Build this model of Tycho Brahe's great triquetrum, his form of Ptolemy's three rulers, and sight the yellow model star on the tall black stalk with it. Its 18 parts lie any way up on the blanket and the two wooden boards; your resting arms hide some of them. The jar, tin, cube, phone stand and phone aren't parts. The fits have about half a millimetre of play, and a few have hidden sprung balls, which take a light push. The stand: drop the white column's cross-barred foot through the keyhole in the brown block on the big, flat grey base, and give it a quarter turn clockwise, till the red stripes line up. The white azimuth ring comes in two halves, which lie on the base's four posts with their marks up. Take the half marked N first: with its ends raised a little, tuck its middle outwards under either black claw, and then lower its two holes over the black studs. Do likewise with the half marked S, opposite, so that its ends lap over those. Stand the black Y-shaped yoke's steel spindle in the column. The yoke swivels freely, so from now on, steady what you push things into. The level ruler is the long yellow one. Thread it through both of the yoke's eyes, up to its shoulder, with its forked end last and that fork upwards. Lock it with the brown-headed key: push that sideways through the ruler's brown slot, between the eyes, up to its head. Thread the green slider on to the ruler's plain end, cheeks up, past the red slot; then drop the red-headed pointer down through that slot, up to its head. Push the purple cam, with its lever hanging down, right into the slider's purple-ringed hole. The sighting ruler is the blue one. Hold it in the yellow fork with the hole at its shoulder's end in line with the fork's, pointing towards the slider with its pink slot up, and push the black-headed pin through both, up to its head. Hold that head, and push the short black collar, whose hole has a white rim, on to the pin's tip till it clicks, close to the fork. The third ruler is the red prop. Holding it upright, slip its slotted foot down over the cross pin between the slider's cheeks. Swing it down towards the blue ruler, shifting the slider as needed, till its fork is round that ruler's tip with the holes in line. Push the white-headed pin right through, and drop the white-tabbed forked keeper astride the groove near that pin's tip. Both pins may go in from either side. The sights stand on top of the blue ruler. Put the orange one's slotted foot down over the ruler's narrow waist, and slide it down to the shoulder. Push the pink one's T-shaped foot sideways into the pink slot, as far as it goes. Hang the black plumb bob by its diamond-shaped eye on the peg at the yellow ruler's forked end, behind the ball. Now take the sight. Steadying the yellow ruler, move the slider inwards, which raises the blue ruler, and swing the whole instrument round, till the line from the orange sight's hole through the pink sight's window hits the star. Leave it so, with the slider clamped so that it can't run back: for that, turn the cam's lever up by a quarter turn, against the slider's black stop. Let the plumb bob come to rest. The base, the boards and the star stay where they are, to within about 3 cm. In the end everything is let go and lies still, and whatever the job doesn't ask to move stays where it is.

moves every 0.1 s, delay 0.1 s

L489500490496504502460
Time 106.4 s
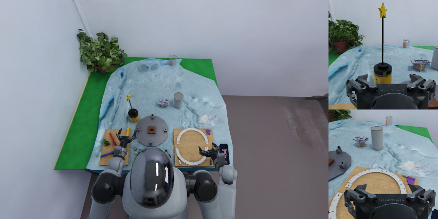C559 R574796352479556580596499526102e569755205 L433792382512525596599499488102e408769218

L478500479493507504460
Re512489496 L471498476493508506460
Re515486495 L484498485495505504477
R504503493497495498500 L483498485495505504489
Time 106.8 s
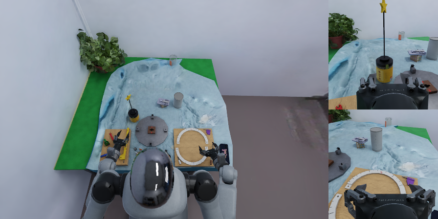C559 R575795352479556580597499526102e571753205 L426793374519534592598501479057e400760214

R509503489495491497500 L479499479493507504500
R516503487493491496500 L471500476492508506500
R511503492496495497500e527478500 L483499485495505504500
R510502492496495497460e527475501 L482499485495505504500
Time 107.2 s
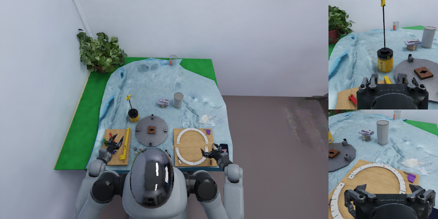C559 R578796348473561574593497536102e581747205 L418792366526543586595504470050e392750211

R511504487494492497460 L479499478493507504500
R515503487494490497460 L471501476492508506500
R511503493496494498476 L481502485495505504500e486476498
R511502493496495497488e520479504 L480502485495504504500e486476499
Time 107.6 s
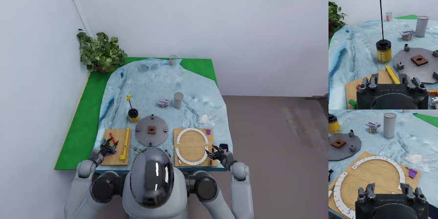C559 R582797344467567567589497546058e592738206 L410792358532552579591506460050e386739208

R510502489495493497500e523474505 L477501478492507504500
R513504487494491496500 L470501476491508505500
R509503492496495498500 L480501486495504504500
R510502493497495498500 L480501486495504504500
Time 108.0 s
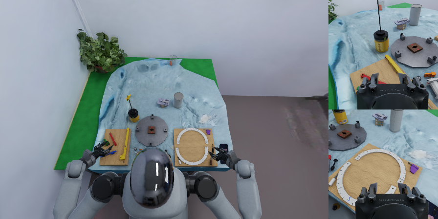C559 R585798340464572559583497555050e599730209 L402792350536561570587506451050e381729208

R510502490495493498500 L477501478492507504500
R514502490494492496500e520478511 L469501476491508506500
R509501494497495497500e514482507 L480501485495505504500
R508502493497495498500 L480501486495504503500
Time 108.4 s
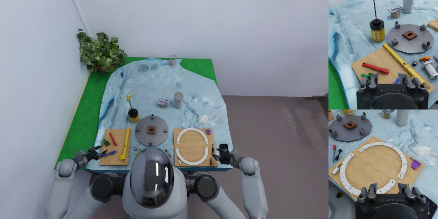C559 R589799337462577551578497563050e605725212 L394792342538570560582505442050e378721208

R509503491496494498500 L477501478493507504500
R512502492496493497500 L471501478493507505500
R508501494497495498500 L480501486495504504500
R506501496497497499500 L484501489496504503500
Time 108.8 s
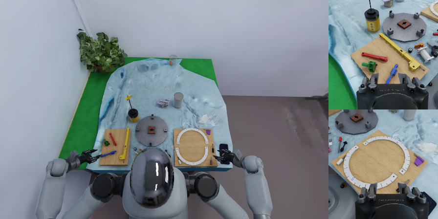C559 R592799334460580544572498569050e609721215 L386793334540577550576503435050e375716210

R505501496498497499500 L487500487495505502500
R505501496498497499500 L485500489496504503500
R504501496 L488500491497503503500e499504501
R503500498499499499500 L490501492497502502500e500508501
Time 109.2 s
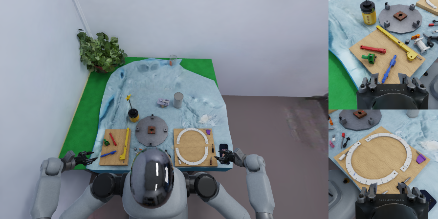C559 R594800332459582540569500572050e610719217 L381793329540581543572502430050e373713211

R503500498499499499500 L492499496
R502500498 L493500496499501501500
R502501498499498499500 L494500496499502501500
R502501498e503494503 L494500496498502501500
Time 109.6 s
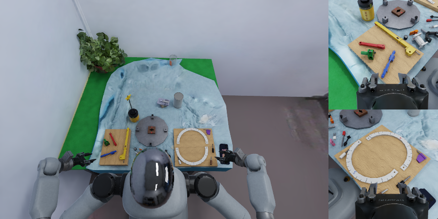C559 R595800332459583539568500573050e611718217 L379793327540583540570501429050e373714211

R502500499 L494500496
R502500499 L495500496499501501500e499502501
L497501497
L498500500
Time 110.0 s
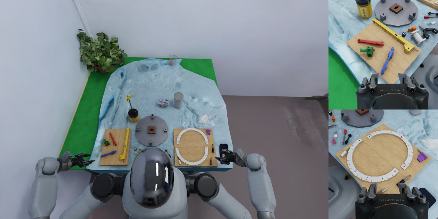C559 R595800331459583538567500574050e612717218 L377793325540584537569500427050e373713211

hold
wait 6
L513506498503498500500
L527512496506495500500
L538514494507495499500
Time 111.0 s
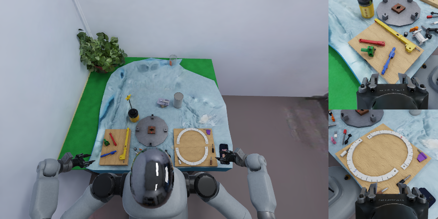C559 R595800331459583538567500574050e612717218 L379795325537583541571503430050e376715209

L527507498505498499500
L526507498505498498500
L529511497508495498500
L538513494508495497500e540512476
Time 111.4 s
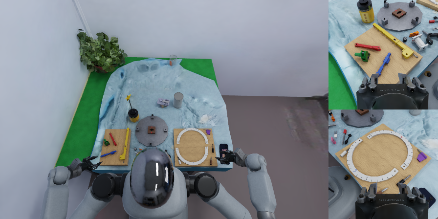C559 R596800331459583538567500574050e612717218 L389799323535578551575508435050e387718201

L526507498505497498500
L525506499506497497500
L529511497508496496500
L537513495509495494500
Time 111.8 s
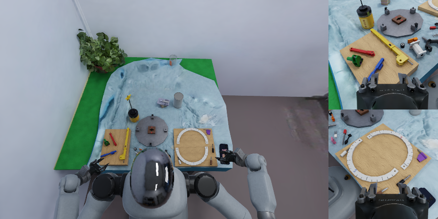C559 R596800331459583538567500574050e612717218 L400804322534572560579512440050e400721194

L523507498506497497500
L523507497506497496500e513492494
L529510498509495494500e514490494
L532515492508495493500
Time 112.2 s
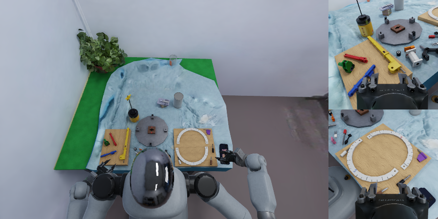C559 R596800331459583538567500574050e612717218 L411807321534562571583514447050e411722190

L531515492508494492500
L531515494510493491500e509500498
L525513495508495493500e493496501
L527516491507496492500
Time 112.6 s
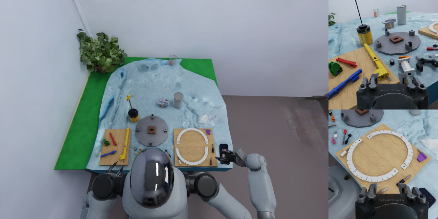C559 R596800331459583538567500574050e612717218 L424812320534547582589513456050e418722188

L530515493510494490500
L521513494506495492500e495509503
L517513495505496493500e482507505
L521511495507496492500
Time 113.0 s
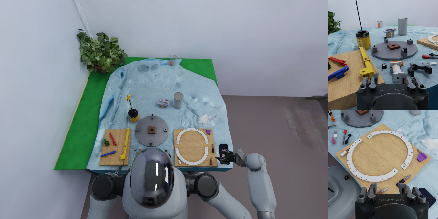C559 R596800331459583538567500574050e612717218 L434817318532533589593508463050e420726189

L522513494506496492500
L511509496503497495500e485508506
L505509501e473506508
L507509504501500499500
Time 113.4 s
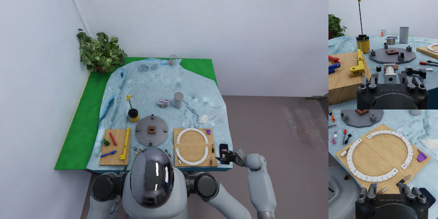C559 R596800331459583538567500574050e612717218 L440820317530523592595502468050e417731191

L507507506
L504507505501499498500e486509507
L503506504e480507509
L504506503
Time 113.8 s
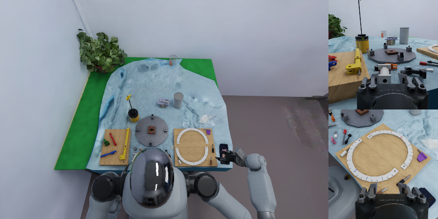C559 R596800331459583538567500574050e612717218 L442823320530521593595501469050e413735193

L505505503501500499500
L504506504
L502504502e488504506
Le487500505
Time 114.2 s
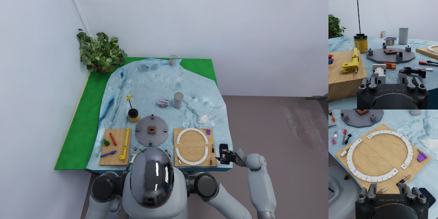C559 R596800331459583538567500574050e612717218 L444825321530519593595500469050e411738195

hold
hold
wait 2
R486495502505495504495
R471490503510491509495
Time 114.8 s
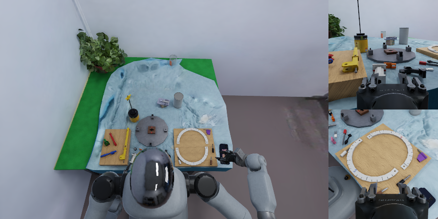C559 R594799331458582538566499575050e611717217 L444825321530520593595500469050e408738196

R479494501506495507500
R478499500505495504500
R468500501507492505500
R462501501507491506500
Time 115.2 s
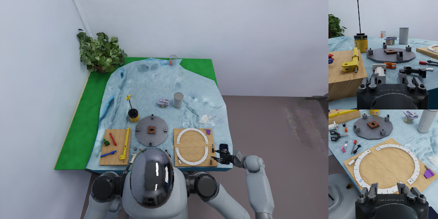C559 R584797332447574542558496581046e610719216 L444825321530520593595500469050e408738196

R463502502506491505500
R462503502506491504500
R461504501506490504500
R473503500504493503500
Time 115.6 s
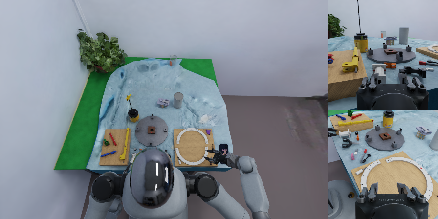C559 R570798333436566541548492588046e611722217 L444825321530520593595500469050e408738196

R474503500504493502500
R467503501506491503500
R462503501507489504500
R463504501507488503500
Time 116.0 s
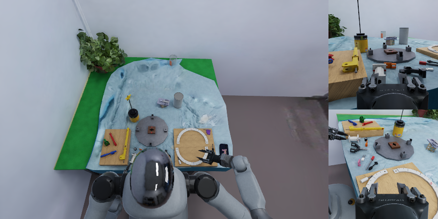C559 R558799333429560538538487592046e613723221 L444825321530520593595500469050e408738196

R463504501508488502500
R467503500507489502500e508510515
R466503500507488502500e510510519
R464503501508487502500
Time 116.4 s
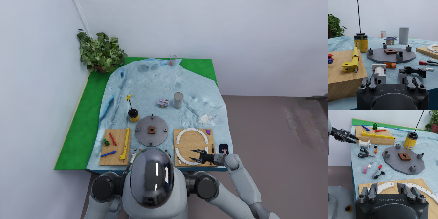C559 R544801333422554531523478595046e617726228 L444825321530520593595500469050e408738196

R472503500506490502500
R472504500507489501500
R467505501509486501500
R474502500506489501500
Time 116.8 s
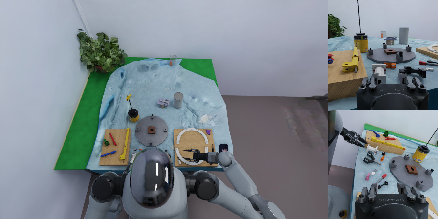C559 R531802333416549524507467594046e622728238 L444825321530520593595500469050e408738196

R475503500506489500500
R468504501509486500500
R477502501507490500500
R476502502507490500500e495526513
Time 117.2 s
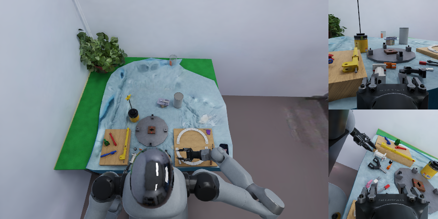C559 R520804333412546514492458590046e625732250 L444825321530520593595500469050e408738196

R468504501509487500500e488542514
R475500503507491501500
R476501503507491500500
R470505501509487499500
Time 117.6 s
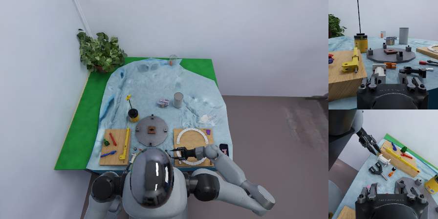C559 R511805333411546506479449583046e622743256 L444825321530520593595500469050e408738196

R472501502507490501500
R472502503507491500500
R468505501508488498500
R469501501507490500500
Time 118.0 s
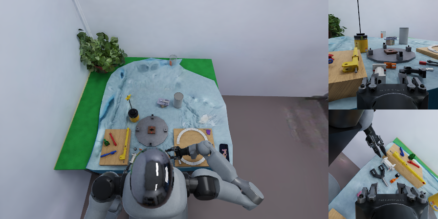C559 R500808333412547497465441573046e616756262 L444825321530520593595500469050e408738196

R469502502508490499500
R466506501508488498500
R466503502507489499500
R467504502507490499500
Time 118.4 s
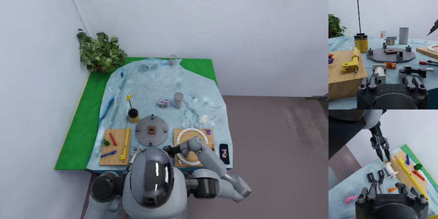C559 R487810333414550488454434560046e607768271 L444825321530520593595500469050e408738196

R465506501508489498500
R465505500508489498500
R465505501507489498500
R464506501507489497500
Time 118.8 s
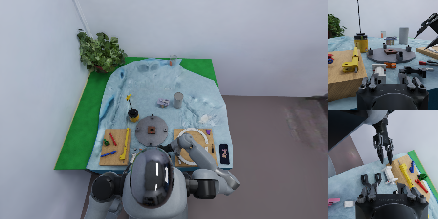C559 R474813333418554481444430545046e596776281 L444825321530520593595500469050e408738196

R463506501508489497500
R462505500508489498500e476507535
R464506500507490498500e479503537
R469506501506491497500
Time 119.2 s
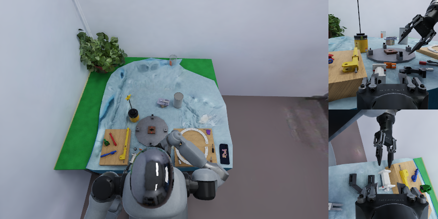C559 R460816333423559476436429528046e585781292 L444825321530520593595500469050e408738196

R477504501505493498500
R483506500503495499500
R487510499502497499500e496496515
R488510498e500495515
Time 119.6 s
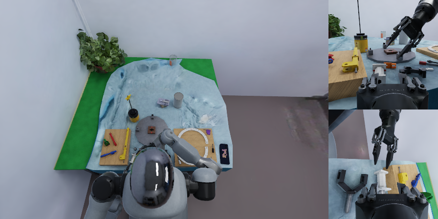C559 R451818333426562473433428519046e578782300 L444825321530520593595500469050e408738196

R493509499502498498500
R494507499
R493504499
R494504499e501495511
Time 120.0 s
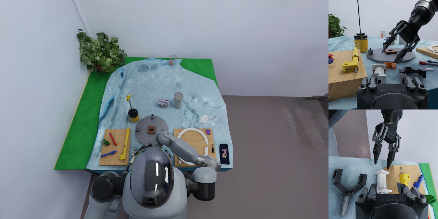C559 R448821333428563472431429516046e577781304 L444825321530520593595500469050e408738196

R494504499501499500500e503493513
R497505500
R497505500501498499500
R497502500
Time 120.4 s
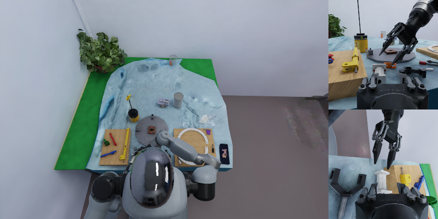C559 R446823332428564472431429515046e577780307 L444825321530520593595500469050e408738196

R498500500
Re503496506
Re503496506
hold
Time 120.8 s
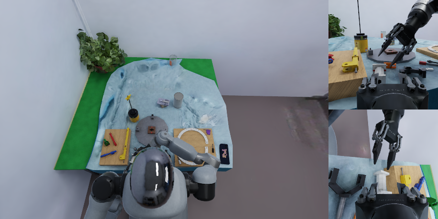C559 R445823332428564472431429514046e577780308 L444825321530520593595500469050e408738196

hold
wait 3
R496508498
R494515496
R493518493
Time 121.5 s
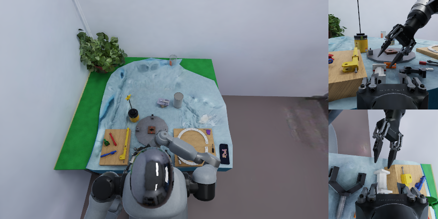C559 R445825332428564472431429514046e577779309 L444825321530520593595500469050e408738196

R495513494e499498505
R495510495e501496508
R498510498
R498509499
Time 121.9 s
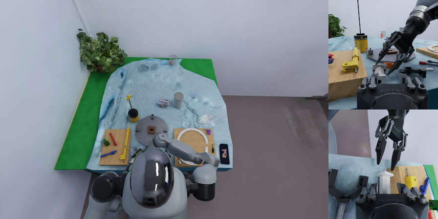C559 R443830330428564472431429514046e576779310 L444825321530520593595500469050e408738196

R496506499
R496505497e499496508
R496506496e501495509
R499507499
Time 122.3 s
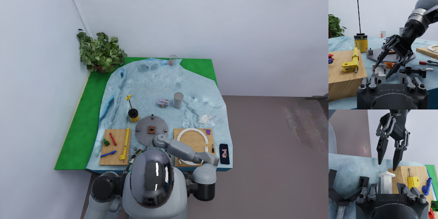C559 R441832330428564472431429514046e576779311 L444825321530520593595500469050e408738196

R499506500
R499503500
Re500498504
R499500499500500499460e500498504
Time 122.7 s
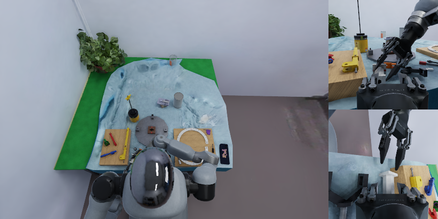C559 R441833329429564472431429514046e576778312 L444825321530520593595500469050e408738196

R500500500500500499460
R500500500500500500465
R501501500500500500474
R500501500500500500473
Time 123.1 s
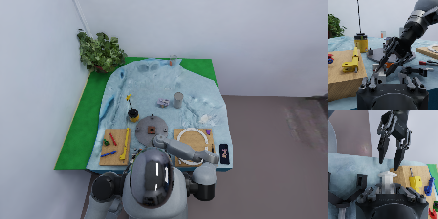C559 R441833330429564472431429514027e576777313 L444825321530520593595500469050e408738196

R500501500500500500473
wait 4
R503482501
R506463502
R503446507500502502490
R500441509500504504490
R499439509500505505490
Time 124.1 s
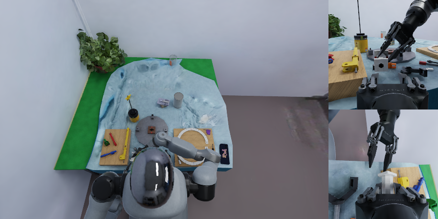C559 R442819330428563472431429518027e579775315 L444825321530520593595500469050e408738196

R498439508499505506490
R497439508499505506490
R498440509500505505490e498499503
R500439510500506506490e498500502
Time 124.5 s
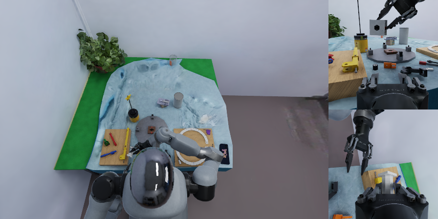C559 R442796334422558477438426525027e581773317 L444825321530520593595500469050e408738196

R500437510498508507490
R505441513498509506490
R507441516499510507490
R513450518499512507490
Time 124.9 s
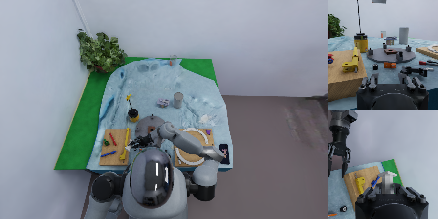C559 R442772339415550485448422535027e581772318 L444825321530520593595500469050e408738196

R517457519498513506490
R524474520498514505490e515503480
R528486520498514505490e519506470
R523495514497511504490
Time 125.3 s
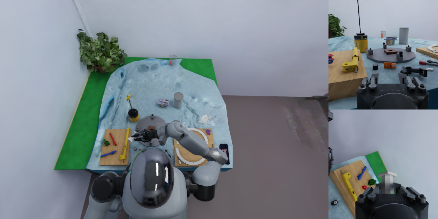C559 R450758348410543501462420546027e586771314 L444825321530520593595500469050e408738196

R524498512498510503490
R530501512498512502490
R534504513498513501490
R534505509498511500490
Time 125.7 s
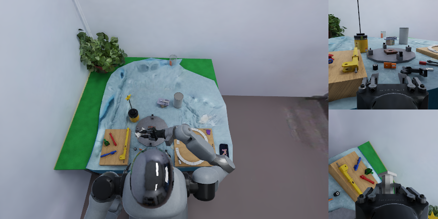C559 R461759355410540515474420554027e595771302 L444825321530520593595500469050e408738196

R534506507498510500490
R535506507499511499490
R522504504499507499490
R522504501499506499490
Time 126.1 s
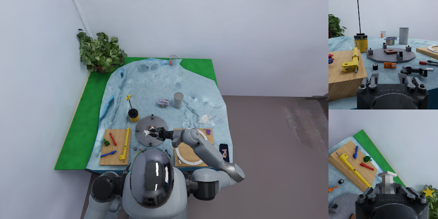C559 R474761359413541528482422560027e605767289 L444825321530520593595500469050e408738196

R530506502499508499490
R536510502498509498490
R523506500499505499490e510491476
R522506499499505498490e509490476
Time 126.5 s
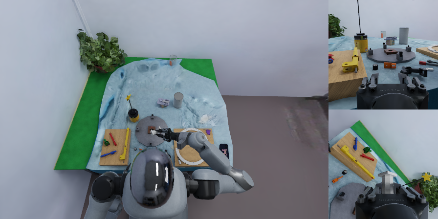C559 R486764360417543536487423563027e612761279 L444825321530520593595500469050e408738196

R529508498499507498490
R535510498499508497490
R522507497499505497490
R520510496499504498490
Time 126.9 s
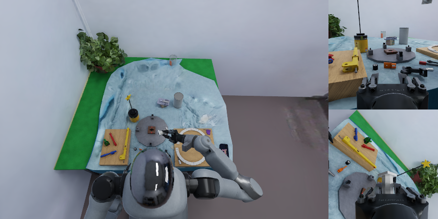C559 R497768361422547543490424565027e618754267 L444825321530520593595500469050e408738196

R526514496499505498490
R531520495498507496490
R518511496499504498490
R516514494499503498490
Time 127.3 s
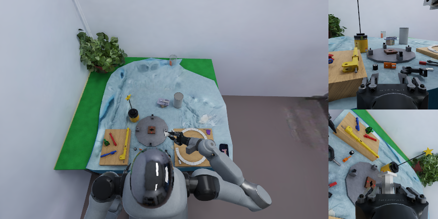C559 R507774360428550548493426566027e621746257 L444825321530520593595500469050e408738196

R522520495500504497490
R525526493499505497490
R516516496498503498490
R516517496498503498490
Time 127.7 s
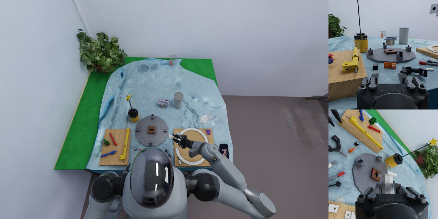C559 R516782358432553551493426567027e620742247 L444825321530520593595500469050e408738196

R521521495499504497490e491498476
R525527493499505498490e488498471
R516517496499503499490
R516518495499503498490
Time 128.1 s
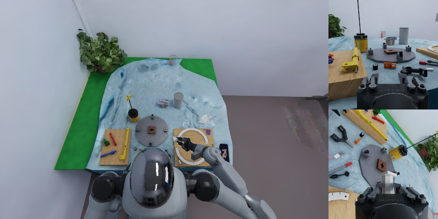C559 R524790357437556554494427568027e617741239 L444825321530520593595500469050e408738196

R520522495500504497490
R524527492498505497490
R515517495498503498490
R515517495499503498490
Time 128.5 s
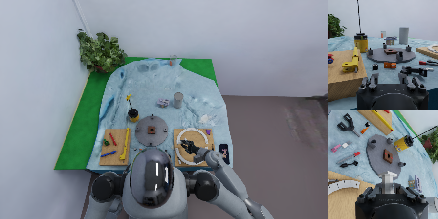C559 R532799354442559556494428569027e615739232 L444825321530520593595500469050e408738196

R519522494500503497490
R523529492499504497490
R515518495499503498490
R514519494499503498490
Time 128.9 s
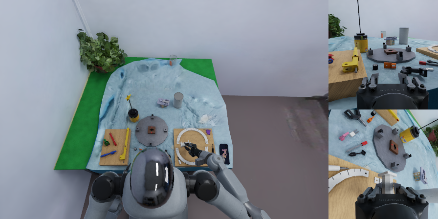C559 R539808352447562558494429570027e613738228 L444825321530520593595500469050e408738196

R516523494499503498490
R517527492498503498490
R513519495
R506516496
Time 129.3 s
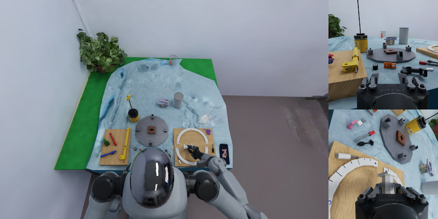C559 R546816350451564559494430571027e611738226 L444825321530520593595500469050e408738196

R503515498500501500490
R501514499
R501510501
R500508501
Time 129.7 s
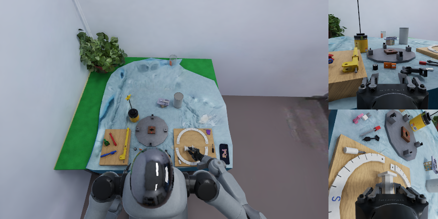C559 R548823349452565560494430571027e611739225 L444825321530520593595500469050e408738196

R500506501
R500505501500500500490
R500504501
R499504501
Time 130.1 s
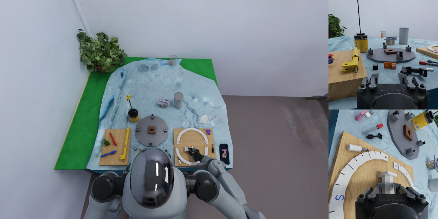C559 R548826349453565559494430571027e610740226 L444825321530520593595500469050e408738196

R500504501
R499502502
R499500502
hold
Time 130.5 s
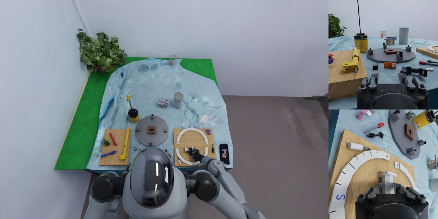C559 R548827349452565559494430571027e610740226 L444825321530520593595500469050e407737196

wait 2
R500500500500500500516 L509494508495506503500
R500500499500500500516 L519488516490512505500
R500500499500500500514 L524477523490514506500
R500500500500500500505 L526476523490514505500
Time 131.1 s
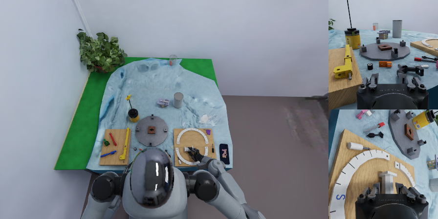C559 R548827349453565559494430571039e610740226 L448824325539532587591501459050e401735198

R503495496 L527476523490513504500
R505491492 L528478523491513504500
R504492494 L522481517495509502500
R504491495 L522483517495508501500
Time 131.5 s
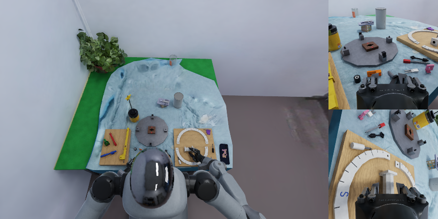C559 R550826347453565559493430571042e610738224 L458817333551547572582499443050e389737205

R504489494 L526487516491509501500
R504490494 L526483518493509501500
R503490495 L528485516493509501500
R504488496 L531486515492509500500
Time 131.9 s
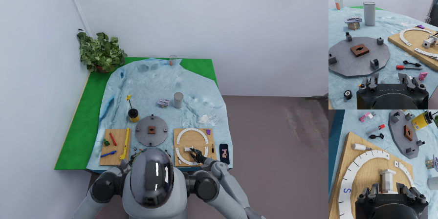C559 R552823345453565559493430571042e610734221 L468813339558557559575492434050e383748217

R504488495 L533484516493509500500
R504489496 L533487514493509499500e476527570
R503489497 L534488513493509498500e445497605
R503488498 L530494512493509501500
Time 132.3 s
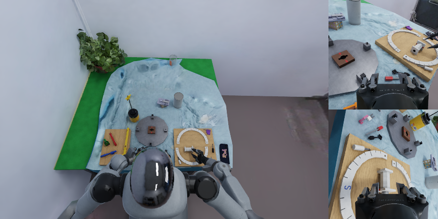C559 R554819344453565560494430571042e609731219 L482807345566561544566481427050e376760240

R502492499 L518499508496506502500
R502491501 L521498506496507500500e490490563
R502489502 L530498505494508499500e494488574
R502487503 L530497512495509500500
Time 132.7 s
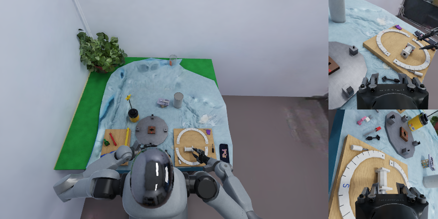C559 R555815344453565560494430571042e609729218 L493805347571564531557474422050e364756273

R501491502 L521500506496506500500
R501492502 L522501505498506499500
R501491503 L531502501497509498500e515497546
R501489504 L536502504497510498500e519496553
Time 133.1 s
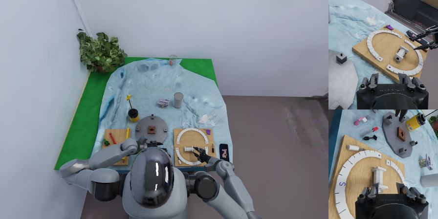C559 R556812345453565560494430571042e609728217 L504804349575564519548469418050e366755294

R500492502 L522503505498507500500
R501496502 L523505502499508499500
R502499503 L530508500500510499500
R503500504 L535510500501511499500e526498539
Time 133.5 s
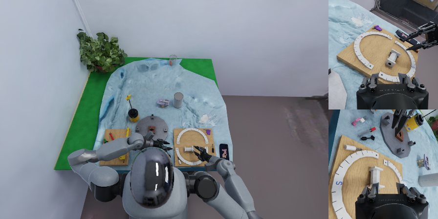C559 R557810346453565560494430571042e609728218 L516805350578562507536466413050e373755310

R503500505 L533513500504512499500e526493540
R502501505 L530517500506513500500
R502501504 L524516499505510501500
R502501503 L520514502508509501500
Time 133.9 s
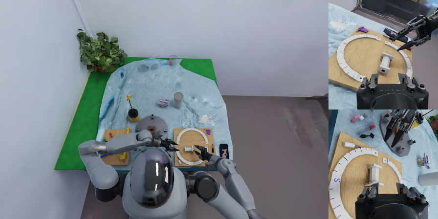C559 R558810347453565560494430571042e610728219 L530810349579561497519471406050e384754324

R501501503 L517513501510510501500e518484528
R500501503 L513509500508508501500e514480527
R500501503 L503502504512506503500
R501500503 L499495504516507503500
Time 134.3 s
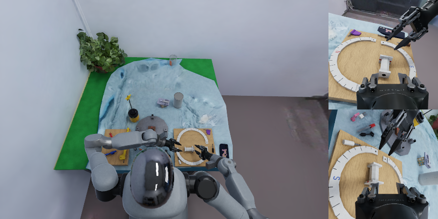C559 R559811348453565559494430571042e611729220 L536814350577563496508485402050e390750333

R501500503 L502495499510506501500
R500499502 L504502498504502501500e506487512
R499499501 L505507499502501501500e507487513
R499499501 L504506501
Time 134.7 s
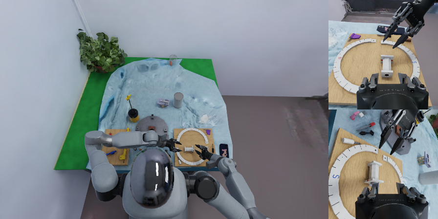C559 R560811349453565559494430571042e611729221 L536813350575566500502497400050e391745336

R499499501 L503506501502501500500
R499499502 L504505501
R498498502 L504506500502501500500e507491509
R498498501 L503505501e507488510
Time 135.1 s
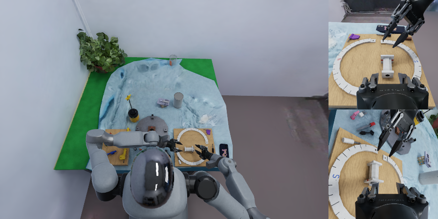C559 R560812349453565559494430571042e612729221 L538815350576566500501499400050e393744339

R499499501 L501502502
R499499501
R498498501
R498498501
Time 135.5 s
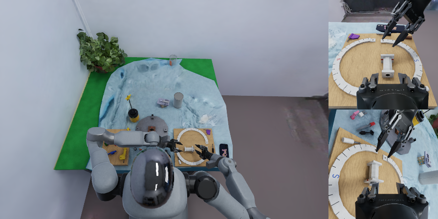C559 R560812349453565559494430571042e612729221 L538816350575566501501500400050e394741341

R498498501
R498498501
R498498501
R498498501
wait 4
L505508499
L509514499
L508517498
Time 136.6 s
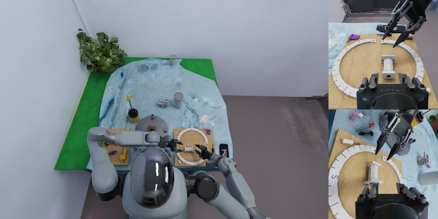C559 R560811349453565559494430571042e612729222 L540817350576566501501501400050e395742341

L506514500
L505511500e509499505
L504509500e508497506
L502507501
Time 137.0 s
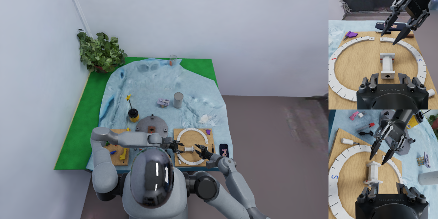C559 R560811349453565559494430571042e612729222 L542822350576566501501500400050e399744342

L503507501
L504507500
L503508499
L501505499
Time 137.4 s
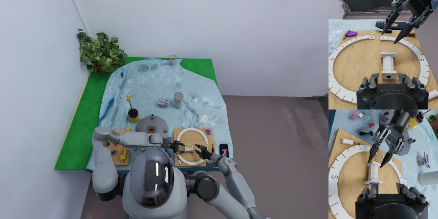C559 R560811349453565559494430571042e612729222 L544825351575566501501501400050e401744343

L500503499
Le502496503
L500501499500500500460e502496503
L500500500500500500460
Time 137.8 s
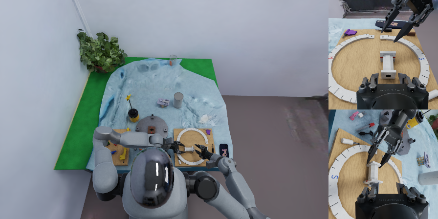C559 R560811349453565559494430571042e612729222 L544826350575566501501500400044e402744344

L500500499500500500461
L500500499500500500464
L500500499500500500464
L500500499500500500464
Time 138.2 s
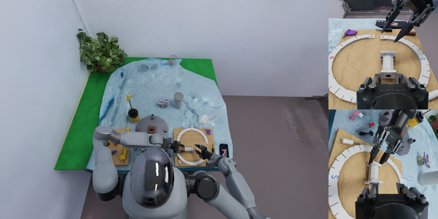C559 R560811349453565559494430571042e612729222 L544826350575566501501501400036e402743344

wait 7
L496482500
L493464500
L493462507502507499490
L492473509503513499490
L489485517504515500490
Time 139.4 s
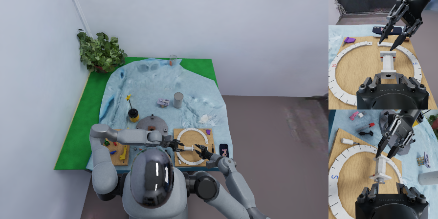C559 R560811349453565559494430571042e612729222 L542815350575566496493501400036e399736346

L488489519504517500490
L489490520505518500490
L490490521505517500490
L489490520505517500490
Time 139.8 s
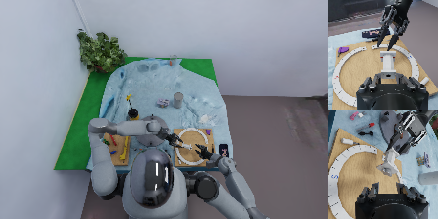C559 R560811349453565559494430571042e612729222 L537809354572566479467506406036e400726350

L487490520506517499490
L486490521507516499490
L485490520508516500490
L485489519509516500490
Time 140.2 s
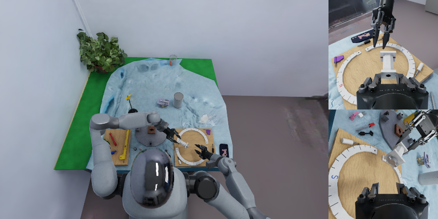C559 R560811349453565559494430571042e612729222 L532805359566567467444514418036e404720353

L484488519509516500490e505491503
L482489518510515500490e502491502
L484487518511514499490
L481487516512514500490
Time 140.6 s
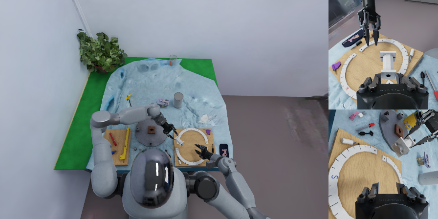C559 R560811349453565559494430571042e612729222 L525801365557573461426524437036e406715354

L479488516513513501490
L477489515515511501490
L476490513515511501490
L477490510515510501490
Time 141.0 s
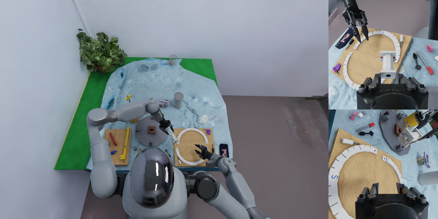C559 R560811349453565559494430571042e612729222 L516797371549581467416533458036e403707354

L477491510516508502490e479488491
L476491508517507503490e476489489
L477491507518506503490
L478492507518505503490
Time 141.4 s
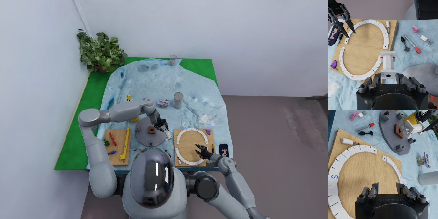C559 R560811349453565559494430571042e612729222 L505794376542589483410537476036e395702350

L478495505517504504490
L478497504517502505490
L479497504518501505490
L479499504517501506490
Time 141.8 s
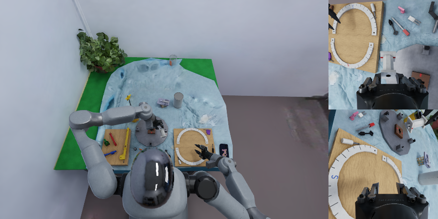C559 R560811349453565559494430571042e612729222 L495793380534594507407535489036e387697345

L480500503517501506490
L480502505517500507490e493501495
L481503503516499508490e497503498
L483506503516498507490
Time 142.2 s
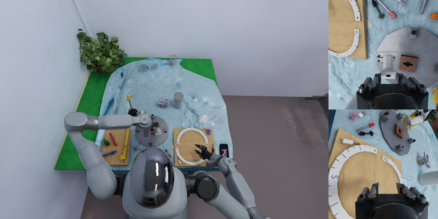C559 R560811349453565559494430571042e612729222 L486793384524592532404526497036e384695343

L484508504516499508490
L485512504515499509490
L486512507515499509490
L488517510515500509490
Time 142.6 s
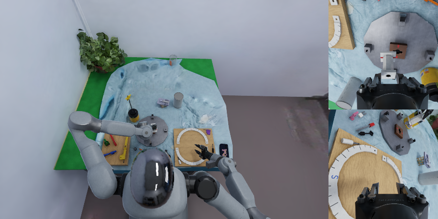C559 R560811349453565559494430571042e612729222 L480796387512583554401515499036e388696345

L492519511513500508490
L494517508508500506490
L495514507505500504490e508516505
L497513506504500502490e503519502
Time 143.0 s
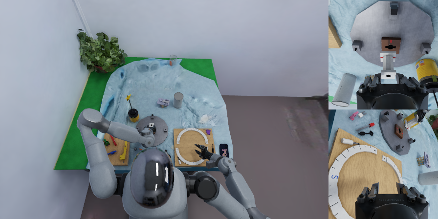C559 R560811349453565559494430571042e612729222 L477802391505574567400505502036e397699351

L498513503502500502490
L498509504
L498507504502499501490
L498507504e499514499
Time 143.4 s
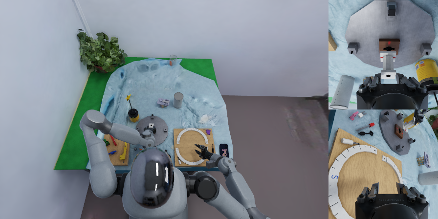C559 R560811349453565559494430571042e612729222 L476807392503572569400502502036e398705352

L499508503501500501490e497516499
L498508504
L498505504501500501490
L498502503
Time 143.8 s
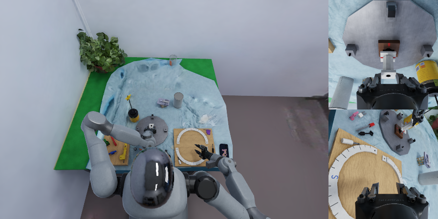C559 R560811349453565559494430571042e612729222 L476810393503571570400502502036e398709352

Le499505499
hold
L499500502
L499499502
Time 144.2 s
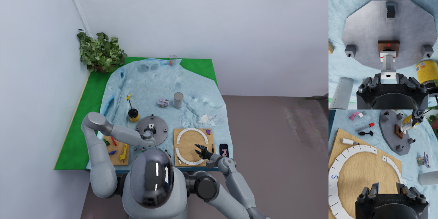C559 R560811349453565559494430571042e612729222 L476810393503571570400501503036e398710351

L499499502
L499500502
L499500502
L499500502
L499499502
L499499502
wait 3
L499501501
L498503500
L499505499
L499508499
L500507500e496513497
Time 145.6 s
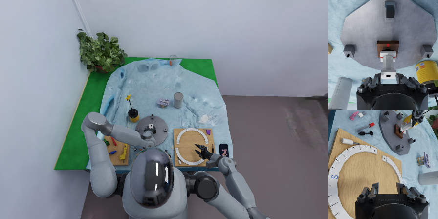C559 R560811349453565559494430571042e612729222 L476811393502571571400501502036e398711351

L501506499e495513496
L499506499
L500505500
L500505500
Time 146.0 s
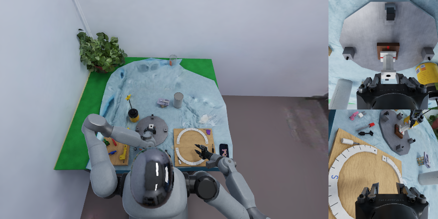C559 R560811349453565560494430571042e612729222 L476813393502571571400501502036e397715351

L500505500
L500505500e497509497
L500505500e496510497
L500503500500507500490
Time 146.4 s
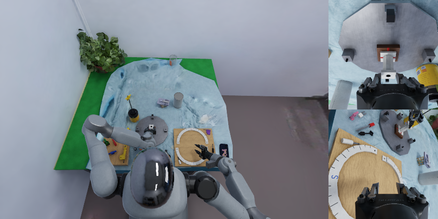C559 R560811349453565560494430571042e612729222 L476815393502571571400501502036e396716350

L500501500500515500490
L500500500500518500490
L500500500500518500490
L500500500500518500490e473488483
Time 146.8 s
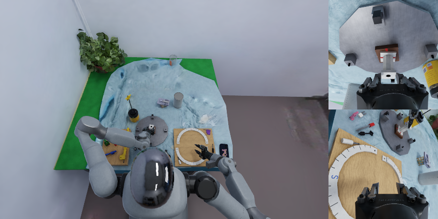C559 R560811349453565560494430571042e612729222 L476816393517571569403501523036e387713345

L500500500500518500490e475489483
L500501500500517499490
L500501500500517500490
L500500500500517500490
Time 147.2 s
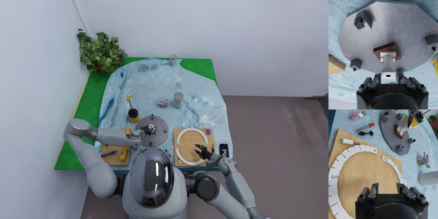C559 R560811349453565560494430571042e612729222 L476816393534571562412501547036e378707338

L500500500500518500490
L500501500500518500490
L500501500500517500490
L500500500500517500490
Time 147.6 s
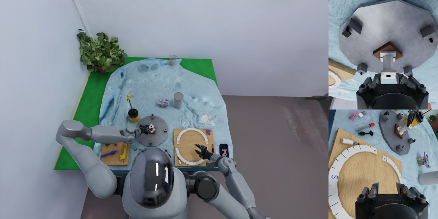C559 R560811349453565560494430571042e612729222 L476816393549571551427501568036e373702334

L500501500500518500490
L500501500500518500490e497497497
L500501501500517500490e499499499
L500500501500517500490
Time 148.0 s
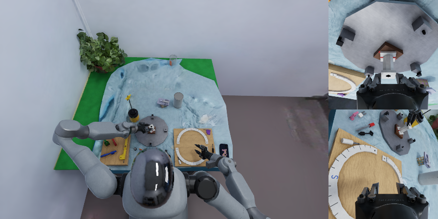C559 R560811349453565560494430571042e612729222 L475816392561571537447501585036e372699332

L500500501500518500490
L501501501500519500490
L501501501500518500490
L501500501500518500490
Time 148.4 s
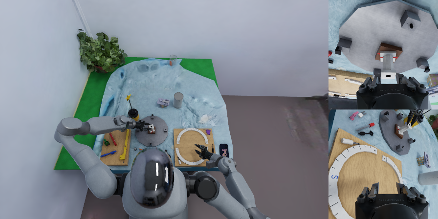C559 R560811349453565560494430571042e612729222 L475816392568570520471501596036e375698335

L501500501500518500490
L501501501500518500490
L501501501500519500490
L501500501500511500490
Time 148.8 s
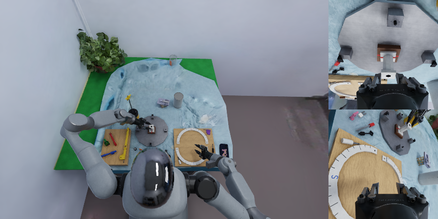C559 R560811349453565560494430571042e612729222 L475816392571571501498501600036e380698340

Le501505501
Le497504499
hold
hold
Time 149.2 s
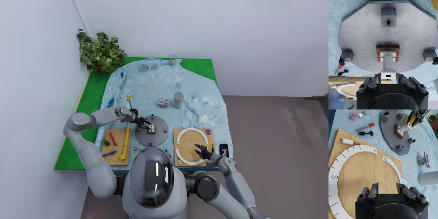C559 R560811349453565560494430571042e612729222 L475816392571571496504501600036e382700342

hold
R507501505497506504500 L501500500500500500520
R513503510493512508500 L501500500500500500520
R518504512492514509500 L501500500500500500518
R517504512493513509500 L500501500500500500506
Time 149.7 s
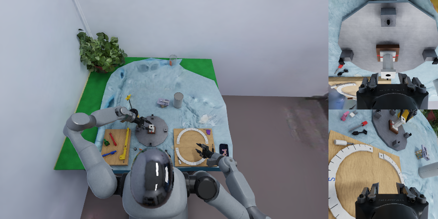C559 R563811352454565561507435576042e612731223 L475815393571571496504501600052e382699342

R517504512492513509500 L496494500
R517504512492513510500 L492486500
R517503513493513509500 L491480501
R518504512492513509500 L492480499
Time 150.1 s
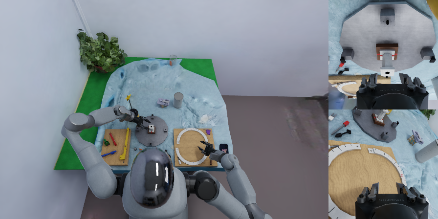C559 R569812357457566562531447579042e613734226 L473812393571571497504501600055e380698340

R516503513492512510500 L492481498
R517504513492513509500 L492482499
R517504512492513509500 L494482499
R516503512493513510500 L495481499
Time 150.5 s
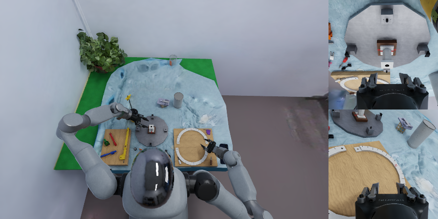C559 R575814362459568561553462576042e614738229 L470804393571571497504501600055e377693337

R517504513493513510500 L495483498
R517504512492513510500 L496484498
R517504512492513509500 L497486498
R517503513493513509500 L497486499
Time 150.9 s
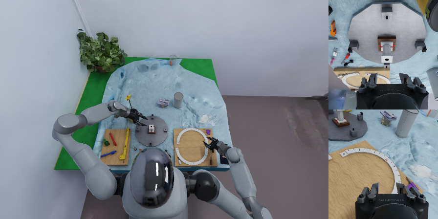C559 R581815367461569561571480568042e614742233 L468797393571571497504501600055e375690334

R516503513493513510500 L497489499e493500493
R515503512493512509500 L498491499e494501494
R510503508495508506500 L500495498
R504506506498503503500e506497508 L500497498
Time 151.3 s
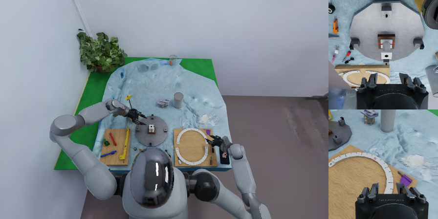C559 R587816371463571561583496555042e614746238 L467793393571571497504501600055e373689332

R500509505499502501500e507494508 L500498499
R500510504 L500498499
R499508503499501501500
R500506504
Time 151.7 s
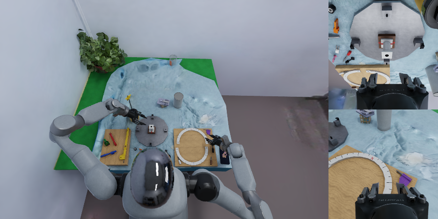C559 R587818373463571560585498553042e616745241 L466792393571571497504501600055e373689331

R501506503e506495506 L500499499
R500506503499501501500e507493506 L500498499
R501508501
R500506501
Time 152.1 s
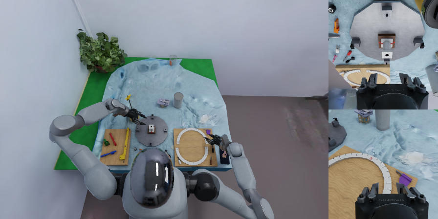C559 R587820375463571560585500552042e618744243 L466792393571571496504501600055e372689331

R501502502
Re503496501
hold
R500502499
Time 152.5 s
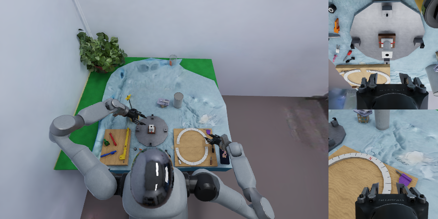C559 R587821376463571560585500552042e618744244 L466792393571571496504501600055e372689331

R500503498
R500502498
R500502498
hold
hold
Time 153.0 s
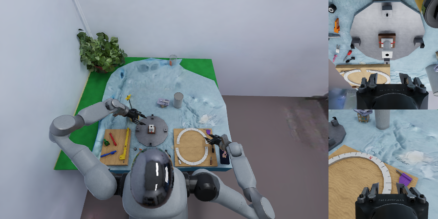C559 R587821375463571560585500552042e618744244 L466792393571571496504501600055e372689331

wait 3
R498508504
R497514507
R497515508501501500500
R498512507
R497510505e503500508
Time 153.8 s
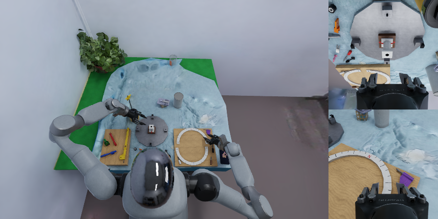C559 R586826377464571561586500551042e618746246 L466792393571571496504501600055e372689331

R499507505e505497508
R500506503
R499505503
R499505504
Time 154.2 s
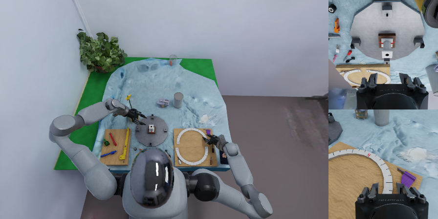C559 R585829379464570561586500551042e619746248 L466792393571571496504501600055e372689331

R499505504
R499505504
R500502502
Re503496502
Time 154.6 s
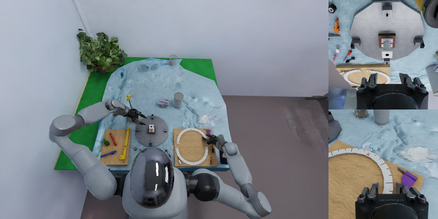C559 R584831380464571561586500551042e618747249 L466792393571571496504501600055e372689331

R501500501500500500460e503496502
R500501500500500500460
R500501500500500500469
R500500500500500500480
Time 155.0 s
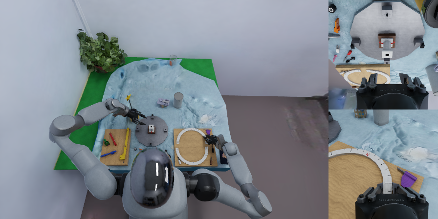C559 R584831380464570561586500551021e619746250 L466792393571571496504501600055e372689331

R500500500500500500479
R500500500500500500479
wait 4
R501482498
R503464496
R502461499497498505490
R500470499493497509490
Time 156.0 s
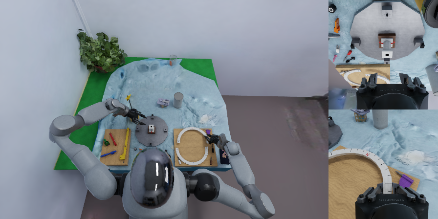C559 R585823379462570560586503551021e621742249 L466792393571571496504501600055e372689331

R502477502490498511490e518474523
R500478505489498513490e520470530
R489482506490498511490
R478484507490500509490
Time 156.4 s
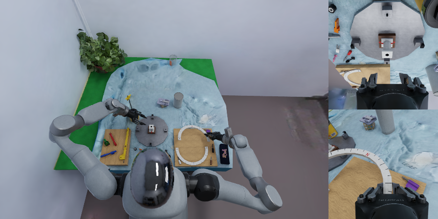C559 R582813378448571548582525552021e626733257 L466792393571571496504501600055e372689331

R478487505493500507490e508485519
R475488506497499503490e507484515
R471494504498499500490
R461492504498499502490
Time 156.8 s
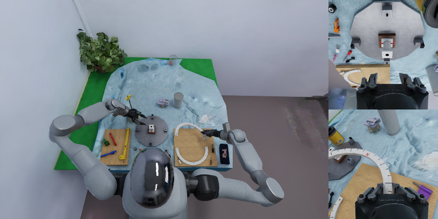C559 R573809380443571542580536548021e629730264 L466792393571571496504501600055e372689331

R460492506499500501490e499506510
R460493507e503496515
R461495505501498498490
R476496503
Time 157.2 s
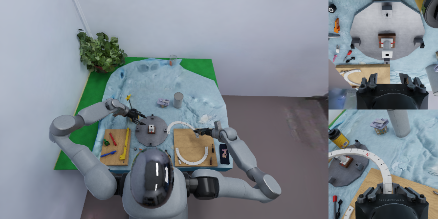C559 R558808382444572541581537547021e628732269 L466792393571571496504501600055e372689331

R474496504501499499490e501498513
R470499506501500497490e501497519
R461497505502498496490
R475496504501498498490
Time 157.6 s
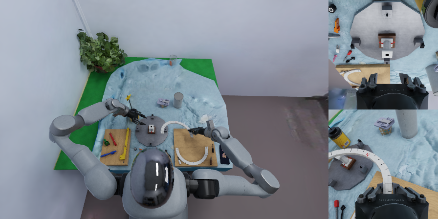C559 R548808384447573542582533547021e628732275 L466792393571571496504501600055e372689331

R473498504501498498490
R471501508502499496490e497504524
R459499507503498496490
R474498505502499498490
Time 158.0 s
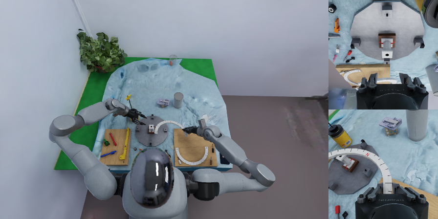C559 R537809386450575543583528548021e627734282 L466792393571571496504501600055e372689331

R473498505501498498490
R472502510502499495490e493506530
R461501511503498495490
R474500506502499497490
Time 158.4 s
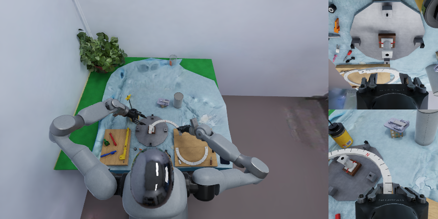C559 R526810389454577544584522549021e624738292 L466792393571571496504501600055e372689331

R475501507502499497490
R473504513503500495490e485510531
R463504514503499495490e479514537
R477501509502499497490
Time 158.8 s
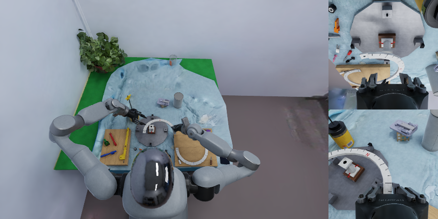C559 R515812392459578547586515550021e618743303 L466792393571571496504501600055e372689331

R479504512502500498490
R481508519503502497490e483505527
R475507517503501497490e482502531
R483505515503500497490
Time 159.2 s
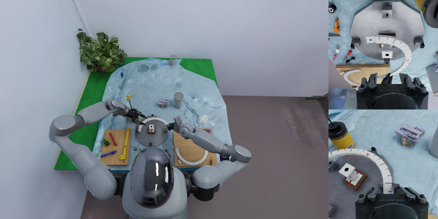C559 R506815398463578550587510549021e612747312 L466792393571571496504501600055e372689331

R488508511
R494510509e494493515
R496510507501501499490e497488516
R497507507
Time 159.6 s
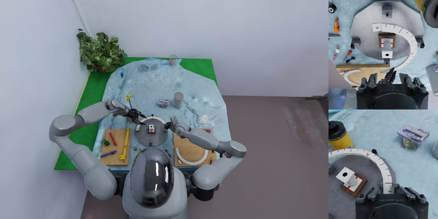C559 R502818401465578552587507549021e607747319 L466792393571571496504501600055e372689331

R497506505
R498504505
R497503505e499487512
R497503504e499484514
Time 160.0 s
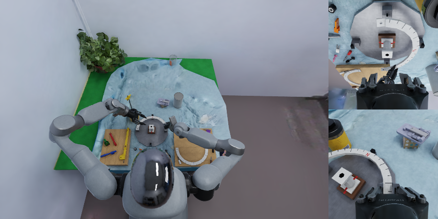C559 R501821403465578553587506548021e606745322 L466792393571571496504501600055e372689331

R498502505
R498503504
R498501503
R499499502e500494505
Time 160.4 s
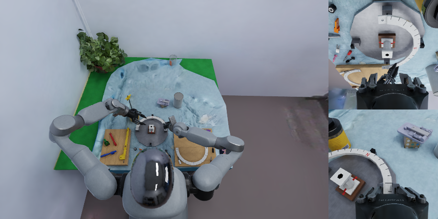C559 R500823404466578553587506548021e605742325 L466792393571571496504501600055e372689331

R499498501e500494505
R499498502
R499498501
R499498501
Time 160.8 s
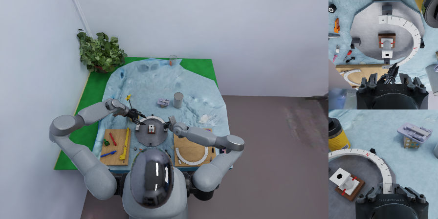C559 R500823404466578553587506548021e605741326 L466792393571571496504501600055e372689331

R499498501
R499498501
R499498501
R499498501
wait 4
R500501500
R501502501501501500490
R501504502
R501506500e500493505
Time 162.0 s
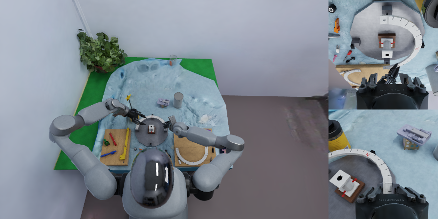C559 R500822405465577554587506548021e605741326 L466792393571571496504501600055e372689331

R501506499e500491506
R502504501
R501505501
R501505501501500500490
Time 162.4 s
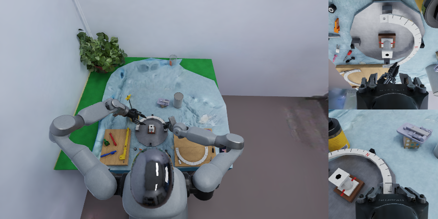C559 R500824405466577554588506548021e605739328 L466792393571571496504501600055e372689331

R501504502
R501504502e499494505
R501503504e499493506
R501501505
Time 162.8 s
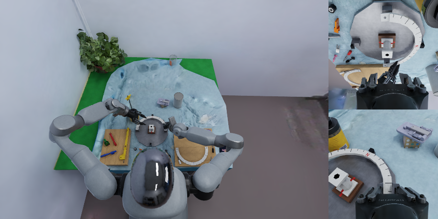C559 R500825406465576554588506548021e605738329 L466792393571571496504501600055e372689331

R502501505
R501501505
R501502503503500500490
R500504501505500500490
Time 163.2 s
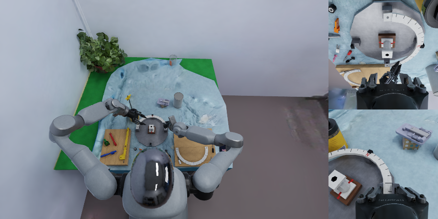C559 R500825408465576555587505548021e604738329 L466792393571571496504501600055e372689331

R501506499506501500490
R502506498506501499490
R503507498504500499490
R504507497503500499490
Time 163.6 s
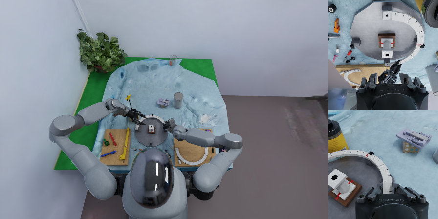C559 R499826408465571561587501549022e604739328 L466792393571571496504501600055e372689331

R504507497
R505507497
R505507497
R505507497
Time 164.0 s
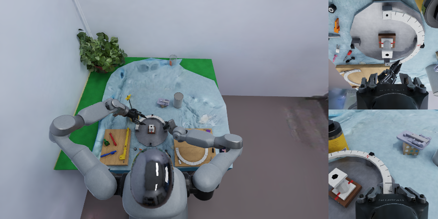C559 R499826408464569563587500549021e604740328 L466792393571571496504501600055e372689331

R505507497
R505507497
R505507497
R505507497
R505505496
R505503495498501499490
R504502495
R504500496
R504498496498501500490
R503498498
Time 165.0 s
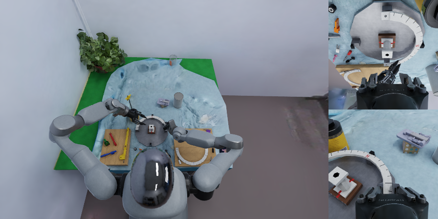C559 R499825406465570562587501548021e605739327 L466792393571571496504501600055e372689331

R503497500
R503495499
R503495500
R502496500
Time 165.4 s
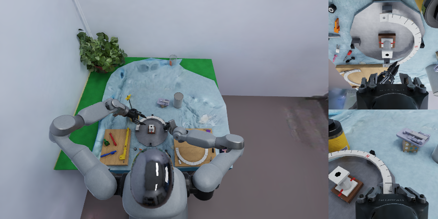C559 R500824405465571561588502548021e606739327 L466792393571571496504501600055e372689331

R502496500499501500490
R502498501
R502500503
R502503502
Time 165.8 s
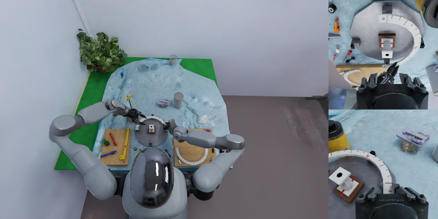C559 R500824405465572561588502548021e606738327 L466792393571571496504501600055e372689331

R502504502
R501505501501500500490
R501506500
R501506500
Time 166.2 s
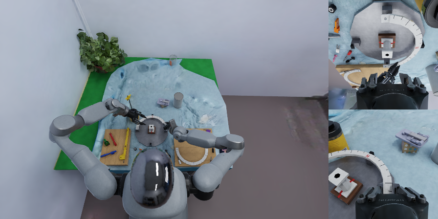C559 R500824406465571562588502548021e606739327 L466792393571571496504501600055e372689331

R501504502
R501503504
R501502505
R501501505
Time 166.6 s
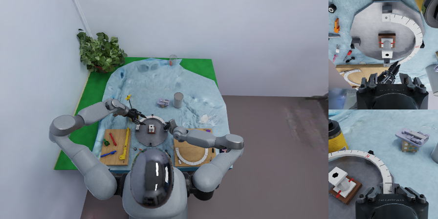C559 R500825407465571561588502548021e605739327 L466792393571571496504501600055e372689331

R501501505e499505498
R501502503503500500490e500507496
R501504500505501500490
R502505499506501499490
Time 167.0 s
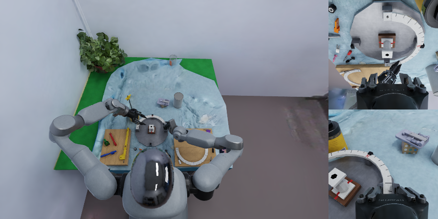C559 R500826408465569563588501548021e605741327 L466792393571571496504501600055e372689331

R502506499506501499490
R502507499504500500490
R502507498503500500490
R502507498
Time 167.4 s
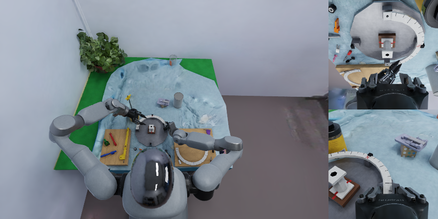C559 R499826408465563569588497548022e605742325 L466792393571571496504501600055e372689331

R502507497
R502507497
R502507497
R502507497
R502507497
R502507497
R502507497
R501504499
R500500500500500500490
R501500500
R502501500
hold
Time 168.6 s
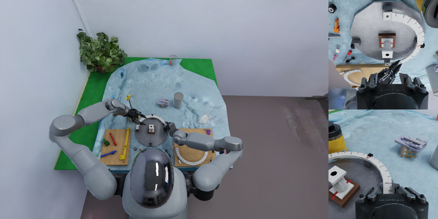C559 R499826408465563570588497548022e605743325 L466792393571571496504501600055e372689331

hold
R502501500500501500514
R502501500500501500508
R502501500500501500506
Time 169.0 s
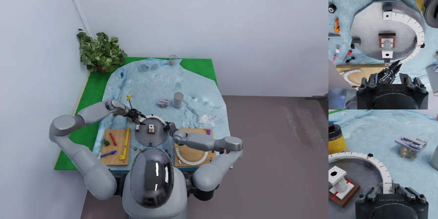C559 R499826408465562570588497548026e605743325 L466792393571571496504501600055e372689331

hold
hold
hold
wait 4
R500500500500500499520
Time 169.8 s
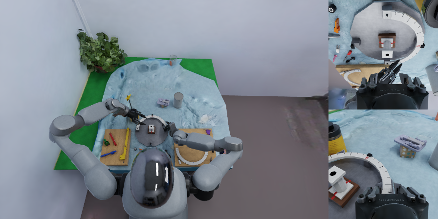C559 R500826408465562570588497547029e605743325 L466792393571571496504501600055e372689331

R500500500500500499520
R499500500500500500514
R498500500
R498500500
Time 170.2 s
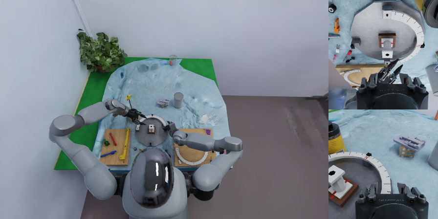C559 R500826408466563570588496547048e605743325 L466792393571571496504501600055e372689331

hold
hold
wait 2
R502494496
R504487491
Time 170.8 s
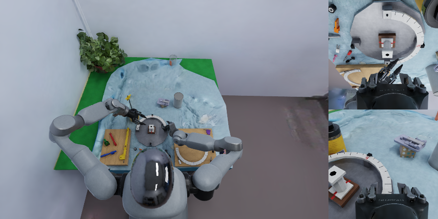C559 R500826408466563570588496547048e605743325 L466792393571571496504501600055e372689331

R497476491498499500500
R489468493496498500500
R476464503493496498491
R469468510489495496491
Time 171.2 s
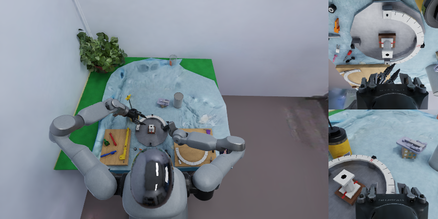C559 R498818404466568565588498548047e606739326 L466792393571571496504501600055e372689331

R476464509489493494493e482480530
R493465502489492491500
R510471494490491491500
R517474489490489492500
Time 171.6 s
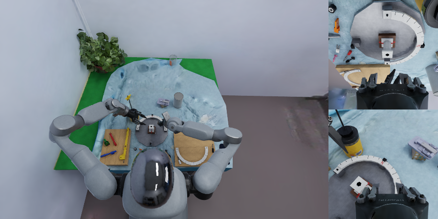C559 R492807402468582547582499558040e601729336 L466792393571571496504501600055e372689331

R526484483490490493500e508412511
R534486486493490493500
R531494485494492495500
R530497484495492496500
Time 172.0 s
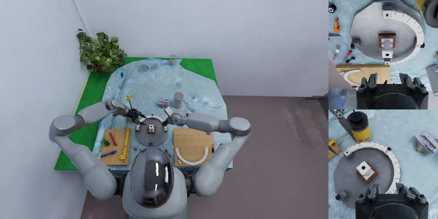C559 R500801394468590530572502569040e603703339 L466792393571571496504501600055e372689331

R530500480495490497500e505456488
R534500479495490498500
R533502478495490499500
R532505477495491499500e510481482
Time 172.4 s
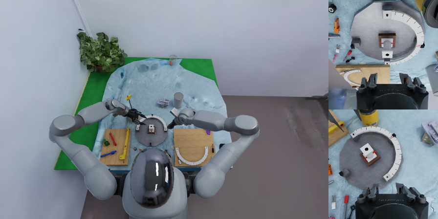C559 R512801386467593518561506579040e605688334 L466792393571571496504501600055e372689331

R531505476496490499500e508481483
R520502486498494500500
R520504485498494501500
R523506479497490501500e505486488
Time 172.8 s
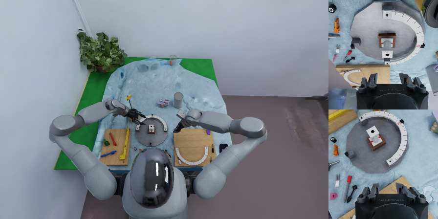C559 R522803378466593510550510586040e609683328 L466792393571571496504501600055e372689331

R529508476497490501500e504483487
R520504487499494500500
R519506485498494501500
R522507479499489502500e503491490
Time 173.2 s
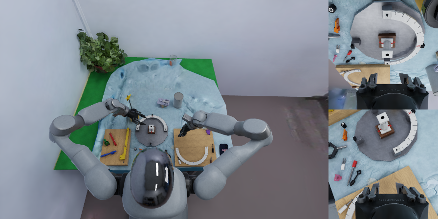C559 R530805371463593502539513591040e611679324 L466792393571571496504501600055e372689331

R528510477498490502500e504491488
R528510476499489501500
R528512476500488502500
R524511477499489503500
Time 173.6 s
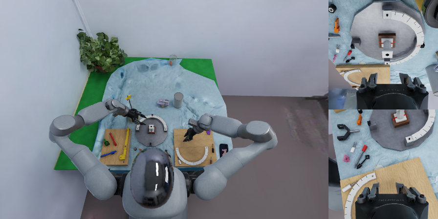C559 R540809362460592494522515596040e613677319 L466792393571571496504501600055e372689331

R525510478500489503500
R526510478501488503500
R523508479500490502500
R524506479501489502500e513509481
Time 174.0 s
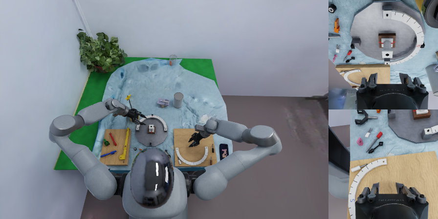C559 R550814352458590487503515599040e618679314 L466792393571571496504501600055e372689331

R526505478502486503500e515511476
R520504483501491503500
R520501484502490503500
R526499480504485504500
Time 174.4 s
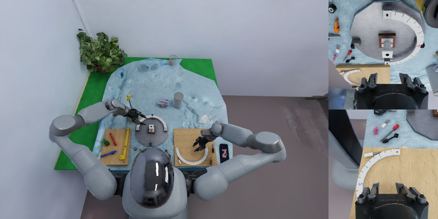C559 R559816344457588482485513598040e622682307 L466792393571571496504501600055e372689331

R519500486502491502500
R518499487502491502500
R523497481504485504500
R518499486502491502500e509510477
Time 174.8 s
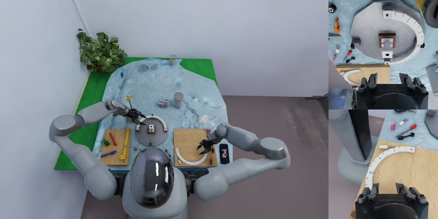C559 R567815338457587477466507594040e625684299 L466792393571571496504501600055e372689331

R515499489502493502500e508511479
R516498489503490503500
R517500488502491502500
R512500492502494501500
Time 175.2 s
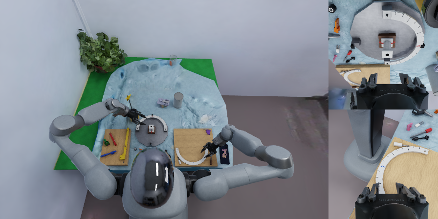C559 R574815332457586474452503588040e629688291 L466792393571571496504501600055e372689331

R506504494501497501500e504511488
R502508495e503511493
R501509495500499500500
R501507496501498500500
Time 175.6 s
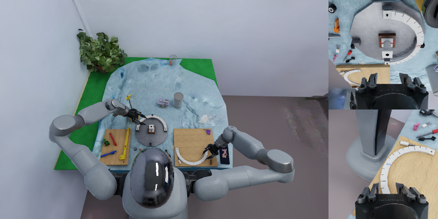C559 R576817330457586473448501586040e630691288 L466792393571571496504501600055e372689331

R500506497
R499506497500499501500
R500506496
R502506497500498500500
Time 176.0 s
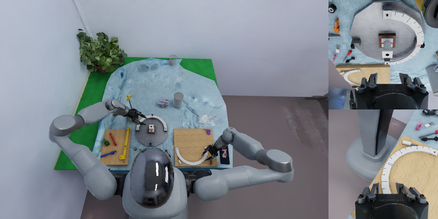C559 R576819329457586473447500585040e630692288 L466792393571571496504501600055e372689331

R501504498
R501502499e501505496
Re502505495
hold
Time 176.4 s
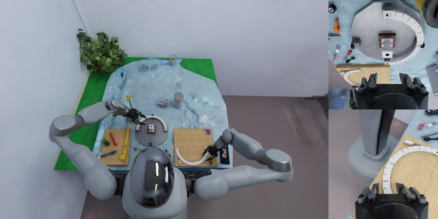C559 R576820328457586472445500584040e630692289 L466792393571571496504501600055e372689331

hold
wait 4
R497508498
R495514496
R494515494
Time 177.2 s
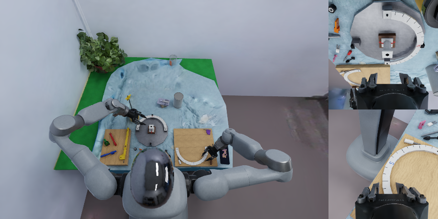C559 R576823328457586473446499584040e630693289 L466792393571571496504501600055e372689331

R496511496
R497509498
R497508499
R498507499
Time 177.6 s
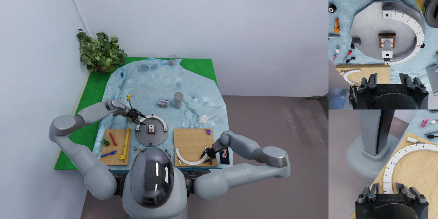C559 R574827326457586472446500584040e629694293 L466792393571571496504501600055e372689331

R498506499
R498505500
R498505500
R498506500e500506503
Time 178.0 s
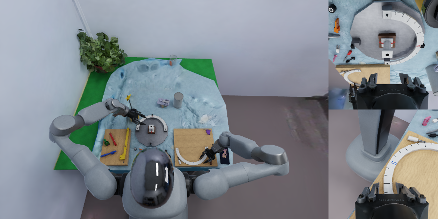C559 R574830326457586472446500584040e629694295 L466792393571571496504501600055e372689331

R499504500e501506500
hold
hold
R500500500499500500461
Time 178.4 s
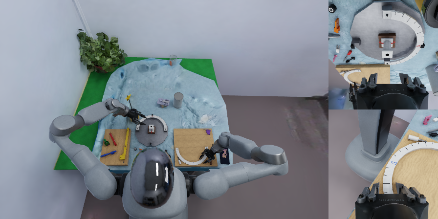C559 R573831326457586472445500584040e629695296 L466792393571571496504501600055e372689331

R500500500499500500461
R500499500500500500472
R499499500500500500479
R499499500500500500479
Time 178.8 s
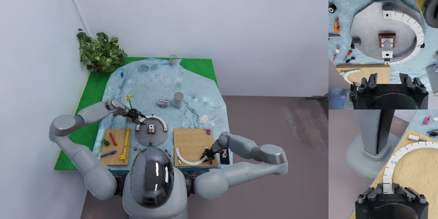C559 R574831326457586472446500584021e629695295 L466792393571571496504501600055e372689331

R499500500500500500479
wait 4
R500481501
R501462502
R483461515
R467468523503501501490
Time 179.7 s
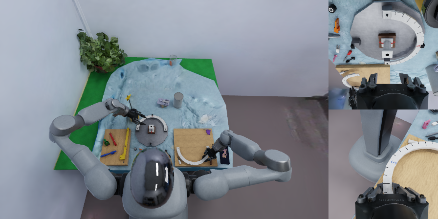C559 R573822326458586471446502584021e630695290 L466792393571571496504501600055e372689331

R465478521503499500490e497495513
R467485518e496497517
R467489514501500501490
R478493510
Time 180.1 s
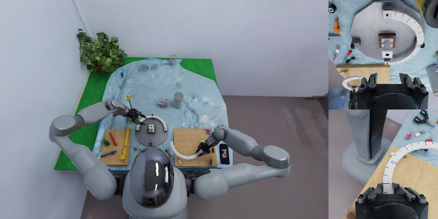C559 R560814334457587474447499585021e629692294 L466792393571571496504501600055e372689331

R478496510
R472497514501500501490
R467496517502499500490
R478497509
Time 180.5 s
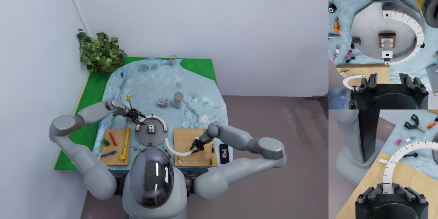C559 R550812339457587476448498585021e625689304 L466792393571571496504501600055e372689331

R477498510501499500490e494502516
R472499514502501501490e492504520
R466498517
R478499510
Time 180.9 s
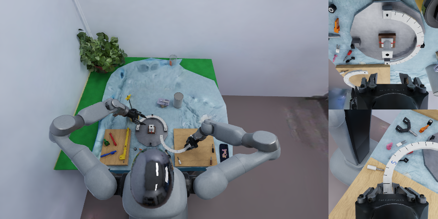C559 R539812344456587478448496586021e621689313 L466792393571571496504501600055e372689331

R478499512
R472499516501501500490
R467499518503500500490e486506524
R479499511e493508513
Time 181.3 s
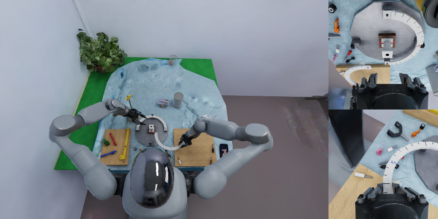C559 R528812349457588479449495586021e615688322 L466792393571571496504501600055e372689331

R477499511
R471500516501501500490
R466499518
R478499511
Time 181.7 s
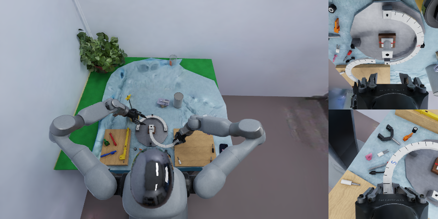C559 R518812354457588481449494586021e610690330 L466792393571571496504501600055e372689331

R478501513502500500490e490509513
R472504516e486513517
R465503517502500501490
R478502512
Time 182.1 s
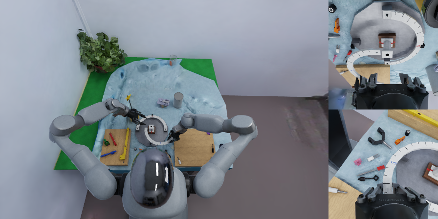C559 R507813359457588482450493586021e603693337 L466792393571571496504501600055e372689331

R479505512
R475508515501501501490
R472508515
R478507512
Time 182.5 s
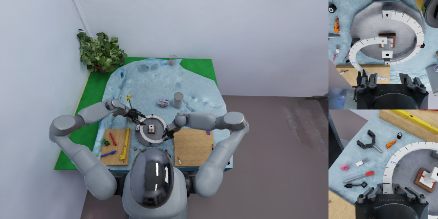C559 R498815364456588484450491586021e596696344 L466792393571571496504501600055e372689331

R484509509501501500490e490513508
R489510506e495514505
R492510503
R493508503
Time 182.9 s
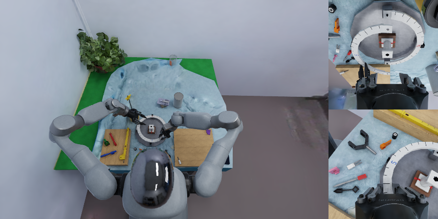C559 R492820367456589485451491587021e591701347 L466792393571571496504501600055e372689331

R495506503
R495504503
R495504503
R495504503
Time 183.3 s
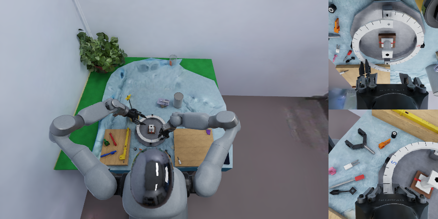C559 R490822367456589485451491587021e589703348 L466792393571571496504501600055e372689331

R496504503
R496503503
R497501502
R498499501
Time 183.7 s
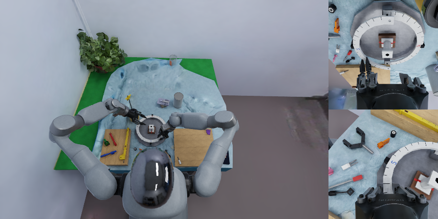C559 R489824368456589485451491587021e588704349 L466792393571571496504501600055e372689331

R498499502
R498499502
R498499501
R499498501
R499498501
R499499501
R499499501
R499498501
R499498501
R499499501
R499499501
R499498501
R499498501
R499499501
R499499501
R499498501
R499498501
R499499501
R499499501
R499498501
R499498501
R499499501
R499499501
R499499501
R500500502
R500502502
R500503501
R500503500
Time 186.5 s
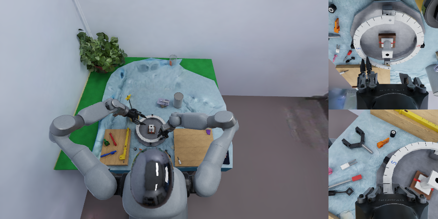C559 R489825368456589485451490587021e588704349 L466792393571571496504501600055e372689331

R500503500
R500504500
R500505499499500501490
R500503497
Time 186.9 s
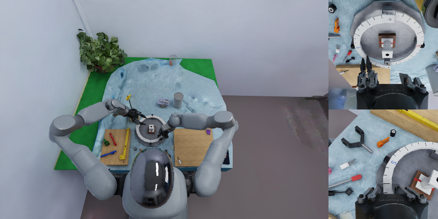C559 R489826368455588485451490587021e588705349 L466792393571571496504501600055e372689331

R500502495
R500500495
R500500495
R501501496
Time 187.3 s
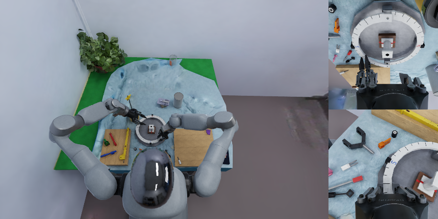C559 R489826366455588484451490587021e588706349 L466792393571571496504501600055e372689331

R501501498497500500490
R501502499495500500490
R500502501494500500490
R499502501494500500490
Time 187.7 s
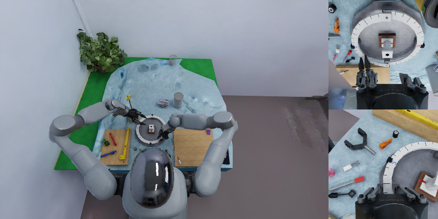C559 R489827366455587480451495587021e587707350 L466792393571571496504501600055e372689331

R500502501495500500490
R500502501496500500490
hold
Re502505499
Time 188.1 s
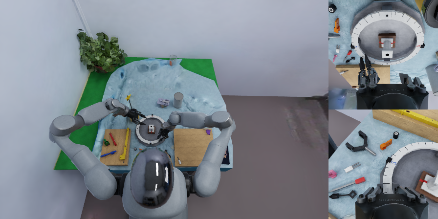C559 R489827366455586475451500587021e585708351 L466792393571571496504501600055e372689331

Re502505499
hold
hold
hold
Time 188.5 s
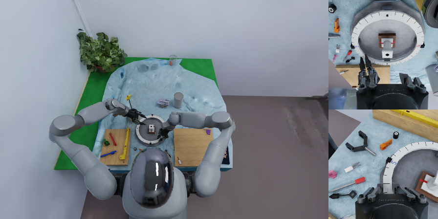C559 R489827366455586474451500587021e586709351 L466792393571571496504501600055e372689331

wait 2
R500501500500500500520 L496500500
R500500500500500500520 L493499500
R500500500500500500517 L491499501
R500499501500500500506 L491498502
R503492503 L491499501
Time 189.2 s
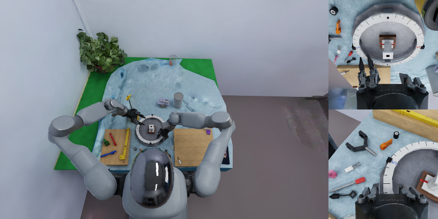C559 R489827366455586474451501587039e586709350 L464792393571571496504501600055e371689330

R507485505 L491499501
R505475500501497501500 L492499501
R501470492502493502500 L492498502
R491476481503488503487 L493498502
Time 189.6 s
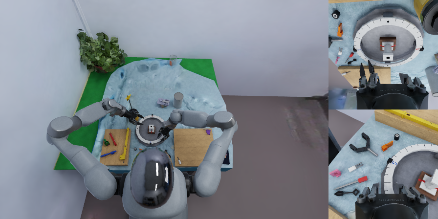C559 R491821365456586473448500586040e588706350 L461791392571571496504501600055e370689329

R484485474504485503487e499498501 L493499502
R486492477503488502490e497503502 L495500501
R488495480502487502500 L494499501
R490497482503483501500 L494499501
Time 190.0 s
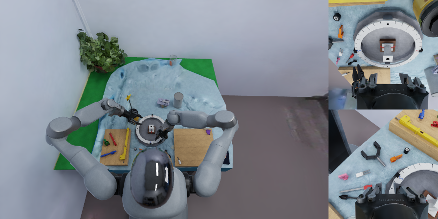C559 R486816358458585470434494575028e587704350 L459791393571571496504501600055e369689328

R491498483503480500500 L493499502
R494499487504480500500 L493499501
R497501491505481500500e485502507 L493499502
R499503492504481499500e485503507 L494499501
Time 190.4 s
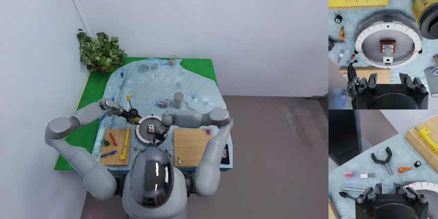C559 R484816351466587464416490553027e580703353 L457791393571571496504501600055e369689327

R497504492504482499500 L494499501
R497505493505482499500 L494499501
R499506492505481498500 L495499502
R501507492505481497500e484507506 L495499502
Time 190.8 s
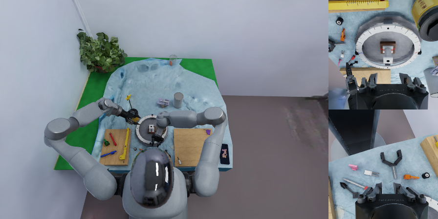C559 R483818348478590462405488528027e573704356 L455790393571571496504501600055e368689326

R499510488506482497500e484511505 L495499501
R494513481507484497500 L495499501
R490510470506492495500 L496499501
R488507465506500495500 L497499501
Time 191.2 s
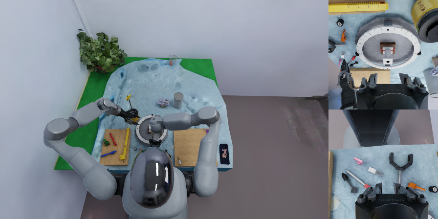C559 R482822344490594468400492505027e566707358 L453790393571571496504501600055e368689325

R490505468505502496500e492520501 L497500501
R492497472503505496500e499522500 L498500501
R490489475502509498500 L498500501
R491487481502508498500 L498500500
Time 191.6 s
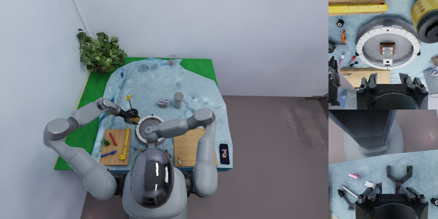C559 R478823333494597476401497512027e562711359 L453790393571571496504501600055e367689325

R493489484501506498500 L498500500
R496493492501503499500e502511499
R498500495501502500500e504517498 L499499501
R498505493
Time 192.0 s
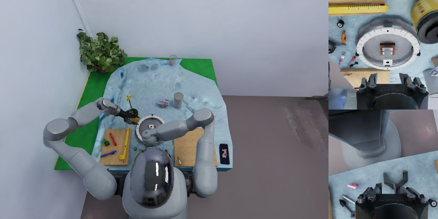C559 R476820328495598479402499520027e560713359 L452790393571571496504501600055e367689325

R499506493500502499500
R498505496
R499505495e500514498
R499505497501501500500e502516497
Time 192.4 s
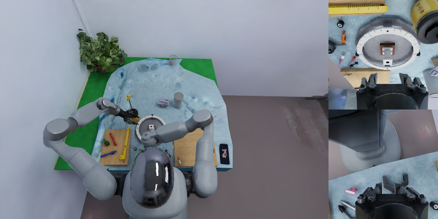C559 R475822326495598479402499522027e560717359 L452790393571571496504501600055e367689325

R499505495500503500500
R500504496
R500502498
hold
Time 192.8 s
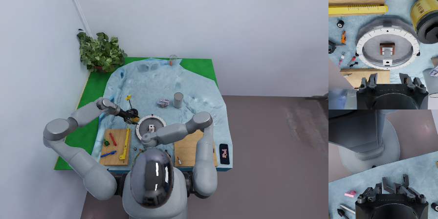C559 R475824324494598479403499524027e560721358 L452790393571571496504501600055e367689325

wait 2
R503509500500494499500
R504516500500489499500
R504516500499490499500
R503513500499495500500e501515497
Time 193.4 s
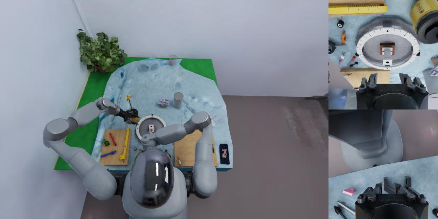C559 R476828324497598479401500514027e559722358 L452790393571571496504501600055e367689325

R501512500e503517496
R501510498499499500500
R501507500
R501506500
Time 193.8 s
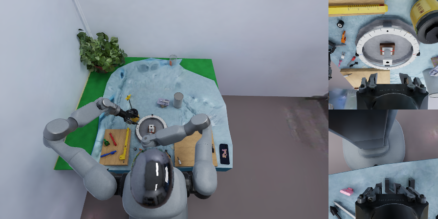C559 R476832324497598478401500511027e559727357 L452790393571571496504501600055e367689325

R500506499e501512497
R500507500500499500500e502513496
R500506499
R501504501
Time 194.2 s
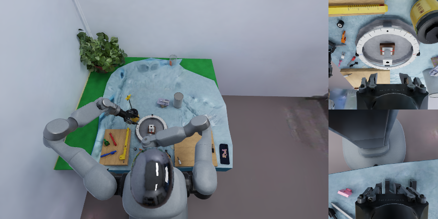C559 R476835324498598478400500509027e559730356 L452790393571571496504501600055e367689325

hold
hold
R501500501500500500473
R501500501500500500473
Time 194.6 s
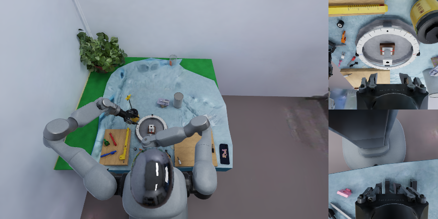C559 R476835324498598478400500509023e559731356 L452790393571571496504501600055e367689325

R501500501500500500483
R501500500500500499492
R500500500500500499491
R500500500500500500491
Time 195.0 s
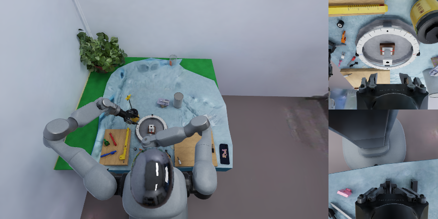C559 R476835324498598478400500509009e559731356 L452790393571571496504501600055e367689325

hold
hold
hold
hold
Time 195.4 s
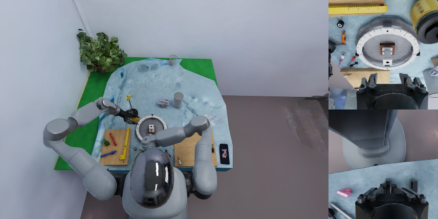C559 R476835324498598478400500510009e559730356 L452790393571571496504501600055e367689325

R501481501
R501462503
R497457514498505505491
R497463519494509509491
R500470524492512510491
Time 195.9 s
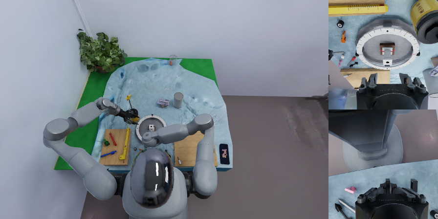C559 R476823325493596474401497513009e565726356 L452790393571571496504501600055e367689325

R498472526492513511491
R498476527492514512491
R498478526491514512491
R499480525490514511491
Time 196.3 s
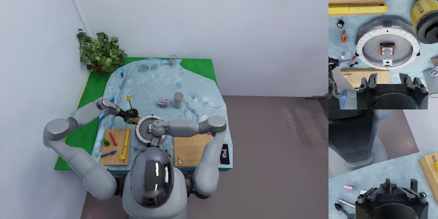C559 R475812334473589464407484532009e581725350 L452790393571571496504501600055e367689325

R498482526491514511491
R499485526491514512491
R499486525491514512491
R500487526491514511491
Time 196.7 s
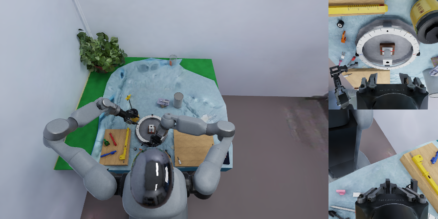C559 R474805342452577459418476552009e592728344 L452790393571571496504501600055e367689325

R499486526491514511491
R500487526490514511491
R500487526490513511491e511517483
R500487526491514511491e510518483
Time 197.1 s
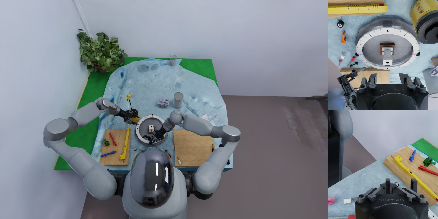C559 R473799351433562460434473570009e598732337 L452790393571571496504501600055e367689325

R500487525490514512491
R501487525490514512491
R501488526491514511491
R501488526491513511491
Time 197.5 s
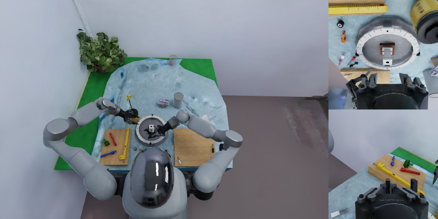C559 R472793361417544467453475585009e602738331 L452790393571571496504501600055e367689325

R500488525490513511491
R500491525490513511491
R501492525491513511491e501519485
R501495525491514511491e499521485
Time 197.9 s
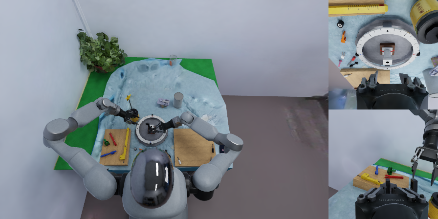C559 R471788370406526478473482595009e603743327 L452790393571571496504501600055e367689325

R501496525490514512491
R501499523490513511491
R500500521492511510491
R499499514495507507491
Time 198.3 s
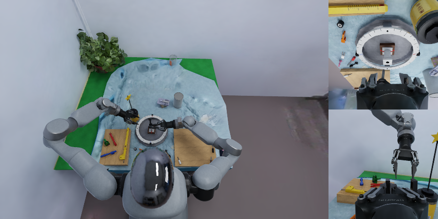C559 R471787379401508494494493600009e603750321 L452790393571571496504501600055e367689325

R500504509497505504491
R500505507498503503491
R499507504498502502491
R499505504
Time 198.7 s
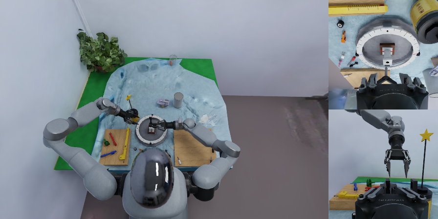C559 R471789383400503500500498600009e602754320 L452790393571571496504501600055e367689325

R499504504499502502491
R499504504e496508497
R499505503499501502491
R500503503499501502491
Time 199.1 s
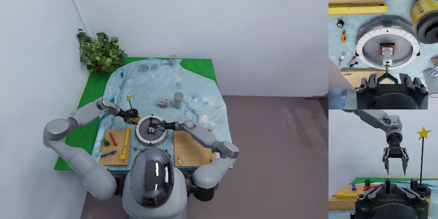C559 R471791384400501502502499600009e600756319 L452790393571571496504501600055e367689325

R500501502
hold
R499497501
R499497501
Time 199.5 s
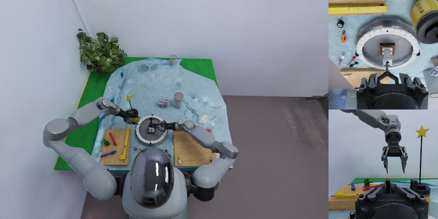C559 R471792384400500503503500600009e600757319 L452790393571571496504501600055e367689325

hold
hold
hold
hold
hold
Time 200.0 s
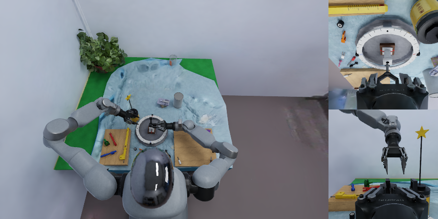C559 R471792384400500503503500600009e599757319 L452790393571571496504501600055e367689325

hold
R500499501
R500498501501500500491
R500501501
R500504501
R500505500
R500505499
R500506499
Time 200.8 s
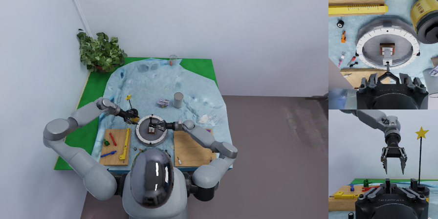C559 R470792385400499503503499600009e599758319 L452790393571571496504501600055e367689325

R500507499
R500507498
R500508498
R500510498
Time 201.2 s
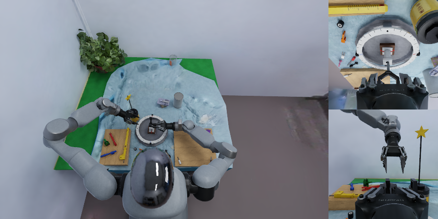C559 R470793385400499503503499600009e598758319 L452790393571571496504501600055e367689325

R501510499
R501510499
R500509500
R500508500
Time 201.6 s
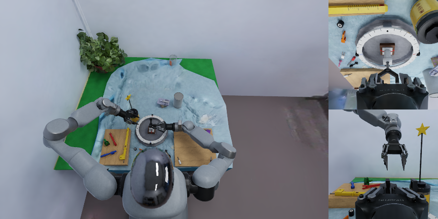C559 R470796384400499503503499600009e597759319 L452790393571571496504501600055e367689325

R501508500
R501508500
R500508500
R500508500
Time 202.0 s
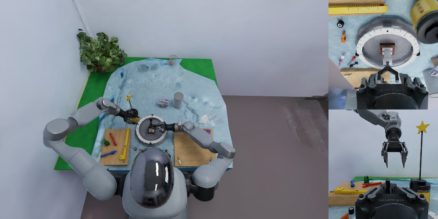C559 R470798384400499503503499600009e597760319 L452790393571571496504501600055e367689325

R501508500
R501507500e496507496
R500508500e496507496
R500508501
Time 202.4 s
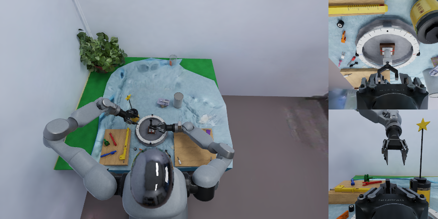C559 R470800384400499503503499600009e595761319 L452790393571571496504501600055e367689325

R501507500
R501506500
R500507500
R500508500
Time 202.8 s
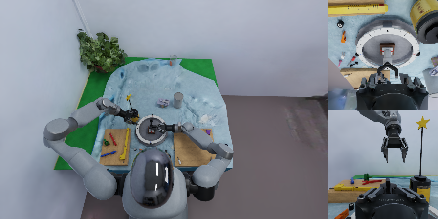C559 R470802384400499503503499600009e594762318 L452790393571571496504501600055e367689325

R500508500
R501507500
R501505500
R500504500e498504496
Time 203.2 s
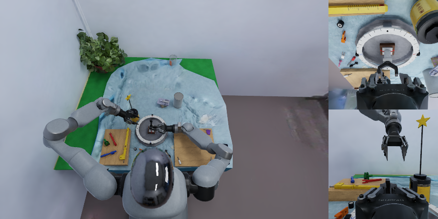C559 R470804384400499503503499600009e594763318 L452790393571571496504501600055e367689325

R500503500e498504496
R501503501
R501502501
hold
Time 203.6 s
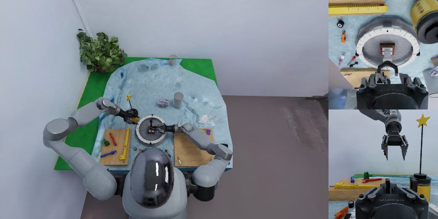C559 R470804384400499503503499600009e593764317 L452790393571571496504501600055e367689325

hold
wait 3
R500501500 L495503494498492502477
R499500500 L490506489496484504477
R499500500500500500520 L490507482495483504484
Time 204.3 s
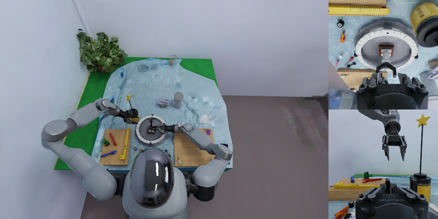C559 R470804384400499503503499600009e593764318 L450791393569572502495503600043e365689322

R500500499500500500520 L493506481495483504500
R500500499500500500517 L493505482495483505500
R499499499500500500506 L493505481495483505500
R505499498 L494505482495483504500
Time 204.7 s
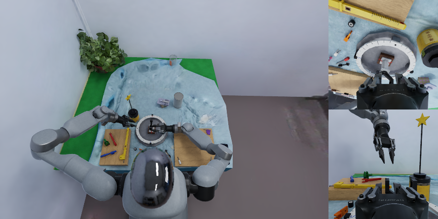C559 R470805385400500503503499600028e593764317 L445794387561578514468508594033e358689310

R510499497 L493506481495483504500
R513499498 L493506482495483505500
R511498498e503503493 L493505482495483505500
R511499498e502504492 L493505482495483505500e492512480
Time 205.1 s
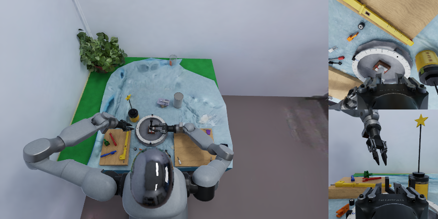C559 R474805385400500503503499600029e595764316 L441797382550584523443511581033e353692300

R511499498 L493506482496483504500
R510500498 L493506482496484504500
R509499498 L492507482495484505500
R507499498 L493506484495483505500e500497500
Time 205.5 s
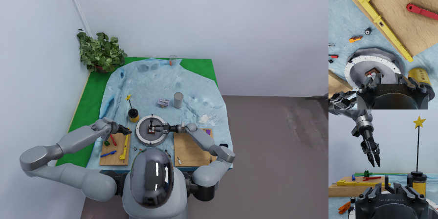C559 R478805384400500503503499600029e596764314 L436799376536588529423511562033e351696293

R507499498 L492507483495483505500e501494503
R506499498 L491506483495484506500
R506500498 L491506484495483506500
R505500499 L492506485496483505500
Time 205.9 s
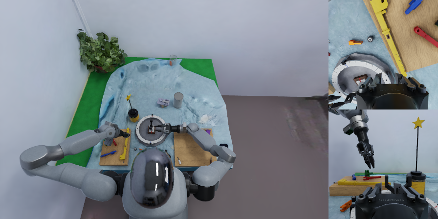C559 R481805384400500503503499600029e597764313 L432802370521593530408508538033e351694295

R505499499e500504495 L492507484496483505500
R505499499e500504494 L491507483495483505500
R503499498 L491506484495485505500
R500499498 L495504491497491503500
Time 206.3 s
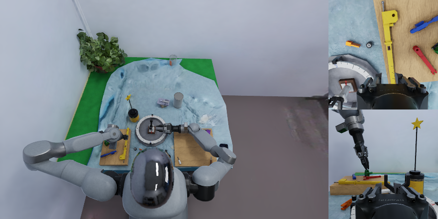C559 R483805385400500504504499600029e597764312 L427805364506596527401503512033e353692300

R500499498 L499507496499497501500
R500499498 L500510499500498501500
R500499498 L499510499
R500499498 L498509499499498501500
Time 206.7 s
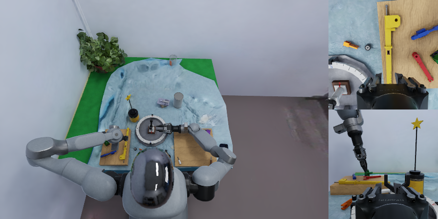C559 R483805385400500504504499600029e597765312 L427808363503597526400501506033e355691304

R500499498 L499508499
R500499498 L499507499
L499506500500499500500
L499506500499498501500
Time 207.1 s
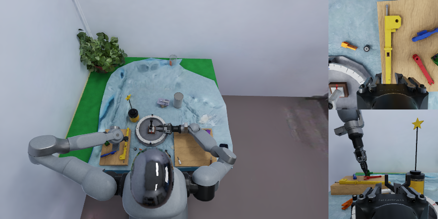C559 R483805384400500503503499600029e597765312 L426811363502597525400501504033e356691307

L499505499
Re498504497 L499503500
Re498504497
hold
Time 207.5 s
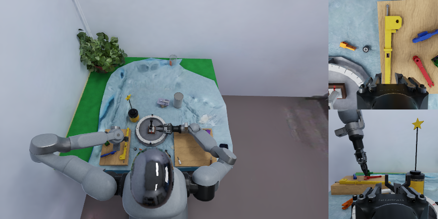C559 R483805384400500503503499600029e597765311 L426812363500597525400500502033e357691309

hold
hold
hold
hold
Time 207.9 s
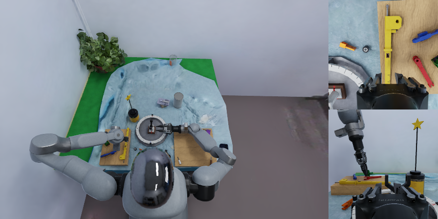C559 R483805384400500503503499600029e597765311 L426812363500597525400500502033e357691309

hold
L500509501
L501516502
L500517502
L499513502
L499511502
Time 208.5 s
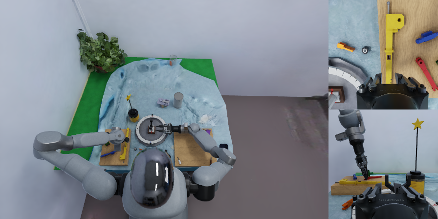C559 R483805384400500503503499600029e597765311 L426818363501597525400500502033e359692313

L500509501
L500507501e500505502
L500507501e500506501
L499507501
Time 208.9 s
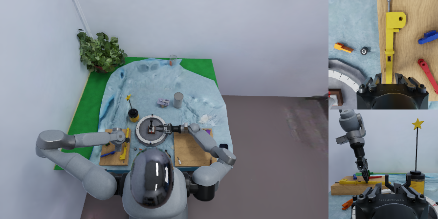C559 R483805384400500503503499600029e597765311 L427821364500597525400500503033e360693315

L499507501
L500503502
hold
L501500501500500499467
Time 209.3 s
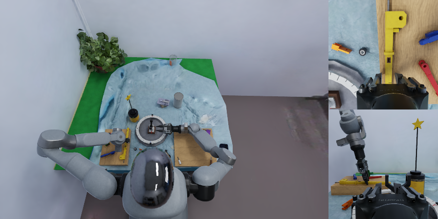C559 R483805384400500503503499600029e597765311 L426824364500597524400500502033e360695316

L501500500500500499467
L499500500500500500478
L499499500500500500484
L499499500500500500484
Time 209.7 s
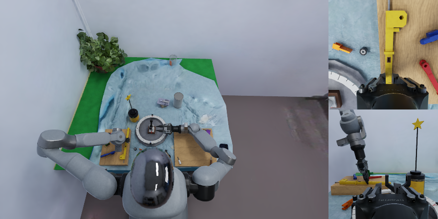C559 R483805384400500503503499600029e597765311 L427824364501597525400501502016e360695316

L499500499500500500484
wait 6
R503496492498501502500 L500485499
R505492483496502504500 L500470498
R506495483495502503500 L503469502
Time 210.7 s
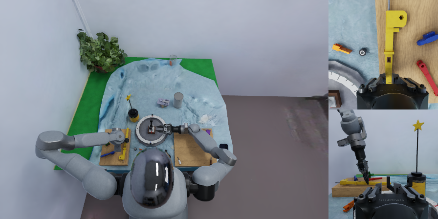C559 R483803382400498504504501600029e598765309 L426820363500597524400500502016e359694314

R505493482495503504500 L506474499498494498490
R506489479495503505500 L508476496494489497490
R507491474494503505500 L510478499493487497490
R507490477494503505500 L510482500493485497490
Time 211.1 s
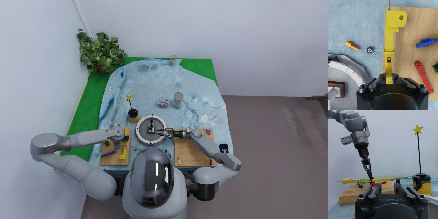C559 R485800374401492508507509599029e604765301 L428810361501599517400503491016e358691310

R507491477494503504500 L509485501493484498490e505499509
R507491479494503504500e510498474 L509487500493484498490e505500509
R506491478495502505500e508499475 L511491499492484498490
R506491479495502505500 L510492499492484498490
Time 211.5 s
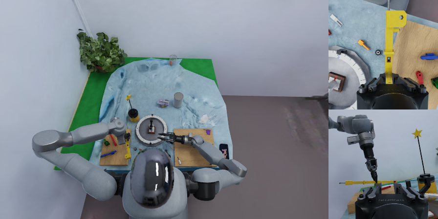C559 R488796365402487513510518598029e609763292 L432805359503600505406504467016e360689314

R506492481495502504500 L510493501493483499490
R506492482495503503500 L511494500493483499490
R505492482495503503500 L512494499493483499490
R505493483496502504500 L512494499493483500490
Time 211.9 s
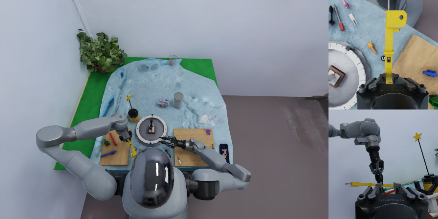C559 R490793357403482517512526596029e612761285 L437802357505600494417501445016e363688319

R501494489497502503500e502499486 L513493500492483500490
R497496494e500502490 L513493500492483500490
R494496498499501501500 L513493501493483500490
R493496499 L515492500493483500490
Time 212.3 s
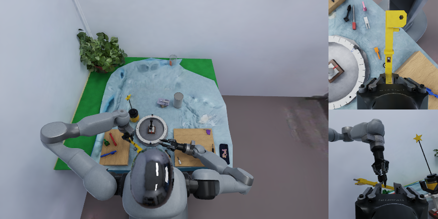C559 R490791352404480519513530595029e614760280 L442800356509598483433493426016e366688323

R493497500 L516492500493483500490
R493497500499500501500 L516493501492483500490
R493498500 L517495501492484500490
R494498500 L517497501492483501490
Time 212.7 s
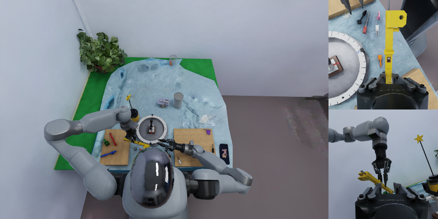C559 R487789352404479519512531594029e613761280 L448797354515596474454484413016e369688327

R496499500499501500500 L517499501493484500490
R497499500 L515500502494487500490
R497500499 L513501502495490500490e509496508
R498501499 L511501502497492500490e509493507
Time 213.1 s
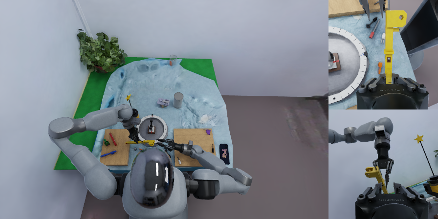C559 R486788352404479520513531594029e612761280 L454797354521592468473474407016e371690330

L506501503498493501490
R499501500 L506501502498494500490
L507501502498495500490
L507501501498495500490e508492505
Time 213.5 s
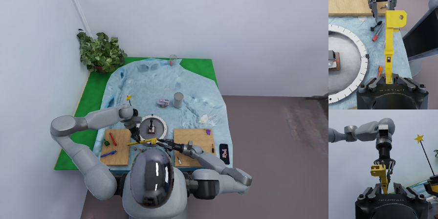C559 R485788352404479520513532594029e612761280 L457797354524591466482470406016e373689332

R499500500 L508501502498495500490e509489506
L503500502499497500490
L501500503
L501499502e503496501
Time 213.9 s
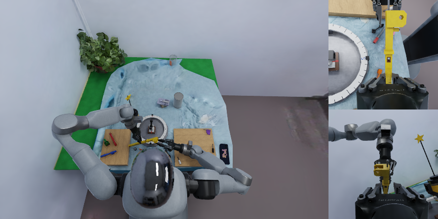C559 R485788352404479520513532594029e612761280 L459798354526590465487467406016e375687333

L501499502e503496501
L501499502
L502499502
L502499502
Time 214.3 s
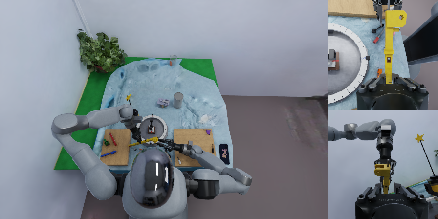C559 R485788352404479521513532594029e612762280 L459798354526590465487467406016e376686333

L502499502
L501499501
R491499502 L501499501
R484497503 L501499501
R482495502499500501500 L501499501
R487497502 L501499501
R490498502
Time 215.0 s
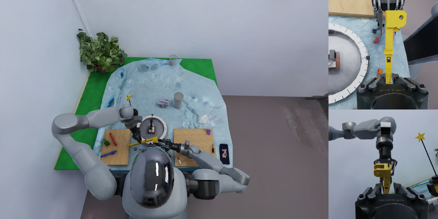C559 R479788353404479521513533594029e610764281 L459798354526590465487467406016e376686334

R492497502
R493497502
R494498502
R494498502
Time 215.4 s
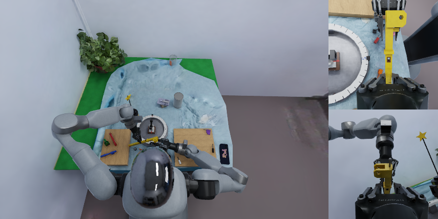C559 R476787353405479521513533593029e609765282 L459798354526590465487468406016e376686334

R494498502
R494498501
R496499501
hold
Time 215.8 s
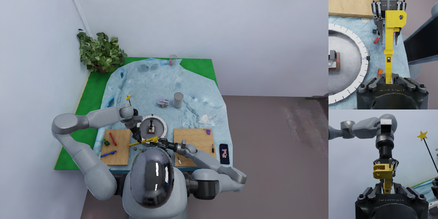C559 R474787354405479521513533593029e607766283 L459798354526590465487468406016e376686334

hold
R501500501500500500471
R501500501500500500471
R500500501500500500482
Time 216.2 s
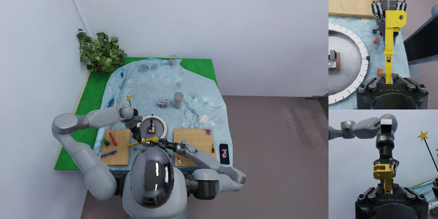C559 R473786354405479521513533593017e607767283 L459798354526590465487467406016e376686334

R500500500500500500485
R500500500500500500485
R500500500500500500485
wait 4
L500500500500500500520
L500500500500500500520
L500500499500500500517
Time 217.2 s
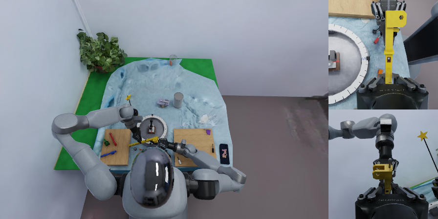C559 R473787354405479521513533593015e607767283 L459798354526590465487468406024e376686334

L500500499500500500505e503494501
L498493502e503487499
L495486504
L494480510501503500500
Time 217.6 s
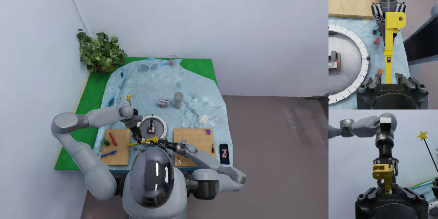C559 R473787354405479521513533593015e607767283 L459796355526590466487468406035e377683334

L495478513503506501500
L500487515507510502500e516477504
L505496514510514503500e522478509
L505501511510516504500
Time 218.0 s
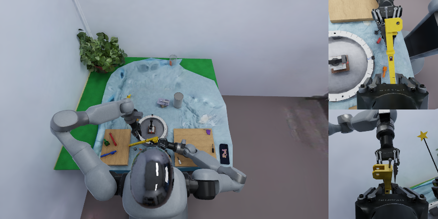C559 R473787354405479521513533593015e607767283 L458789361521593470477475406035e381676334

L506501510509516503500
L507501511509516503500
L508500511509516503500
L508500510509517503500
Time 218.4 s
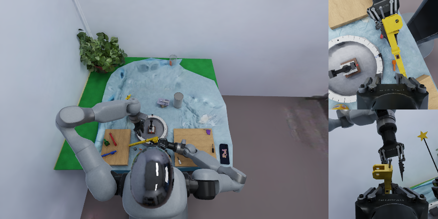C559 R473787354405479521513533593015e607767283 L461789366510598480456486411035e388671338

L507500511510516504500
L507501511510516504500
L508501510509517503500
L507501510509516503500
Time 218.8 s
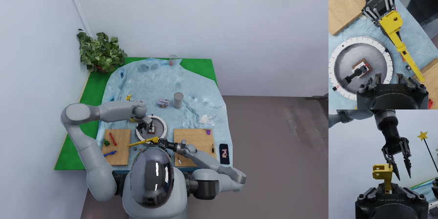C559 R473787354405479521513533593015e607767283 L464789372501600494437496423035e396666340

L506500510509516503500
L506501509509516504500
L506502510509516504500
L506502509509516504500
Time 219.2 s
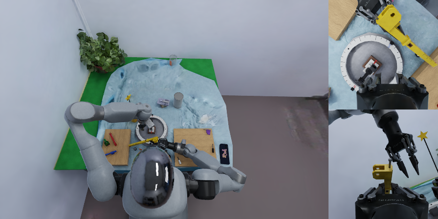C559 R473787354405479521513533593015e607767283 L467789378496600509420503440035e401663341

L505501510509516504500
L506501509509516503500e507498502
L506502509509516503500e505499502
L507503508509516503500
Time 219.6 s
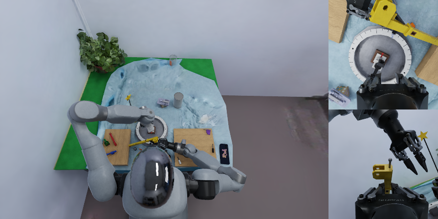C559 R473787354405479521513533593015e607767283 L470789384495597525408506461035e406660341

L506503508509516504500
L505502509509516504500
L506502509509516504500
L505502509509515504500e504502503
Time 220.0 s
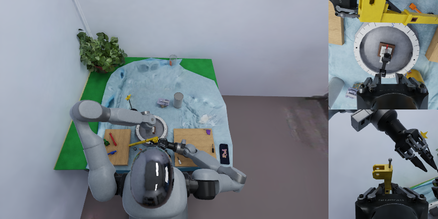C559 R473787354405479521513533593015e607767283 L474789389498592540401505485035e410659342

L505502509509515504500e501504503
L502508506504509503500
L499512504501504501500
L499510505
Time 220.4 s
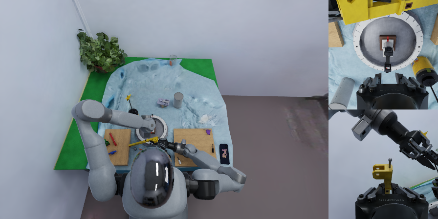C559 R473787354405479521513533593015e607767283 L476790393502587549400501502035e411660343

L498509504501501501500
L500507505e496512506
L499508503e494513506
L499508503500500500500
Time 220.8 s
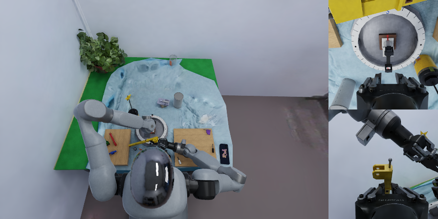C559 R473787354405479521513533593015e607767283 L476793395503586551400500505035e412663345

L499506503
L498504502
L498502501
L499502499
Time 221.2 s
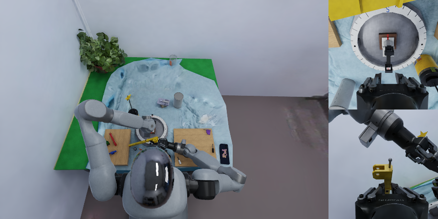C559 R473787354405479521513533593015e607767283 L476795397503586551400501505035e411665346

L499502499
L498502499
L498502499
L498502499
L498502499
L498502499
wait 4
L500508504
L500513507
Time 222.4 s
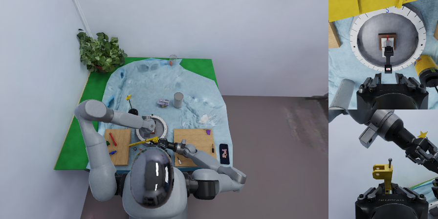C559 R473787354405479521513533593015e607767283 L476796397503586551400500505035e411666346

L500514508500501500500
L501510507e497513506
L501509505e496514505
L501507504
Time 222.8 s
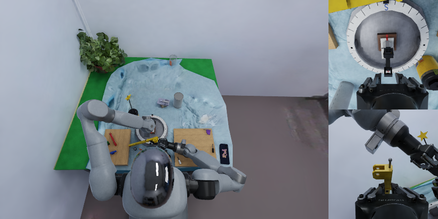C559 R473787354405479521513533593015e607767283 L476801399503586551400500506035e412670349

L501505505
L501506505
L501507504
L501505503e497510503
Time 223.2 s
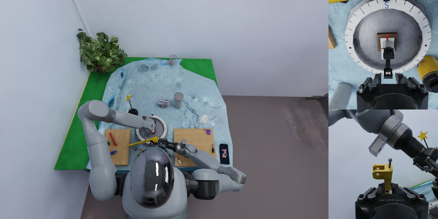C559 R473787354405479521513533593015e607767283 L476803400503586551400501506035e411673350

L501502502e495507502
hold
L501499501499500500480
L501499501499500500480
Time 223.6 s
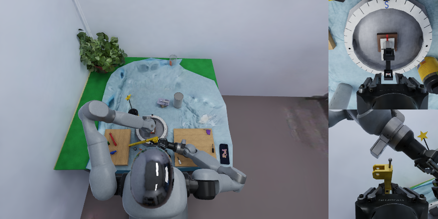C559 R473787354405479521513533593015e607767283 L476805401503586550400500506032e410675351

L501498502500500500486
L501499502500500500494
L501499502500500500494
L500498502501500500494
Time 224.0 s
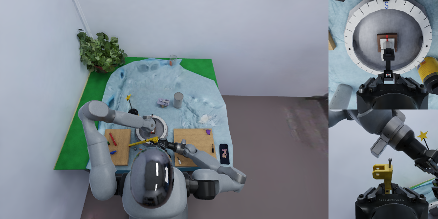C559 R473787354405479521513533593015e607767283 L476805401503587550400500506022e410675350

L500498502501500500504
L501499501
L501499502
L501499502
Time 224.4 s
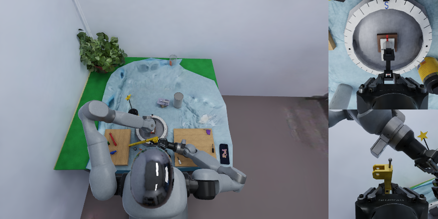C559 R473787354405479521513533593015e608766283 L476805401503587550400500506022e410675350

L501499502
L501499502
L501499502
L500499502
L500499501
hold
L500499501
L500499501
hold
R515497502497501501490 L502499501500505500500
R529493505493502502490 L503499501500510500500
R537494507492502501490 L503499500500512499500
R535493506492502502490 L503499499500512499500
R535494506492502502490 L503499499500512500500
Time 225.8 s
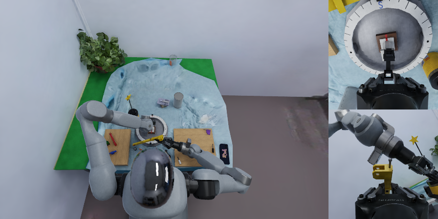C559 R484784357406478525514542589015e613761280 L477805401510586549402500520022e408674349

R535495506492502502490e512484485 L503498499500512500500
R536496508491503502490e511485485 L503498499500512500500e488499495
R536497509489504503490 L504499498500513500500e488500495
R532498508490503503490 L503499499500512500500
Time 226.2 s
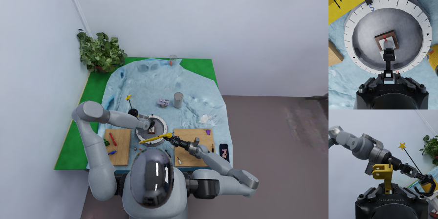C559 R499781360408478532516555582015e618754276 L478805400519586547408500538022e405672347

R530501510488504503490 L503499499500514500500
R531504514485505504490 L504499498500516499500
R530507514485505505490 L503499498499517499500
R529509514485506505490 L503499498499518500500
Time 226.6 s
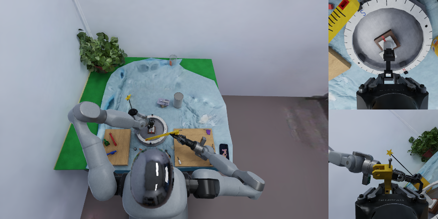C559 R511781366412479542516571569015e622748273 L480805399529586541419500558022e402671345

R528511514485506505490 L503499497500517500500
R528511514485506505490e503494490 L503498497500517500500
R529511514485507505490e502494490 L503498497500517500500
R530511514485507505490 L503499497500517500500e495502498
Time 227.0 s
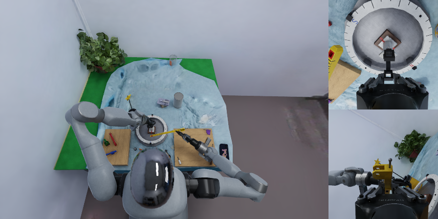C559 R522784373418483554515585550015e623745270 L481805397539586532438500578022e400669344

R529513513486507505490 L502499497499518500500e495503499
R528513513487507505490 L502499497499517499500
R522516511486507505490 L502500497500517499500
R517518511487507505490 L502500497500517500500
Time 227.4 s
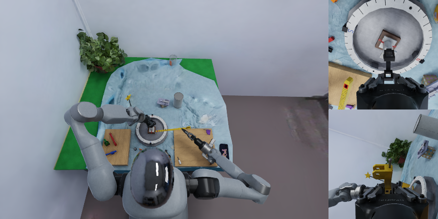C559 R534788379425489566511595530015e624743268 L482804395546586520461500592022e400670344

R509519509488507506490 L502500496500517500500
R505520509488508507490 L502500496500518500500
R501512504493504504490 L501501498499510500500
R497510502495503503490 L501500499499508500500
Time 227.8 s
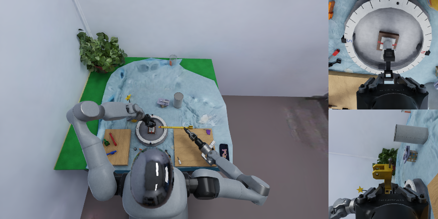C559 R538796384434495575506599512015e623744267 L482804394550586508485500599022e402670345

R496512503494504503490e493511493 L501500497500511500500
R494513502493504504490e493512492 L501500498500511500500
R497506501496502502490 L501500499500505499500
R496503501499501501490 L501500499500504499500
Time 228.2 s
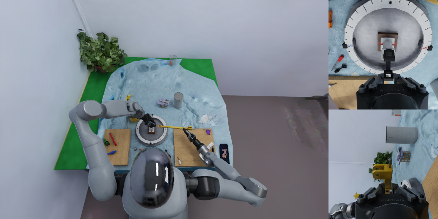C559 R537800385438498578502600504015e621748265 L482804393550586501499500600022e404671346

R496504502499501501490 L501500499500505500500
R495505502498501501490 L501500499500505500500
R496505502498501501490 L501500499500505500500
R495504502 L501500499500505500500
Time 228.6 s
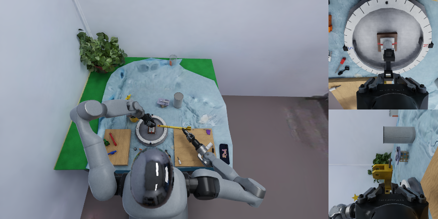C559 R535802385439499579501600502015e620750264 L482804392551586497506500600022e405671347

R495504501498501501490 L501500499500505500500
R496504501 L501500499499504500500
R496501500
R498501500
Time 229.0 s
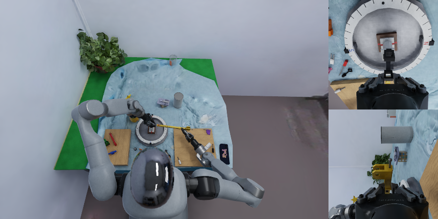C559 R534803386440500580500600500015e619751264 L482804391550586493513500599022e406672348

hold
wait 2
R499501499500501500490
R499503498
R496503498
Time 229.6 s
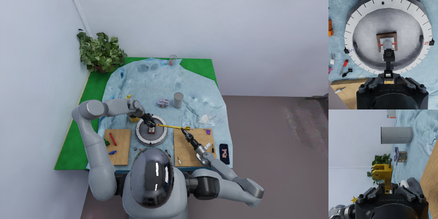C559 R534803386441500581500600500015e619752264 L482804392550586493513500599022e406672348

R495502499
R495501500
R495500500
R495499501
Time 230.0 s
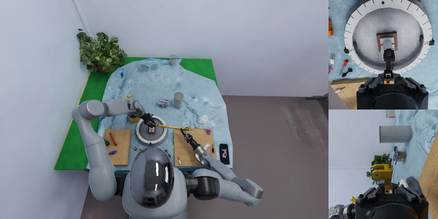C559 R532804386441500581499600500015e618753264 L482804392550586493513500599022e406672348

R495499501
R494499500
R493500500
R493500500
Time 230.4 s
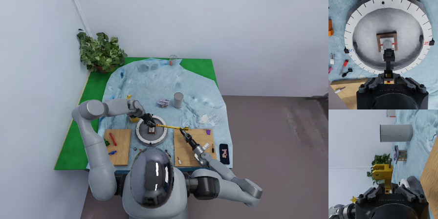C559 R531804386441500581499600500015e618754264 L482804392550586493513500599022e406672348

R493500500
R493500500
R493500501
R493501501
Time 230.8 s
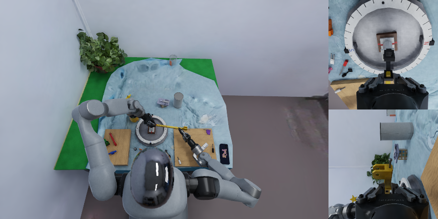C559 R528804387441500581499600500015e617755264 L482804392550586493513500599022e406672348

R493501500
R493500500
R493500500
R493501501
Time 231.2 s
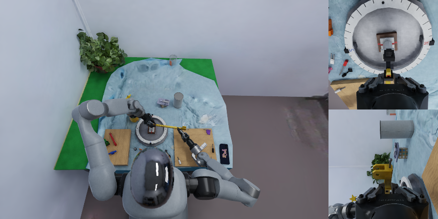C559 R526804387441500581499600500015e616756265 L482804392550586493513500599022e406672348

R493501501
R493500501
R494500500
R493501500
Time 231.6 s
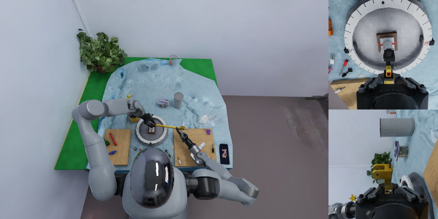C559 R524804387441500581499600500015e615758265 L482804392550586493513500599022e406672348

R493501500
R493501500
R493500501
R493500501
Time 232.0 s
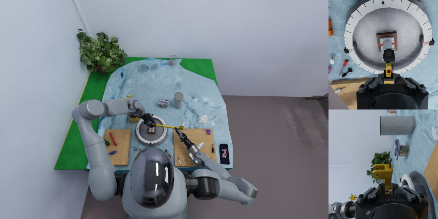C559 R521804388441500581499600500015e614759265 L482804392550586493513500599022e406672348

R493501500e495506497
R493501500e495506497
R494501500
R495501500
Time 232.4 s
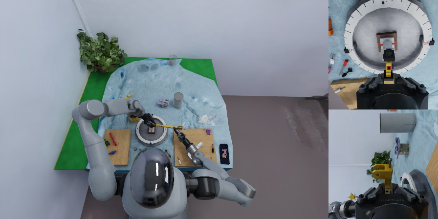C559 R519804388441500581499600500015e612761265 L482804392550586493513500599022e406672348

R494501501
R493501501
R494501500
R495501500
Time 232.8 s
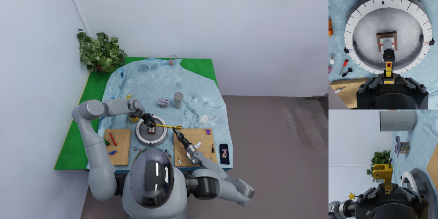C559 R516804388441500581499600500015e611763265 L482804392550586493513500599022e406672348

R494501500
R493501500
R493501500
R493501501
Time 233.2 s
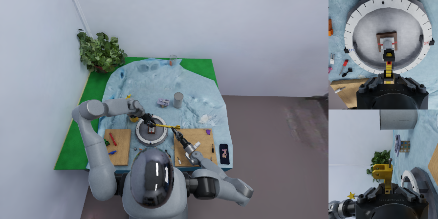C559 R514804389441499581499600500015e610764266 L482804392550586493513500599022e406672348

R493501501
R495501500
R495501500
R494501500
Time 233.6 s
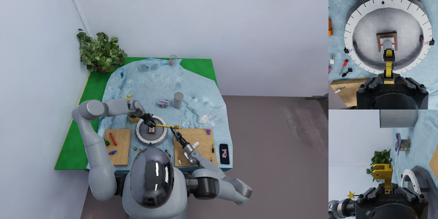C559 R512803389441500581499600500015e609765266 L482804392550586493513500599022e406672348

R493501500
R493501500
R493501500
R494501500
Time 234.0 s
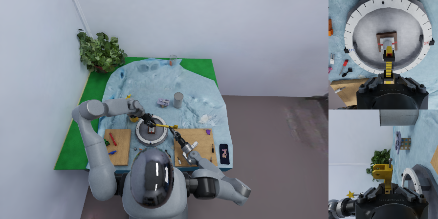C559 R510803389441500581499600500015e608766266 L482804392550586493513500599022e406672348

R494501500
R494501500
R493501500
R493501501e494505497
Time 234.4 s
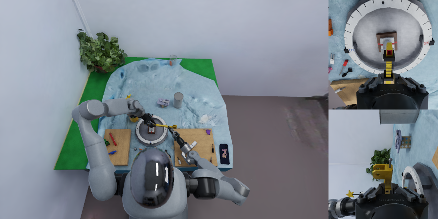C559 R508803390441500581499600500015e607767267 L482804392550586493513500599022e406672348

R493501501e494506497
R496501500
R496501500
R495501500
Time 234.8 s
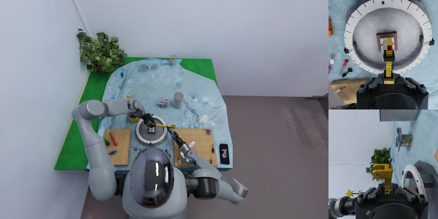C559 R505803390441500581499600500015e605769266 L482804392550586493513500599022e406672348

R494501500
R493501500
R493501500
R494501500
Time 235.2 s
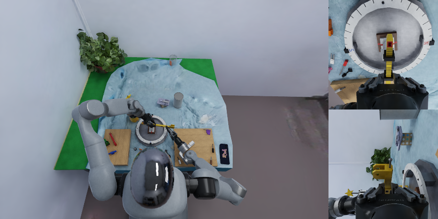C559 R503803390441500581499600500015e604770267 L482804392550586493513500599022e406672348

R494501500
R494501501
R493501501
R494501500
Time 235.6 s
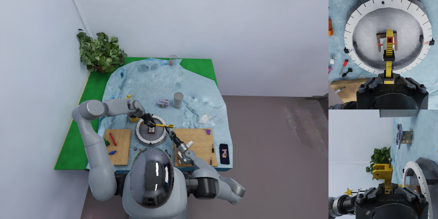C559 R501803391441500581499600500015e603772267 L482804392550586493513500599022e406672348

R494501500
R495501500
R494501501
R494501501
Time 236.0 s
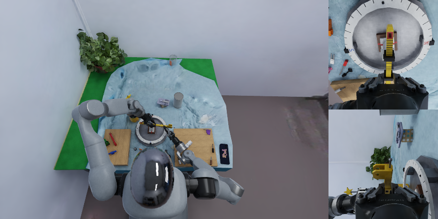C559 R499803391441500581499600500015e601773268 L482804392550586493513500599022e406672348

R494501500
R494501500
R493501501
R494501501
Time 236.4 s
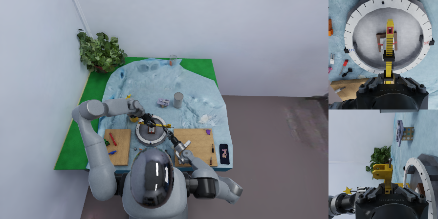C559 R496803391441500581499600500015e600774268 L482804392550586493513500599022e406672348

R495501500
R495501500
R494502501
R493502501
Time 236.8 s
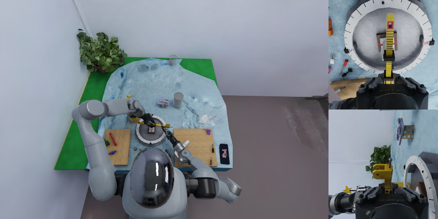C559 R494803391441500581499600500015e599775269 L482804392550586493513500599022e406672348

R494501501e493505498
R495501500e494504497
R496502500
R495502500
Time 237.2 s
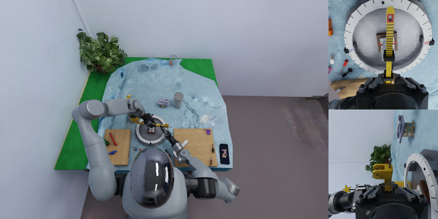C559 R492803392441500581499600500015e596777269 L482804392550586493513500599022e406672348

R494502501
R494502501
R494502501
R495501500
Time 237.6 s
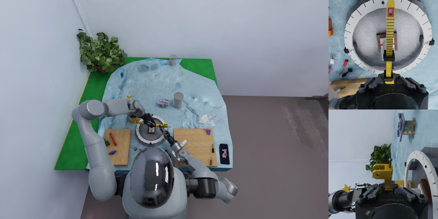C559 R490803392441499581499600500015e595778269 L482804392550586493513500599022e406672348

R496502500
R496502500
R496502500
R496502499
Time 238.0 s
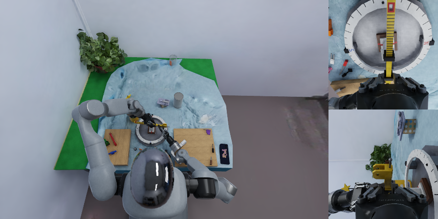C559 R488803392441499581499600500015e594778269 L482804392550586493513500599022e406672348

R495501499
R500500500
hold
hold
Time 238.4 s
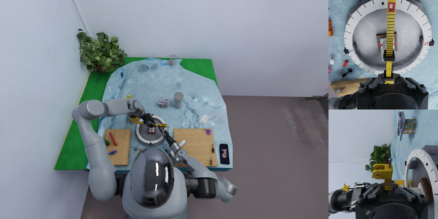C559 R488803392441500581499600500015e594779269 L482804392550586493513500599022e406672348

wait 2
L500500500
R499500499 L499500501
R499500499500500500520 L499500501500500500520
R499500499500501500520 L499500501500500500520
R500500500501501500517 L496502501500499500515
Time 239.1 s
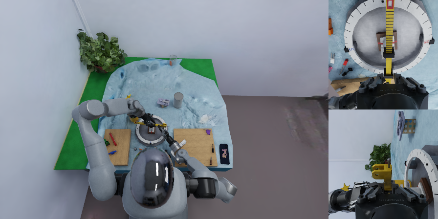C559 R488803392441500581500600500023e594778269 L483804391551586493513500599032e406672348

R499501499500500500506 L495503501
R500502499 L495503502
L495503502
L494503502
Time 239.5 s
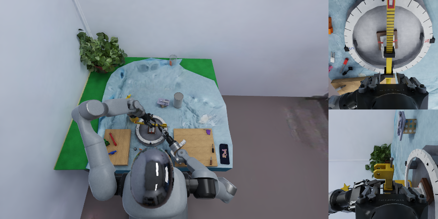C559 R488803392441500581500600500034e594778269 L483803391551586493513500599041e406672348

L494503502
L494503502
R504501493 L494500502
R509501486 L493496502
R519499480501501499500 L493494502
R527496479502503497500 L494495503
R528497480502503496500 L494497502
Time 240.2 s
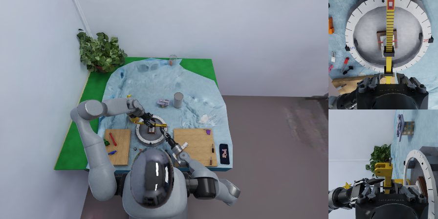C559 R493803387442500582501600501034e598775265 L483801391551586493513500599041e405671347

R528494482502503494494 L494497502
R532492485503504492495 L494497502
R533491486503505492500e516478478 L494497502
R523494490502503495500e508486482 L495498502
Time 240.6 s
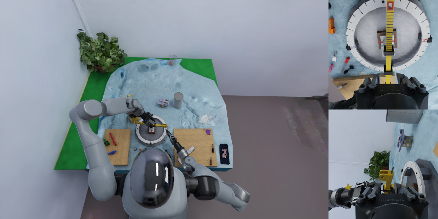C559 R506801380447502585510599504030e607766258 L482800391551586493513500599041e405670346

R523496489502503494500 L496497502
R529494487503504492500 L497495501
R533494483502505491500 L497494502
R522495488502503494500 L497496501
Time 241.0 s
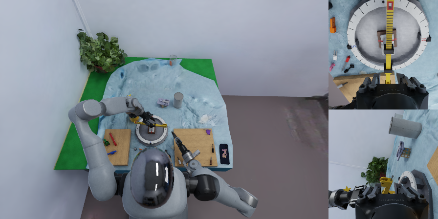C559 R517799376452504588520598506030e612758253 L482798391551586493513500599041e405668345

R521497486502502493500 L498497502
R527497483502504490500 L498496501
R530497480501504489500e514468487 L498494502
R520498486500502493500e507479488 L498496502
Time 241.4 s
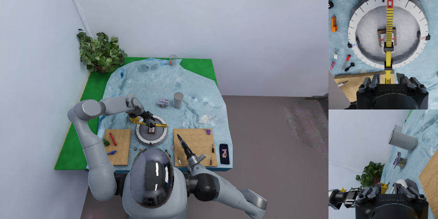C559 R528798370457507590533594508030e619747250 L482796391551586493513500599041e404667345

R521500485500503493500 L498497502
R526500481501504490500 L498496501
R528502477500503488500 L499494502
R518501484500502492500e503480487 L498497502
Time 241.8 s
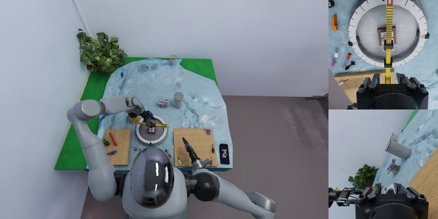C559 R538798363463511592545589507030e623736247 L483794391551586493513500599041e404666344

R517502483499502491500e499482482 L498498502501499501486
R525503479499504489500 L499498501501499501486
R527504475499503487500 L499498501500500501490
R525506474498502486500e503471492 L500501501
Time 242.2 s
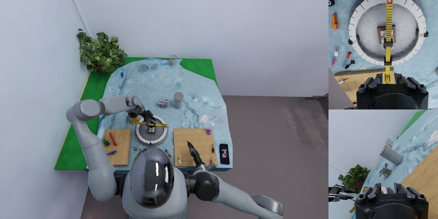C559 R547799356469517594558581504030e625726244 L483792391551586493513500599029e404665344

R523508473497502486500e499474484 L501503503
R524507476497503488500 L501504502
R522507477497502487500 L501505502
R523509475497502486500e488482471 L501505502
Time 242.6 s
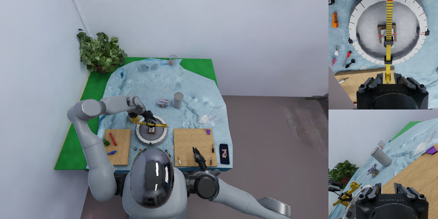C559 R557802346476525594573568501030e625716240 L485793391551586493513500599028e405665344

R522508478497503488500e484488465 L500504502
R523509478497503487500 L500504502
R524508477497502485500 L501504502
R519508480497502489500e479490467 L500504502
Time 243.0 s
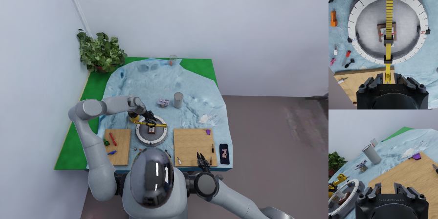C559 R566806337484532593585552496030e621710230 L486794391551586493513500599028e406666345

R520508480496502488500e470492457 L500504502
R527509478496503484500 L500504503
R521506484497503488500 L500504502
R520508483496502488500e471495469 L499503503
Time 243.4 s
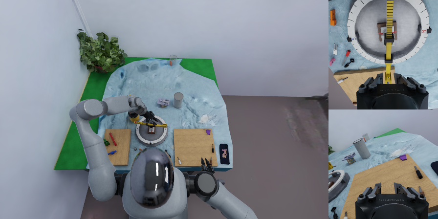C559 R574810329493539592593535492030e612706218 L487794391551586493513500599028e407666345

R525510479495501485500e462496462 L499503502
R523506484497503489500 L499503502
R521506487496502489500 L499503502
R520507486496501488500e471500477 L499503502
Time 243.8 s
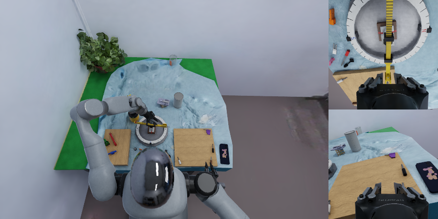C559 R582814322502545589598518489030e602704207 L488795391551586493513500599028e407666346

R518506486496501490500e465503474 L499503502
R516503491498502493500 L498503503
R510504500499501495500 L497503503e496503500
R508508503499501497500e489514493 L497502502e495503500
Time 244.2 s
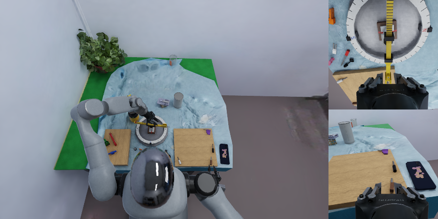C559 R588816318508548587599505488030e594704201 L489795391551586493513500599028e408667346

R505508504500500498500e487515492 L497502502
R506506503500501498500 L497502502
R505506502 L497502502
R504506502500500498500 L497502502
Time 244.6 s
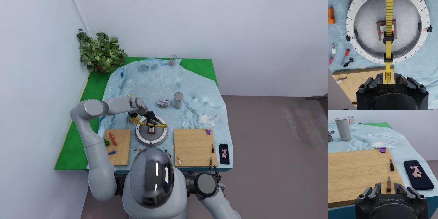C559 R590819319510549587599502487030e591709199 L489795391551586493513500599028e407668346

R504506501 L497502502
R503506502499500498500 L497503502
R503505501e493508496 L497502502
R501502502e492506496 L498501501
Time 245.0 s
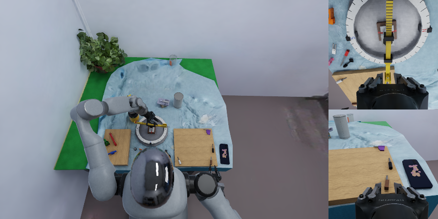C559 R591821319511549586599500488030e591711199 L489795391551586493513500599028e407668346

R503500501 L498501501
R502499501 L498501501
L498501501
L498501501
hold
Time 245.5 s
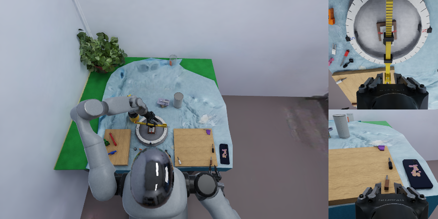C559 R591822320511549586599500487030e589712198 L488796391551586493513500599028e407667346

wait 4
L500494500502499507500
L501488500503499514500
L508483497503502516500
L506485496503502516500
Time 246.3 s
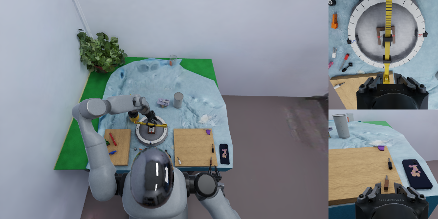C559 R591822320511549586599499487030e589712198 L487793392538592496511499599028e412662345

L505495497502501509500e509497500
L505504498e492511505
L503510497499500501500
L505506498
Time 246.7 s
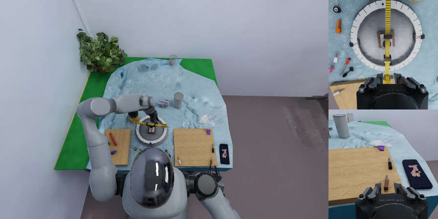C559 R591822320511549586599499487030e589712198 L489792391527596498512499599028e417660345

L505506499e495511505
L503507499500500501500e492514506
L504506499
L504502500
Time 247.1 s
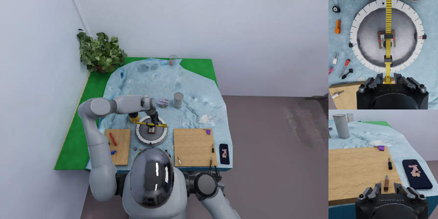C559 R591822320511549586599499487030e589712198 L490795390525597498513499599028e416664347

L502501500
hold
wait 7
R500503503497503501500 L504514500
R500505505494505501500 L507525499
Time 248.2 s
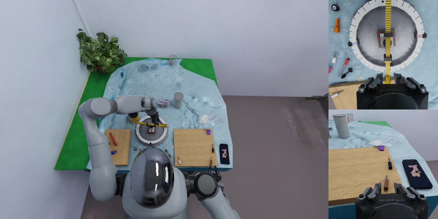C559 R591822320512550585599499487030e589713198 L491796391526597498513499599028e417665348

R497501509496505501500 L506527497
R497500507497503502500 L504518499e494520508
R498504508496504502500 L502508501e489516505
R500507510496504501500e500515502
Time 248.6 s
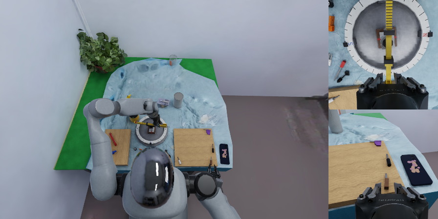C559 R592824321517557580598499480030e589715198 L493805390525597498513499599028e418672351

R497505510498503501500 L500498501
R499505506
R499506505 Le491506500
R500506504 Le490507501
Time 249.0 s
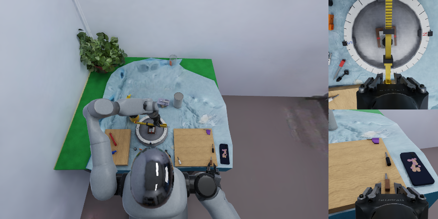C559 R591827325519559578597499477030e589720199 L493805391525597498513499599028e416674352

R500506503
R500506503499500501500
R501506502
R501505503
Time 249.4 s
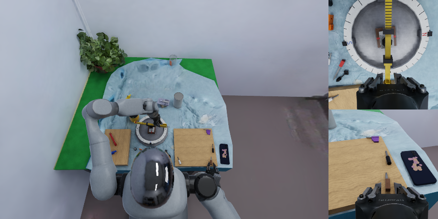C559 R592829326519560578597499477030e590722200 L493805391526597498513499599028e414675352

R500503502
R498502500 Le495504500
R498501499499501500470 L500500500501500500480e495504500
R498501500500501500470 L501500499500500500480
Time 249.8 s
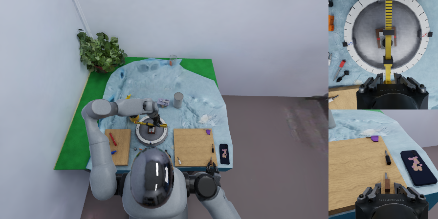C559 R592830327519560577597499477025e590724200 L493805391525597498513499599024e413676352

R498499501500500501481 L501500499500500500487
R499500500500500501490
R500500500500500500490
R499500500500500500490
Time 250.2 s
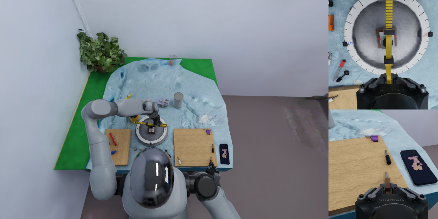C559 R592830327519560577597500476011e590723200 L493805390525597498513498599012e413676352

L501500500500500500504
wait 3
R498485497 L499500496500506500500
R497470495 L499500492500513500500
R498470495 L498500493500512500500
R489480504503496505490 L497500493500512500500
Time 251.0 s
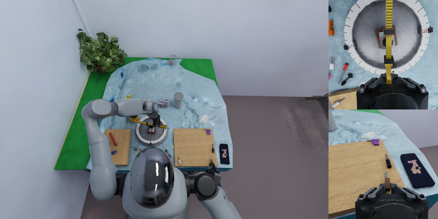C559 R591823326519560577597500476011e590718199 L493805388525597495523498597012e413676352

R480485512506492510490 L496500492500514500500e496503500
R476490517508490511490e507501504 L496500492500514500500e496504501
R475495519508489512490e508510506 L496500492500513500500
R475496521509488512490 L495500492500514500500
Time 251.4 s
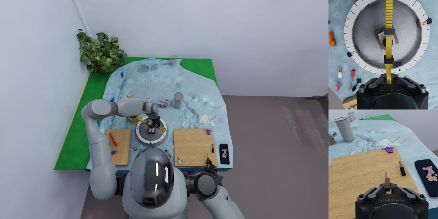C559 R581817331501555584598516489011e592715200 L491805385524597491542498591012e413676352

R476495522509487510490 L494500493500514500500
R475497520508487510490 L494500494500513500500e496504501
R474497520508486510490 L494500494500513501500e495505501
R474497520509485509490 L494500494500512500500
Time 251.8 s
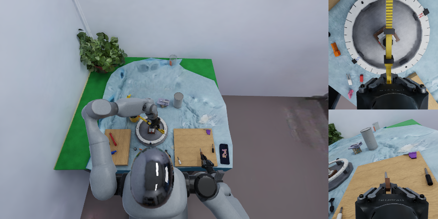C559 R569814339476542587594532510011e599722206 L489805382521597486560498580012e413676352

R475497521509485508490 L494500495500512500500
R475498520508485507490 L493500495500511500500
R475497520508484506490 L493500495500511500500
R475496521508483505490 L493500495500511500500
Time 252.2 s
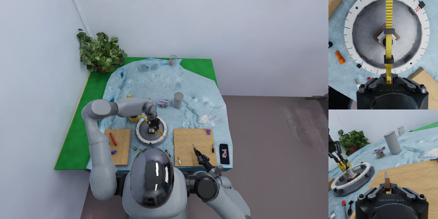C559 R557812346452527583584541535011e606732217 L487805379519597483573498569012e413677352

R476496522508483504490e511532532 L493500496500511500500e496506501
R476496521509483503490e508532533 L493500496500511501500e495507501
R476497521509483502490 L494500497499510500500
R476497522508483501490 L494500498499510500500
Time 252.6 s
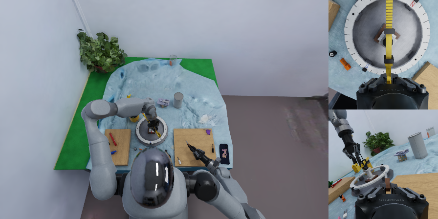C559 R546810354431514571569540560011e610745230 L485805377515597480583499556012e412678352

R475497522508483500490 L494500499500509500500
R475496522508482499490 L494500498501509500500
R475496522507482498490 L494500498500509500500
R475495523508483497490 L494500499500508500500
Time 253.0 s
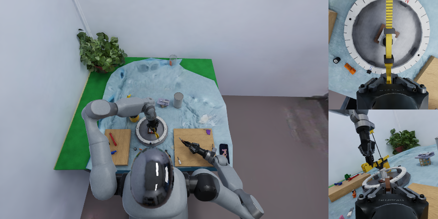C559 R534809361414507551551532580011e611756247 L482805376513597477590498544012e412678352

R474495523508483496490 L494500499500507500500
R474495523507483495490 L494500499500507500500
R474494524507484495490 L494500500500507501500
R473494523507484494490e488516550 L494500500500507501500
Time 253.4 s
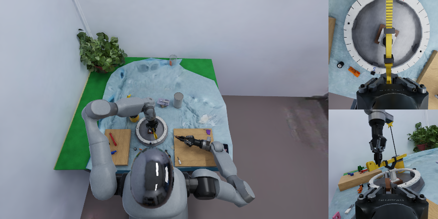C559 R523808368405509529530520593011e609765266 L480805375510596476594498534012e412678352

R472494523507484492490 L495500500501506500500
R471493524507485491490 L495500500501505500500
R471493524506485490490 L495500500500505500500
R471493523505486489490 L496500501500505500500
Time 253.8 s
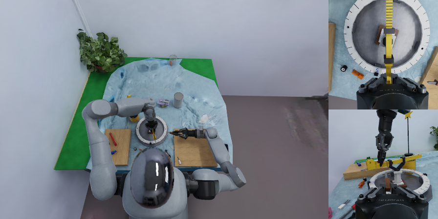C559 R512807376402520507509509599011e604769286 L479805375508597476597498525012e413678352

R471492524506487489490 L496500501500504500500
R481494515504492493490e497488537 L497500501
R482495514502494493490e499485533 L498500501500502500500
R484501513502493489490 L498500501
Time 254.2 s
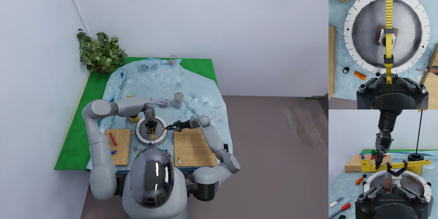C559 R502805384406533495495502600011e599767304 L478805375507597475598498521012e413678352

R479494515503493491490 L498500501500502501500
R486496509502496495490 L498500501
R489500504501498497490e500490515
R489503502500498497490e501489513
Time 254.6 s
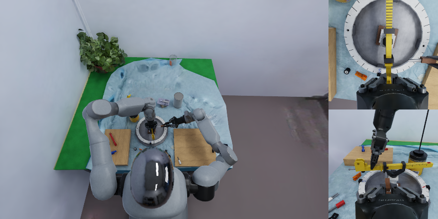C559 R496804388410543489488500599011e597763315 L478805375506597475598499519012e413678353

R490502503501498497490
R491501503501498498490 L498500500
R492501502500499498490
R493501501500499498490
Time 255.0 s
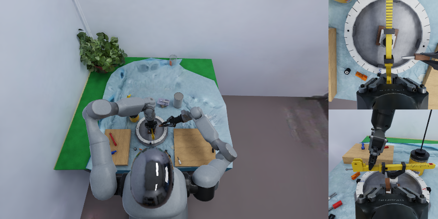C559 R492805389412547488486499599011e596761319 L477805375506597475598499519012e413678353

R494501501e502491509
R493500501500499499490e502490510
R496502502501499497490 L499500500500501500500
R497501502
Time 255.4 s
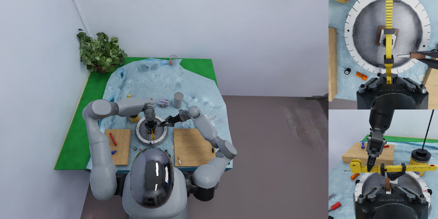C559 R490805390414549487485499599011e596758321 L477805375506597475598499518012e413678353

R497499500
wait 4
L500500501
L500500502
L500500503
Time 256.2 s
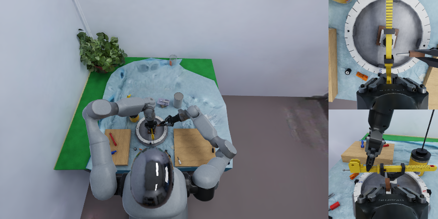C559 R489805390414550487484499599011e596758322 L477805375505597475598499518012e413678353

L500500503
L500500503
L500500503
L500500503
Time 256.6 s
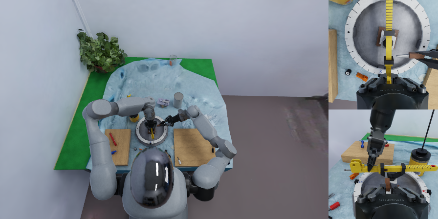C559 R489805390414550487484499599011e596758322 L477805376506596474598499518012e413679353

L500500502
L500501502
L500501502
L500500502
L500500502
L500501502
L500501502
L500500502
L500500502
L500501502
L500501502
L500500502
L500500502
L500501502
L500501502
L500500502
L500500502
L500501502
L500501502
L500500502
L500500502
L500501502
L500501502
L500500502
R498500500 L500500502
R497501500499500498490 L500501502
R495501499 L500501502
R494499499 L500500502
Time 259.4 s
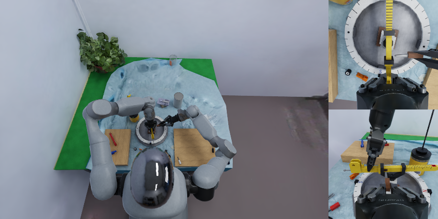C559 R488805390415551487485500599011e595758323 L477805376506596474598499517012e413679353

R495500499 L500500502
R496500499e504495502 L500501502
R497501499e504494502 L500501502
R498500499 L500500502
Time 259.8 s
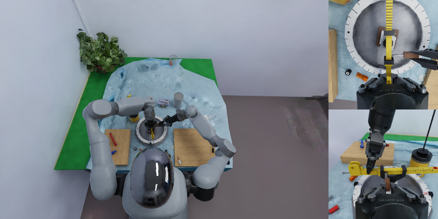C559 R486805389415551487484500599011e595757324 L477805376506596474598499517012e413679353

R497500499 L500500502
R496500499 L500501502
R494500498 L500501502
R496500499 L500500502
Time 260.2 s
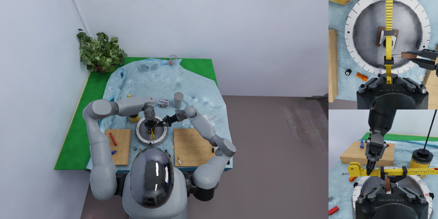C559 R485805389415551487484500599011e595757324 L477805376506596474598499517012e413679353

R496500498 L500500502
R495500498 L500501502
R495500498 L500501502
R494500498 L500500502
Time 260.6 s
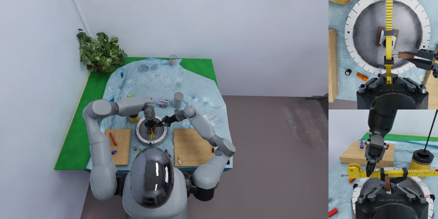C559 R483805389415551487484500599011e594757324 L477805376506596474598499517012e413679353

R494501498e501497502 L500500502
R495500498e502497502 L500501502
R497500499 L500501502
R497500500 L500500502
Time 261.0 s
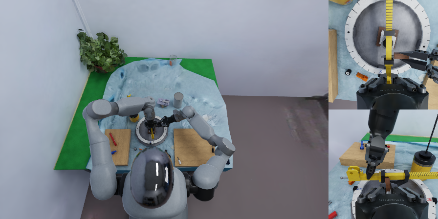C559 R481805388415551487484500599011e594756325 L477805376506596474598499517012e413679353

R497500499 L500500502
R496500499 L500501502
R496500499 L500501502
R496500499 L500500502
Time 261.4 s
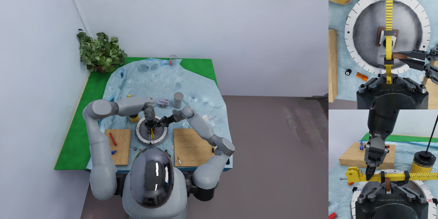C559 R480805388415551487484500599011e594757325 L477805376506596474598499517012e413679353

R497500499 L500500502
R496499499 L500501502
R495498498 L500500502
R495498498 L501500502
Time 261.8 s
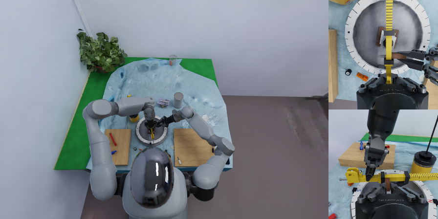C559 R479805388415552487485500599011e593757326 L477805376506596474598499517012e413679353

R496499498 L501501502
R498499499 L501501502
R499500499 L501501502
L501501502
L501500502
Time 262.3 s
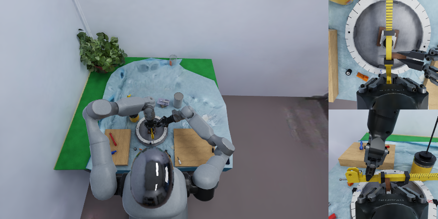C559 R479805388415552487485500599011e593757326 L477805376505596474598499517012e413679353

L501501502
L501501502
L501501502
L501501502
L501501502
L501501502
R499500499500500501520 L501500501
R499500499500500501520 L500500500
R500500500500500500517 L500500500500500500520
R502500502500501500505 L499499500500500500520
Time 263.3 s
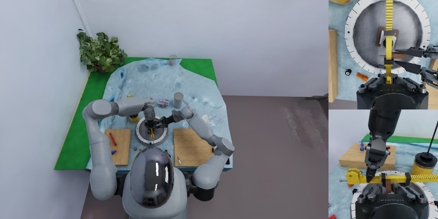C559 R478805387415551486484500599027e593757325 L477805376506596474598499517014e413679353

R502500501 L500499500500500500515
R502500501
R503501502
R503501502
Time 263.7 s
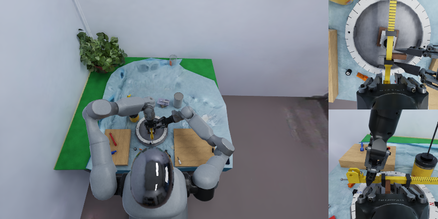C559 R478805387415550486484500599030e593757325 L477805376506596474598499517031e413679353

R503501502
R513495503
R523488505
R527485504499503497500 L500492502
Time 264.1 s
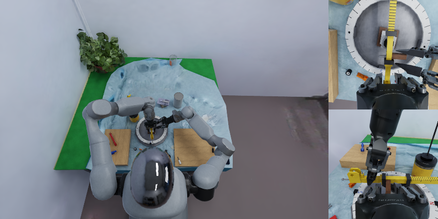C559 R480804387414550486484500599030e595756325 L477805376505596474598499517031e413678352

R522484502498506496500 L500485504
R508488496497508495500 L494476510500498501500
R497494492495510494500 L487471514499496502500e486494494
R492497489495508496500 L487476515500496501500e485498495
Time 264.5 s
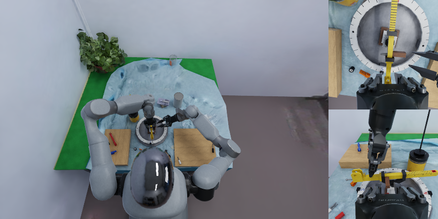C559 R486799387417555492494506600030e600753322 L475798377504596473598501519031e412675351

R494498491496508496500 L484481514499493502506
R496498493496510494500 L476482513498491504506
R495497491496509495500 L472483518499490504500
R494496490495510494500 L471483515500487506500
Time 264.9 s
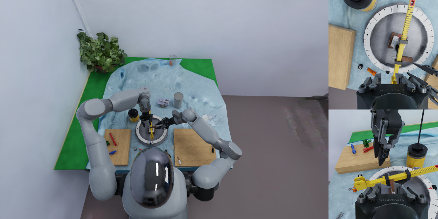C559 R482798384420560499508512599030e602753319 L467789382503596471596505528036e407673349

R495497491494513493500e519462512 L470482513501484507500
R495496494497507496500e520456516 L481488509501490504500
R505502496498508491500e518445520 L483491505502490504500
R501500495496512491500 L480490502503485507500
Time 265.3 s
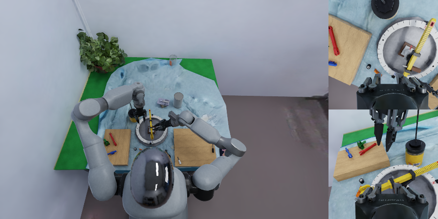C559 R479797381425565506524519595030e606743323 L457783386501596472589512545036e404669346

R502498492496512490500 L478489500504483507500
R503498493496513491500 L481492497504484507500e499476486
R503498495497512491500 L483494494505484506500e502474485
R502497495497512492500e494470515 L483495494506484507500
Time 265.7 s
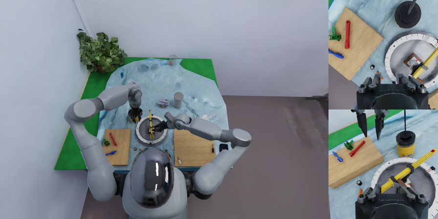C559 R478796378435574515545522587030e608725331 L449779385498597478573517566036e402662341

R502495497498512492500 L484498490505483506500
R503496497498512492500 L486499489505483506500
R502495497499512493500 L486500489505484505500
R502493499500512494500e489478514 L487501488506484505500
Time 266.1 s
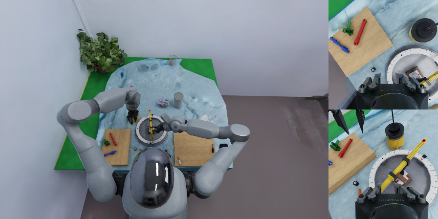C559 R479796377448582523563519575030e605718336 L444778382493599485553517583036e400655335

R501493499500512495500e487471516 L485503487506483505500
R505495500501512493500 L485504486505484504500
R504496498501512494500 L484505486505483504500
R502495498501512495500 L484506486505483504500
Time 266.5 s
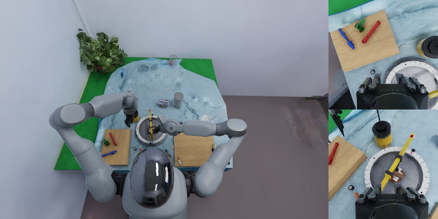C559 R480794377460586531578514561030e599711342 L438779378489599491529511595036e396652329

R501496498501511495500e483489514 L483507485505483504500
R499494498502511496500e481491514 L481508485505483504500e498490488
R500496497503511496500 L479509484504483504500e501488489
R498497495502511497500 L475509486504483504500
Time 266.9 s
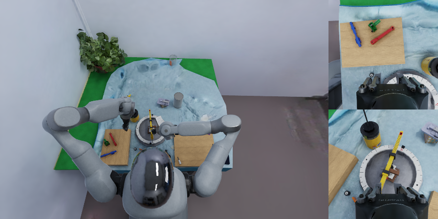C559 R481793376473588539589507546030e592709347 L431781372486599496503505600036e392650325

R495497493502510497500 L473512485503483503500
R494497493503510498500 L472513485503482503500e495497491
R492498492503509498500 L470513486502483503500e506489493
R493499492502508498500e471483514 L465512489502484504500
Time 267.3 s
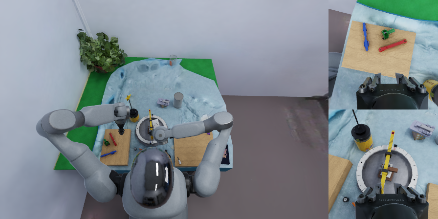C559 R480792374483587546595502531030e582709352 L421786367483598496476500597036e389649321

R494498495501505499500e478475510 L476509493501489502500
R498499504503503499500 L477510493499490501500e507494500
R498504505502503500500 L471512494499488502500e511493501
R499505503501503499500e487487504 L467510496500489503500
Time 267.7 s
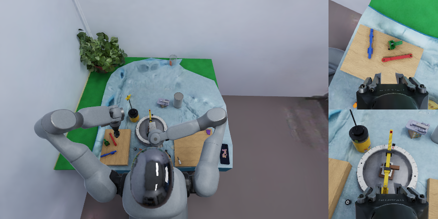C559 R478792372487587548597501524030e574704356 L411791363481598493459499591036e391647320

R500506503501503499500e486483504 L469511497500490502500
R499503506 L469512497499489501500e510498507
R500505505 L470512497498490501500e519495511
R499503505501501500500 L474508500499493502500
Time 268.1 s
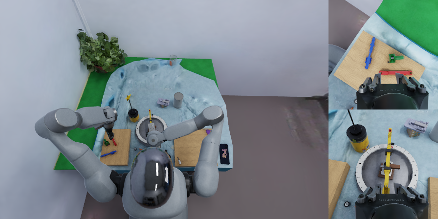C559 R477795372490586549598500521030e569700357 L399795361481598489446499584036e392647321

R499503504e493492502 L483510498499495501500
R500503503e493490501 L489512499e513502512
R501500504501501500500 L492512499499498501500e517501514
R501500503 L491509500
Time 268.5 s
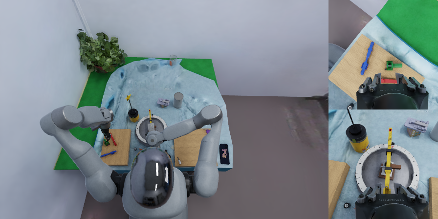C559 R476796372490586550598500520030e567699357 L393799360481597486440500580036e396647324

R500500503 L493508500
R501501503 L494507500
R501501503 L495506500500499500500e505502505
R500501502e496495501 L495506500e507501506
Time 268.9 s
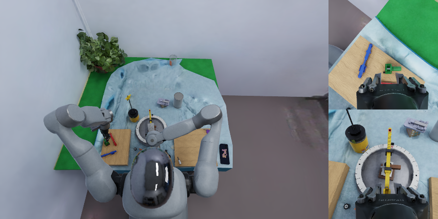C559 R476797373490586550598500519030e567698358 L391802359481597485440500580036e397649327

R500500502501501500500e495495501 L495505500500499501500
R501499504 L495505500
R501499504 L497503500
R501499503 L498502501
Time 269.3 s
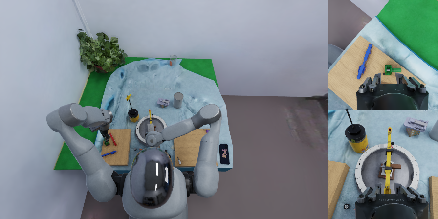C559 R476797373491586550598500519030e566697358 L390804359480597485439500579036e399649329

R501499503
R501499503
R501499503
R501499503
R501499503
R501499502
hold
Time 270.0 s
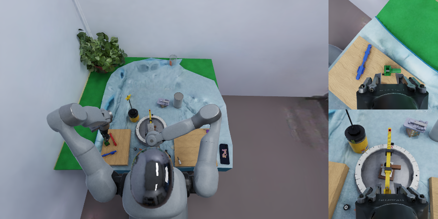C559 R476797373491586551598500519030e566698358 L390804359480597485439500579036e399650329

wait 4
R499505503500502500500 L498512498
R499510506500503500500 L497522497500501500500
R499512505499503500500 L497523494
R498511503499503500500 L498518497499502500500
R497509502 L498514498
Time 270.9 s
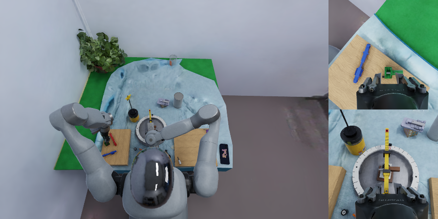C559 R476800376493586551599499515030e565699358 L389812358480597485440500580036e397655333

R498507500500501501500 L498510500
R499507502 L499504500
R499508501
R499508502
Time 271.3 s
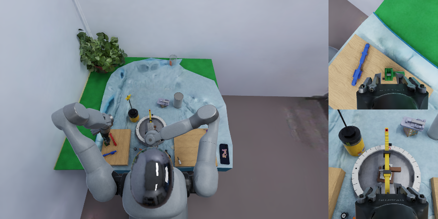C559 R476802377493585552599500513030e564701359 L388815358480597485440500580036e397658335

R499507501
R498507501
R498507501
R498507501
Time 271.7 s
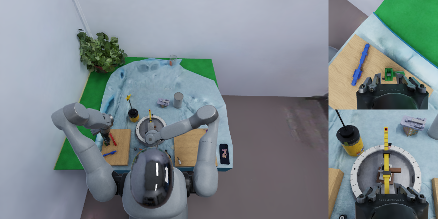C559 R476804379493585552599500513030e563702359 L388815358480597485440500580036e397658335

R498505499 Le495501498
R498503498 Le495501498
R498502498499500500478 L500500499500500500463
R498502498499500500478 L499500500500500500463
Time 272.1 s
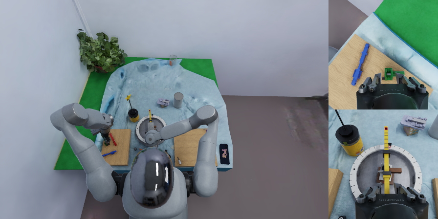C559 R476805379493585552599500513026e563703359 L388815358480597485440500580031e396658334

R498501497499500500485 L499500500500500500475
R498501497 L500500499500500500480
R498501497 L500500499500500500480
R498501498 L500500500500500500480
R498501498500500500505
R499501498
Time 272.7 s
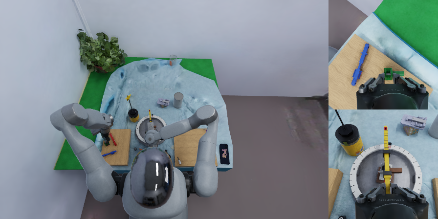C559 R476806379494586551599500513012e563703359 L388815358480597485441500580021e395658334

R499501498
R499501498
R499501498
R499501498
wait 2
R503501499499493500500 L500485500
R506501500499486500500 L501470501
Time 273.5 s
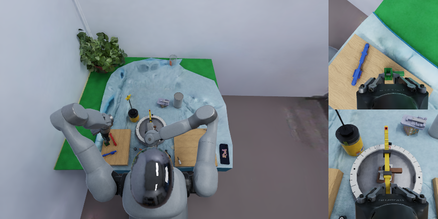C559 R476806379493586551599500514012e564702359 L389814358480597485441500580021e395657333

R508500501500488500500 L500470502
R509500502500486500500 L504482504504495498490
R510500503500482500500e535497487 L508488505506490495490
R510500504500484501500e533499487 L510493507508487493490
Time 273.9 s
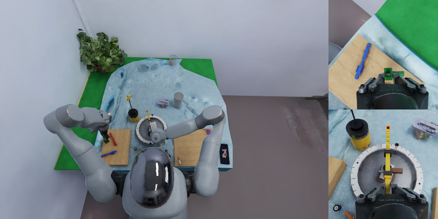C559 R478806379482586548593499536012e572699356 L390805360483598488437499577021e395650327

R509500503499488501500 L511497510509485493490
R508500503500488500500 L512499509509485493490
R508500504500488500500 L512498510509485494490
R508500504500489500500 L512498509509485494490
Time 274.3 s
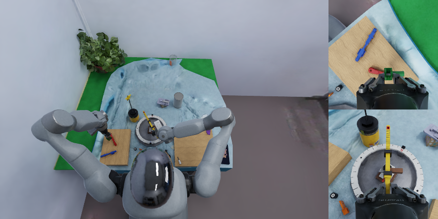C559 R481806380472585544584500554012e583697352 L395803365494600499421496561021e386650319

R507500505500489500500 L513498509508485494490
R507500505500489500500 L513499508507484494490
R507500505499490500500e514499491 L512499509508484494490e479510485
R506500506499490500500e512499492 L512498509507483495490e478512485
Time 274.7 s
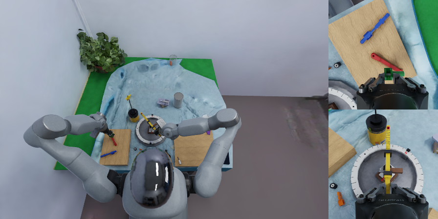C559 R483806382465585538573500568012e588694348 L399803370501599511408497540021e380652313

R506500506500490500500 L514498509506483495490
R506500506500491500500 L515497511506484495490
R506500506500491500500 L513498509505483496490
R506500506500491500500 L513498509504482496490e484516494
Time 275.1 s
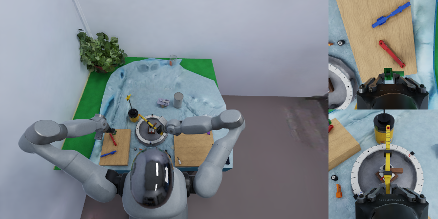C559 R485806383459585532562500578012e592693346 L404802375504598522401501515021e374656310

R505500506500491500500e498486499 L513500508503483496490e483519495
R505500506500492500500e495484500 L514500508503483495490
R505500506500492499500 L513499509502482496490
R504500506500492499500 L512499508501482496490
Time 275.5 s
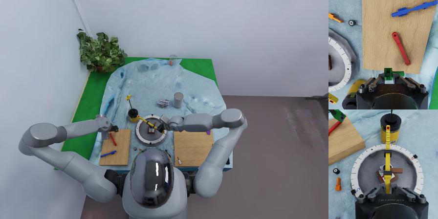C559 R486806384455585526551500586012e592689345 L409801379503596528401507488021e370661309

R504500506500492499500 L512499509500483496490
R504500506500492500500 L511499510500482496490
R504500506500493500500e493489502 L510498511499482497490
R504500506500493500500e491488502 L511498510498483497490
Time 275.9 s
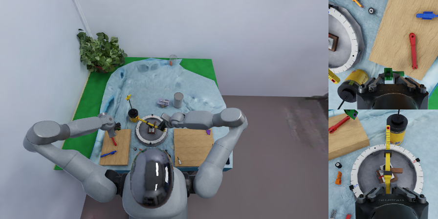C559 R487806386452585521540500592012e591687345 L414800383501596528409513461021e371663313

R503500506500493499500 L511498512498483496490
R503500506500494499500 L510499511497482496490e503509512
R503500505500494500500 L509499512496482496490
R503500505500494500500 L511498512496483495490
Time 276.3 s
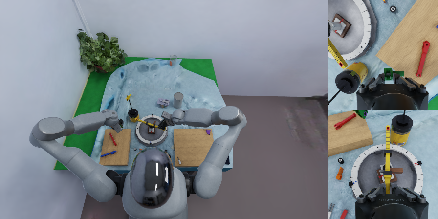C559 R487806387451586515531500595012e588684346 L418800387500597524424516437021e373665318

R503500505500495500500 L510498512495483495490
R503500505500495500500 L509498512494484495490
R502500505500495499500 L509498513494484494490
R502500505501496499500 L509498513493484494490
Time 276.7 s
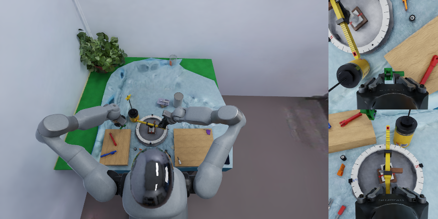C559 R488806388449585511523501597012e587683347 L422799391504599516443516419021e375668323

R502500505501496500500 L509498512493484494490
R503500504500496500500 L509498513493484493490e502513510
R502500503500497500500 L509499512491485493490e501515510
R502500503500498500500 L509499512491485492490
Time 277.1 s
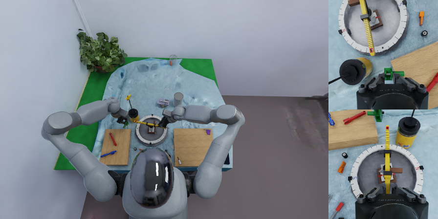C559 R488806389449585508516500599012e585683347 L427799395512599506465510407021e376672328

R502500503500498500500 L508498513492486492490
R502500503 L504499509495492496490
R501500502 L504501505498496498490
R501500502 L508502501498498498490
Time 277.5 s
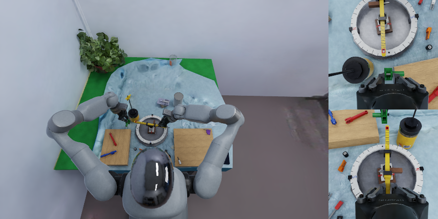C559 R488806390448585507514500599012e585683347 L429798399520598500481504402021e377677331

R501500502 L508503500498498499490
R501500502 L507502501498498499490
L507501500498498499490
L506502500498498499490
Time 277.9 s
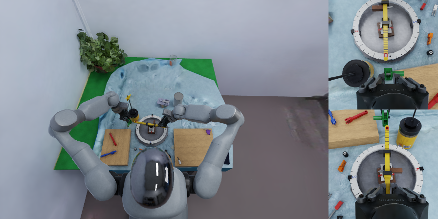C559 R488806390448585507514500599012e585683348 L432799400522597498484502401021e378678333

L507502500
L505502500499499499490
L503500499
hold
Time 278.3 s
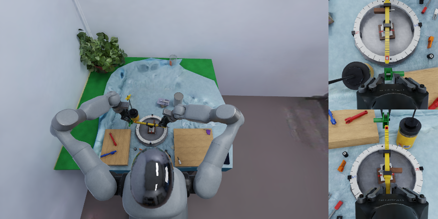C559 R488806390448585507514500599012e585683348 L434799400524597497486500401021e379679334

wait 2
L502499501500501500490
L504497502500502499490
L507497502
L507500500
L505501499
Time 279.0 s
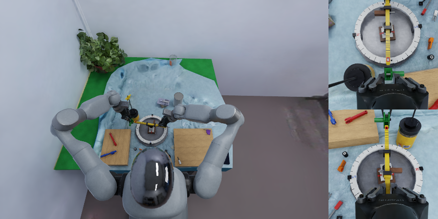C559 R488806390448585507514500599012e585683348 L436798400525597497485501401021e380679334

L505501498
L506501498
L507501498
L506501498
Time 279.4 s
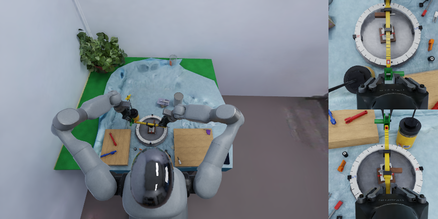C559 R488806390448585507514500599012e585683348 L437799400524597497485501401021e380678335

L507501498
L508501497
L510501497
L510500498
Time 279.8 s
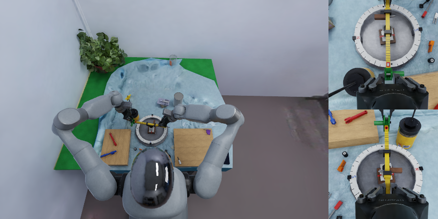C559 R488806390448585507514500599012e585683348 L439799400524597497485501401021e381678335

L508500498
L507500498
L509500498
L510501498
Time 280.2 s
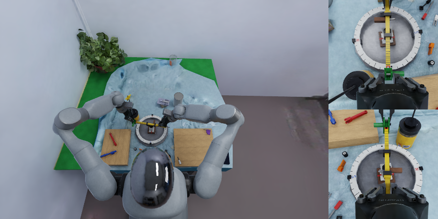C559 R488806390449585507514500599012e585683348 L441799399524597497485501401021e382678336

L510501498
L507500499
L507500499
L508501498
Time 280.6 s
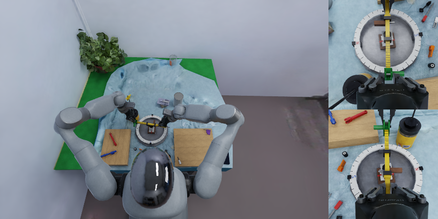C559 R489806390449585507514500599012e585683348 L444799399524597497485500401021e383678337

L510501498
L510501498
L508500498
L507500498
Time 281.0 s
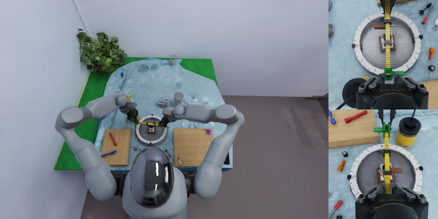C559 R489806390449585507514500599012e585683348 L447799399524597497485500401021e384678338

L509500498
L510501498
L511501498e501505503
L507500498e500505502
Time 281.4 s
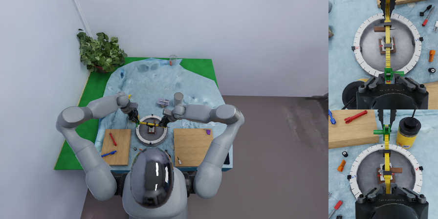C559 R489806390449585507514500599012e585683348 L449799398524597497485500401021e385678338

L506500498
L504501499
L504500499
L503500499
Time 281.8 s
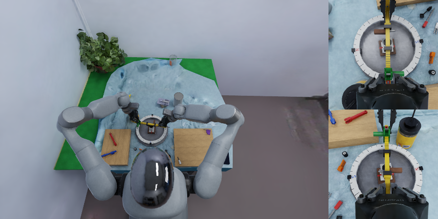C559 R489806390449585507514500599012e585683348 L451799398524597497485500401021e385679339

L502500499
L502500499
L502500499
L502500499
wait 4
R500500500500499500520 L500501501
R500500500500499500520
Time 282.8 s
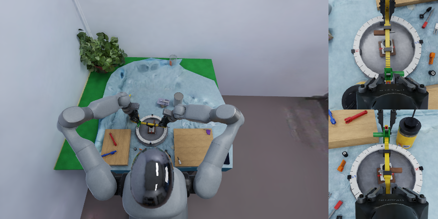C559 R489806390449585507514500599013e585683348 L451799398524597497484500401021e385679339

R500500499500499500515 L499501501500499500520
R500500498499500500505 L498501501500499500520
R499500498 L498501501500500500517
L498501501500500500505
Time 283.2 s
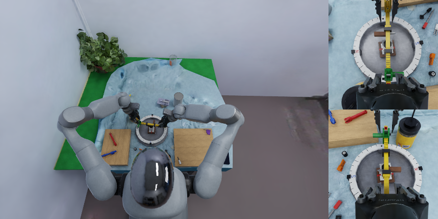C559 R489806391449585507514500599030e585683347 L452799398525597497485500401037e385679339

L497501501
R499500498 L497501501
R499500498 L497501501
R503493498 L497501501
R507486498 L497501501
R509484503 L495491501
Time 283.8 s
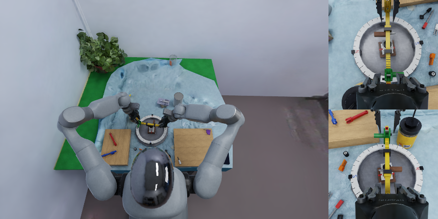C559 R489804390449586506514501599031e585682347 L452799398525597497484501401039e385679339

R509488506 L493481501
R508490507 L501475496501503500500
R508489509 L509476487500506500500
R506491509 L518492479499509500489
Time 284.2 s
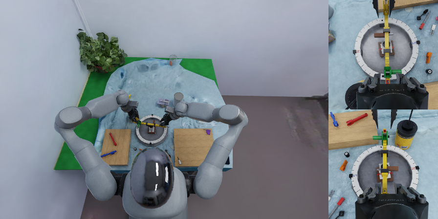C559 R492799392448585506514501599031e587679345 L451792397525597496482500402039e384676337

R505494509 L523506477499510499489
R505496507 L525514472498511499492e505509508
R504497505e504502498 L516510482499507500500e502508505
R503497507e503504500 L517512482499506499500
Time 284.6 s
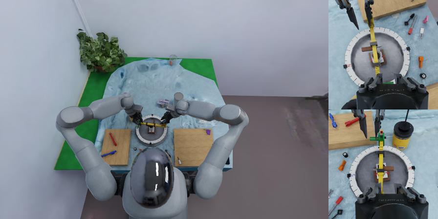C559 R494797394449586506514501599031e588678344 L459794388525597491470499405029e385677338

R501497509 L519516480499507498500
R501498510 L522521474498509498500
R500499507 L515514483499506499500
R499499506 L516513482498506498500
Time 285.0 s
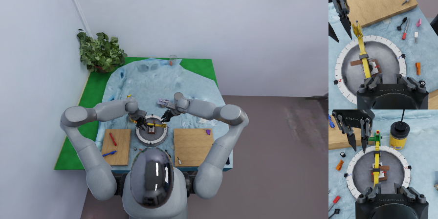C559 R495796398449586507514501599031e588679345 L466800381526596488461499408029e388680341

R499499507 L519515479498507497500
R500499508 L522519474498508497500
R500499506 L515512482499506498500
R500499505 L515512481498506497500e502514505
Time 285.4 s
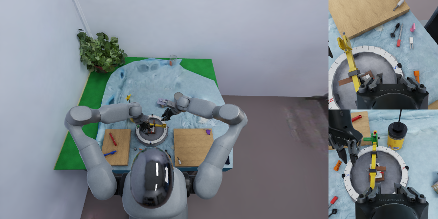C559 R495796400449586507514501599031e587679345 L474806373528594483453498412029e390684344

R499499505 L519515479498506496500e503518507
R500499506 L521519473497507496500
R499499504 L515512482499505498500
R499500504 L515511482499505497500
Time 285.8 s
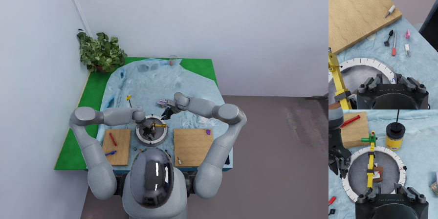C559 R495796402449586507514501599031e586679346 L481812365531593478445498416029e392689347

R499500504 L517513479498506496500
R500499504 L516515475497506496500
R500499503 L513511482498505497500
R499499502 L510510487499504498500
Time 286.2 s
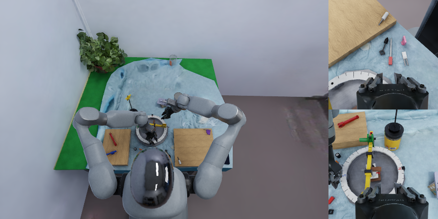C559 R495795404449586507514501599031e585680346 L487817358534590473439499420029e395694349

L509510491499502498500e502513503
Re503505500 L506509493499501498500e500513502
R499500500e503505500 L504507495
L504506497500501499500
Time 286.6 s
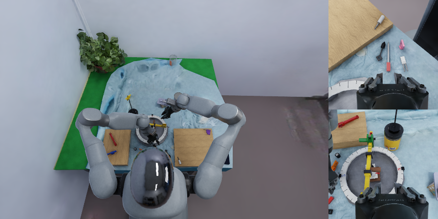C559 R495795404449586507514500599031e586680346 L490821354535589471437500422029e396698350

R501500501 L504505497
L504504497
L503504497500501499500
R500500501 L503505497
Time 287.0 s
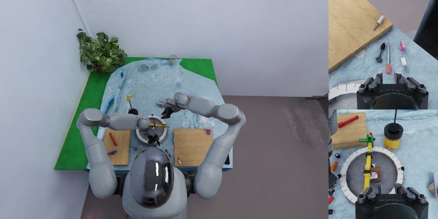C559 R495795404449586507514501599031e586681346 L491823352536589470436500423029e397700351

L503504497
L502502499
hold
hold
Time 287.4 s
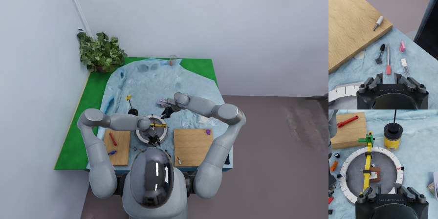C559 R495795405449586507514501599031e586681346 L492824352536588470436501423029e397701351

hold
L502510498
L503516496
L502517495
L502513498
L502511498500501500500
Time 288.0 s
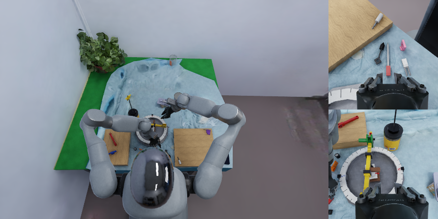C559 R495795404449586507514501599031e586681346 L493829350536588470436501424029e399704352

L502509498
L502508499
L501507499
L501507498
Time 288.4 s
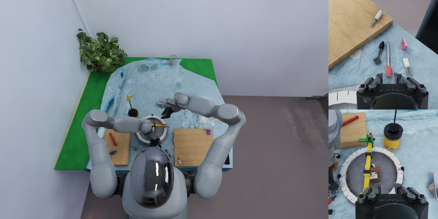C559 R495795404449586507514501599031e586681346 L494833350536588470435501424029e401706353

L502507498
L501504499
hold
L500500501500500500471
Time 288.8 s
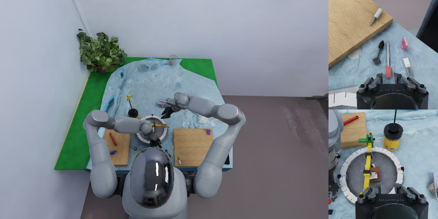C559 R495795404449586507514501599031e586681346 L494835349536588470435501424029e402708353

L500500500500500500471
L500500500500500500482
L500500499499500500489
L500500499499500500489
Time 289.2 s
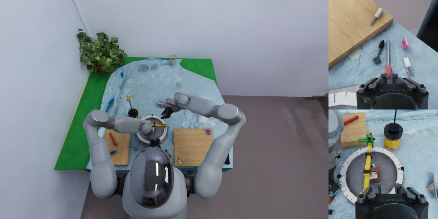C559 R495795404449586507514501599031e586681346 L494835349536588470435500424012e402708353

L500500500500500500489
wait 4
L499481501
L497462502
L495459508505505497490
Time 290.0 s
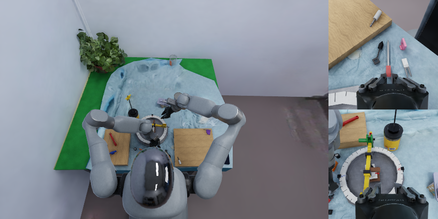C559 R495795405449586507514501599031e586681346 L494830349535588469435500424012e400705353

L492468509509510496490
L489474509510512495490
L489475510511513494490e475487485
L487477511512513493490e473490483
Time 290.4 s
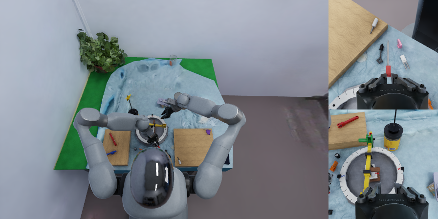C559 R495795405449586507514501599031e586681346 L490818354537590476425513435012e393695348

L490476510511513493490
L489478510511513494490
L489480511512513494490
L488481510512513494490
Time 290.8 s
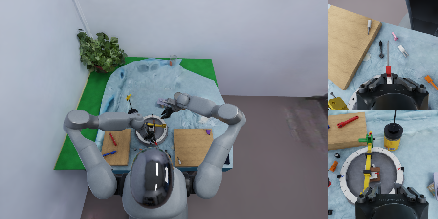C559 R495795405449586507514501599031e586681346 L485809359541590485416530455012e384690341

L488481510511513493490
L488482510511513493490e475501479
L488484512512513494490
L490484511512513494490
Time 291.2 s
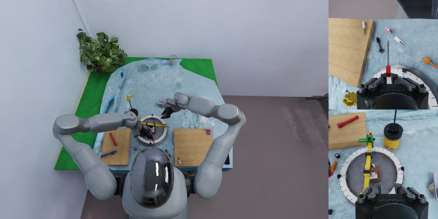C559 R495795405449586507514501599031e586681346 L480802364546588493413544479012e375689333

L489484512512513494490
L489484512512513493490
L489484512512513493490
L488485512511512494490
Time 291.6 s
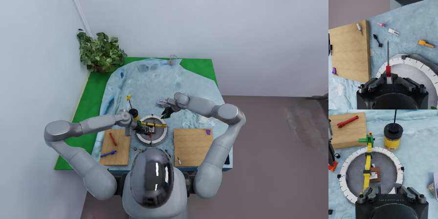C559 R495795405449586507514501599031e586681346 L475796368553585499415553506012e367690325

L488485513511512494490
L487485515512512493490
L487486514512512493490
L487487513511512494490
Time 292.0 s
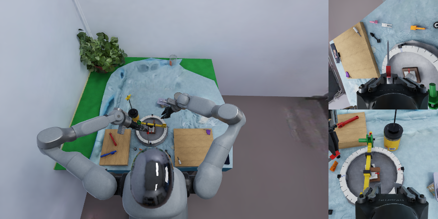C559 R495795404449586507514501599031e586681346 L470790373561580502424557532012e361693317

L487486514511512494490e494496489
L486486515512512494490e496493491
L485486516512512494490
L485487515512511494490
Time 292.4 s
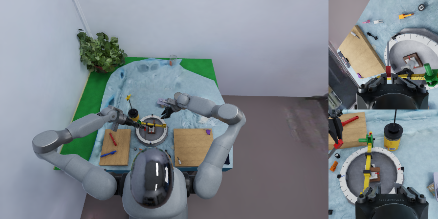C559 R495795404449586507514501599031e586681346 L465784377568573503438555557012e358693312

L485486516512511494490
L486486515512512494490e501493499
L485487517512512494490e502492502
L484489517512512495490
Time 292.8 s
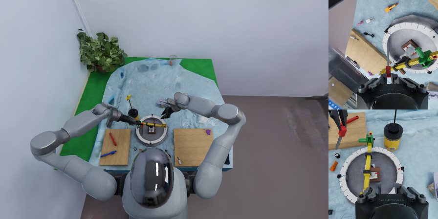C559 R495795404449586507514501599031e586681346 L460778382575566502456548576012e357693310

L485489517512511494490
L486491516512512494490
L485492516512512494490
L485492517512512494490
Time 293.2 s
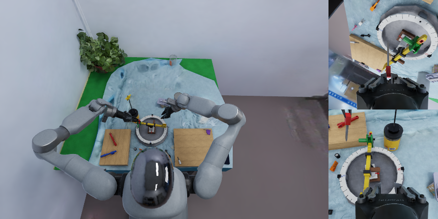C559 R495795404449586507514501599031e586681346 L455774386581559498477535591012e359693313

L484493517512511495490
L485494518512511495490
L486495517512512494490
L485497517512512494490
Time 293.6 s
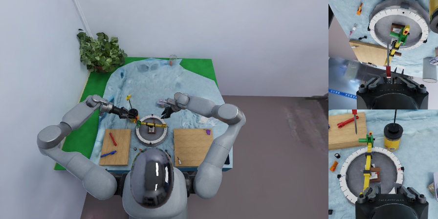C559 R495795404449586507514501599031e586681346 L450771391584553492498519598012e361694318

L485497516511510495490
L490498513508506497490
L494503509504502499490
L497506505502501499490
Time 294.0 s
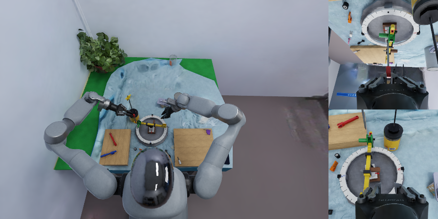C559 R495795404449586507514501599031e586681346 L445770395586550487512505599012e365697324

L498507504502502499490
L498506504
L498506504502501499490
L498506503
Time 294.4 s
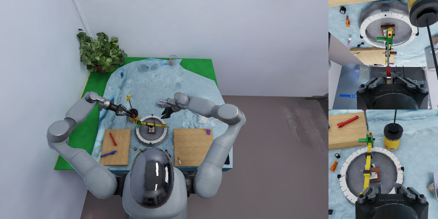C559 R495795404449586507514501599031e586681346 L444773396586549486514503599012e366699326

L499505503501501499490
L500501503
L500500503
L500499502
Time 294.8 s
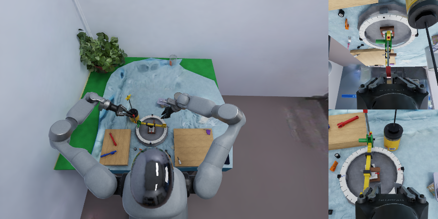C559 R495795404449586507514501599031e586681346 L444775397586549485516501599012e367700327

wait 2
L499500501
L497502500501500500490
L498505500
L499507500
L499505501
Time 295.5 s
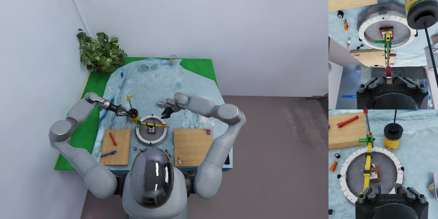C559 R495795404449586507514501599031e586681346 L443776397586548486516500599012e367700327

L499504501
L499504501
L499505500
L500505501
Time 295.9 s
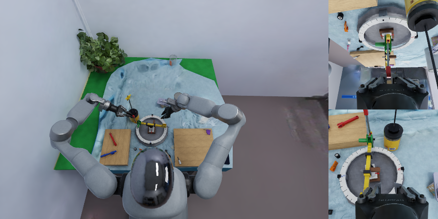C559 R495795404449586507514501599031e586681346 L443778397586549486516500599012e367701328

L500506501
L500507501
L500508500
L500508500
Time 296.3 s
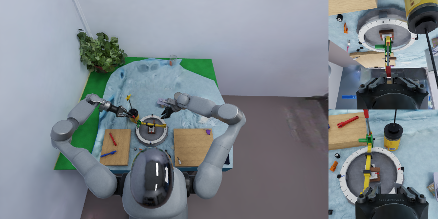C559 R495795404449586507514501599031e586681346 L443780397586549486516500599012e368702328

L500508501
L499508501
L499508501e499508499
L499508501e498508498
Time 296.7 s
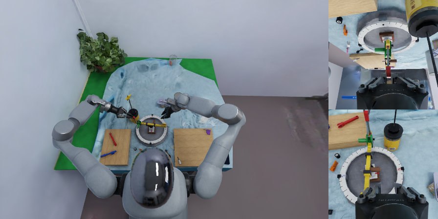C559 R495795404449586507514501599031e586681346 L443783397586549486516500599012e369704329

L499506501
L499506501
L499507501
L500508501
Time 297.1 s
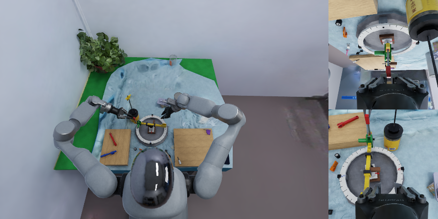C559 R495795404449586507514501599031e586681346 L443786397586549486516500599012e369706329

L500508501
L500507501
L500507501
L500507501
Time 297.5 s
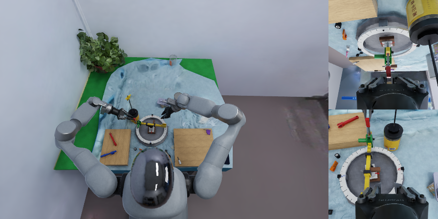C559 R495795404449586507514501599031e586681346 L443789397586549486516500599012e369708330

L500507501e499508498
L499507501e499509498
L499507501
L498507501
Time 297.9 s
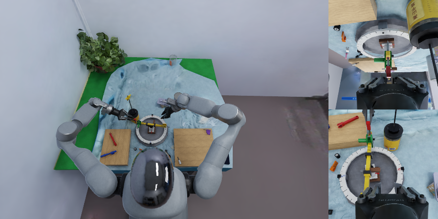C559 R495795404449586507514501599031e586681346 L444792397586549486516500599012e370710330

L500507501
L500507501
L500507501
L500507501
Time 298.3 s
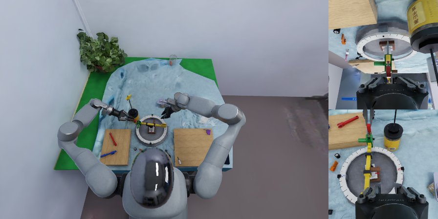C559 R495795404449586507514501599031e586681346 L443795397586549486516500599012e370712331

L500507501
L500506501e499508498
L500505501e498509497
L499502501
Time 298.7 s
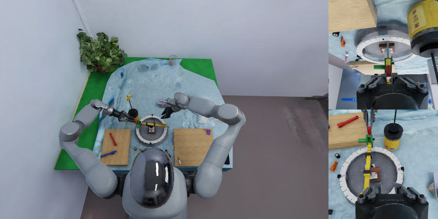C559 R495795404449586507514501599031e586681346 L444798397586549486516500599012e371714331

hold
hold
hold
R508488498500504500519 L499500501500499500520
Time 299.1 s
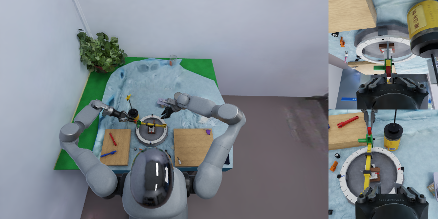C559 R495795404449586507514501599031e587680346 L444798397586549486516500599012e371715331

R517475496500508500519 L499500501500499500520
R520467496501509500514 L499500500500500500517
R511480497501505500500 L500500499500500500505
R511481495500505500500
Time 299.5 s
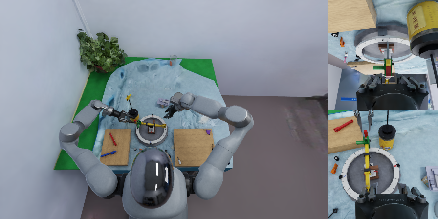C559 R501787404450586512524500597049e593676340 L443798397586549486516500599030e370715330

R517476494500509500500
R522470496501510500500
R524474493500511500500e516480472 L496496501
R527476493500512500500e515479471 L492492502
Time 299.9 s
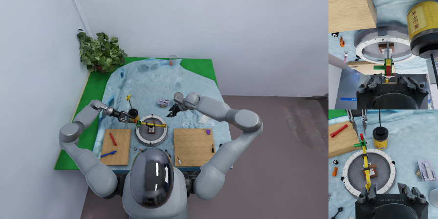C559 R508777402451585518536501593050e600672332 L443798397586549486516500599031e370715330

R526480493500511499500 L490490503
R528486492500513499500 L491490502e495501494
R532490490500515499500 L492491500e494501493
R524494491500511500500e508486476 L495494499
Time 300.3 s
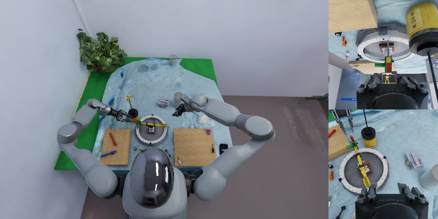C559 R520770400457586527553500585050e607667321 L440794397586549487515500599031e369715329

R523499492500511500500e504485479 L495495498
R533504492500514499500 L493493498
R525504491500511500500 L494494499
R524505491500511500500e506494481 L497496496
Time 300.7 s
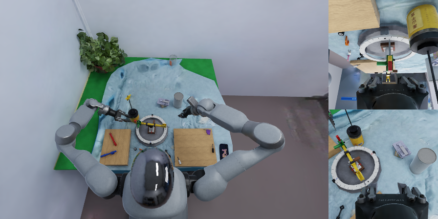C559 R531770398462586535568500574050e612664311 L437792396586549486515500599031e367714327

R529505490500514500500e504491479 L497497491
R526505492499511499500 L497497493
R525505491499511500500 L498499491
R531506492500515499500 L499499489
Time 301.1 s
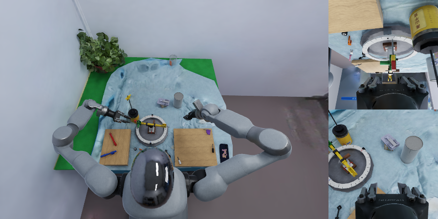C559 R541772395469586540579500561050e614663304 L436791394586549487515500599031e365713324

R524506492500512500500e498489486 L498500490
R522505491500511500500e495484488 L499499491
R532506490499514499500 L499499490
R525506491499511500500 L499499492
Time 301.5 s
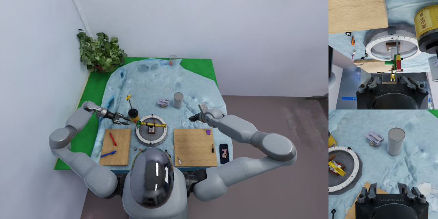C559 R552774393477586546590500544050e616661298 L435792390586549487515500599031e363712321

R524506493500511500500e499494489 L500499492
R530507492500514500500e498492488 L499499490
R526507492499511499500 L498500492
R522512493500510499500 L499500493
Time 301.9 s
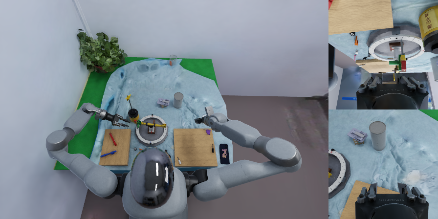C559 R564777391486586549596501528050e617660292 L434792386586549487515500599031e361711318

R526517493500513500500 L500499493
R524519490499512500500 L499500493
R522521492500510500500 L499499494
R521526492500510500500 L499499494
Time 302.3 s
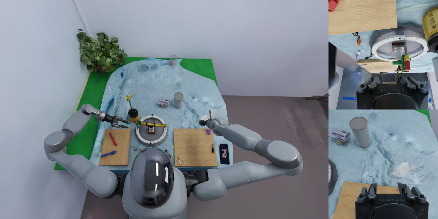C559 R574783389494586551599500511050e620664290 L434792383586549486515500599031e359711316

R523531490498511500500e514527498 L499499495
R513519493498506500500e512524496 L500500497
R510519496500506501500 L500500497
R515525497501508500500 L499500496
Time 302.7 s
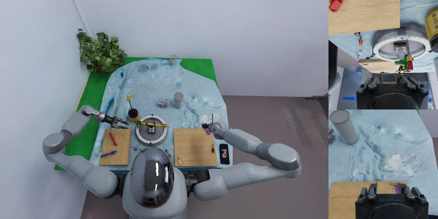C559 R581792387500586551600500499050e624672290 L433792382586549486515500599031e358711314

R519534492499509500500 L499500495
R512521495499505500500e507520500 L500499498
R511521496499505500500e507521499 L500499498
R513525498500507500500 L500499498e498504495
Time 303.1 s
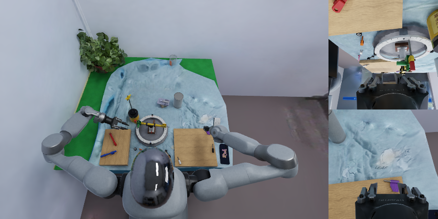C559 R587802385505586550599500489050e626679291 L433792380586549486515500599031e358711313

R515529495499507500500 L499499497
R511522496499504500500 L500499497
R507518499500503500500 L500500498
R504516502
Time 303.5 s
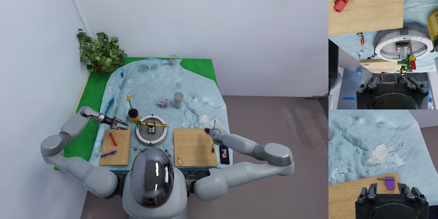C559 R592811385509586550598500481050e627684294 L433791379586549487515500599031e357711311

R503515501
R503511501500501499500 L500500499
R503509501 L500500499
R502508501e500506504
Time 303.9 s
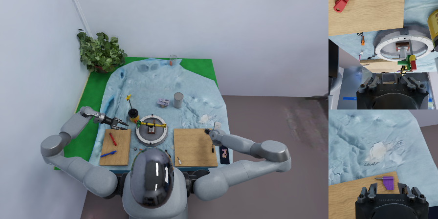C559 R593816385510586550598500480050e626685298 L433792379586549487515500599031e357711311

R501507501e501506502 L500500499
R501506501
R502506501499501500500
R502505501
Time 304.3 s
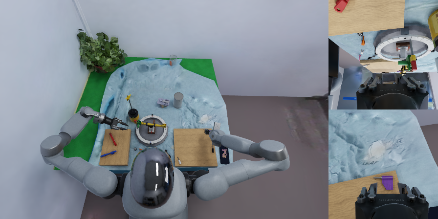C559 R594819385511586549598500479050e626687300 L433792379586549486515500599031e357711311

R500503502
hold
hold
hold
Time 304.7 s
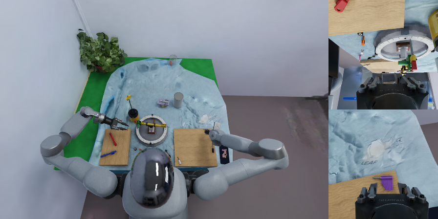C559 R594820386511587549598500479050e626687301 L433792379586549486515500599031e357711311

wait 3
R501508503
R502515506
R503516506500499499500
R503512504
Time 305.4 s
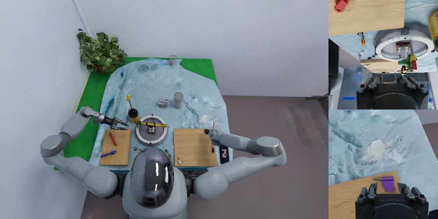C559 R594824387511586549598500479050e625688305 L433792379586549486515500599031e357711311

R502509503
R501508503
R501507503
R501507502e501506501
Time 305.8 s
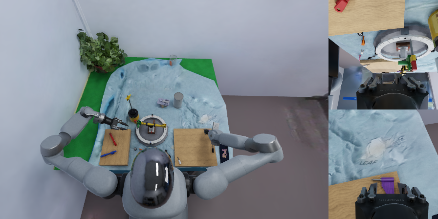C559 R595828389511586549598499479050e623690309 L433792379586549486515500599031e357711311

R501506501e501506501
R502506500
R502506501
R500504502
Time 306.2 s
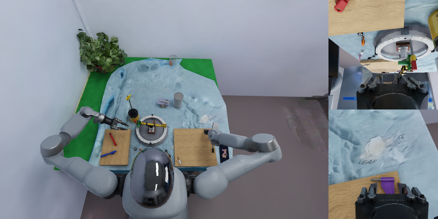C559 R595830390511586549598499479050e623692310 L433792379586549486515500599031e357711311

hold
hold
R500500500500500500460
R500500500500500500460
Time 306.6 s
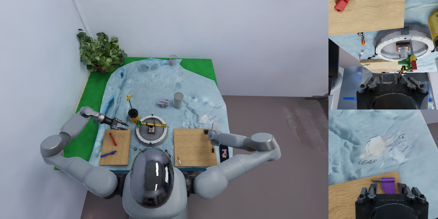C559 R595831390511586549598499479045e623692311 L433792379586549486515500599031e357711311

R500500500500500500461
R500500500500500500468
R500500500500500500468
R500500500500500500468
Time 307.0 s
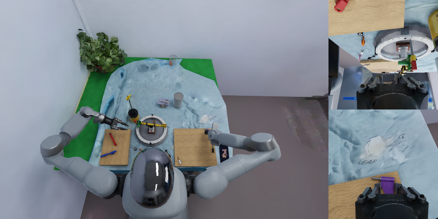C559 R595831390511586549598499479032e623692311 L433792379586549486515500599031e357711311

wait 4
L504486499497499501495
L507471499494497502495
L510462500495497502500
L507476499497499501500
R500482498 L509469498495498501500
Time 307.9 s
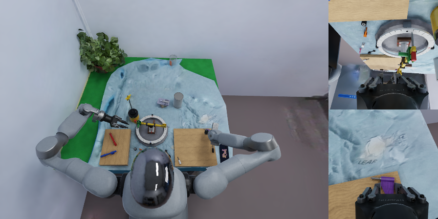C559 R595831390511586549598499479032e623692310 L435782379586550487511508599026e355708308

R499464496 L512456498490495503500
R486466497503496502490 L517451500490494502500
R472478496505492503490e510504472 L518460498490495502500
R472488492503492502490e508508478 L513470497492495503500
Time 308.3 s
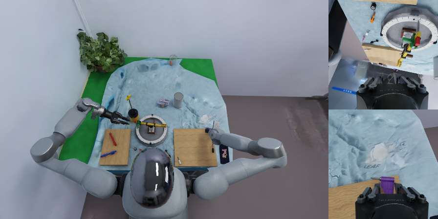C559 R591820389508585552599500484032e626689302 L440766379585551486503522597026e354704305

R470490494504491502490 L513478499492495503500
R466490497506490503490 L514485499491495502500
R463493493505489504490 L515488498490495503500
R463493492504489503490 L515491498490495503500
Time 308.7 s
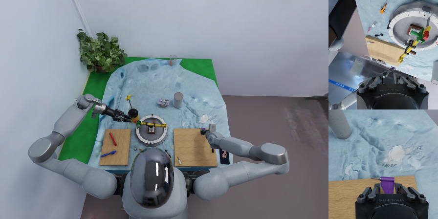C559 R579816387497582558600505498032e628691296 L445758378584553486493536593026e354702304

R463492493505490502490 L515494498490495503500
R463492494505489503490e503509494 L515496498490495503500
R462495491504488503490e503511494 L515496498490495503500
R464494493505490503490 L515497498490495503500
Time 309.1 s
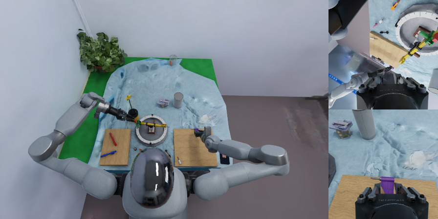C559 R564813384485577562599508515032e629693295 L450756378583554485483549585026e355700306

R463493493505489503490 L515497498490495503500
R463493493504489503490 L515497498490495503500e505488508
R463493493504489503490 L515496498490495503500e505485508
R462493493505488502490e499507507 L513498498490495504500
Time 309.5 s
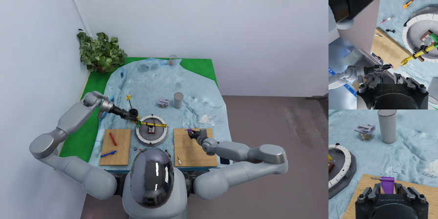C559 R549810382472571564595510530032e628694297 L456755378582555484474561575026e356697309

R463494493505489502490e499509507 L513499498490495503500
R463494492505490503490 L513501498490495504500
R463493493505489503490 L512503498490494505500e518458513
R463493492504488503490 L512510498490494504500
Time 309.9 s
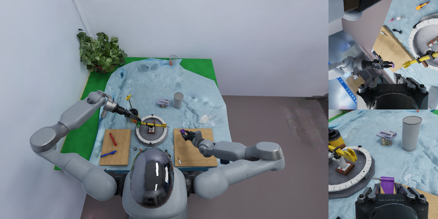C559 R534807379460565564589510545032e627696302 L462754378582555482466571562026e361687314

R463493493505488503490 L511519498490495504500
R463493494505489502490e495508515 L512522497489495504500e519483518
R464494493504489502490e495510514 L511526498490495504500
R464493493505489503490 L509530500492495503500
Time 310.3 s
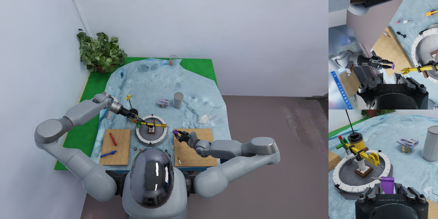C559 R520804376447559561579510560032e624697309 L468761377580556480458577547026e368678320

R464493494505489503490 L509533500492495503500e520495522
R464494494505489502490 L510534499492496503500e524493524
R464493495505489502490 L509536499493496503500
R468494495504490502490e493510514 L507534500494496503500
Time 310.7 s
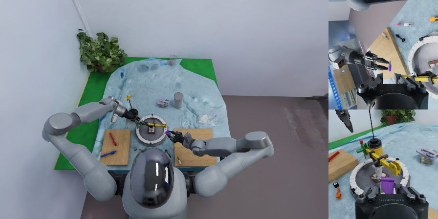C559 R505801374435552555568508572032e620699317 L472774377580556479452581535026e375676329

R479496497503493501490e497510506 L504522500496498502500e520496517
R484497497503495501490 L507513501e523490515
R483497497503495501490 L508511500499499501500
R484497497502495501490 L509510498
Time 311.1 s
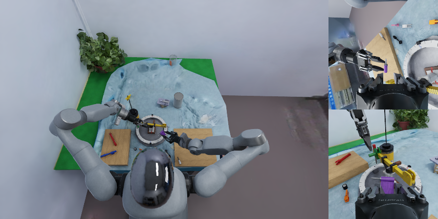C559 R495799372429548551560506579032e618702321 L475782376580557479450581529026e382676335

R487497499502496501490 L507510497e517494510
R489497499502497501490 L507507498e520491511
R491499499502497501490 L505505499
R494499499 L504503500
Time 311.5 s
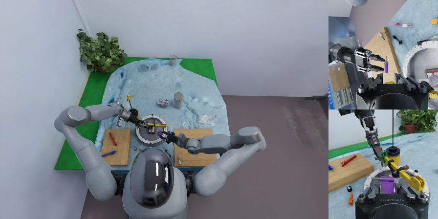C559 R490798371425546548556505583032e615703325 L478786376579557479449581528026e387675339

R495499499501498500490 L504504499
R494498499 L504504499499500500500e516494507
R494498500501498500490e500505500 L505504499e519492508
R494499500e500505500 L502504501
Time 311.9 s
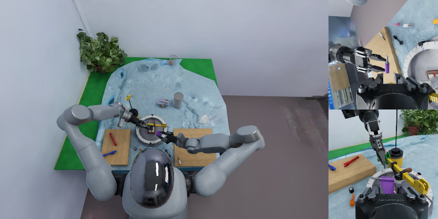C559 R488797370424545546554504584032e614703326 L479787375580556478449582527026e390674341

R498500500 L501501502
hold
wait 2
L508504499500502504500
L514508497500504507500
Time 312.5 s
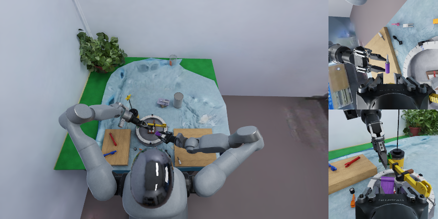C559 R487797370423545546553504585032e614704326 L480789375579558478448581527026e394673342

L516506496500506507500
L508503499500503503500e524491507
L505503501e519493505
L503506499501500501500
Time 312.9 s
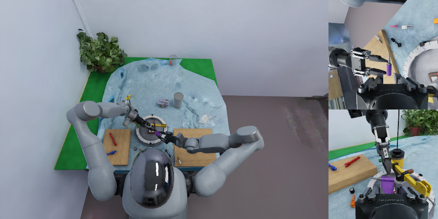C559 R487797370423545546553503585032e614704326 L485791374574562474445578530026e402671346

L506505498
L506505496500501501500
L506505496e514499504
L507504497e515498504
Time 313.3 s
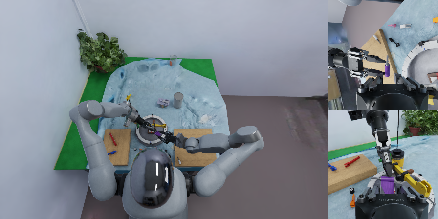C559 R487797370423545546553503585032e614704326 L487793373573564474444577531026e405671347

L505504497
L503502498
L501502498
L501501499499501500473
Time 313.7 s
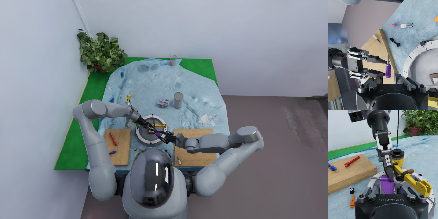C559 R487797370423545546553503585032e614704326 L489794373572564474444577531026e409670348

L501500499499501500473
L500500500500500500484
L500500500500500501488
L500500500500500500488
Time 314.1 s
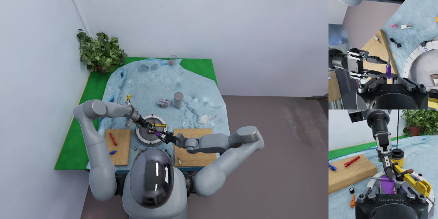C559 R487797370423545546553503585032e615704326 L489794372572563473444577530013e409671348

L499500500500500500488
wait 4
R500500500500499500520
R500500500500500500520
R501500500500500500518
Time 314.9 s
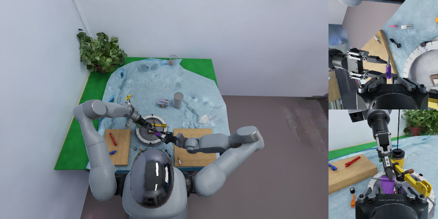C559 R487797370423545546553504585039e615704326 L489794372572564473444577530013e409670348

R501500501500500500506
R507496497
R513493494
R515491494500500498500 L499486505502499502490
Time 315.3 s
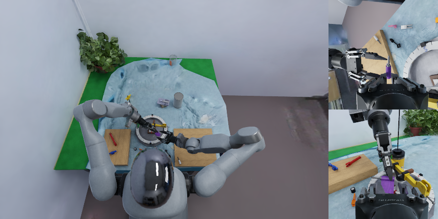C559 R488796369423545546553504585051e616703324 L489794372572564473444577530013e409669348

R513491496499499497500 L496472510504498504490
R512490499500498497500 L496463512504498505490
R510493500 L497476505502499504490
R505496506499497496500e503494494 L496478507503499504490
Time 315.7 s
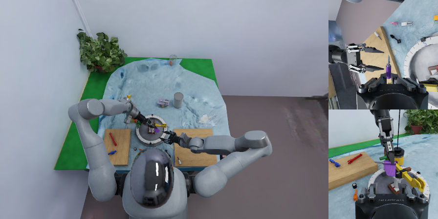C559 R493793367424548544551502586051e620699318 L487784377569569478439572532013e409660342

R502499510497495493500 L493474510504498506490
R502494518499495492500 L493467516506497507490e511467478
R500495513500496495500 L496478509504498505490
R500495515500495494476 L490488514505497508490
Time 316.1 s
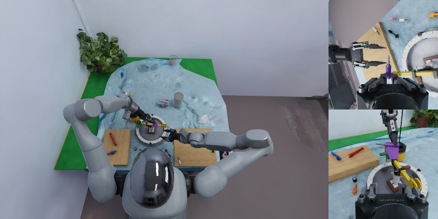C559 R494793370426556537545501589051e619695318 L485773382565575485432565534013e412650336

R502498517498493490476 L484492522507495512490
R501495518499495492483 L489491519507497509490
R500495518499495493495 L487500518506496509490
R501498517498493491500e487489514 L482508524507493512490e507494496
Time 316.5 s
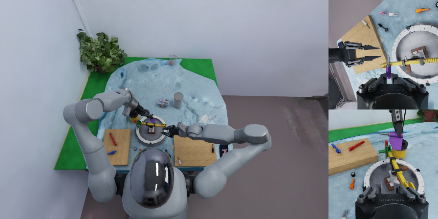C559 R495793374430565529538500593028e615690323 L479770390554584496422552535013e417643331

R501495518500495493500e490492511 L487505519506495509490e500498498
R500495517499496493500 L488503518505495509490
R501497516497494491500 L481506524507493512490
R499494517500495494500 L486503520506496509490e500500500
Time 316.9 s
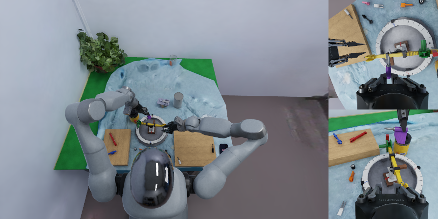C559 R496793378436574520529500596028e610686328 L472773399540591508412536531013e420642330

R501495517500496494500 L484508517504495509490e492505504
R502498514498494492500 L482513521505493511490
R500496516499495493500 L487512516504495509490
R500496514500497494500 L489518511503496507490e492513512
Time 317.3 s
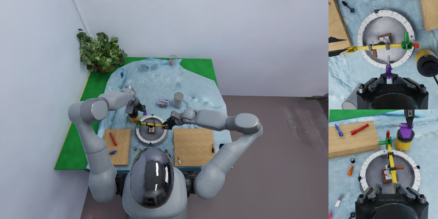C559 R496792383442581513521499598028e603681334 L465777407525595517405521525013e422643332

R500497512499496495500e486494510 L487528512503496507490e483521518
R499496513499496495500 L491533510502496505490
R500497511500498496500 L495521507501497503490
R497501507 L494522507501498504490e491519514
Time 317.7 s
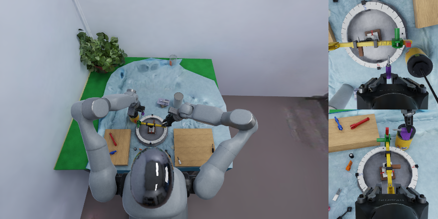C559 R496792387448585509516500599028e597678338 L460787412516596522403511520013e420649338

R496505506500499498500 L493527510501498504490e486526517
R495508504e488498509 L495530507500497502490
R496506503 L496523508501498502490
R499504503 L498512505e491514507
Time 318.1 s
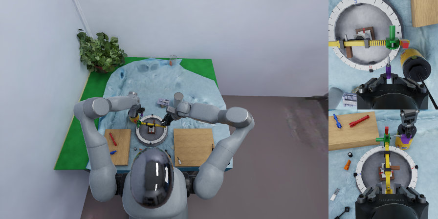C559 R494794388450586508515500599028e593677340 L457798415510597524402506517013e417657343

R499503503500499499500 L497511500501499502490e486514505
R498504502 L498511498
R498504502 L500513494
R499504502 L499511496500499501490
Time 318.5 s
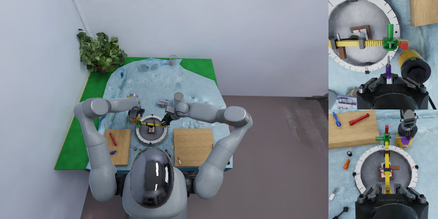C559 R494795389450586507514499599028e591677342 L455802416508596525401504515013e414662345

R499503502 L498509497e491511504
R499502502e493495503 L499508496e488511503
R499502502e493495503 L500507496
R500501503 L501507496
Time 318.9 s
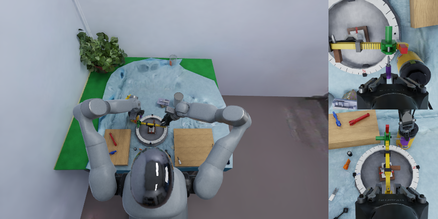C559 R493796389450586507513500599028e590677342 L454806415506596526401503514013e411665346

R500500503 L500507497500500501490
R499500502500500499500 L499506497
R500500502 L500504497e494506501
L501502498e494505501
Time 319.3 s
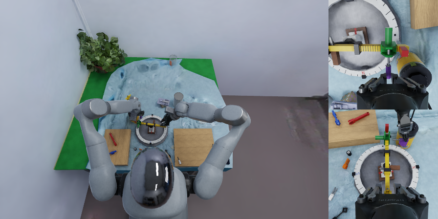C559 R493797389451587507513500599028e589677343 L454808415506596526401502514013e411667347

L502501498
L502500498
L501501498
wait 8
R496507501
R493513501
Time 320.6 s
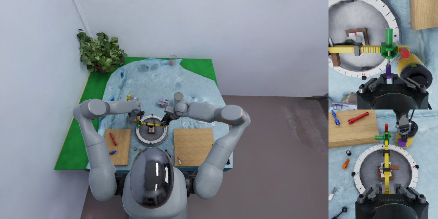C559 R493797390451587507513499599028e588677343 L454808414506596526401502514013e410668347

R491515500
R492512500
R493509500
R495507500
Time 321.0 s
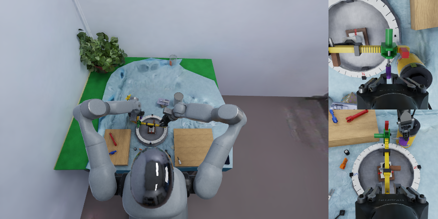C559 R491802390452587507513500599028e586679346 L454808414506596526401502514013e410668347

R495505500
R495505501
R495505501
R495506500
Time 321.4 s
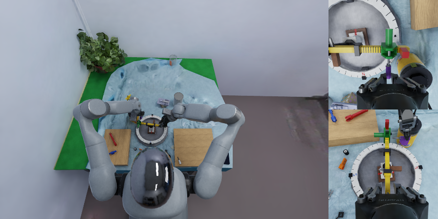C559 R490804390452587507513500599028e584681347 L454808414506596526401502514013e410668347

R496504500
R497502500
R498500501
R498500500500500501480
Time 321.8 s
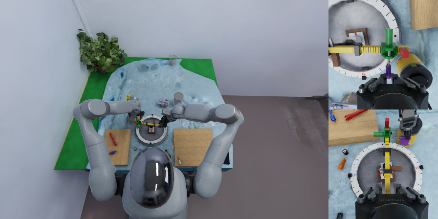C559 R489805390452587507513500599028e584682348 L454808414506596526401502514013e410668347

R498500500499500501480
R498500500499500500487
R498500500
R498500499
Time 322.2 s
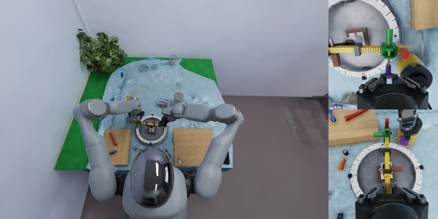C559 R489805390451587506513501599012e584682348 L454808414506596526401502514013e410668347

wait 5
L500499500
L500499499500501499490
L499499496
L497499495
L498499496
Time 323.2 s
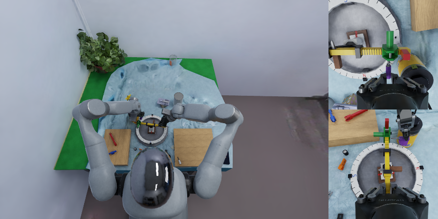C559 R489805390452587506513500599012e583682348 L454808413507597525401503515013e409668347

L498498497
L497498497e492501498
L497498498e492502498
L499499497
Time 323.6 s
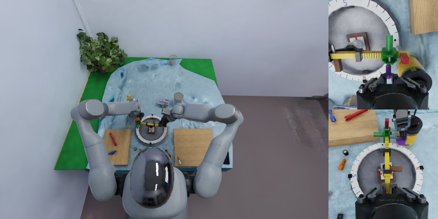C559 R489805390452587506513500599012e583682348 L454808411506597525401502515013e407667346

L499500495
L498499495
L497498496
L497498496
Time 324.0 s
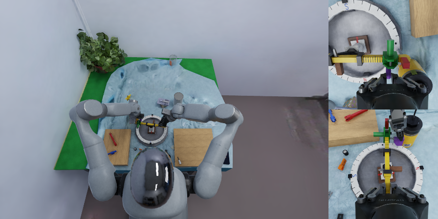C559 R489805390451587506513500599012e583682348 L454808408507597525401503515013e406667345

L497499496
L497499496
L497499494
L497500493
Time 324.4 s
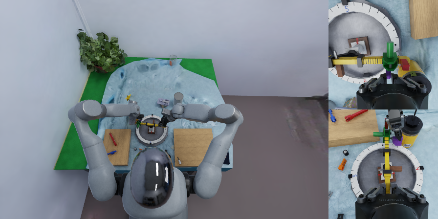C559 R488805390451587506513500599012e583682348 L453808407507596526401503515013e405666345

L497501493
R500500500500500500505 L497501492
L496502490
L497501491
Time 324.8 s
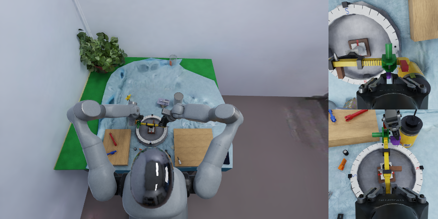C559 R488805390451587506513500599012e583682348 L453808405507596526401503515013e405666344

L498500495
L498501494
L498501493
L497501492
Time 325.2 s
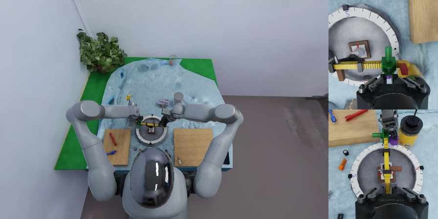C559 R488805390451587506513500599012e583682348 L453808404507596527401503515013e404665343

L497502491
L497502492
L497502492
L497502495
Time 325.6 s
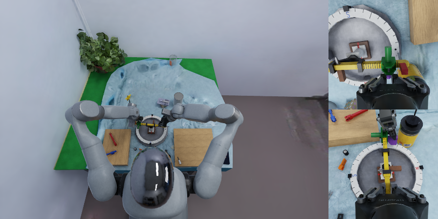C559 R489805390451587506513500599012e583682348 L453807403507596527401503515013e403665343

L498503498
L499502501
L499502503
L499501504
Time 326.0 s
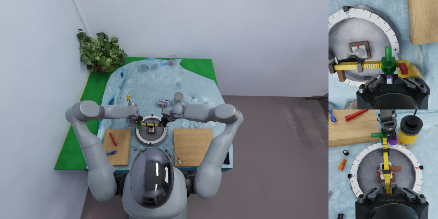C559 R488805390451587506513500599012e583682348 L453808403507596526401503515012e404665343

L499501505
L500500503
hold
Le496503500
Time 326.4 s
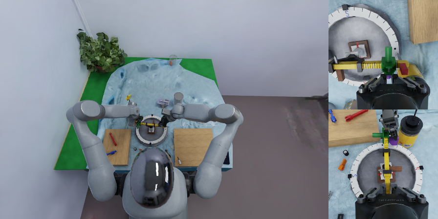C559 R488805390451587506513500599012e583682348 L452808404507596526401503515012e404666344

Le496503500
hold
hold
hold
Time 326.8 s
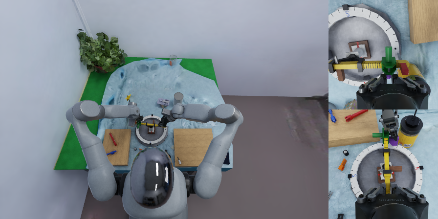C559 R488805390451587506513500599012e583682348 L453808404507596526401503515012e403666344

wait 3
R500500501500500500520 L499501500
R500500501500500500520 L499502499
R500500501500500500515 L500501499500499500514
R500500500500500500505 L500501499500499500510
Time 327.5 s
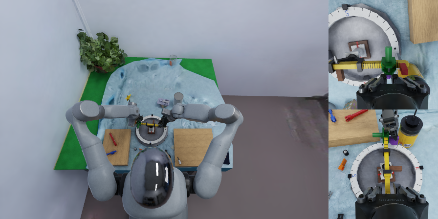C559 R488805390451587506513501599028e583682348 L452808404507596526401503515013e403666344

L500501499500500500508
hold
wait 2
R502492500
R504485500
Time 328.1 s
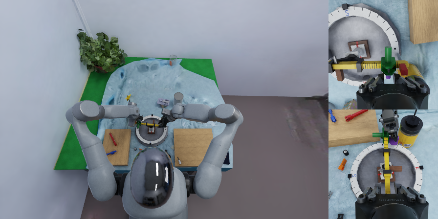C559 R489805390452587506513501599031e584681347 L452808404507596526401503515021e403666344

R510475497500503500500 L500494499
R514469492499505500500 L500487500
R513472492499504500500 L499486501
R520472483498507500500 L496480503500503501500
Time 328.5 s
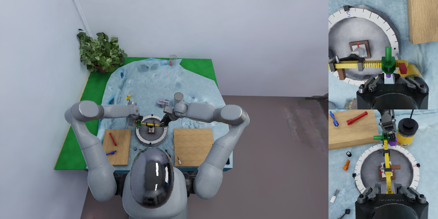C559 R493796388452588507517502598031e589676342 L452806404507596526401503515021e402664342

R529470473496512499500 L492474503500506503500
R532475474496513498500 L488479508502509504505
R529482478496512498500e517478469 L486491507501511505505
R527486482496511498500e510476473 L485497505500510505500
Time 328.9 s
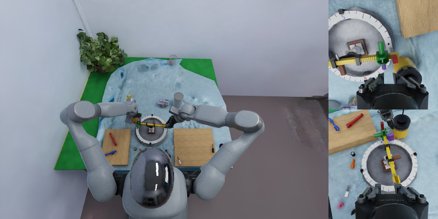C559 R504785379455589509533507594031e600669330 L449798405505597526403498526024e401660339

R530490485497511497500 L485494508501511505500
R533494486496513498500 L483493507501512506500
R529497487496511499500 L484494507500510505500
R530502491496511498500e503485481 L484494505500510505500
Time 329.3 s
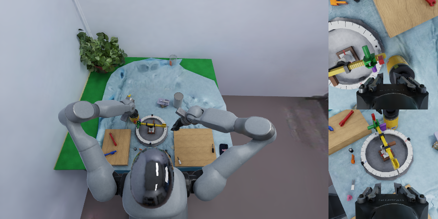C559 R516782373460591511549510587031e605663320 L443797406502597525410491542026e401659338

R533507493496513497500e498482484 L481493504500511506500
R532508495497512496500 L484494502500510506500e511488496
R531509493496512498500 L484494501499509506500e516485496
R533510493496512498500e501491487 L481492500499511507500
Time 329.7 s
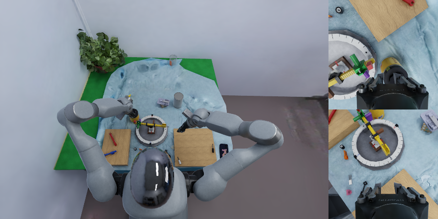C559 R528784371466593513563513577031e607659313 L436796407498597524418484556026e402656336

R531510494496512497500e494486491 L481493500499510507500
R532510493496511496500 L482493495499509506500e516485495
R534511490496512497500 L481493491498510507500e520482494
R531510490496512498500e495489492 L481493492498510508500
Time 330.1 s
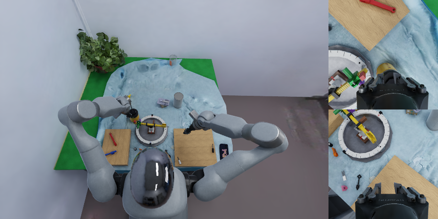C559 R540788368472595513575514564031e607656309 L429793405492597522430479568026e406651334

R530509489496512498500e489483495 L481495488497509507500
R534510488496512496500 L480494483496510508500
R532510488496512496500 L481494483496509507500e515487493
R530509486495512497500e490488498 L482495479495508507500e518486493
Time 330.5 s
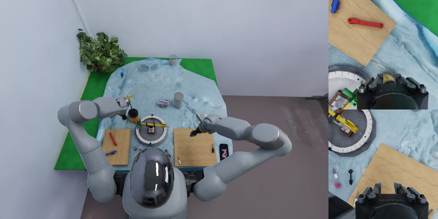C559 R553792364477597512586514549031e606653306 L421791399485597519443476579026e410646332

R531509484495512497500e487485499 L479496475494508508500
R532509485496511496500 L482497474494508508500
R530510485496511497500 L484499471494507507500
R528510485496511497500 L486500467493506507500
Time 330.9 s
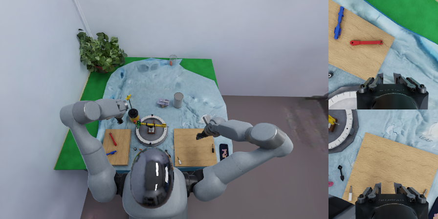C559 R565796358483598508593513534031e603649305 L413790389477596513455477587026e415642329

R529511485495512497500e496496501 L486501464493505507500
R518507491497507498500e494495503 L492500479496503504500
R519511492497507498500 L494503478495502503500
R523517490496510498500 L494505471494503504500e501500500
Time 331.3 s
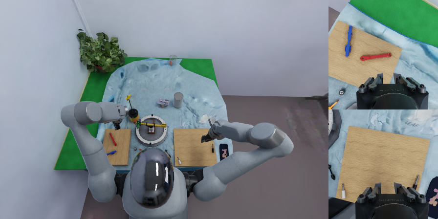C559 R574799354488599505597511521031e603649305 L409791377471595507462482591026e417640328

R529522488495512497500 L494507464493503505500e502500501
R518514493497507498500 L497505477496502503500
R517513495497507498500 L499507478496501503500
R522516496496510497500 L500510472494501503500
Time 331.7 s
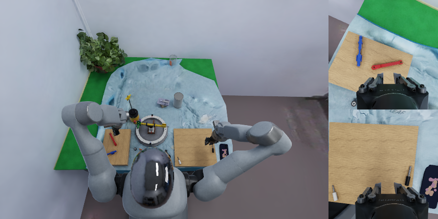C559 R582805351491600501599509508031e604652308 L407793366466594500466487593026e418640328

R527520494495512497500 L502514465492501503500
R518513496497507498500 L501508478496501502500
R517508498496507498500 L503510479496501502500
R519506499495509497500 L505513475495500502500
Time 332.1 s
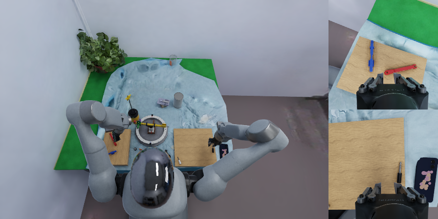C559 R589811350494600497600506495031e605655311 L408798356463593493467494594026e421643331

R522506501496509497500e505509503 L505515473495500502500
R517505501497507498500e508509499 L504511480497500502500
R510508501499505499500 L501511487
R505511501 L499512492498501501500
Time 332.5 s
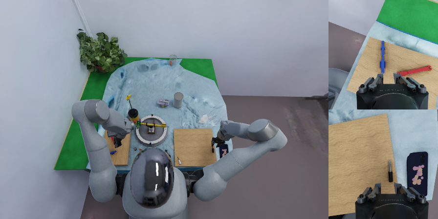C559 R596813350497600492599502483031e606658313 L410803347461591488467498594026e423646336

R504511499499502499500 L499512493
R504509499 L499510497
R503507501e510511497 L499507498
R503506501499501500500e511511494 L499506498
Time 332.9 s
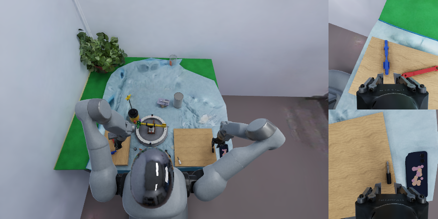C559 R598816350498600491598501481031e607661315 L409808344460591487467500595026e423650339

R501506500 L500505498499499500500
R502505500500502500500 L500505497
R502506499 L499505500
R503505499 L499505499
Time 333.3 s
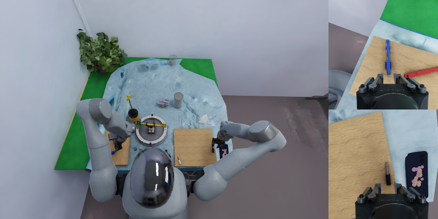C559 R598818350497600491598501480031e610664314 L409810343461591485467501594026e423652340

R502503500 L500503500
R501502500e505504497
Re504504497
hold
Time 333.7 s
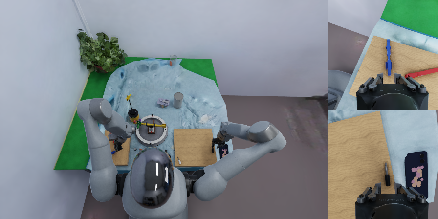C559 R599819350497600491598501479031e611665314 L409811342460591485467501594026e423653341

hold
hold
R501506500500497499500 L496513500
R501511500500494499500 L493523500
R500513499500494500500 L491524497499499501500
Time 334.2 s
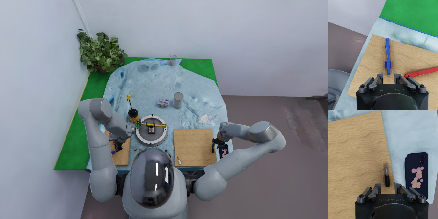C559 R599821350498600491598500483031e611666314 L408814342461591486467500594026e423655343

R499511500500496500500 L494519500
R500508500500497500500 L495515500
R500509500 L497507501
R500510500 L498502500
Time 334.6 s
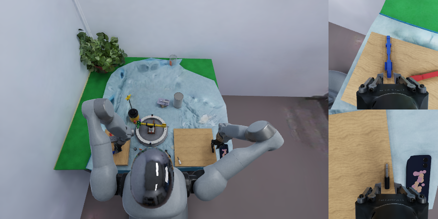C559 R599825350499600491599500489031e611669317 L406821342460591485466501594026e422662347

R499510499500499500500
R500508499
R500507499
R500506500
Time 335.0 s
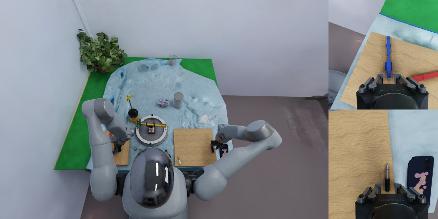C559 R599828349500600491600499490031e611671318 L406822342460591485466501594026e422663348

R499506500
R499506500
R500504500
R500502500
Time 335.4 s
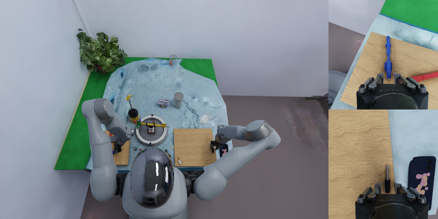C559 R599830349500600491599499490031e611673319 L406822342460590485466500594026e422663348

R500501500500499501469 L500500500500500500474
R500501500500499501469 L500500500500500500474
R500501499500500500480 L500500500500500500484
R500501499500501500488 L501500500500500500490
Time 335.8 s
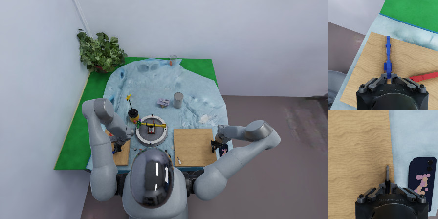C559 R599830350499600491600500491013e612673319 L406822342460590485466500594010e422663348

R500501499500501500488 L501500500500500500490
R500501499500500500488 L500500500500500500490
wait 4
R499481500 L503481500
R499462500 L505462500
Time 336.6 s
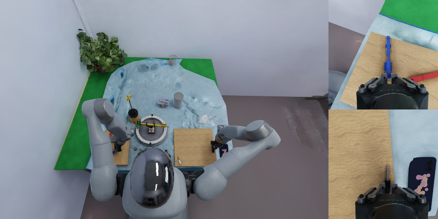C559 R599829349499600491600500491013e612672318 L406820342460590485466501594010e422661347

R494465509504495501490 L517468494498501495490
R489479512507490501490 L527484485496502490490
R487489508505492501490 L525493484496501491490
R486492508505492502490 L525495484495501491490
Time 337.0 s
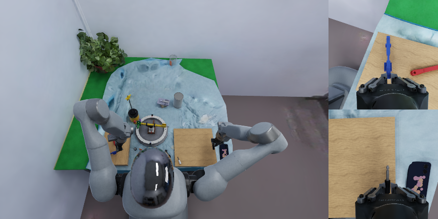C559 R596818352499600496600501500013e611664312 L413811339468593482467507594010e420651339

R485492511507489502490 L530497482494502488490
R484492512507489502490e498493496 L531497482495501488490
R484492510506489502490e497493497 L531497482495501489490
R486492510507489501490 L532497481494502488490
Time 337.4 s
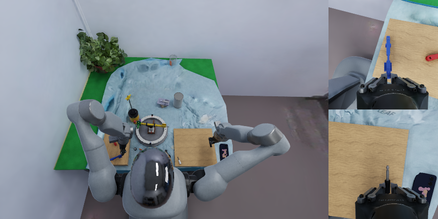C559 R591815357496600505599503515013e612663310 L425810332483595476471519594010e415650337

R485493510507490501490 L530497482494502488490
R483493509507489502490 L530496482495501488490
R483492510507488502490 L532496482495500487490
R485493509506490501490 L529496483495500488490
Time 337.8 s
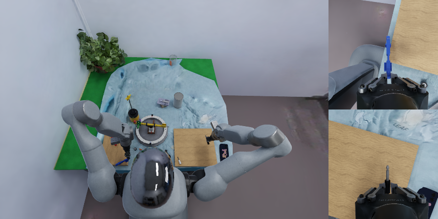C559 R585813361493599515595502532013e612661308 L438808325500595468477531592010e409651336

R484493508507489501490 L529496484495500488490
R482492510508488501490e510506486 L532495483495500487490
R485493507506490501490e512508485 L528495486496500488490e480511499
R483493509507490502490 L528494486496499488490e479512499
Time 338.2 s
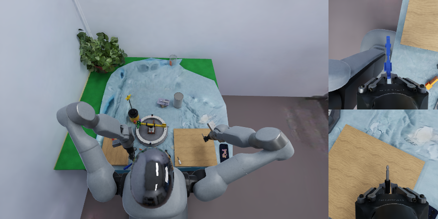C559 R579810365489597523588498547013e613661305 L451807319517591463484540590010e403654335

R481491511509488502490 L532493485495498486490
R484493508507490501490 L526494486496499488490
R485494506506490501490e511511488 L526494487496498488490
R482493508508487501490e513514485 L532492486496498486490
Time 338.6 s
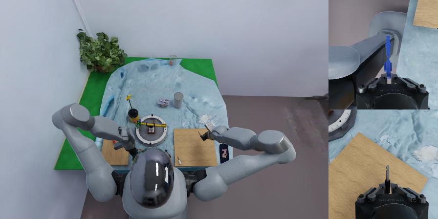C559 R573807369484594531579494561013e616663302 L462804314534584459490547588010e395659335

R484493508507490501490 L525494488497499489490
R483493508507490501490 L525492490497498488490
R480491510509486501490e508510492 L531489490496497484490
R485495505506490500490e510513490 L521493492497497489490
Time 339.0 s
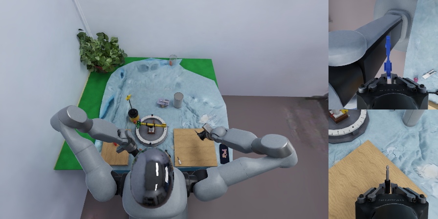C559 R566805372477590538567486573013e619666298 L474801310551574457497552585010e389666336

R484494507507491501490 L521492496498497489490
R479492511510486500490 L530488496498495484490
R477493509511484500490 L532486495498494482490
R477494508511484500490e506512498 L530486497498494482490
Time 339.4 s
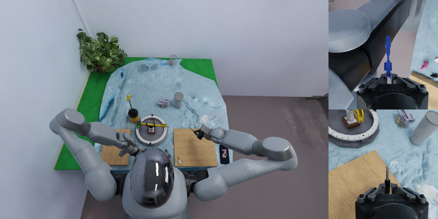C559 R559802376469584545553476581013e621670297 L485797307568560458503555584010e383675336

R478495508510484499490e507515498 L528485501499494482490
R477494509510484500490 L526485504500494483490
R478494511511484500490 L524484507501493483490e484532495
R480496510511485499490 L522484509501492483490e483535493
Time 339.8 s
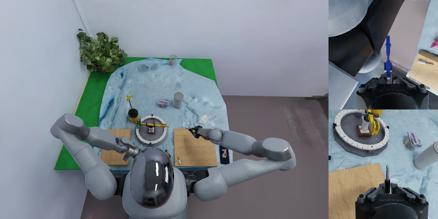C559 R549799380458576549532462587013e623674298 L497790308585540465510553584010e377687335

R480497511510485499490e500509511 L520484514502491483490
R479497511510484499490e499509512 L518483517503492483490
R480497512511484499490 L514483521504492484490
R480498512511484498490 L512483524504491485490e482537482
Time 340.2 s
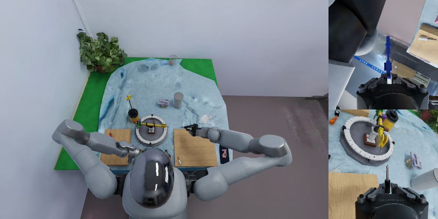C559 R540797384447569549510448585013e622677303 L505782314596518477512547588010e372701333

R480499513511485498490 L509483529505491486490e480538478
R480499513511485498490 L506483533506491486490
R489501508506491499490 L503490522505495492490
R491501508505492499490 L500494521504496494490e492518487
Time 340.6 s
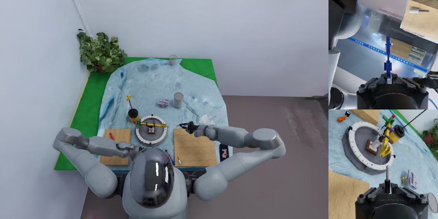C559 R532796389438563547492435576013e618678311 L508775325599500490510538592010e367713327

R487500510507489498490 L500488529506494492490e490522483
R487500510507490498490e496507512 L498491531506494493490
R488500510507491499490e497508511 L497491531506496495490
R488500510507490500490 L495492534507496496490e495514490
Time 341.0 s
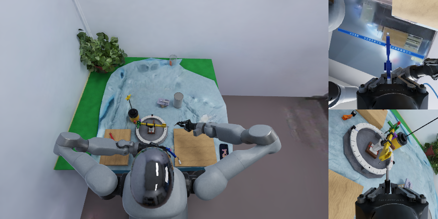C559 R527796392432560543480429567013e616679317 L507771335599491496507530595010e365719323

R487501511507490499490 L495491535507495495490e494518486
R488501513507490498490 L492494536506496497490
R487501512508489498490 L491495536507497499490
R487501513508489498490 L491494539508497499490e498510494
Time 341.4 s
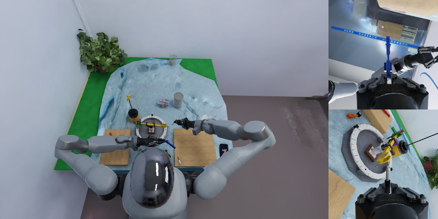C559 R521796396427556539470422555013e613681323 L504768348599486500503521598010e364723320

R487502512507490499490 L492494537507499500490e498512492
R487502514508490499490e492510515 L490497538506499503490
R488503513508490498490e492511514 L489496539506499503490
R487502514507489498490 L490494538505501504490e502504502
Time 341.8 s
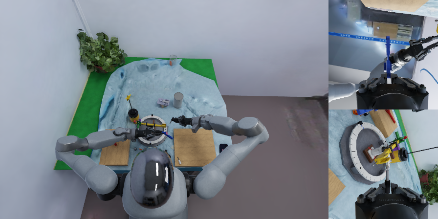C559 R516797400422553533460418540013e608684329 L500767362599488500501511599010e364725319

R486501515507489499490 L491495537505503506490e503506503
R487501516508490499490 L491494537505503506490
R488503514508490498490 L492496535504503507490
R489503513507491498490 L494496531504503507490
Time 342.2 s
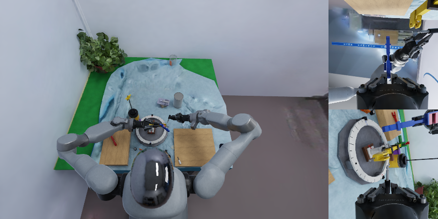C559 R510797405418552526454415524013e603687336 L496765375600496495505506600010e365725321

R490502512505493499490 L495496526503503506490e507501509
R492501510504494499490 L496497521502502504490e507504507
R495501507503496499490 L497498515501501502490
R496502503503497500490 L498503509501501502490
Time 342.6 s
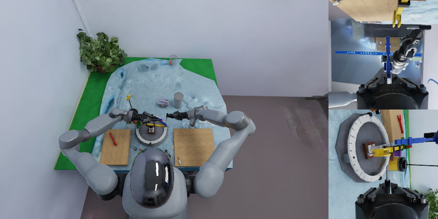C559 R506798409417552521450414513013e599689340 L493764385600504491509503600010e368725325

R495503499502497500490 L499503509501501502490
R495503498502497500490 L499504508501501502490
R495501499502497500490 L500503507
R496502500 L500502506501501502490
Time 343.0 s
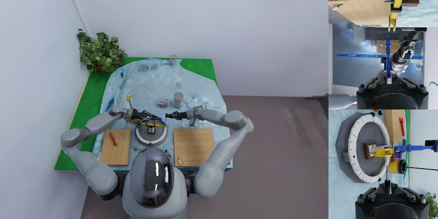C559 R505799409416551519449414508013e597690342 L492766387599507490510502599010e370725327

R496502500502498500490 L500502505
R496502499502498500490 L500502506
R497502499501498500490 L500503505500501501490
R497500500 L501501503
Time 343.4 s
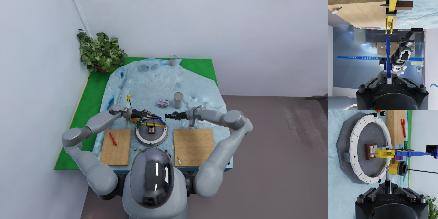C559 R503800408416551518449414505013e596691342 L492768389599509489511502599010e371725328

hold
hold
hold
hold
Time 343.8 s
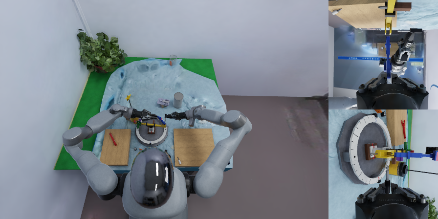C559 R503800408416551517449414504013e596691343 L492768390599509489511502599010e371725329

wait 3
L499500500
L499499500
L499502500
L500505500
L500505500
L500506499
L499506499
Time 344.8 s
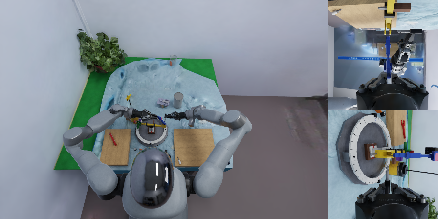C559 R503800408416551517449414504013e596691343 L492768390599509489511502599010e372725329

L500506499
L500506499
L500507499e501509498
L500508499e501510497
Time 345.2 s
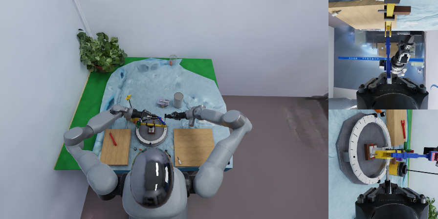C559 R503800408416551517449414504013e596691343 L492770390599509488511502599010e372726330

L500507500
L500506500
L500506499
L500506499
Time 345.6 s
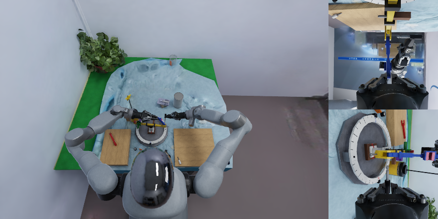C559 R503800408416551517449414504013e596691343 L492773390599509489511502599010e373729329

L500504499
L500503499
L500502499
hold
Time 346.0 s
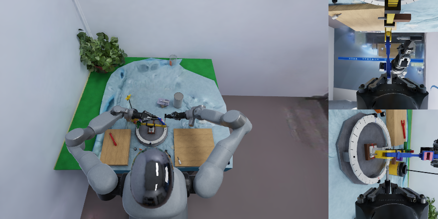C559 R503800408416551517449414504013e596691343 L492774390599509489511502599010e373729329

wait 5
R500500498
R500500497 L500501500
R500500495
R501500496500501499490
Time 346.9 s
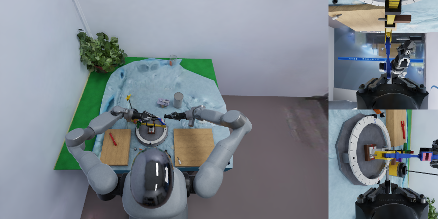C559 R502800407415550517449414504013e596691343 L492774390599509488511502599010e373729329

R502500496
R502500496
R502501495
R502501494
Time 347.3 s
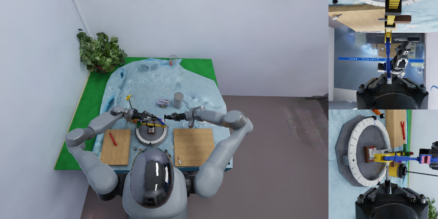C559 R502799406416551517449414505013e597690342 L492774390599509488511502599010e373730329

R502500495 Le499506497
R502500496 Le499506497
R502501496
R502501495
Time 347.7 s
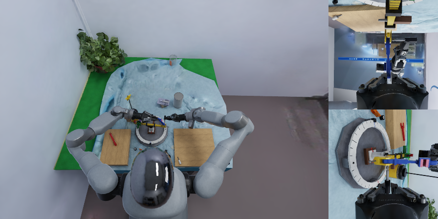C559 R502799404416551517449414505013e598690341 L492774390599509488511502599010e373731329

R502501495
R501501494
R501501492
R501501492
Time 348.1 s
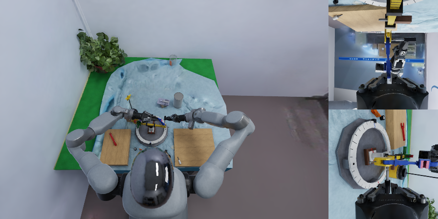C559 R502799403416551518449414504013e598690340 L492774389599509488512502599010e373731329

R500502491 L499499502
R499501492
R499501492
R499500491
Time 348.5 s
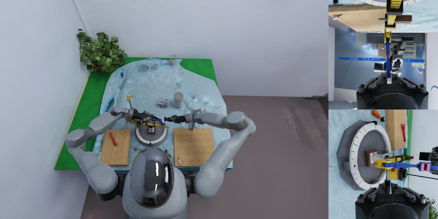C559 R502800401416551518449414505013e599689340 L492774389599509488512502599010e373731328

R499500491 Le500505497
R499500493 Le500505497
R499500493
R499500492
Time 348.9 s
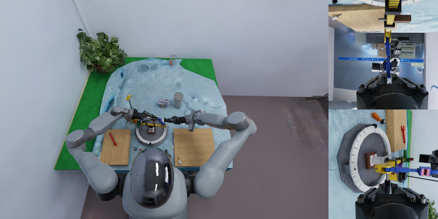C559 R502800399416551518449414505013e600689339 L492774390599509489511502599010e373732328

R499500493
R500500493
R500500492
R500500494
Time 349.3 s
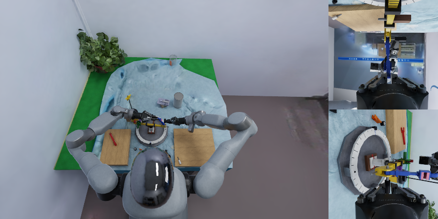C559 R502799397416551518449414505013e601689338 L492774390599509489511502599010e373732328

R500500495
R500500494
R500500493
R500500494
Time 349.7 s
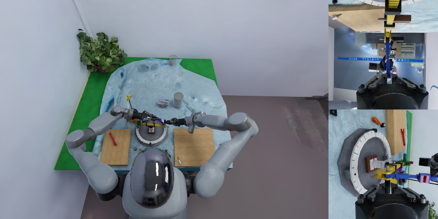C559 R501800395416551518449414505013e601688338 L492774390599509489511502599010e373732328

R500500494
R500500496
R500500497
R500500498e504502497
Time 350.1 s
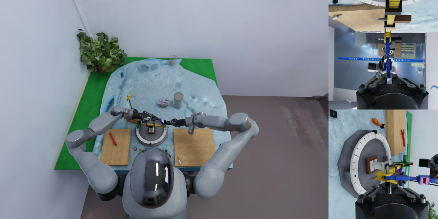C559 R501800394416551518449414505013e602688337 L492774390599509488512502599010e373732328

R500500498e504502497
R500500498
R500500498
R500500498
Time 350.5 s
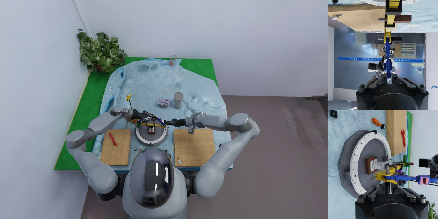C559 R501799394416551518449414505013e602689337 L492774390599509488512502599010e373732328

R500500498
hold
L495503501500500501507
L489507502
L484510503501499502500
L484511504501499503500
L486511503500500503500
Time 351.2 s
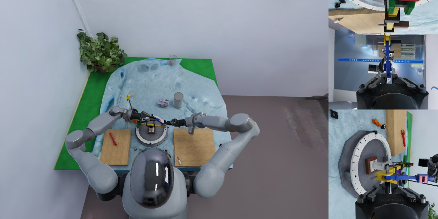C559 R502800393416551518449414505013e603689337 L488776390599511489511501599011e372732327

L487511503500500503500
L487512503
L488513503501500502500
L489514503501500503500
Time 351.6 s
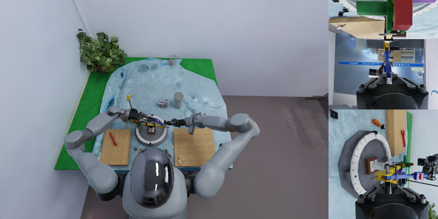C559 R501799393416551518449414505013e603689337 L484781391598514488512502599011e372732327

L490513503
L494508502
L495508502500499502500
L496508502
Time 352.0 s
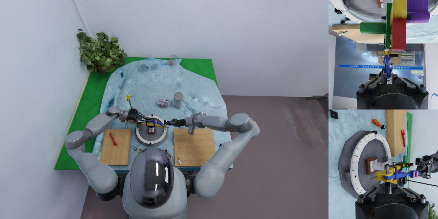C559 R501799393416551518449414505013e603689337 L480785391598517488511502599011e372733326

L495508501e500506497
L496505501e501506497
L498504502500500501500
L498505502
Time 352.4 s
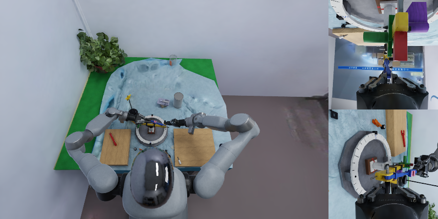C559 R501799393416551518449414505013e603689337 L479788391598518489511502599011e372734326

L497506502501500501500
L497507502
L498506501
L499503501
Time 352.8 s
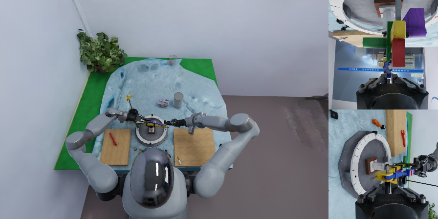C559 R501799393416551518449414505013e603689337 L478790392597519489511501599011e372735326

hold
hold
hold
L500500501500500501520
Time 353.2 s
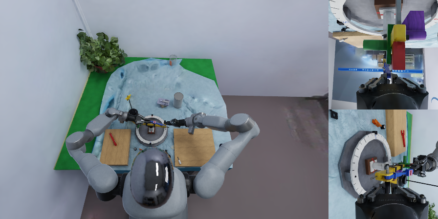C559 R501799393416551518449414505013e603689337 L478791392597519489511501599011e373735326

L500500501500500501520
L500498499500501500515
L500498498
L501498499
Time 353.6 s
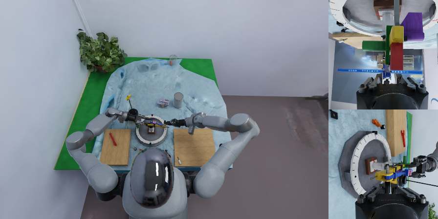C559 R501799393416551518449414505013e603689337 L477791392597521489511501599030e373735326

L502498499
L502498498
L502497498
L502497498
L493493499
L484488500
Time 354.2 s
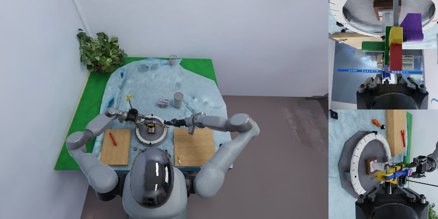C559 R501799393416551518449414505013e603689337 L477791392597520489511502599030e372734326

L475486504498497501500
L473485504495495503500
L481489500491493505507
L490493497488490506507
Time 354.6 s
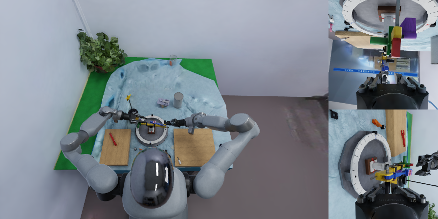C559 R501799393416551518449414505013e603689337 L467787394597523494504508600031e367730321

L494497493487490507500
L494496492487490507500
L496495492487490507500
L497497491486490507500
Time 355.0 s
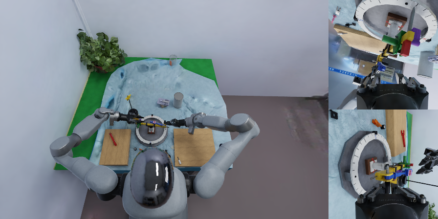C559 R501799393416551518449414505013e603689337 L462787394594534505485526595037e360724314

L499497490486491507500
L499497490487491507500
L499498490487491508500
L499499488487491508500
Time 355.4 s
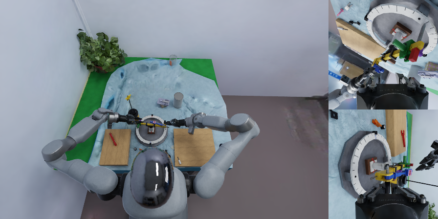C559 R501799393416551518449414505013e603689337 L460787392588546512466542584037e356719307

L501499488487491508500
L501500488487491508500
L503499488487491508500
L502501487487491508500
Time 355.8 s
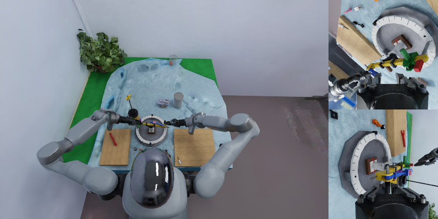C559 R501799393416551518449414505013e603689337 L458789389579560515448553567037e354716304

L502502486487491508500
L502503486487491509500
L502503485487492509500
L503505484487492509500
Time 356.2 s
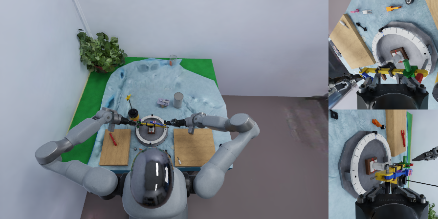C559 R501799393416551518449414505013e603689337 L457791386568572513431557546037e354712305

L500509484487491510500
L500509483487492510500
L501509483487492509500
L500510483487491509500
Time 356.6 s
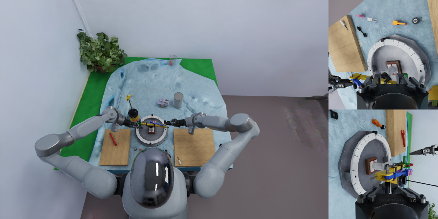C559 R501799393416551518449414505013e603689337 L457795380556583506419553523037e357702312

L499511483486491509500e513482519
L499511483486491509500e515481521
L495512486487491510500
L494513485487490509500
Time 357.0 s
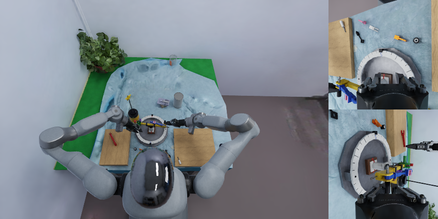C559 R501799393416551518449414505013e603689337 L456800374544590495410544500037e362696319

L493514485487490509500
L491515485487490509500
L490515486487490509500
L488516486486490508500
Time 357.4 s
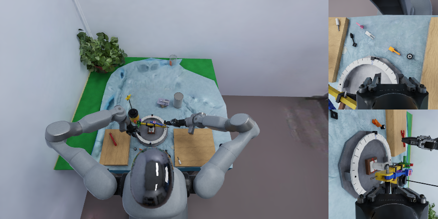C559 R501799393416551518449414505013e603689337 L452807367534592482407530478037e367693326

L486517485486490508500
L483519485486489508500
L484518486486490507500
L484517489488491507500
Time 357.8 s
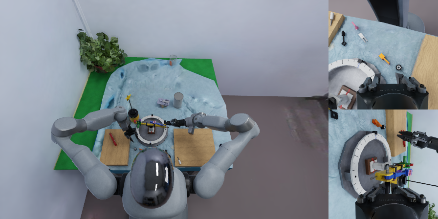C559 R501799393416551518449414505013e603689337 L446813361527590467409513460037e372694332

L488513493492493505500e502513504
L495512494495496502500e499515501
L501511495497498500500
L502510495498499500500
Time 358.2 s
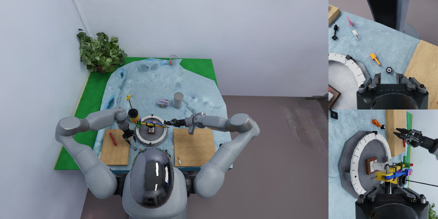C559 R501799393416551518449414505013e603689337 L442819357525588460413502452037e374698334

L502508496499499500500
L502507496499499500500
L502507496499499500500
L502507496499499500500
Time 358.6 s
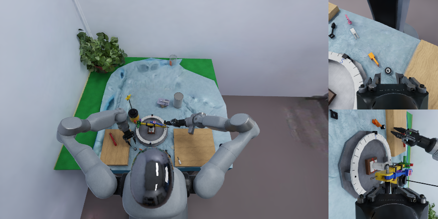C559 R501799393416551518449414505013e603689337 L442823356525587458413501450037e374700335

L501507496499499501500e499510500
L502505497e499510499
L503502498
hold
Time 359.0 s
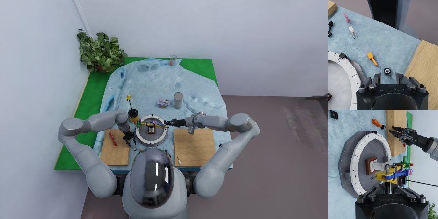C559 R501799393416551518449414505013e603689337 L442825355524587458414499450037e374703335

hold
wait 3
L503508497499497499500
L504515495499495499500
L501516494500495500500
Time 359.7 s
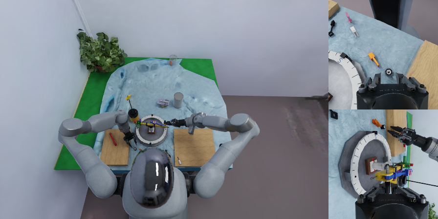C559 R501799393416551518449414505013e603689337 L443827355526587458415500447037e374704335

L500511496500496500500
L501509496
L502508497
L501508498
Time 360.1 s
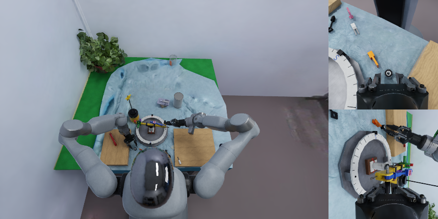C559 R501799393416551518449414505013e603689337 L443832353529587459418500443037e374707334

L501507498
L501508498e500508499
L501508498e500509499
L501504499
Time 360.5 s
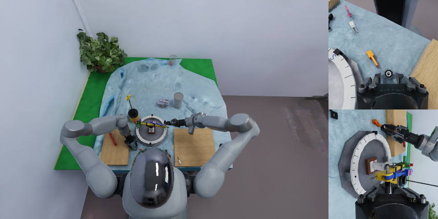C559 R501799393416551518449414505013e603689337 L444835352528587459417500444037e374709335

hold
hold
L500500501500500500463
L500500501500500500463
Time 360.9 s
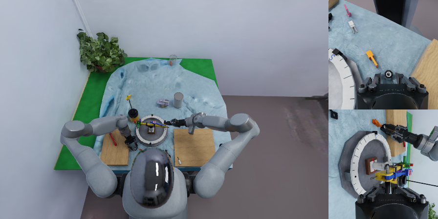C559 R501799393416551518449414505013e603689337 L444835352528587459417500443031e374710335

L500500500500500500475
L500500500500500500480
L500500500500500500480
L500500500500500500480
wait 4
R500500495500505499490 L500485501
R499500490500510499490 L499470502
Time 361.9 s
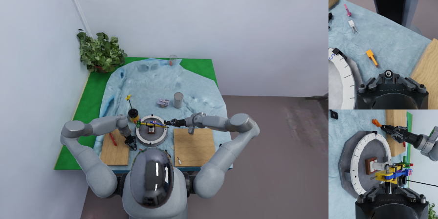C559 R502800393417552519448415505013e603689336 L444835352528587459418500443020e373709334

R498499486499509501490 L500468504
R498500488499506501490 L509471506505497497490
R499500492500506500490 L516471508509494495490
R499500494500504500490 L515475505508496496490
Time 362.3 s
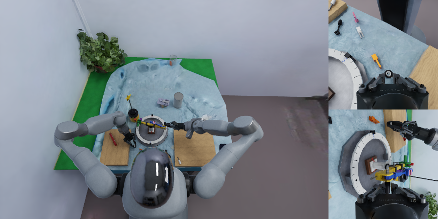C559 R501800390419552529449415511013e607688333 L445823355531588465420504440020e369704329

R499500493499504500490 L520478506510496494490e483500478
R500500493499505500490 L524477511514493492490e479503472
R499500494499503500490 L517484504508496494490
R500500495499503500490 L518489502508497494490
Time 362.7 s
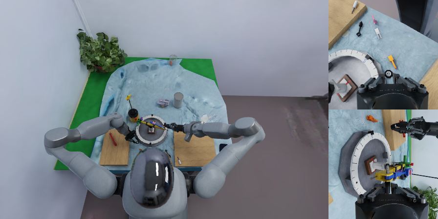C559 R501800388421552534450415514013e608689331 L452814359541590482427520435020e362703319

R500500495500505500490e507505493 L523489511514495492490
R499500493500506500490e508507493 L525490509516495490490
R497499492500505501490 L526494507515496490490
R497499493500505501490 L524495506515497490490
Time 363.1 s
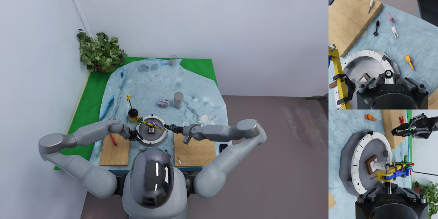C559 R501800386424552539451415517013e610690329 L460810365551586504435542436020e357704312

R498500494499505500490 L525492505515498489490
R498500494499505500490 L523490503514498489490
R498499494500504501490 L523489502514499489490
R498500494499504501490 L522487501515500488490
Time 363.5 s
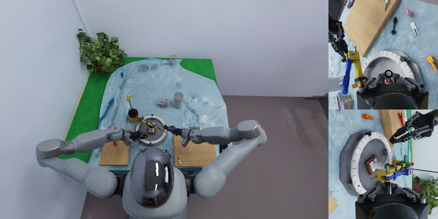C559 R500800385427552544452415521013e611691329 L469806370563573526446565447020e355707306

R498500495499504500490 L521486500514500488490e496512489
R498499496500504500490 L520486498513500488490e497513491
R498499496500503501490 L521483499514501487490
R498500496500503501490 L519487497514501487490
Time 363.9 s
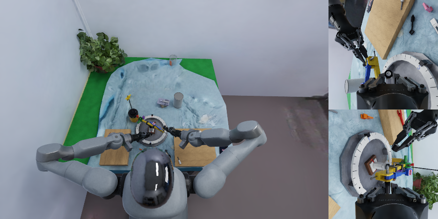C559 R500800383430552548453415524013e611692328 L478799372574554540459584464020e354712303

R499500497500503500490 L518492495514501488490
R498499496499503500490 L516498492513502488490
R498499497 L515500491513503487490
R499500497500502501490 L511505491512503488490
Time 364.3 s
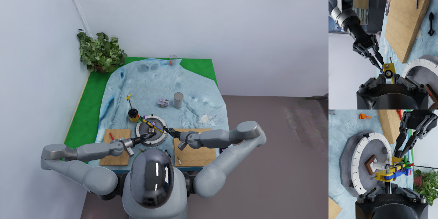C559 R499800382432552551454415526013e612693329 L486794370583528548476596486020e355717306

R499500498 L508508490510503491490
R499500498 L504508493508502494490
L504507498505501496490
L505506501503501497490
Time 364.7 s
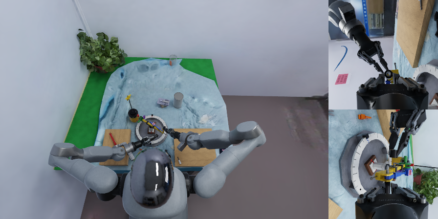C559 R499800381432552552455415526013e612694329 L489795367587510548488599501020e359725311

L506504502503501498490
L505504503503500498490
L505503502502501498490
L506504502502501498490
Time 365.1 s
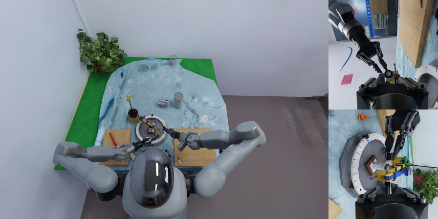C559 R499800381432552552455415526013e612694329 L491797367588505547492600505020e362729314

R500500499500501500490 L505502502
L502502500
hold
hold
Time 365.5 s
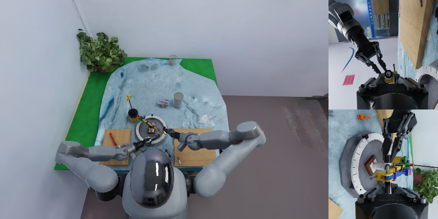C559 R499800381432552553455415527013e612695329 L492797368588503547493600506020e363731315

hold
L502500499499501499490
L502500499498501498490
L503500502
L504500505
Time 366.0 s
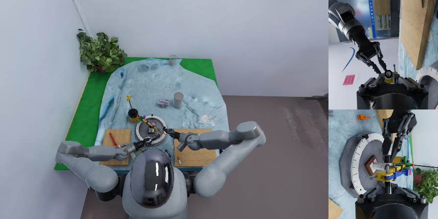C559 R499800381432552553455415527013e612695329 L492797368589502546495600505020e363731316

L505500505
L504500504
L503500504
L503499505
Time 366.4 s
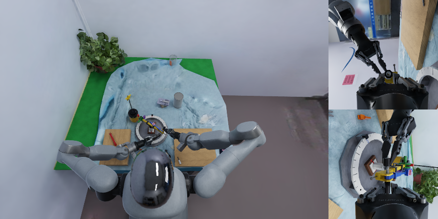C559 R499800381432552553455415527013e612695329 L493798369589502546495600505020e364732317

L504499505
L504500505
L503500506
L503500506
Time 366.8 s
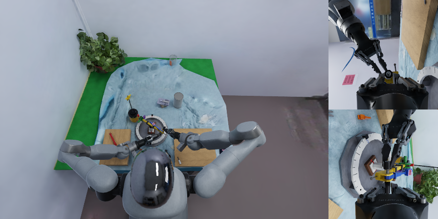C559 R499800381432552553455415527013e612695329 L495797371589502546495600505020e365732318

L503500505
L503500505
L503500506
L502500506
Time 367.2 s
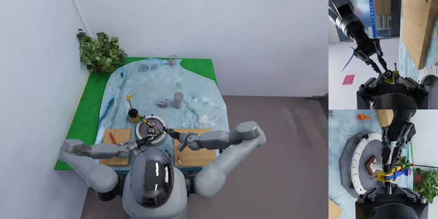C559 R499800381432552553455415527013e612695329 L496797372589502546495600505020e366732319

L502500506
L502501505
L502500507
L502500507
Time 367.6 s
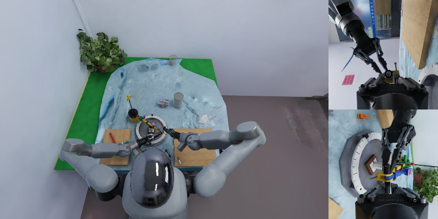C559 R500800381433552553455415527013e612695328 L496797374589502546495600505020e367733320

R498499498 L502500508
R497499498 L502499509
R497499497 L501499509
R496499496 L500499508
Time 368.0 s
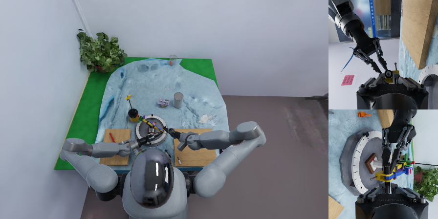C559 R500800382433552554455415527013e612695328 L497798374589502545495600504020e367733320

R495498496 L499499506
R495498496 L498499504
R495498495 L498499503
R495498495 L497499501
R495499496 L497499500
R496499497 L497499499
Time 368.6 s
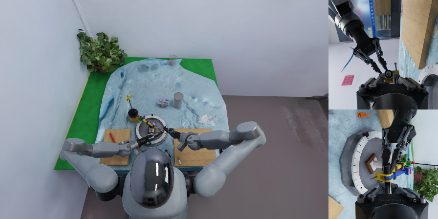C559 R500800382433552553455415527013e612695328 L497798374589502545495600505020e367733320

R497499497 L498499500
R498499498
R498499498
R498499498
R498499498
R498499498
R498499498
R498500499
R499500500
R499500501 L499500500
R499500501500500500520 L499500500500499500520
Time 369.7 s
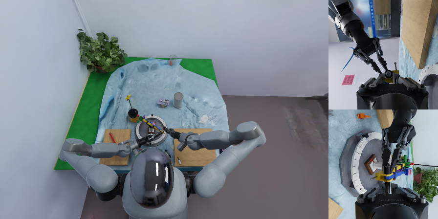C559 R500800382433552553456415527013e612695328 L496797374589502546495600505020e367732319

R499500501500500500520 L500500500500499500520
R500500501500500500517 L501501498500500500517
R501501503500500500506 L502501496500501500505
R501501503 L502501496
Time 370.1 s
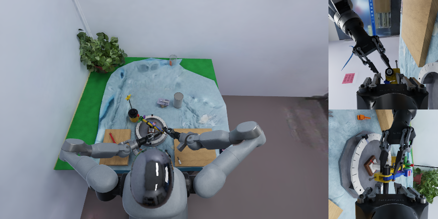C559 R499799381432552552456415527031e612694328 L496797375588502547495600505038e366732319

R502500503 L502501497
R502500503 L502501497
R502500503 L502501497
R502500503 L502500497
R502500503 L502500497
R508496500 L493500492
R514492497 L484500488
R522491489499498497500 L474502490498500503500
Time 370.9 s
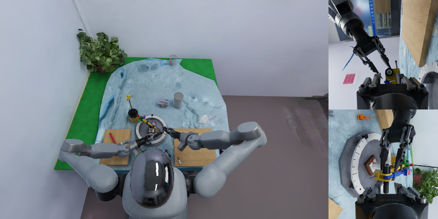C559 R500798381432551552456414527032e613693326 L494797373588502547495600506039e365731318

R526491482498496494500 L472501493496500505500
R522497479498493490500 L476499506493499510490
R514504476496489487500e504481484 L483501515491499514490
R511507476496487486500e500482490 L484499518492499514493
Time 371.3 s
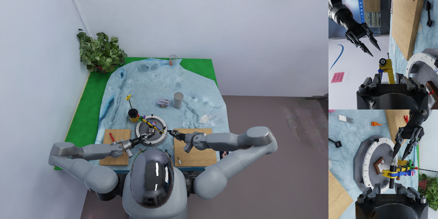C559 R509797373434561544444421525032e618685317 L482799374586517548482598497033e358723310

R512506478496488487500 L482503516492498514500
R512507476496488487500 L477508514491498515500e491486484
R511507477496488486500 L476510511491499515500e493489486
R510507477496488487500 L473513510491499514500
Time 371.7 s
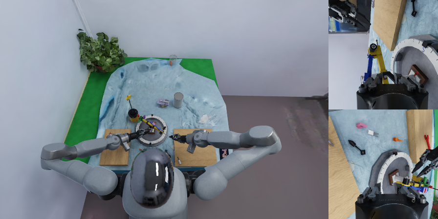C559 R514801362441576528426435517032e616678316 L473803381578542546461590483029e355715305

R509506479496489488500 L474515507491499513500
R507505486498493492500 L481510505495499509500
R507505486498493492500e493493505 L479509504495499509500
R510507481496491489500e490491507 L472514502492499512500
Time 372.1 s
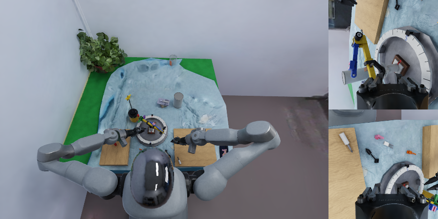C559 R518803355450585517415448509032e611671319 L463809384568560542447580472029e354712303

R505503487498492492500 L477509504495499509500
R504503488498492493500 L476507502495499509500
R508506483497491491500 L469511498492499512500
R506504487498493492500 L475506500494500509500
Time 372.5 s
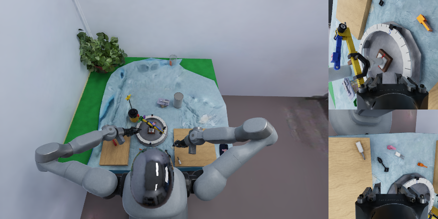C559 R521806348460591507409460501032e607668322 L452814384557574536436567463029e353710302

R505503486498493492500 L475503499494500509500e498501495
R506504484497491491500 L467505496492499511500e498501494
R505504486497492492500 L473503497494499509500
R505505487498493493500 L472501496494500509500
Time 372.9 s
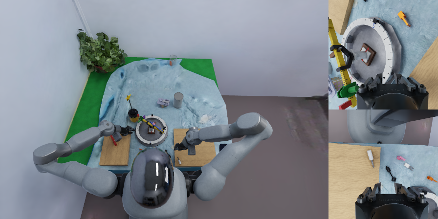C559 R524808342471596500405471491032e600664327 L440816383545585528428553456029e353709301

R506506484497492492500e486498513 L468499493493500510500
R506505484497493492500 L469499496494500510500
R504504486497493493500 L470501494493500509500
R505505485497493492500 L468502492493500510500
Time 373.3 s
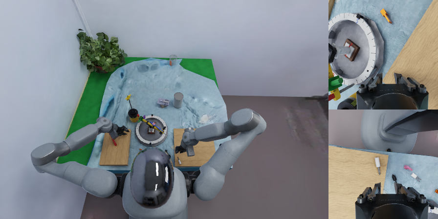C559 R527810336482598494403481482032e594662331 L428817380533593519422538450029e352708300

R506505486497493493500 L469502493494500510500
R505505485497493493500 L470499491493501510500
R506505485498493492500 L467495490493501510500
R504504486498493493500 L471494493494501508500e499502498
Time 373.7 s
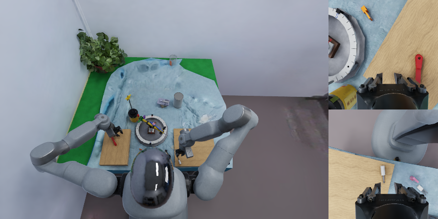C559 R530811331494599489404491474032e586662336 L414817376519598509418521447029e352707300

R503507489498495495500 L475490493495501507500e499503496
R502509493498497497500e494510510 L479486493496500506500
R502508495499498498500e497510508 L484486495497500505500
R501506497500498498500 L488488496497501504500
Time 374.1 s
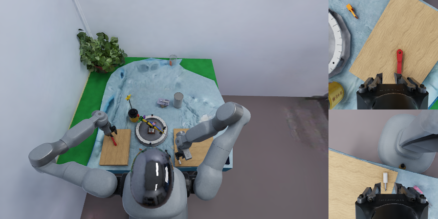C559 R532814327501599487405497468032e580663341 L404812373509600502416508446029e352707299

R501505497 L490490497498501503500
R500504498 L493493499
R501505498499499499500 L494500498499501501500
R502507498 L495505497
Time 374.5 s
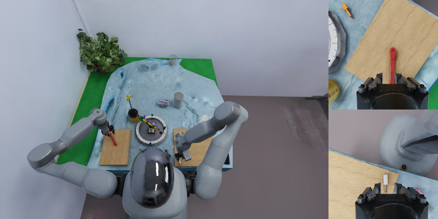C559 R532816326503599487406498466032e579665343 L400809372505600499416504446029e352706299

R502507498500499499500 L495506498498501502500
R502506498500499498500 L497506497
R502505498 L498506497
R500505499e502509504 L496507497499500501500
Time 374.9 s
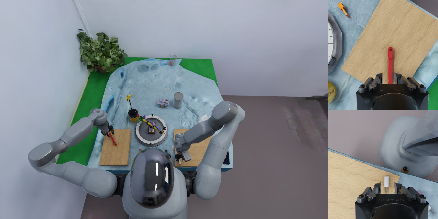C559 R533818325505599486407499464032e577667345 L399810372504600498415502447029e352706299

R500505499e504509503 L496506497
R499503500 L497504498
L499502499
L500502499
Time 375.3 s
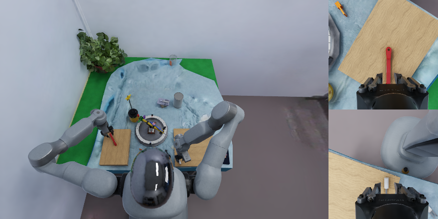C559 R533819324505599486407500464032e577669346 L398812371503600497416501446029e352706299

L500502498
L500502498
L500502498
L500501498
L500501498e501496503
Le501496503
hold
L502500501
L502500501
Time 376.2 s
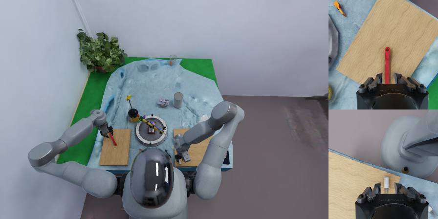C559 R533819324505599486407500464032e577670346 L397812371503600497416501446029e352705300

hold
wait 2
R501509499 L501509499
R501517498 L501516499
R502518496 L499519497
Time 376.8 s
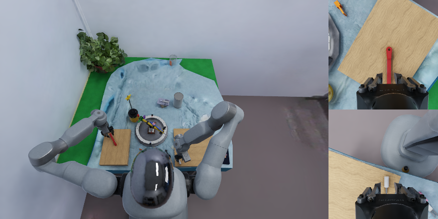C559 R533821325505599487407500464032e577671347 L398814371503600497415501447029e352705300

R502514496 L499515498
R502511497 L499512498
R501509497e504514504 L499510498
R501508498499500499500e505513503 L499508499
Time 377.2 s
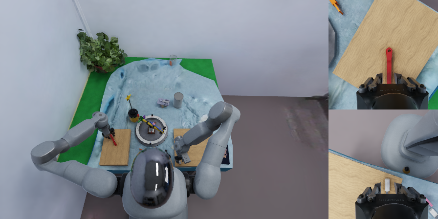C559 R533827324505599487407500464032e576677349 L398820371503600497415501447029e353706302

R500507498 L499507499
R500506499 L499507499
R500506499 L499507498
R500506499 L499507498
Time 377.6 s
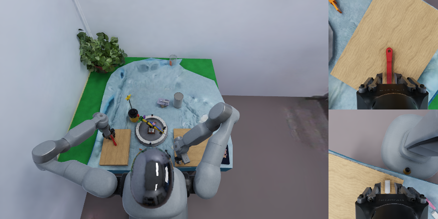C559 R533830324505599486406500465032e577680350 L398822370503600497415501447029e353707303

R501503499 L499505499
Re503503499 L499502499
R501500499500499500468 L499501500500500501470
R500500499499500500468 L499501499500500501470
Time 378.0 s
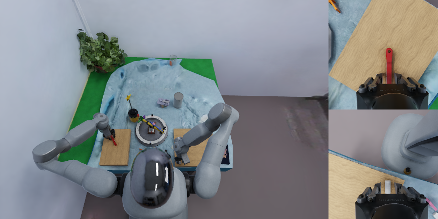C559 R533831324506599486407500464027e577682351 L398823370503600497415501447024e353707303

R500500498499500500478 L499501499500500501482
R500500499500500500489 L499501499500500501489
R500500499500500500489 L499501498499500500489
R500500499500500500489 L500501498499500500489
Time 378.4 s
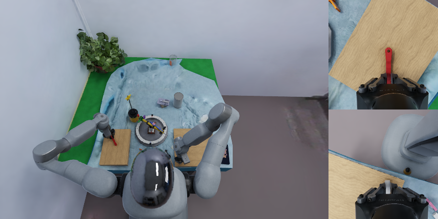C559 R533831324506599486407500464012e578682351 L398823370502600497415500447012e353707304

hold
hold
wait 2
R500482499 L500482500
R499465500 L500462500
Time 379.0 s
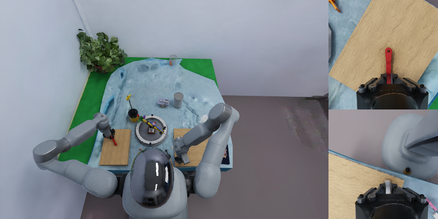C559 R534830323506599485406500465012e578681350 L398823370502600496416499446012e354707304

R488466511502503504490 L516466510500497495490
R480476517503507507490e519486483 L530482512497493490490
R484486513502506505490e515495489 L522492510497494493490
R482489514502507506490 L519493513498494492490
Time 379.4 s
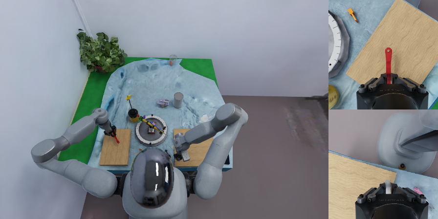C559 R529819326500599487405496470012e584673344 L406813372511599493419505442012e354705304

R476489518502509507490 L528494514497492489490
R479491519503508507490 L523495514498493491490
R477491520503508507490 L523493513498493490490
R474489521503510508490 L527489514498491486490
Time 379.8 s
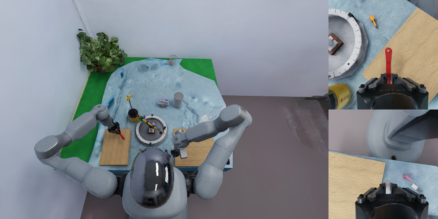C559 R521815332490599490403488481012e588673342 L416810376526596491426513434012e356706309

R479491518503507507490e511506495 L520491513499494490490
R480491517502508507490e512508496 L518490513499494490490
R475491519502510508490 L527485515499492486490
R480493515502507506490 L516490512500494490490
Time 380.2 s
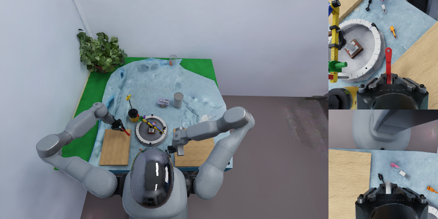C559 R511811339479598495403478492012e592675340 L426805381543590492437524426012e356707310

R481493514502507506490 L515488512500494490490e499508498
R475490519502510508490 L523483514499491485490
R482493514502506506490 L514488512499493490490
R482493514502506506490e506511500 L511488511499494490490
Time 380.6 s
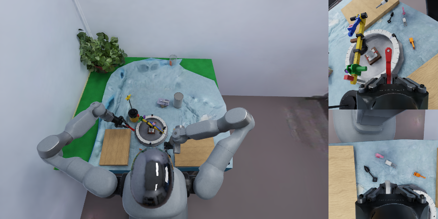C559 R503808345470595500405470503012e593677340 L435800386559581496450533420012e356709310

R476491517502509507490e507515501 L520481516500491485490
R473489520502511508490 L520479518500490484490
R473489520503510509490 L518479517499490484490
R474490520503509509490 L516478518499489483490
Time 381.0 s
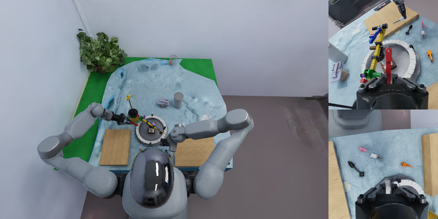C559 R493805352461592508409460513012e595682341 L443792392575566504468541414012e356711309

R475491518502509508490 L515479517499489483490
R476490518502509507490 L513480517498489484490
R476490517502509507490 L513480517498489484490e498513494
R476491516502508507490e499518505 L511481516498488484490e498514492
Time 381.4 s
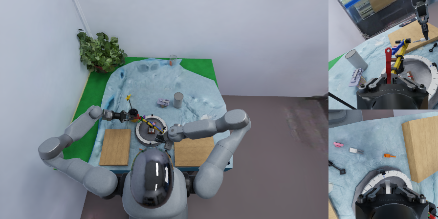C559 R483801359453586517417450524012e594686343 L450783400587546516493544410012e356713308

R477492515502507507490e499520505 L509482515498488484490
R479492515502508507490 L509483513498488485490
R480492515502508507490 L509484512497488485490
R480493512502506506490 L508486510497488485490
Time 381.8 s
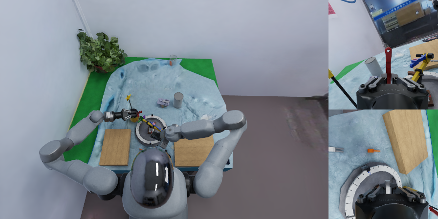C559 R475798365447581525426441532012e593693345 L454776407591526531520539410012e355717306

R481493512502506506490 L506488509497487486490
R482493512501506505490 L505491506496487487490
R485495511501505505490 L505492504495487487490e497510488
R489496512501504504490 L503496502495486488490e497511487
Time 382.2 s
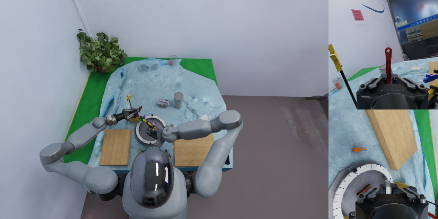C559 R468795370444576532433435537012e591697347 L456772411587509548544528415012e354720303

R494499510501503503490 L501498501495485488490
R495498511501503503490 L501500496494485490490
R496500509501502502490 L501502492494485491490
R496499509501502502490 L500506488493484493490
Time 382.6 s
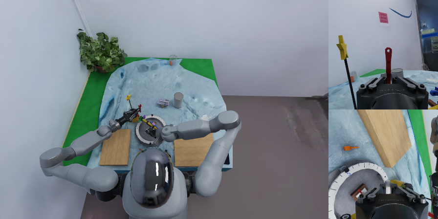C559 R465795374442574535438432539012e590700348 L455772412574501567566514426012e353722298

R496499508 L500508485492484494490
R498499505 L502503488495492497490
R498499502 L504504492498497498490e500506494
R498499501 L498507499499497499490e501509496
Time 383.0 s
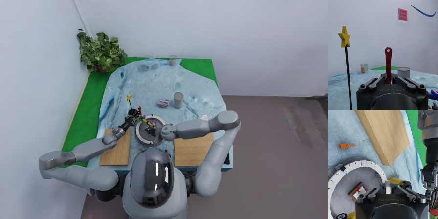C559 R465795376442573537439431540012e589701348 L455775408561502579579503438012e353723295

R498499501500501501490 L500509498
R498499501 L500505499500498500490
L499504500500497500490
L501504498
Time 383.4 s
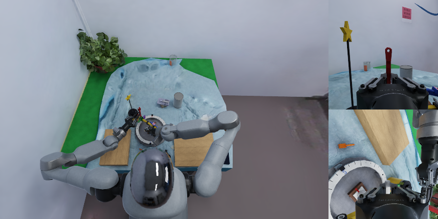C559 R465795377442572537440431540012e589701348 L454778408559503581581502441012e353725295

R498499501 L501504498499499499490
R498499501 L500505499
L500504499500499499490
hold
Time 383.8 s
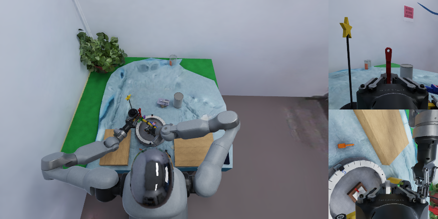C559 R464794377442572537440431540012e589701348 L454780407557504582582500443012e353726295

hold
hold
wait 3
L499498502501499499490
L498498503503498497490
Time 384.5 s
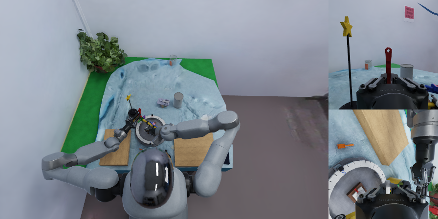C559 R464794377442572537440431540012e589701349 L454780407557503582582500443012e354727295

L499502502502499498490
L500508500
L500506500
L500506500
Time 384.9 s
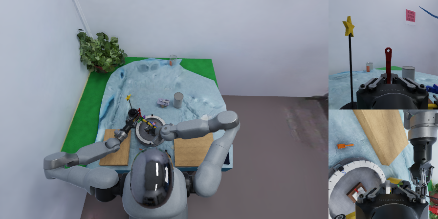C559 R464794377442572537440431540012e589701349 L454781408556500583583500444012e354729296

L499505500e501508495
L500505499e501509494
L500505500
L500504501
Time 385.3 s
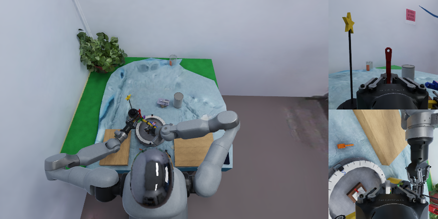C559 R464794377442572537440431540012e589701349 L454783407556500583583500444012e355731295

L500504501
L500504500
L500505500
L500505500e502508496
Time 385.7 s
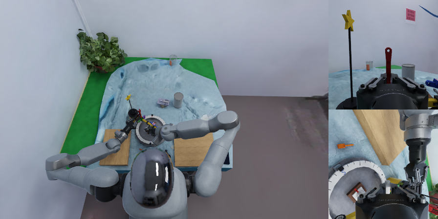C559 R464794377442572537440431540012e589701349 L454785408556500583583500444012e355732295

L500503500e501507495
hold
hold
hold
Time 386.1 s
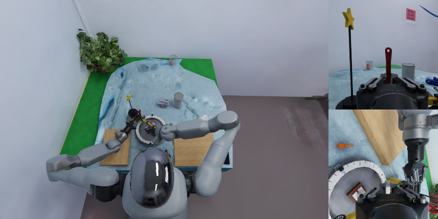C559 R464794377442572537440431540012e589701349 L454786408556500583583500444012e355734294

L503501498504500505490
L505501497507500511490
L505501496507500512490
L506501496508500512490
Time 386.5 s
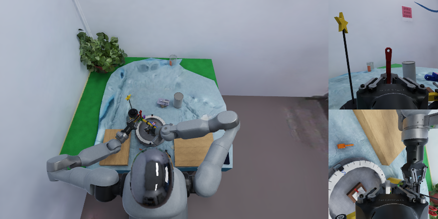C559 R464794377442572537440431540012e589701349 L455786407556500583582512445012e356735294

L505501496508499512490
L506502496508499512490
L506502495508500512490e501506496
L506503495508500512490e501506496
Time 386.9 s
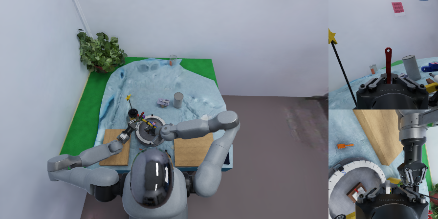C559 R464794377442572537440431540012e589701349 L457786406555500583578534448012e356735295

L504502497506499510490
L504502497505500508490
L504502497507500510490
L504503497508500512490
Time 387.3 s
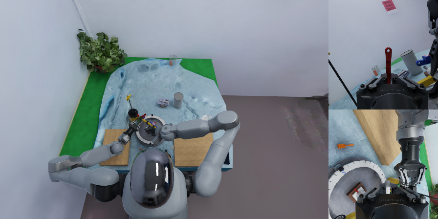C559 R464794377442572537440431540012e589701349 L459787404555501584571551452012e357737294

L505504497508500512490
L505504497509500512490
L504504497509500512490
L502505498509500512490
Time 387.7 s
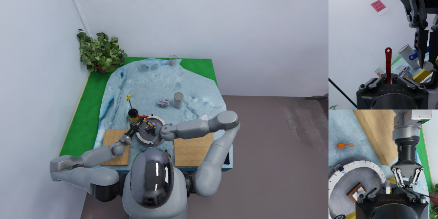C559 R464794377442572537440431540012e589701349 L461789403555501584560569460012e357739295

L502505499509500513490
L502505499509500513490
L502503499508500511490
L501503500506499509490
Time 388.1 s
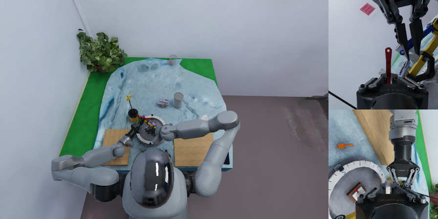C559 R464794377442572537440431540012e589701349 L462791402555501583545584470012e358740296

L501501501503499504490
hold
hold
hold
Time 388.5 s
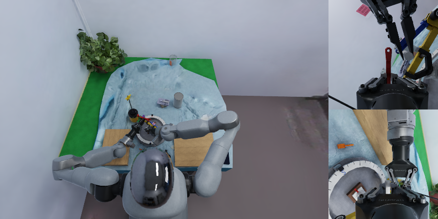C559 R464794377442572537440431540012e589701349 L463792402554501584540587473012e359741296

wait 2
L500500499
L501501499503500503490
L501503499504500506490
L501503499504500505490
L501502499503500505490
L501504500504500507490
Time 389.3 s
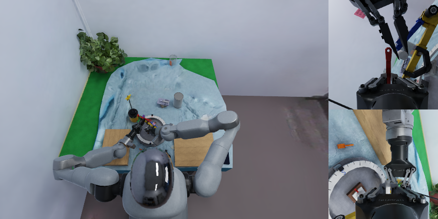C559 R464794377442572537440431540012e589701349 L463792401554500584534591478012e359741297

L502504499506500508490
L501504499505500506490
L500503500503500505490
L500502500502500503490
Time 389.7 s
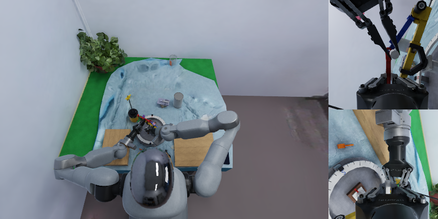C559 R464794377442572537440431540012e589701349 L464794401554500584525595484012e360742297

hold
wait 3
R501499501
R502498502 L501500499
R504497504500499501490
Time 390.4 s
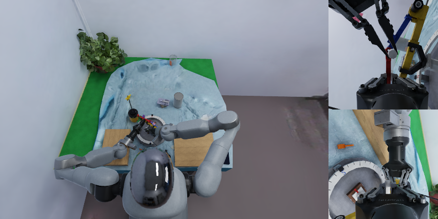C559 R464794377441572537440431540012e589701348 L464794401555500584523596485012e360742297

R505497505
R506498507
R505500506
R505501506
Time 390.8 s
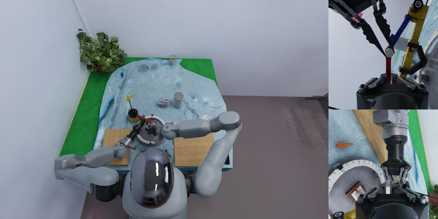C559 R465793378440571536440430540012e591700347 L464794401554500584523596485012e360742297

R505501505
R505500505
R505501505
R505501505
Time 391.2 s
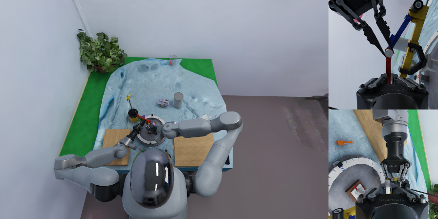C559 R466793380440571536441430539012e592700347 L464794401554500584523596485012e360742297

R505501505
R506501506
R505501505
R506501506
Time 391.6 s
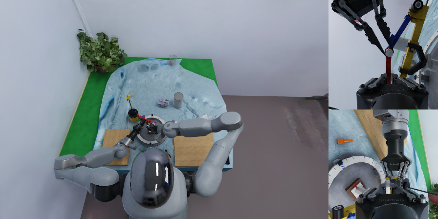C559 R467793381440571536440430539012e593700346 L464794401554500584523596485012e360742297

R506501508
R506501508
R506500508
R506500507
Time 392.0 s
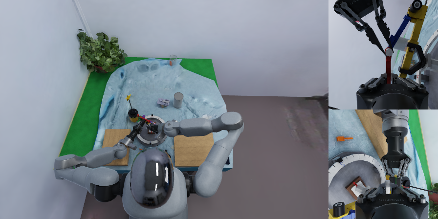C559 R468793382440571536440430540012e593700346 L464794401554500584523596485012e360742297

R506500507
R507500508
R508501510
R505501507
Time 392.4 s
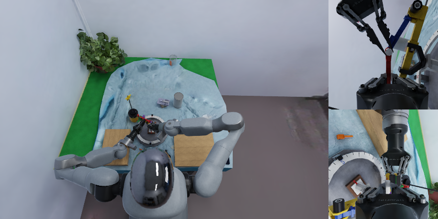C559 R469793384440571536440430539012e594699345 L464794401554500584523596485012e360742297

R505501507
R506500508
R507500509
R507500509
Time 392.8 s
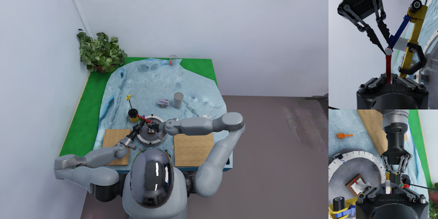C559 R469793385440571536440430540012e594699345 L464794401554500584523596485012e360742297

R505500506
R506501507
R506501507
R506501507
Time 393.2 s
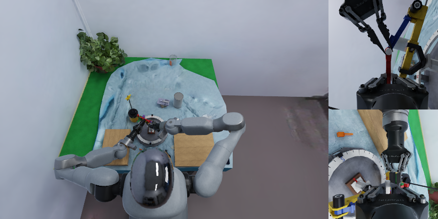C559 R470793385439571535440430539012e595699345 L464794401554500584523596485012e360742297

R504500505
R503500504
R502501503
hold
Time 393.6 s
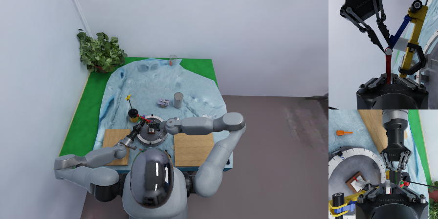C559 R470793386440571536440430540012e595699345 L464794401554500584523596485012e360742297

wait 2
R500500500 L499500501
R499500499
R499500499500500500520 L499500501500499500520
R499500499500499500520 L499500501500499500520
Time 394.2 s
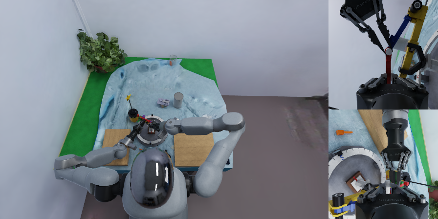C559 R470793386440572537440430540013e594699345 L464794401554500584524596485013e360742297

R499500500500499500517 L499500501500500500517
R500500500500500500505 L497502502500500501505
L496502502
L496503503
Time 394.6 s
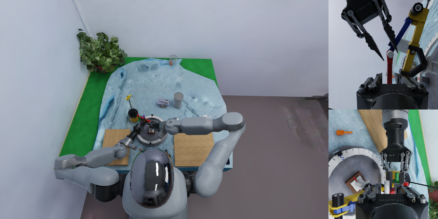C559 R470793386440571536440430539030e595699345 L465793400555499583524596485031e360742297

L496503503
L495503503
L495503503
R504494495 L491503496
R507488491 L487503489
R511480485497501502500 L487503477
R512475480495502504500 L489500470
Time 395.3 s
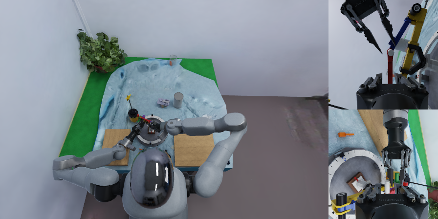C559 R472791383440572536441430540030e597698343 L462793397555499584524596486031e358740296

R509481486497502503500 L492501478
R506483486493504505493 L497499477500501502500
R506482484487506507493 L499496470501501503500
R504486491491504505494 L498500477
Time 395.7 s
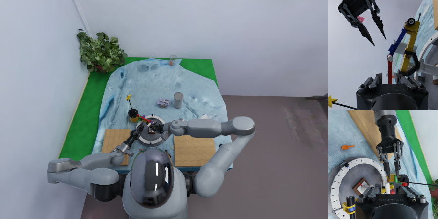C559 R475783376437571531448432551027e605697336 L461791387556499583522597487031e356736291

R504489491492506505500e513510487 L502499477500501502500
R506491484488508507500e517514483 L503497472502502503500
R505494487491506505500 L502500478
R505499487491507504500 L505502480501502503500
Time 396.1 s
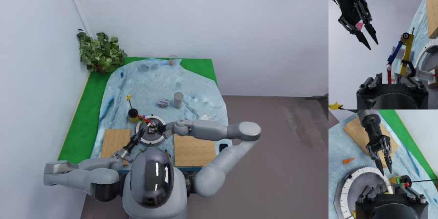C559 R477779371434570527458436565024e611700331 L463790376558498581520597488031e354733288

R506502482487510506500 L509502474503504505500
R507507480486512506500 L513507473503505505500
R508510480486512504500 L514509478503506506500e501506494
R507513478486513503500 L516512483504506506500e502509496
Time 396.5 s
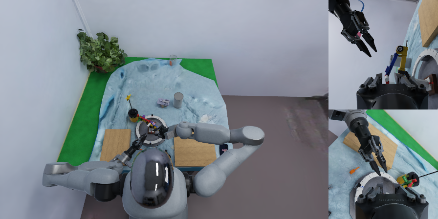C559 R480780364433571524473447581024e615704326 L469790366564498577513599491031e354734287

R507513480486514502500 L515513487504506506500
R507514477486514501500 L511516500503505505500
R507513479487514500500 L506518513503503505500
R507514478487514498500e499502502 L504518520503502504500
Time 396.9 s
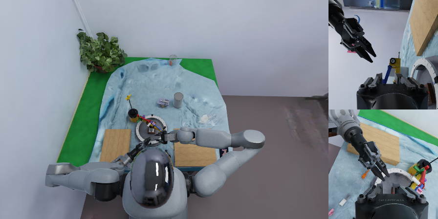C559 R484786356437574523493465593024e617708323 L476794362571499570506600496031e355737288

R507514479488514497500e493486510 L503518521503502503500
R507514478489513495500 L503516521502502503500
R508515478489513493500 L502514520501501503500
R508520479490513492500e476476527 L503509518
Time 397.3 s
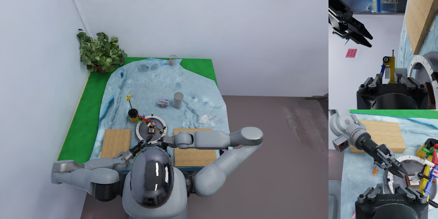C559 R487792347446582522514483598024e613704327 L479799369574499567503600499031e358742292

R508524479490512491500 L504508516501500502500
R508528480490511490500 L504506514
R506531481491510491500e470502528 L502506512
R503524487494506494500e473494523 L500505509
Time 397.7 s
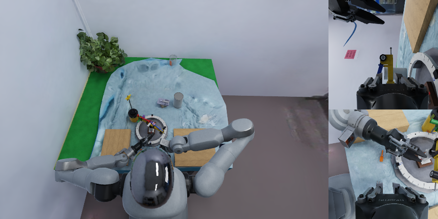C559 R491802339462591518531494595024e604701338 L482801374575499567502600500031e360745295

R505525489495505493500 L499505508
R506529491494507492500 L499504508
R504530488493507492500e467501523 L500504507
R503520493496504495500e471490518 L499504506
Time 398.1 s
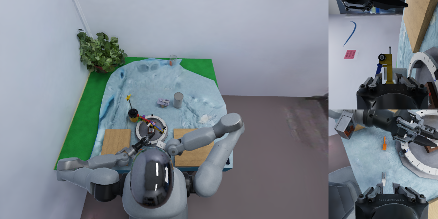C559 R493813334473595512539499592024e593702346 L483802375575499567502600500031e361746296

R502516499499501497500 L498504505
R502517499499502497500 L497503505
R501517498499502498500e479495511 L497503505
R500514498e478488510 L497503504
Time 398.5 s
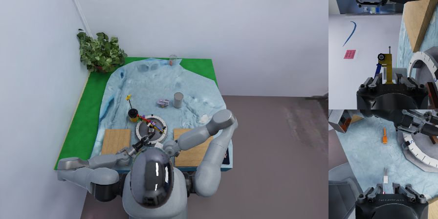C559 R493820332477597511543500590024e585701351 L483802376575499567502600500031e362747296

R502510501500500498500 L497503504
R502508501 L497503504
R501507501499501499500 L498503504
R501508499e487494505 L499502503
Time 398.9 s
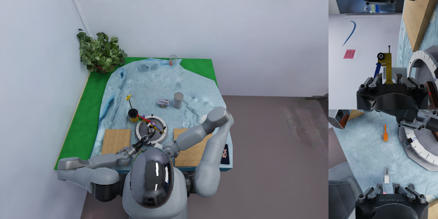C559 R493823332479597510543500590024e579698354 L483802377574499567501600500031e362747296

R500507499e485492506 L499501502
R501506501500500498500 L498501502501500501500
R501505501 L499501501
R500503501
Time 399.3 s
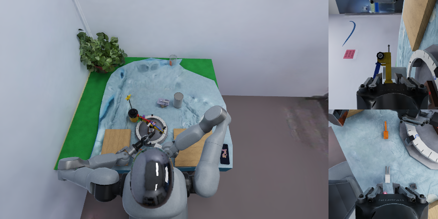C559 R493826331480598509544500590024e575697355 L483802377574499567501600500031e362747296

hold
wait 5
R499508501 L509501508
R498514502 L516501514499501500500
R499515501 L517498516
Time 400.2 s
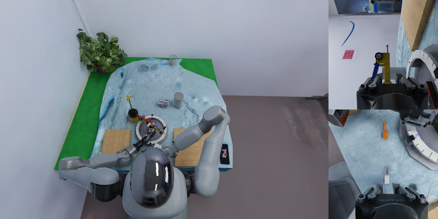C559 R493828332480598510544500590024e574699356 L486803379575500566500600500031e363748298

R498511501 L512499513
R498509501 L510500509499500499500
R498509500 L504499506
R499509499 L501499503
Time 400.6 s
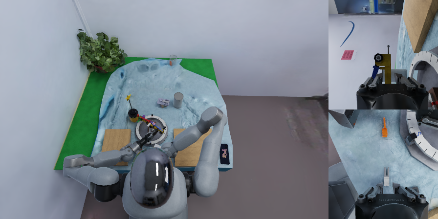C559 R492833333481598510544500590024e572702356 L490803383575500566501600499031e366751301

R499507499
R499506500e503508499
R499506500e504509499
R499506500
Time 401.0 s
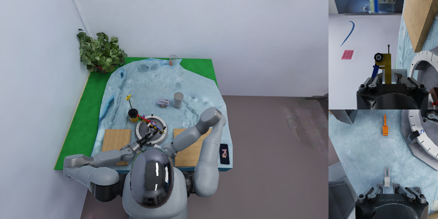C559 R492836333481598509544500590024e571705357 L491803384575500566501600499031e366751301

R499505501
R499503501
hold
hold
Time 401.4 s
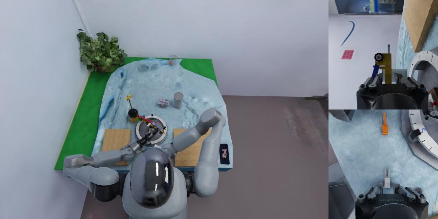C559 R492837333481598510544500590024e572707356 L491803384575500566501600499031e366751301

R500500500500500501477 L500500500500500500479
R500500500500500501477 L500500500500500500479
R501500499500501500486 L500500500500500500485
R500500498500500500488 L499500500500500500494
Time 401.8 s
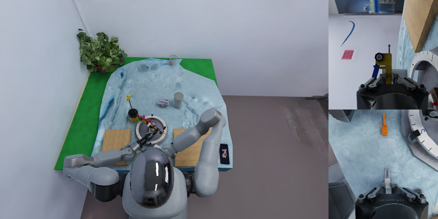C559 R491837333480597510544500590012e572707356 L491803384575500566501600499016e366751301

R500500498499500500488 L499500500500500500494
R500500498499500500488 L499500500500500500494
L499500500500500500504
hold
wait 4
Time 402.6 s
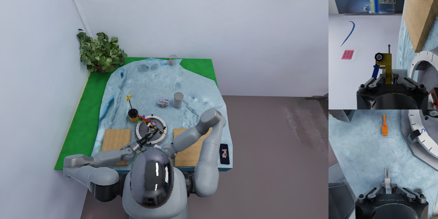C559 R491837333480597510544500590013e572707356 L491803384575500566501600499016e366751301

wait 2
R501485500 L498500497500506500500
R501470500 L496500494500512500500
R498467505 L495501495501511501500
R490470509503493504490 L496501497501507501500
R483470513503488506490 L497500498500505500500
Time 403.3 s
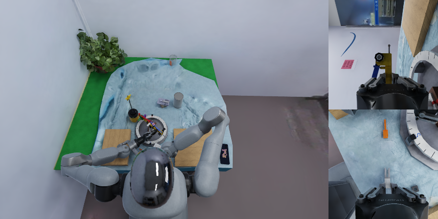C559 R492828332479597508543501590012e575700355 L489803382583500555501600499016e364748302

R486478513503492505490 L498500499500503500500
R484479515503491506490e495471497 L498500499500503500500
R480476514503486507490e493465496 L498500499500504500500
R486481518504489505490 L499500499501503500500
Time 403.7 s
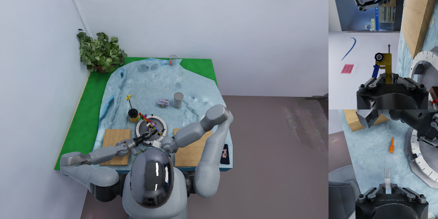C559 R484819335469595506527503596012e576691354 L488803381586500551501600498016e364746303

R486482516503489505490 L499500499501503500500
R481477517503486507490e496475494 L498500499500504500500
R484480518504491505490e493476495 L498500499500503500500
R486481518504490505490 L499500499500503500500
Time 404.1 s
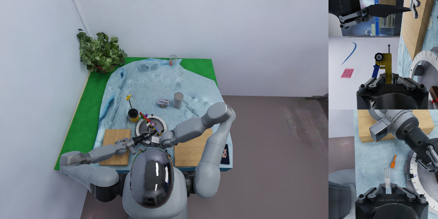C559 R478811340460592502510502599012e575682352 L488803380589499546501600499016e364745303

R481477515503486507490 L498500499500504500500
R485481518503491506490 L498501499500503500500
R484479518504491507490 L499501500501503500500
R482474517504489508490 L499501499500504500500
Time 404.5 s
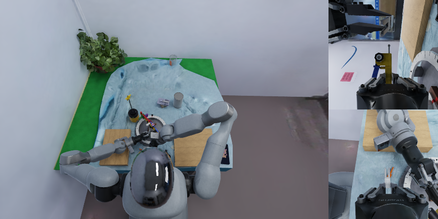C559 R472803344453588497494500600012e575676350 L487803380591499542501600499016e364745304

R484475519504491507490 L499501500
R485475519504492508490 L499501500500503501500
R484471519504491510490e514502495 L499501499501503501500
R485472519504492510490e514504495 L498501499501503500500
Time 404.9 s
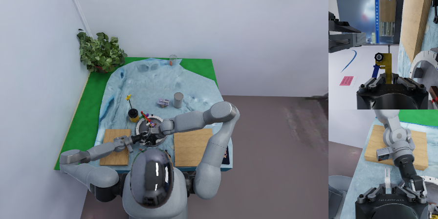C559 R465794350444583493479495598012e576674348 L487803379593500537501600499016e364744305

R485472519504493510490 L498500499500503500500
R485471518504492511490 L499500500500503500500
R485470519505492510490 L499501500500503500500
R487470520505493510490 L499501500500503500500
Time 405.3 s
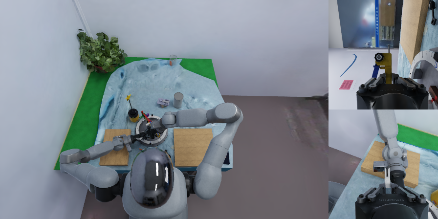C559 R459783356434574488469487594012e581675347 L486803378594499533501600499016e364744306

R486467519506493511490e513511498 L499501500500503500500
R489470519506494511490e513514498
R489470517505495512490 L500501500500503500500
R490468518506495512490 L499501499500503501500
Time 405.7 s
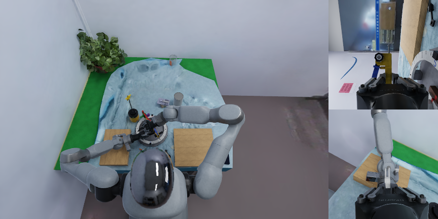C559 R454771362424564486463476589012e585678346 L485803378596499530501600499016e364743307

R491470516506496511490 L499501500500503501500
R492470516507496511490 L499501500500503500500
R493468515508496512490e512516498 L499501500500503500500
R494471515507497511490e512516498 L499501500
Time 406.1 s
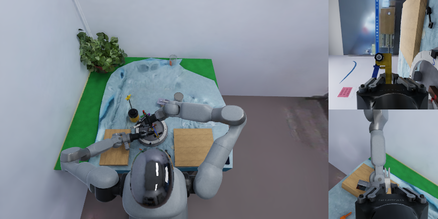C559 R450758368416552485462462584012e588680345 L485803378597500525501600498016e365743308

R495470514507497512490 L499501500500503500500
R495467515510497513490 L499501499500504500500
R497475513508499510490 L499501500
R498476511509499510490e510513497 L499501500501502500500
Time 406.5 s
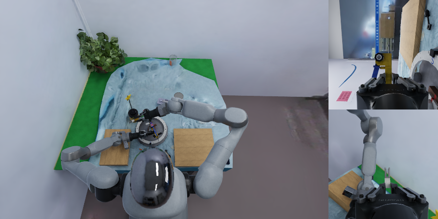C559 R448747373409539486466447578012e592686344 L484803377598500521501600498016e365743309

R498470512512499513490e512518496 L499501499501503500500
R500466514514500515490 L499501500500504500500
R501469512515500514490 L499500500500504500500
R502473509515499513490 L499501500500503500500
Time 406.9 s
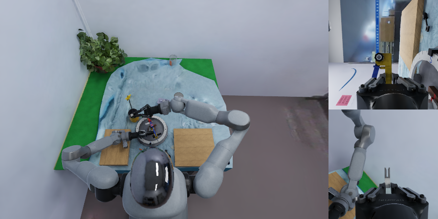C559 R448735378403524491476429566012e596691342 L483803377599499516501600499016e366743310

R502476507515499513490e509524497 L499501500500503500500
R504480507516500512490e510529496 L499501500500504500500e504495511
R505483506516500511490 L499501500500504500500e504494512
R505485505517500510490 L499501500500503501500
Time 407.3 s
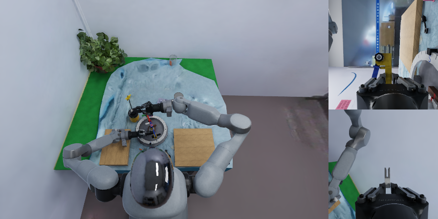C559 R449727382401508494490412547012e600700341 L482803376599499511501600499016e367742313

R506487505517500510490 L499501500500503500500
R507490504517500510490e505530496 L499501500500503500500
R507492504517500509490e504532496 L499501500500503500500
R507494504517500508490 L498501500500503500500e505493512
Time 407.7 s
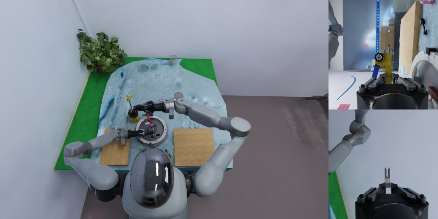C559 R451723384400496494502403523012e602708339 L482803376600499507501600498016e368741316

R507497504518499507490 L499501500500503500500e505492514
R508501503519499506490 L499502500500503501500
R508504503519500505490 L499501500500503501500
R508505502518499505490 L499501500500503500500
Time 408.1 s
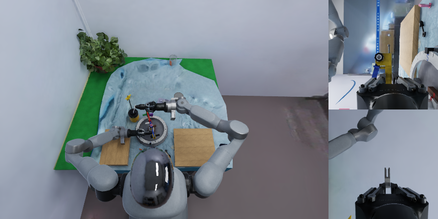C559 R454723385401489491511401495012e602717338 L481803376600499503501600498016e370739319

R508506503518499505490 L499501500501503500500
R508508503519499504490 Le506492513
R508509502519499503490 L499501501500502500500e507491514
R508512503519499502490e497500503 L499501500500503501500
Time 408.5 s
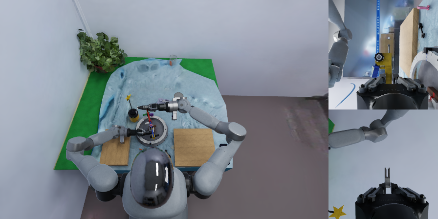C559 R457726386402487486517407468012e601722338 L480803375600499499501600499016e371738322

R508515503519499502490e497497504 L499501501500503501500
R508520503519499500490
R509521503519499499490 L500501501500502500500
R509522502519499498490 L499501500e507494512
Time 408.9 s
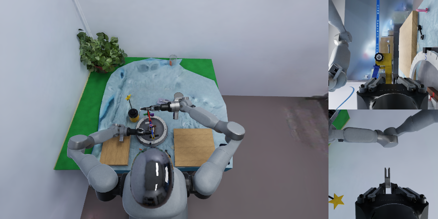C559 R461733387402489481520420443012e600723339 L480803375600500496500600498016e373737325

R509523502519499498490 L499501501500502500500e508492513
R509523502519499498490
R509525503519499498490 L500501500500502500500
R509527503519499497490
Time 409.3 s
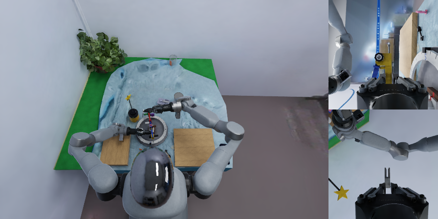C559 R465742388402497478519440422013e600723339 L479803375600499493501600498016e374735328

R510529503518499496490 L500501500501502501500
R510530502518499495490 Le506495509
R511532503518500494490 L500500501500502500500e507494510
R512533504518501494490e505506494 L500501500
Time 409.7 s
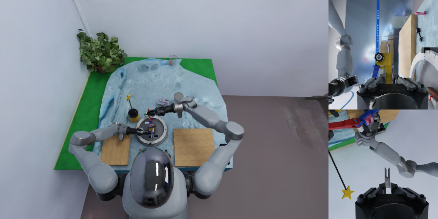C559 R469754390403509478517463409013e601724338 L479803375600500491500600499016e376734330

R512533505518501494490e505506493
R511529504517500495490 L500501501
R509525502515500495490
R507520501511500496490 Le505496507
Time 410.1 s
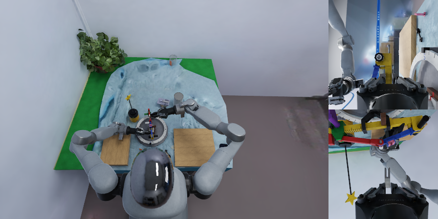C559 R473766392404521484514488402013e602725336 L479803375599499490501600499016e377733331

R504517499506500498490 L500501500500501500500e505495507
R502515499504500499490
R502515499503500498490
R502512500
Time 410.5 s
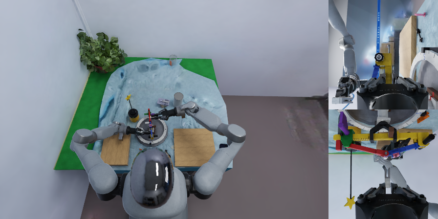C559 R475773392404525486514497401013e603726335 L478803375599499489501600498016e378733333

R502509500501500499490
R501509499501499499490
R501508500502499499490
R500508499 Le503495505
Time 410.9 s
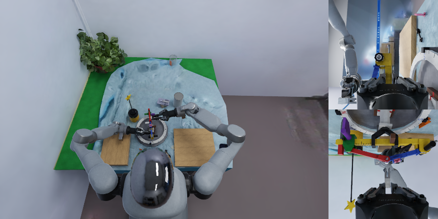C559 R476776393404526487513499401013e603726335 L479803375599499489501600499016e378732333

R500508499 Le504495505
R500507499501500499490
R500504499
R500502498
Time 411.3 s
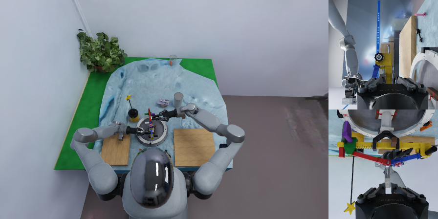C559 R476778393404527488513501401013e603727335 L479803375599499489501600498016e379731334

R500502498
R500502498
hold
hold
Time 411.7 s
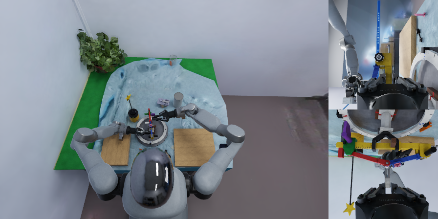C559 R476778393405527487513501401013e603727335 L479803375599499489501600499016e379731334

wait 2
R501501500
R501502501
R501504501
R500506500
R499505499
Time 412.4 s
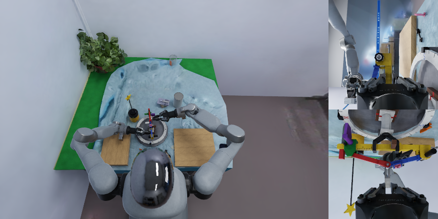C559 R476779393405527488513501401013e603727335 L479803375599499489501600499016e379731334

R499504499
R499504500
R499505499
R499504499
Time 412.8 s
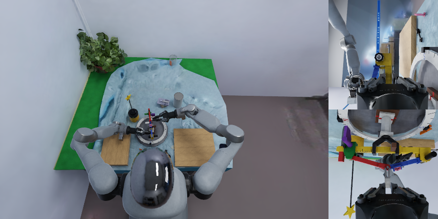C559 R476781393405527488513501401013e602728335 L479803375599499489501600499016e379731334

R500505500
R499506500
R499505499
R499504500
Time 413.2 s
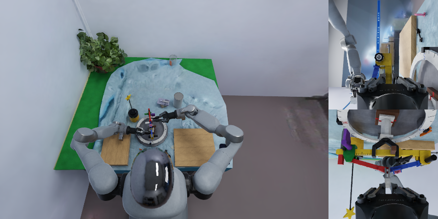C559 R476783393405527487513501401013e602729336 L479803375599499489501600499016e379731334

R499504500
R499504500
R499504500
R499505500
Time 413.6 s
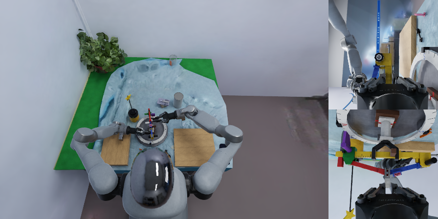C559 R476785393405527487513501401013e601730336 L479803375599499489501600499016e379731334

R500504500
R500504500
R499503500
R499503499
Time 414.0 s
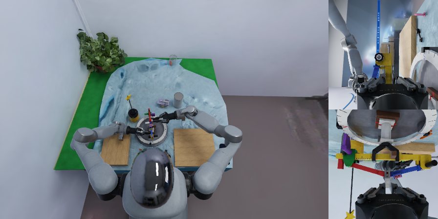C559 R476786393405527488513501401013e601731336 L479803375599499489501600499016e379731334

hold
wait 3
R499500500500500500520 L500500500
R499500500500500500520 L499499500
R500500500500500500517 L499499500500500500520
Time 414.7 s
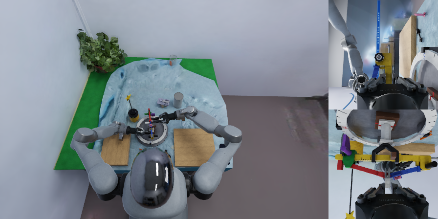C559 R476787393405527487513501401021e601731336 L479803375599499489501600499016e379731334

R500500500500500500505 L499499500500500500520
L499498500500500500515
L500497500
L500497500
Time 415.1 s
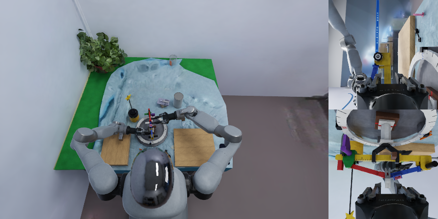C559 R476787393405527487513501401031e601731336 L478803375599500489500600499035e379731334

L501496499
L501496499
R507496501 L501497499
R514492502 L500497499
R513492503 L492497498
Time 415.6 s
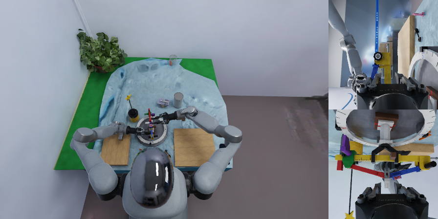C559 R478787392405528487514501401031e601731335 L478803375599500489499600499035e378731334

R507493503 L485497497
R504495501 L475496496503501499500
R505495502 L471494494506503500500
R505495503 L479491495512505501487
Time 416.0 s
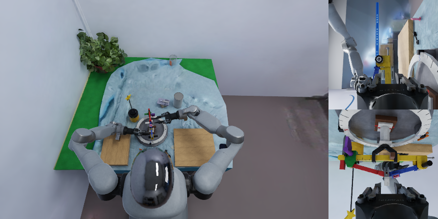C559 R481786393405528487514500401031e603730334 L471803373599500487500600502035e377730333

R505495503 L489488494516508501487
R505495503 L494487493517509500490
R505495503 L493490492517509500500
R505495503 L492493491516509501500
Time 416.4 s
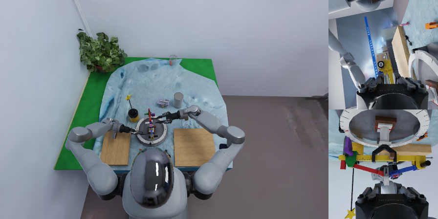C559 R482785393405528487514500401031e604729334 L466800370597508477498597525022e375725332

R505496503 L493494491516509501500
R504496503 L493497491517509500500
R504496503 L494499491517510500500e494496495
R504495503 L494499491516510501500e493495495
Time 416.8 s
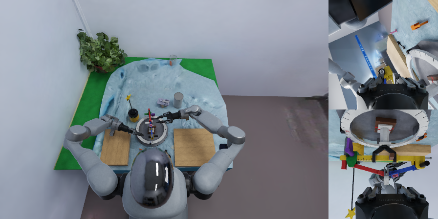C559 R484785393405528487514500401031e604729333 L462801367593518468500587549022e373721332

R505495503 L494499492516509500500
R504495503 L494500491517509500500
R504496503 L494500491517509501500
R504496503 L494500491517509501500
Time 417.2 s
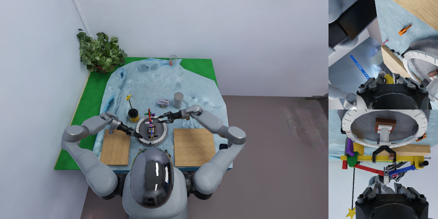C559 R485785393405528487514500401031e605729333 L459803364587530462505573569022e371718331

R504496503 L494500490517509501500
R504495503 L494501489516510501500
R503495503 L495500489516510500500
R503496503 L495501489516510501500
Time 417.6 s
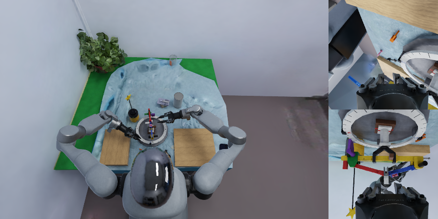C559 R486785393405528487514500401031e605729333 L455805361581543460513553584022e368713328

R503496502 L494502488516510501500
R503496502 L495503489517510500500
R503496502 L494506488516509501500
R502496502 L495509488516509501500
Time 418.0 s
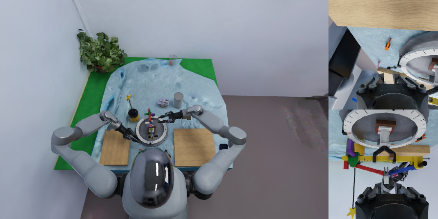C559 R487785393405528487514500401031e605729332 L452808358574556462523531592022e364710323

R502496503 L496510488516510501500
R502495503 L495512487516510501500
R502495503 L495513488516509501500
R502496502 L498507490509506500500
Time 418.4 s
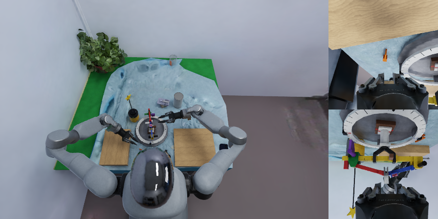C559 R487785394405528487514500401031e605728332 L449814355567567469535508593022e361708319

R501496502 L504505492503503499500
R501496502 L505508495502502500500
R501496502 L505509493
R501496502 L504507493501502500500
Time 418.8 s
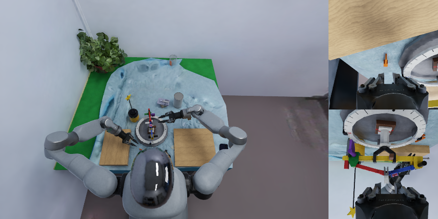C559 R488785394405528487514500401031e606728332 L449818354566569471538502593022e360708317

R501496502 L503507494
R500498502 L503505494500502500500
R500499501 L503505494
L502505496501502500500
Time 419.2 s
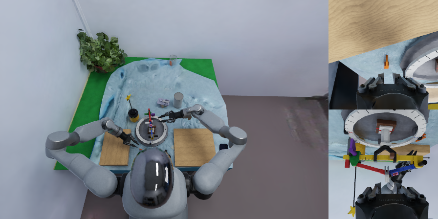C559 R488784394405528487513501401031e606728332 L450820353566570471539501592022e361709318

L502506495
L502503496
L501501496e498504497
L501500497e498504496
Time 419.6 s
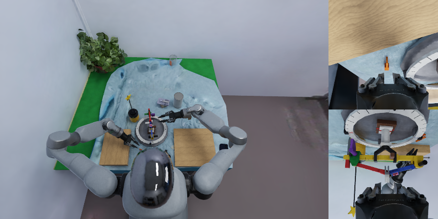C559 R488784394405528487513501401031e606728332 L451822352566570471540500592022e361710319

L500499498
L499499498
L499500498
L499500498
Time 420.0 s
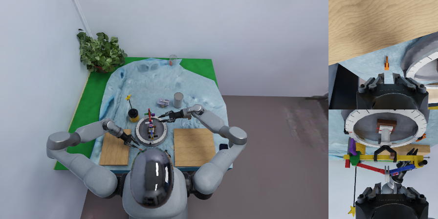C559 R488784394405527487513501401031e606728332 L451822352566570471540500592022e361711318

L500500497
L500499497
L500499497
L500499497
L500499497
L500499498
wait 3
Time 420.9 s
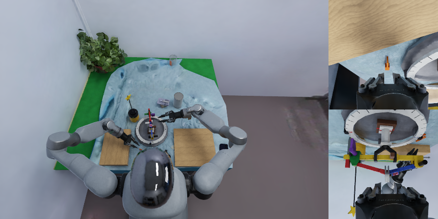C559 R488784394405527487513501401031e606728332 L451822352565570471541500591022e361711318

L504508497
L507515496
L507516495
L505513497
L504511498
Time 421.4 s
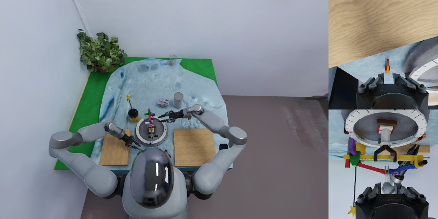C559 R488784394405527487513501401031e606728332 L453827351565570471540500591022e362713320

L503509498
L502508498
L503507498
L503507498
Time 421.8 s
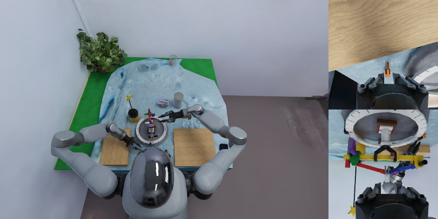C559 R488784394405527487513501401031e606728332 L454830350565570471540500591022e363714322

L503507498e501507499
L502505499e499506498
hold
L499501501501500501478
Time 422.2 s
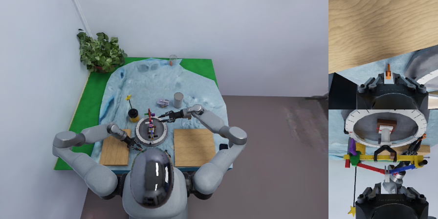C559 R488784394405527487513501401031e606728332 L456832349565570471541500591022e364716322

L499501500501500501478
L500499500500500500487
hold
hold
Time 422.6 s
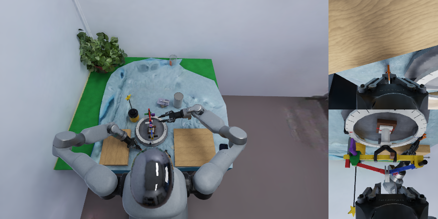C559 R488784394405527487513501401031e606728332 L455833349565570471541500591005e364716322

hold
hold
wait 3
L498481501
L495462503
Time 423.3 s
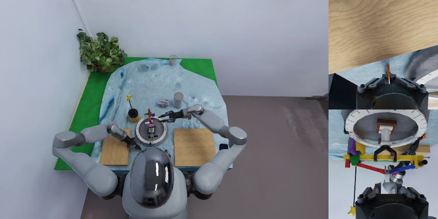C559 R488784394405527487513501401031e606728332 L455831349565570471541501591005e363716321

L497464509495495498495
L499475510490490497495
L495486513488488499495
L495488517487487499495
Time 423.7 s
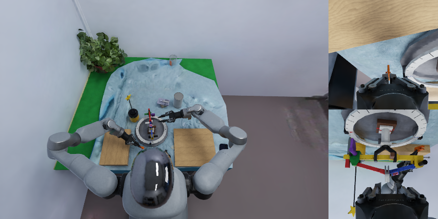C559 R488784394405527487513501401031e606728332 L454819352570565470532509594005e361712318

L496489517486487498495
L496490516486487498495
L496490515486486499495e499507497
L498489515486487498495e499507497
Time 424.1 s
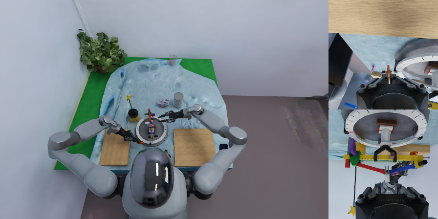C559 R488784394405527487513501401031e606728332 L453813359578556472515528595005e361713318

L499487514486487497495
L499487515486487498495
L501486514485487497495
L500486513485487497495
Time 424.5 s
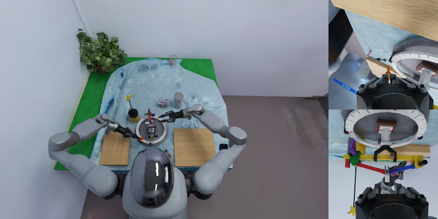C559 R488784394405527487513501401031e606728332 L454806365585547476499547588005e361715317

L501486512485488498495
L502484513486488497495
L504484513486488497495
L503485512485488497495
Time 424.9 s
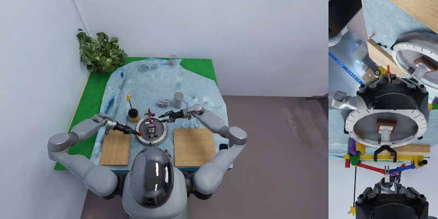C559 R488784394405527487513501401031e606728332 L455799371591538483487565575005e360715316

L505483510484488497495
L506483509484488497495
L508482508485489496495
L509482509485490496495
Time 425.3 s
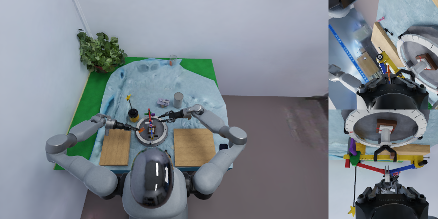C559 R488784394405527487513501401031e606728332 L457791377595530493479581554005e359714314

L510483508484490497495
L510482507484490497495
L510481505484490496495
L511483504484490497495
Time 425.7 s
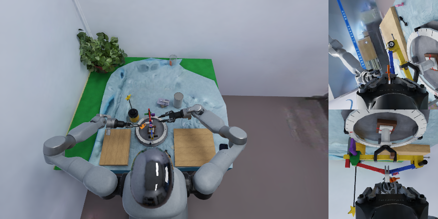C559 R488784394405527487513501401031e606728332 L460784381597523502477593530005e357713311

L511484503484491498495
L512483502484492497495
L512485501484492497495
L512487500484492498495
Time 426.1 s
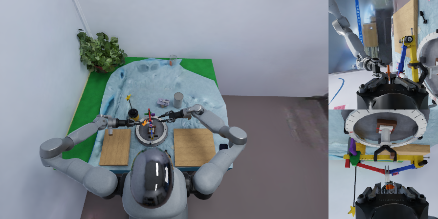C559 R488784394405527487513501401031e606728332 L464777385597520512479598503005e356712308

L511489498483492499495
L511489496483492499495e497487493
L511491495483492500495e497487493
L511493495483492501495
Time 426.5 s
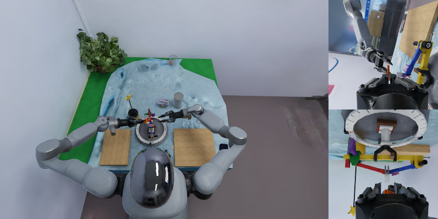C559 R488784394405527487513501401031e606728332 L468773386595522520483596476005e354708305

L510494494483492501495
L510494493483492501495
L509496492483492501495
L509498492484492502495
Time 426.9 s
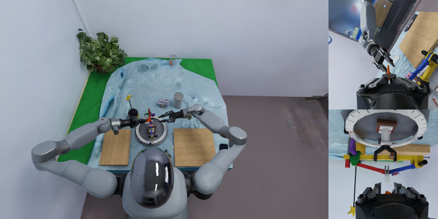C559 R488784394405527487513501401031e606728332 L471771386592529527488586450005e353705302

L508500492484492503495
L508499491484492502495
L507501490484492503495
L506503489483492504495
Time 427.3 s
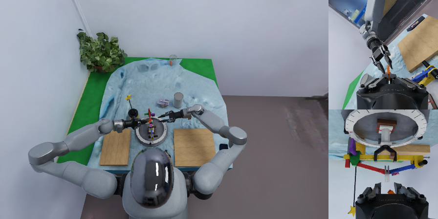C559 R488784394405527487513501401031e606728332 L473771385587539531494570429005e352703300

L506504489484492504495
L505504490485492505495e500503499
L504506489485491505495e500503501
L504506489485491505495
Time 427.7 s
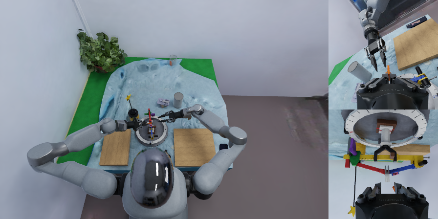C559 R488784394405527487513501401031e606728332 L474774382579552532501551414005e352702300

L503509488484492506495
L504506489485492506495
L503508493491495504495
L504508496496498501495
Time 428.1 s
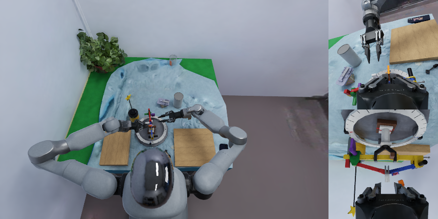C559 R488784394405527487513501401031e606728332 L475778379571565529510531406005e353701303

L501510498497499500495
L500510499498499501495
L500509500498499501495
L501509498498499501495
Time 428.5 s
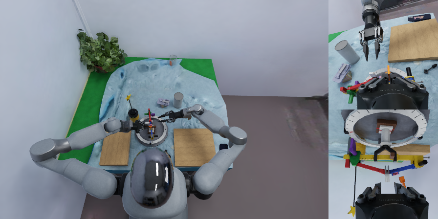C559 R488784394405527487513501401031e606728332 L475781379569566528512528405005e354701305

L500509499498499501495
L501506498
L500503499
L500502499
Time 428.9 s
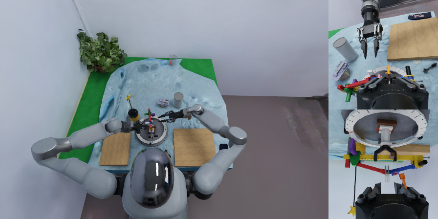C559 R488784394405527487513501401031e606728332 L475783379568567528513526404005e355701306

L500502498
L500502498
L501501498
L501501498
L501501498
L501501498
L501501498
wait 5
L501499500
L502498500500500498495
L501501501
L499505503
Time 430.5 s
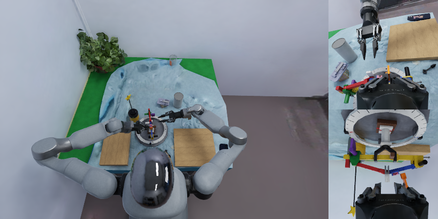C559 R488784394405527487513501401031e606728332 L476783378569567527512526404005e355702307

L497505504
L499504502
L499503502
L499504502
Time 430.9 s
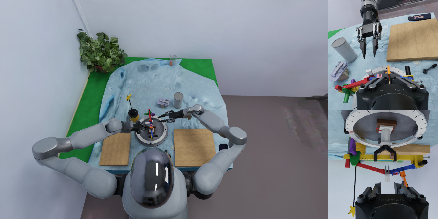C559 R488784394405527487513501401031e606728332 L476785379570566527513526404005e355702307

L499505503
L499505503
L499505503
L499505503
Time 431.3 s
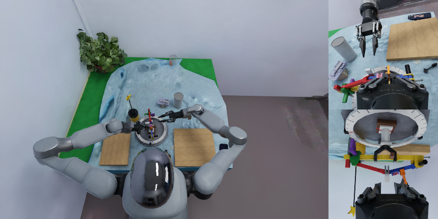C559 R488784394405527487513501401031e606728332 L476786379570566527513526404005e355702308

L499505502
L499504502
L499504503
L499504500
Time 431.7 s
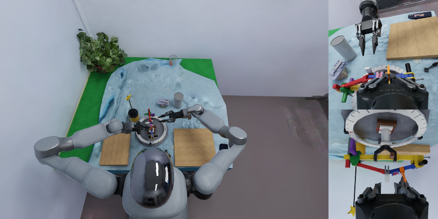C559 R488784394405527487513501401031e606728332 L476788379570566527513526404005e356703309

L499503497
L500502494
L500502493
L500502493
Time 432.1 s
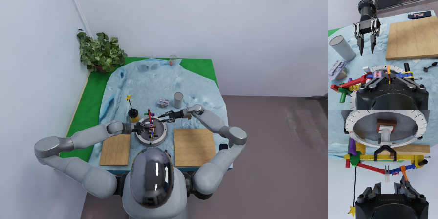C559 R488784394405527487513501401031e606728332 L476789378570566527513526404005e356703308

L499502493
L499502494
L499502493
L499502493
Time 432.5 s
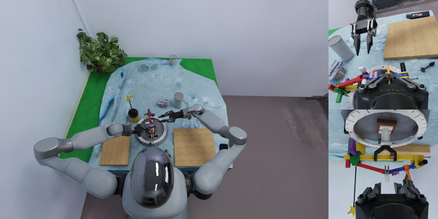C559 R488784394405527487513501401031e606728332 L477790375570566527513526404005e355703307

L500502493
L500502495
L499502496
L499502496
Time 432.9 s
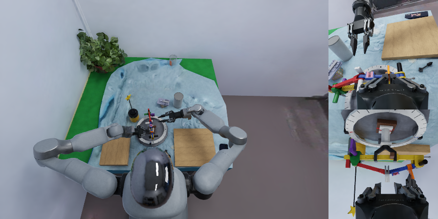C559 R488784394405527487513501401031e606728332 L477790373570566527513526404005e355704306

L499501497
L499501497
L499501497
L499501497
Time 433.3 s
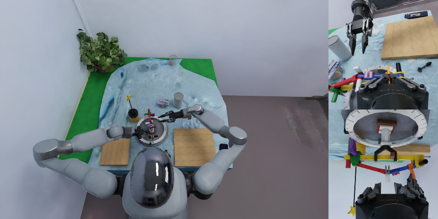C559 R488784394405527487513501401031e606728332 L477791372570566528513526404005e354704306

L499501498
L499500500
L499500501
hold
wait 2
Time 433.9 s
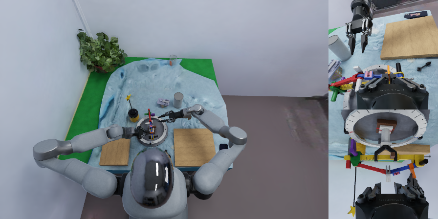C559 R488784394405527487513501401031e605728333 L477791372570566527513526404005e354704306

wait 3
R500513508501501494500
R500527515503502488500 L500501501
R500524516503502489500 L501501500
R503524506504498489512 L500501500500500500520
R507529498506494486512 L500501500500500500520
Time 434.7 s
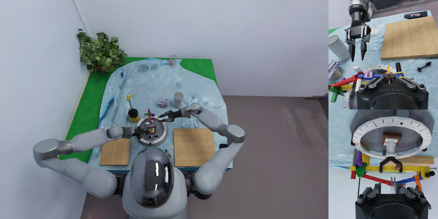C559 R488793398409541490513503401033e603727335 L477791372570566527513526404006e354704306

R508527491507492486508 L500501500500500500516
R508523487507491487500 L500501499500500500505
R508520482506490488500 L494491496
R507518479506490489500 L488481492
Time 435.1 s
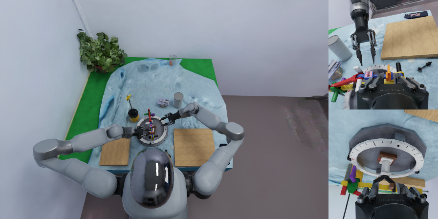C559 R491804394421559484526510404042e601723338 L477790372570566527513526404024e354704305

R508517478506490489500 L495472496501502499500
R508516476506490489500 L505470498502504498500
R507512480505491491500e503496498 L517476506504505497506
R506509481503492493500e503498498 L527483510505507497506
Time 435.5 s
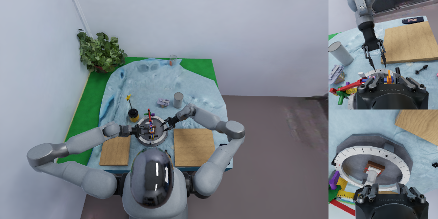C559 R495811385434572480541513410042e602719339 L476780371572565526510527404025e353702301

R505508483503494494500 L532486512505508497505
R504505489502496497500 L518492509503504498500e508504517
R504504489502496497500 L517492510503504498500e507506515
R507507487503495494500 L524489512505506497500
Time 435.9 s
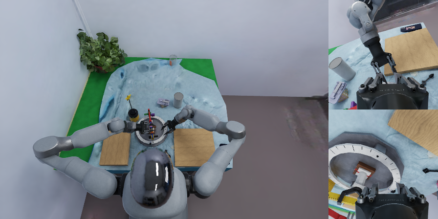C559 R496814379441577477550513414042e602719338 L487775375576560523502533405030e356702310

R506507483503493494500 L530485516508507496500
R503504489501496497500 L516492510505504498500
R504506484501495496500e497486505 L508492511508503498500
R507509477503491493500e496482506 L508488515514505498500
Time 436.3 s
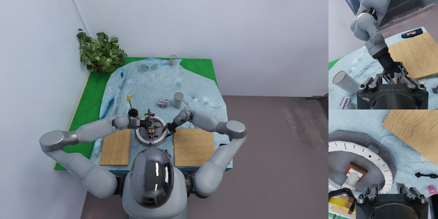C559 R498817374448582476557512419042e602716339 L495770379580555522496541409030e360702316

R507508471504489492500 L494495511517504499500
R506507470503489493500 L478502506518502499500
R504505470502490494500 L468513499516502499500
R504504472501491494500e491480508 L469515495514504500500
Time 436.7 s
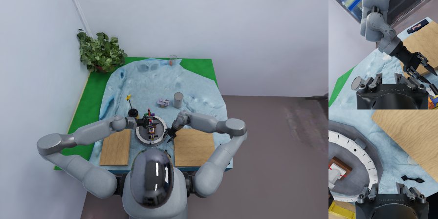C559 R502821363460588474569510428042e601711340 L491768384582548531492564423030e357704312

R503502480501494496500e490477509 L476513496509503500500
R504501481501493496500 L477514498510504498500e492511479
R504501475500492496500 L473519498513506498500e492513479
R502500479499494498500 L477518500508503499500
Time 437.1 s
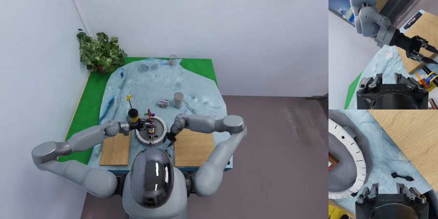C559 R503822354469590471577506436042e598705343 L481773382585541532487577437030e353707302

R502499480499494498500e489482507 L480516501509505498500
R503498476499493498500e486477509 L478519499513509496500
R501495473497492499500 L473528501512509496500
R500494473496493500500 L476528501512509495500
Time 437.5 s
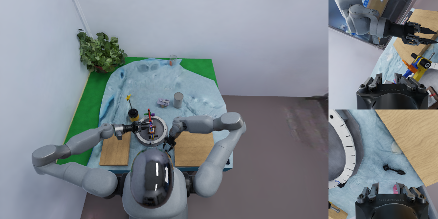C559 R503821344474590467582503443042e594699345 L473780381591531529485587453030e352710300

R499495476496494500500 L482527501512510494500
R498495477496495500500e489486506 L483527501511511494500
R498500483497497500500e486486507 L486525503511511494500
R499505490 L487524505511510494500
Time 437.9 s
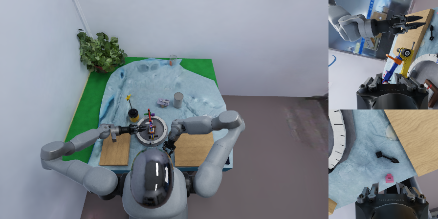C559 R503819334476588460586501450042e592697347 L467789379597518517487596474030e356717307

R499507491499499500500 L490524504510511493500
R499507491498498501500 L492523505510511493500
R499507491e488495506 L492524506510511494500e532524536
R499506495e486490507 L492522506510510494500e534521534
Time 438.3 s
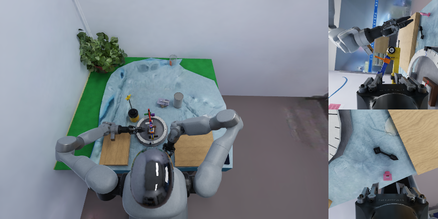C559 R502821330476587457588500452042e589696348 L465797379600505501495599491030e364727319

R501503498 L493517504506506497500
R501502499 L499511503503502500500
L505506500501501500500
R500501499e490491504 L509503498501502499500
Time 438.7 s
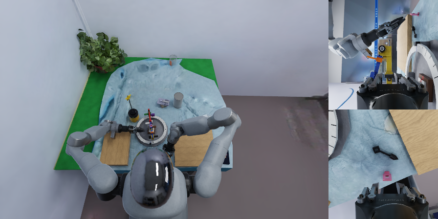C559 R502823329477587457588500452042e586694350 L464802380600501493499600499030e373733327

Re488489505 L507503497
L505502498
R501501500 L506502498501501499500e507498507
L507501497e508499509
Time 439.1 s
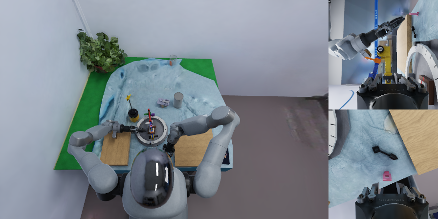C559 R502823329477587457588500452042e583691351 L466803380600501492499600501030e375734329

R500500499e491493503 L507502498501502500500
R500500499499500500500e489491504 L503501499
L502500499
R501501502
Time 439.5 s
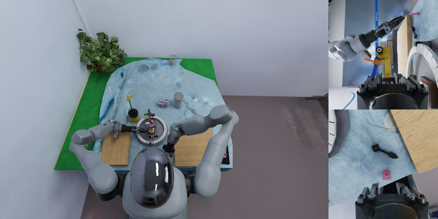C559 R502823328477587456588500452042e580689351 L469803379599500490500600502030e377733331

R501501502
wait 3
R498508499 L508500499
R497515497 L514500498499499500500
R498518494 L517498496
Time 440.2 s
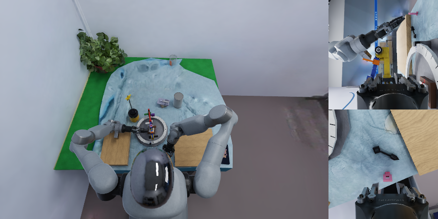C559 R501825329476587457588500452042e579690352 L470804379600501490499600502030e377733331

R499515495e489505506 L514498496
R499511496e488502505 L511499497499500500500
R500509496 L510499497
R500507497 L508498497
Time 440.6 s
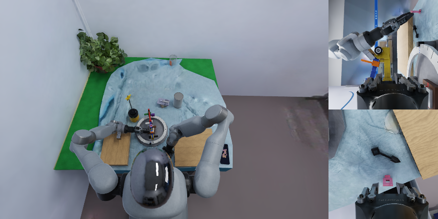C559 R501830327476587457588500452042e576693354 L475804378600501491499600501030e377733332

R500507497 L507498499e504497505
R499507498 L507499499499500499500e505496506
R499507498e492502503 L508500497
R500507498e492501503 L506500497
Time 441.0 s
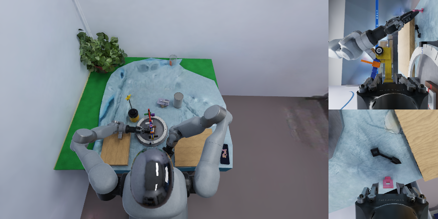C559 R500832327476587457588500452042e575694355 L477803378600500491500600500030e378732333

R501504498 L504499498
L503499499
R500501499500499500460 L502500500500500500479
R500501499500499500460 L502500500500500500479
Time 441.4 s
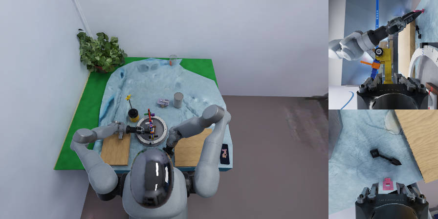C559 R500834326477587457588500452036e573694355 L478803378600500491500600500028e378732333

R500500499500500500469 L502499500500500500485
R500500499500500500476 L501500500500500500494
R500500499500500500476 L501500500500500500494
R500500499500500500476 L501500500499500500494
L501500500499500500504
hold
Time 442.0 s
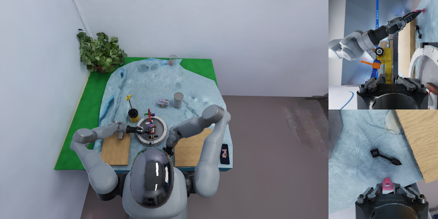C559 R500834326477587457588500453025e573694355 L478803378600500491500600499016e378732333

hold
hold
R501486501 L504500500500494500500
R501471503 L507500501500488500500
R500469505 L505501499500489500500
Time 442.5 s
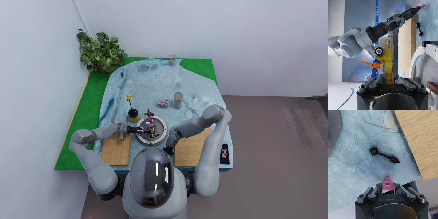C559 R501830326477587456588499453025e574692354 L479803379600500497500600499016e376732331

R498470509500504501490 L505501499500490500500
R498468512500509502490 L505501500500489500500
R498466516501510502490 L506501500500488500500
R497467517500511502490 L505501500499490500500
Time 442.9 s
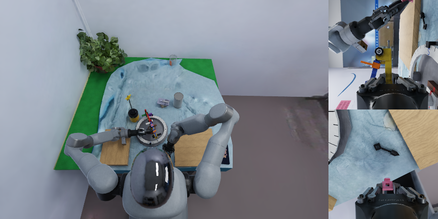C559 R500818330472587459584501445025e580683350 L482803380599500514500600500016e371732326

R496467519500512502490 L503501499499493500500
R497470518500512502490 L502501499500494500500
R496471520500513503490 L503501500500493500500
R496471522500515503490 L503501500499492500500
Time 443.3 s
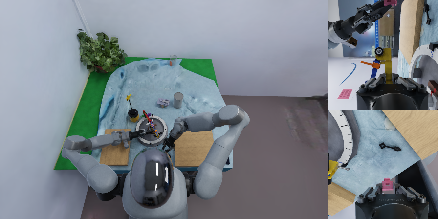C559 R498805337463585464573503431025e588676343 L483803380597500525500600500016e369732322

R497478517500511502490 L502501499499494500500
R496481518500512502490 L502501499500494500500
R495480523500516503490 L503501500500493500500
R495479528500518504490e522502483 L503501501499492500500
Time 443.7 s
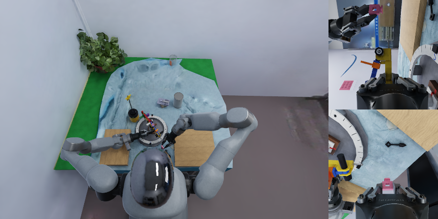C559 R497797346453584472557504418025e594673337 L484803381594500534500600500016e367733320

R495482528500518504490e520505484 L503501501499492500500
R494483528500519504490 L503501500499492500500
R495484526500518503490 L503501500499493500500
R495484526500518503490 L502501500500494500500
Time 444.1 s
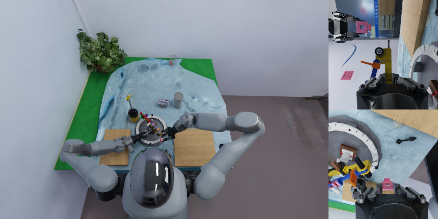C559 R495790358443581486532506406025e602674331 L486803383589500545501600500016e367734318

R494484526500518504490 L502501500500494500500
R495484526500518504490 L502501501499493500500
R495484526500518503490 L503501501499494500500
R495484526500518503490 L502501500500495500500
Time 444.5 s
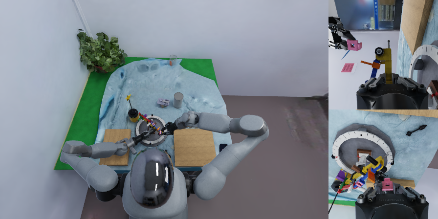C559 R493784369438579502505506400025e606675328 L486803384585500553500600500016e367736317

R494484526500518504490e509510495 L502501500500495500500
R494489526500518504490e508513498 L502501500499495500500
R494494524499518504490 L502501500499495500500
R494500523499517504490 L502501500500496500500
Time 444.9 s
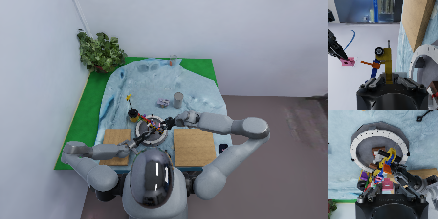C559 R491779381437576519477506403025e608678327 L487803384581500559500600500016e367738317

R494505524499517504490 L501501499500497500500
R494511520499515503490 L501501499499497500500
R495511516499512502490
R496510513499510502490 L501501499
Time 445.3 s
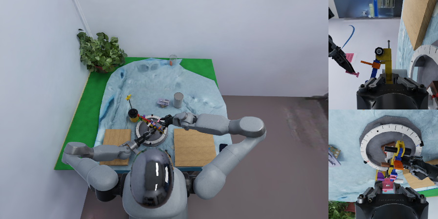C559 R490781391440573533454503411025e607682330 L487803385578500563500600500016e367739317

R496507510500507502490e498512507
R495507504500504501490e498511506
R494507501499504501490 L501501499500499500500
R494506500499503501490
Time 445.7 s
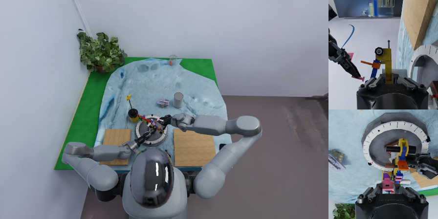C559 R489784394443572539445502416025e606686333 L488803385577500563500600500016e368739317

R494505499500502501490
R494505499500502501490
R494505498499502501490
R494505498499502501490
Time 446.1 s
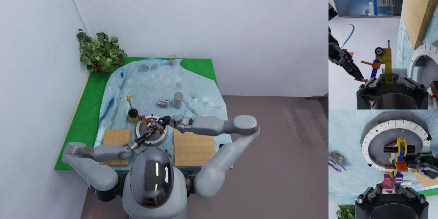C559 R488787395444572541442502418025e604688335 L488803385577500564500600500016e368739317

R495503499
R496502498
R498500500
hold
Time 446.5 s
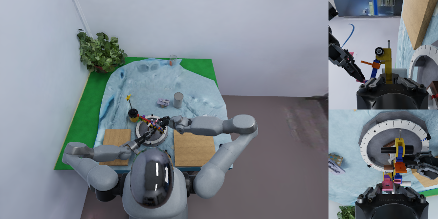C559 R486788394444572541441501419025e603689336 L488803385577500564500600500016e368739317

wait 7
R498500499501499500490
R497500498502498499490
R497500495
R497501494
R498501496
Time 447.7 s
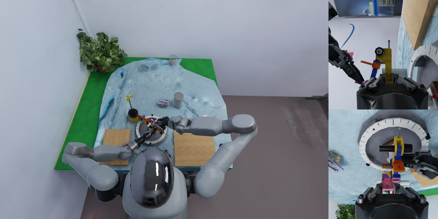C559 R485788393444571542442502418025e603689337 L488803385577500564500600500016e368739317

R499502498
R499503499
R499503499
R500503499
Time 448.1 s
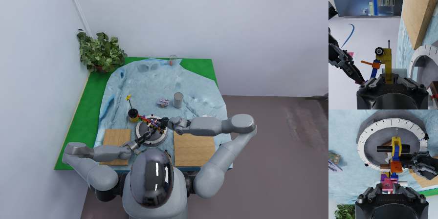C559 R484788392444571541443502418025e602689337 L488803385577500564500600500016e368739317

R500502499
R499501498
R499501498
R498501499
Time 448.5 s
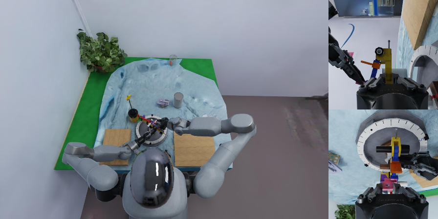C559 R484789392444571542442502418025e602690338 L488803385577500564500600500016e368739317

R498500499
R498500500
R500501499
R503501498
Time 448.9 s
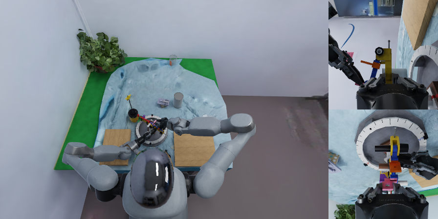C559 R483788392444571542443502418025e601690338 L488803385577500564500600500016e368739317

R504502496
R505502496
R502501497
R499500500
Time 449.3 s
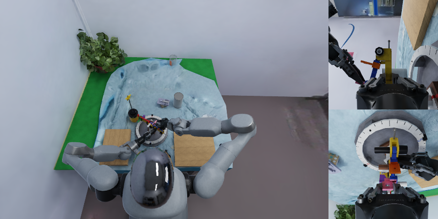C559 R484789391444571542443502418025e602690338 L488803385577500564500600500016e368739317

R498500498
R497500496
R497500494
R496500493
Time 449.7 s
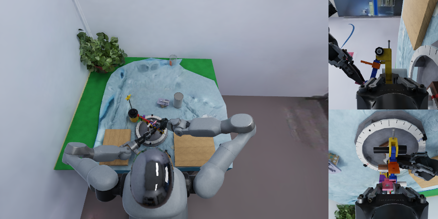C559 R483789391444571542442503419025e602690338 L488803385577500564500600500016e368739317

R495500493
R497500495
R497500494
R496500494
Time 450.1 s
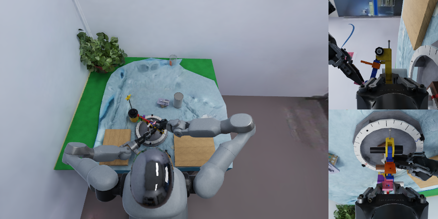C559 R482789389444571542442503418025e601690338 L488803385577500564500600500016e368739317

R496501494
R496501494e501505501
R497500496
R498500496
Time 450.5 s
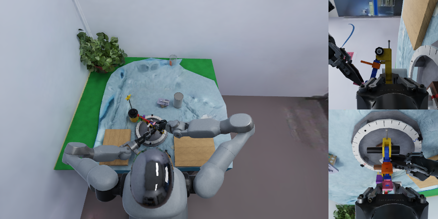C559 R481789388444572542442503419025e601691339 L488803385577500564500600500016e368739317

R499500498
R500500500
R501500500
hold
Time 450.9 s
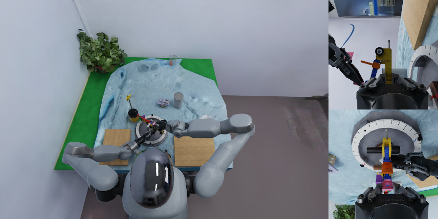C559 R481789388444571542442503418025e601691339 L488803385577500564500600500016e368739317

hold
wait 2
R500500500500500500520
R500500500500500500520 L499499500
R500500500500500500517 L499499500500500500520
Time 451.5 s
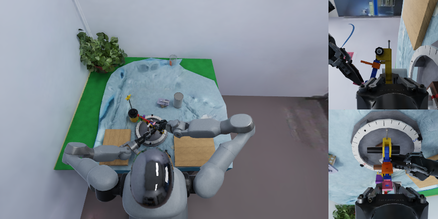C559 R481789388444571542442502418032e601691338 L488803385577500564500600500016e368739317

R501500500500501500506 L499500501500500500520
L498498503501499500515
L498495505
L498495505
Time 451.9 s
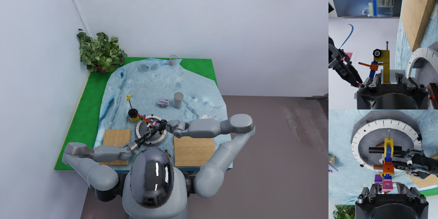C559 R481789388444571542442502418043e601691338 L488804384577501564500600498035e368740316

L499495505
L498495506
R504494497 L498495505
R509489493 L498495505
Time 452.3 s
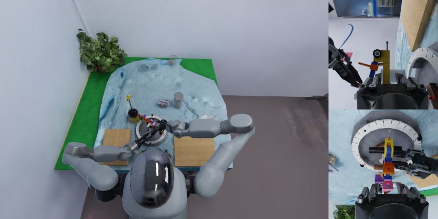C559 R482788387444571542442502419043e602691338 L488804384577501564500600498035e368740316

R514483489498502499500 L491495502
R517481484495504498500 L484495499
R513486485492508497500 L474494494503502502500
R508493487490511496500 L471491491505504504500
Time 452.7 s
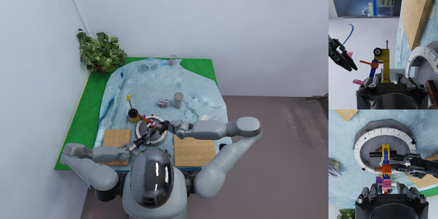C559 R488783382448575540437498422043e606687333 L484804381578501563499600499035e366738314

R505500487489511496490 L476486495509507507493
R504502488489511496490e491498509 L486482494511511509493
R505506488489511495493 L488482499511510511495
R504509488489511495500 L488484500511509512500
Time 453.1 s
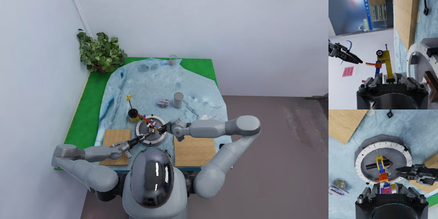C559 R492785377460585535424490436035e604685335 L477801376585505552488599510030e359728310

R505512488489511495500 L490485500511508513500
R506513489489511496500 L490486502511507514500
R506514490488511496500 L491487504511506514500
R506515490488511496500 L491488506511505515500e490485481
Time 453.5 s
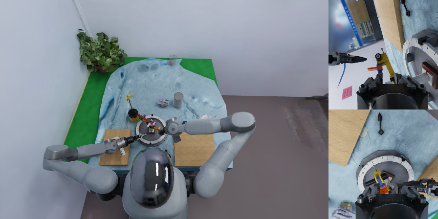C559 R496790370472593524413486452035e598684339 L473799374589518542469592526029e355719305

R505514491489511496500 L491490507510504516500e491487480
R506514490489511495500 L491488510510503515500
R506514490490511495500e490511511 L491489511510503515500
R506515490490511496500e492514509 L490490513510502516500
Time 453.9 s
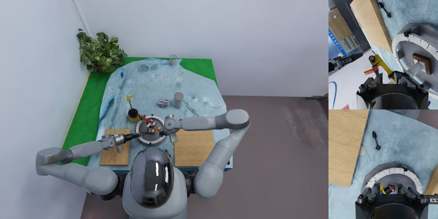C559 R499796365482598512406486470035e593685343 L470798374585535539450578539029e352714298

R505516489489511496500 L490491515510501516500
R505515491489511496500 L490490515510501516500
R505517490489511496500 L489491516509501516500
R507519490489511495500 L488491518510501516500
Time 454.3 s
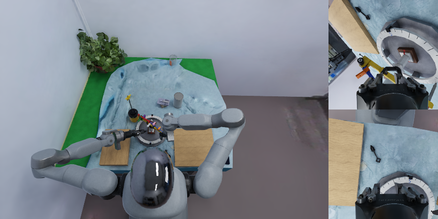C559 R501802360488599498401488488035e590689346 L465799378574552542433557548029e351711295

R507521490490510495500 L486491520510500517500
R507522491490510496500e496521506 L485490521509500517500
R507524490490510496500e497524505 L485488522510501516500
R505525491490511497500 L483488523511501516500
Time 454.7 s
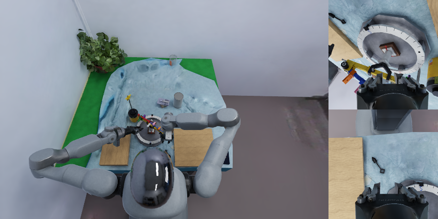C559 R505811355494599484400495504035e587695349 L458799385559565548421532553029e351709295

R503523493493508498500 L483486519510501513500
R504520495496504498500 L485484515508501510500
R501516495497502498500 L485486513506500508500
R500512497498502499500 L489488511505500505500e498503493
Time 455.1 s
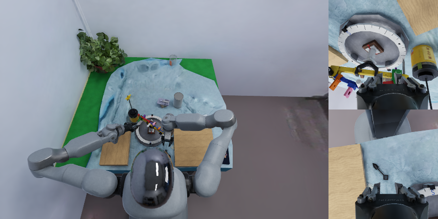C559 R506819352495597476401499514035e586702351 L450797390546570554418510557029e351708295

R500510498 L495493511504500503500e500504499
R501509499499501500500 L499499511503500502500
R501508499 L501500511
R500507499499501500500 L499500510502500501500
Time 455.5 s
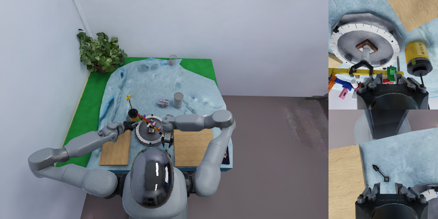C559 R507823351495597474401500516035e585704351 L449796393543570557418504558029e351709295

R499506499 L499499510
R500506499 L500499509502500501500
R500506499500501499500e500508500 L499499509
R500506499e500509500 L500498509
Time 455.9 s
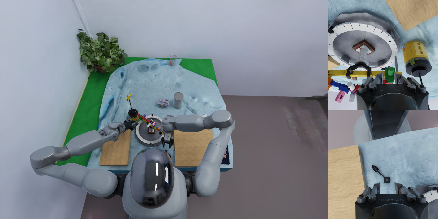C559 R507825350496596474401500517035e584706351 L448798395542571557418501558029e351709298

R499503500 L499497508
L500496505
R500500502 L500495504
L500495504
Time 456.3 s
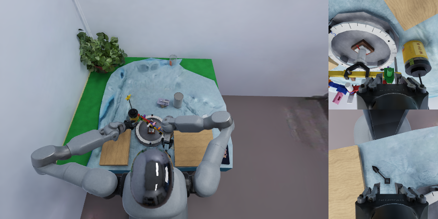C559 R507826350496596474402501518035e584708351 L448798396542571557418501558029e352710299

L500495504
L500495504
L500495504
L500495504
L499497503
L499498502
L499498502
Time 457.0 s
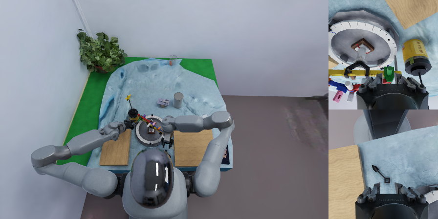C559 R507826350496596474402501518035e584708351 L449798396542570558418501558029e352710298

L499498502
L499498502
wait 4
R499513498 L503504505500501501500
R499523496 L504508508500502501500
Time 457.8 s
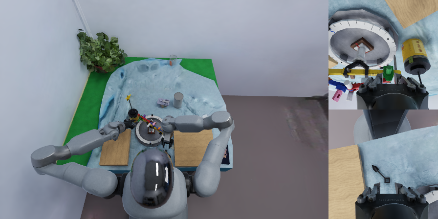C559 R507827350496596474402501518035e584708351 L448797397542570558418501558029e352710299

R499525493 L505509508
R499520494 L503509507500502500500
R499516496 L504508505
R500511497e500511499 L502506503
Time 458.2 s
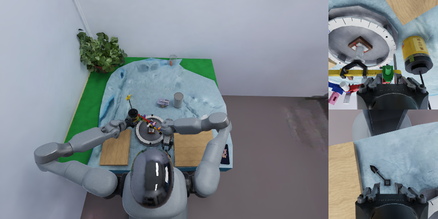C559 R506835348496596474402501518035e582713352 L450800401543570557420500560029e353710303

R500505498e502508498 L504506502
L505507502
L504508502
L503508502
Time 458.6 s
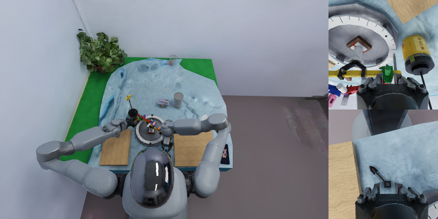C559 R506837348496596474402501518035e582716352 L451801402543569557420500560029e354711305

L503507502
L503507502
L503507502
L502505500
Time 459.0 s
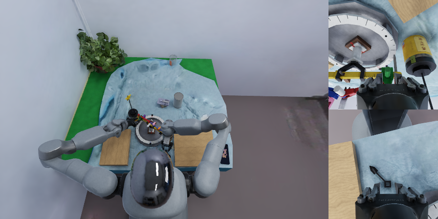C559 R506837348496596474402501518035e583716352 L452803404543570557420500560029e355712307

L502503499
L502502498
R500500500499500501466 L502502498499501501480
R500500500499500501466 L502502498499501501480
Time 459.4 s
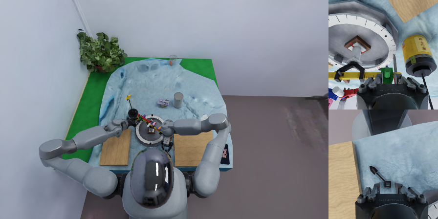C559 R506837348496596473402501518029e583716352 L452804404543570557420500560026e355712308

R500500501500500500477 L502501499500501500486
R499500501500500500485 L501501500500500500495
R499500501500500500485 L501501499500500500495
R499500501500500500485 L501501499500500500495
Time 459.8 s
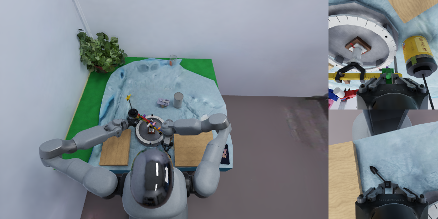C559 R506837348496596473402500518016e583715351 L452804404543570557420500560014e356712308

L501501499500500500504
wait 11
R500482501
R500463502
R500465507506499505490
R501477508511498509490e532490481
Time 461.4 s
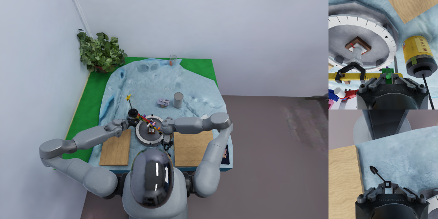C559 R506829349494596474402499517016e586712350 L452804404543570557420500560014e356712308

R504486503512497511490e538497475
R501488503513497513490
R502490502513497512490
R503491502513497512490
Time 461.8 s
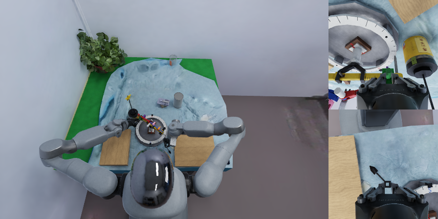C559 R506823353478597492403479511016e600709341 L452804404543570557420500560014e356712308

R503491501512497512490
R504492501512498512490
R503493501512497512490e531509460
R504493500512497512490e529510458
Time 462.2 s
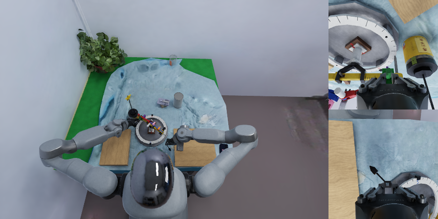C559 R506819357461591510408460500016e613709328 L452804404543570557420500560014e356712308

R503492501512498513490
R503493501512498513490
R504495501512498512490
R504495502512498512490
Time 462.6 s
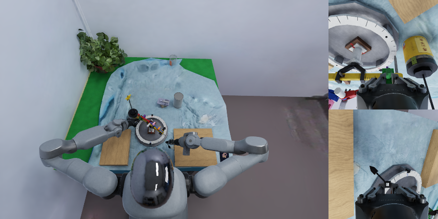C559 R506814360443578525418445486016e623712312 L452804404543570557420500560014e356712308

R504494502512498512490
R506495504512499512490
R506496504513498512490
R507497504513498511490
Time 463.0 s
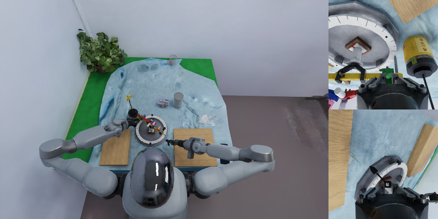C559 R506810363428559536431434470016e627714302 L452804404543570557420500560014e356712308

R507498504512498511490
R506497505512498512490
R506498506512498511490
R505498505513498511490e497517502
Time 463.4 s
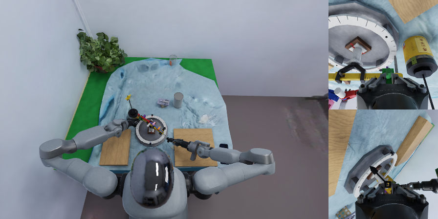C559 R507805366417536542446430454016e628717300 L452804404543570557420500560014e356712308

R502501504508499507490e497516503
R500506505503500503490
R496501506503499503490
R496501505502499502490
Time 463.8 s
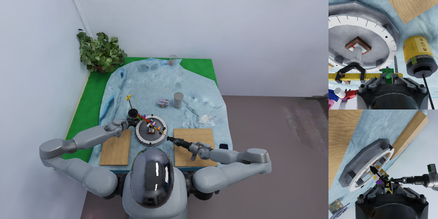C559 R507805368413524544454430446016e626722301 L452804404543570557420500560014e356712308

R496502504502500502490
R496501504503500502490
R497502502
R499501502
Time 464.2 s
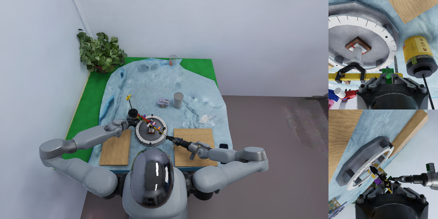C559 R505805369412520544456430443016e625724304 L452804404543570557420500560014e356712308

Re500504496
Re501504496
hold
hold
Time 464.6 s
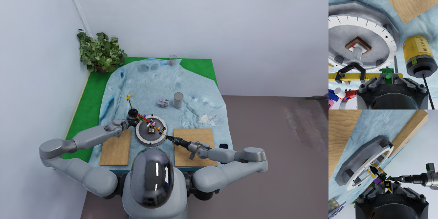C559 R504805370412519544456431443016e625725304 L452804404543570557420500560014e356712308

hold
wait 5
R499499500
R497499501
R495499503
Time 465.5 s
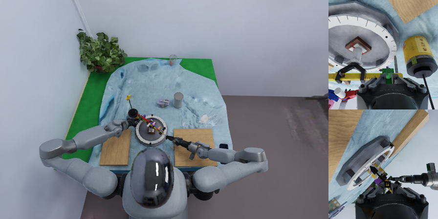C559 R505806370412520544456431443016e625725303 L452804404543570557420500560014e356712308

R495499503
R496499503
R496500504
R496499504
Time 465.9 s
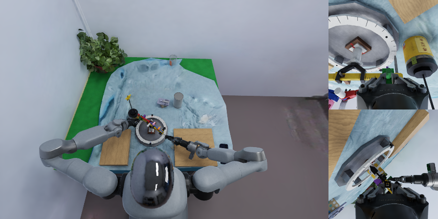C559 R503806370412520544456431443016e624726304 L452804404543570557420500560014e356712308

R496499504e500505498
R496499505e500505498
R496500503
R496500503
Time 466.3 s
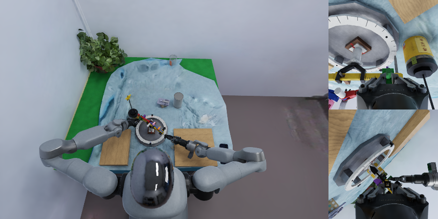C559 R502805372412520544456431443016e624727304 L452804404543570557420500560014e356712308

R496500503
R496500503
R496500503
R497501503
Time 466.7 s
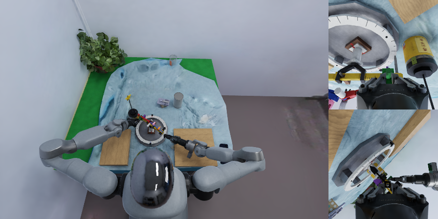C559 R500805373412520544456431443016e623728305 L452804404543570557420500560014e356712308

R499502502
hold
hold
hold
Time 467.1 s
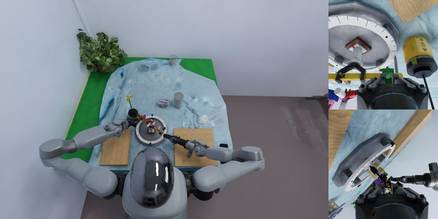C559 R500806373412520544456431443016e623728306 L452804404543570557420500560014e356712308

hold
R499499500
hold
R499499500500500500520
R499499500500500500520
R499499500500500500517
R499499500500500500506
hold
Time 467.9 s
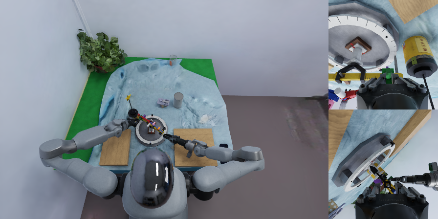C559 R500806373412520544456431443034e623728306 L452804404543570557420500560014e356712308

hold
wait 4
R509499495
R518497490
R523497491496501500500 L503500505500507500500
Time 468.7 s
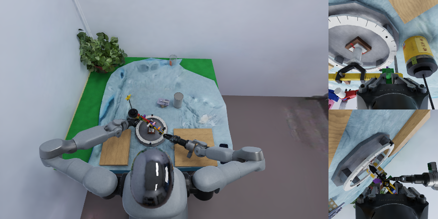C559 R502805372412519544456431443035e624727305 L452804404543570557420500560014e356712309

R521496493493501502500 L506500510500513500500
R509496504488501504465 L504501515500514500500
R498501513483502505465 L503501516500514500500
R492498519483502505476e497506506 L504501515500514501500
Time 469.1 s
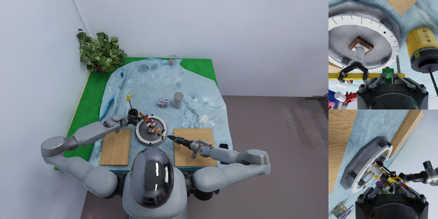C559 R507805371412523542458421455015e626724300 L456804406554570547433501575014e357711312

R492499518483502505495e496507506 L504501515501514501500
R493500518483503506500 L505500514501514500500
R492502517482502505500 L505501514500514500500
R493501519482502505500 L501501510500507501500
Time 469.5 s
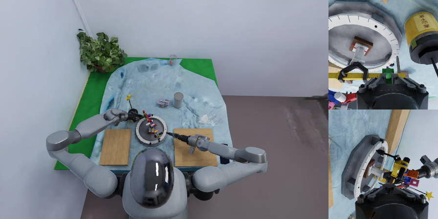C559 R503805377412527538463409480000e624726304 L460804410563570534452501588014e361711319

R493499521483502505500 L497501507
R494501519483502505500 L496500504
R493500520483503505500 L496500503
R494501520483503505500 L497500503
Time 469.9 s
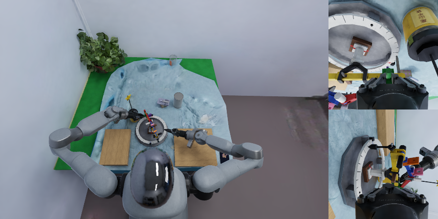C559 R500806384411531533470405508000e621727310 L460804411564570531456501590014e363710322

R493500519483502505500 L497500503
R494501520483502505500e490510513 L497499503
R493501520483502505500e489510513 L497499503
R494502519482503505500 L497500503
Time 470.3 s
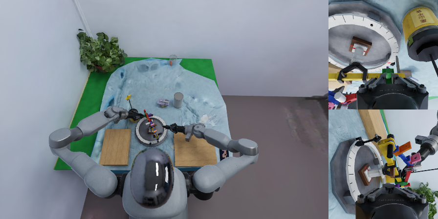C559 R496806391409532527478409534000e617729316 L460804412564570531456501590014e363710322

R494503519482502505500 L497500503
R494501521483502505500 L497500503
R494501521483503504500 L497500503
R494502520482503504500 L497500503
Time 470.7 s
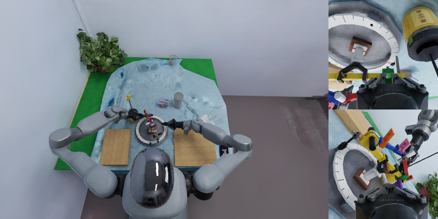C559 R492806397408532521486420559000e612732323 L460804412564570531456501590014e363710322

R494503519482502505500 L497500503
R494504519483502505500e483514513 L497499502
R495505519483503504500e483516511 L498499501
R494503520482503505500
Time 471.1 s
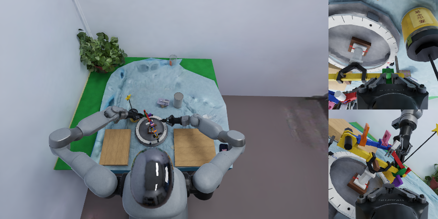C559 R489807403406530515493438578000e605734330 L460804412564570532455500589014e363710322

R494504519482503505500
R494503520482503505500
R495504520482503505500e477521508
R494505520482503504500e476524507
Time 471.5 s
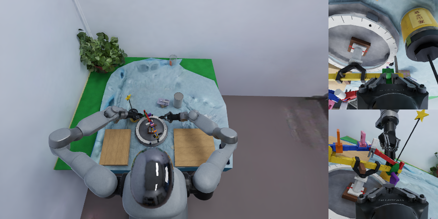C559 R485806410404527510499462593000e596739336 L459804412564570532455500589014e363710322

R494504521481504505500
R494502521482504506500
R495504520483503505500
R498506512489502502500
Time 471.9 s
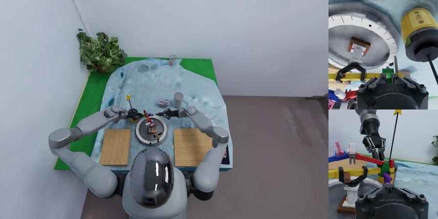C559 R481806416403522506504489599000e586746340 L459804412564570532455500589014e363710322

R496505508496502501500
R494505505497501501500
R491505503497501500500
R493504503
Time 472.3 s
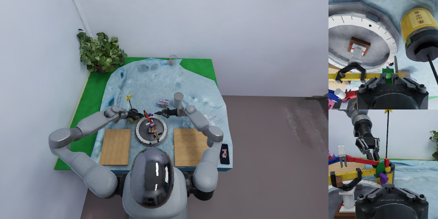C559 R478807419402520506505497600000e580748342 L459804412564570532455500589014e363710322

R495503502498501500500e494506499
R494503501e492507499
R495503502
R496504502498500501500
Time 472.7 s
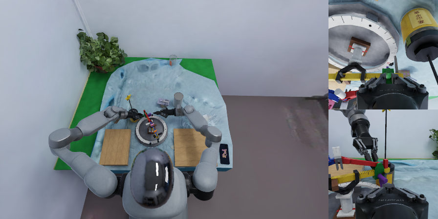C559 R476808420402521506506498600000e577749342 L459804412564570532455500589014e363710322

R497504501
R499504501
R501503501
R501502500
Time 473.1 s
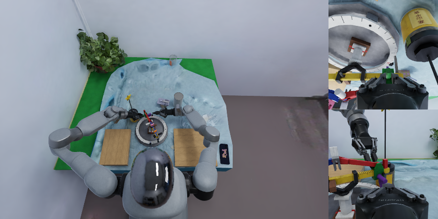C559 R474808420402520505505500600000e575750343 L459804412564570532455500589014e363710322

hold
hold
R502502501
R502502501
R501502500
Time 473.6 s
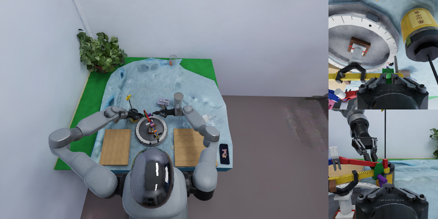C559 R474808420402520505505500600000e575750343 L459804412564570532455500589014e363710322

hold
hold
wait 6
R496498499
R492497497
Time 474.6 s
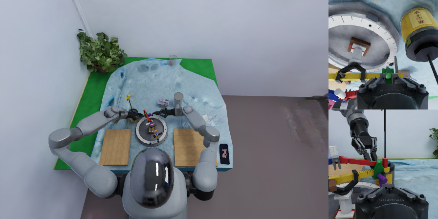C559 R474809420402520506506500600000e575750342 L459804412564570532455500589014e363710322

R491498495
R493500496
R497501497
R498502497
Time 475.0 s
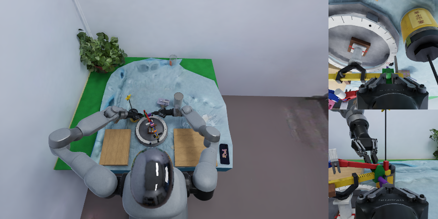C559 R472808420402520506506500600000e576750342 L459804412564570532455500589014e363710322

R500502495 L502500497500500500514
R503502493 L503500494500500500505
R504502491 L504500492
R504501492 L503501492
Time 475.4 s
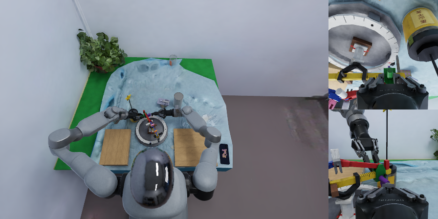C559 R472808418402520506506500600000e577750341 L460804411563570532455500589021e363710321

R502501492 L505501491
R501501494 L505501491
R501502496 L504501493
R500502498 L503502494
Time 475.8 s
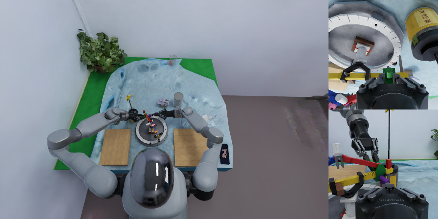C559 R473807416402520506506500600000e580750340 L461804409563570533455500589020e362710320

R500502499 L502502494
R500502499 L502502495
R500502499 L501502497
R500502498 L500502499
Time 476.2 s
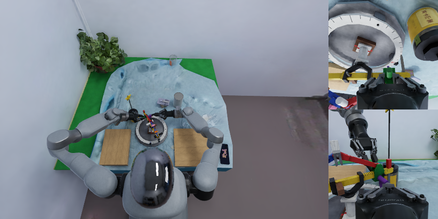C559 R473808416402520506506500600000e580750340 L462804408563570533455499589020e362710320

R499502498 L500502500
L499502501
L499502502
L500501502
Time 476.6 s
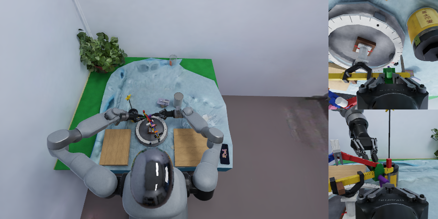C559 R473808416402520506506500600000e580750340 L461804408563570532455500589019e362710320

hold
L501501500500501500489
L501501500500500500489
L501501500500500499493
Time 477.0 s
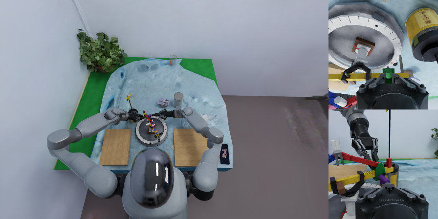C559 R473808416402520506506500600000e580750340 L461804409563570532455500589015e362710320

L501501499500500499495
L501501499499500500495
L501501499499500500495
L501501499500501500504
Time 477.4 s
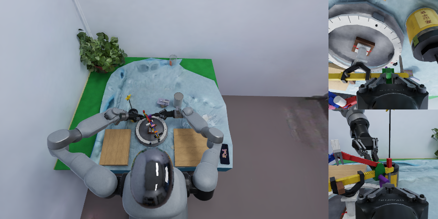C559 R473808416402520506506500600000e580750340 L461804409564570532455500589014e362710320

hold
hold
hold
hold
R498498500 L501501499499500500514
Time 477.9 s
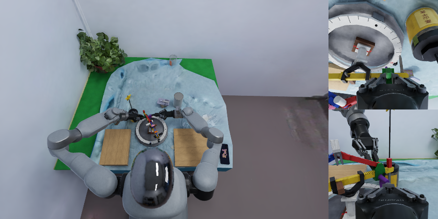C559 R473808416402520506506500600000e580750340 L461804409564570532455500589014e362710320

R497497499 L501501498499500500505
R498498498 L501500498
hold
hold
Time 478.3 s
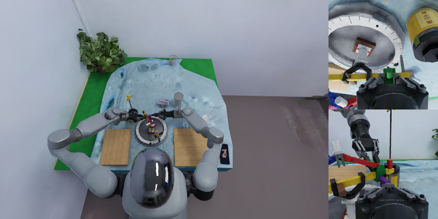C559 R472808415402520506506500600000e580750340 L461804408564570531455500590020e362710320

hold
L501499499500500500489
L500499500500500500489
L500499500501500500493
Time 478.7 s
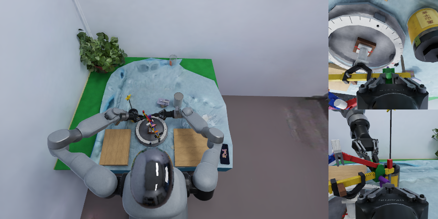C559 R472808415402520506506500600000e581750340 L461804408564570531455500589016e362710320

L500499500500500500494
L500500500500500500494
L500500500500500500494
hold
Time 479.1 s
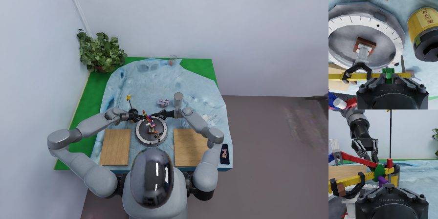C559 R472808415402520506506500600000e581750340 L462804408564570532455500590015e362710320

L500500500500500500504
hold
L500500500500500500490
R499500499
R497500498 L500500500500500500504
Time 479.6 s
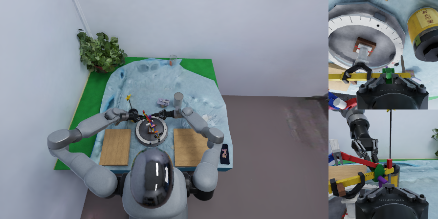C559 R472807415402520506506500600000e581750340 L462804408564570532455500590015e362710320

R497500498
R497500498
R503500501
R508501504
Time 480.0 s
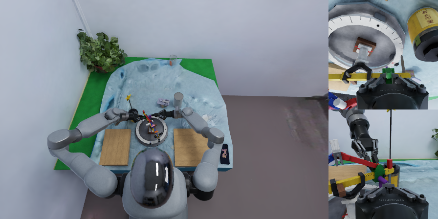C559 R472807415402520506506500600000e581750340 L462804408564570532455500589015e362710320

R509504499
R506507491
R505511484
R505513482
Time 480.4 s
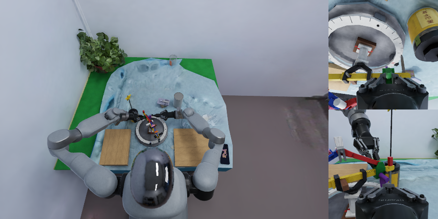C559 R476809413402520506506500600000e583750339 L462804408564570532455500589015e362710320

R491510490
R478508498
R478506502
R489508505e486509501
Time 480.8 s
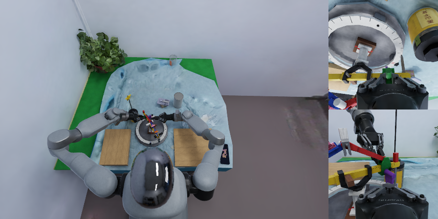C559 R472812410402520505506500600000e582752338 L462804408564570532455500589015e362710320

R496508507e488508501
R495504509
R494501509
R493499510
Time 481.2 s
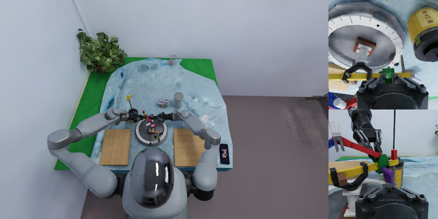C559 R469815413402521505505500600000e576754339 L462804408564570532455500589015e362710320

R493496512
R494495512
R494493511
R495493510
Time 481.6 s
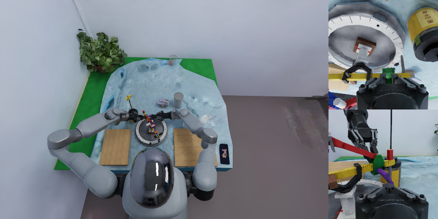C559 R467815416402521505505501600000e572754341 L462804408564570532455500589015e362710320

R495492509
R495490509
R494488508
R494488508
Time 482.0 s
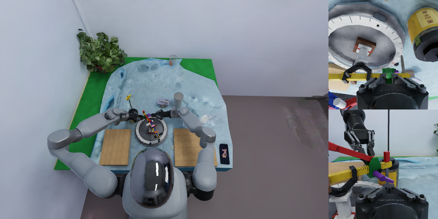C559 R466814418402521505505501600000e570753342 L462804408564570532455500589015e362710320

R495488506
R497489504
R497491502
R497493502
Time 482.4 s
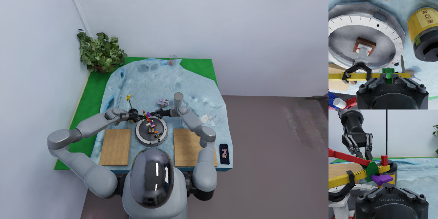C559 R465812419402521505506501600000e570752343 L462804408564570532455500589015e362710320

R497496502
R497499502
R497501501
R497502500
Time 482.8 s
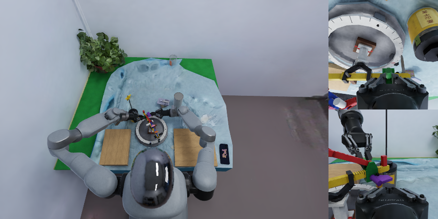C559 R465812420402521505506500600000e569753343 L462804408564570532455500589015e362710320

R498502500
R498501500
hold
R498499499
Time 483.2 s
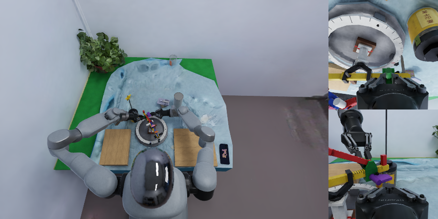C559 R465812420402521505506500600000e568753343 L462804408564570532455500589015e362710320

hold
hold
hold
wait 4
R510497499 L496500497500493500500
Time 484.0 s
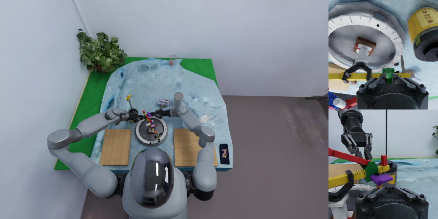C559 R465812420402520505506500600000e569753343 L462804408564570532455500589015e362710320

R519495499 L492500494500485500500
R530493497 L492499490500485500500
R534490495 L495498490500487500500
R530490496 L496499492500490499500
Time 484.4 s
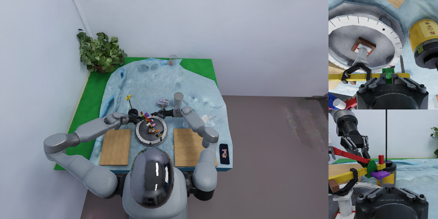C559 R473810419402520506506501600000e575752341 L459805406556571543440500580014e359711315

R527487493500499499540 L497499493501491499500
R527483487500499500540 L496499493500489500500
R530480486501500500540e535494480 L496499492500489500500
R518488491501500500524e521498486 L498499494500494500500
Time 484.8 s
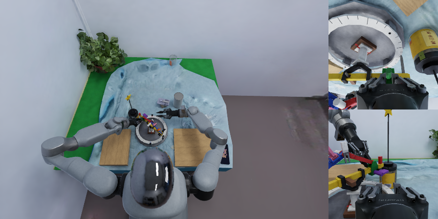C559 R485805415402520505506501600033e586749337 L457804403550570551428500569014e357712311

R516487490500500501511 L500499497
R522485486
R530485487
R519489490
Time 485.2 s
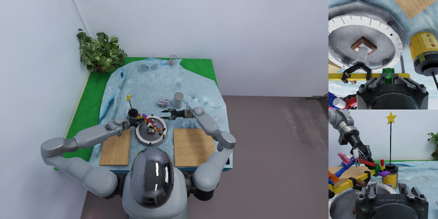C559 R494799411402520506506500600049e596747331 L457804402548570553426500567014e357712310

R514490491
R514490491
R515492493
R511493494
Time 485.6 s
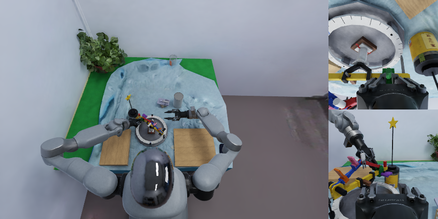C559 R500795408402520506506501600049e602744327 L457804402548570553426500567014e356712310

R508494495
R508495497e506501492
R507495497e505502493
R506497497
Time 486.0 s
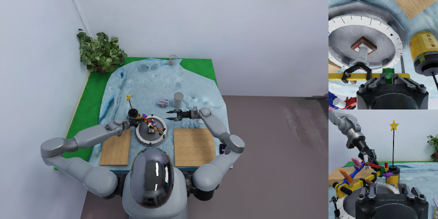C559 R504793407402520506506500600049e605743325 L457804402548570553426500567014e356712310

R505499496
R505499497
R505498496
R504499498
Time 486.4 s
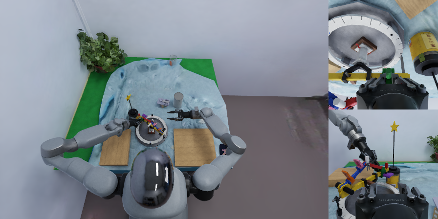C559 R506792406402520506506500600049e606743323 L457804402548570553426500567014e356712310

R502500499
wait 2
L500501500
L500501501
L500501501500500500520
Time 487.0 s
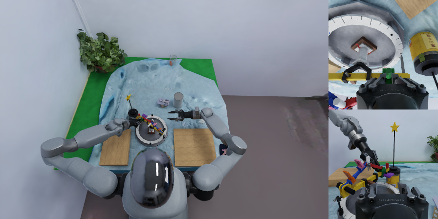C559 R506791405402520506506500600049e607743323 L457804402548570553426500567014e356712310

L500501501500500500520
L500501501500500500515
hold
L499500502
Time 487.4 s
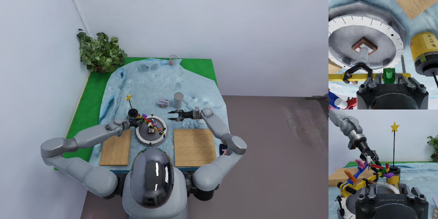C559 R506792405402520506506500600049e607743323 L457804402548570552426501567033e356712309

L499500502
L499500502
L499501502
L499501502
L492490495
L485480488
L483474485501500500516
L486474483501500500516
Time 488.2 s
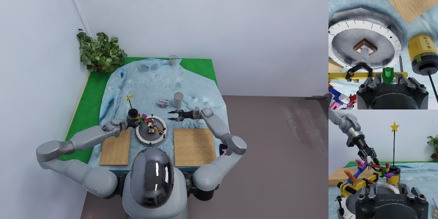C559 R506792405402520506506500600049e607743323 L453800398548571552426501567036e354710303

L485474478501500500511
L486473474
L486473472
L486473473
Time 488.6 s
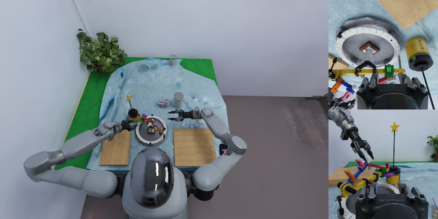C559 R506792405402520506506500600049e607743323 L446790388548571552426501567049e349707288

L492483485
L499493497
L501498501
L499499502
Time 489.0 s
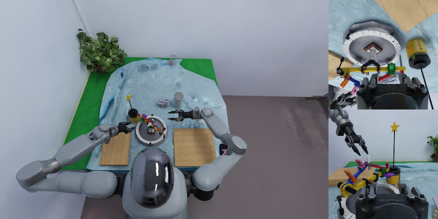C559 R506792405402520506506500600049e607743323 L444785382548570552426501567049e348706278

L499499502
L499499502
L499499502
L499499502
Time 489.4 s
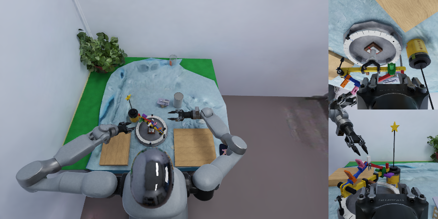C559 R506792405402520506506500600049e607743323 L444785382548570552426501567049e348706278

L499499502
L499499502
hold
hold
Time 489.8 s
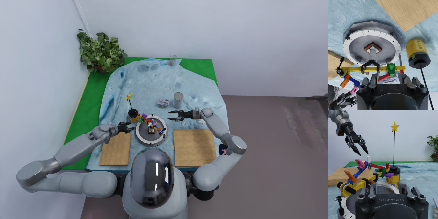C559 R506792405402520506506500600049e607743323 L444785383548570552426501567049e348706278

hold
hold
hold
hold
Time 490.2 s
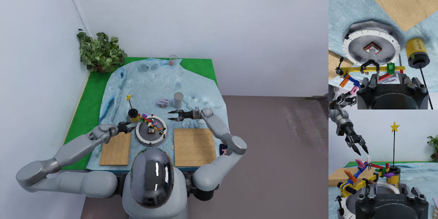C559 R506792405402520506506500600049e607743323 L444785383548570553426500567049e348706278

done
